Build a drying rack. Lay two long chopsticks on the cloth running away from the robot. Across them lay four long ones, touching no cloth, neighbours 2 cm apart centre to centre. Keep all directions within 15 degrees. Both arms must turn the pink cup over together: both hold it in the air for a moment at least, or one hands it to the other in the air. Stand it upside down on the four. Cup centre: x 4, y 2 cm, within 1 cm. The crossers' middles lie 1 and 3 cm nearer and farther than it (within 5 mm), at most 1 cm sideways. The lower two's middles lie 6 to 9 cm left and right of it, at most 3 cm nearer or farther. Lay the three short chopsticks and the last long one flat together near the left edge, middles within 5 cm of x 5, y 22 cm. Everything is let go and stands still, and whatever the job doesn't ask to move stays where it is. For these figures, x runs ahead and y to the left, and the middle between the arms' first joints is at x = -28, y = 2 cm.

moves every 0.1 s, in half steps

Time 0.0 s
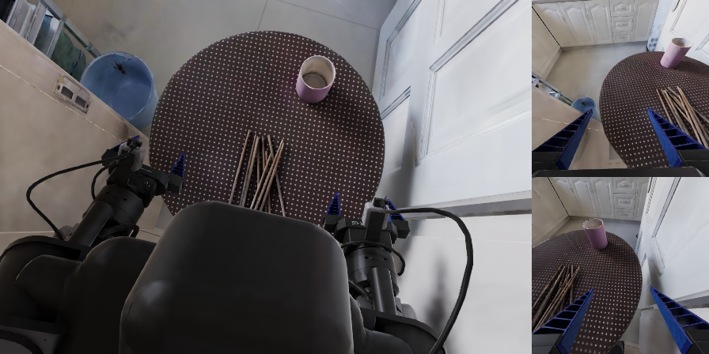C584 R554729264508558581599500490104e540664145 L446728292530555578593502463104e405668179

L500500500500500500460
L500500500500500500460
L500500500500500500460
L500500500500500500460
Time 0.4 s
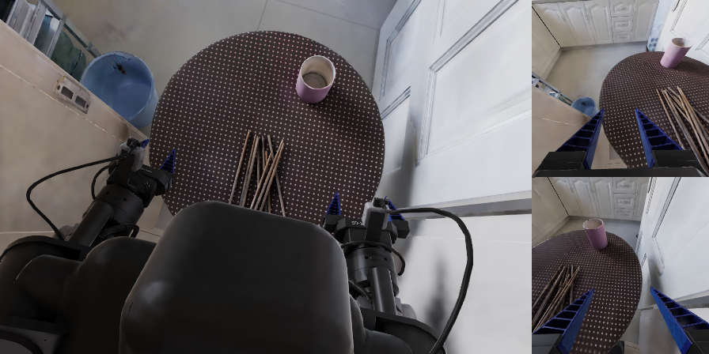C584 R554729264508558581599500490104e540664145 L446728292530555578593502463052e405668179

L500500500500500500460
L500500500500500500473
L500500500500500500488
hold
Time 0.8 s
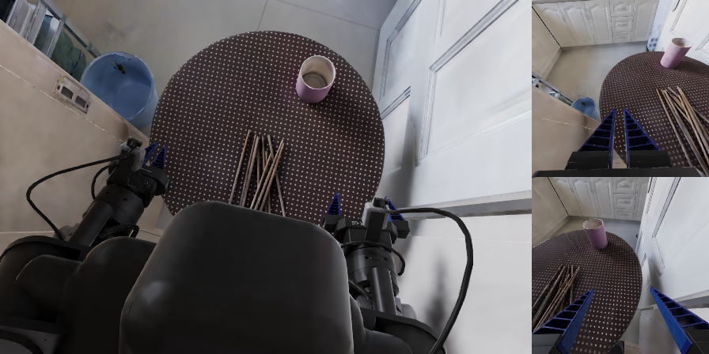C584 R554729264508558581599500490104e540664145 L446728292530555578593502463017e405668179

hold
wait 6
L506504499498500499500e500504502
L524516496493502496500e500512510
L549530490485502489500e501526522
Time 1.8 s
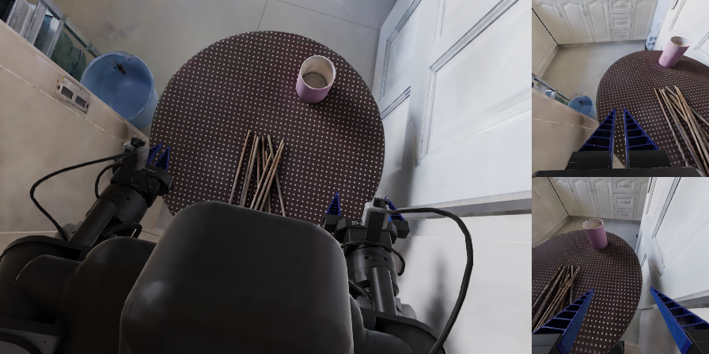C584 R554729264508558581599500490104e540664145 L448729292531557576593499462017e405669179

L570544485478504487500e502538534
L587550479472506486500e505546546
L598554472469506489500e507552556
L603552467467506491500e510554566
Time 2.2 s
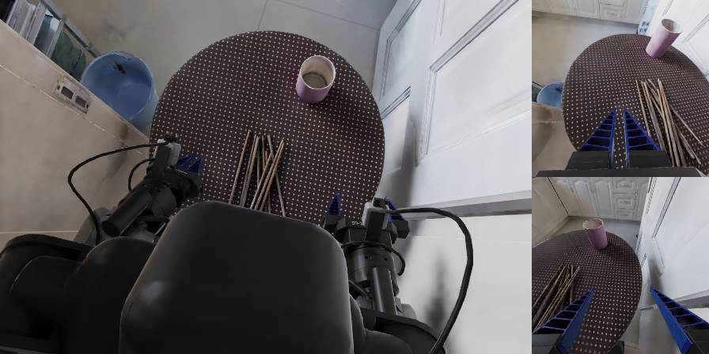C584 R554729264508558581599500490104e540664145 L467741286539570560591481463017e407679190

L600550462466506496500e513554573
L589544460468506504500e517552578
L575538461472504511500e520546584
L556530466477502516500e522540583
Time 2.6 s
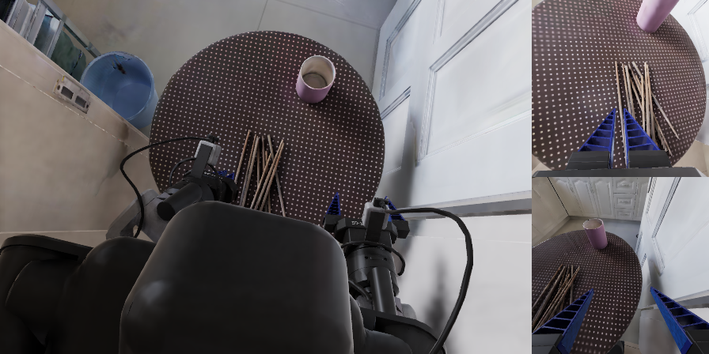C584 R554729264508558581599500490104e540664145 L481750279538582544591476466017e410688204

L537524473484500520500e522532581
L521516483491498523500e523526577
L506510492497496523500e524518572
L497504503501494522500e521514563
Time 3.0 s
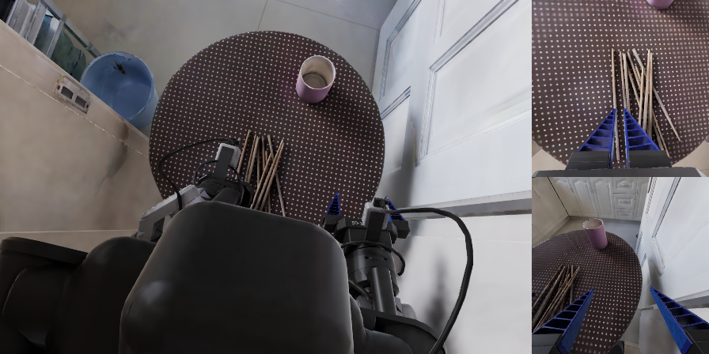C584 R554729264508558581599500490104e540664145 L485754275520590538595490471017e414694221

L493500506505496519500e519508553
L494496508506496515500e516506539
L495498505502498510500e510502522
Le504502509
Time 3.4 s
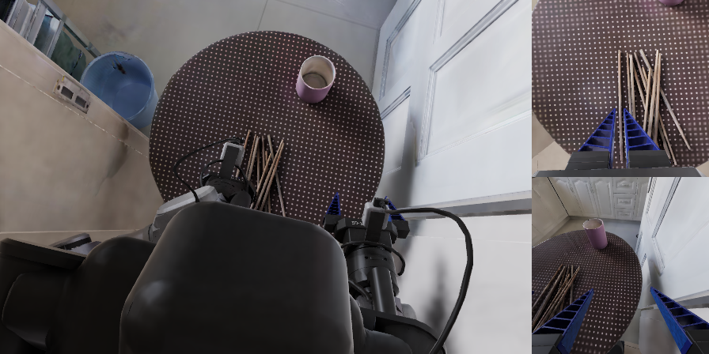C584 R554729264508558581599500490104e540664145 L484753276511591540596500474017e417695228

hold
hold
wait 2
L500512500
L500522502
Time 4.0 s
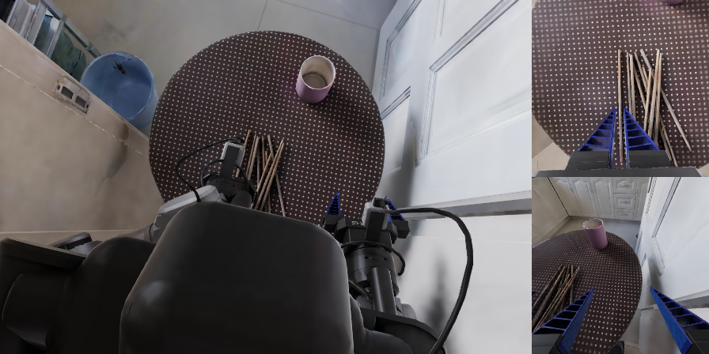C584 R554729264508558581599500490104e540664145 L484754276511591540597500474017e417695228

L500524500
L500520500
L500516500e492498516
L498514500e490498519
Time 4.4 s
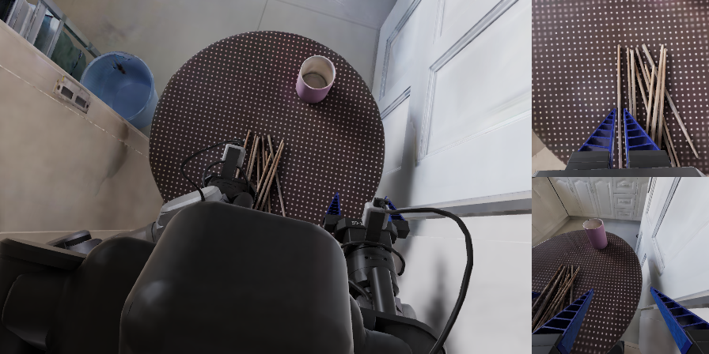C584 R554729264508558581599500490104e540664145 L484758276511591540597500474017e417695229

L499508504
L500508500
L500510500
L500512500
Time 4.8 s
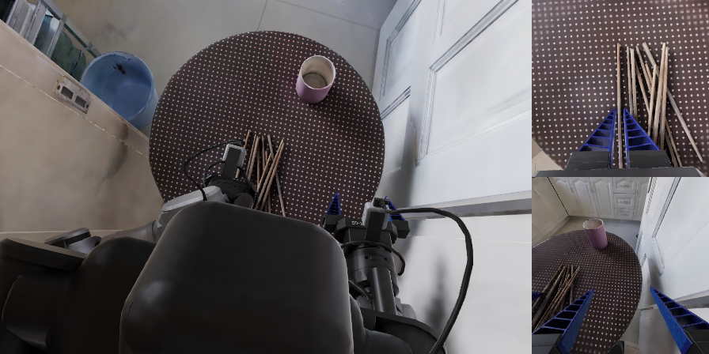C584 R554729264508558581599500490104e540664145 L484761276511591540596500474017e416694231

L498508500e494498516
L498504500e494498516
hold
hold
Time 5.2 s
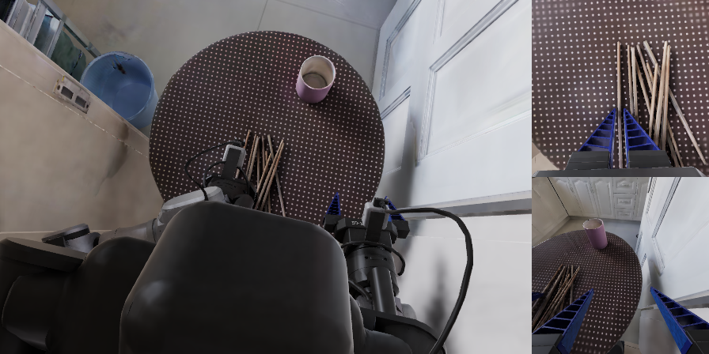C584 R554729264508558581599500490104e540664145 L484761276511591540596500474017e416694233

hold
L500502502
L500504502
L500506500
L500506500
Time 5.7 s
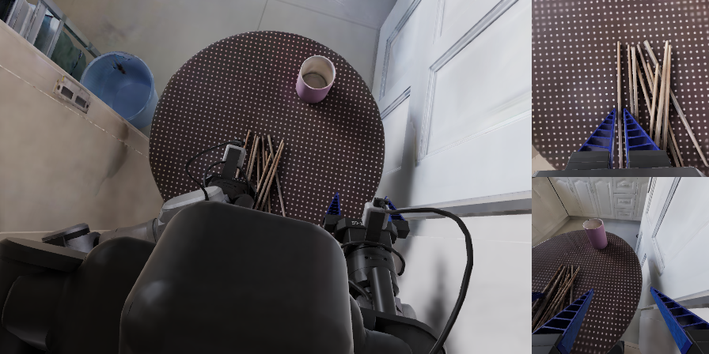C584 R554729264508558581599500490104e540664145 L484762277511591540596500474017e416694233

L500506500
L500508500
L500508500e496498515
L500500500
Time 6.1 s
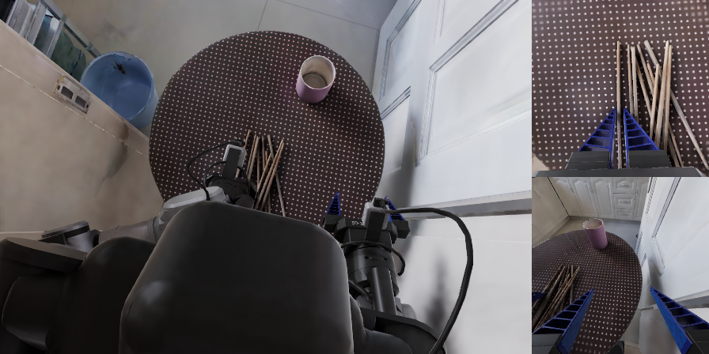C584 R554729264508558581599500490104e540664145 L485763277511591540597499474017e415694234

L500500500
hold
hold
hold
hold
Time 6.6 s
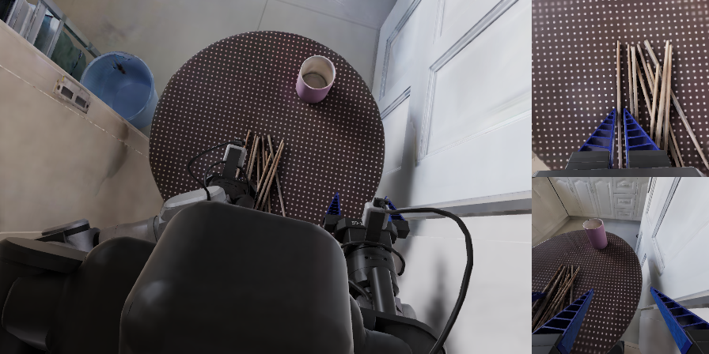C584 R554729264508558581599500490104e540664145 L485763277511591540597500474017e415694235

L500500500500498498484
L500500500500500498484
L500500500500500500494
hold
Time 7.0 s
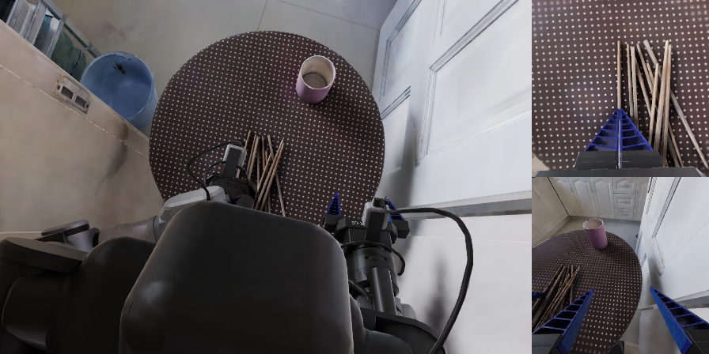C584 R554729264508558581599500490104e540664145 L485763277511591540597499474005e415694235

hold
hold
L498490500
L498480500
L502452500
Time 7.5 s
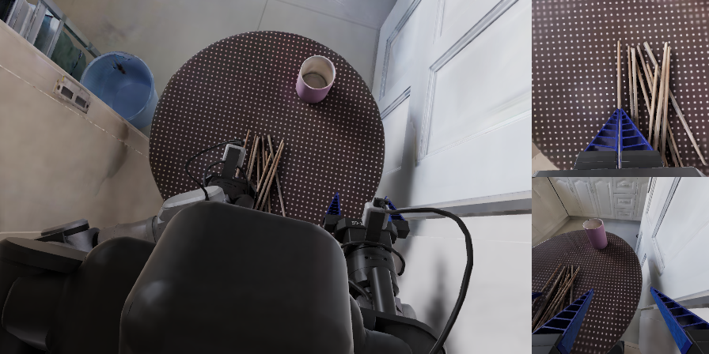C584 R554729264508558581599500490104e540664145 L484761277511591540597500474005e415694235

L502430501
L507452504
L507484502
hold
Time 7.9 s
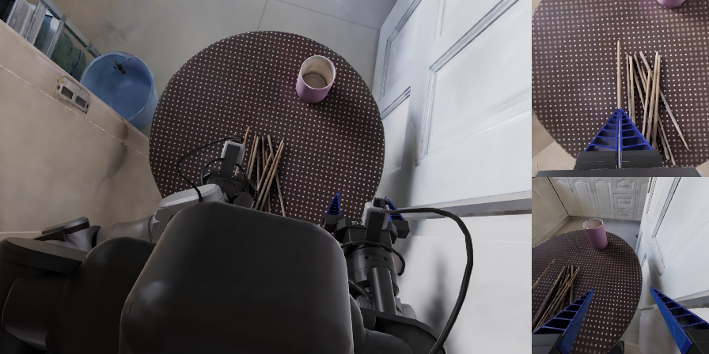C584 R554729264508558581599500490104e540664145 L484753277511591540597500474005e415694236

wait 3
L497502513e500500498
L484516545e497500497
L464530583e495500495
L439540605500496502496e494500493
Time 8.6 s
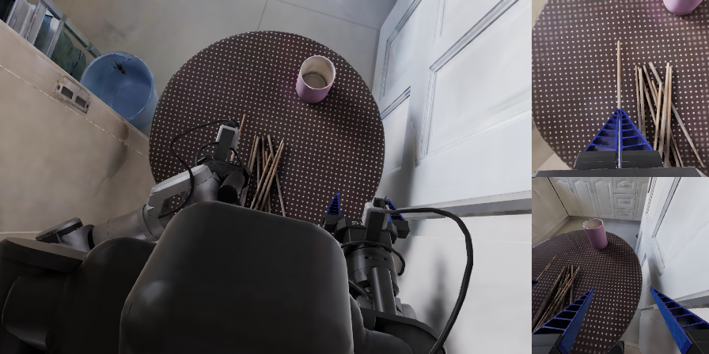C584 R554729264508558581599500490104e540664145 L480757289512591540596500473005e414694235

L423540607500492502496e494500493
L421532589500492500496e494498493
L442520557500494500496e494500493
L473510523e499500496
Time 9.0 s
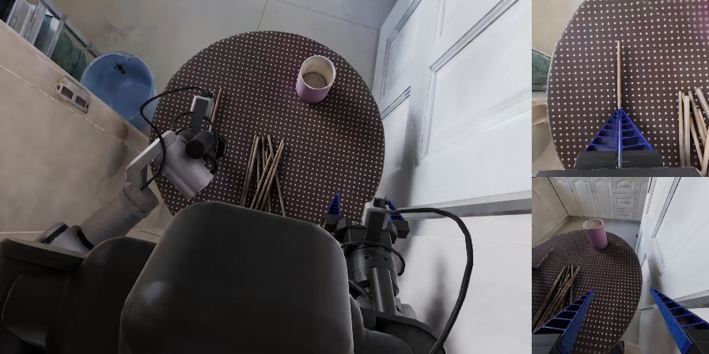C584 R554729264508558581599500490104e540664145 L467762304510591541597500476005e413694234

L497504505
hold
hold
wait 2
R513518520488504503500
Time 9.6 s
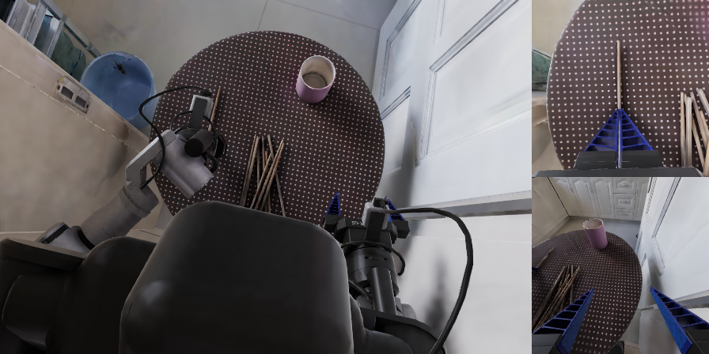C584 R554730264509560580599500489104e540666147 L467762304510591541597500476005e414694234

R526536541476508504500
R523524546482508502500
R525524543483508504500
R530538546475510506500e558566595
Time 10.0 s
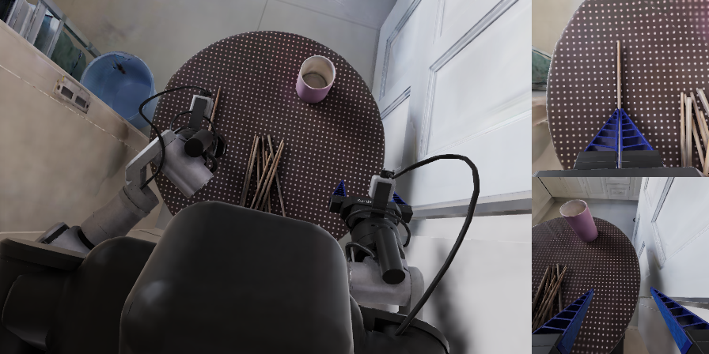C584 R559738271511573567598502482104e544680161 L467762304510591541597500476005e414694234

R525524543482508502500e561548582
R522524542482504500500
R522534538477506506500
R525526543481508505500
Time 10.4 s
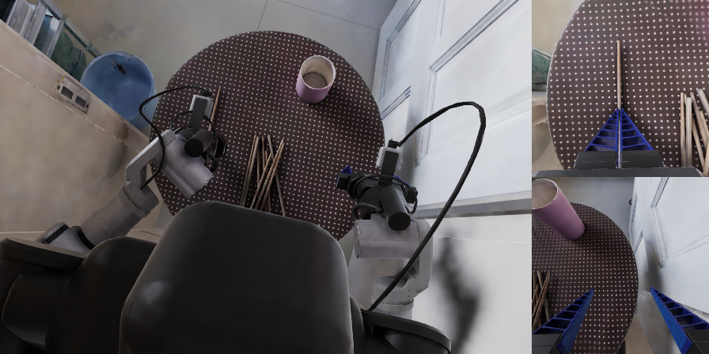C584 R564744279512583555597501477104e554689179 L467762304510591541597500476005e414694234

R514514525490506502500e533510550
R509512520492504502500e534502539
R511516518488502501500
R511514520490502500500
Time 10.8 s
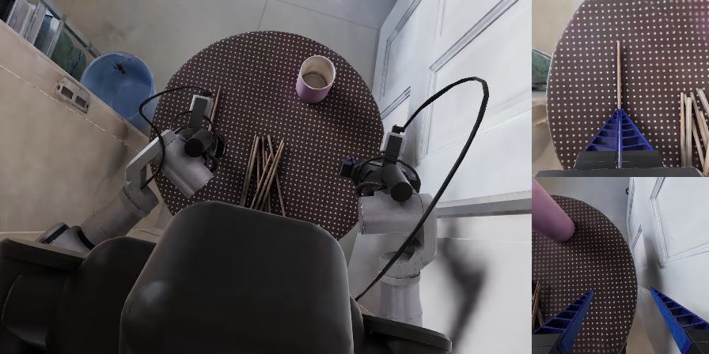C584 R566747283512587548597500475104e559690189 L467762304510591541597500476005e414694234

R510512516492502502500
R507510513494504501500
R507506511496504501500
R506506509494502501500e517496521
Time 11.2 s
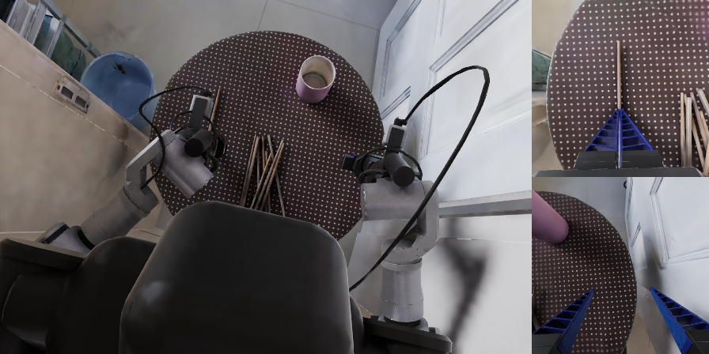C584 R567749285512589544596500473104e560691194 L467762304510591541597500476005e414694234

R506506509e522496522
R506506509496500501500
R502508508494502501500
R504504507
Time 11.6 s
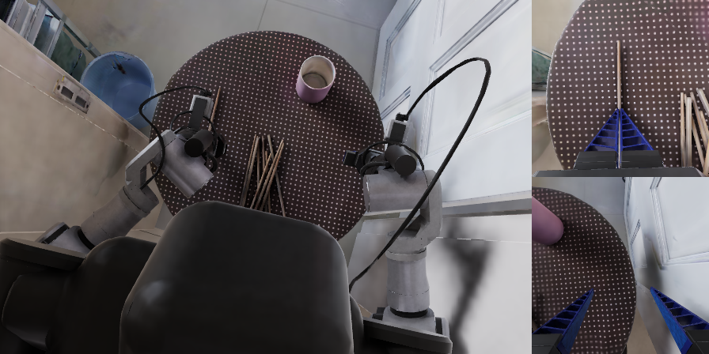C584 R568750287512591540596500472104e562691198 L467762304510591541597500476005e414694234

R501500504
hold
hold
L500500500500500500514
L500500500500500500507
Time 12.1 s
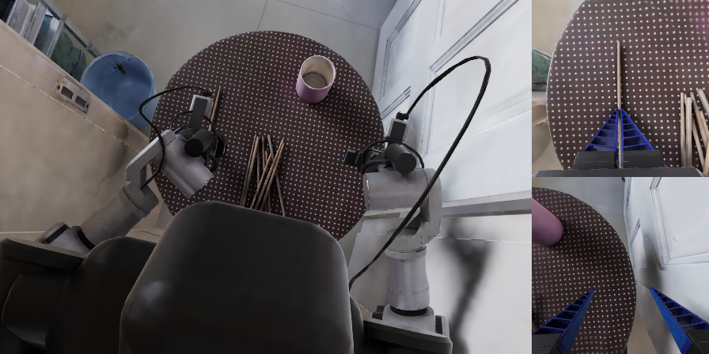C584 R569750287512591540596500471104e562691198 L467762304510591541597500476011e414694234

hold
hold
hold
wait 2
L500464500
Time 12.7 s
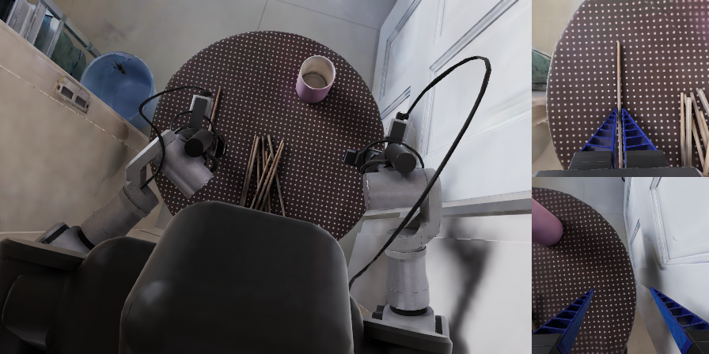C584 R569750287512591540596500471104e562691198 L467761304509591540597500477012e414694234

L500428500
L501444506
L501480504
hold
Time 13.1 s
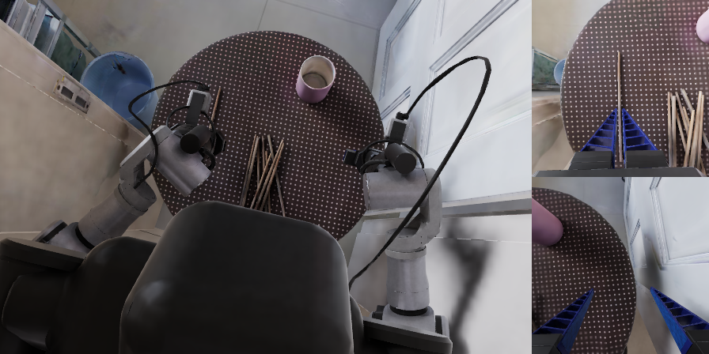C584 R568750287512591540596500471104e562691198 L467753304510591541597500476012e413694235

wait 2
L511498495500500498500e501500504
L547496480496502491500e508500515
L593490459490506484500e516500533
L621484438486510483500e525498552
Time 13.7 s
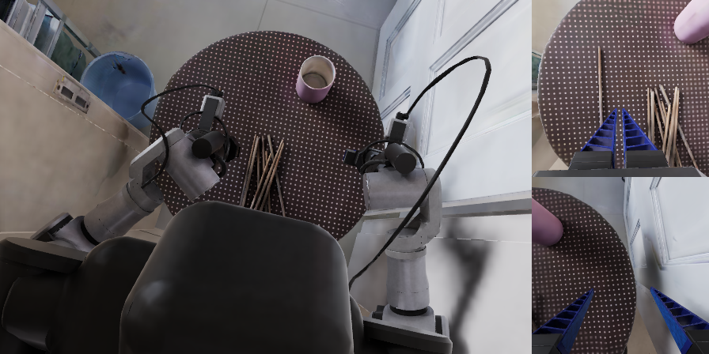C584 R568750287512591540596500471104e562691198 L480752298518592535596490475012e415693239

L628482416482512486500e530494563
L615486396479514489500e532490566
L591492383477516497500e535486568
L556500382479514507500e537482567
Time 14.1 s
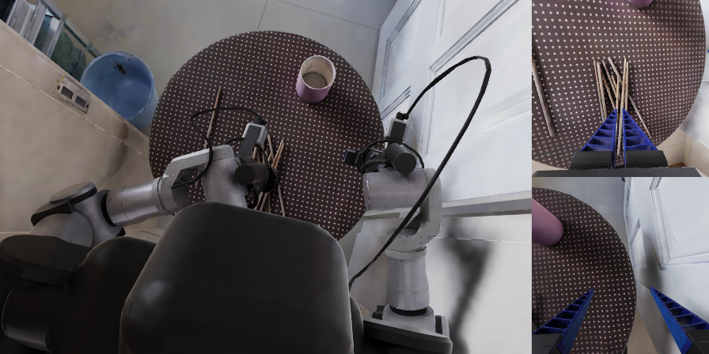C584 R568750287512591540596500471104e562691198 L500750278526595519594480471012e421692251

L525504391482512512500e536478563
L496512408488510517500e530476557
L478514433493506520500e526478547
L473514455496504517500e521482534
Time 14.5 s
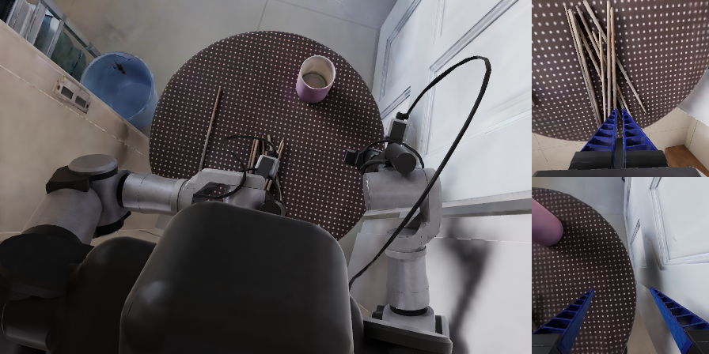C584 R568750287512591540596500471104e562691198 L501752257515599507594488467012e428687263

L480508476500504510500e511488520
L490504492e504494509
hold
hold
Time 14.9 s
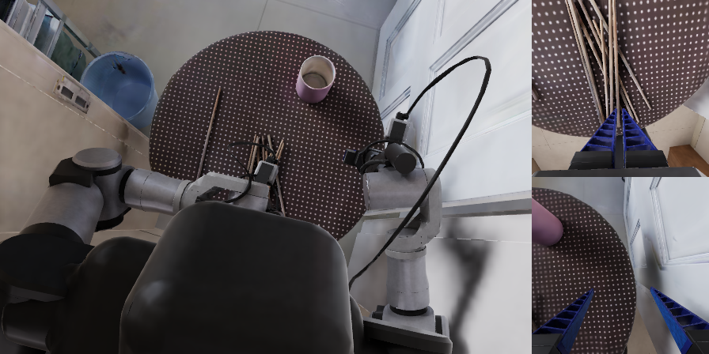C584 R568750287512591540596500471104e562691198 L499753255512599507594491466012e429686265

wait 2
L500524500
L498548499
L493544498
L496528499
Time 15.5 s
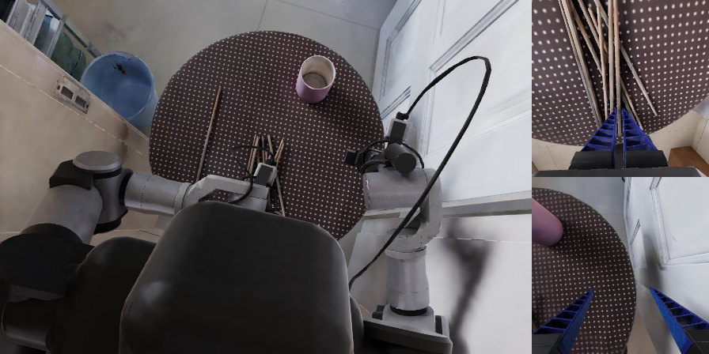C584 R568750287512591540596500471104e562691198 L499760255512599507594491466012e428687264

L500516500e502494510
L500512500e503494512
L499506502
hold
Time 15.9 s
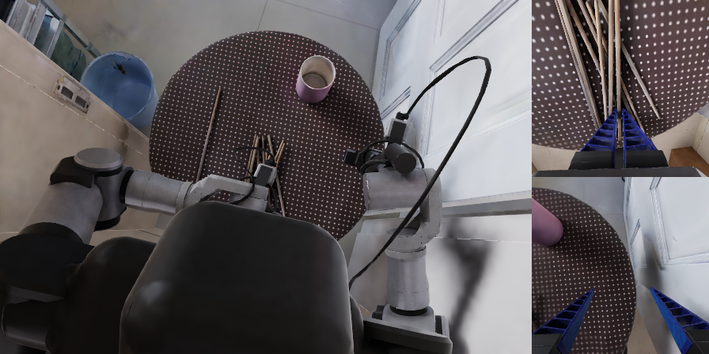C584 R568750287512591540596500471104e562691198 L499762255512599507594491466012e428686265

L500500500500500500488
L500500502500500500488
L500500502500500500495
L500500500500500500495
L500500500500500500495
L500490500
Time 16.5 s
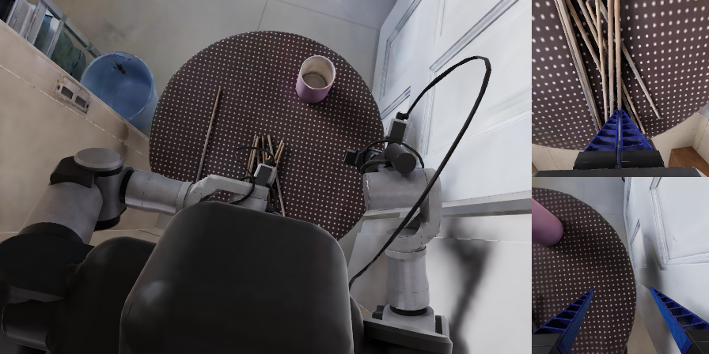C584 R569750287512591540596500471104e562691198 L498761255512599507594492466006e428686265

L500480500
L502452501
L502430501
L504452501
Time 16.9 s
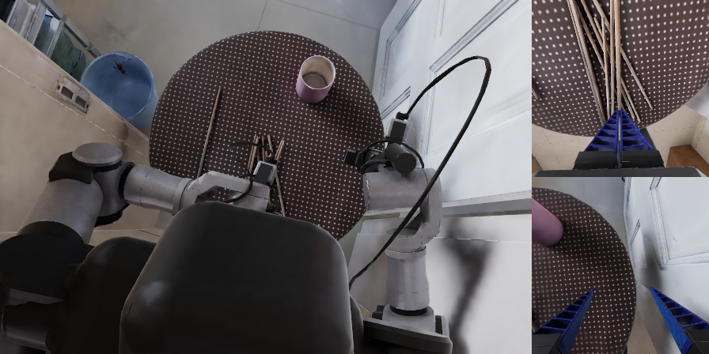C584 R569750287512591540596500471104e562691198 L498753255511599507594492466006e429685267

L504484501e504488516
L498500500e501492514
hold
hold
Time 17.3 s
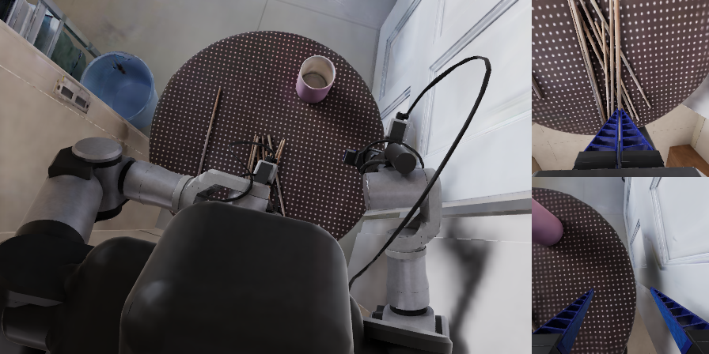C584 R569750287512591540596500471104e562691198 L499751255512599507594491466006e429683269

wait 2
L503500505e499502496
L506502525501498498495e495508487
L505508554503494497495e486516477
L494516576504490499495e481520465
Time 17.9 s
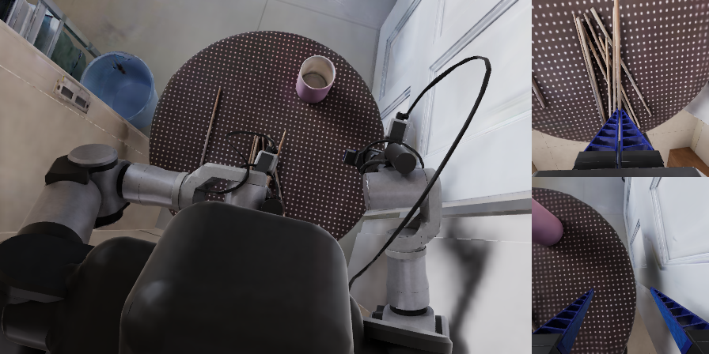C584 R569750287512591540596500471104e562691198 L499752263513599509594491467006e428685265

L476524586502488501495e479524458
L453532585501488506495e479524454
L432540578500488510495e480522453
L420540562497488513495e481518457
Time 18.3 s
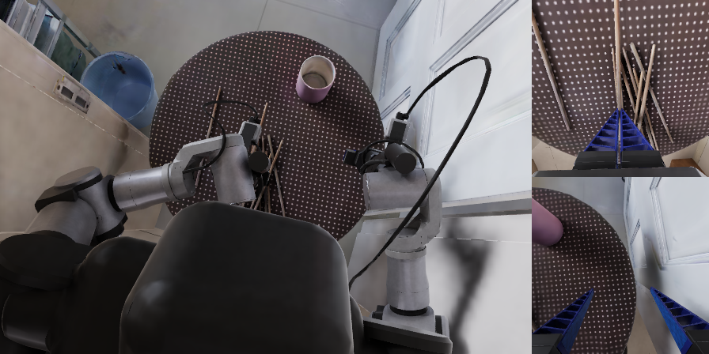C584 R569750287512591540596500471104e562691198 L489759280507599511596496473006e423690257

L426536543497490511495e485512464
L450524522498492507495e490508478
L481510507e496502491
hold
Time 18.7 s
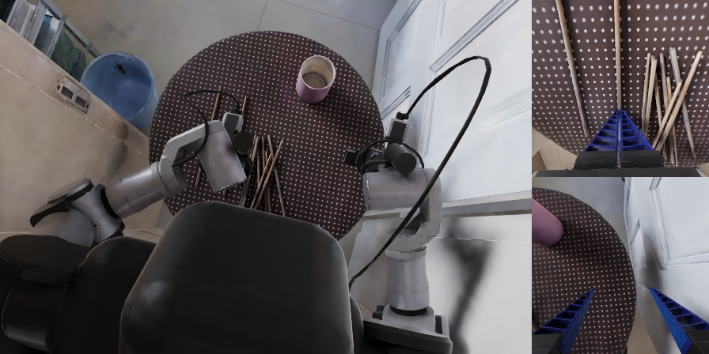C584 R569750287512591540596500471104e562691198 L480763284502599510597500477006e421691252

hold
hold
hold
L500500500500500500514
L500500500500500500507
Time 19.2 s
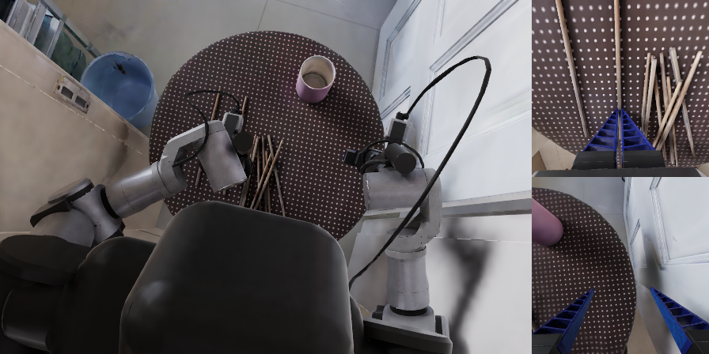C584 R569750287512591540596500471104e562691198 L481763284502599510597500477011e421691252

hold
hold
hold
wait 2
L511464502501502498500
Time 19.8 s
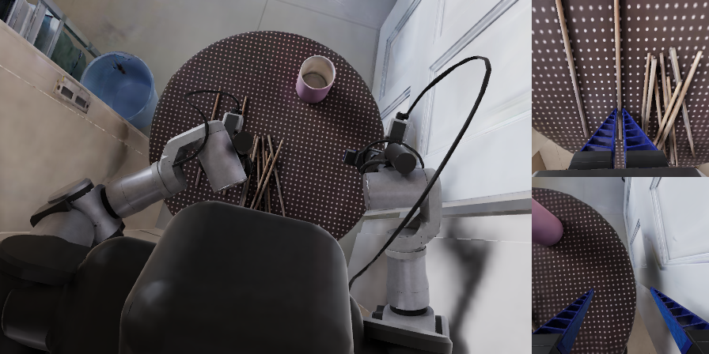C584 R569750287512591540596500471104e562691198 L481762284502599510597500477013e422691253

L521428503503504495500
L551444506505508488500
L571480503506510484500e511488530
L570496502506510484500e509488531
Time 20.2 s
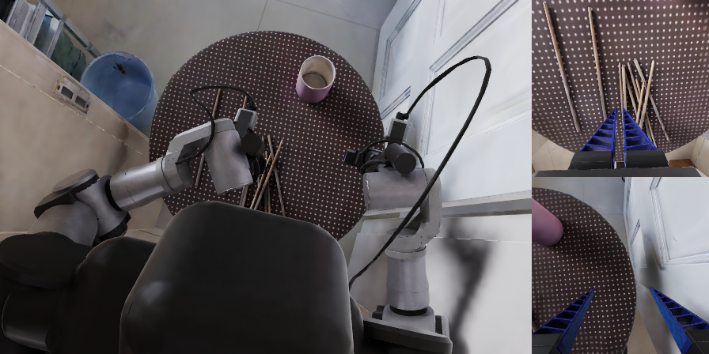C584 R569750287512591540596500471104e562691198 L492753285512598513596492472013e424690256

L542498504506508490500
L537498499504506493500
L539498501504506491500
L537500499504506491500e505492519
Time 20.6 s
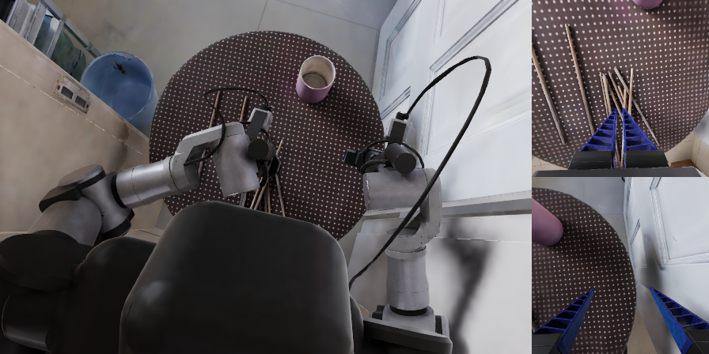C584 R569750287512591540596500471104e562691198 L500752285519597516594487467013e426689258

L527502500503504495500e501490522
L521500501503506497500
L518500500
L514500499501502496500
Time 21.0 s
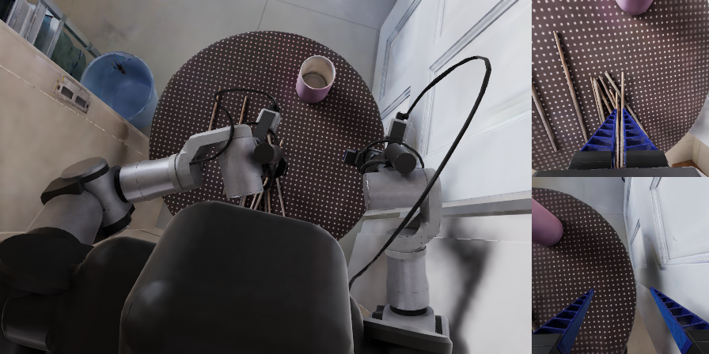C584 R569750287512591540596500471104e562691198 L505752285523596517592485465013e427688261

L512500499
L508500500501502498500e499494513
L510500500e499492515
L510500500501504498500
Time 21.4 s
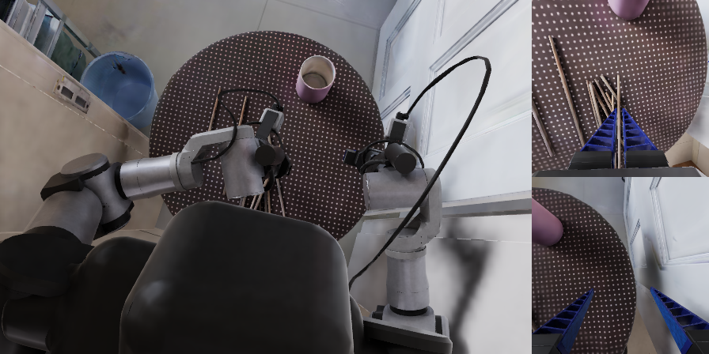C584 R569750287512591540596500471104e562691198 L507752286525595518592483464013e427687263

L508502498
hold
hold
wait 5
L493524481504500509500
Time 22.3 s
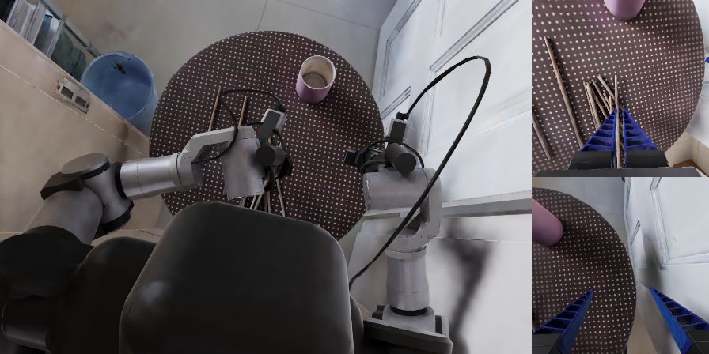C584 R569750287512591540596500471104e562691198 L508752286526595518591482463013e427687263

L488544466509500519500
L490536465503500514500
L495522487
L498518500e498494511
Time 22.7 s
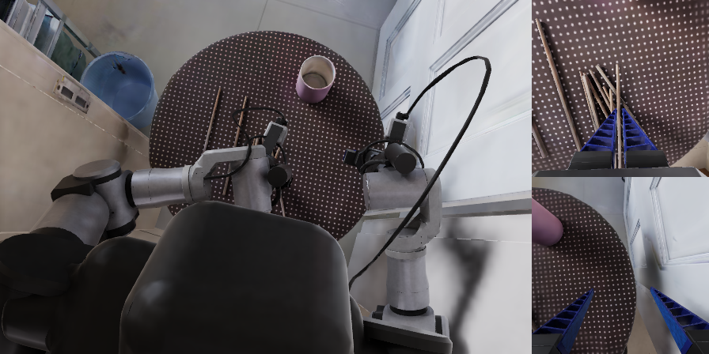C584 R569750287512591540596500471104e562691198 L506759281518596521592491462013e431688260

L500516498e499494513
L499510502
L498506500
hold
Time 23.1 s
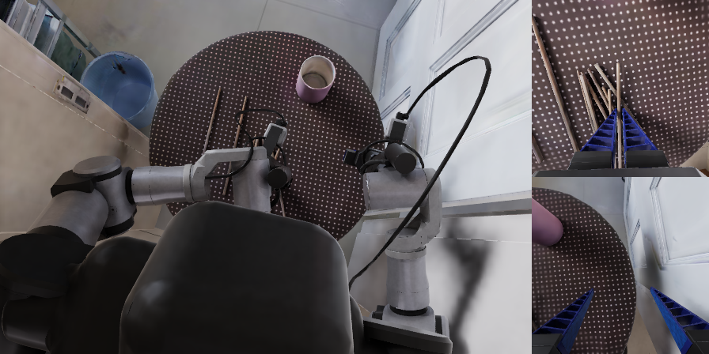C584 R569750287512591540596500471104e562691198 L506761281518596521592491462013e431688262

L500500500500500500487
L500500498500500500487
L500500498500500500495
L500500500500500500495
L500500500500500500495
L500490500
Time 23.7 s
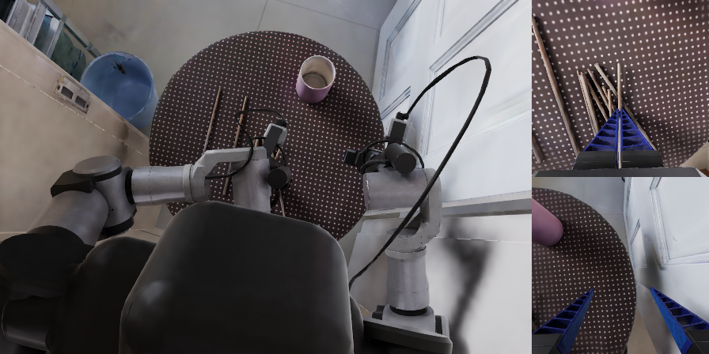C584 R569750287512591540596500471104e562691198 L506761281518596521592491462006e430688262

L500480500
L502452501
L502430501
L505452503e500484527
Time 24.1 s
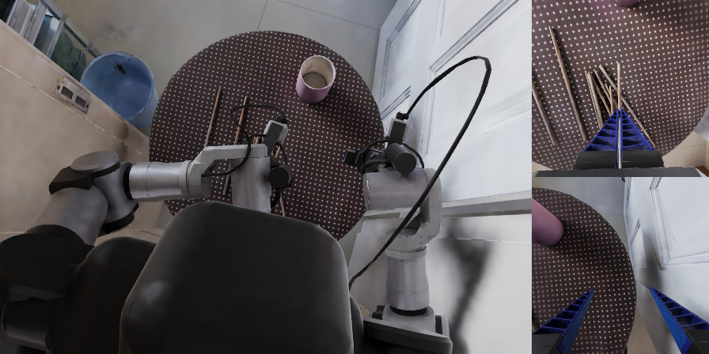C584 R569750287512591540596500471104e562691198 L506752281517596521592491462006e430686264

L503484503e498488519
hold
hold
hold
L500498510e500502498
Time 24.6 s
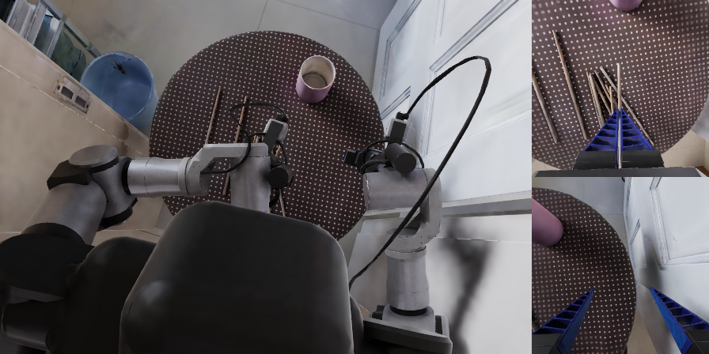C584 R569750287512591540596500471104e562691198 L506751281518596521592492462006e430685265

L492498537501496498495e493506489
L474500570501492498495e485512479
L447506595502488500495e477516473
L415516609503484503495e472516468
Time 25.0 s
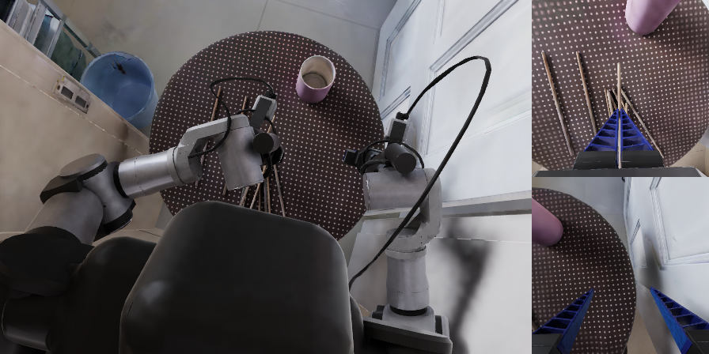C584 R569750287512591540596500471104e562691198 L499751297518596524593491466006e427688262

L384526608502484508495e468516462
L364532593500484510495e470516460
L360534569498484511495e470512462
L379532544496486509495e476508469
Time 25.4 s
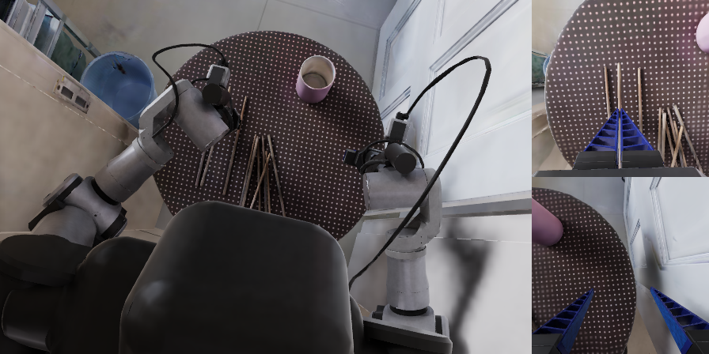C584 R569750287512591540596500471104e562691198 L476756313510596526596498473006e421690255

L419522524498490507495e485506481
L465510507e494502491
L492502500
hold
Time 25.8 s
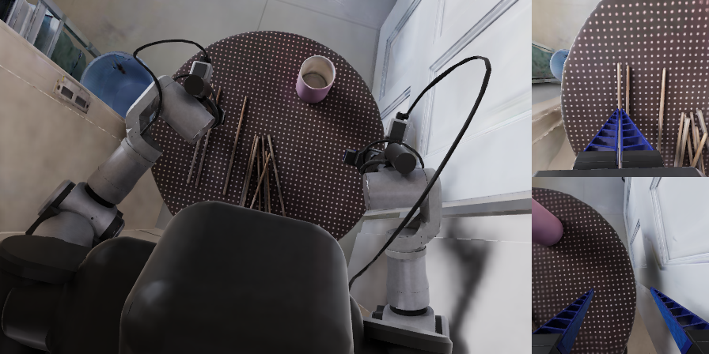C584 R569750287512591540596500471104e562691198 L466758316506597525597500477006e420691253

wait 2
L498512500
L498526500
L497526497
L499516496
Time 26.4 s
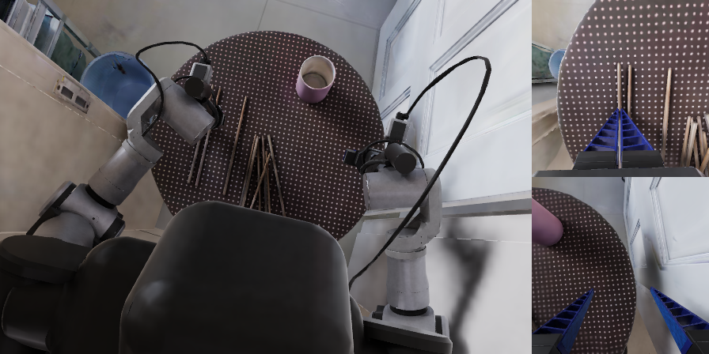C584 R569750287512591540596500471104e562691198 L465762316506597525597500477006e420691252

L501508498e492496508
L501504498e490494509
L499500502500502500514
L502500500500502500506
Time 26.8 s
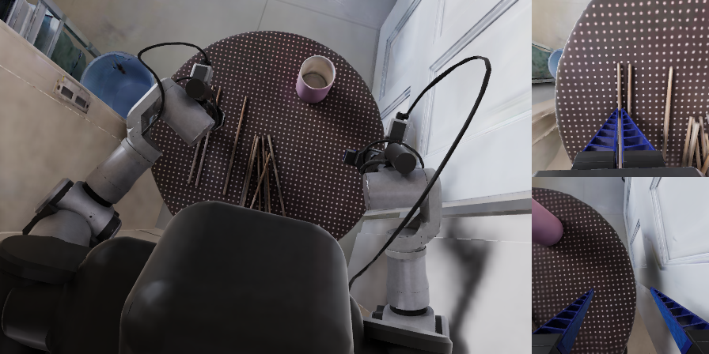C584 R569750287512591540596500471104e562691198 L465763316506597525597500477011e418690253

hold
hold
hold
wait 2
L500490500
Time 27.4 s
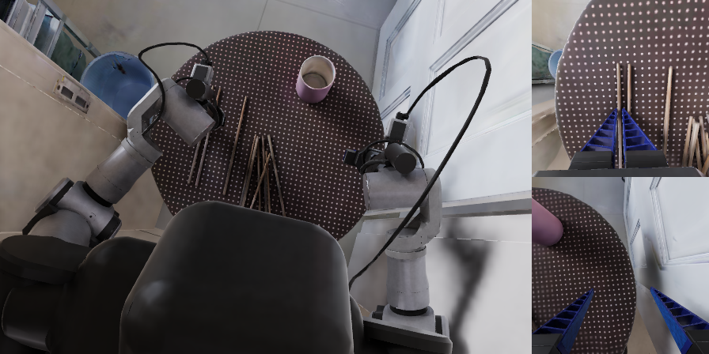C584 R569750287512591540596500471104e562691198 L465763316506597525597500476012e418690253

L500480500
L500458502
L499442502
L501460506
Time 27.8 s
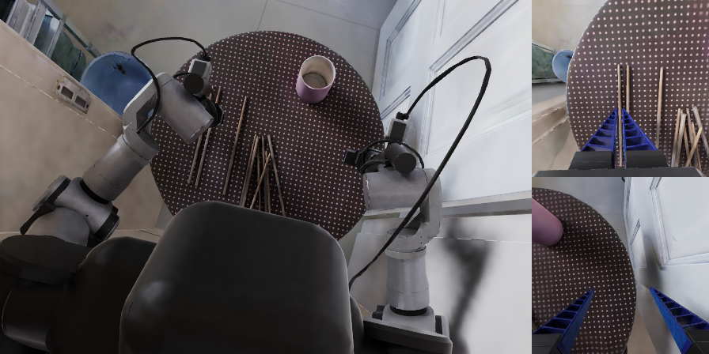C584 R569750287512591540596500471104e562691198 L465755316505597525597501476012e418690255

L501488504
hold
hold
L519500477501500498500
L538498454505502495500
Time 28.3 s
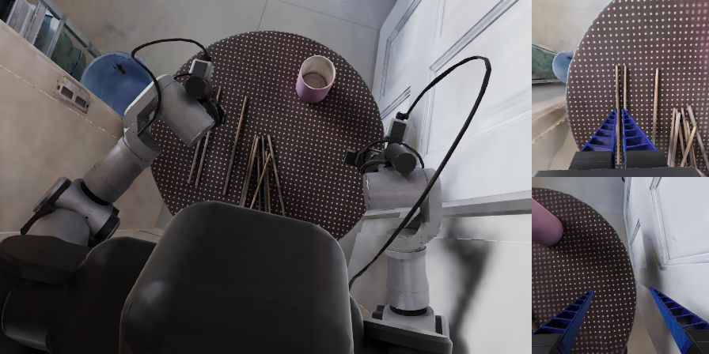C584 R569750287512591540596500471104e562691198 L467753315506596526597500477012e418690254

L547500446504506493500
L545500448505506495500
L547498446507506494500e493506479
L547498446505506495500e492502483
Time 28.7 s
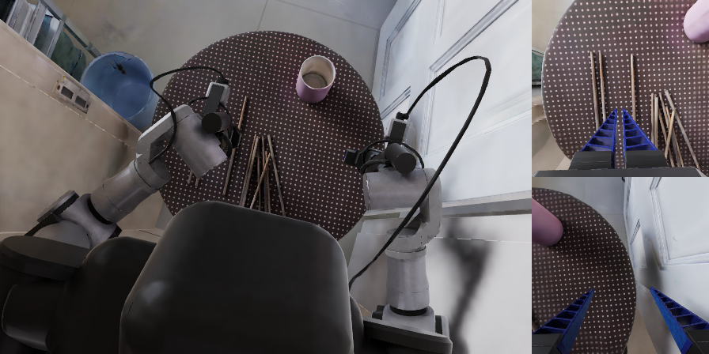C584 R569750287512591540596500471104e562691198 L477753303512595530596497473012e418692247

L543500448505506497500
L548498445507506494500
L547500446504506493500
L545500446504506493500e501504485
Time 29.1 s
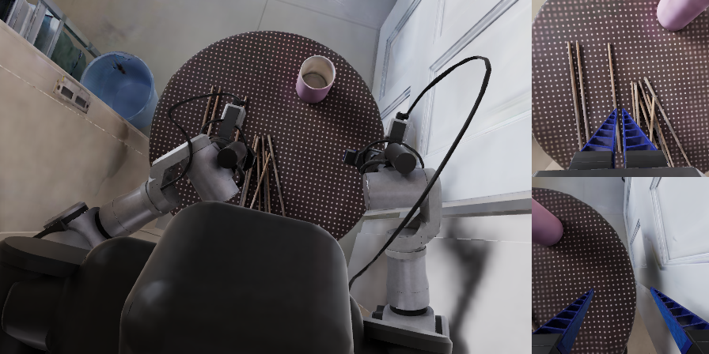C584 R569750287512591540596500471104e562691198 L487753293516593534595494470012e419694242

L545498446505506495500e502502491
L542498451505506497500
L528498471
L520500473501502498500
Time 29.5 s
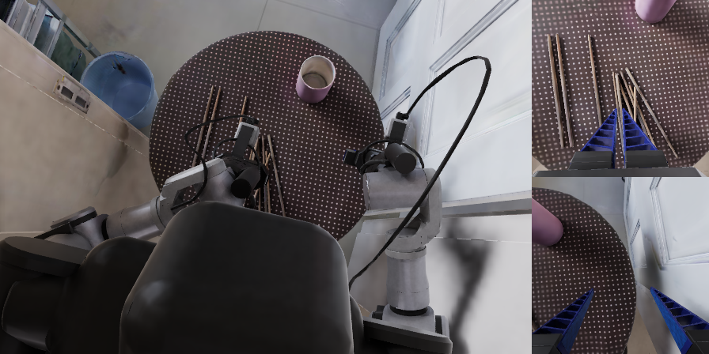C584 R569750287512591540596500471104e562691198 L493753285519591536594493467012e420694240

L521500474503502497500e499500504
L524500472e498498509
L517498484503504497500
L513500487
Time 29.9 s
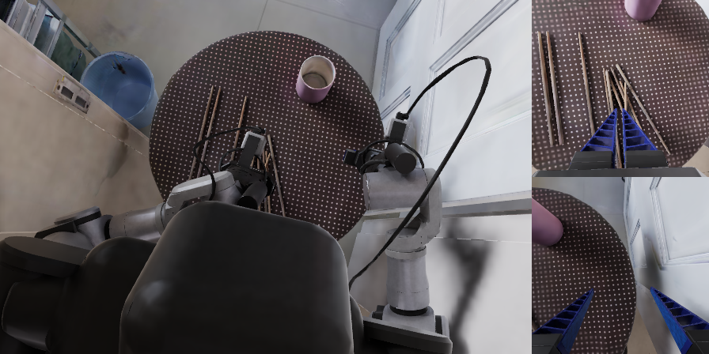C584 R569750287512591540596500471104e562691198 L497752280522590538594492466012e421694240

L509500486
L509500487
L507500488502502500500e499498513
L508502490e496496517
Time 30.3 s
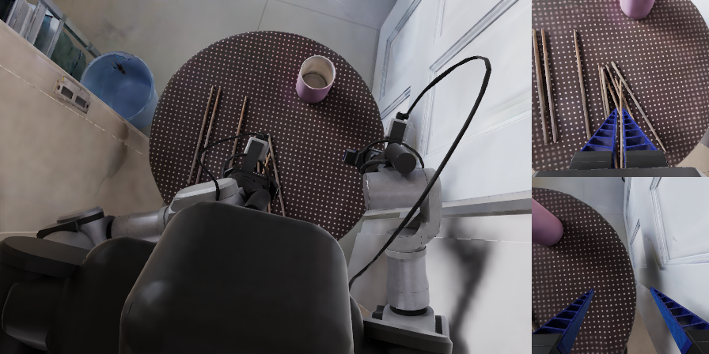C584 R569750287512591540596500471104e562691198 L499752278523590538593491465012e422694240

L506500492
L506500492
L503500495
hold
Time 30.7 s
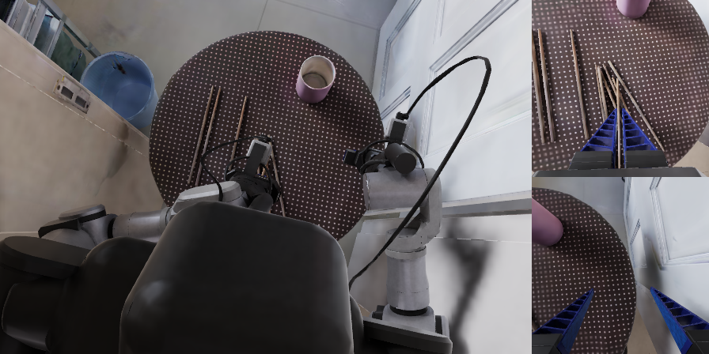C584 R569750287512591540596500471104e562691198 L500752277523589538593491464012e422694241

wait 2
L499524504
L500546508500496500500
L497542505
L498528499
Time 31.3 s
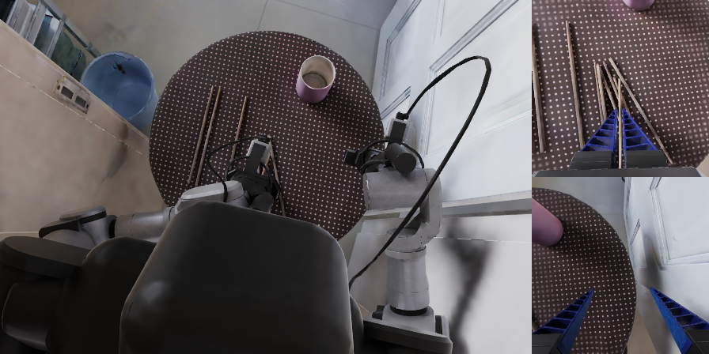C584 R569750287512591540596500471104e562691198 L500759278522589539594492466012e422694241

L500516500e496496515
L500512498e494496518
L500504502
hold
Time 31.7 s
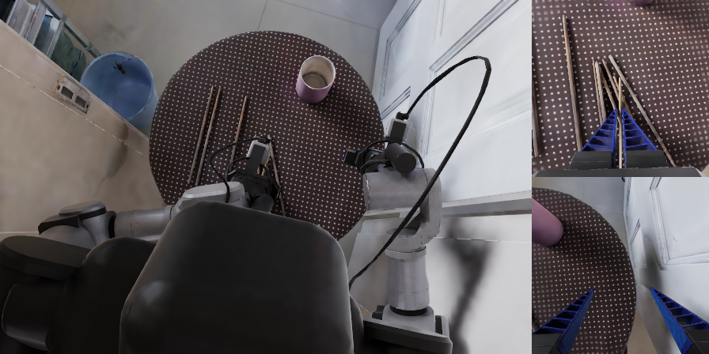C584 R569750287512591540596500471104e562691198 L500761278522589539594492466012e422694243

L502500500500502500488
L502500500500502498488
hold
hold
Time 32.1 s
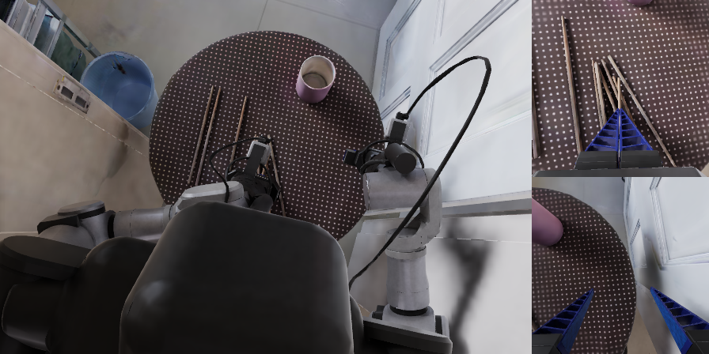C584 R569750287512591540596500471104e562691198 L500761278523589539593491466004e421694243

hold
L500492500
L500482500
L500452500
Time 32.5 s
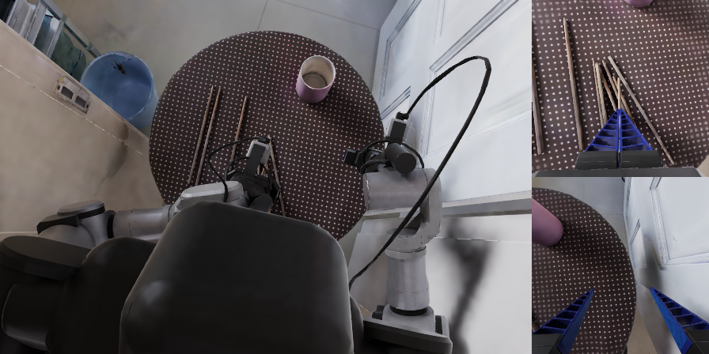C584 R569750287512591540596500471104e562691198 L500759278523589538593491466004e421694243

L500428502
L505450505
L505484503
hold
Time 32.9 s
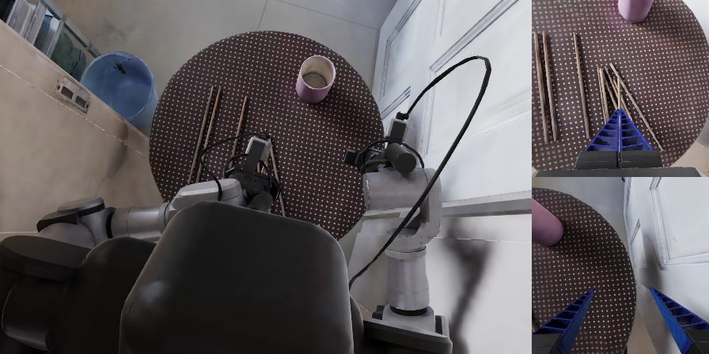C584 R569750287512591540596500471104e562691198 L500751278523589539593491466004e421694244

Le502498510
L498500509500498502497e502500500
L487504532e501502494
L471512560501496504497e495500495
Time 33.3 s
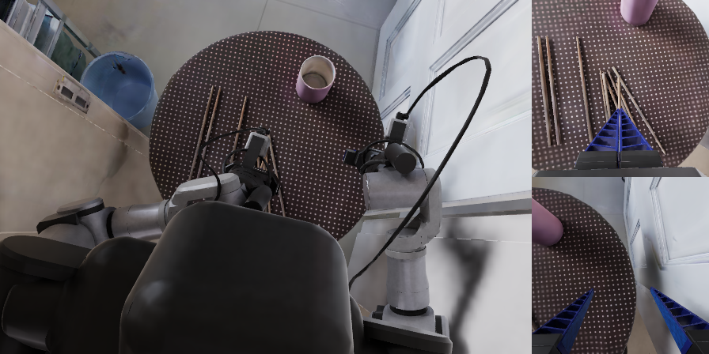C584 R569750287512591540596500471104e562691198 L499751281522589539593492465004e422694244

L451520586499494506497e491500498
L434522602499492506497e489500497
L416524611499490506497e486500495
L398524607499490506497e484498494
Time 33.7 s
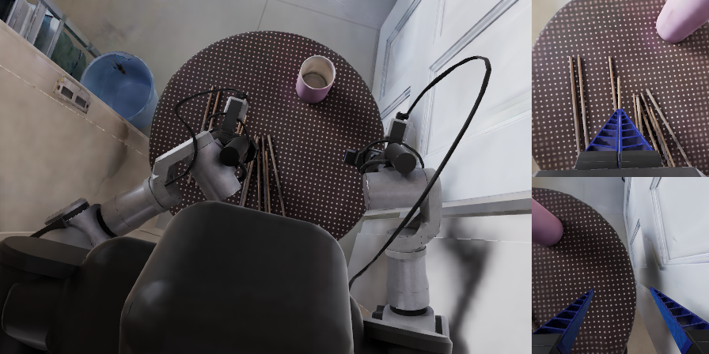C584 R569750287512591540596500471104e562691198 L484755303516590540595497469004e419694243

L388524599499488504497e484498492
L387522585501488504497e484498492
L395518569501488504497e486498493
L415514547500490502497e488498495
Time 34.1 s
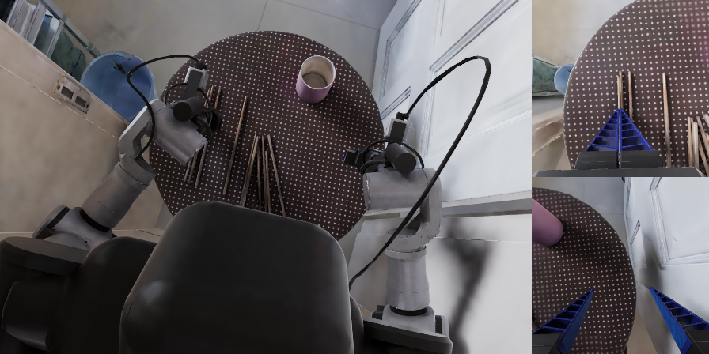C584 R569750287512591540596500471104e562691198 L463759319510591541597500475004e416693242

L447508527e491498496
L478504510e496500499
L497500503
hold
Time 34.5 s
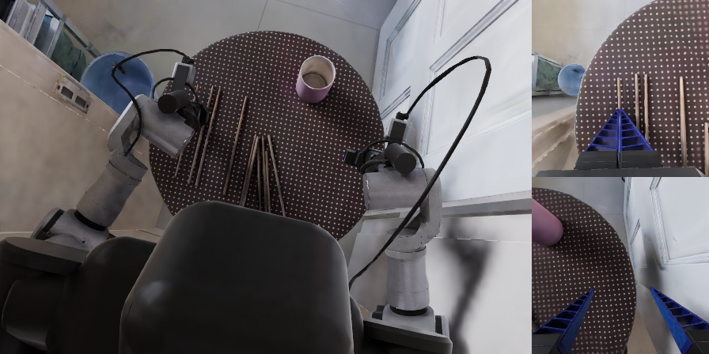C584 R569750287512591540596500471104e562691198 L458760322510591541597500477004e415693241

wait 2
L502506501
L502510500
L502510500
L502510500e488494511
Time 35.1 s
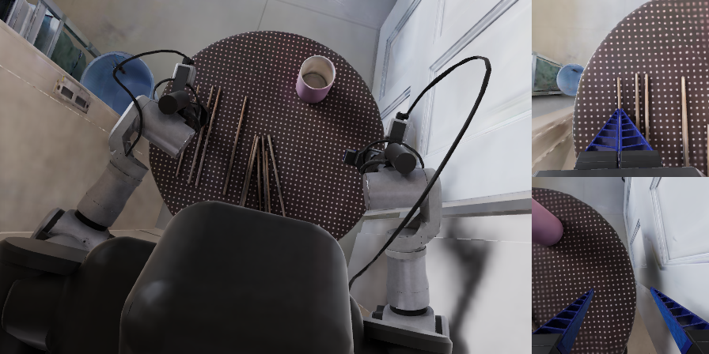C584 R569750287512591540596500471104e562691198 L458762322510591541597500477004e415693241

L500506500e486494512
hold
L502500501500500500514
L502500501500500500508
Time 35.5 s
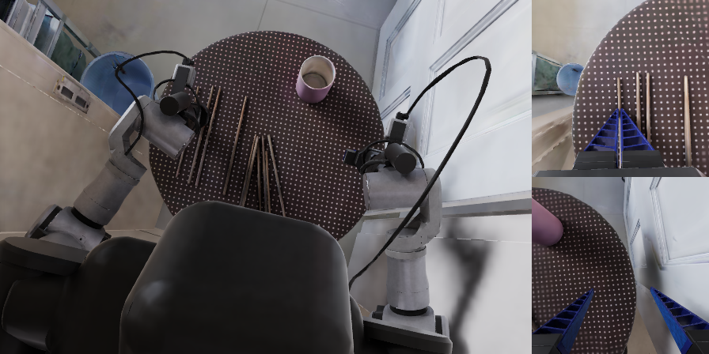C584 R569750287512591540596500471104e562691198 L458763322510591541597500477006e414693242

L502498501500500500505
L502500500
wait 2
L500490500
L500480500
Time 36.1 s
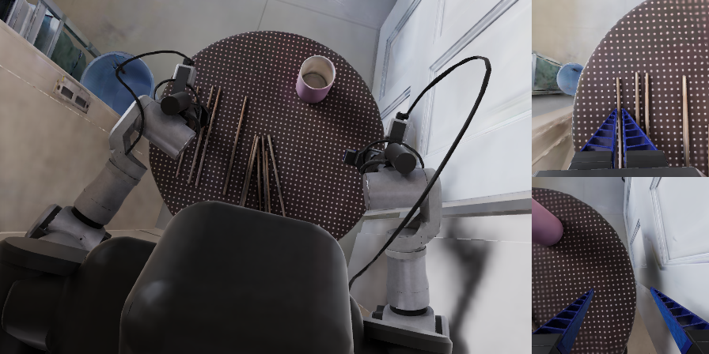C584 R569750287512591540596500471104e562691198 L458762321509591541597500477013e414692243

L500458502
L499442502
L501460506
L501486506e490496509
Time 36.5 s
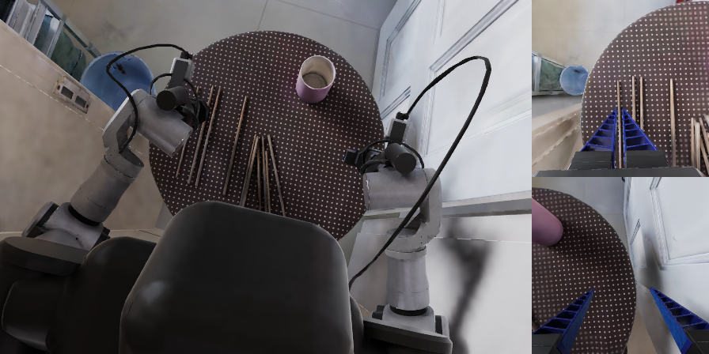C584 R569750287512591540596500471104e562691198 L458754322510591541597500477013e413692244

Le491496506
hold
hold
hold
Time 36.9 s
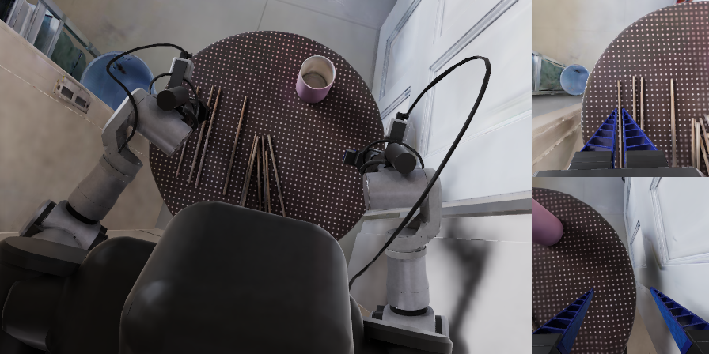C584 R569750287512591540596500471104e562691198 L458754322509591541597500477013e412691245

R471502492500492500460
R443504485500486500460
R425506479500484500460
R451504485500490500460
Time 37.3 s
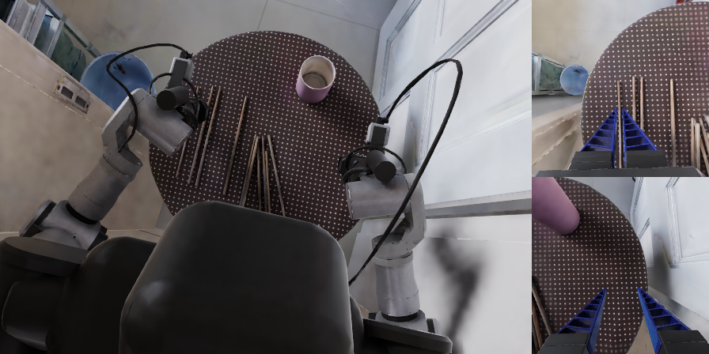C584 R560750285510590541598499479058e560691196 L458754322510591541597500477013e412691245

R449504486500490502460
R440504482500486500475e499498486
R425506479500482500491e499498488
R453504485500488500500
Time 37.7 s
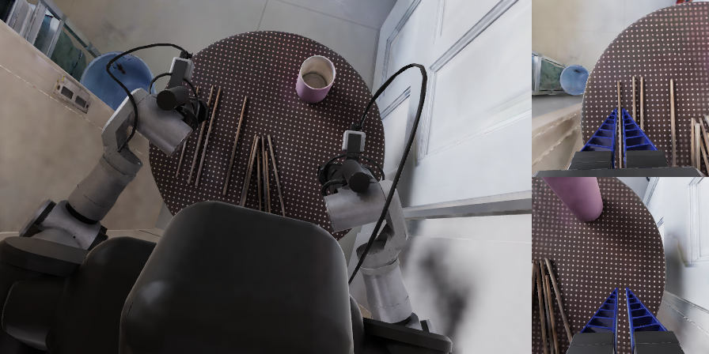C584 R547751282505590542599500489017e558691193 L458754322510591541597500477013e412691245

R451504485498490500500
R440504484500486500500
R425506479500484502500
R451504483500490500500
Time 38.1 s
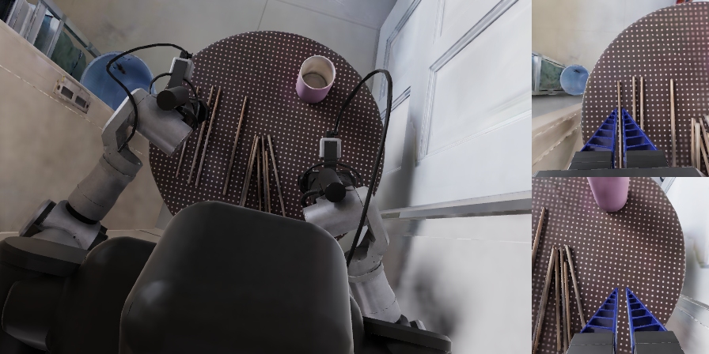C584 R535752279501590543600500498017e556692192 L458754322510591541597500477013e412691245

R449502486500488500500e502500501
R438504482498486500500e503500505
R432504481500484500500
R452502489500488500500
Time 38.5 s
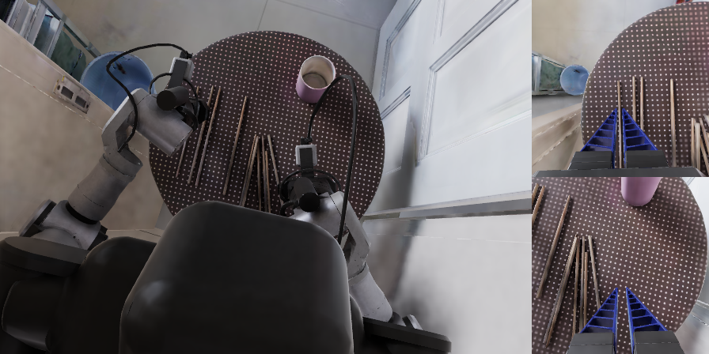C584 R524753276497590543600500507017e554692193 L458754322510591541597500477013e412691245

R458504488500490502500
R462504489500492500500
R464504488498492500500e502500510
R473504490498494500500e510500514
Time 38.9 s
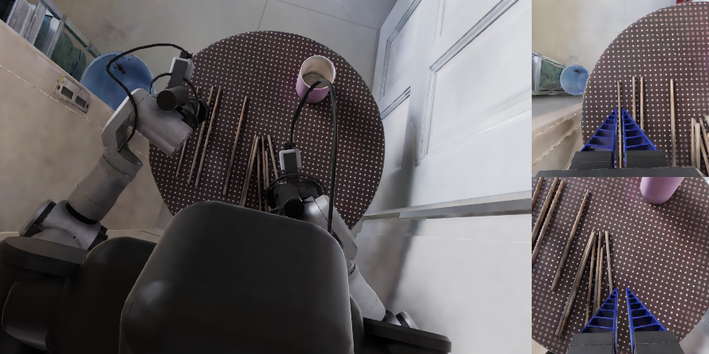C584 R516753274494590542599501512017e553693193 L458754322510591541597500477013e412691245

R480502495500494498500
R482502494
R485502496500496500500
R489502497e510498508
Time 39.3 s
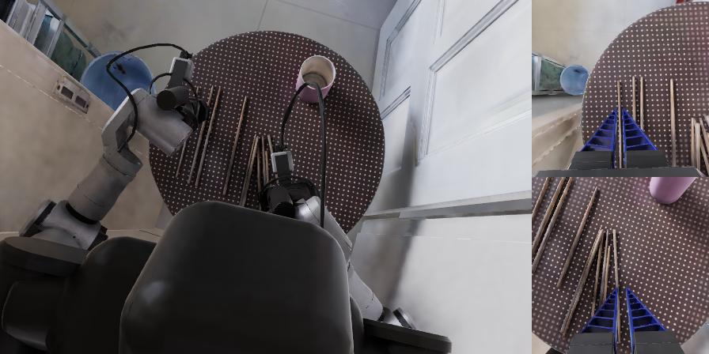C584 R513753273494591542599500515017e553693194 L458754322510591541597500477013e412691245

R489502497e513498511
R489500497500496500500
R491502496
R495502497
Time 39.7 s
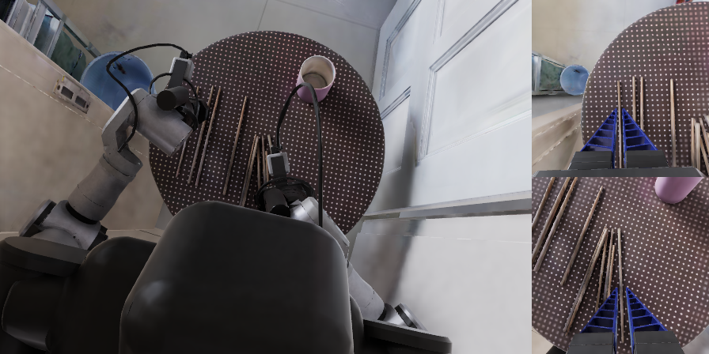C584 R511753272493591542599500517017e554693196 L458754322510591541597500477013e412691245

hold
hold
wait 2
R499512502
R499522504
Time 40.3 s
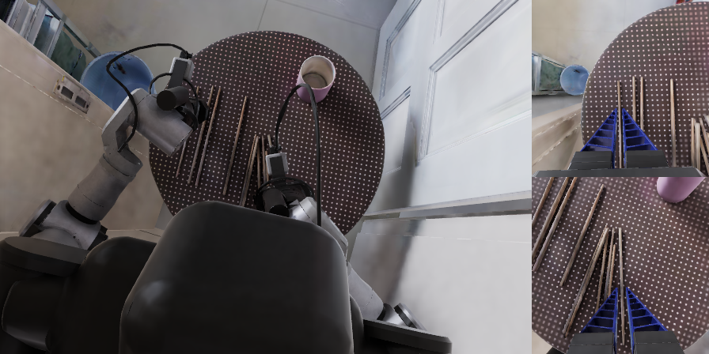C584 R510755272493591542599500517017e554693196 L458754322510591541597500477013e412691245

R499524502
R499518502
R499514502e511498510
R500512502e513498511
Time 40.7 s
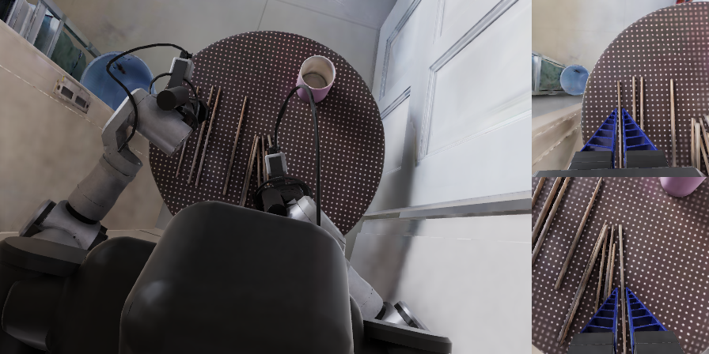C584 R510758273493591542599501516017e555693197 L458754322510591541597500477013e412691245

R502512501
R500512500
R500512500
R500510500
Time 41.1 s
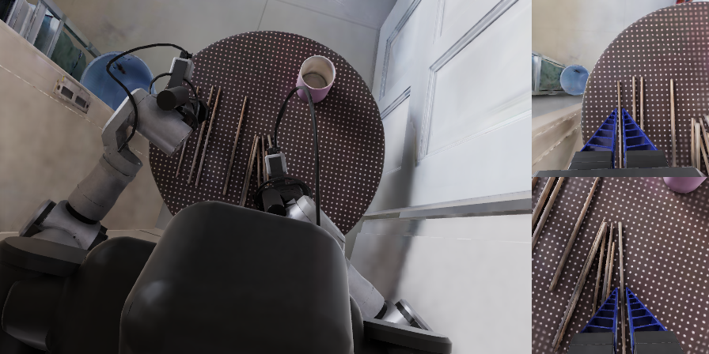C584 R510761273493591542599500517017e555693197 L458754322510591541597500477013e412691245

R500504500
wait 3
R500502500
R500504500
R500506500
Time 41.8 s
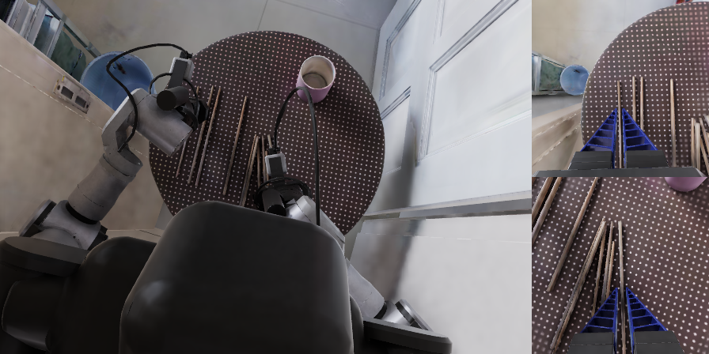C584 R510762273493591542599500517017e555693197 L458754322510591541597500477013e412691245

R500508500
R500508500
R500506500
R500506498e511498510
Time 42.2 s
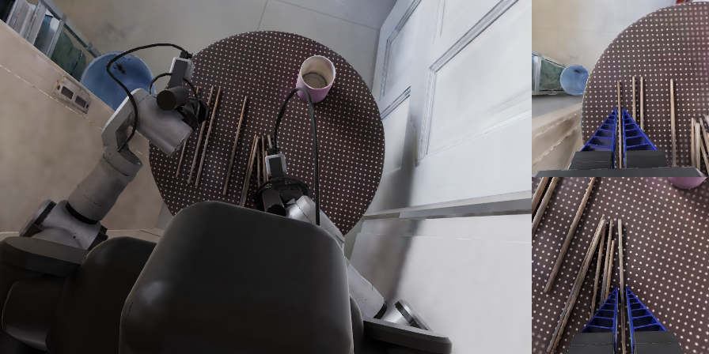C584 R510763273493591542599500517017e555693197 L458754322510591541597500477013e412691245

R500506498e513498509
R500500500
R500500500
hold
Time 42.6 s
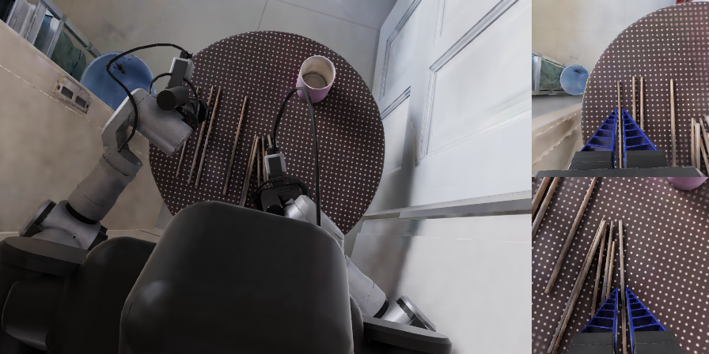C584 R510763273493590542599500517017e557693199 L458754322510591541597500477013e412691245

hold
hold
hold
R500500500500500500483
R500500500502500500483
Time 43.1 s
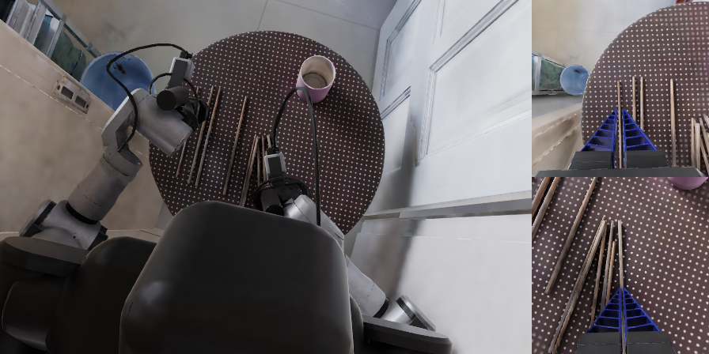C584 R510763273493590542599500517005e556693199 L458754322510591541597500477013e412691245

R500500500500500500495
R500502498500500502496
hold
R502490500
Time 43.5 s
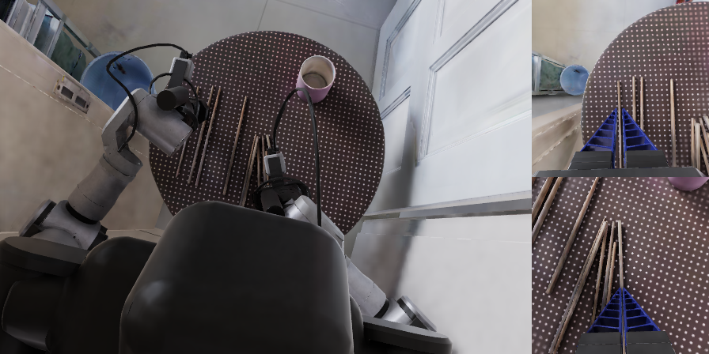C584 R509762273492590542599501517005e557692199 L458754322510591541597500477013e412691245

R502480500
R500452502
R500430502
R498450507
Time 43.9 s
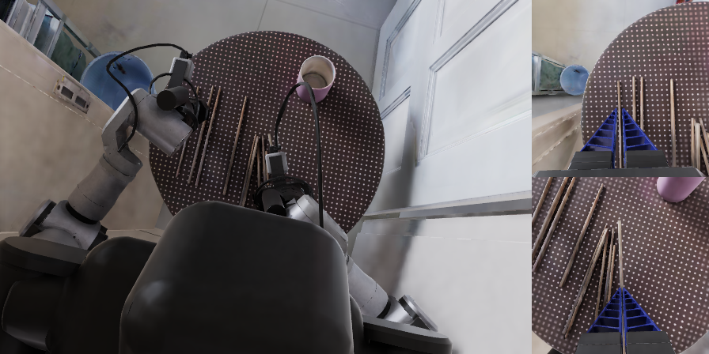C584 R510753273493590542599500517005e557692199 L458754322510591541597500477013e412691245

R496482507
hold
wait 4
R526500512500512500496
R555502524500524500496
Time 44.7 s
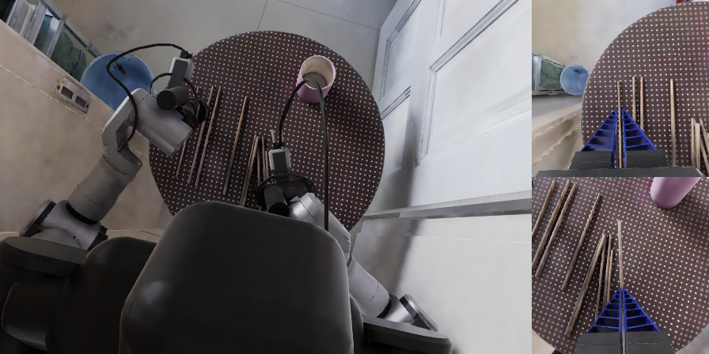C584 R513752275494590543599501511005e558692200 L458754322510591541597500477013e412691245

R549504517500520498496
R551506514498518499496
R560506520498524500496
R551504516500520498496
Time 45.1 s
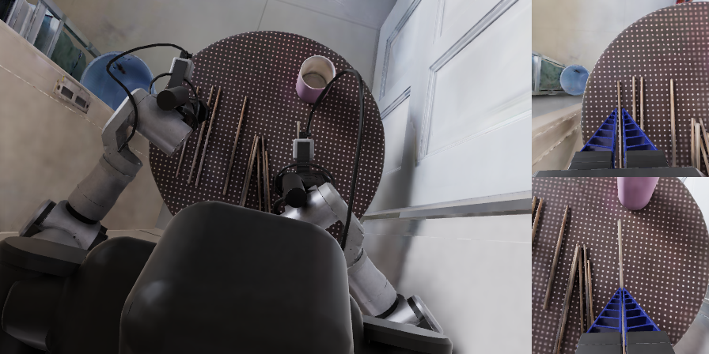C584 R523752279501590543600501497005e559692200 L458754322510591541597500477013e412691245

R549504517500520498496
R556506519498524500496
R549504517500520500496
R533516510500512500496
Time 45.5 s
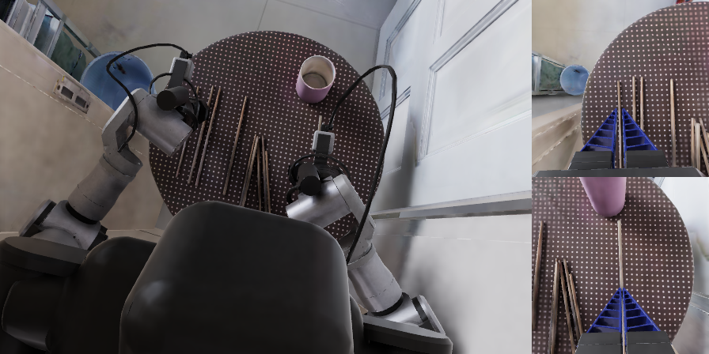C584 R532753283506590543599501484005e559692201 L458754322510591541597500477013e412691245

R525526508500510500496
R524528505498508499496
R517524504498506499496
R514518505500506500496
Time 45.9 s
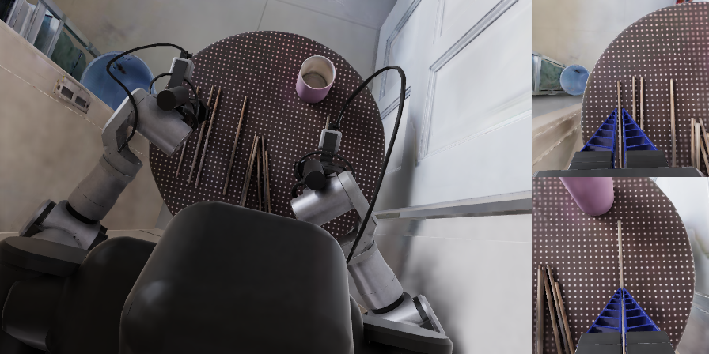C584 R536758284509591542598500479005e559692201 L458754322510591541597500477013e412691245

R511514503
R508510500
R505512497
R505514497
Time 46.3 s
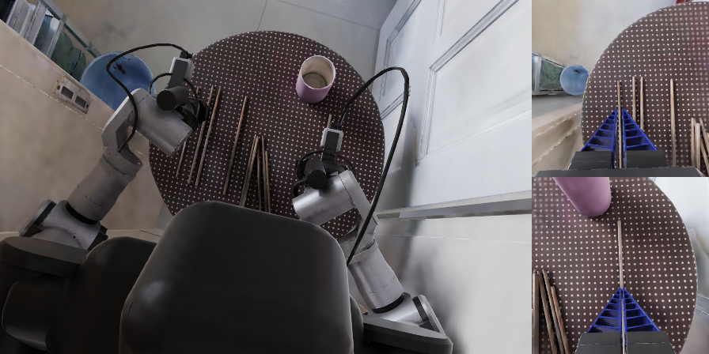C584 R537760285509590542598501478005e559692201 L458754322510591541597500477013e412691245

R503516495
R503516495
R501512496e509498504
R501506496e509498504
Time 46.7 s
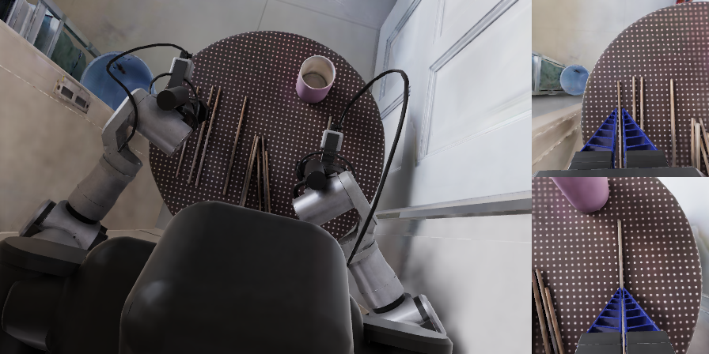C584 R537762285509590542597501477005e560692201 L458754322510591541597500477013e412691245

hold
hold
hold
L485494496e496502484
L443486485500496498500e493508452
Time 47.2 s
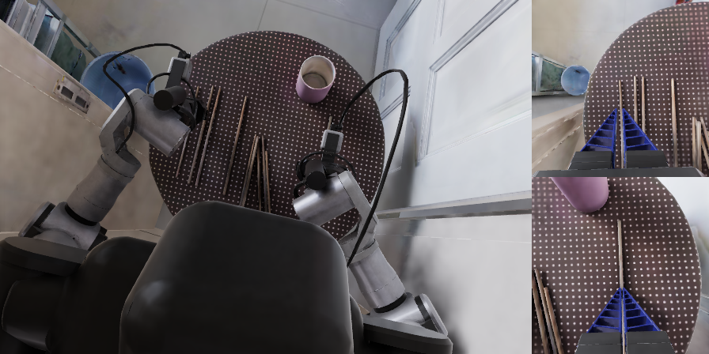C584 R537762285509590542597500477005e560691202 L455753321510591541597500477013e412692242

L403480474500490498500e490510424
L406484475500488500500e493506436
L454492487500494500500e497502470
L490498494
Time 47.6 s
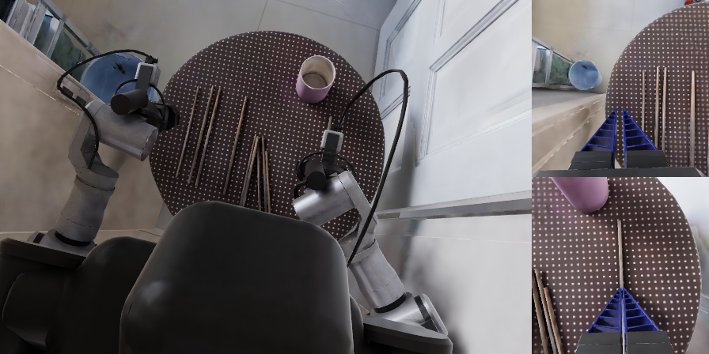C584 R537762285509590542597500477005e560691202 L442750318508591542598500482013e410693233

hold
hold
hold
R500500500500502500514
R500500500500502500507
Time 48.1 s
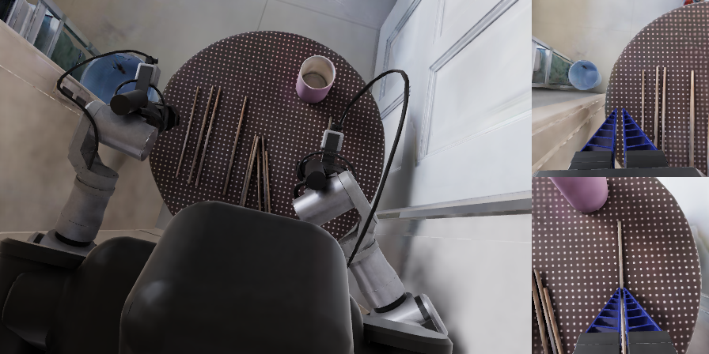C584 R538762285509590542597500477007e560691202 L442750318508591542598500481013e410693232

hold
hold
hold
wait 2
R490466502500498500500
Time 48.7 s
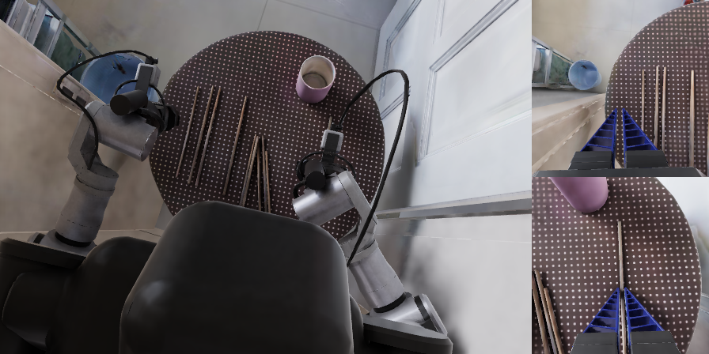C584 R537761284510591541597500477012e560692202 L442750318508591542598500481013e410693232

R481432505500496500500
R454444521503490505500
R436480526501486506500
R429498523501484504500
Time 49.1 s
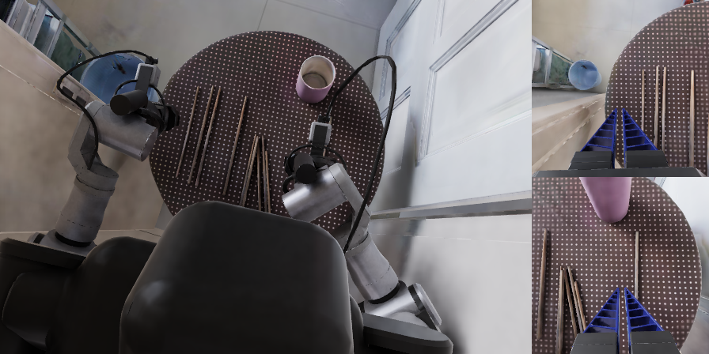C584 R530753287506591542598502482012e558692206 L442750318508591542598500481013e410693232

R454500515501490504500
R456500515501492504500
R441500520501488504500e491498539
R431498523501484504500e492496545
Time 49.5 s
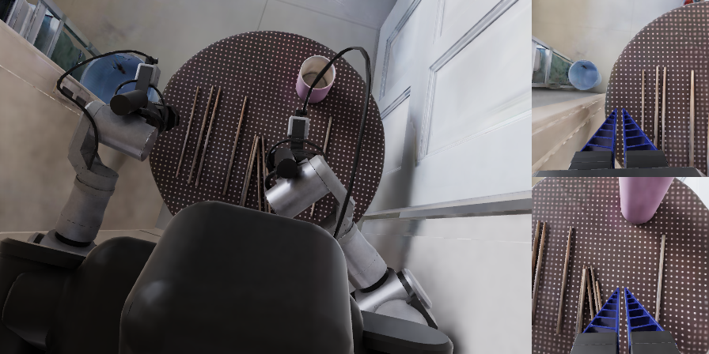C584 R517754291499591542599505491012e555692212 L442750318508591542598500481013e410693232

R459498516500490502500
R464500513501492504500
R464500513500492502500
R465500510500492502500e501492531
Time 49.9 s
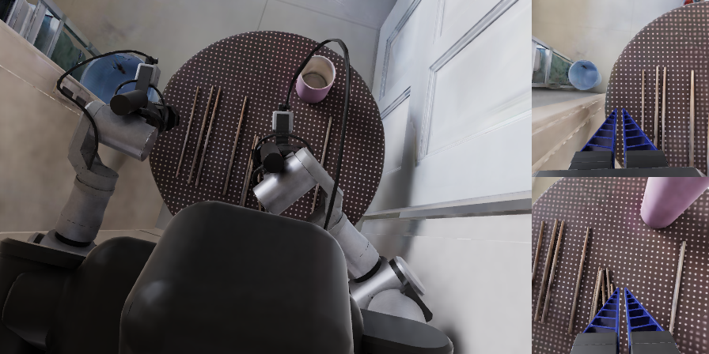C584 R510754294495590542600507497012e552692217 L442750318508591542598500481013e410693232

R473500509500494502500e509490531
R483500508500494500500
R481500507
R483500506
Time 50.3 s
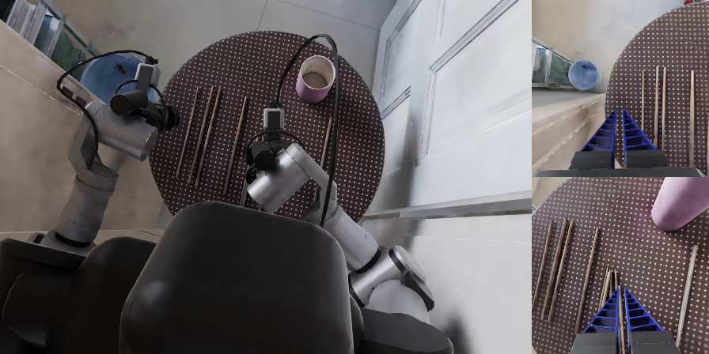C584 R505754295493591542600508500012e553691222 L442750318508591542598500481013e410693232

R487500505500496502500e511492518
R489498505e517490521
R493498506
R487500505500496502500
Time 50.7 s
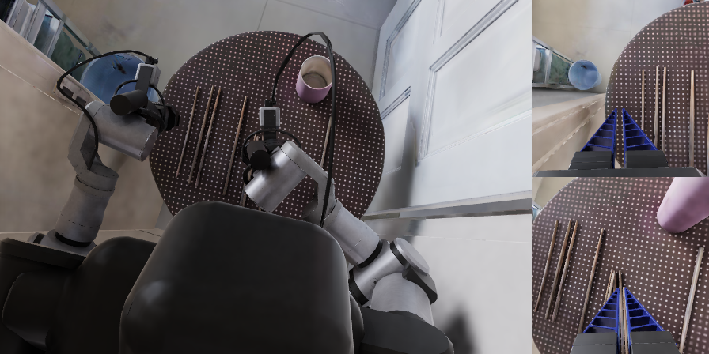C584 R502753296491590542600509502012e554690225 L442750318508591542598500481013e410693232

R490500502
hold
Re509494510
Re509494510
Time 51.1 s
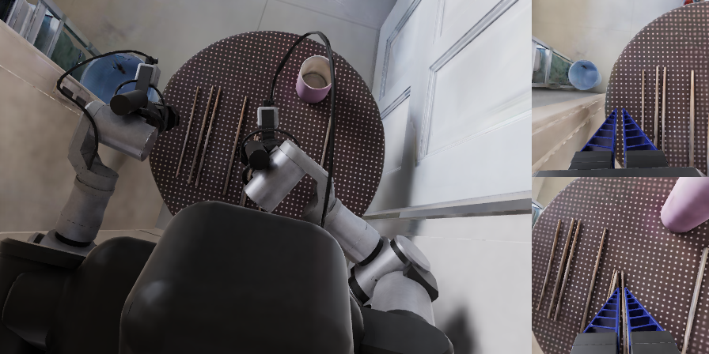C584 R502754296490590542600509503012e554689225 L442750318508591542598500481013e410693232

hold
hold
hold
R500524502
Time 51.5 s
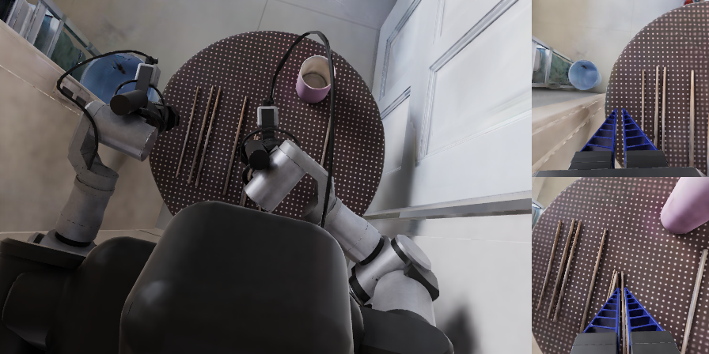C584 R501754297490590542599510503012e555689226 L442750318508591542598500481013e410693232

R499548504
R504546499
R501530494
R501518496
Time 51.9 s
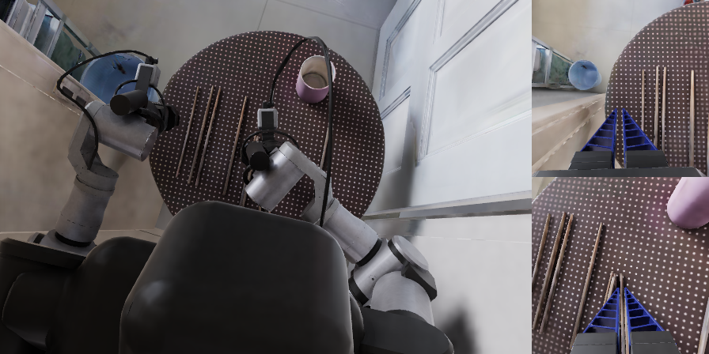C584 R502761297490590542599510503012e554689225 L442750318508591542598500481013e410693232

R501516496e509494512
R501510498e510492514
R504502501
R502500500500502498488
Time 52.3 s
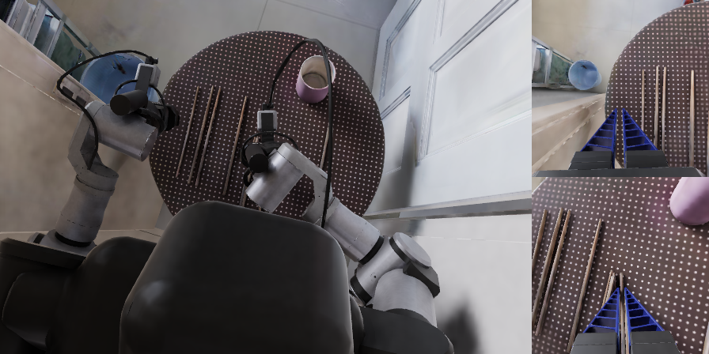C584 R502762297490590542600509503008e555689226 L442750318508591542598500481013e410693232

R502500500500502498488
hold
hold
hold
R502492500
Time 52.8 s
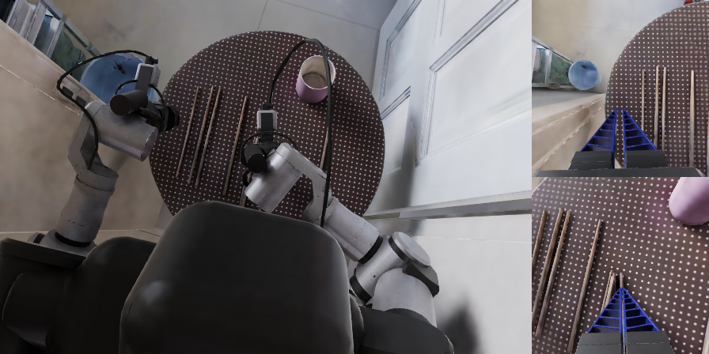C584 R502762296491590542600509503004e555689227 L442750318508591542598500481013e410693232

R500482500
R499452502
R499428504
R498450507
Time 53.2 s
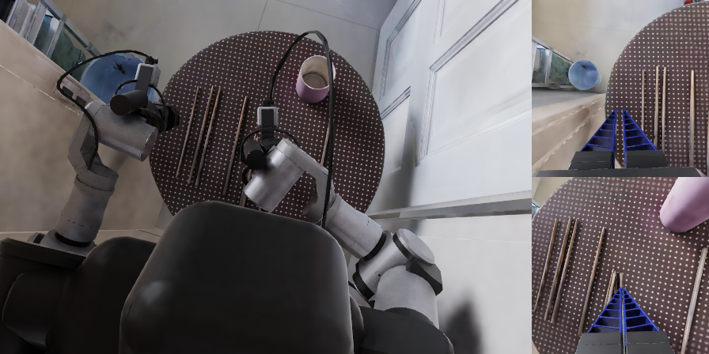C584 R502753296491591542600508503004e556688228 L442750318508591542598500481013e410693232

R497482505e510494508
Re508496506
hold
R496498501
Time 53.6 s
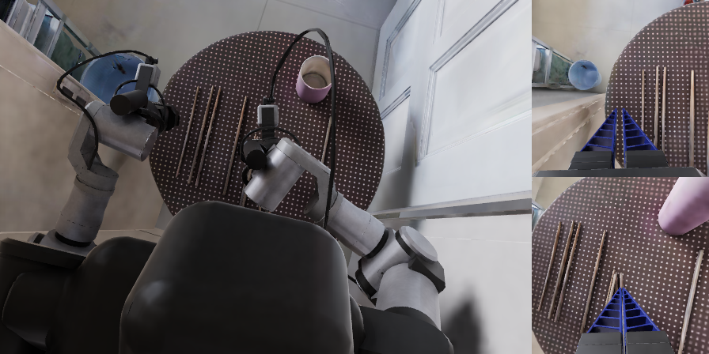C584 R502752297491590542600508502004e557687229 L442750318508591542598500481013e410693232

hold
R523500517501508498496
R549502533501514496496
R564502542501518494496
R564502542499520494496
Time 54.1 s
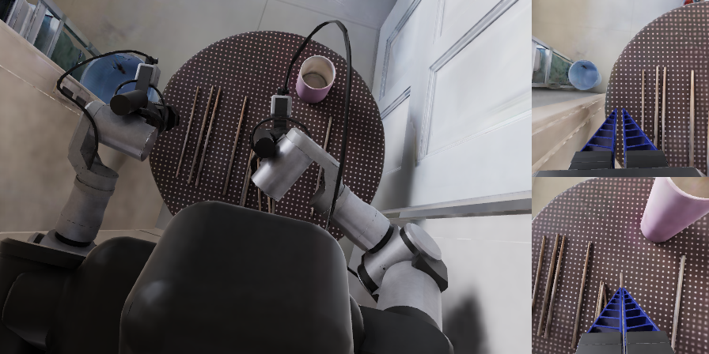C584 R511752303498590543600506493004e558686231 L442750318508591542598500481013e410693232

R564502542499520494496
R561504541499518494496
R539504524499512496496
R527514516501508496496
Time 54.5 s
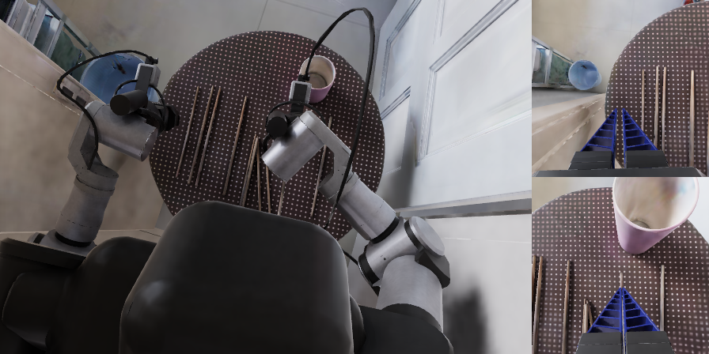C584 R520753309505591542598502482004e559684234 L442750318508591542598500481013e410693232

R525524517501506496496
R524526515500506498496e503492514
R519522512500506498496e505490513
R519518510
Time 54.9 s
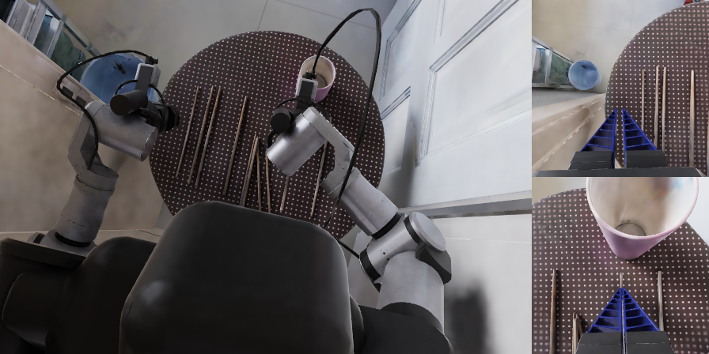C584 R524758312508590542598501478004e559683236 L442750318508591542598500481013e410693232

R512514507500504498496
R510510506
R505506503
R504506501
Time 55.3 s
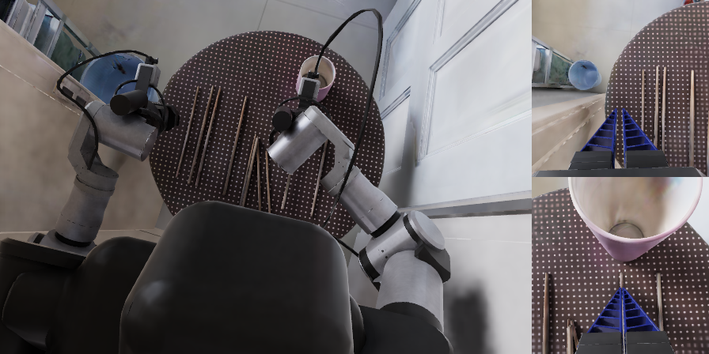C584 R526760313509590542597501477004e558683236 L442750318508591542598500481013e410693232

R502510501
R502514500
R501514498
R501510498e504494509
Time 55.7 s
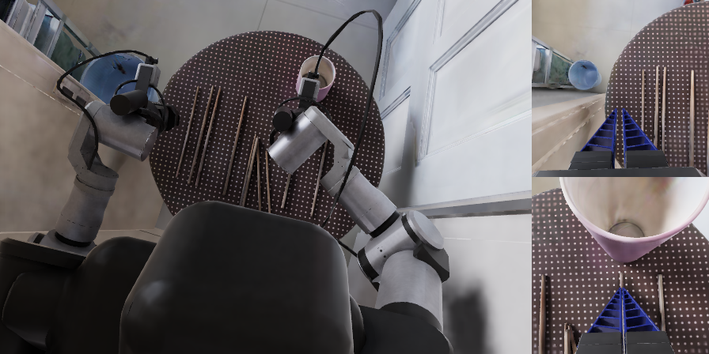C584 R526762313509590542597501477004e558683237 L442750318508591542598500481013e410693232

R501506496e506492509
hold
hold
hold
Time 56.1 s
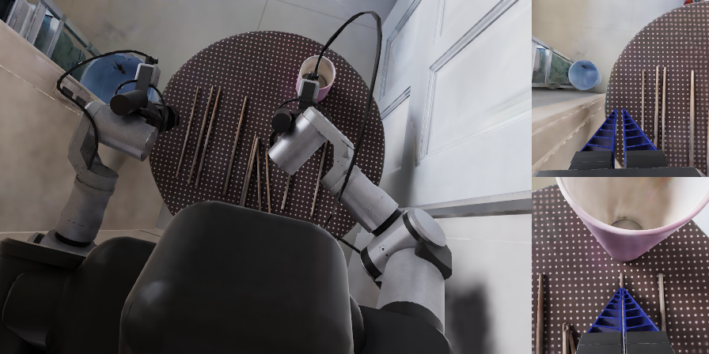C584 R526762313509590542597500477004e559682237 L442750318508591542598500481013e410693232

R502500501500500500514
R500500502500500500508
hold
hold
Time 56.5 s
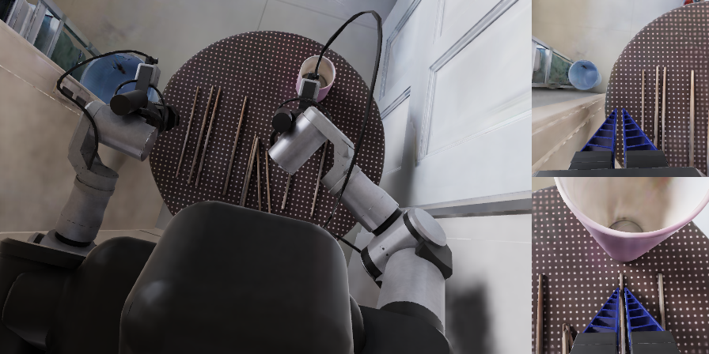C584 R526762313510590542597500477012e559682238 L442750318508591542598500481013e410693232

hold
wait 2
R500464500
R500428500
R499444506
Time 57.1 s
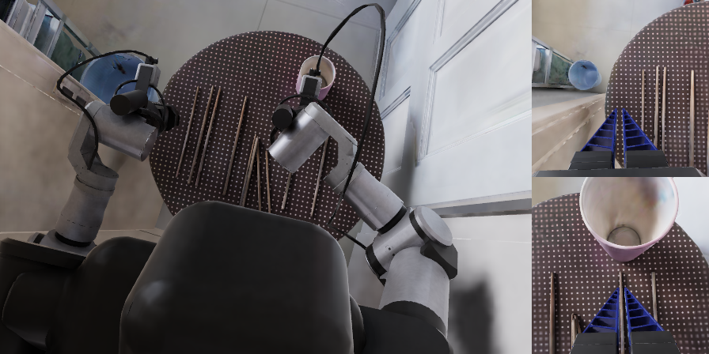C584 R526754313510590541597500477012e561681238 L442750318508591542598500481013e410693232

R499482504
hold
hold
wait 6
R500498500e498502499
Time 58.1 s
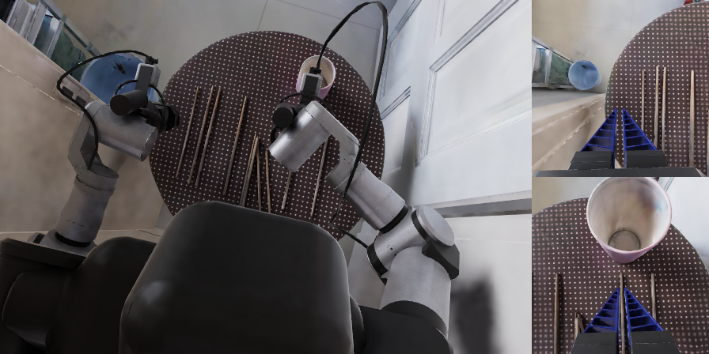C584 R526753313510590542597500477012e561681238 L442750318508591542598500481013e410693232

R504494499499502504500e497510486
R512488497500502508500e497518472
R528482495500504510500e500524457
R549480490502506510500e497528445
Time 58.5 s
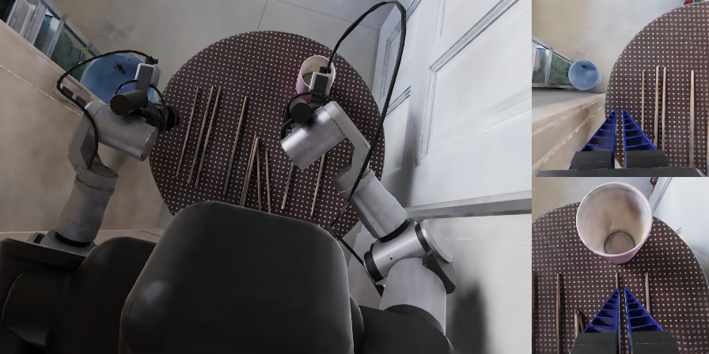C584 R531750312505591542597505476012e561684232 L442750318508591542598500481013e410693232

R574482484504510507500e496530433
R602488471501512504500e495530427
R622490458500516500500e492526426
R637494444499518496500e492520424
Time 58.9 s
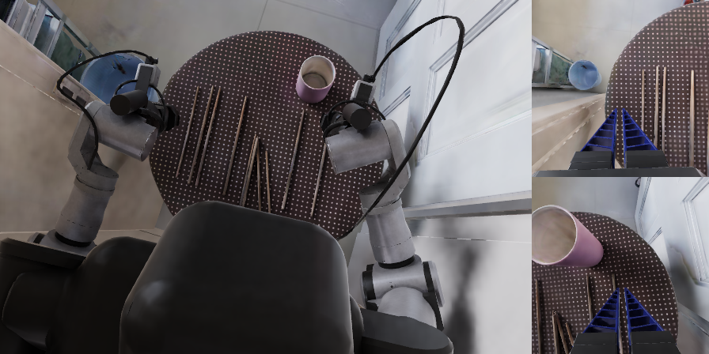C584 R549748307507590542595507469012e560689219 L442750318508591542598500481013e410693232

R634498433498516492500e493516428
R621500430498516492500e493510436
R594500436496512493500e493506452
R558500457497508495500e493504473
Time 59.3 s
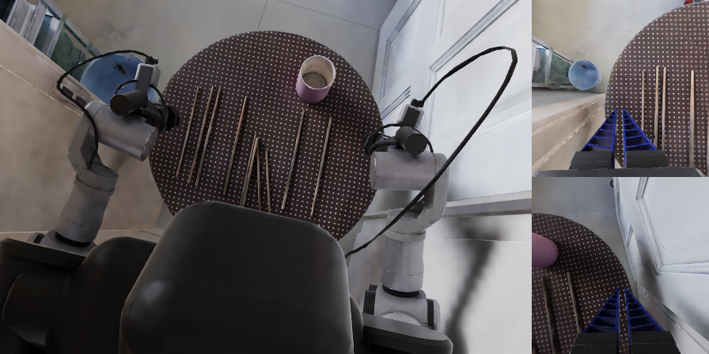C584 R575748293517591539591500460012e559692206 L442750318508591542598500481013e410693232

R521500485e496502491
hold
hold
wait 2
L508500500e503500505
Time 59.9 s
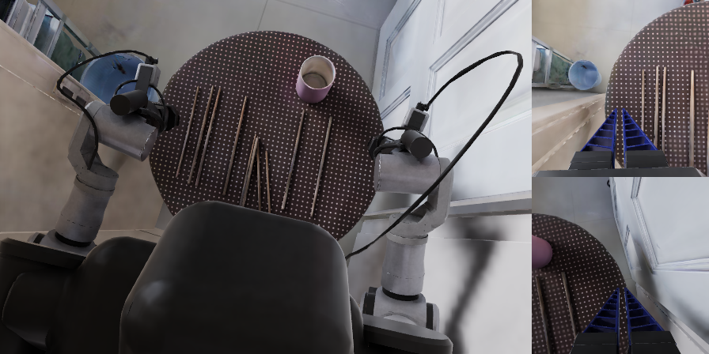C584 R576748292517591539591500459012e558692205 L442750317508591542598500482013e411693233

L533502498497498495500e507502513
L567502494493498489500e514502523
L596502489492500483500e518502533
L617500482489500482500e522500540
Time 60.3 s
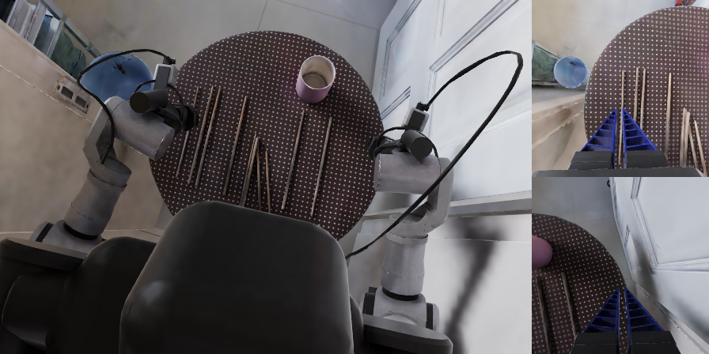C584 R576748292517591539591500459012e558692205 L457751315516592537598490484013e413693237

L627498471486500483500e528500547
L634498459482500484500e531498552
L632498450480498486500e534494556
L622498442482500492500e536490557
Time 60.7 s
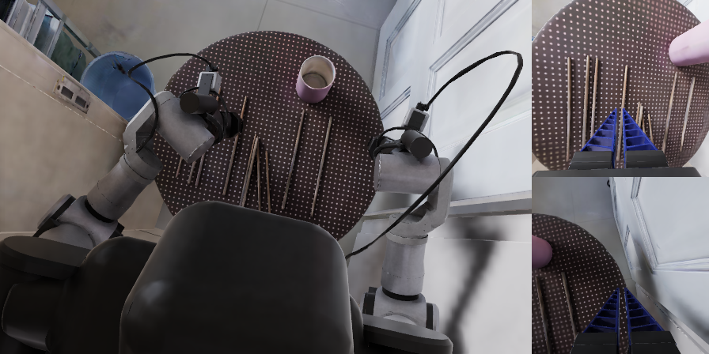C584 R576748292517591539591500459012e558692205 L484750306525593525597477489012e420692248

L606500435481500498500e536488557
L589504433482498502500e538484555
L569506436485496506500e537482551
L548508441486496512500e535480549
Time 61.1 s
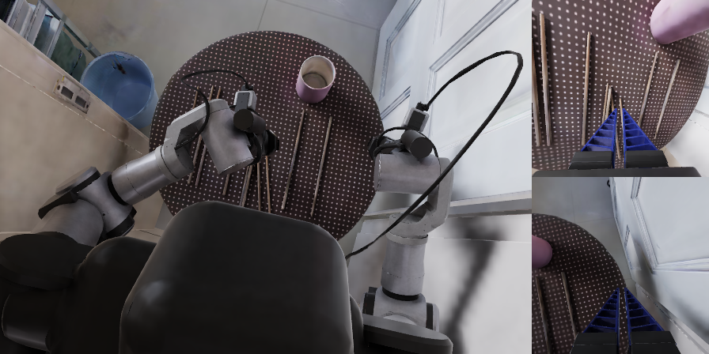C584 R576748292517591539591500459012e558692205 L501751292523596513597477496012e427689258

L531510449491496514500e534478545
L517512459496494515500e530480538
L505512468497494515500e526480533
L499510480499494515500e521482526
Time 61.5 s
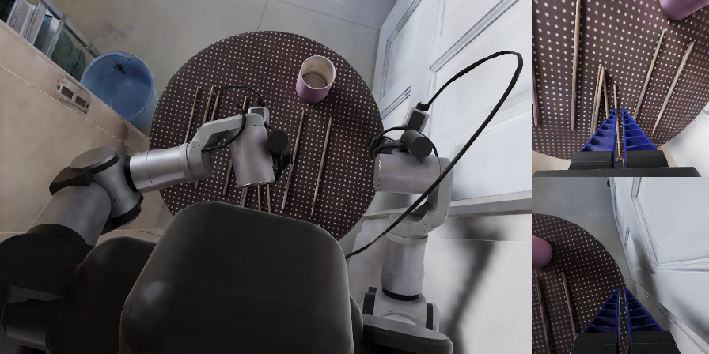C584 R576748292517591539591500459012e558692205 L504753284514599510599486502012e432686265

L495508487501496512500e517486519
L496506493501498506500e509492510
L498502499e501496506
hold
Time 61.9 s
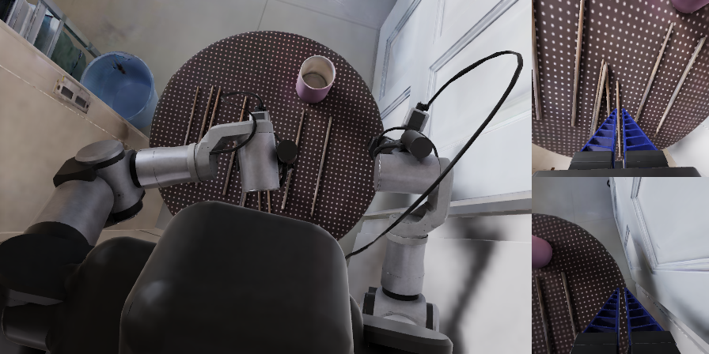C584 R576748292517591539591500459012e558692205 L504754282508599511600491504012e434684268

hold
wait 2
L498524500
L498548500
L493544498
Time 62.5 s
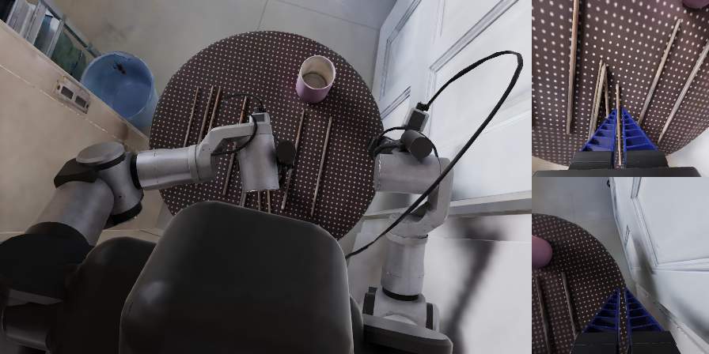C584 R576748292517591539591500459012e558692205 L504759283509599511599490504012e434684267

L496528499e501496506
L500518500e503492512
L497512503
L498506500
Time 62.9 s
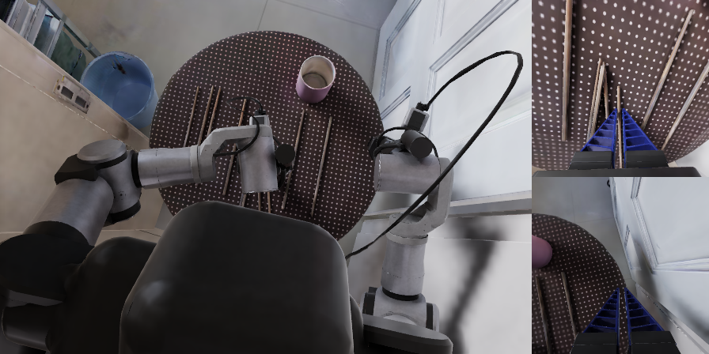C584 R576748292517591539591500459012e558692205 L504763282509599511600491504012e434684268

hold
L498502500498500500488
L498502500498500500488
hold
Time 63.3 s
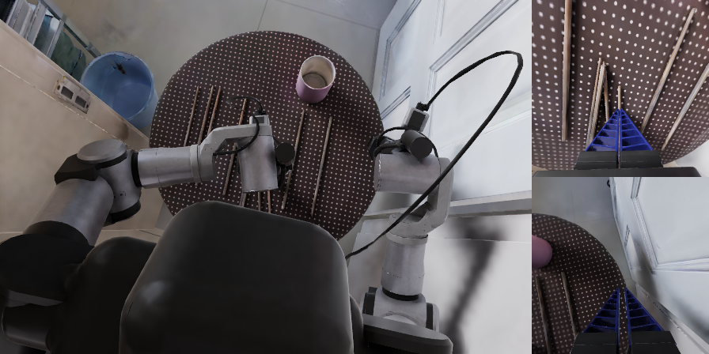C584 R576748292517591539591500459012e558692205 L504763282509599510600491504004e434684268

hold
hold
L499490502
L499480502
L502452501
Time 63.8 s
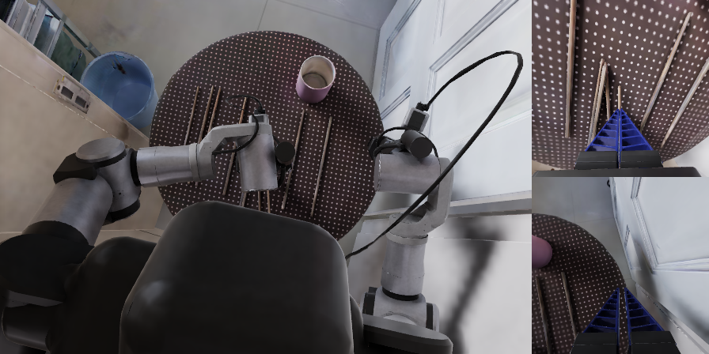C584 R576748292517591539591500459012e558692205 L503760282508599510600492504004e434683269

L502430500
L505452503e498482525
L503484503e500488516
hold
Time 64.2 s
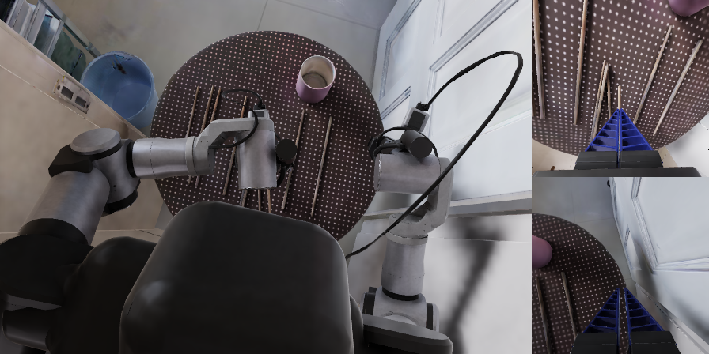C584 R576748292517591539591500459012e558692205 L503753283508599510600491504004e433681272

hold
hold
L500500502e502500500
L499498515502502500497e500502498
L497496532504504499497e499502496
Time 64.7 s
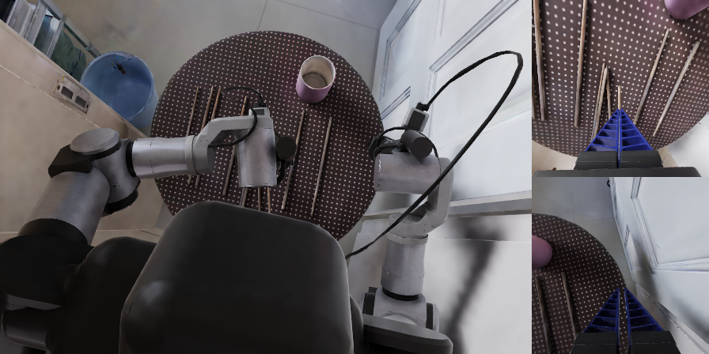C584 R576748292517591539591500459012e558692205 L503752285509599511600491502004e433681272

L493496547504504499497e497504495
L485498559504506501497e497506495
L477498567504506501497e494506493
L468500572504506501497e492506492
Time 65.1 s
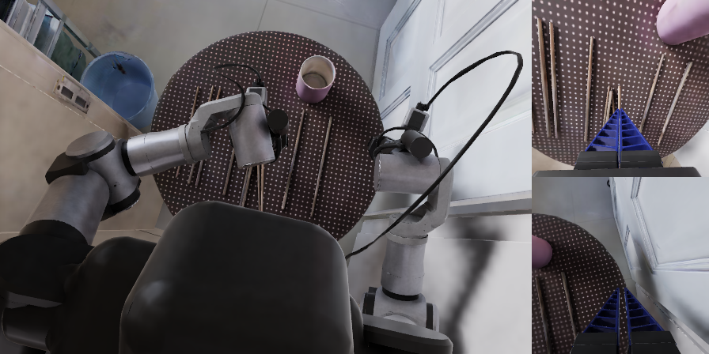C584 R576748292517591539591500459012e558692205 L500751297510599514599491495004e432682271

L458502574503508503497e491508490
L448506574501508504497e491508490
L438510568501506504497e489508490
L429514562501506506497e487508489
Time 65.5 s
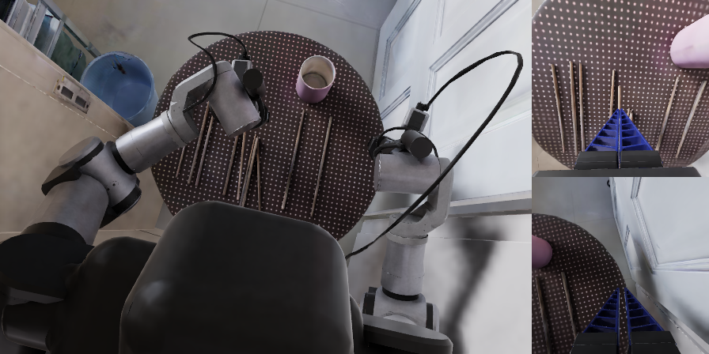C584 R576748292517591539591500459012e558692205 L489752313508598516599494487004e430683269

L423516556499508506497e489508488
L421518546496508507497e489506490
L422520533495506505497e491506490
L426520524495506505497e491506488
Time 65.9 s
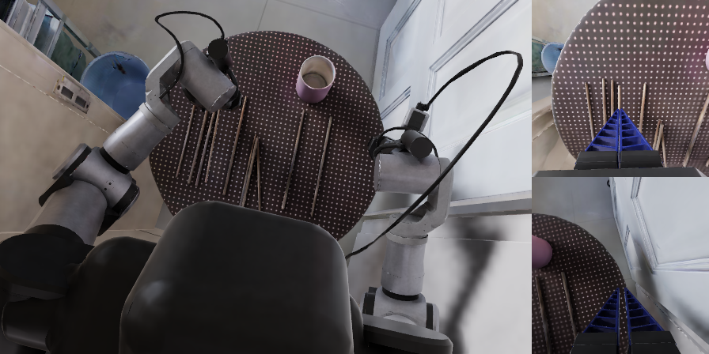C584 R576748292517591539591500459012e558692205 L473755322505599514598498480004e428684267

L432520516493504506497e492506492
L445518509495504503497e494504493
L458514504497504503497e494504493
L475510500e497502497
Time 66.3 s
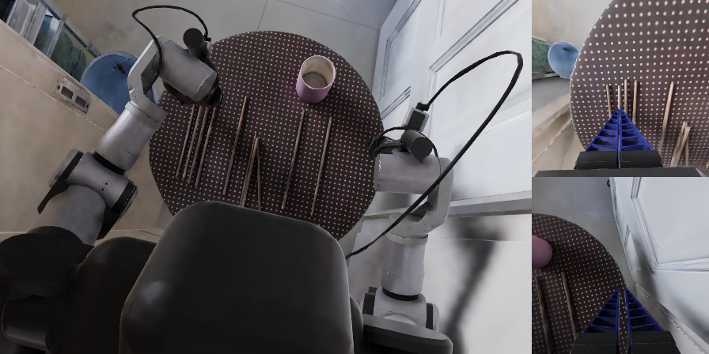C584 R576748292517591539591500459012e558692205 L464758324503599511597500476004e427685266

L489506498e500500498
L495504497
hold
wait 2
L498514500
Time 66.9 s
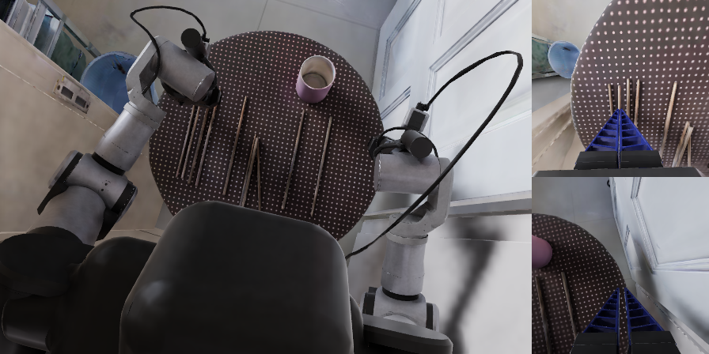C584 R576748292517591539591500459012e558692205 L463759324502599511597500477004e426685266

L500526500
L500524498
L501514498
L500506498e492494510
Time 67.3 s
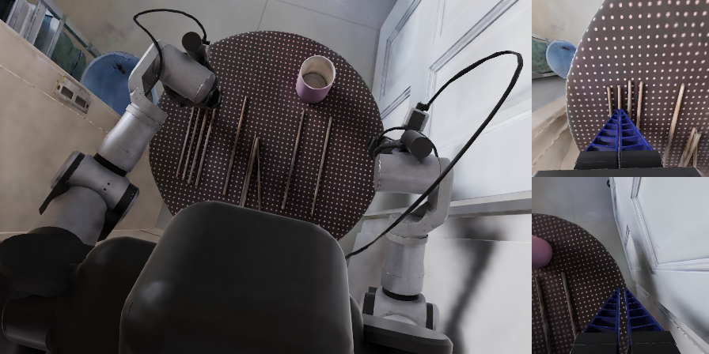C584 R576748292517591539591500459012e558692205 L463763324503599510597500477004e427685265

Le490492511
L499500502500500500514
L504500501500500500508
L502500501500500500505
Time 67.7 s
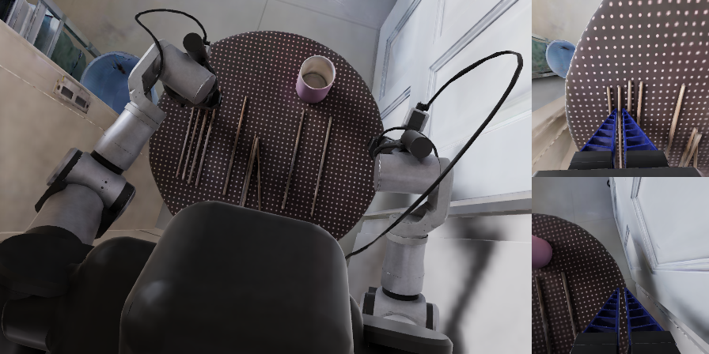C584 R576748292517591539591500459012e558692205 L463763324502599511597500477013e426685266

hold
hold
hold
L500490500
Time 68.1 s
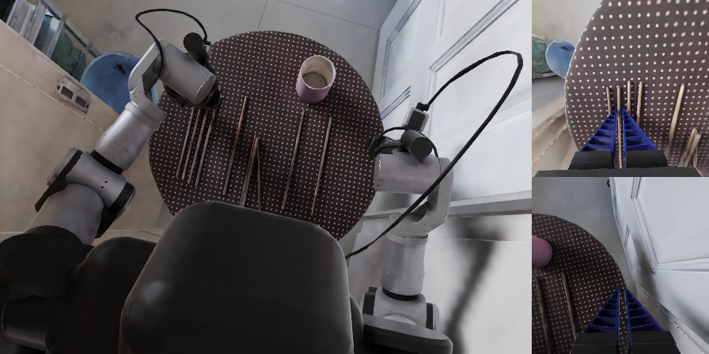C584 R576748292517591539591500459012e558692205 L463763324502599510597500477013e426685266

L500480500
L500458500
L500442500
L501462504
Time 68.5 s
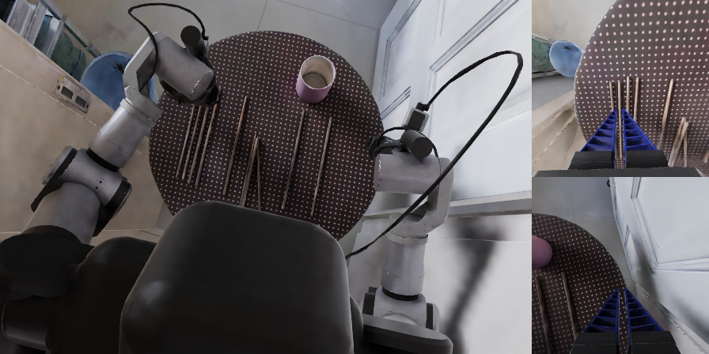C584 R576748292517591539591500459012e558692205 L463756323502599510597500477013e424684267

L503488503e492492510
Le492494508
hold
hold
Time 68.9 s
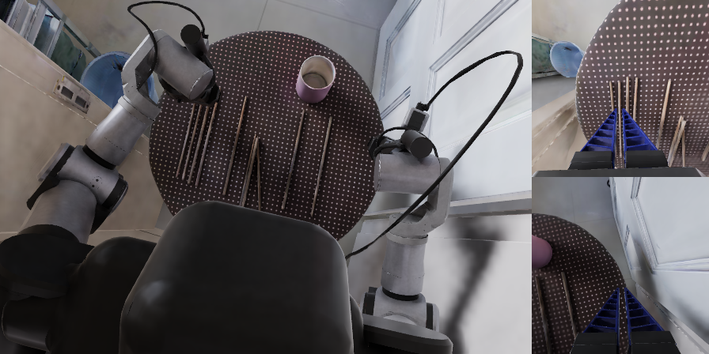C584 R576748292517591539591500459012e558692205 L463754324502599510597500477013e423683268

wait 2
L522498480506500499504
L544498461512500497500
L554502444514502497500
L530502464508500498500
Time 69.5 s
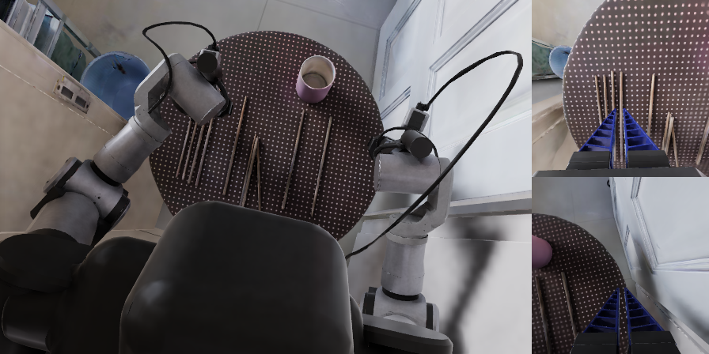C584 R576748292517591539591500459012e558692205 L471754317504598518597500477016e423687262

L532502463508500498500e488506486
L542500459512500497500e488508482
L553500446514504497500
L531500466508500498500
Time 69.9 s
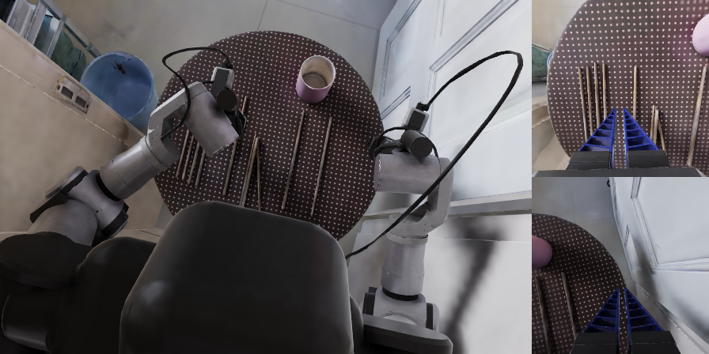C584 R576748292517591539591500459012e558692205 L478753311505596526598500478016e423689258

L534502463508502498500
L541500457514500499500e502508483
L553502446511502495500e504506485
L531500468508502498500
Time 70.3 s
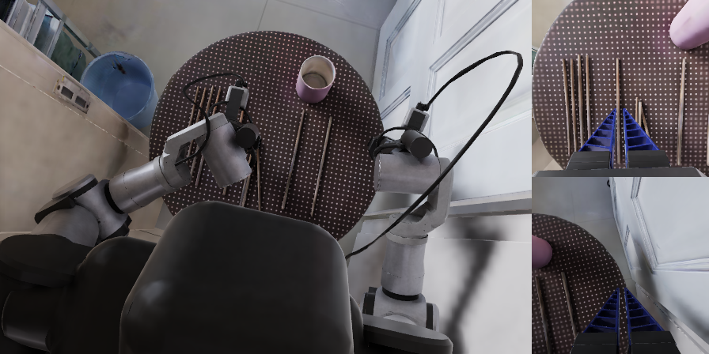C584 R576748292517591539591500459012e558692205 L487753302508594534598500478016e424691254

L524502472506500499500
L524502472506500499500
L524502470506502499500e502500501
L519500477e500496508
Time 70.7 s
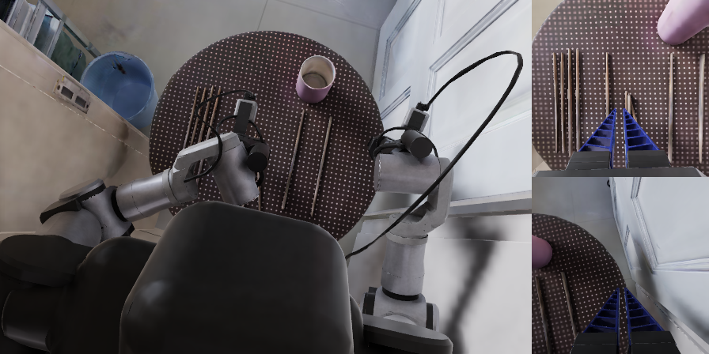C584 R576748292517591539591500459012e558692205 L492753297509592538598500478016e425692252

L515500486504502501500
L512500489504500499500
L507502488
L507502488502500500500
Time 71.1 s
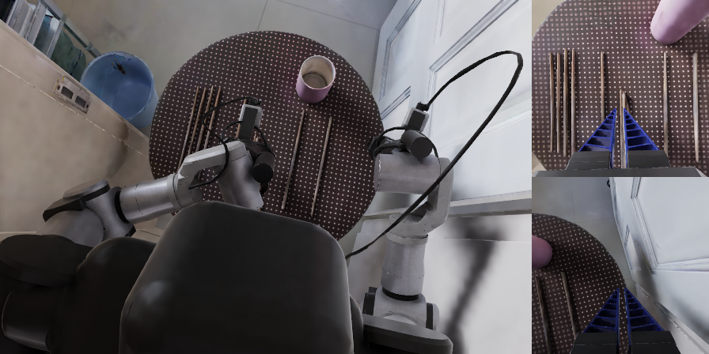C584 R576748292517591539591500459012e558692205 L494752296509591541598500478016e426692252

L509502487e499494515
L507502488502500500500e498494519
L505500495
L502502493
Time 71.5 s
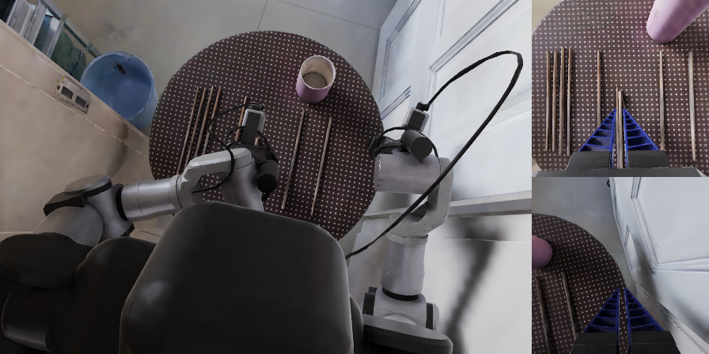C584 R576748292517591539591500459012e558692205 L496753294510590542598500478016e427691254

L501502496
hold
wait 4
L499522502
L499546504
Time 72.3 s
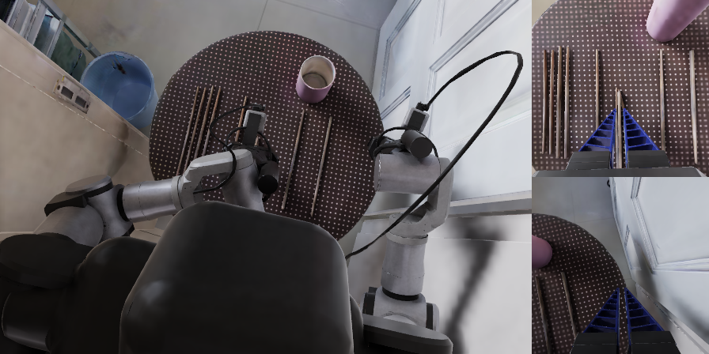C584 R576748292517591539591500459012e558692205 L496755294510590542598500478016e427691254

L496542501
L498528499
L502516500
L500512500e497494515
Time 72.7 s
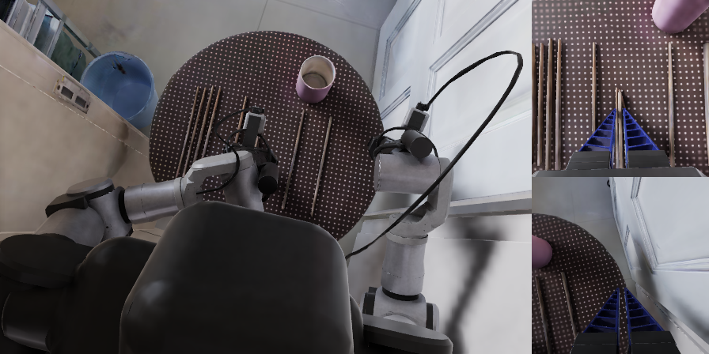C584 R576748292517591539591500459012e558692205 L496761294509590542598500478016e427692253

L500506500e497494515
hold
L502500500502500500484
L500500500502500500484
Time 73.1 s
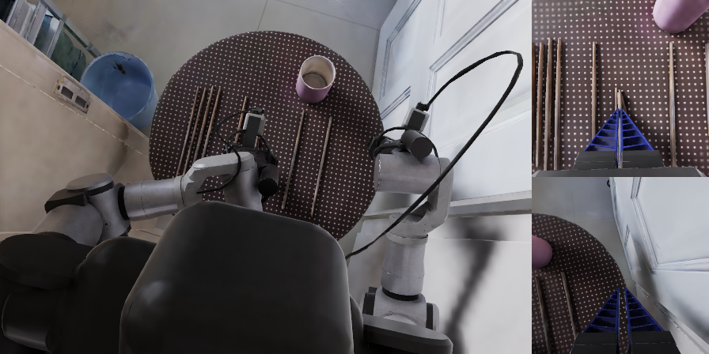C584 R576748292517591539591500459012e558692205 L496761294509590543598500479006e427691255

L501502498500500500494
L500500500500500500495
L500500500500500500495
hold
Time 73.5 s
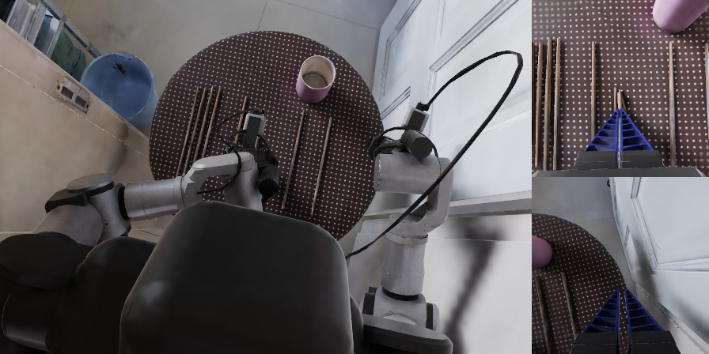C584 R576748292517591539591500459012e558692205 L496761294509590543598500478006e427691255

L500490500
L500480500
L500452502
L501430504
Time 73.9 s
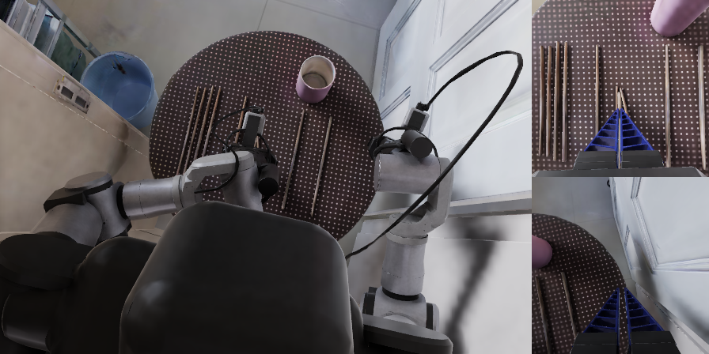C584 R576748292517591539591500459012e558692205 L495755293509590542598501479006e426691256

L505452505e499490523
L503484503e498492517
hold
hold
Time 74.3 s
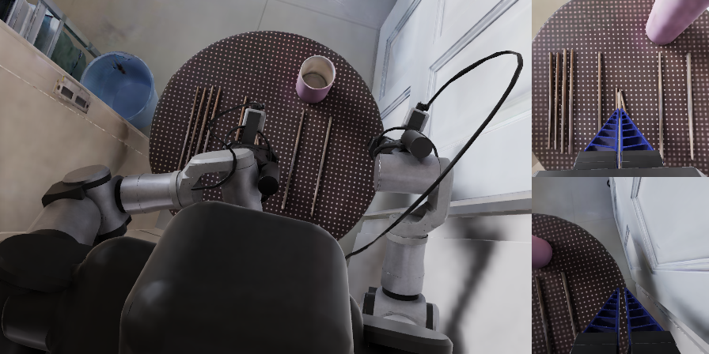C584 R576748292517591539591500459012e558692205 L496751294509590542598500478006e426689258

hold
L499498504e500500500
L496500517e497502497
L488502536498502499495e494502493
L479506550496502499495e491504488
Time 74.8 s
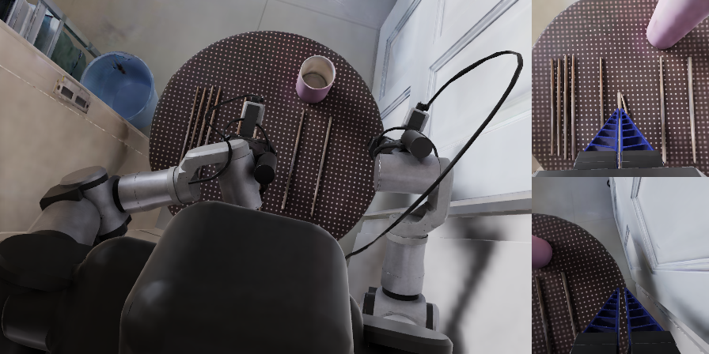C584 R576748292517591539591500459012e558692205 L495751297510590542597500477006e426690257

L464510564496500499495e488506486
L453514571e488506482
L436516577496498499495e485506481
L422518578e485506479
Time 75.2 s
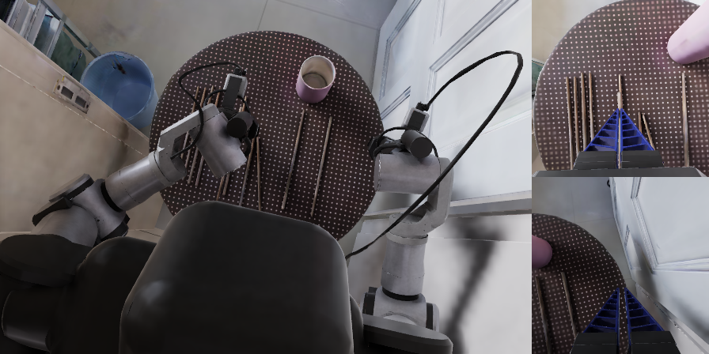C584 R576748292517591539591500459012e558692205 L486753312512591539597499474006e423691254

L410520577e482506478
L403524567e480506476
L396524556502496500495e480504476
L398522545e482504478
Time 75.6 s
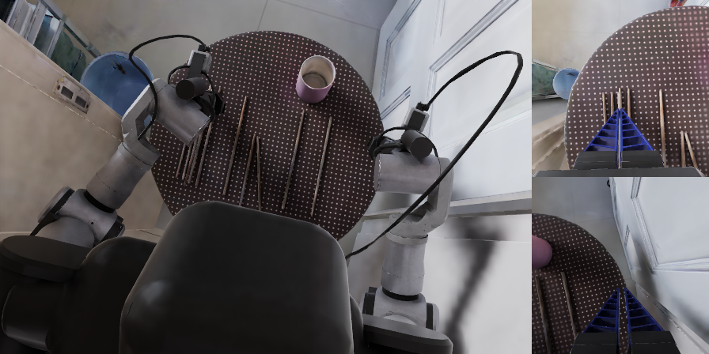C584 R576748292517591539591500459012e558692205 L465758328512591540597499475006e419692250

L407520533500496502495e486502483
L429514523e491502488
L458510512500498502495e494502491
L483504504e497502495
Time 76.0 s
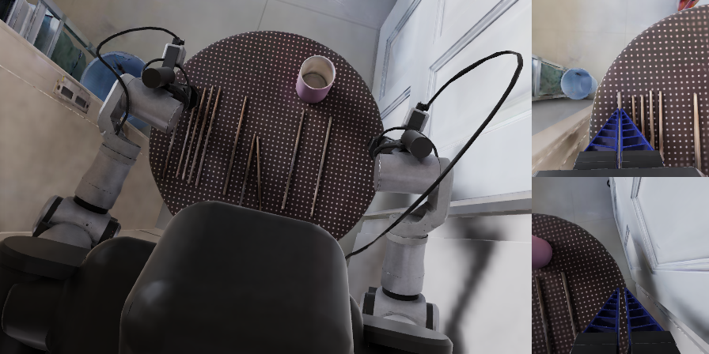C584 R576748292517591539591500459012e558692205 L453760332510591541597500476006e417692248

L496502499
hold
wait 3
L498506500
L500510500
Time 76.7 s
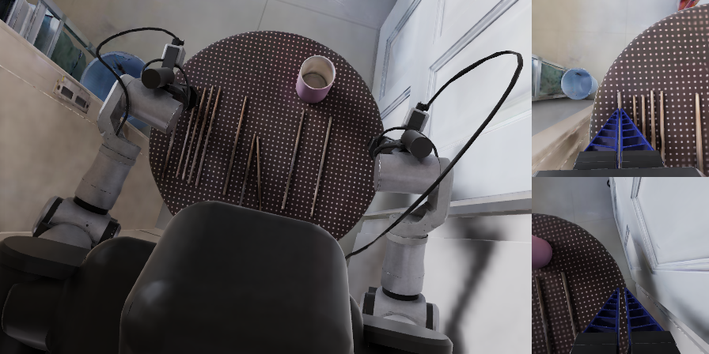C584 R576748292517591539591500459012e558692205 L452760332510591541597500476006e417692247

L500512498
L500512498
L500508498e485494506
L500504498e485494506
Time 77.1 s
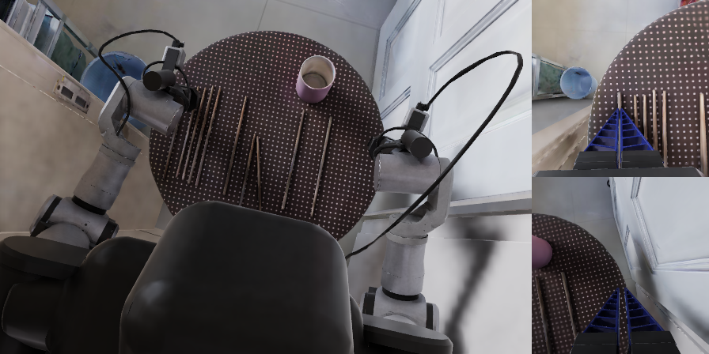C584 R576748292517591539591500459012e558692205 L452762331510591541597500477006e416692248

L500500502500500500514
L504500501500500500507
hold
hold
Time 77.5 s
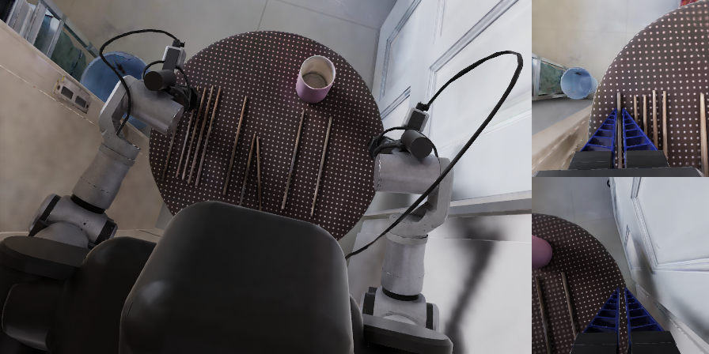C584 R576748292517591539591500459012e558692205 L452762332510591541597500477013e416692248

hold
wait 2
L500490500
L500480500
L499458502
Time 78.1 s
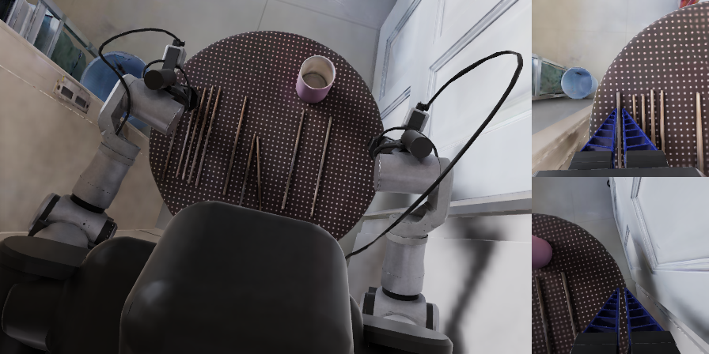C584 R576748292517591539591500459012e558692205 L453761331509591540597501476013e416691248

L499442502
L501460504e481492509
L501486504e487494505
hold
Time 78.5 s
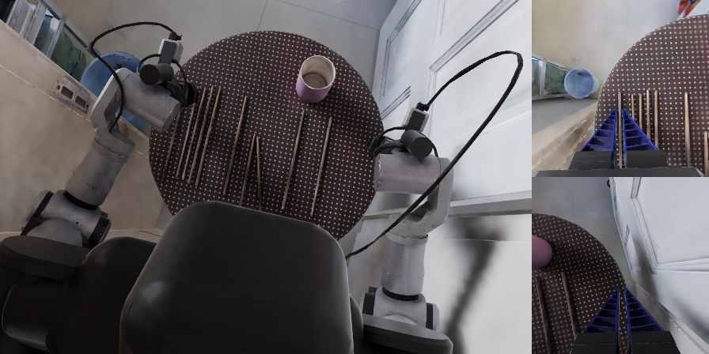C584 R576748292517591539591500459012e558692205 L452753332509591541597500477013e413690250

hold
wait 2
L505500497e500500498
L520502489500498498500e504502499
L538502478497496497500e509502502
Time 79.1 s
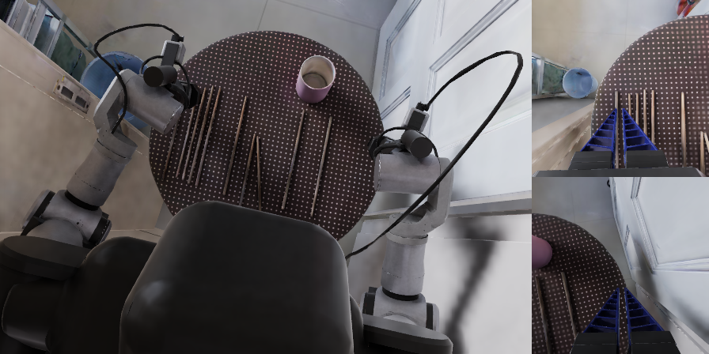C584 R576748292517591539591500459012e558692205 L454754331510591541597500478013e413690250

L556504466495496497500e514502505
L570504456496496499500e516502508
L579504444496496499500e520502507
L585504436496494499500e522502507
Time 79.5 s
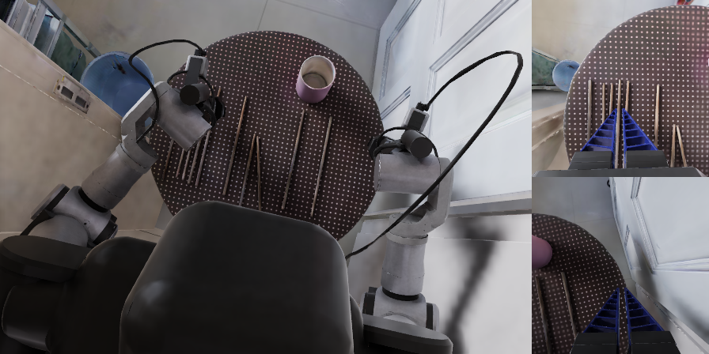C584 R576748292517591539591500459012e558692205 L469755320509592537599497483013e417691251

L584504428496492499500e525502508
L580500423498494499500e524502507
L575498420500494498500e524502507
L569498418501492498500e524500507
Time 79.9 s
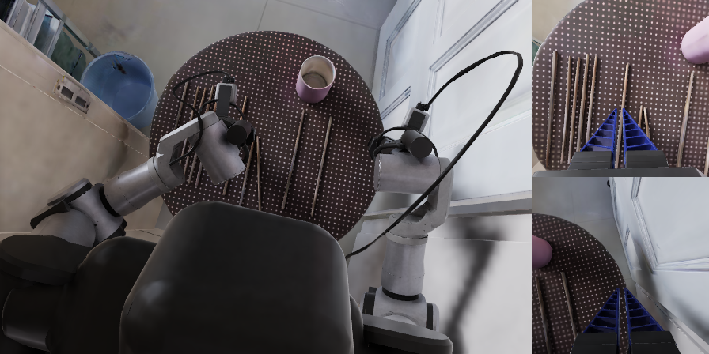C584 R576748292517591539591500459012e558692205 L485755304508593537599495491013e422691253

L560498418501492498500e524500507
L549496422504492499500e522500505
L540494429506492499500e522500505
L533496432503494497500e517500504
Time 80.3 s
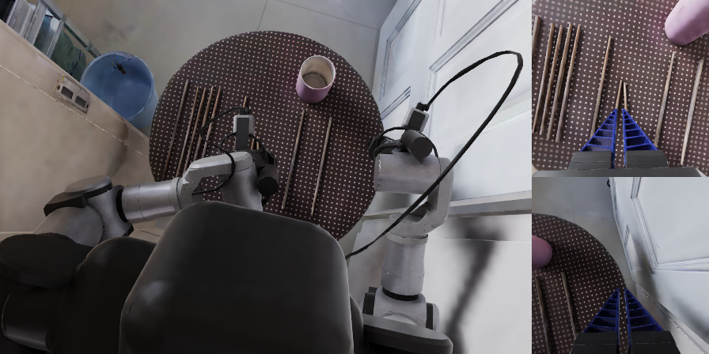C584 R576748292517591539591500459012e558692205 L495755288507592539600493498013e427691254

L525496442503496497500e513500503
L518496455505496497500e511500502
L510496467e507500502
L505498480502498500500e504500501
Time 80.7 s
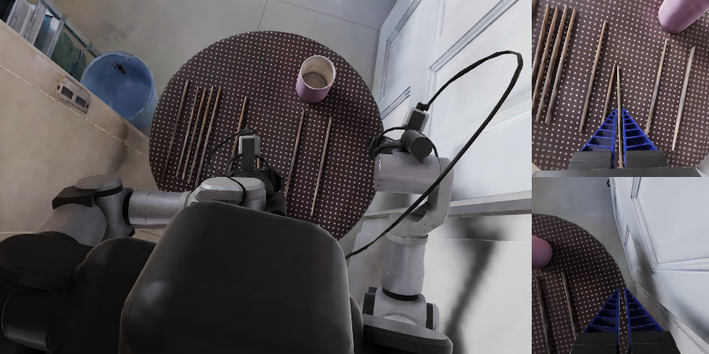C584 R576748292517591539591500459012e558692205 L498754280507591542600492501013e429691254

L503498495e502500501
hold
hold
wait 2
L498522500
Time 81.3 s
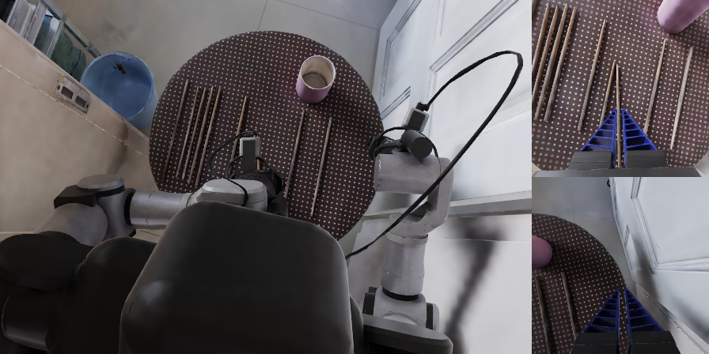C584 R576748292517591539591500459012e558692205 L498755280507590542600491501013e429691254

L498546500
L497542497
L497528497
L501516498
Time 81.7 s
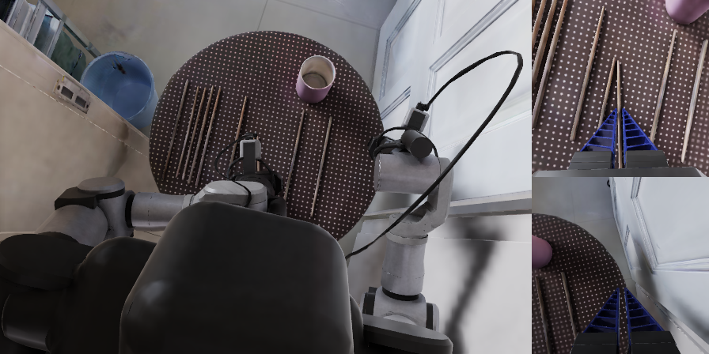C584 R576748292517591539591500459012e558692205 L498761280507590542600492502013e429692253

L500512498e498496511
L501506498e499496513
hold
L500500500500500498488
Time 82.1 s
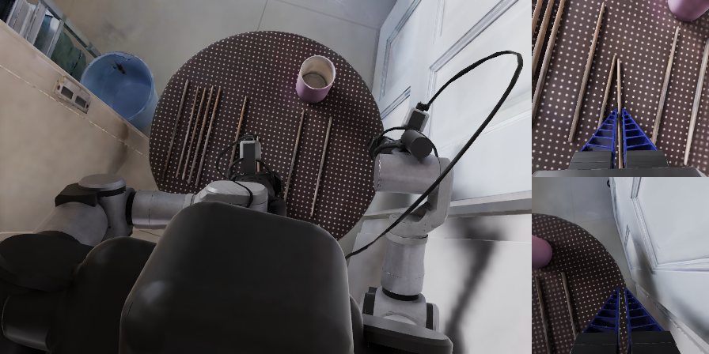C584 R576748292517591539591500459012e558692205 L498763280507590542600492502009e429691254

L500500500500500498488
hold
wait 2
L501490498
L500480500
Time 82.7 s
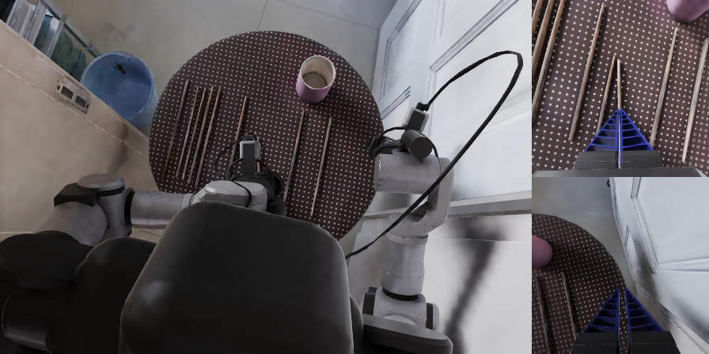C584 R576748292517591539591500459012e558692205 L498761279508591542600491502005e429691255

L499454502
L499430504
L505452503
L503484503e503494514
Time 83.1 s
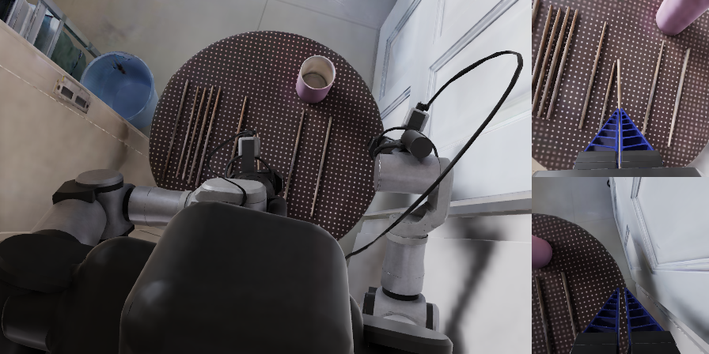C584 R576748292517591539591500459012e558692205 L498752279508590542600491502005e429690256

Le503496512
hold
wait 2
L500500502e502500500
L499500506498502500496e499502496
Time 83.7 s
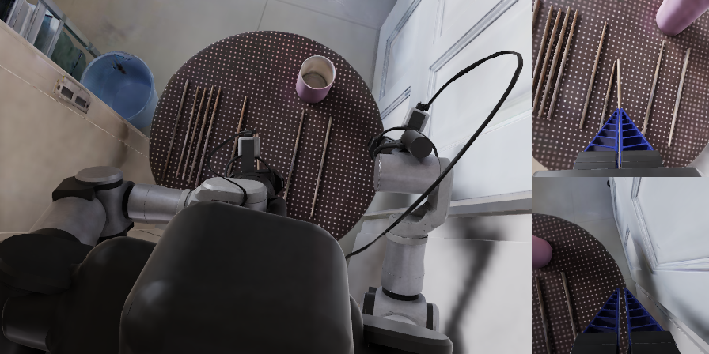C584 R576748292517591539591500459012e558692205 L498752280508591542600491501005e429690257

L501502512496504501496e496504493
L499502515494504499496e490506486
L496504519493506498496e487508480
L492504527493506496496e482508478
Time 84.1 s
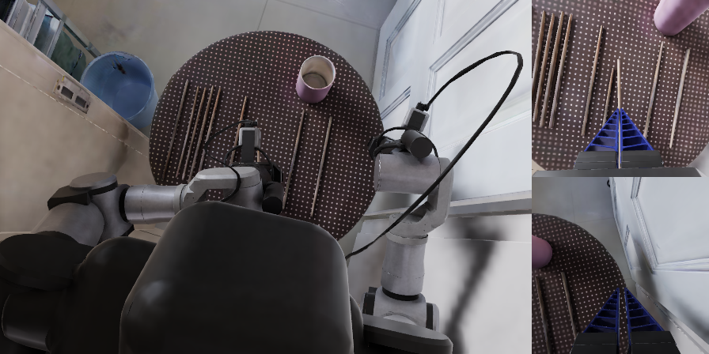C584 R576748292517591539591500459012e558692205 L498752283510592539600491497005e427691255

L484504535493506498496e479508474
L475506541495508497496e479508472
L468508545497508497496e476508469
L454510550498506499496e476508467
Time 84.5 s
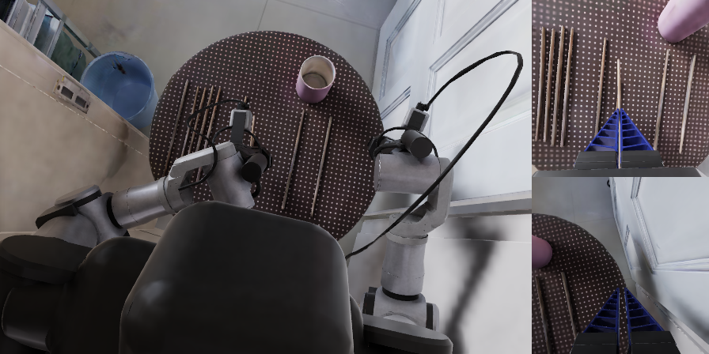C584 R576748292517591539591500459012e558692205 L492753293514593535599489489005e422693249

L445510552500506498496e475506465
L433512555502506500496e473504463
L422512552503506503496e475504463
L417512549505504505496e477502464
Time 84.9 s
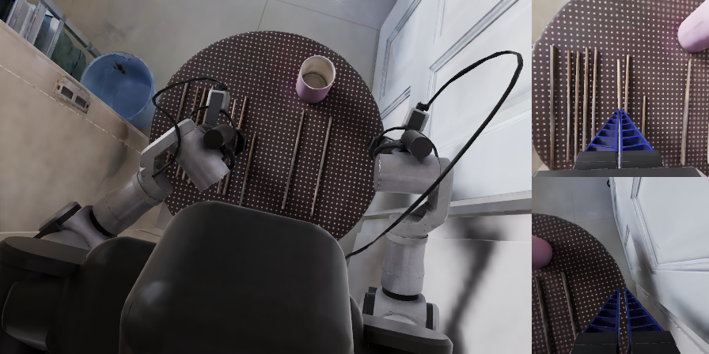C584 R576748292517591539591500459012e558692205 L478756304515592536598491482005e417693242

L412514544505504505496e475500465
L410512538505504505496e477500466
L411510534506502507496e480498470
L422508525506502507496e483498473
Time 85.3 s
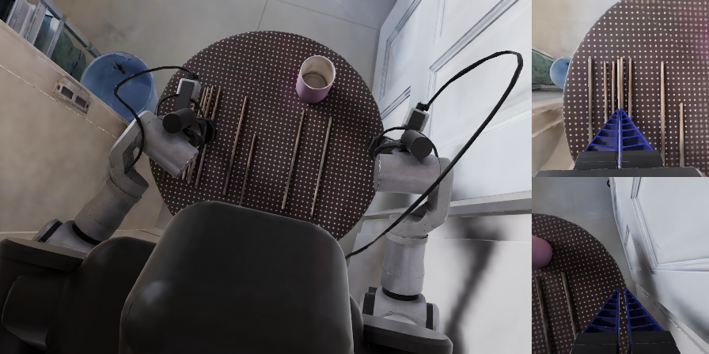C584 R576748292517591539591500459012e558692205 L461758311512591539597496478005e413693235

L432506518504502507496e487498479
L449504512503502505496e490498484
L471502507e493498489
L488502501e497500495
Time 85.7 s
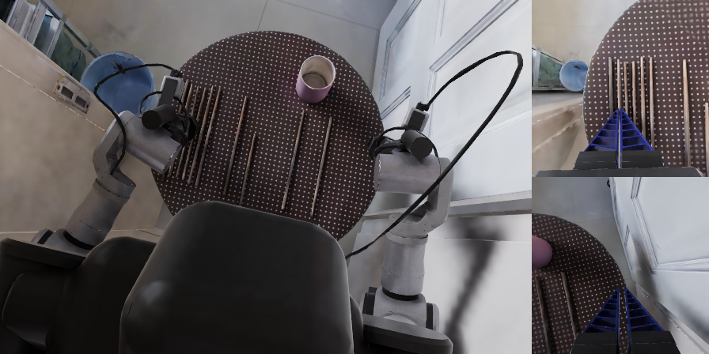C584 R576748292517591539591500459012e558692205 L452758314510591541597500477005e411693232

hold
hold
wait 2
L500512500
L502526500
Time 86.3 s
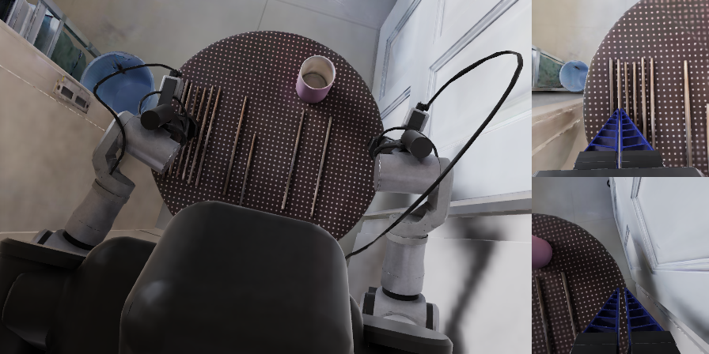C584 R576748292517591539591500459012e558692205 L452760314510590542597500477005e411693232

L501526498
L501516498e488496511
L500506500e486496512
hold
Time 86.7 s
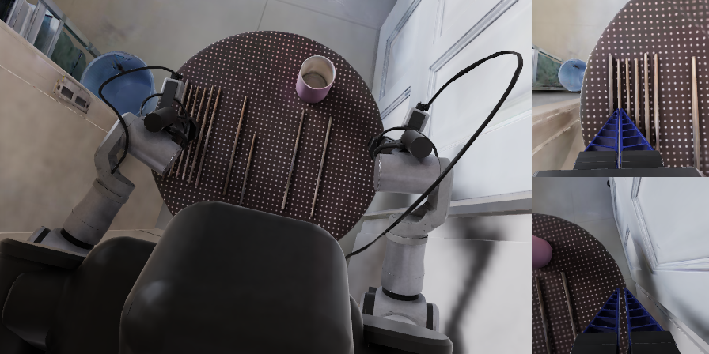C584 R576748292517591539591500459012e558692205 L452762314510591541597500477005e410693233

L504500499500500500514
L502500500500500500507
hold
hold
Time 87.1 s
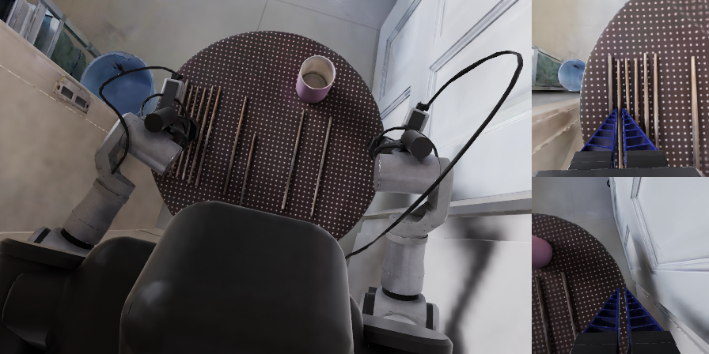C584 R576748292517591539591500459012e558692205 L452762314510591541597500477013e410693233

hold
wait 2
L500490500
L500480500
L500458502
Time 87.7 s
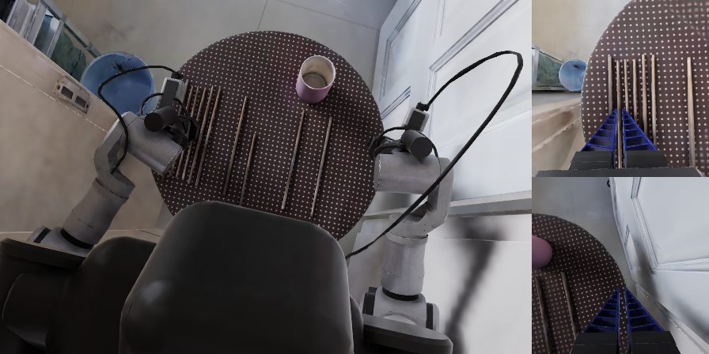C584 R576748292517591539591500459012e558692205 L452760313510591541597500477012e410693233

L499442502
L501460504
L501486504
Le491496506
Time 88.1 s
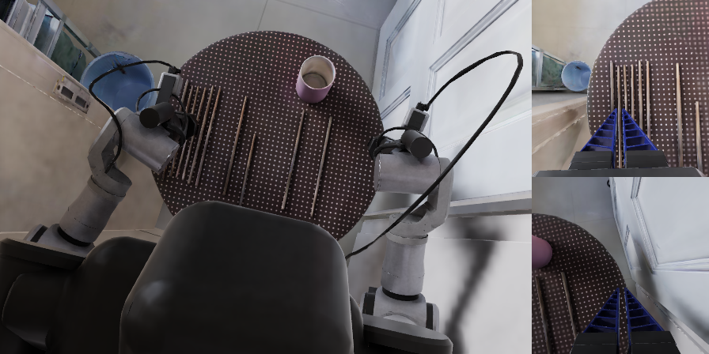C584 R576748292517591539591500459012e558692205 L452753314510591541597500477012e409692234

Le491496506
hold
hold
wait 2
L509502496e501500504
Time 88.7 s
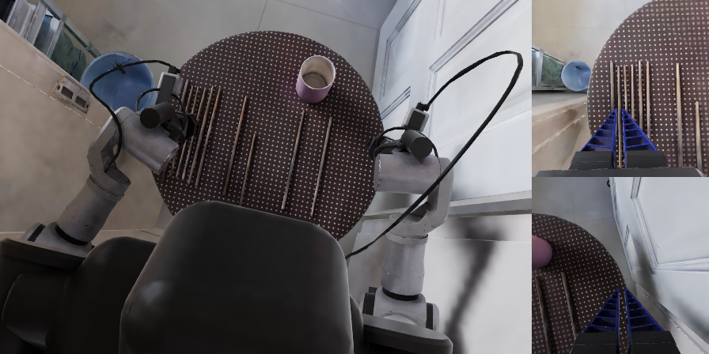C584 R576748292517591539591500459012e558692205 L452753314510591541597500477012e408692235

L537502483495500497500e507502511
L572502464490502494500e516502523
L598502445488502493500e524504529
L610502426484502494500e529502536
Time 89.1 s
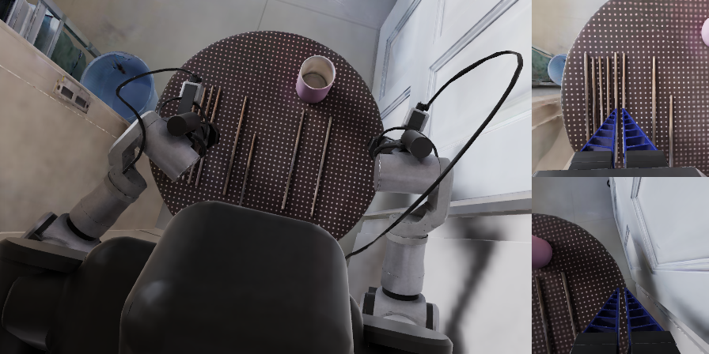C584 R576748292517591539591500459012e558692205 L468754305514593534597494478012e411692240

L607500415485502497500e533502541
L597498407486504501500e533500541
L578498405489504507500e535498541
L557500410494502510500e532496538
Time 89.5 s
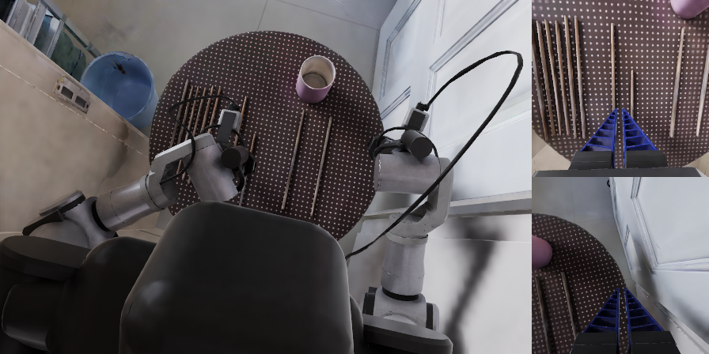C584 R576748292517591539591500459012e558692205 L486754286512596525598493479012e418692248

L535502422497502511500e526494533
L518502438500502510500e521494528
L508500455502502508500e515494521
L502500475501502506500e509496512
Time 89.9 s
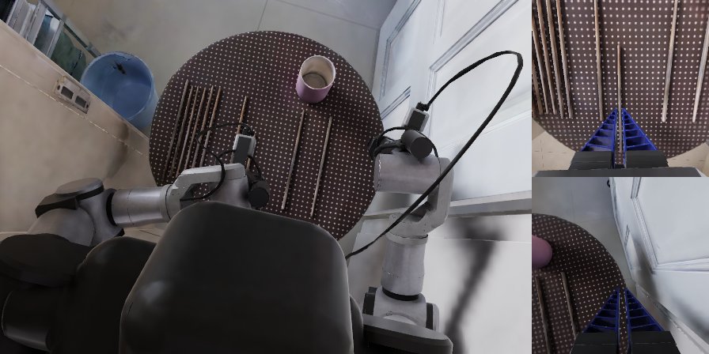C584 R576748292517591539591500459012e558692205 L489754274506597525598499479012e422691253

L500500492e506498507
hold
hold
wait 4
L498524500500500500504
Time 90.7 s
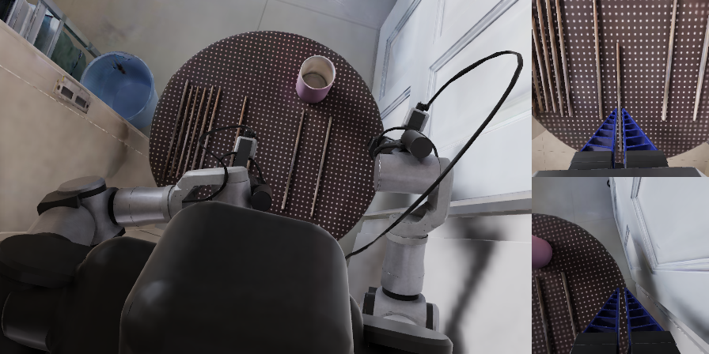C584 R576748292517591539591500459012e558692205 L490755274506597525598500478013e423691253

L498548500
L494544499
L496528499
L500516500e500496510
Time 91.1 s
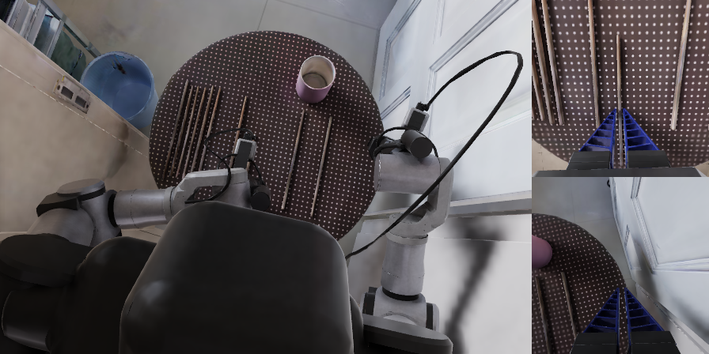C584 R576748292517591539591500459012e558692205 L489762273506597525598500479015e422691253

L500512498e499494513
L500506502
hold
L500500500500500500485
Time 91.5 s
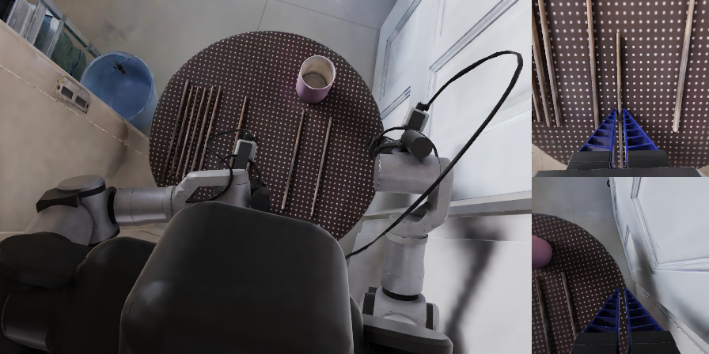C584 R576748292517591539591500459012e558692205 L489763274506597525598500479015e422691254

L500500500500500500485
L500500498500500500494
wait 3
L500490500
L500480500
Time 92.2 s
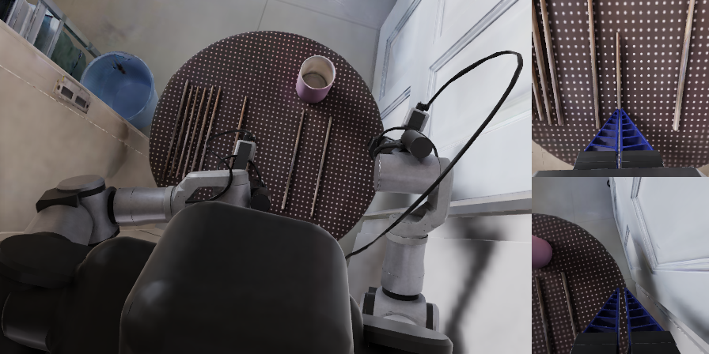C584 R576748292517591539591500459012e558692205 L489762273505597525598500478005e422691254

L502452501
L503430503
L507452504
L507484504e502492518
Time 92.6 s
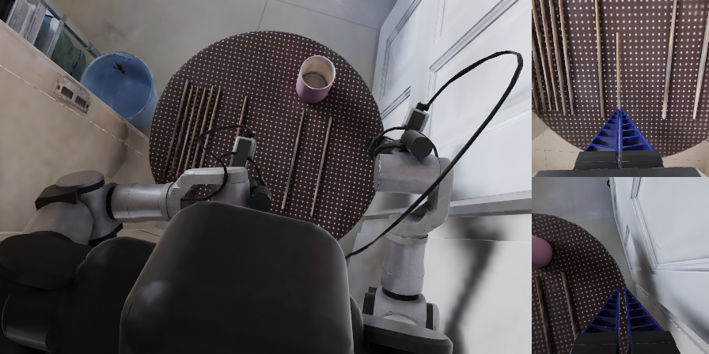C584 R576748292517591539591500459012e558692205 L489753273505597525598500479005e422690256

Le501494514
L503498503
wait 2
Le500500502
L502500501500504500496e502500501
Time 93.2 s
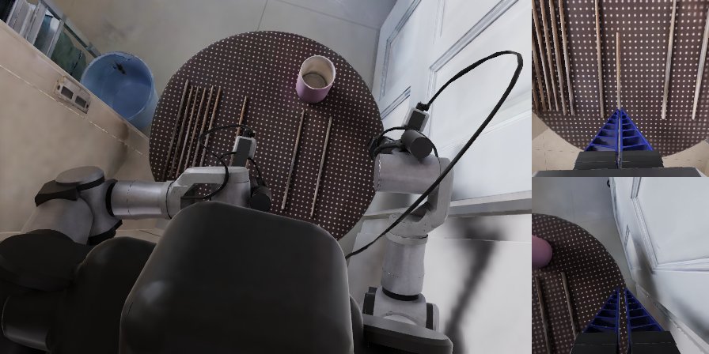C584 R576748292517591539591500459012e558692205 L489753273506597525598500478005e422689258

L503500503499510502496e502500501
L503502505497516503496e502500501
L503504505497520503496e502500501
L504504507499522502496e502500501
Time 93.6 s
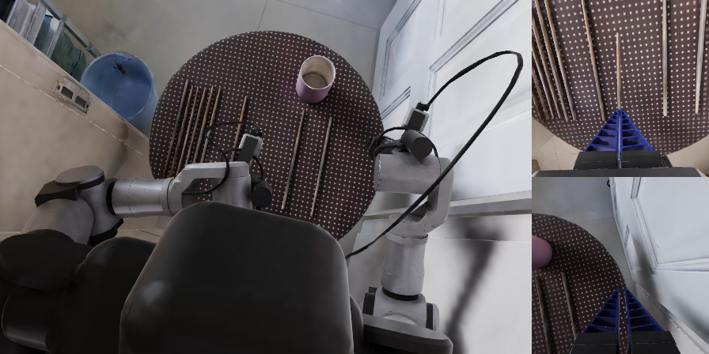C584 R576748292517591539591500459012e558692205 L490753274507597523594501466006e423689258

L504504507497526505496e505500503
L506506507495530505496e505500503
L509506510497532503496e505500503
L507506511497534503496e503498503
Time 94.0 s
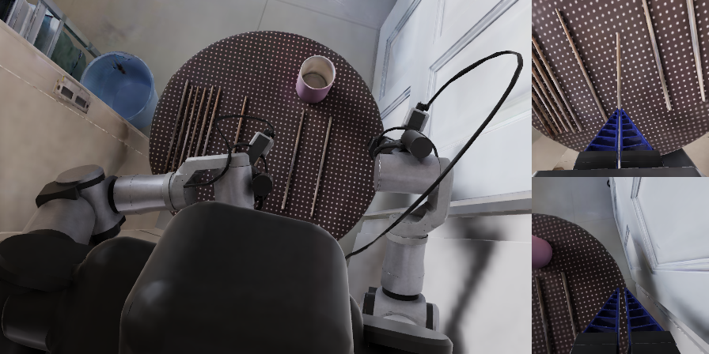C584 R576748292517591539591500459012e558692205 L491754276508598518583503445005e423689258

L507506511497536503496e505498503
L509504512497538503496e507500502
L511504512496540501496e507500502
L512504514496540499496e505498505
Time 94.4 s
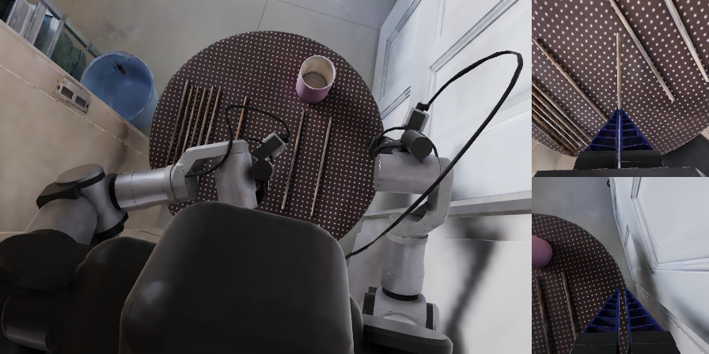C584 R576748292517591539591500459012e558692205 L493756278512599512563502422005e424689259

L510504514496540499496e505498505
L510504514496540499496e507498504
L511504512498540499496e507500502
L512502514500540498496e507500502
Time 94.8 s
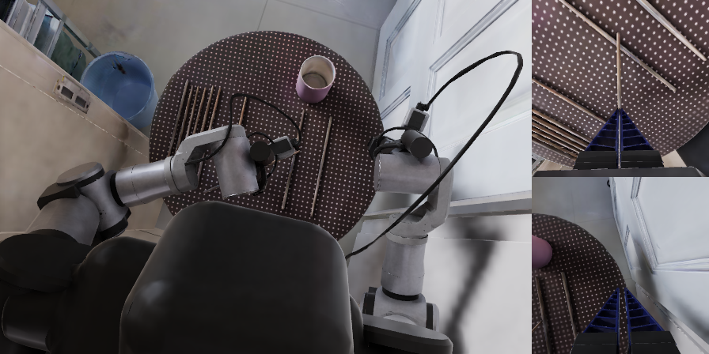C584 R576748292517591539591500459012e558692205 L495756280515599506536500407005e425689259

L511502512499540496496e505498503
L512502514499538494496e503498503
L511502512499536494496e505498503
L511500512499534494496e505498503
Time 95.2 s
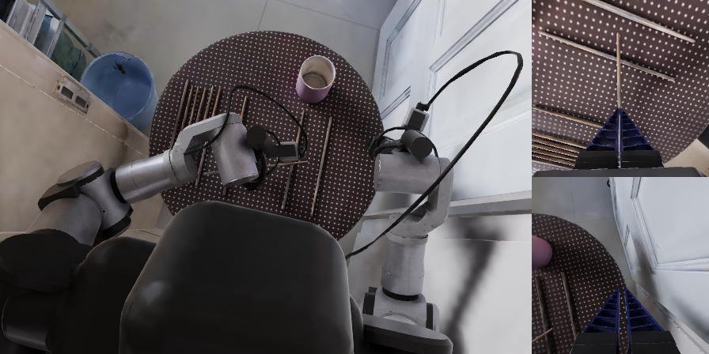C584 R576748292517591539591500459012e558692205 L498757282520598500508498400005e426689260

L509500512499532496496e505498503
L509500512501528496496e505498503
L511500510501526494496e502500501
L508500508501522494496e500500502
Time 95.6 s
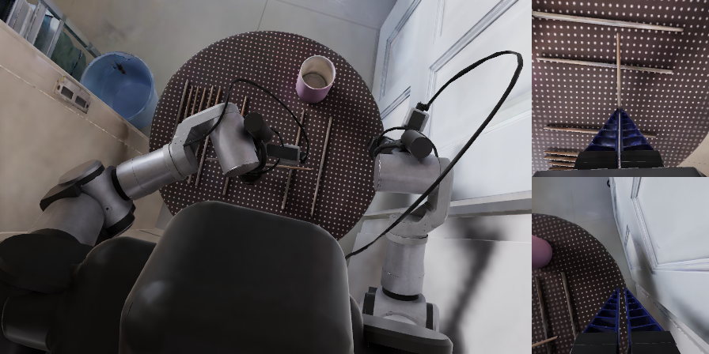C584 R576748292517591539591500459012e558692205 L500757284523597496487499401005e427688260

L506498507501518496496e500500502
L503498505501514496496e500500502
L505498505501510496496e500500502
L503500503500506498496e502500501
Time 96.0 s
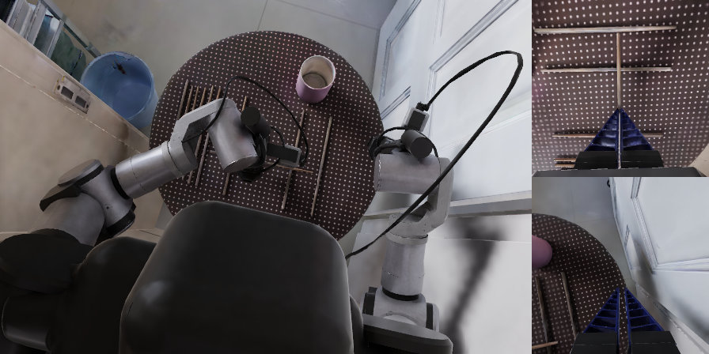C584 R576748292517591539591500459012e558692205 L501757286525597494478500403005e427688260

Le502500500
hold
hold
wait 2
L500508498
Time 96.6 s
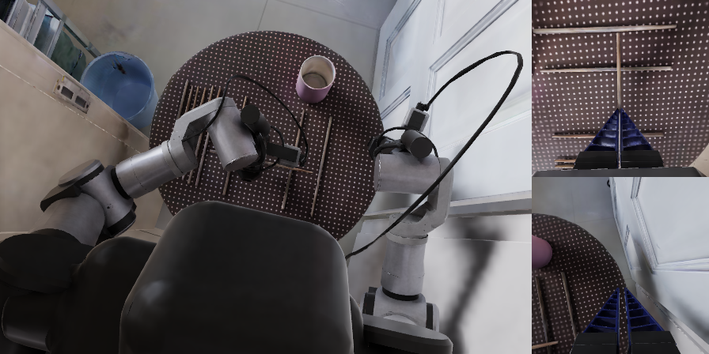C584 R576748292517591539591500459012e558692205 L501757286525597494477500403005e427688260

L499512496
L501514494
L501512496
L500512498e493494512
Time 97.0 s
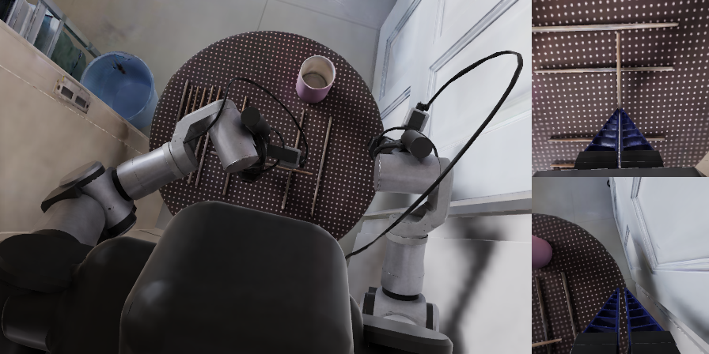C584 R576748292517591539591500459012e558692205 L501759285525597494477500403005e428689260

L500512498e492492516
L499512502
L500508500
L498504500
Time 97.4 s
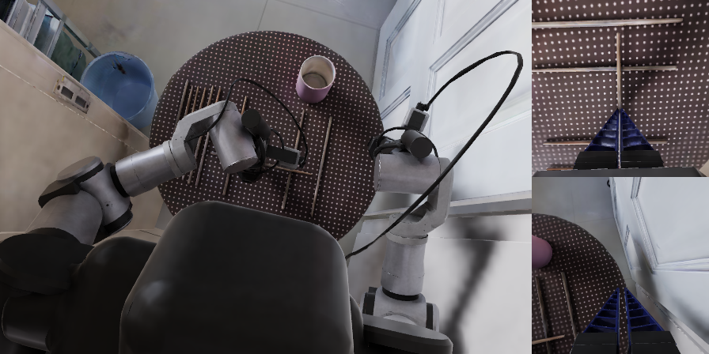C584 R576748292517591539591500459012e558692205 L501761285525597494477500403005e427688261

hold
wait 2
L500502500500500500514
L500500500500500500507
hold
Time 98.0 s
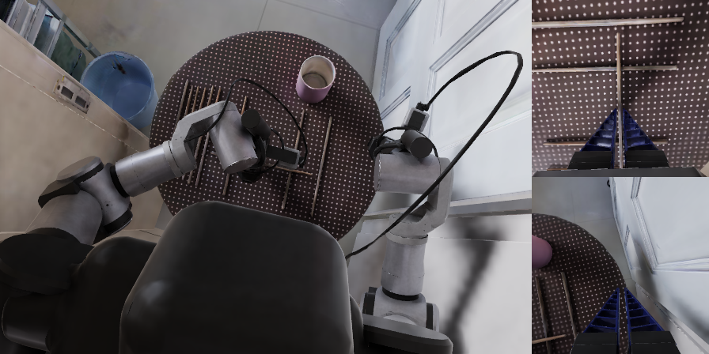C584 R576748292517591539591500459012e558692205 L501761285525597494477500403013e427688261

hold
hold
hold
hold
L500464500
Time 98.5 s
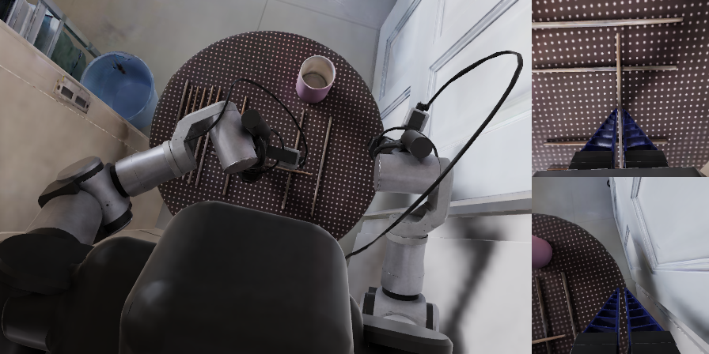C584 R576748292517591539591500459012e558692205 L500760285525597493477499403012e427688262

L500428500
L505446505
L505484505
L500500502
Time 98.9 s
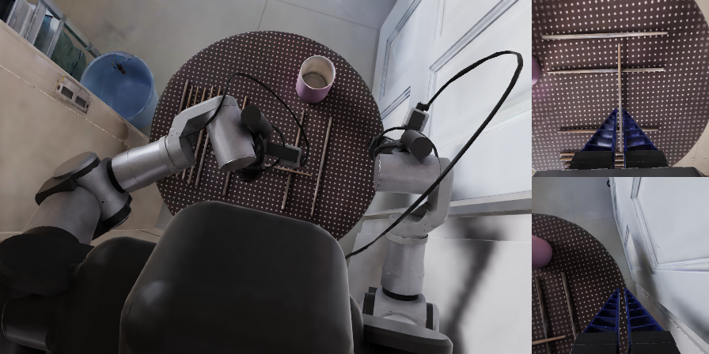C584 R576748292517591539591500459012e558692205 L501752285525597494477500403012e426687263

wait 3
L500500502500498500500e500502498
L497502505502488500500e496504493
L492504510502476500500e492508483
L489504513501466498500e488512476
L486506518501456496500e486514468
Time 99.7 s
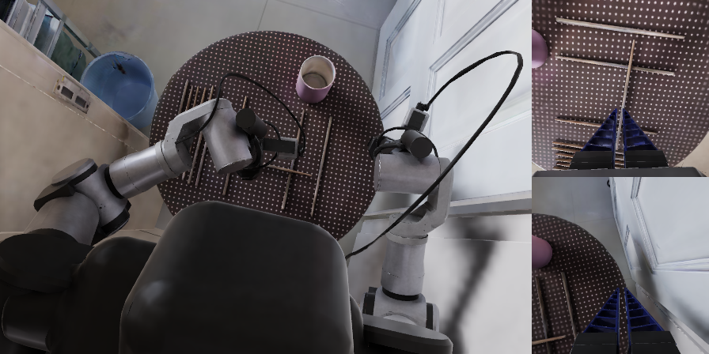C584 R576748292517591539591500459012e558692205 L499753288526596500497501400012e424688260

L480506519501448496500e485516463
L473506523503440495500e483516457
L467504526502436493500e480516453
L459504526502434493500e480514451
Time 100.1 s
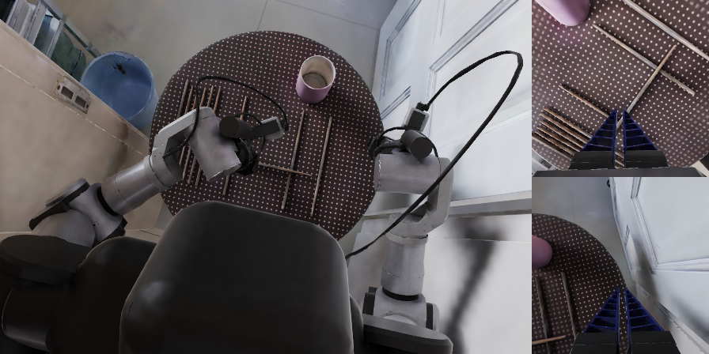C584 R576748292517591539591500459012e558692205 L492754294526595515542502409012e421691251

L452504530504430493500e481512449
L445502528504430493500e481512447
L440500525504434493500e483508448
L440500523506438492500e484506450
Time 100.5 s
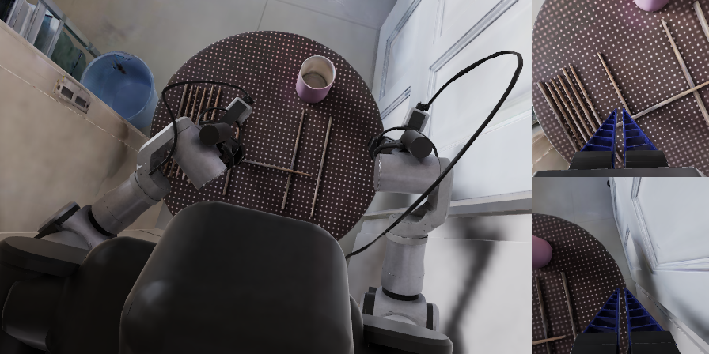C584 R576748292517591539591500459012e558692205 L480755300519593530581502441012e417694241

L439500521506444492500e485504454
L442498516505452495500e488502460
L451496512505460495500e491502469
L463496507505470497500e492500475
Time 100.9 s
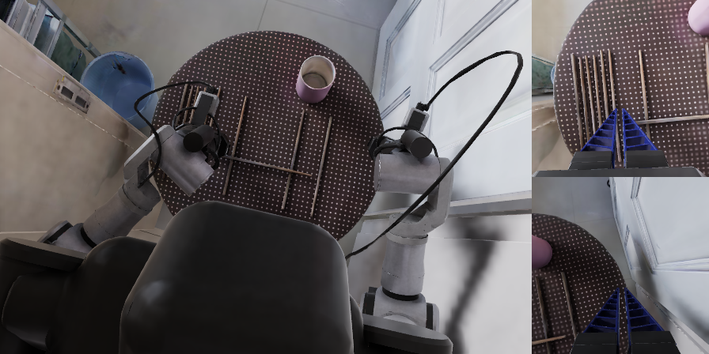C584 R576748292517591539591500459012e558692205 L469754303511591539596500472012e415694234

L477498506504484499500e494500485
L492500502502494500500e499500494
hold
hold
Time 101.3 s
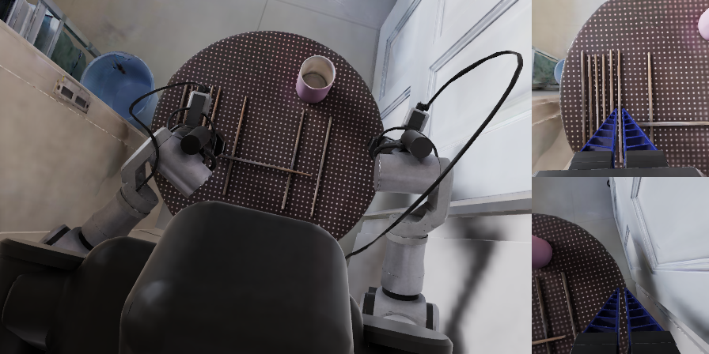C584 R576748292517591539591500459012e558692205 L467754304509591541597500476012e415694233

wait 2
L500524502
L501546504
L496544499
L498528499e485496516
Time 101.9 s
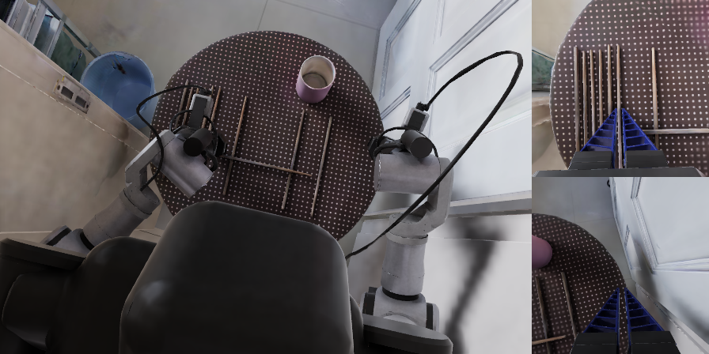C584 R576748292517591539591500459012e558692205 L467761304510591541597500477012e415694232

L498518500e484494518
L499512502
L500506500
hold
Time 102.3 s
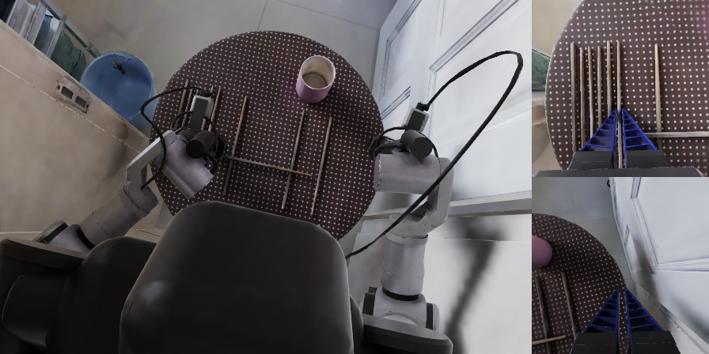C584 R576748292517591539591500459012e558692205 L467763304510591541597500476012e413694234

L500500500500500500488
L500500500500500500488
hold
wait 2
L500490500
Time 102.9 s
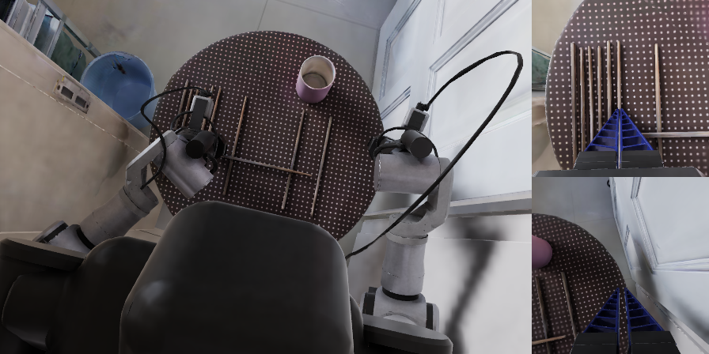C584 R576748292517591539591500459012e558692205 L467763304510591541597500476005e413693234

L500480500
L500452502
L500430502e487494524
L503452505e488494519
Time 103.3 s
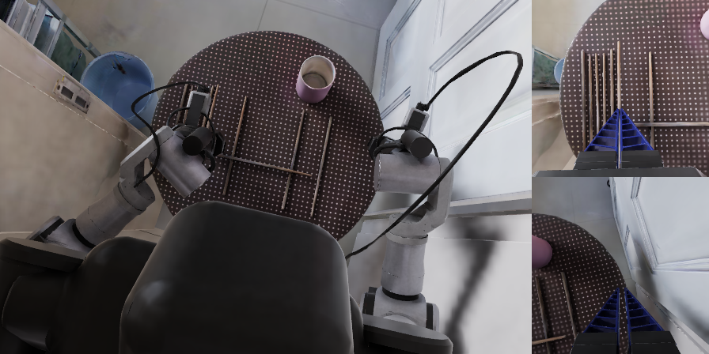C584 R576748292517591539591500459012e558692205 L467753304509591541597500477005e411693236

L503484503
hold
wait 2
L501500498498502500496e500500502
L505502497498508500496e501500504
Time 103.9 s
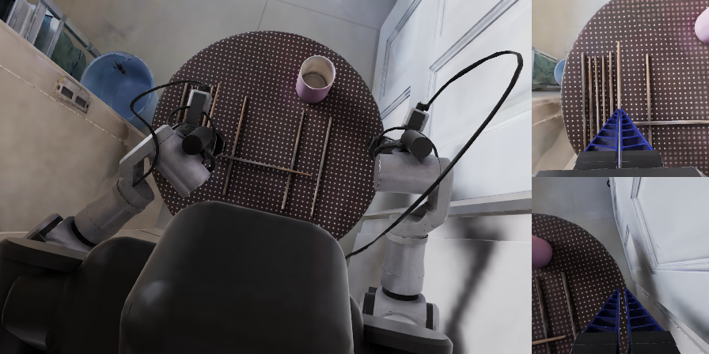C584 R576748292517591539591500459012e558692205 L468753304510591540597500475005e411693238

L512504499497516503496e502500510
L518508498495522503496e506500515
L524508498495528503496e508500517
L528510497495532503496e511500518
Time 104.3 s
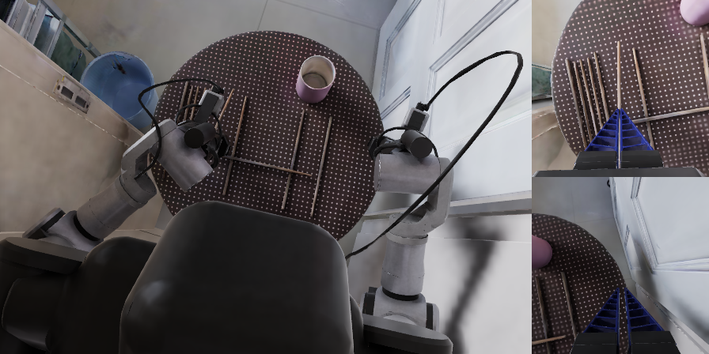C584 R576748292517591539591500459012e558692205 L472754303515593535590501457005e412692241

L532510496495538503496e511498522
L536510495495542503496e512498526
L540508495495546503496e515498527
L543506492494548501496e517496529
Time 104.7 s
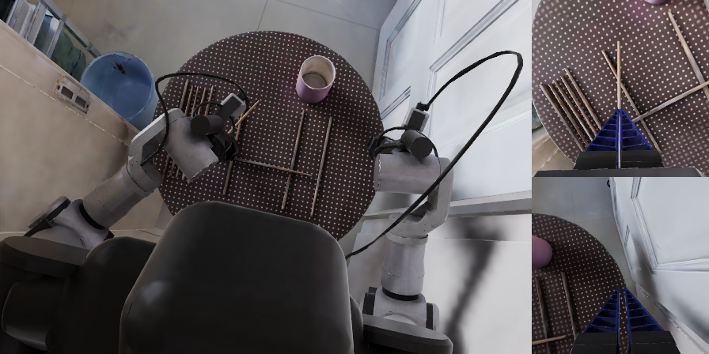C584 R576748292517591539591500459012e558692205 L479756301522594524572501430005e415692246

L543506492496550501496e515496529
L543504492498552499496e517494529
L543500490498552499496e517494529
L541498492497550497496e518492531
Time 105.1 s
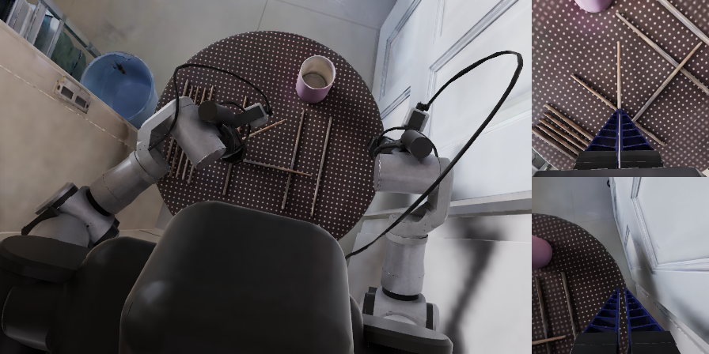C584 R576748292517591539591500459012e558692205 L487757299529595514544499410005e418691251

L541496492499548494496e518492531
L537494493501546494496e517492529
L537492493501546494496e519492526
L535492493501542494496e519492526
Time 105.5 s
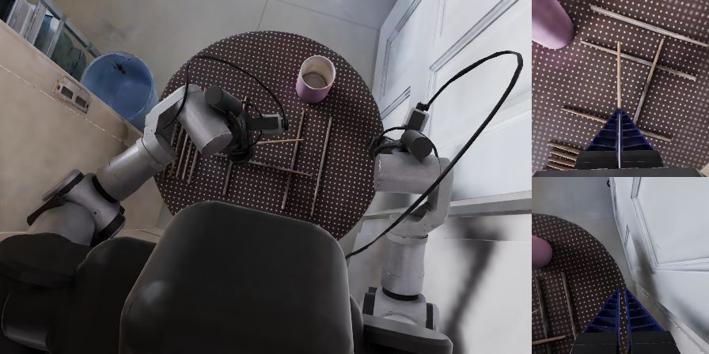C584 R576748292517591539591500459012e558692205 L496755297536593500505498400005e421689257

L532492496501536494496e516492523
L528492495502532493496e515492519
L524490496502528493496e510494516
L519492495501522494496e510494514
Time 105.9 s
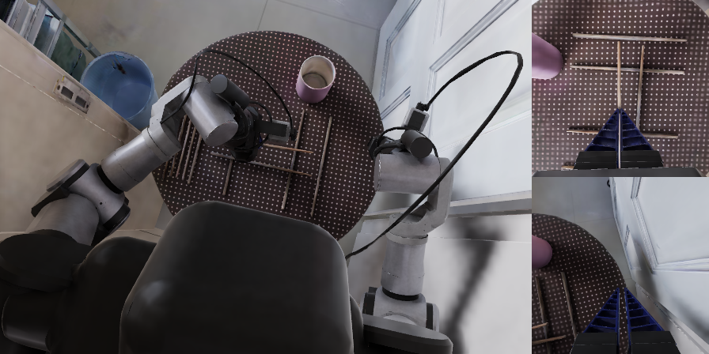C584 R576748292517591539591500459012e558692205 L501754296540591492483499402005e424688261

L516494498501516496496e509496510
L510496500501510498496e505498505
L506498499e502500501
hold
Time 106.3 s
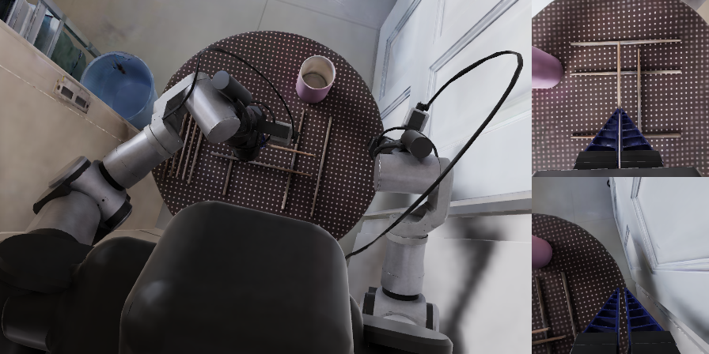C584 R576748292517591539591500459012e558692205 L503753295541591491477500403005e425687262

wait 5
L500512500
L500522498
L499526496
L499522496e487490515
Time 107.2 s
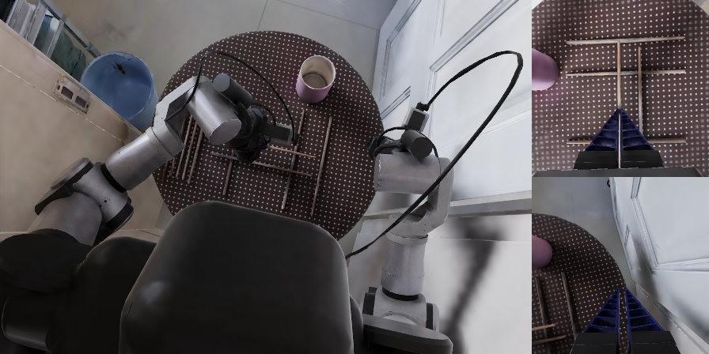C584 R576748292517591539591500459012e558692205 L503756295541591491476501403005e425688261

L498518499e484486520
L494514501
L498508499
L498508500
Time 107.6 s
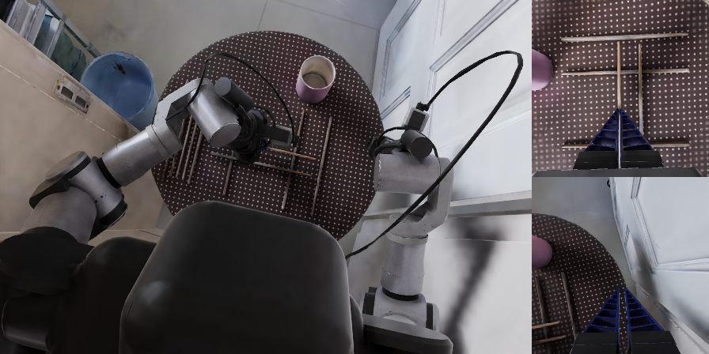C584 R576748292517591539591500459012e558692205 L503759295541591490476500403005e424686264

L498512500
L498512500e493492512
L498510500e491490514
L497504503
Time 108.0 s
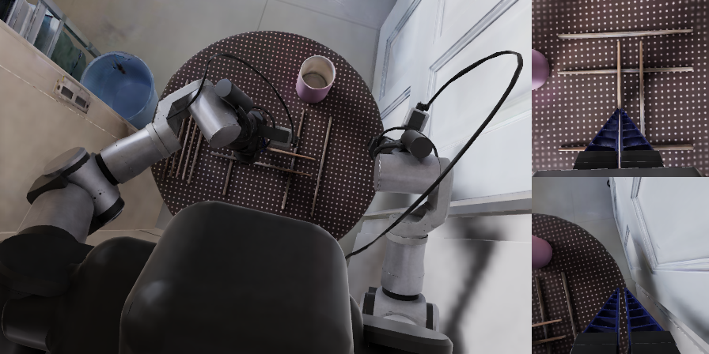C584 R576748292517591539591500459012e558692205 L503761295541591490476500403005e423685265

hold
hold
hold
L499500502500500500514
L498500500500500500507
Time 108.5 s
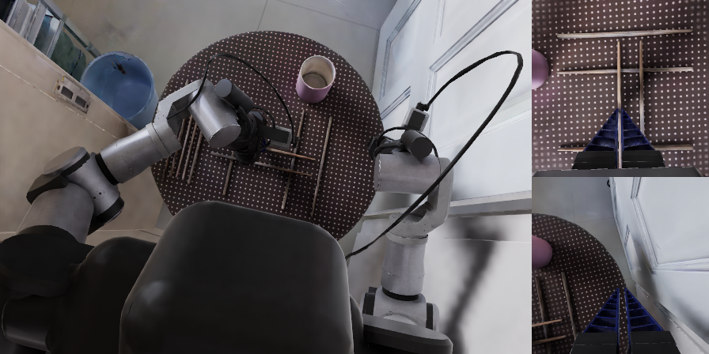C584 R576748292517591539591500459012e558692205 L503761295541591490476500403011e423685265

hold
hold
hold
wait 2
L500464500
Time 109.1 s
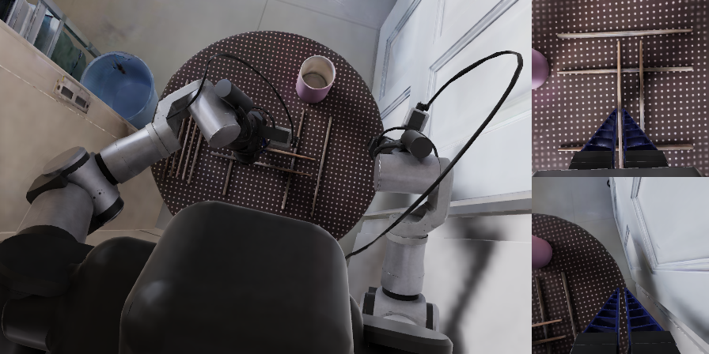C584 R576748292517591539591500459012e558692205 L503761295541591490476500403012e423685265

L500428500
L505446505
L505482503
hold
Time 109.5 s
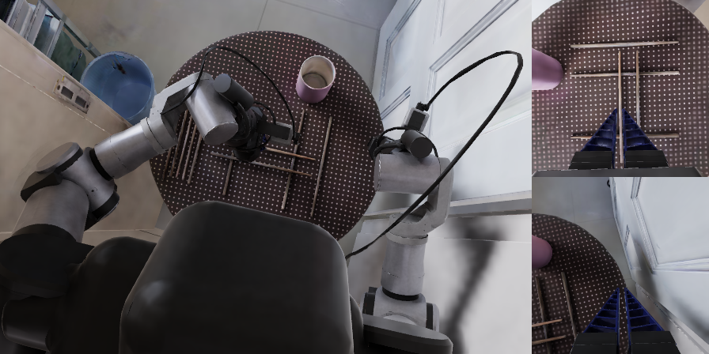C584 R576748292517591539591500459012e558692205 L503752295541591491476501403012e421684267

hold
L498500500498498500500e500502498
L496502501498490500500e498504492
L492506502499480502500e494510483
L486508501499472502500e494514475
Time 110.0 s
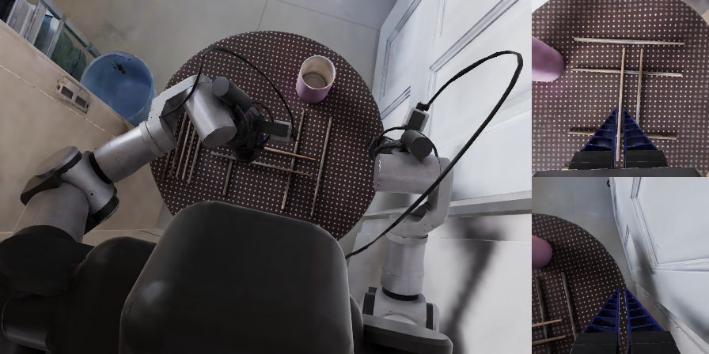C584 R576748292517591539591500459012e558692205 L502753295540591494487499401012e420685265

L483508504499464502500e492518467
L477510506497456505500e491520461
L471508507497450503500e491520455
L464508511499444502500e488522449
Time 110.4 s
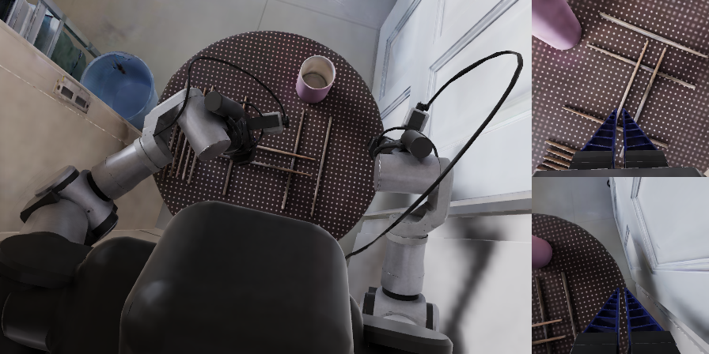C584 R576748292517591539591500459012e558692205 L496755297538592507522498402012e418689256

L456506513499438502500e489520445
L450502514500436500500e489518445
L442502516500436500500e488516443
L436500515500436500500e493514444
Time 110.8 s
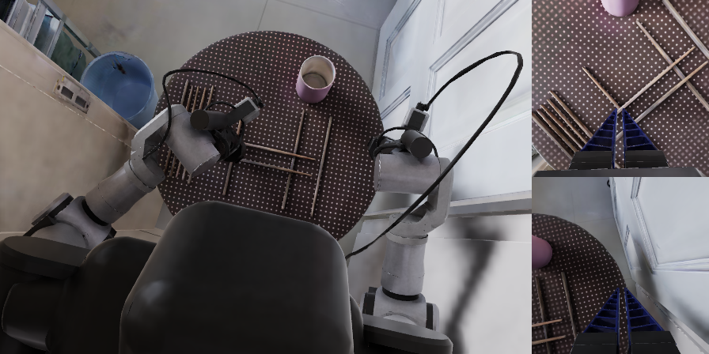C584 R576748292517591539591500459012e558692205 L484756301529593523565498424012e416692245

L434496516502436500500e493510444
L431496513504438499500e492508449
L432494510504442499500e493506452
L438494507504450499500e496504458
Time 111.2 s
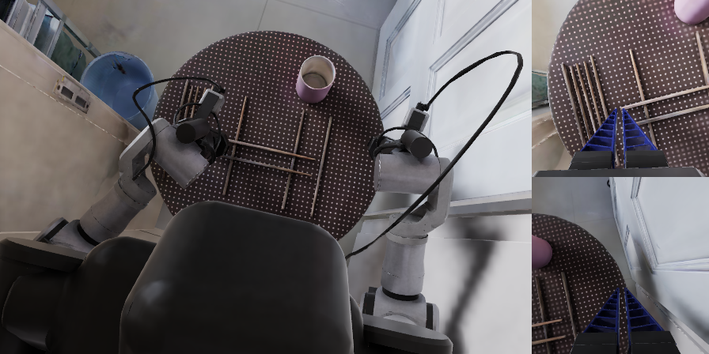C584 R576748292517591539591500459012e558692205 L470755304517592536591500459012e414694235

L448494506504460499500e496502466
L459494502504470499500e498500474
L476496502502484500500e498500484
L491500498e501500494
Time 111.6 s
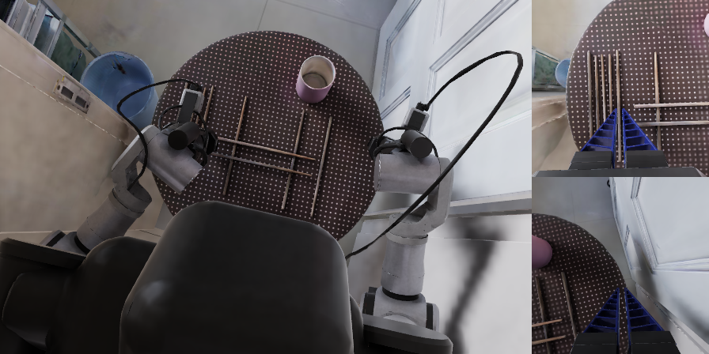C584 R576748292517591539591500459012e558692205 L463754305510591541597500476012e414694231

hold
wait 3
L499524502
L499546504
L496544499
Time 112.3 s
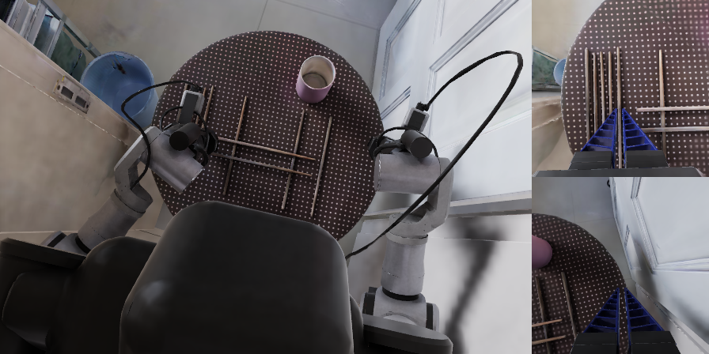C584 R576748292517591539591500459012e558692205 L463758305510591541597500476012e414694230

L498528499e483496514
L500518500e479494517
L502512501
L504506499
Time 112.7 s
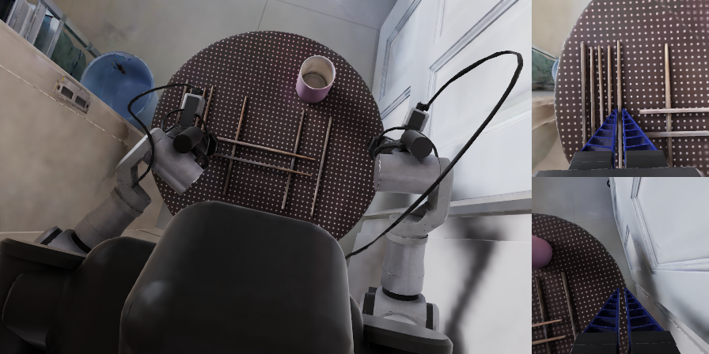C584 R576748292517591539591500459012e558692205 L463763305510591540597500476012e412693232

hold
L500500502500500500488
L500500502500500500488
L500500502500500500495
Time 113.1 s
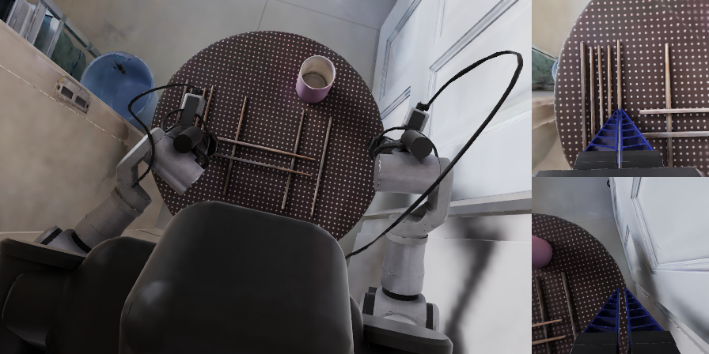C584 R576748292517591539591500459012e558692205 L463763305510591540597500476006e412693232

L500500500500500500496
L500500500500500500496
L500490500
L500480500
L500452502
L500430502e484494520
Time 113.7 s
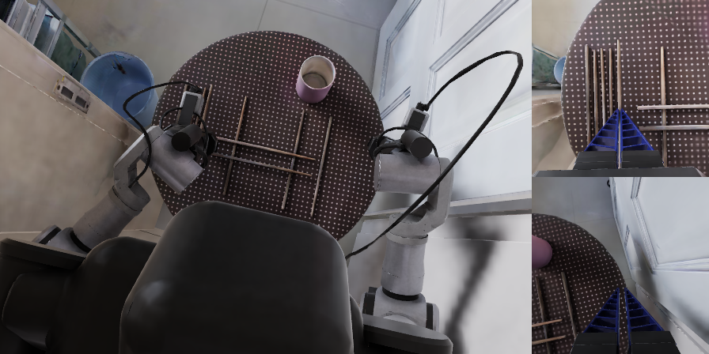C584 R576748292517591539591500459012e558692205 L462757305509591540597500477006e411693233

L503450505e486494518
L503482503
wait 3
L502502500500502500495e498500500
L510504498498510500495e501500504
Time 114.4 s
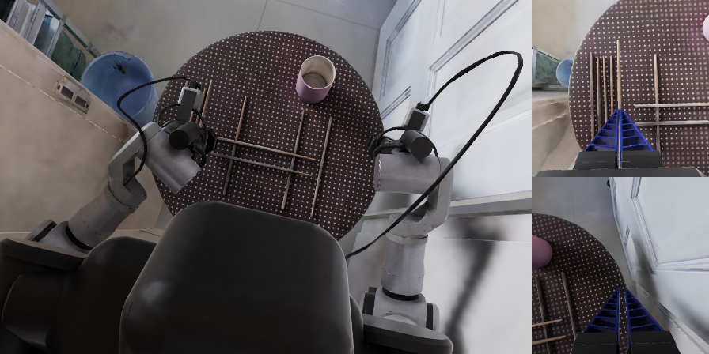C584 R576748292517591539591500459012e558692205 L463753305510591540597500475006e410692235

L520508497497520503495e505500511
L529510499497526503495e509500519
L537512499495534503495e512500524
L543512498495540503495e513500530
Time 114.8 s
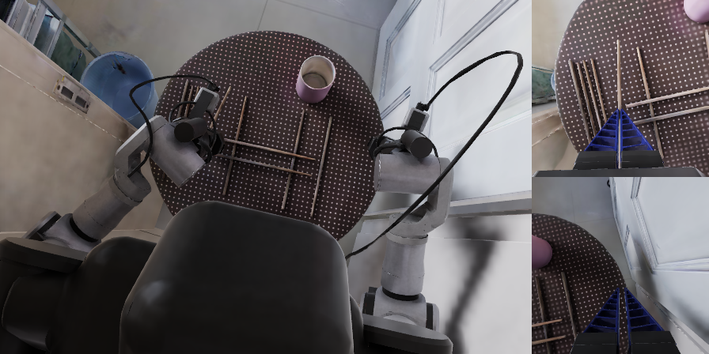C584 R576748292517591539591500459012e558692205 L469755304516593534589501454006e412692240

L549510498495544503495e517498535
L550512496495550503495e517496537
L552510496494554501495e520496538
L552508496496554499495e520494540
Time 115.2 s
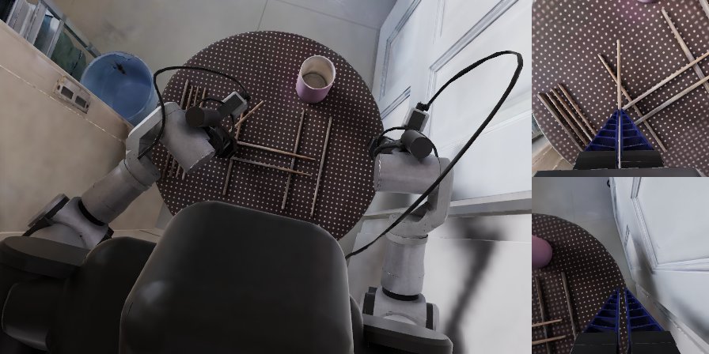C584 R576748292517591539591500459012e558692205 L480757303526594521565500424006e415692247

L555502497498556499495e522492542
L552500496498556499495e525490543
L550498496499554496495e524488541
L549496497501554496495e524488539
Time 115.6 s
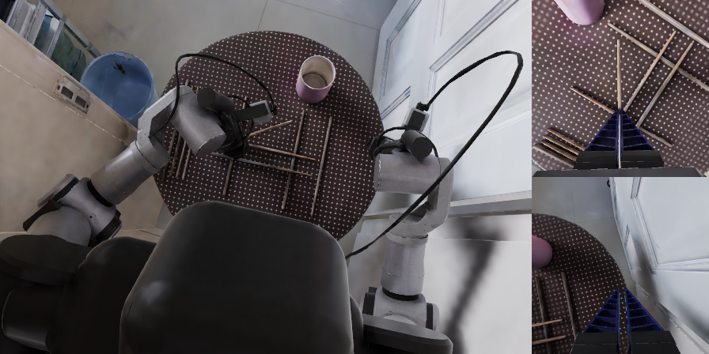C584 R576748292517591539591500459012e558692205 L491757301534594507528497404006e420690256

L545492497501550496495e524486539
L543490500501546494495e523486536
L539490501502542493495e520486532
L533490500502536493495e517488527
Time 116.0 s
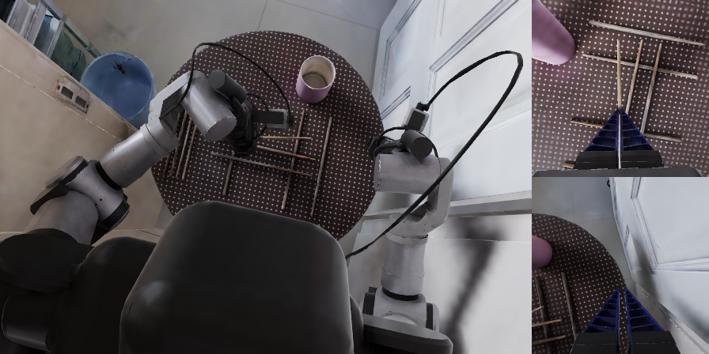C584 R576748292517591539591500459012e558692205 L499755300538592497498498400006e424687262

L527490500502532493495e516488523
L523490501503526495495e512490518
L518492500501518496495e510492514
L512496499501510498495e506496507
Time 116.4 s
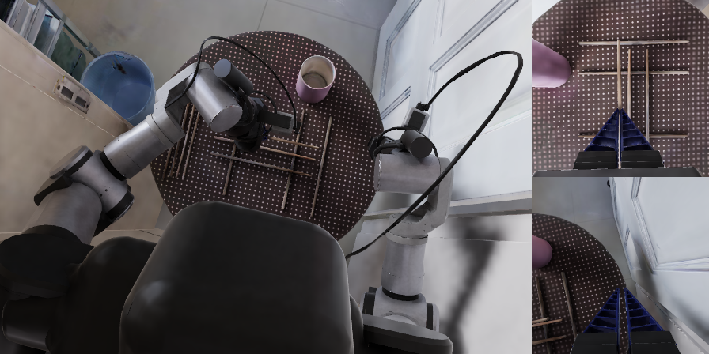C584 R576748292517591539591500459012e558692205 L504753300541591490478499402006e426685266

Le502498501
hold
hold
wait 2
L500512500
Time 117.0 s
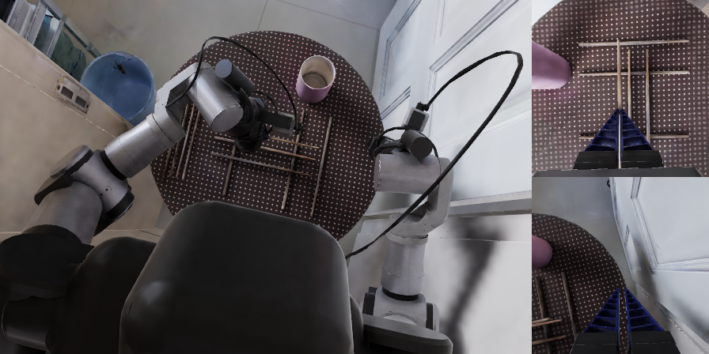C584 R576748292517591539591500459012e558692205 L504753300541591491477500403006e426685266

L500524500
L499526496
L497522495e491490513
L497518497e488488517
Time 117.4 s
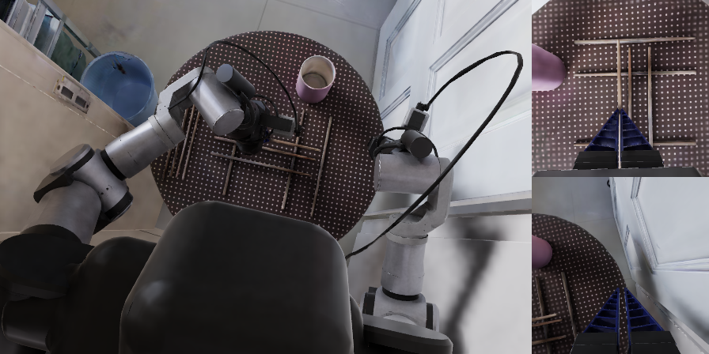C584 R576748292517591539591500459012e558692205 L505757300542590490477500403006e426685267

L494516501
L500510498
L500508498
L500510498e495492512
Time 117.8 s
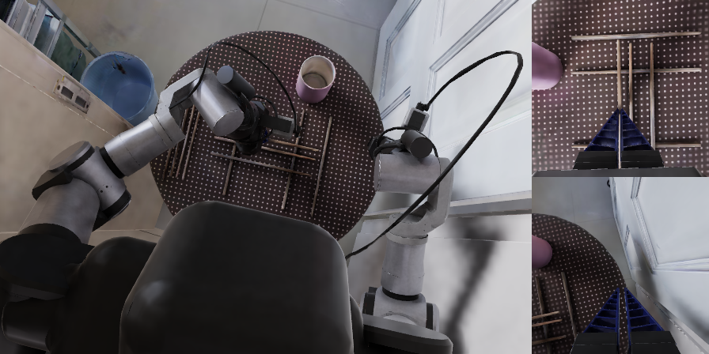C584 R576748292517591539591500459012e558692205 L505760300541591491477500403006e426684268

L500512498e493490514
L496510501
L498506499
hold
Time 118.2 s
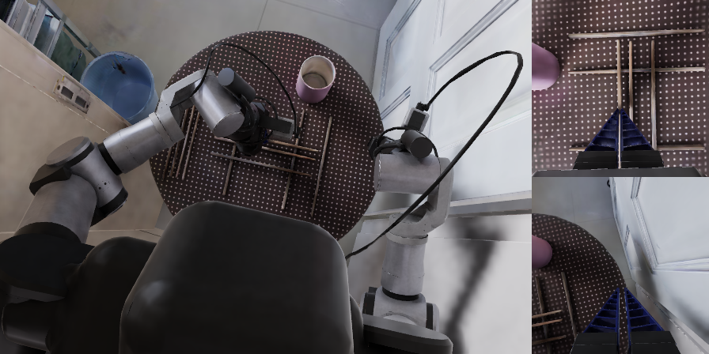C584 R576748292517591539591500459012e558692205 L505761300541591491477501403006e425683269

hold
hold
L498500500498500500514
L500500500500500500507
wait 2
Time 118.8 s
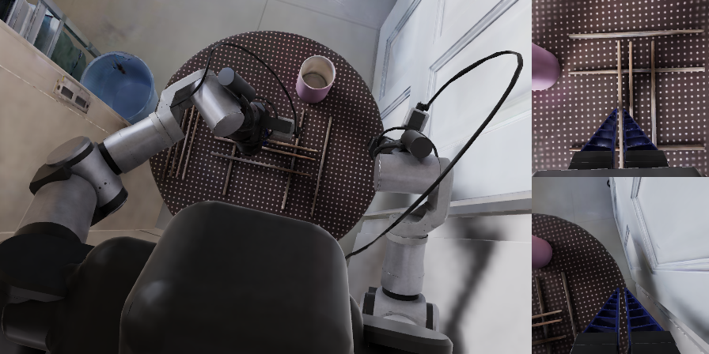C584 R576748292517591539591500459012e558692205 L505761300541591491477501403013e425682270

hold
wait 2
L498466500
L498428500
L505444503
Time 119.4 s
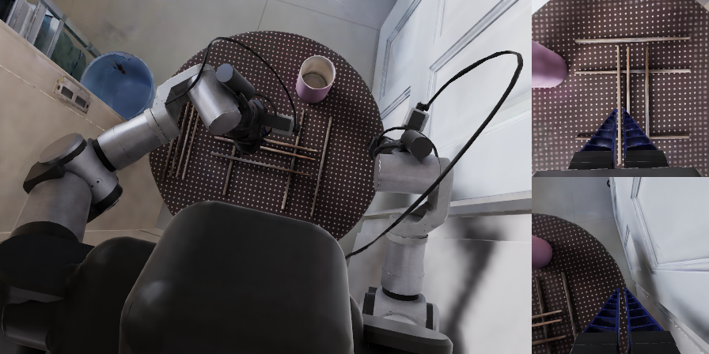C584 R576748292517591539591500459012e558692205 L503755299540591490477500403013e423681271

L507480502
hold
hold
L500498500498496500500e500502498
L497498505498486499500e495508489
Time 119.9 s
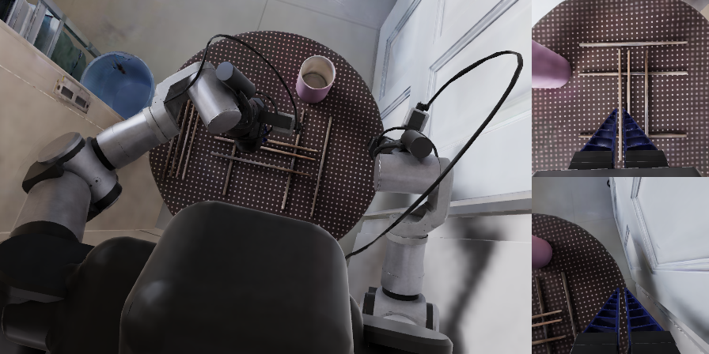C584 R576748292517591539591500459012e558692205 L504752300541591491479500402013e423682270

L491498513498474499500e490516478
L481498517496462499500e486522466
L471496524495450497500e481526455
L454496532495438497500e476528444
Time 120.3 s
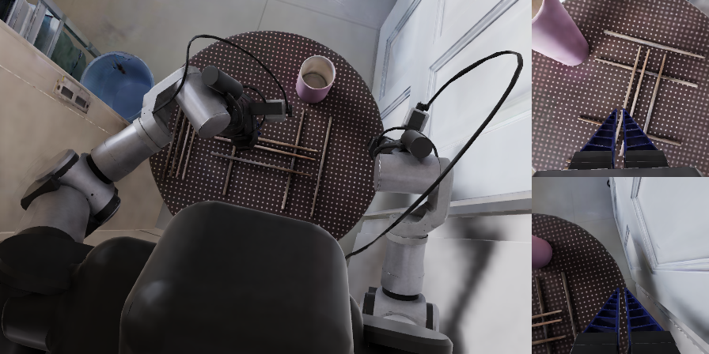C584 R576748292517591539591500459012e558692205 L500752304543590500505498400013e420685265

L435496538496430499500e477528438
L418498543496424499500e478526433
L397498541498420499500e477524429
L377500538499416502500e476520428
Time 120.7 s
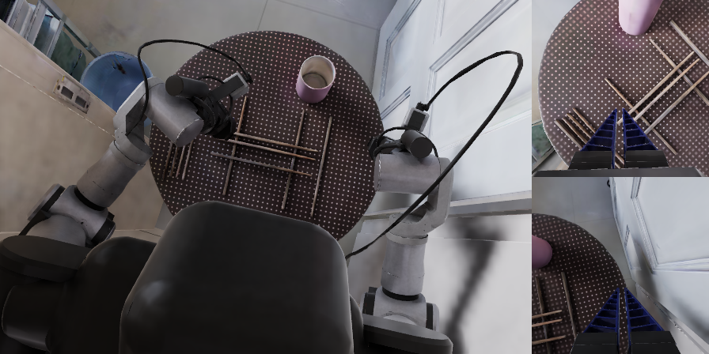C584 R576748292517591539591500459012e558692205 L479751314535591524563496423013e415691249

L367498530499418502500e479514431
L363496521500424502500e482510434
L365496512503430503500e484506440
L384494503503442505500e488504449
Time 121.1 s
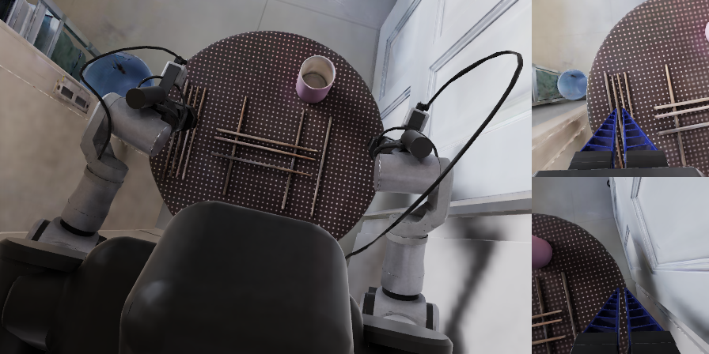C584 R576748292517591539591500459012e558692205 L452751318515591539594498466013e411693237

L411494499503458503500e493502463
L448496498502474501500e497500478
L477500497500488502500e498500492
L496500499
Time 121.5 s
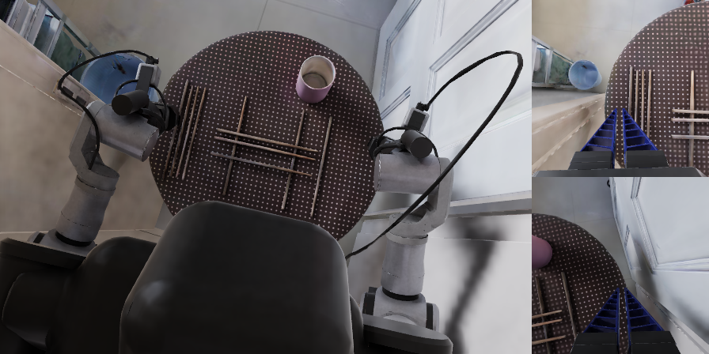C584 R576748292517591539591500459012e558692205 L442750318508591542598500482013e410693233

hold
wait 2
R469504493500496500504
R441508487500492500500
R435512485500490502500
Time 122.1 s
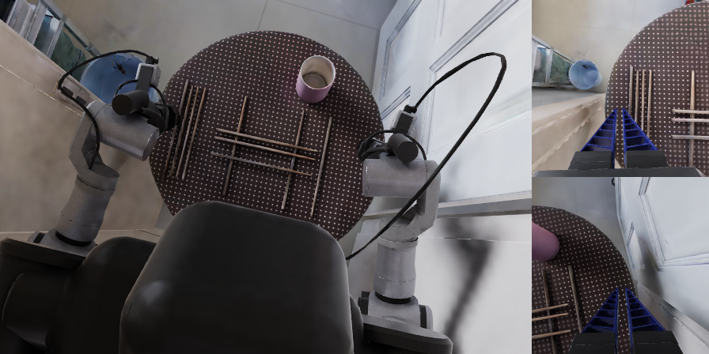C584 R569749290516591539593500462015e556693203 L442750318507591541598500482013e410693233

R437512486500490500500e510496481
R433512485500490500500e517496484
R437510486500488500500
R437510486500490500500
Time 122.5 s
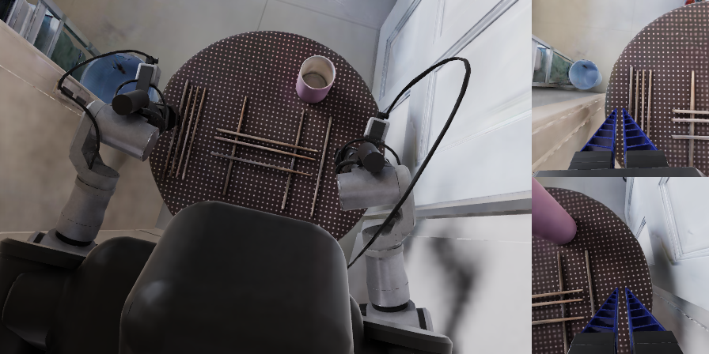C584 R558751288514590540595500468015e556693200 L442750318507591542598500482013e410693233

R435510487500490500500
R439510486500490500500e507498494
R465506490e523494501
R472502494500494500500
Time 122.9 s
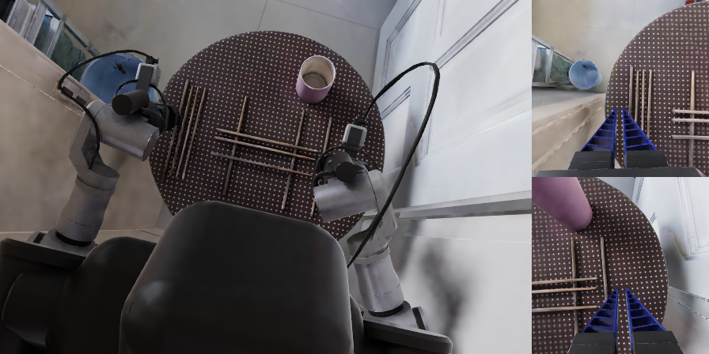C584 R547753285512591541596500473015e556693198 L442750318507591542598500482013e410693233

R468500497
R470502497500496500500
R476504493e511498503
R480504495500496500500e517496504
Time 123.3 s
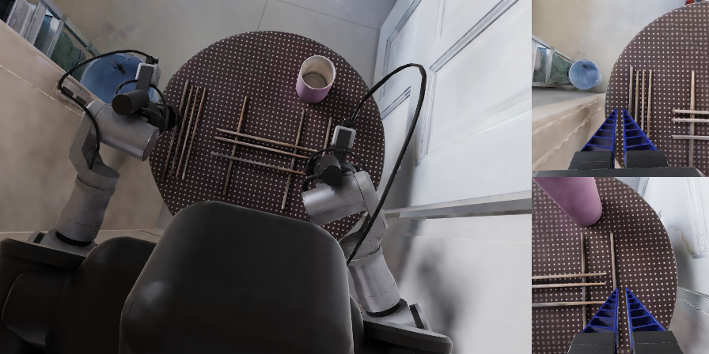C584 R541753284511591541597500475015e556693199 L442750318507591541598500482013e410693233

R485502497
R485502499
R487500499
R487502497500498500500
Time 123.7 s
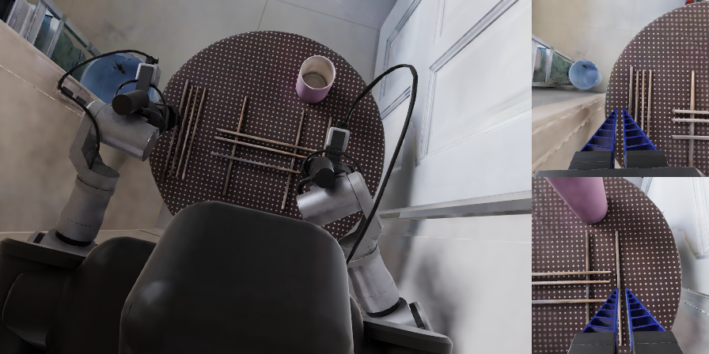C584 R539753284510590542597500477015e556693199 L442750318507591541598500482013e410693233

R487502497e514496507
R489502497e516496508
hold
hold
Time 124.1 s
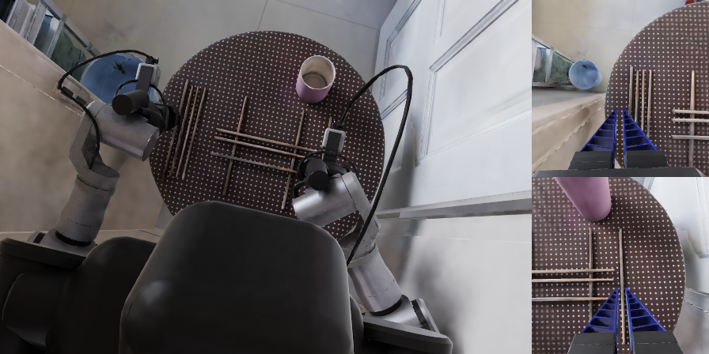C584 R537754284510590542597500477015e558692200 L442750318507591541598500482013e410693233

hold
hold
R503524503
R501548506
R502544501
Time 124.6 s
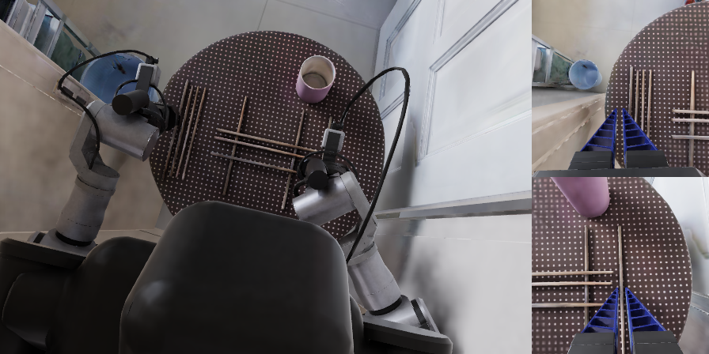C584 R538759285510590542597500478015e558692200 L442750318507591541598500482013e410693233

R500528498
R500516500
R498512499e511496503
R498506499e511496503
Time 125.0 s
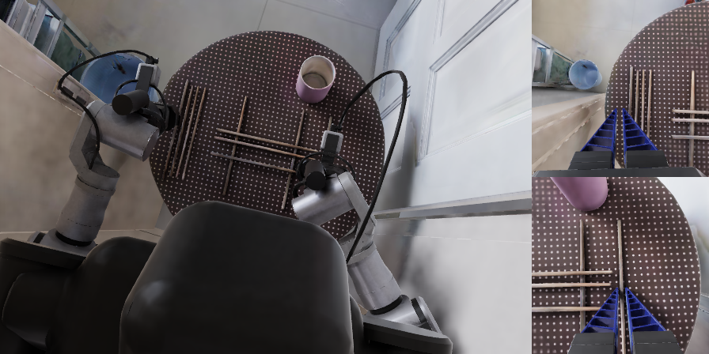C584 R538762284510591541597500477015e559692201 L442750318507591541598500482013e410693233

hold
R498500500500498502484
R498500500500498502484
R500500502500500500495
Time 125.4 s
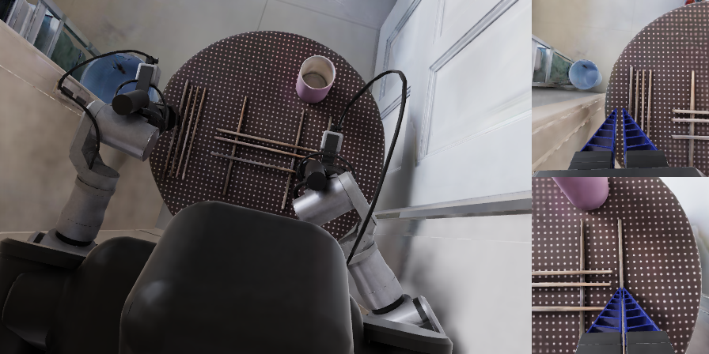C584 R537763284509591541598500478005e559692201 L442750318507591541598500482013e410693233

hold
hold
R502490500
R500480500
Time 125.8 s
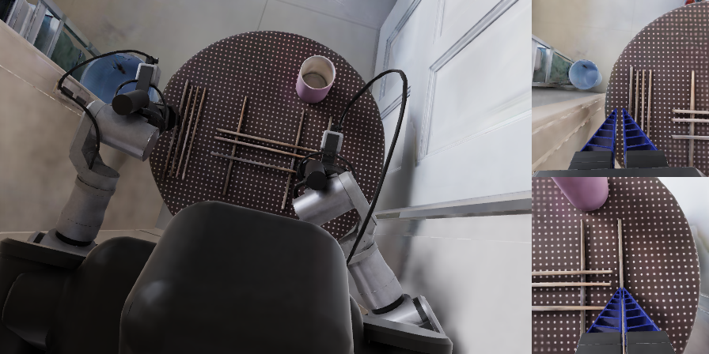C584 R537762284509591541597500478005e559692201 L442750318507591541598500482013e410693233

R500452502
R500430502
R499452506
R497484505
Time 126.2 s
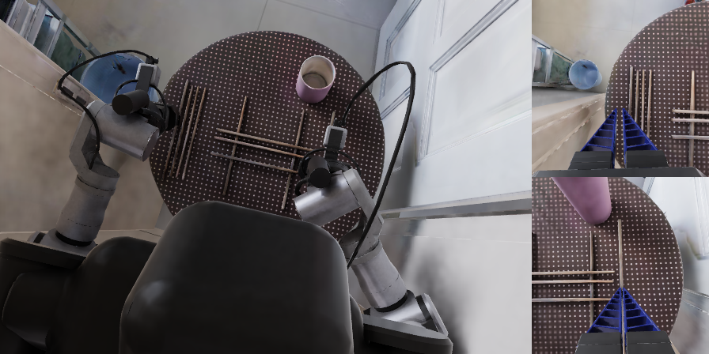C584 R538752285509590542597500478005e560691202 L442750318507591541598500482013e410693233

hold
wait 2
R498500500500498500496e500500500
R494502501498492500496e501500504
R488506503496484499496e500500508
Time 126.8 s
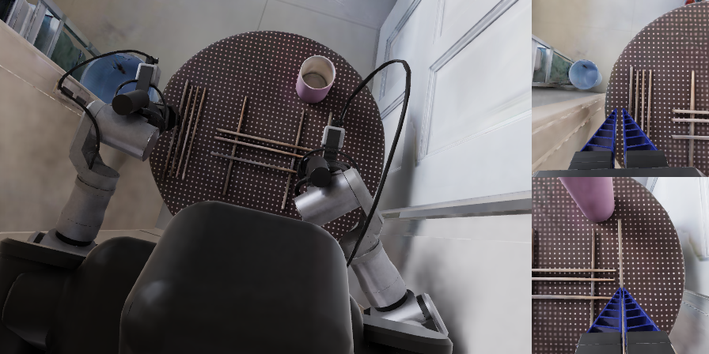C584 R537752284508591541598500482005e560691203 L442750318507591541598500482013e410693233

R485506506495478497496e499500513
R477508508496474499496e498500517
R471510507494468499496e498500519
R469510508493462498496e497500523
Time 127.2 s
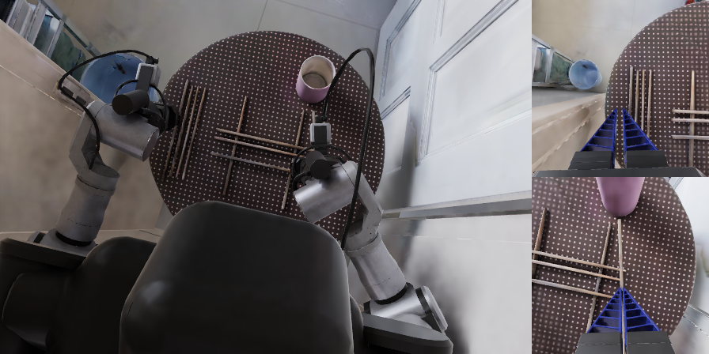C584 R532754286500593538600498504005e560691206 L442750318507591541598500482013e410693233

R465508508494458499496e498500525
R463508509494454499496e496498528
R462508511494452499496e495498530
R460506512496452501496e495498532
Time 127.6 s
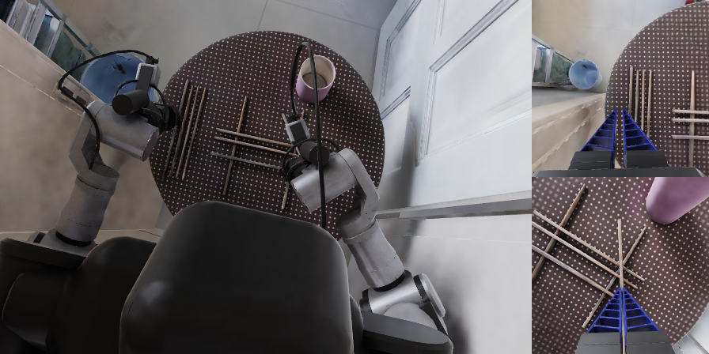C584 R525755287490594532594498535005e560691211 L442750318507591541598500482013e410693233

R460502512497452503496e497496530
R459502510499450502496e497496530
R459500510501450504496e495496530
R459498508501450504496e495496530
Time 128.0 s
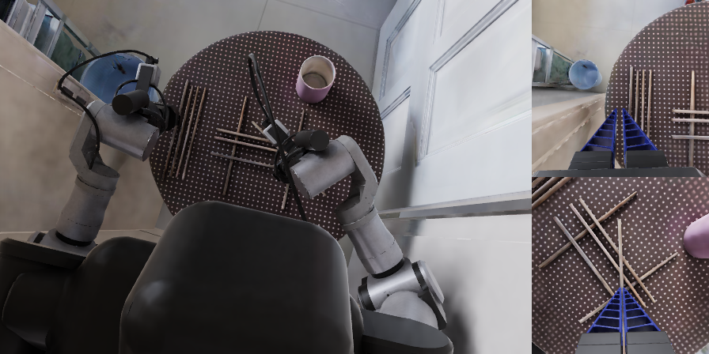C584 R516756288477594524574501567005e559690217 L442750318507591541598500482013e410693233

R461496507501452504496e493494531
R463494507501456506496e494494528
R465494507503460505496e496494526
R469492508503462505496e495494524
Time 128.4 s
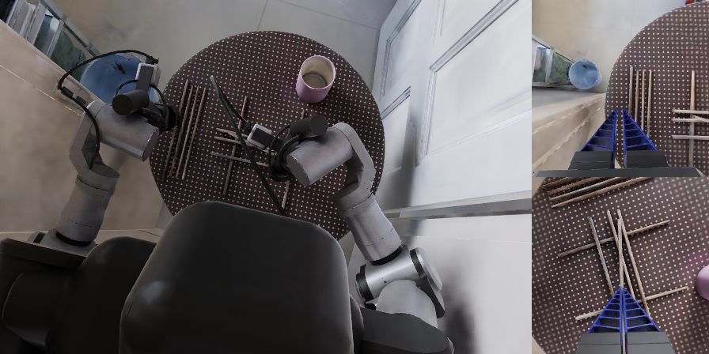C584 R507754290465593515544502590005e558689223 L442750318507591541598500482013e410693233

R470492505503466505496e495494520
R477494506503474505496e497496515
R481494505503480505496e499496513
R486496503503484503496e498498509
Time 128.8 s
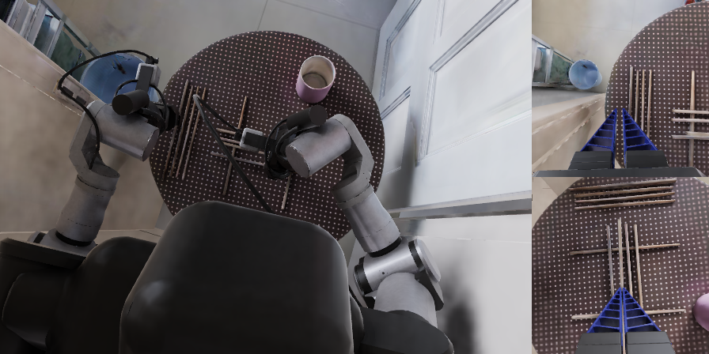C584 R502753290460591510526501597005e558688226 L442750318507591541598500482013e410693233

R492498502502490501496e497498505
R496498501e499500502
hold
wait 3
R498514500
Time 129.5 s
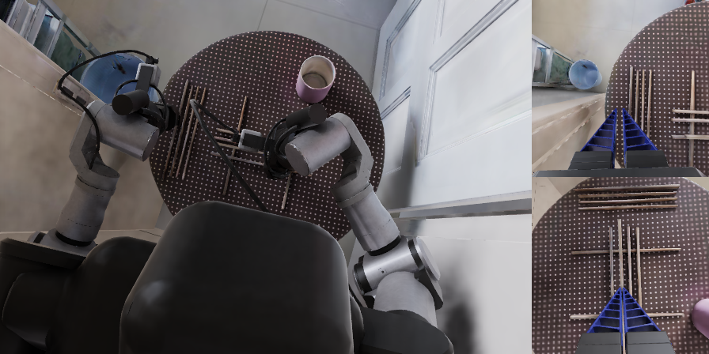C584 R502753290459591510523500597005e557688227 L442750318507591541598500482013e410693233

R498524500
R500528498
R499524494e516492508
R499520494e521490509
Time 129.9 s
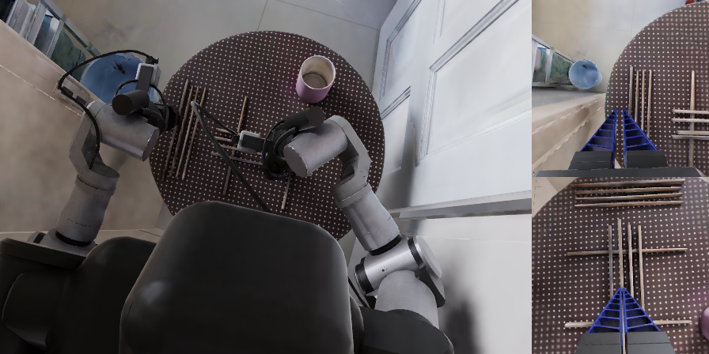C584 R501757291458590510523500597005e558688227 L442750318507591541598500482013e410693233

R504516499
R500510498
R502510500
R500512500
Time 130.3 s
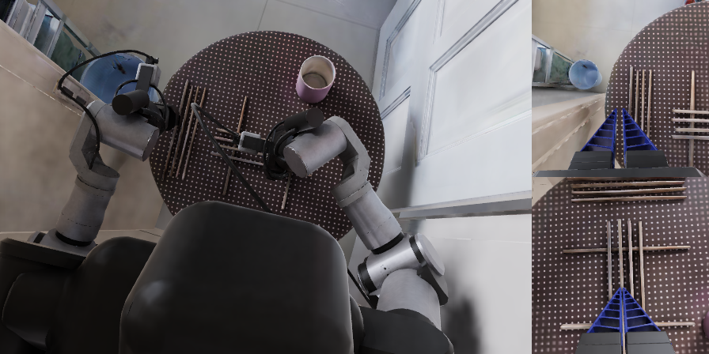C584 R501759291459591510523500597005e559687228 L442750318507591541598500482013e410693233

R500514498e512492507
R500510498e514492509
R506506499
hold
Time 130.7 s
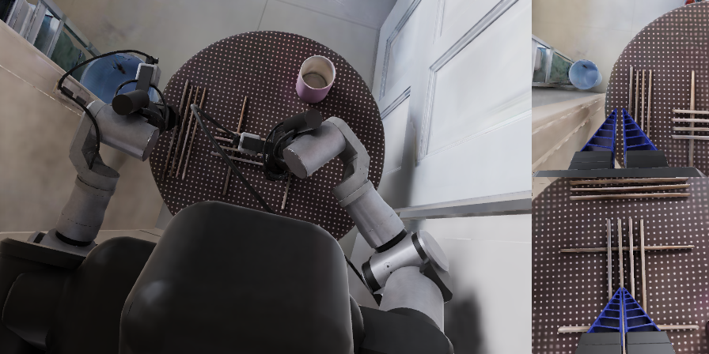C584 R501760291459591510523500597005e560686229 L442750318507591541598500482013e410693233

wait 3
R500502500500500500514
R500502500500500500507
hold
hold
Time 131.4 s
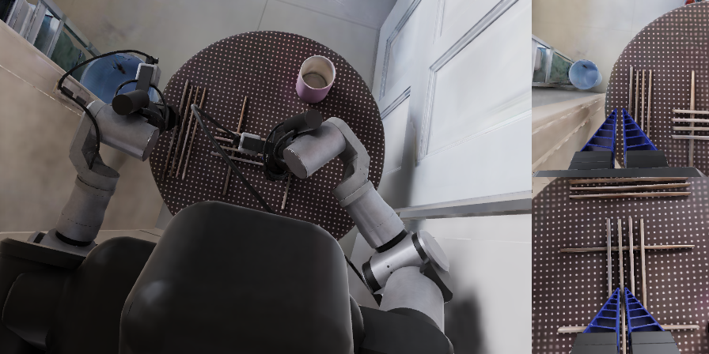C584 R501761291459591510523500597012e561686229 L442750318507591541598500482013e410693233

hold
hold
hold
R500468500
R500434500
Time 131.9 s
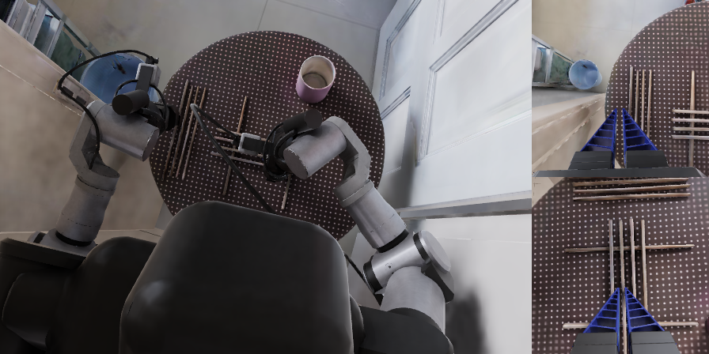C584 R501759290459591509523501597012e561686229 L442750318507591541598500482013e410693233

R498410507502500501540
R499406506502500501540
R499442506502500500540
R499480504502500500540
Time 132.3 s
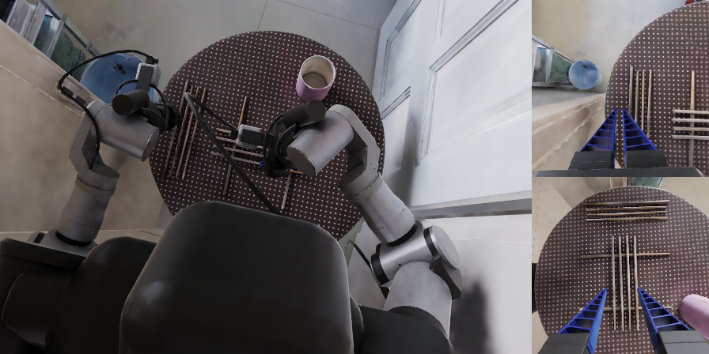C584 R501743291459591510523500597065e564683232 L442750318507591541598500482013e410693233

R502498500500500500540
R500498500500500500529
R500500500500500500513
hold
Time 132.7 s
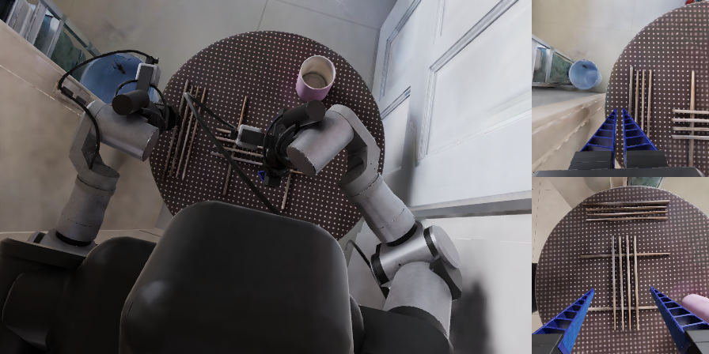C584 R501743291459591510523500597102e564683232 L442750318507591541598500482013e410693233

hold
hold
R503498505500504500500e500502498
R507496521504518501500e498504492
R514492542507536502500e496508484
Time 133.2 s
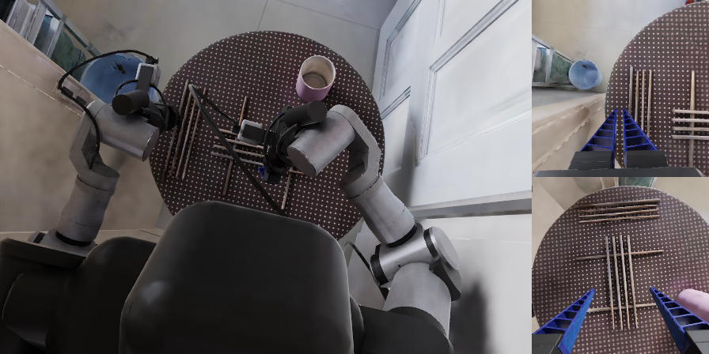C584 R502743293460591514529499596102e564684231 L442750318507591541598500482013e410693233

R524486558510550506500e493512479
R536480572514562509500e491516473
R549476575515568513500e492516467
R559470574518572514500e490516467
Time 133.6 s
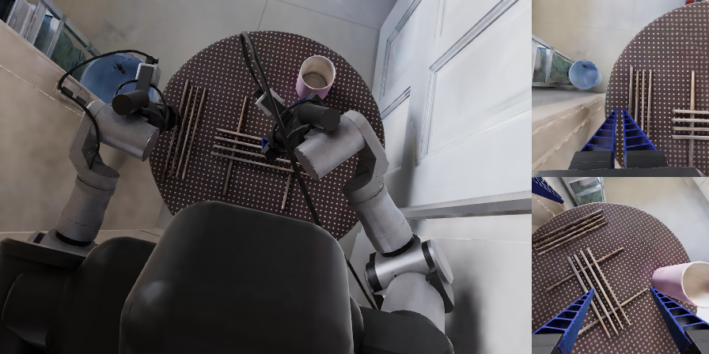C584 R510739307466586538567494574102e562687226 L442750318507591541598500482013e410693233

R572466569518574516500e490516465
R576464558519568518500e488514466
R580466549518562516500e491512469
R571470536516552515500e491510473
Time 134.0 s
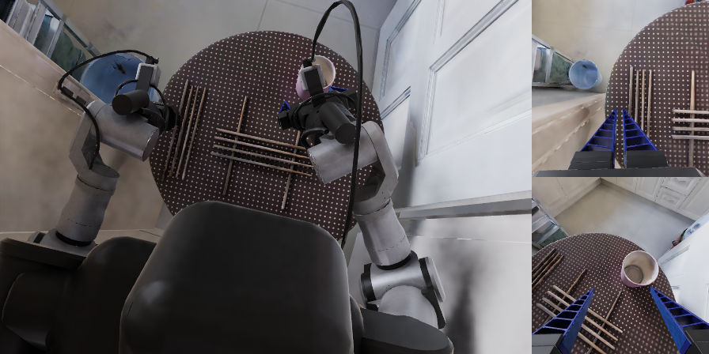C584 R528731321486575565597497525102e560689219 L442750318507591541598500482013e410693233

R555476524513538511500e493508479
R534484512508522508500e495504487
R511494503503508503500e499502494
hold
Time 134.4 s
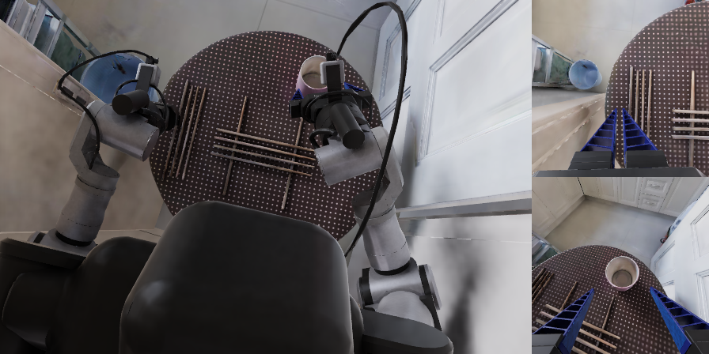C584 R534728324492571570599500511102e559690217 L442750318507591541598500482013e410693233

hold
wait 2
R498524517
R498550533
R501564539
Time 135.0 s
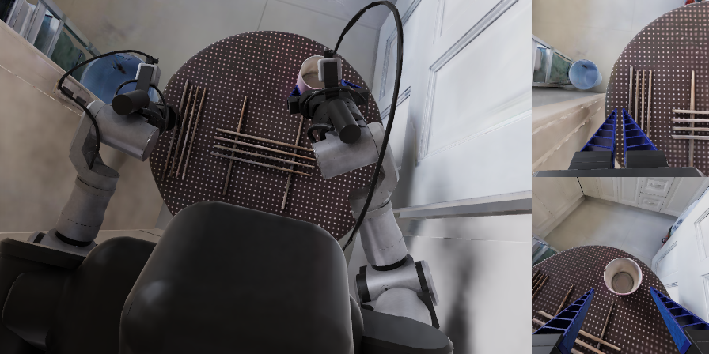C584 R534733327492571570599500511102e558690219 L442750318507591541598500482013e410693233

R500544527e510490522
R499538529e513488530
R497536538
R498528525
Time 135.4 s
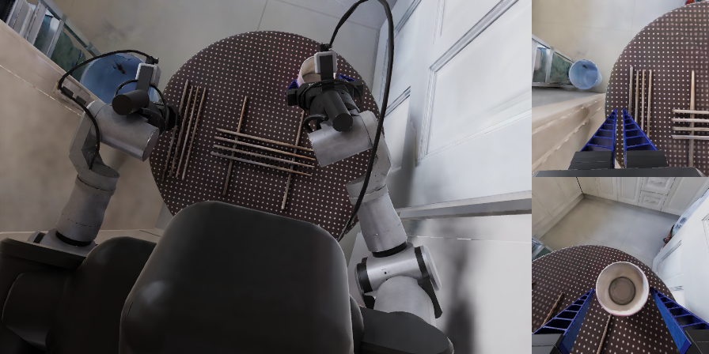C584 R533742334492571570599500511102e558689225 L442750318507591541598500482013e410693233

R497516515
R499514515
R498508511500500500460e512492514
R499502502500500500460e514492507
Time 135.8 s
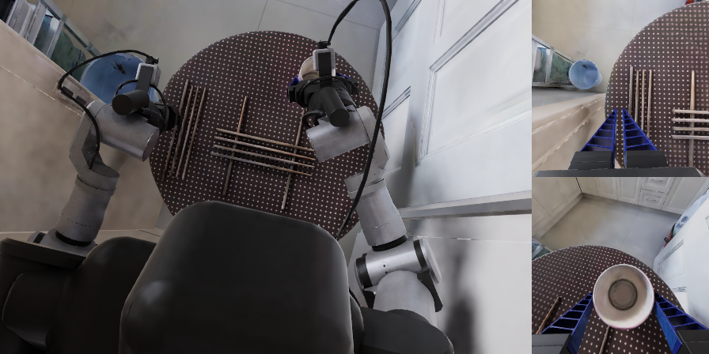C584 R533745336492571570599501511088e558688227 L442750318507591541598500482013e410693233

R500498502501498498460
R500500502502500500460
R500500502500500500460
R502500500500500500460
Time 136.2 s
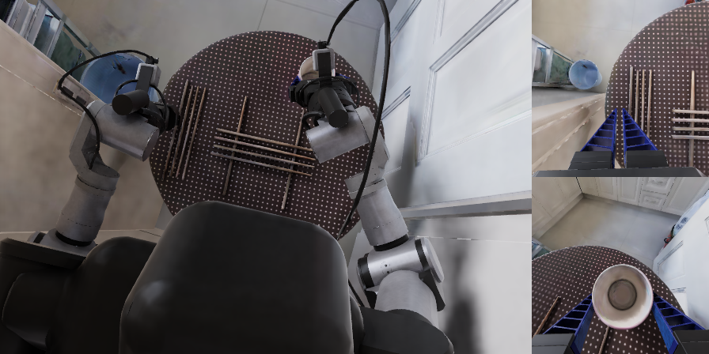C584 R533745337492571570599500511083e559687228 L442750318507591541598500482013e410693233

R500482500
R502464500
R499452504
R500448508
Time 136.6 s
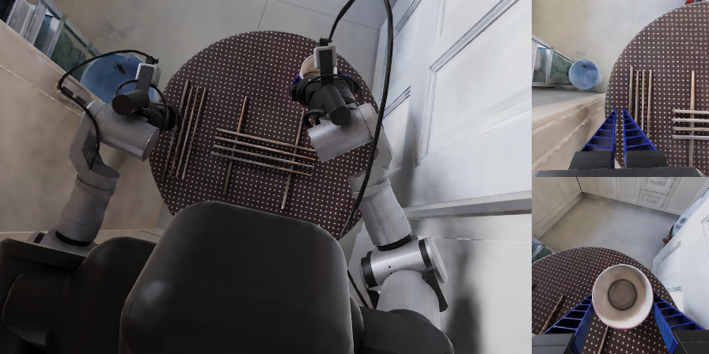C584 R533739336492572569599500511083e560687228 L442750318507591541598500482013e410693233

R498466507e515490511
R499482506e512492507
R499494502
R497494505
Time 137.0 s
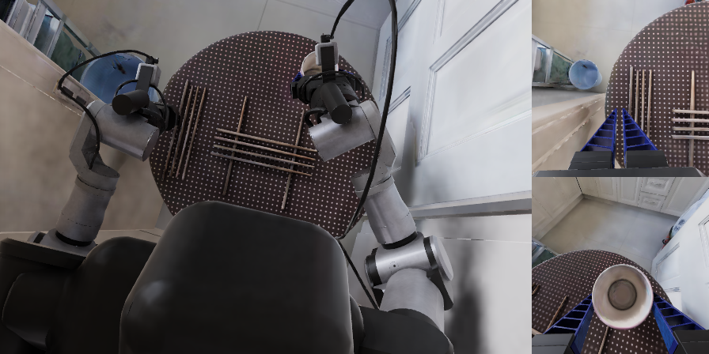C584 R533736336492571570599500511083e562686229 L442750318507591541598500482013e410693233

R497494505
R497494505
R499496502
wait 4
R491496490497506515490 L519490493499494486540
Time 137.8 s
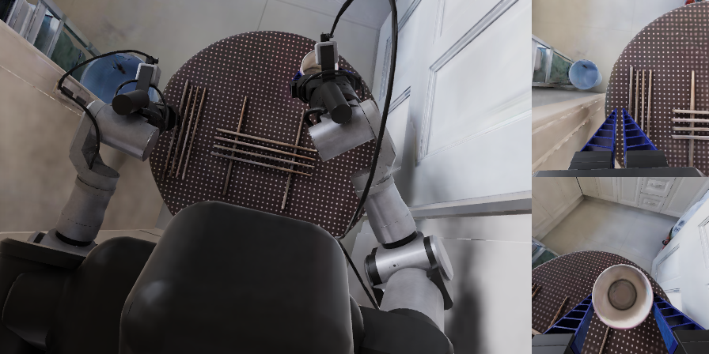C584 R533736336492571570599500511083e562686229 L442750318507591541598500482013e410693233

R485492479497510530490 L536480489497488472540
R488490474496512536490 L540476488498486467540
R490490474496514536490 L540476488498484467540e486496485
R490490476496514534490 L540476486496484468540e478494487
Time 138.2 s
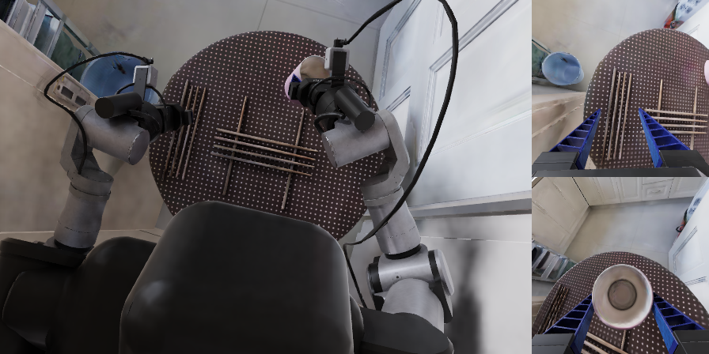C584 R529733331479569569596527502083e563687223 L452745315526587541596474494080e411693229

R487492472494512536490 L538478487497486470531
R488490474494514536490 L538476487497486470516
R490490474496514534490 L538476487497484470506e490496476
R486490475496514536490e506506464 L536476489499484469500e482492476
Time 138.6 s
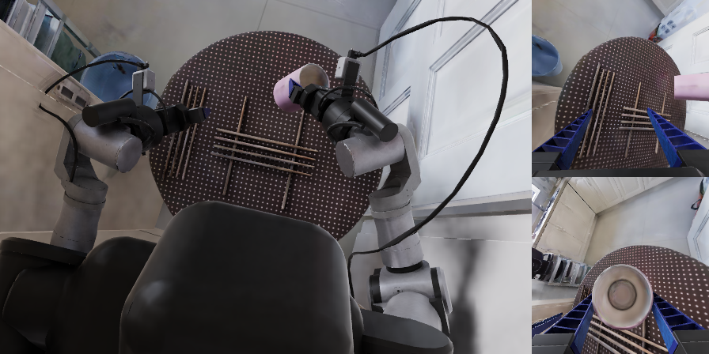C584 R525731326468564570585551492083e563689216 L461740312540581543588453505103e410693224

R485492473496514536490e506504464 L536478485499486469500
R489492472496512534490 L536478485496486468500
R485492473494512536490 L532476488496486468500e489492472
R488490474494514536490 L531476491496484468500e481488472
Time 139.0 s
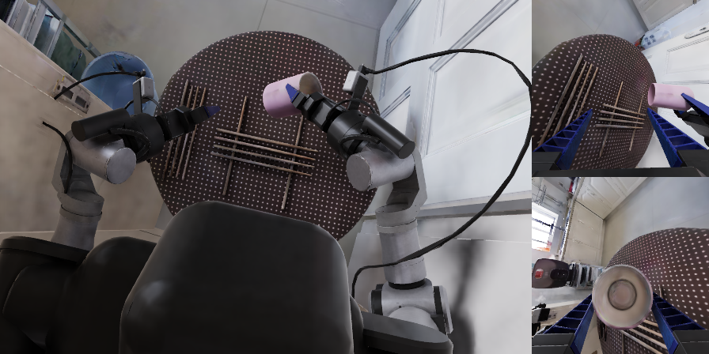C584 R521728321458556571568571484083e563690208 L468735310554570547573434515103e409692218

R486490475494514536490 L532480486497486470500
R485490473496514536490 L532478486496486468500
R487492472496514536490 L530478487496486468500e490488467
R487492472494512536490e496500460 L524478490497484470500e481486472
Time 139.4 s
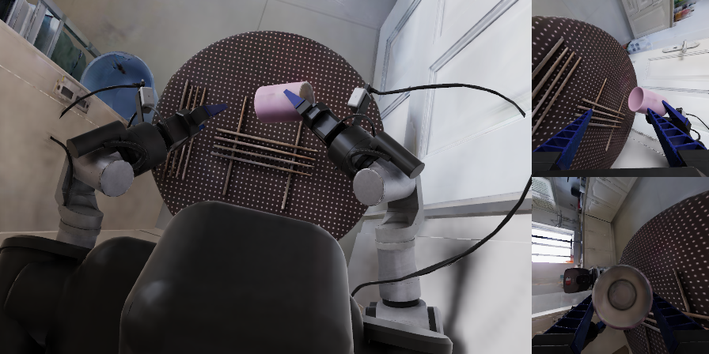C584 R518725316451546574545586476083e560691200 L475729308564557552554419523103e408690212

R488492474494512534490e497498464 L527482485497486470500
R485494473494512534490 L528480487496486468500
R483494471494512536490 L526482488494486468500e491488473
R492498483497508521490 L513492493496492483500e475488492
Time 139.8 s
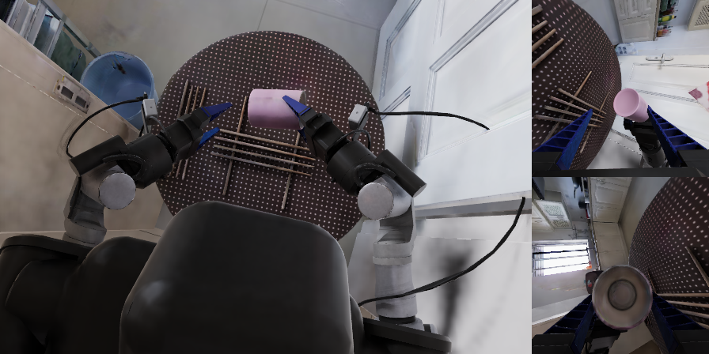C584 R515723311447536577521593471083e558692193 L481725306569543557532410529103e408688206

R496500484496508517490 L512494491497492486500
R492494483497508521490e502496475 L515486492499490480500
R491496481497508521490e505494476 L516488490497492480500e485490489
R493502487497504513490 L507498494498494490500e476490502
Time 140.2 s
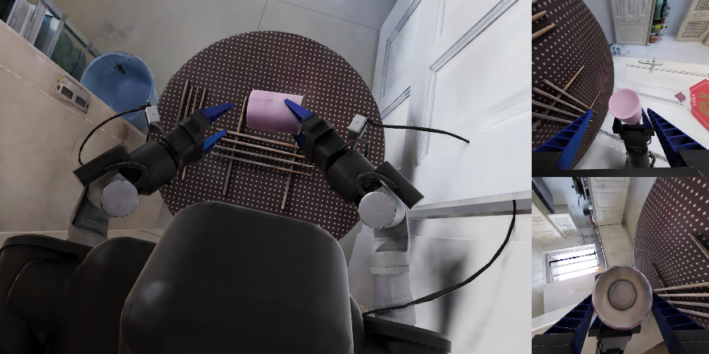C584 R514722309447530579508595469083e558691190 L483722305571536561520407532103e406687204

R493502489497504511490 L509496494498496492500
R493500489499504513490 L509496494498496490500
R493500487499504513490 L507494494500496490500
R498500490497504511490e507496488 L507494494498496490500e486494501
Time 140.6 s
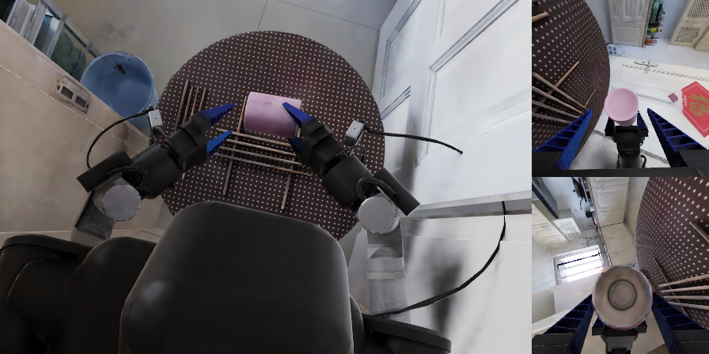C584 R512721307447526580499595468083e556691187 L485721304571531563512406533103e405686204

R498498490497504511490e510494489 L507496494498496490500e484494504
R493500487497504513490 L509494496500496490500
R492500492498502509490 L503498497499496494500
R497504497 L500502498
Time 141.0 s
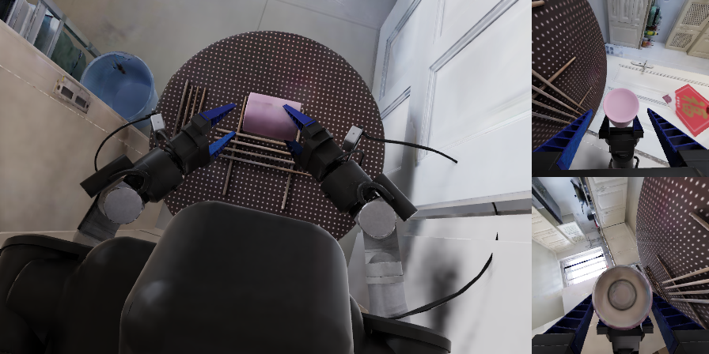C584 R512721306447524581492594467083e556691186 L486720304571528565506406534103e403685204

hold
hold
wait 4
L524504507500504500500
L544506512
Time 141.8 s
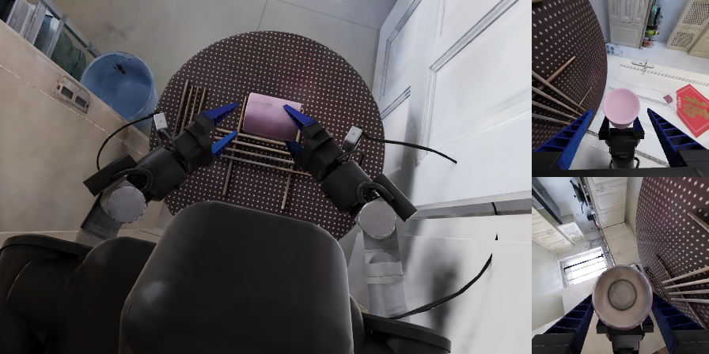C584 R512721306447524581492594466083e556691186 L489720305571528564506406534103e405686205

L542504511500506500500
L534504506e503512528
L531504507500504500500e497508530
L528502506
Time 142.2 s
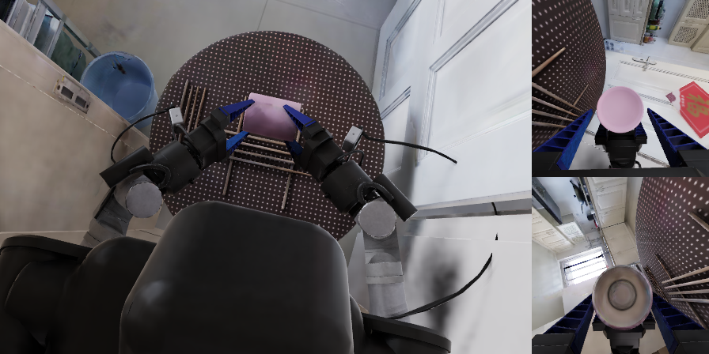C584 R512721306447524581492594466083e556691186 L495721306573528562507406534103e407689209

L520502507
L519502504500504500500
L515502503e491502521
L511504502e488500519
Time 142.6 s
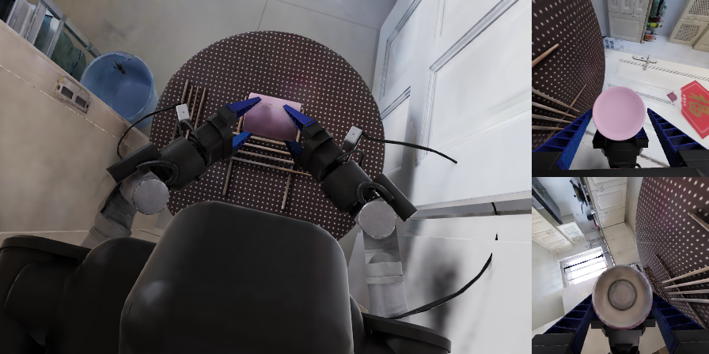C584 R512721306447524581492594466083e556691186 L499721307574528561507406534103e409690212

L511502502
L513502503
L513502503
L509502502e492500516
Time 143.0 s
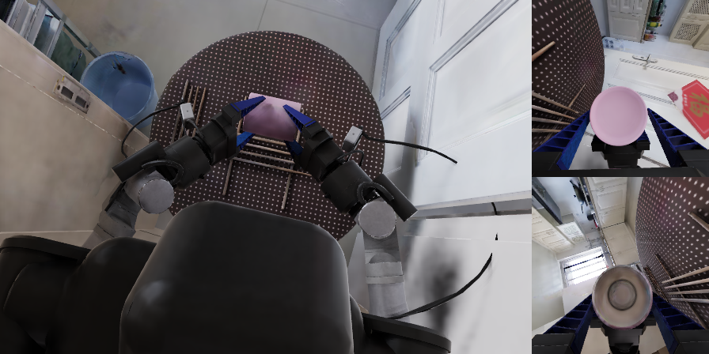C584 R512721306447524581492594466083e556691186 L501722308574528561507406534103e409691214

L504502499500502500460e485498516
L502500500502504500460
L502502500500502500460
L502500501500500500460e506502499
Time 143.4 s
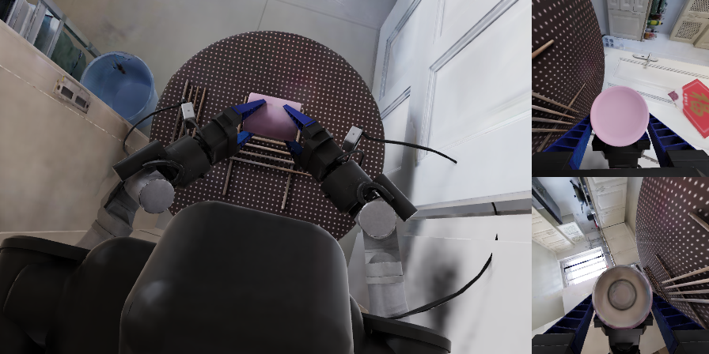C584 R512721306447524581492594467083e556691186 L501722308575527560508406533083e407691216

L500500500500500500460
L500500500500500500460
hold
hold
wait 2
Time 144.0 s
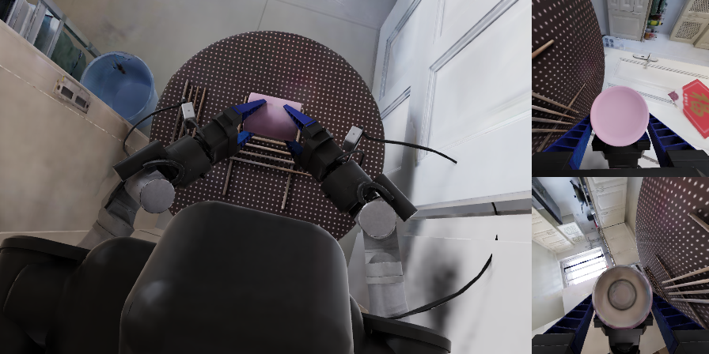C584 R512721306447524581492594466083e556691186 L502722308575528560508406533083e408691215

R500500498500500500521
R500500498500500500521
R500500500500500500518
hold
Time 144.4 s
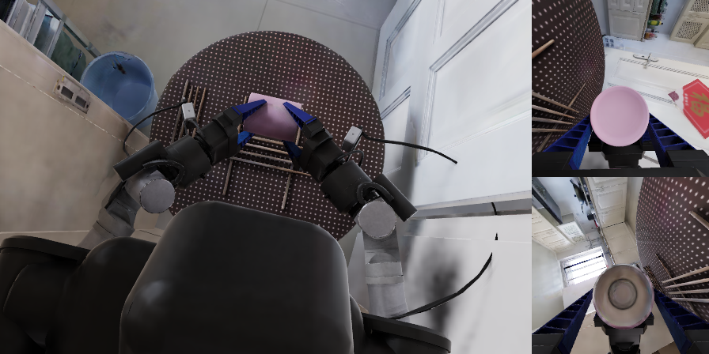C584 R511721305447524581492594467102e555690185 L502722308575528560508406533083e408691215

hold
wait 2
R525498486500516500500
R549496472500532500500
R557498464500536500500 L505502495509506512490
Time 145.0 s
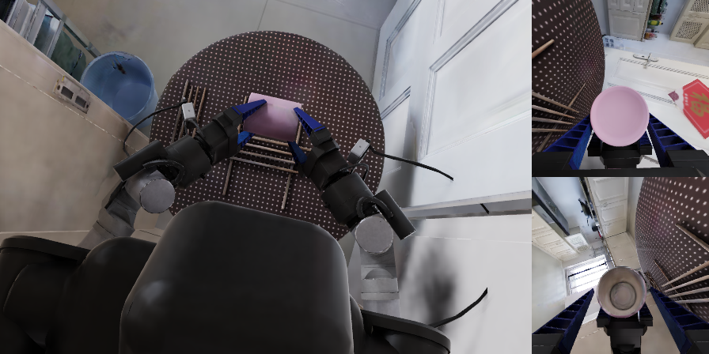C584 R518721302459524588487594468103e552689177 L502722308575528560510406532083e408691215

R559494463500536500500e475472430 L510504489518512522490
R560494467500532500500e490472441 L513502487520514524490e496500507
R552496469500524500500 L515502486521516526490e496500509
R551496473500520498500 L517500486521516526490
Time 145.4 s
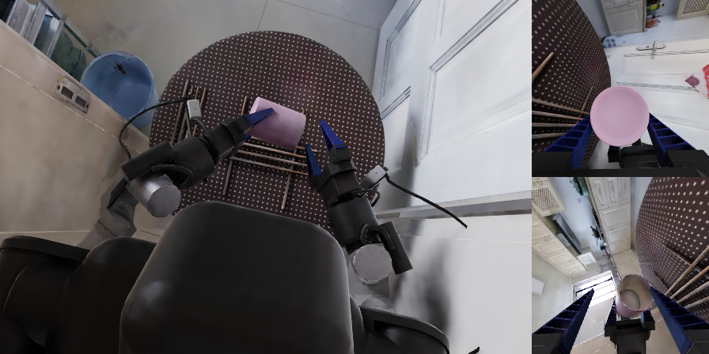C584 R529720296478524595481594472103e548684166 L504724305575535557531406516083e408691216

R556496476500520498500 L515500486522514523490
R547494480500516500500e503482477 L513502487520516524490
R537496485500512500500e508486482 L513504485521516526490
R522498489 L512500489523514525490
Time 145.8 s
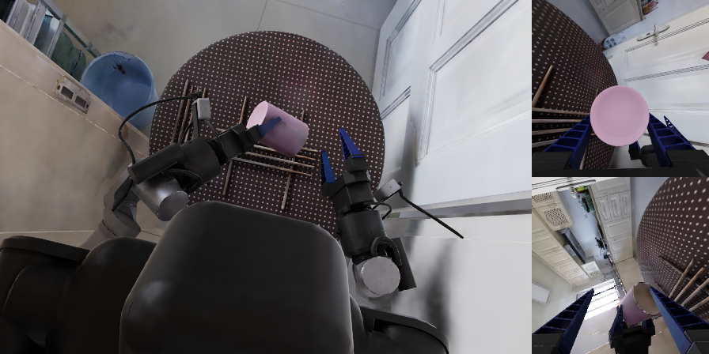C584 R538719292488524596478594473103e547680161 L505725303573540555550413497083e409692216

R517498494500504500500 L513502487520514524490e495500514
R513498495500504500500 L511502487520516524490e492500516
R513496495500506500500 L511502485521516526490
R515498494 L509502486521514526490
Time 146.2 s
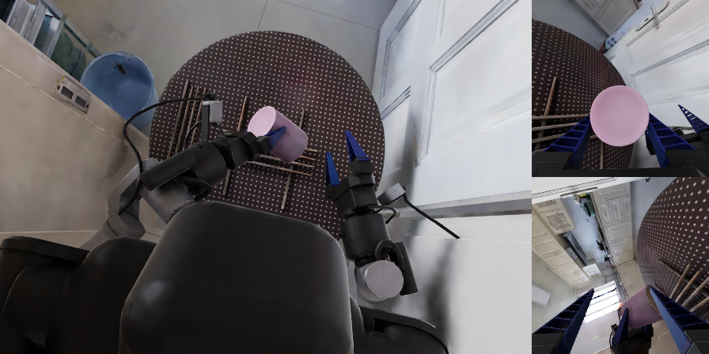C584 R541719291490524597477594474103e546680160 L507727301570546554564427479083e409692218

R513498495500504500500e509494494 L509502487520516524490e495500514
R515498494e511494493 L505504488520516524490e490500519
R511498493500502498500 L503506489523516525490
R513498495501504498500 L503506487521516526490
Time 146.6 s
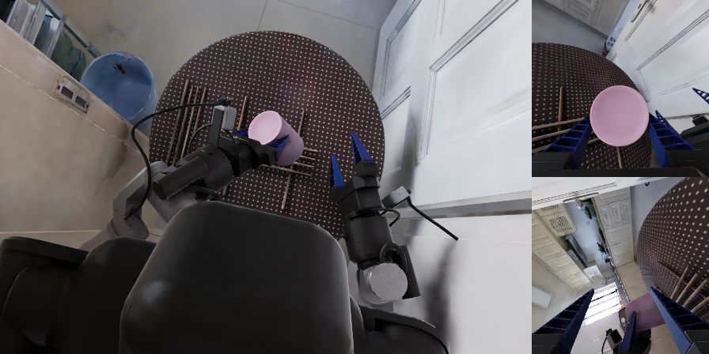C584 R543719290492525597476594474103e547679159 L507728299568550554573442463083e409692220

R513498495 L501506487521514526490
R509500496e509496496 L498506490521514526490
R506502499e518494498 L497508488520516524490e491498514
L496508491521516526490e488498517
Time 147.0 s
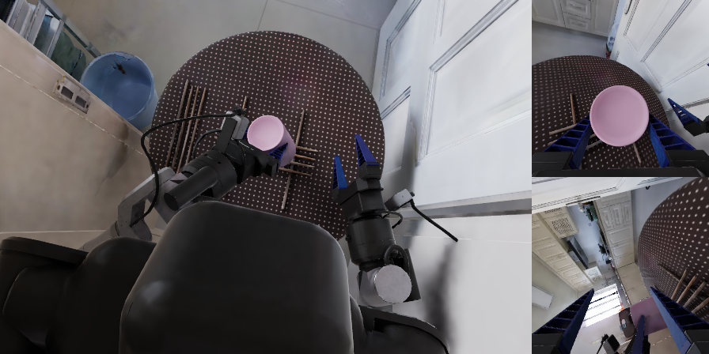C584 R545719289494524597477594475103e547678158 L506730297563555555577464448083e409692221

L494510491521516526490
L496510491521516526490
L492514492521514526490
L498516492514510517490
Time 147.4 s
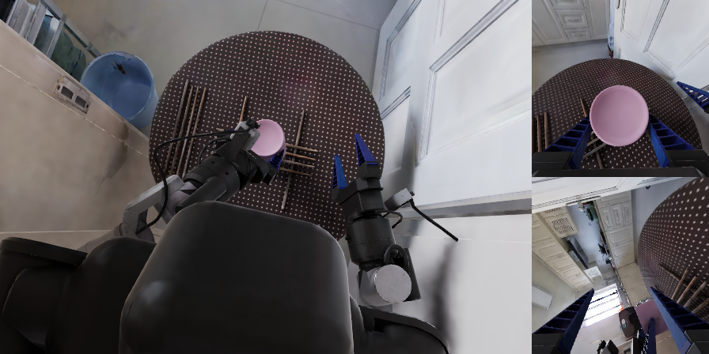C584 R545718289494524597477594475103e547678158 L504732296558558558576488436083e408692223

L499522494509506510490
L499520496506504507490
L499516494503504505490
L499512496503504503490
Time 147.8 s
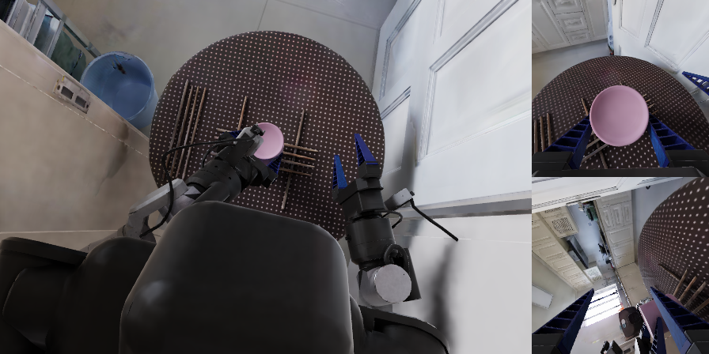C584 R545718289494524597477594475103e547678159 L504736295557558558574496433083e408692222

Re512496499 L498512499503502503490
Re512496499 L498514499503502505490
L501514496503502505490
L501508496
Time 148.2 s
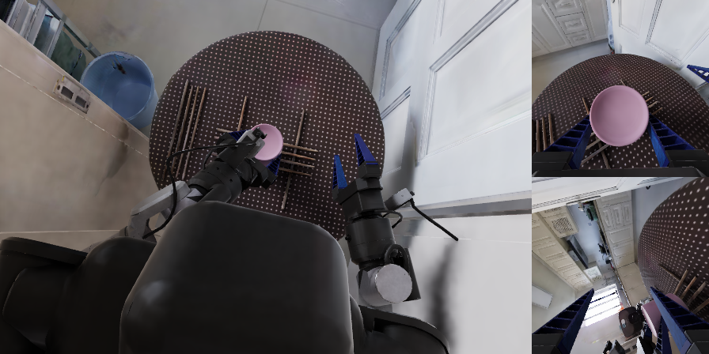C584 R545718289494524597477594475103e548678158 L503738295555559559573500432083e408692222

L501504498e496498507
Le494498510
hold
hold
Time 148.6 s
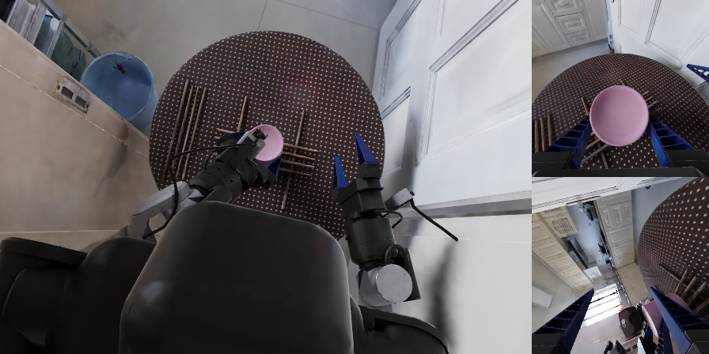C584 R545718289494524597477594475103e548678158 L504739294555559559573500432083e408692223

hold
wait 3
L500504498
L500510498
L500508498
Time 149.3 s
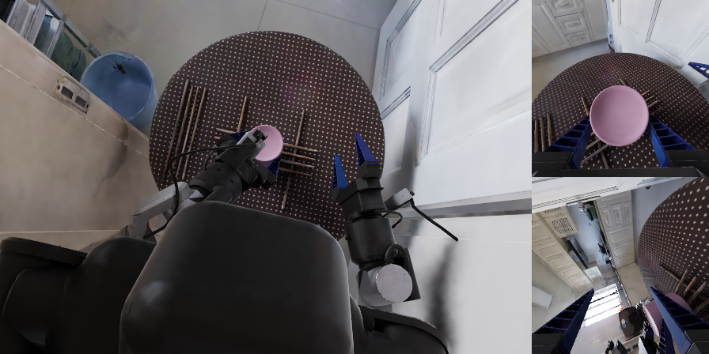C584 R545718289494524597477594475103e549678158 L504740294555559559573500432083e408692223

L500506498
L502504500
L502506500
L502506500
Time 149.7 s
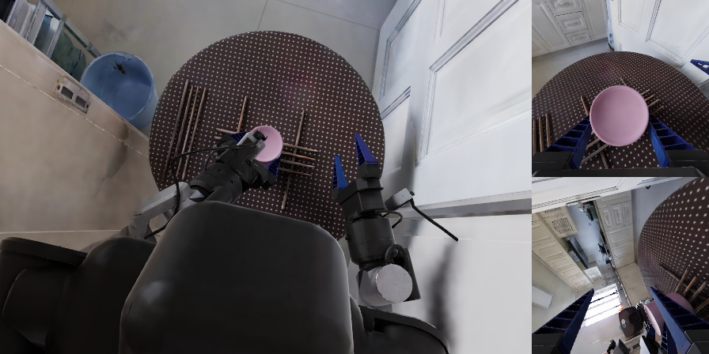C584 R545718289494524597477594475103e549678158 L503741294555559559573500432083e408692223

hold
hold
hold
hold
L500500498500500500522
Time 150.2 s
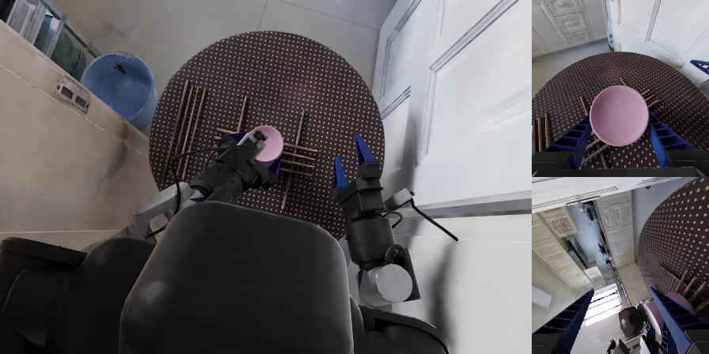C584 R545718289494524597477594475103e549678158 L504741294555559559573500431083e408692223

L500500498500500500522
L500500500500500500518
hold
hold
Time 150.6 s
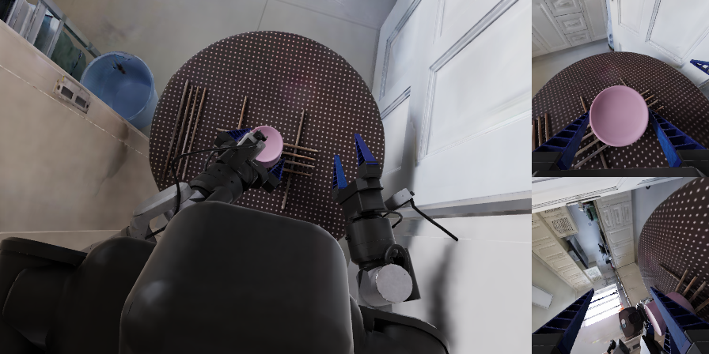C584 R545718289494524597477594475103e549678158 L504741294555559559573500432102e408692223

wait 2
L500476500
L500450500
L500436502
L500436500
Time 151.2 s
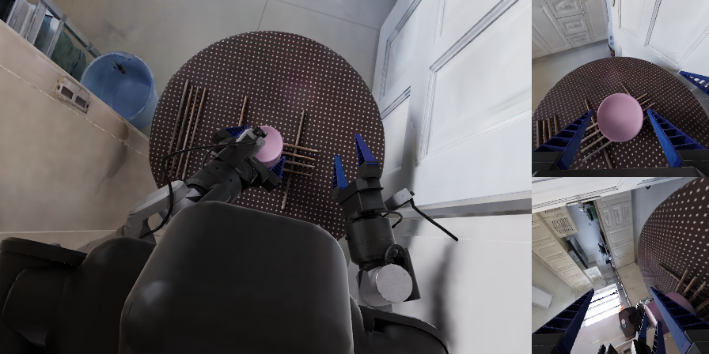C584 R545718289494524597477594475103e549678158 L503732294555559559573500432102e407692223

L476448510500490500500
L451460520500478500500
L440480523500472500500
L445490519500474498500
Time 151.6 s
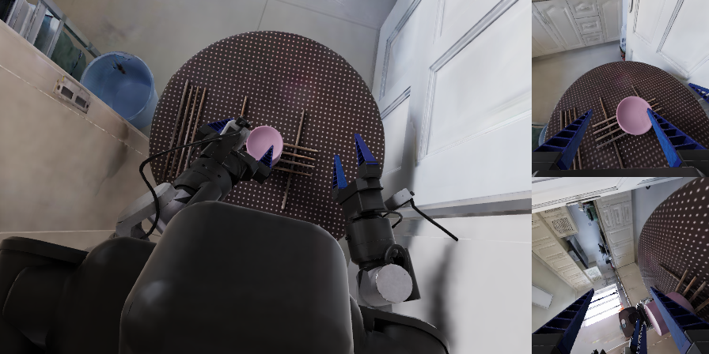C584 R545718289494524597477594475103e549678158 L494725298546558567582500443102e407691220

L452498514498480500500
L473498507500488500500
L479498507500490500500
L477498508500490500500
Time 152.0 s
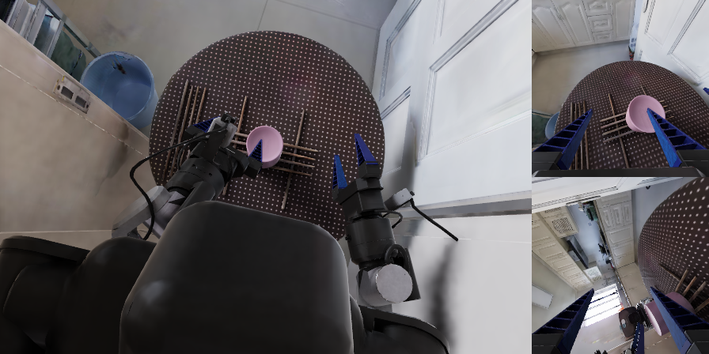C584 R545718289494524597477594475103e549678158 L488724300540559571587500451102e407691216

L476498510500490500500
L479500507500492500500
L483498506500492500500e493498506
L486498503500494500500e494500508
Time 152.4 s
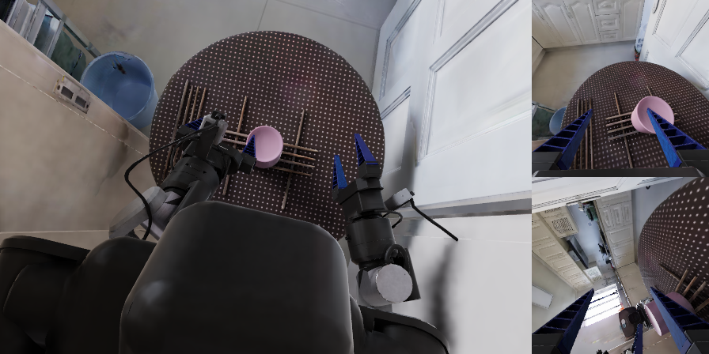C584 R545718289494524597477594475103e549678158 L484724301535559573590500457102e407690215

L490498502500496502500
L488498503500494500500
L488500503
L491500504500496500500
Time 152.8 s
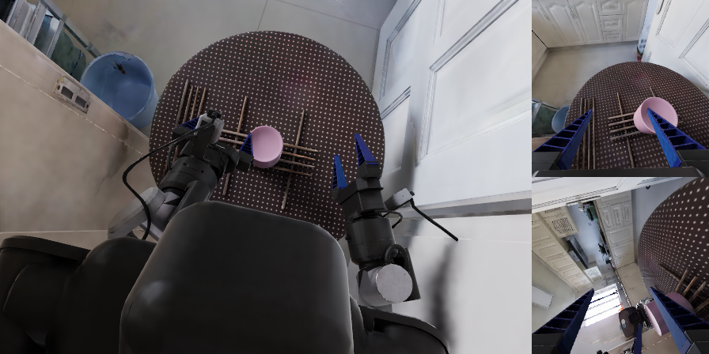C584 R545718289494524597477594475103e549678158 L482724302533558574591500459102e407690214

L494500501
hold
Le496500507
Le496500509
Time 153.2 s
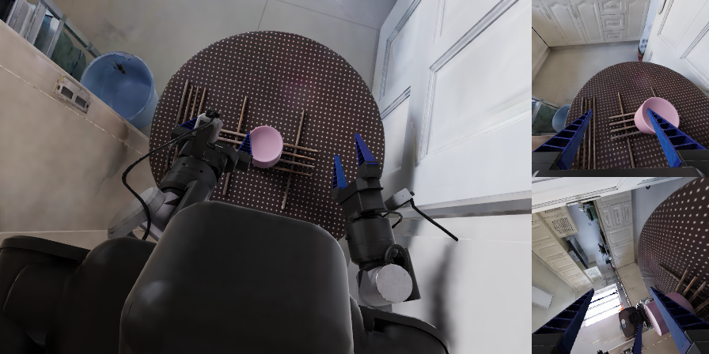C584 R545718289494524597477594475103e549678158 L482724302532559574592500460102e407690214

hold
hold
hold
hold
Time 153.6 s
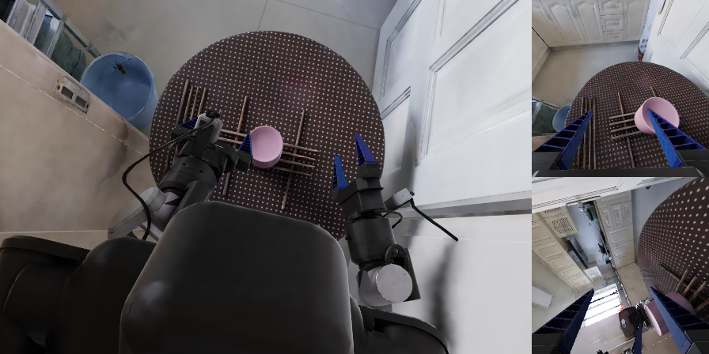C584 R545718289494524597477594475103e549678158 L482724302532559574592500460102e406690215

hold
hold
hold
hold
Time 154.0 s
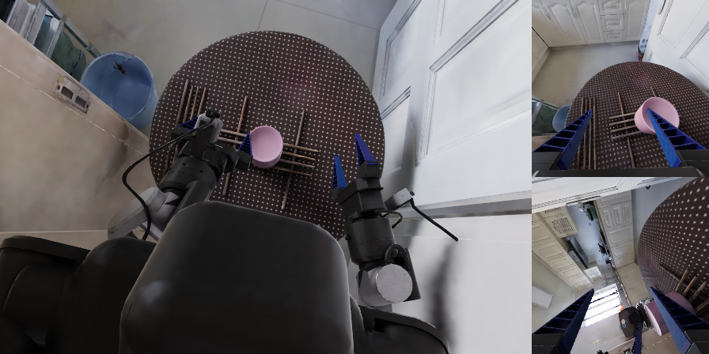C584 R545718289494524597477594475103e549678158 L482724302532558574592500460102e406690215

hold
hold
hold
hold
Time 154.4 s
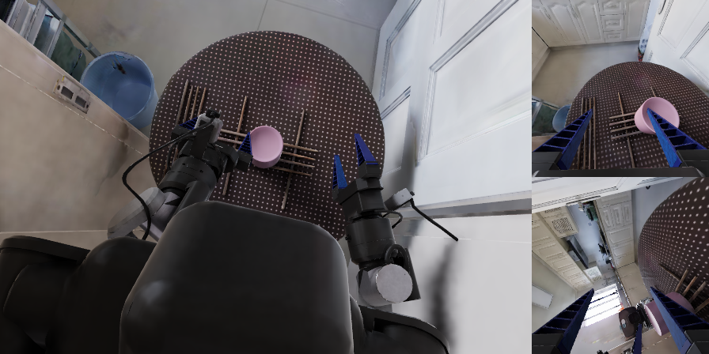C584 R545718289494524597477594475103e549678158 L482724302532558574592500460102e406690215

done
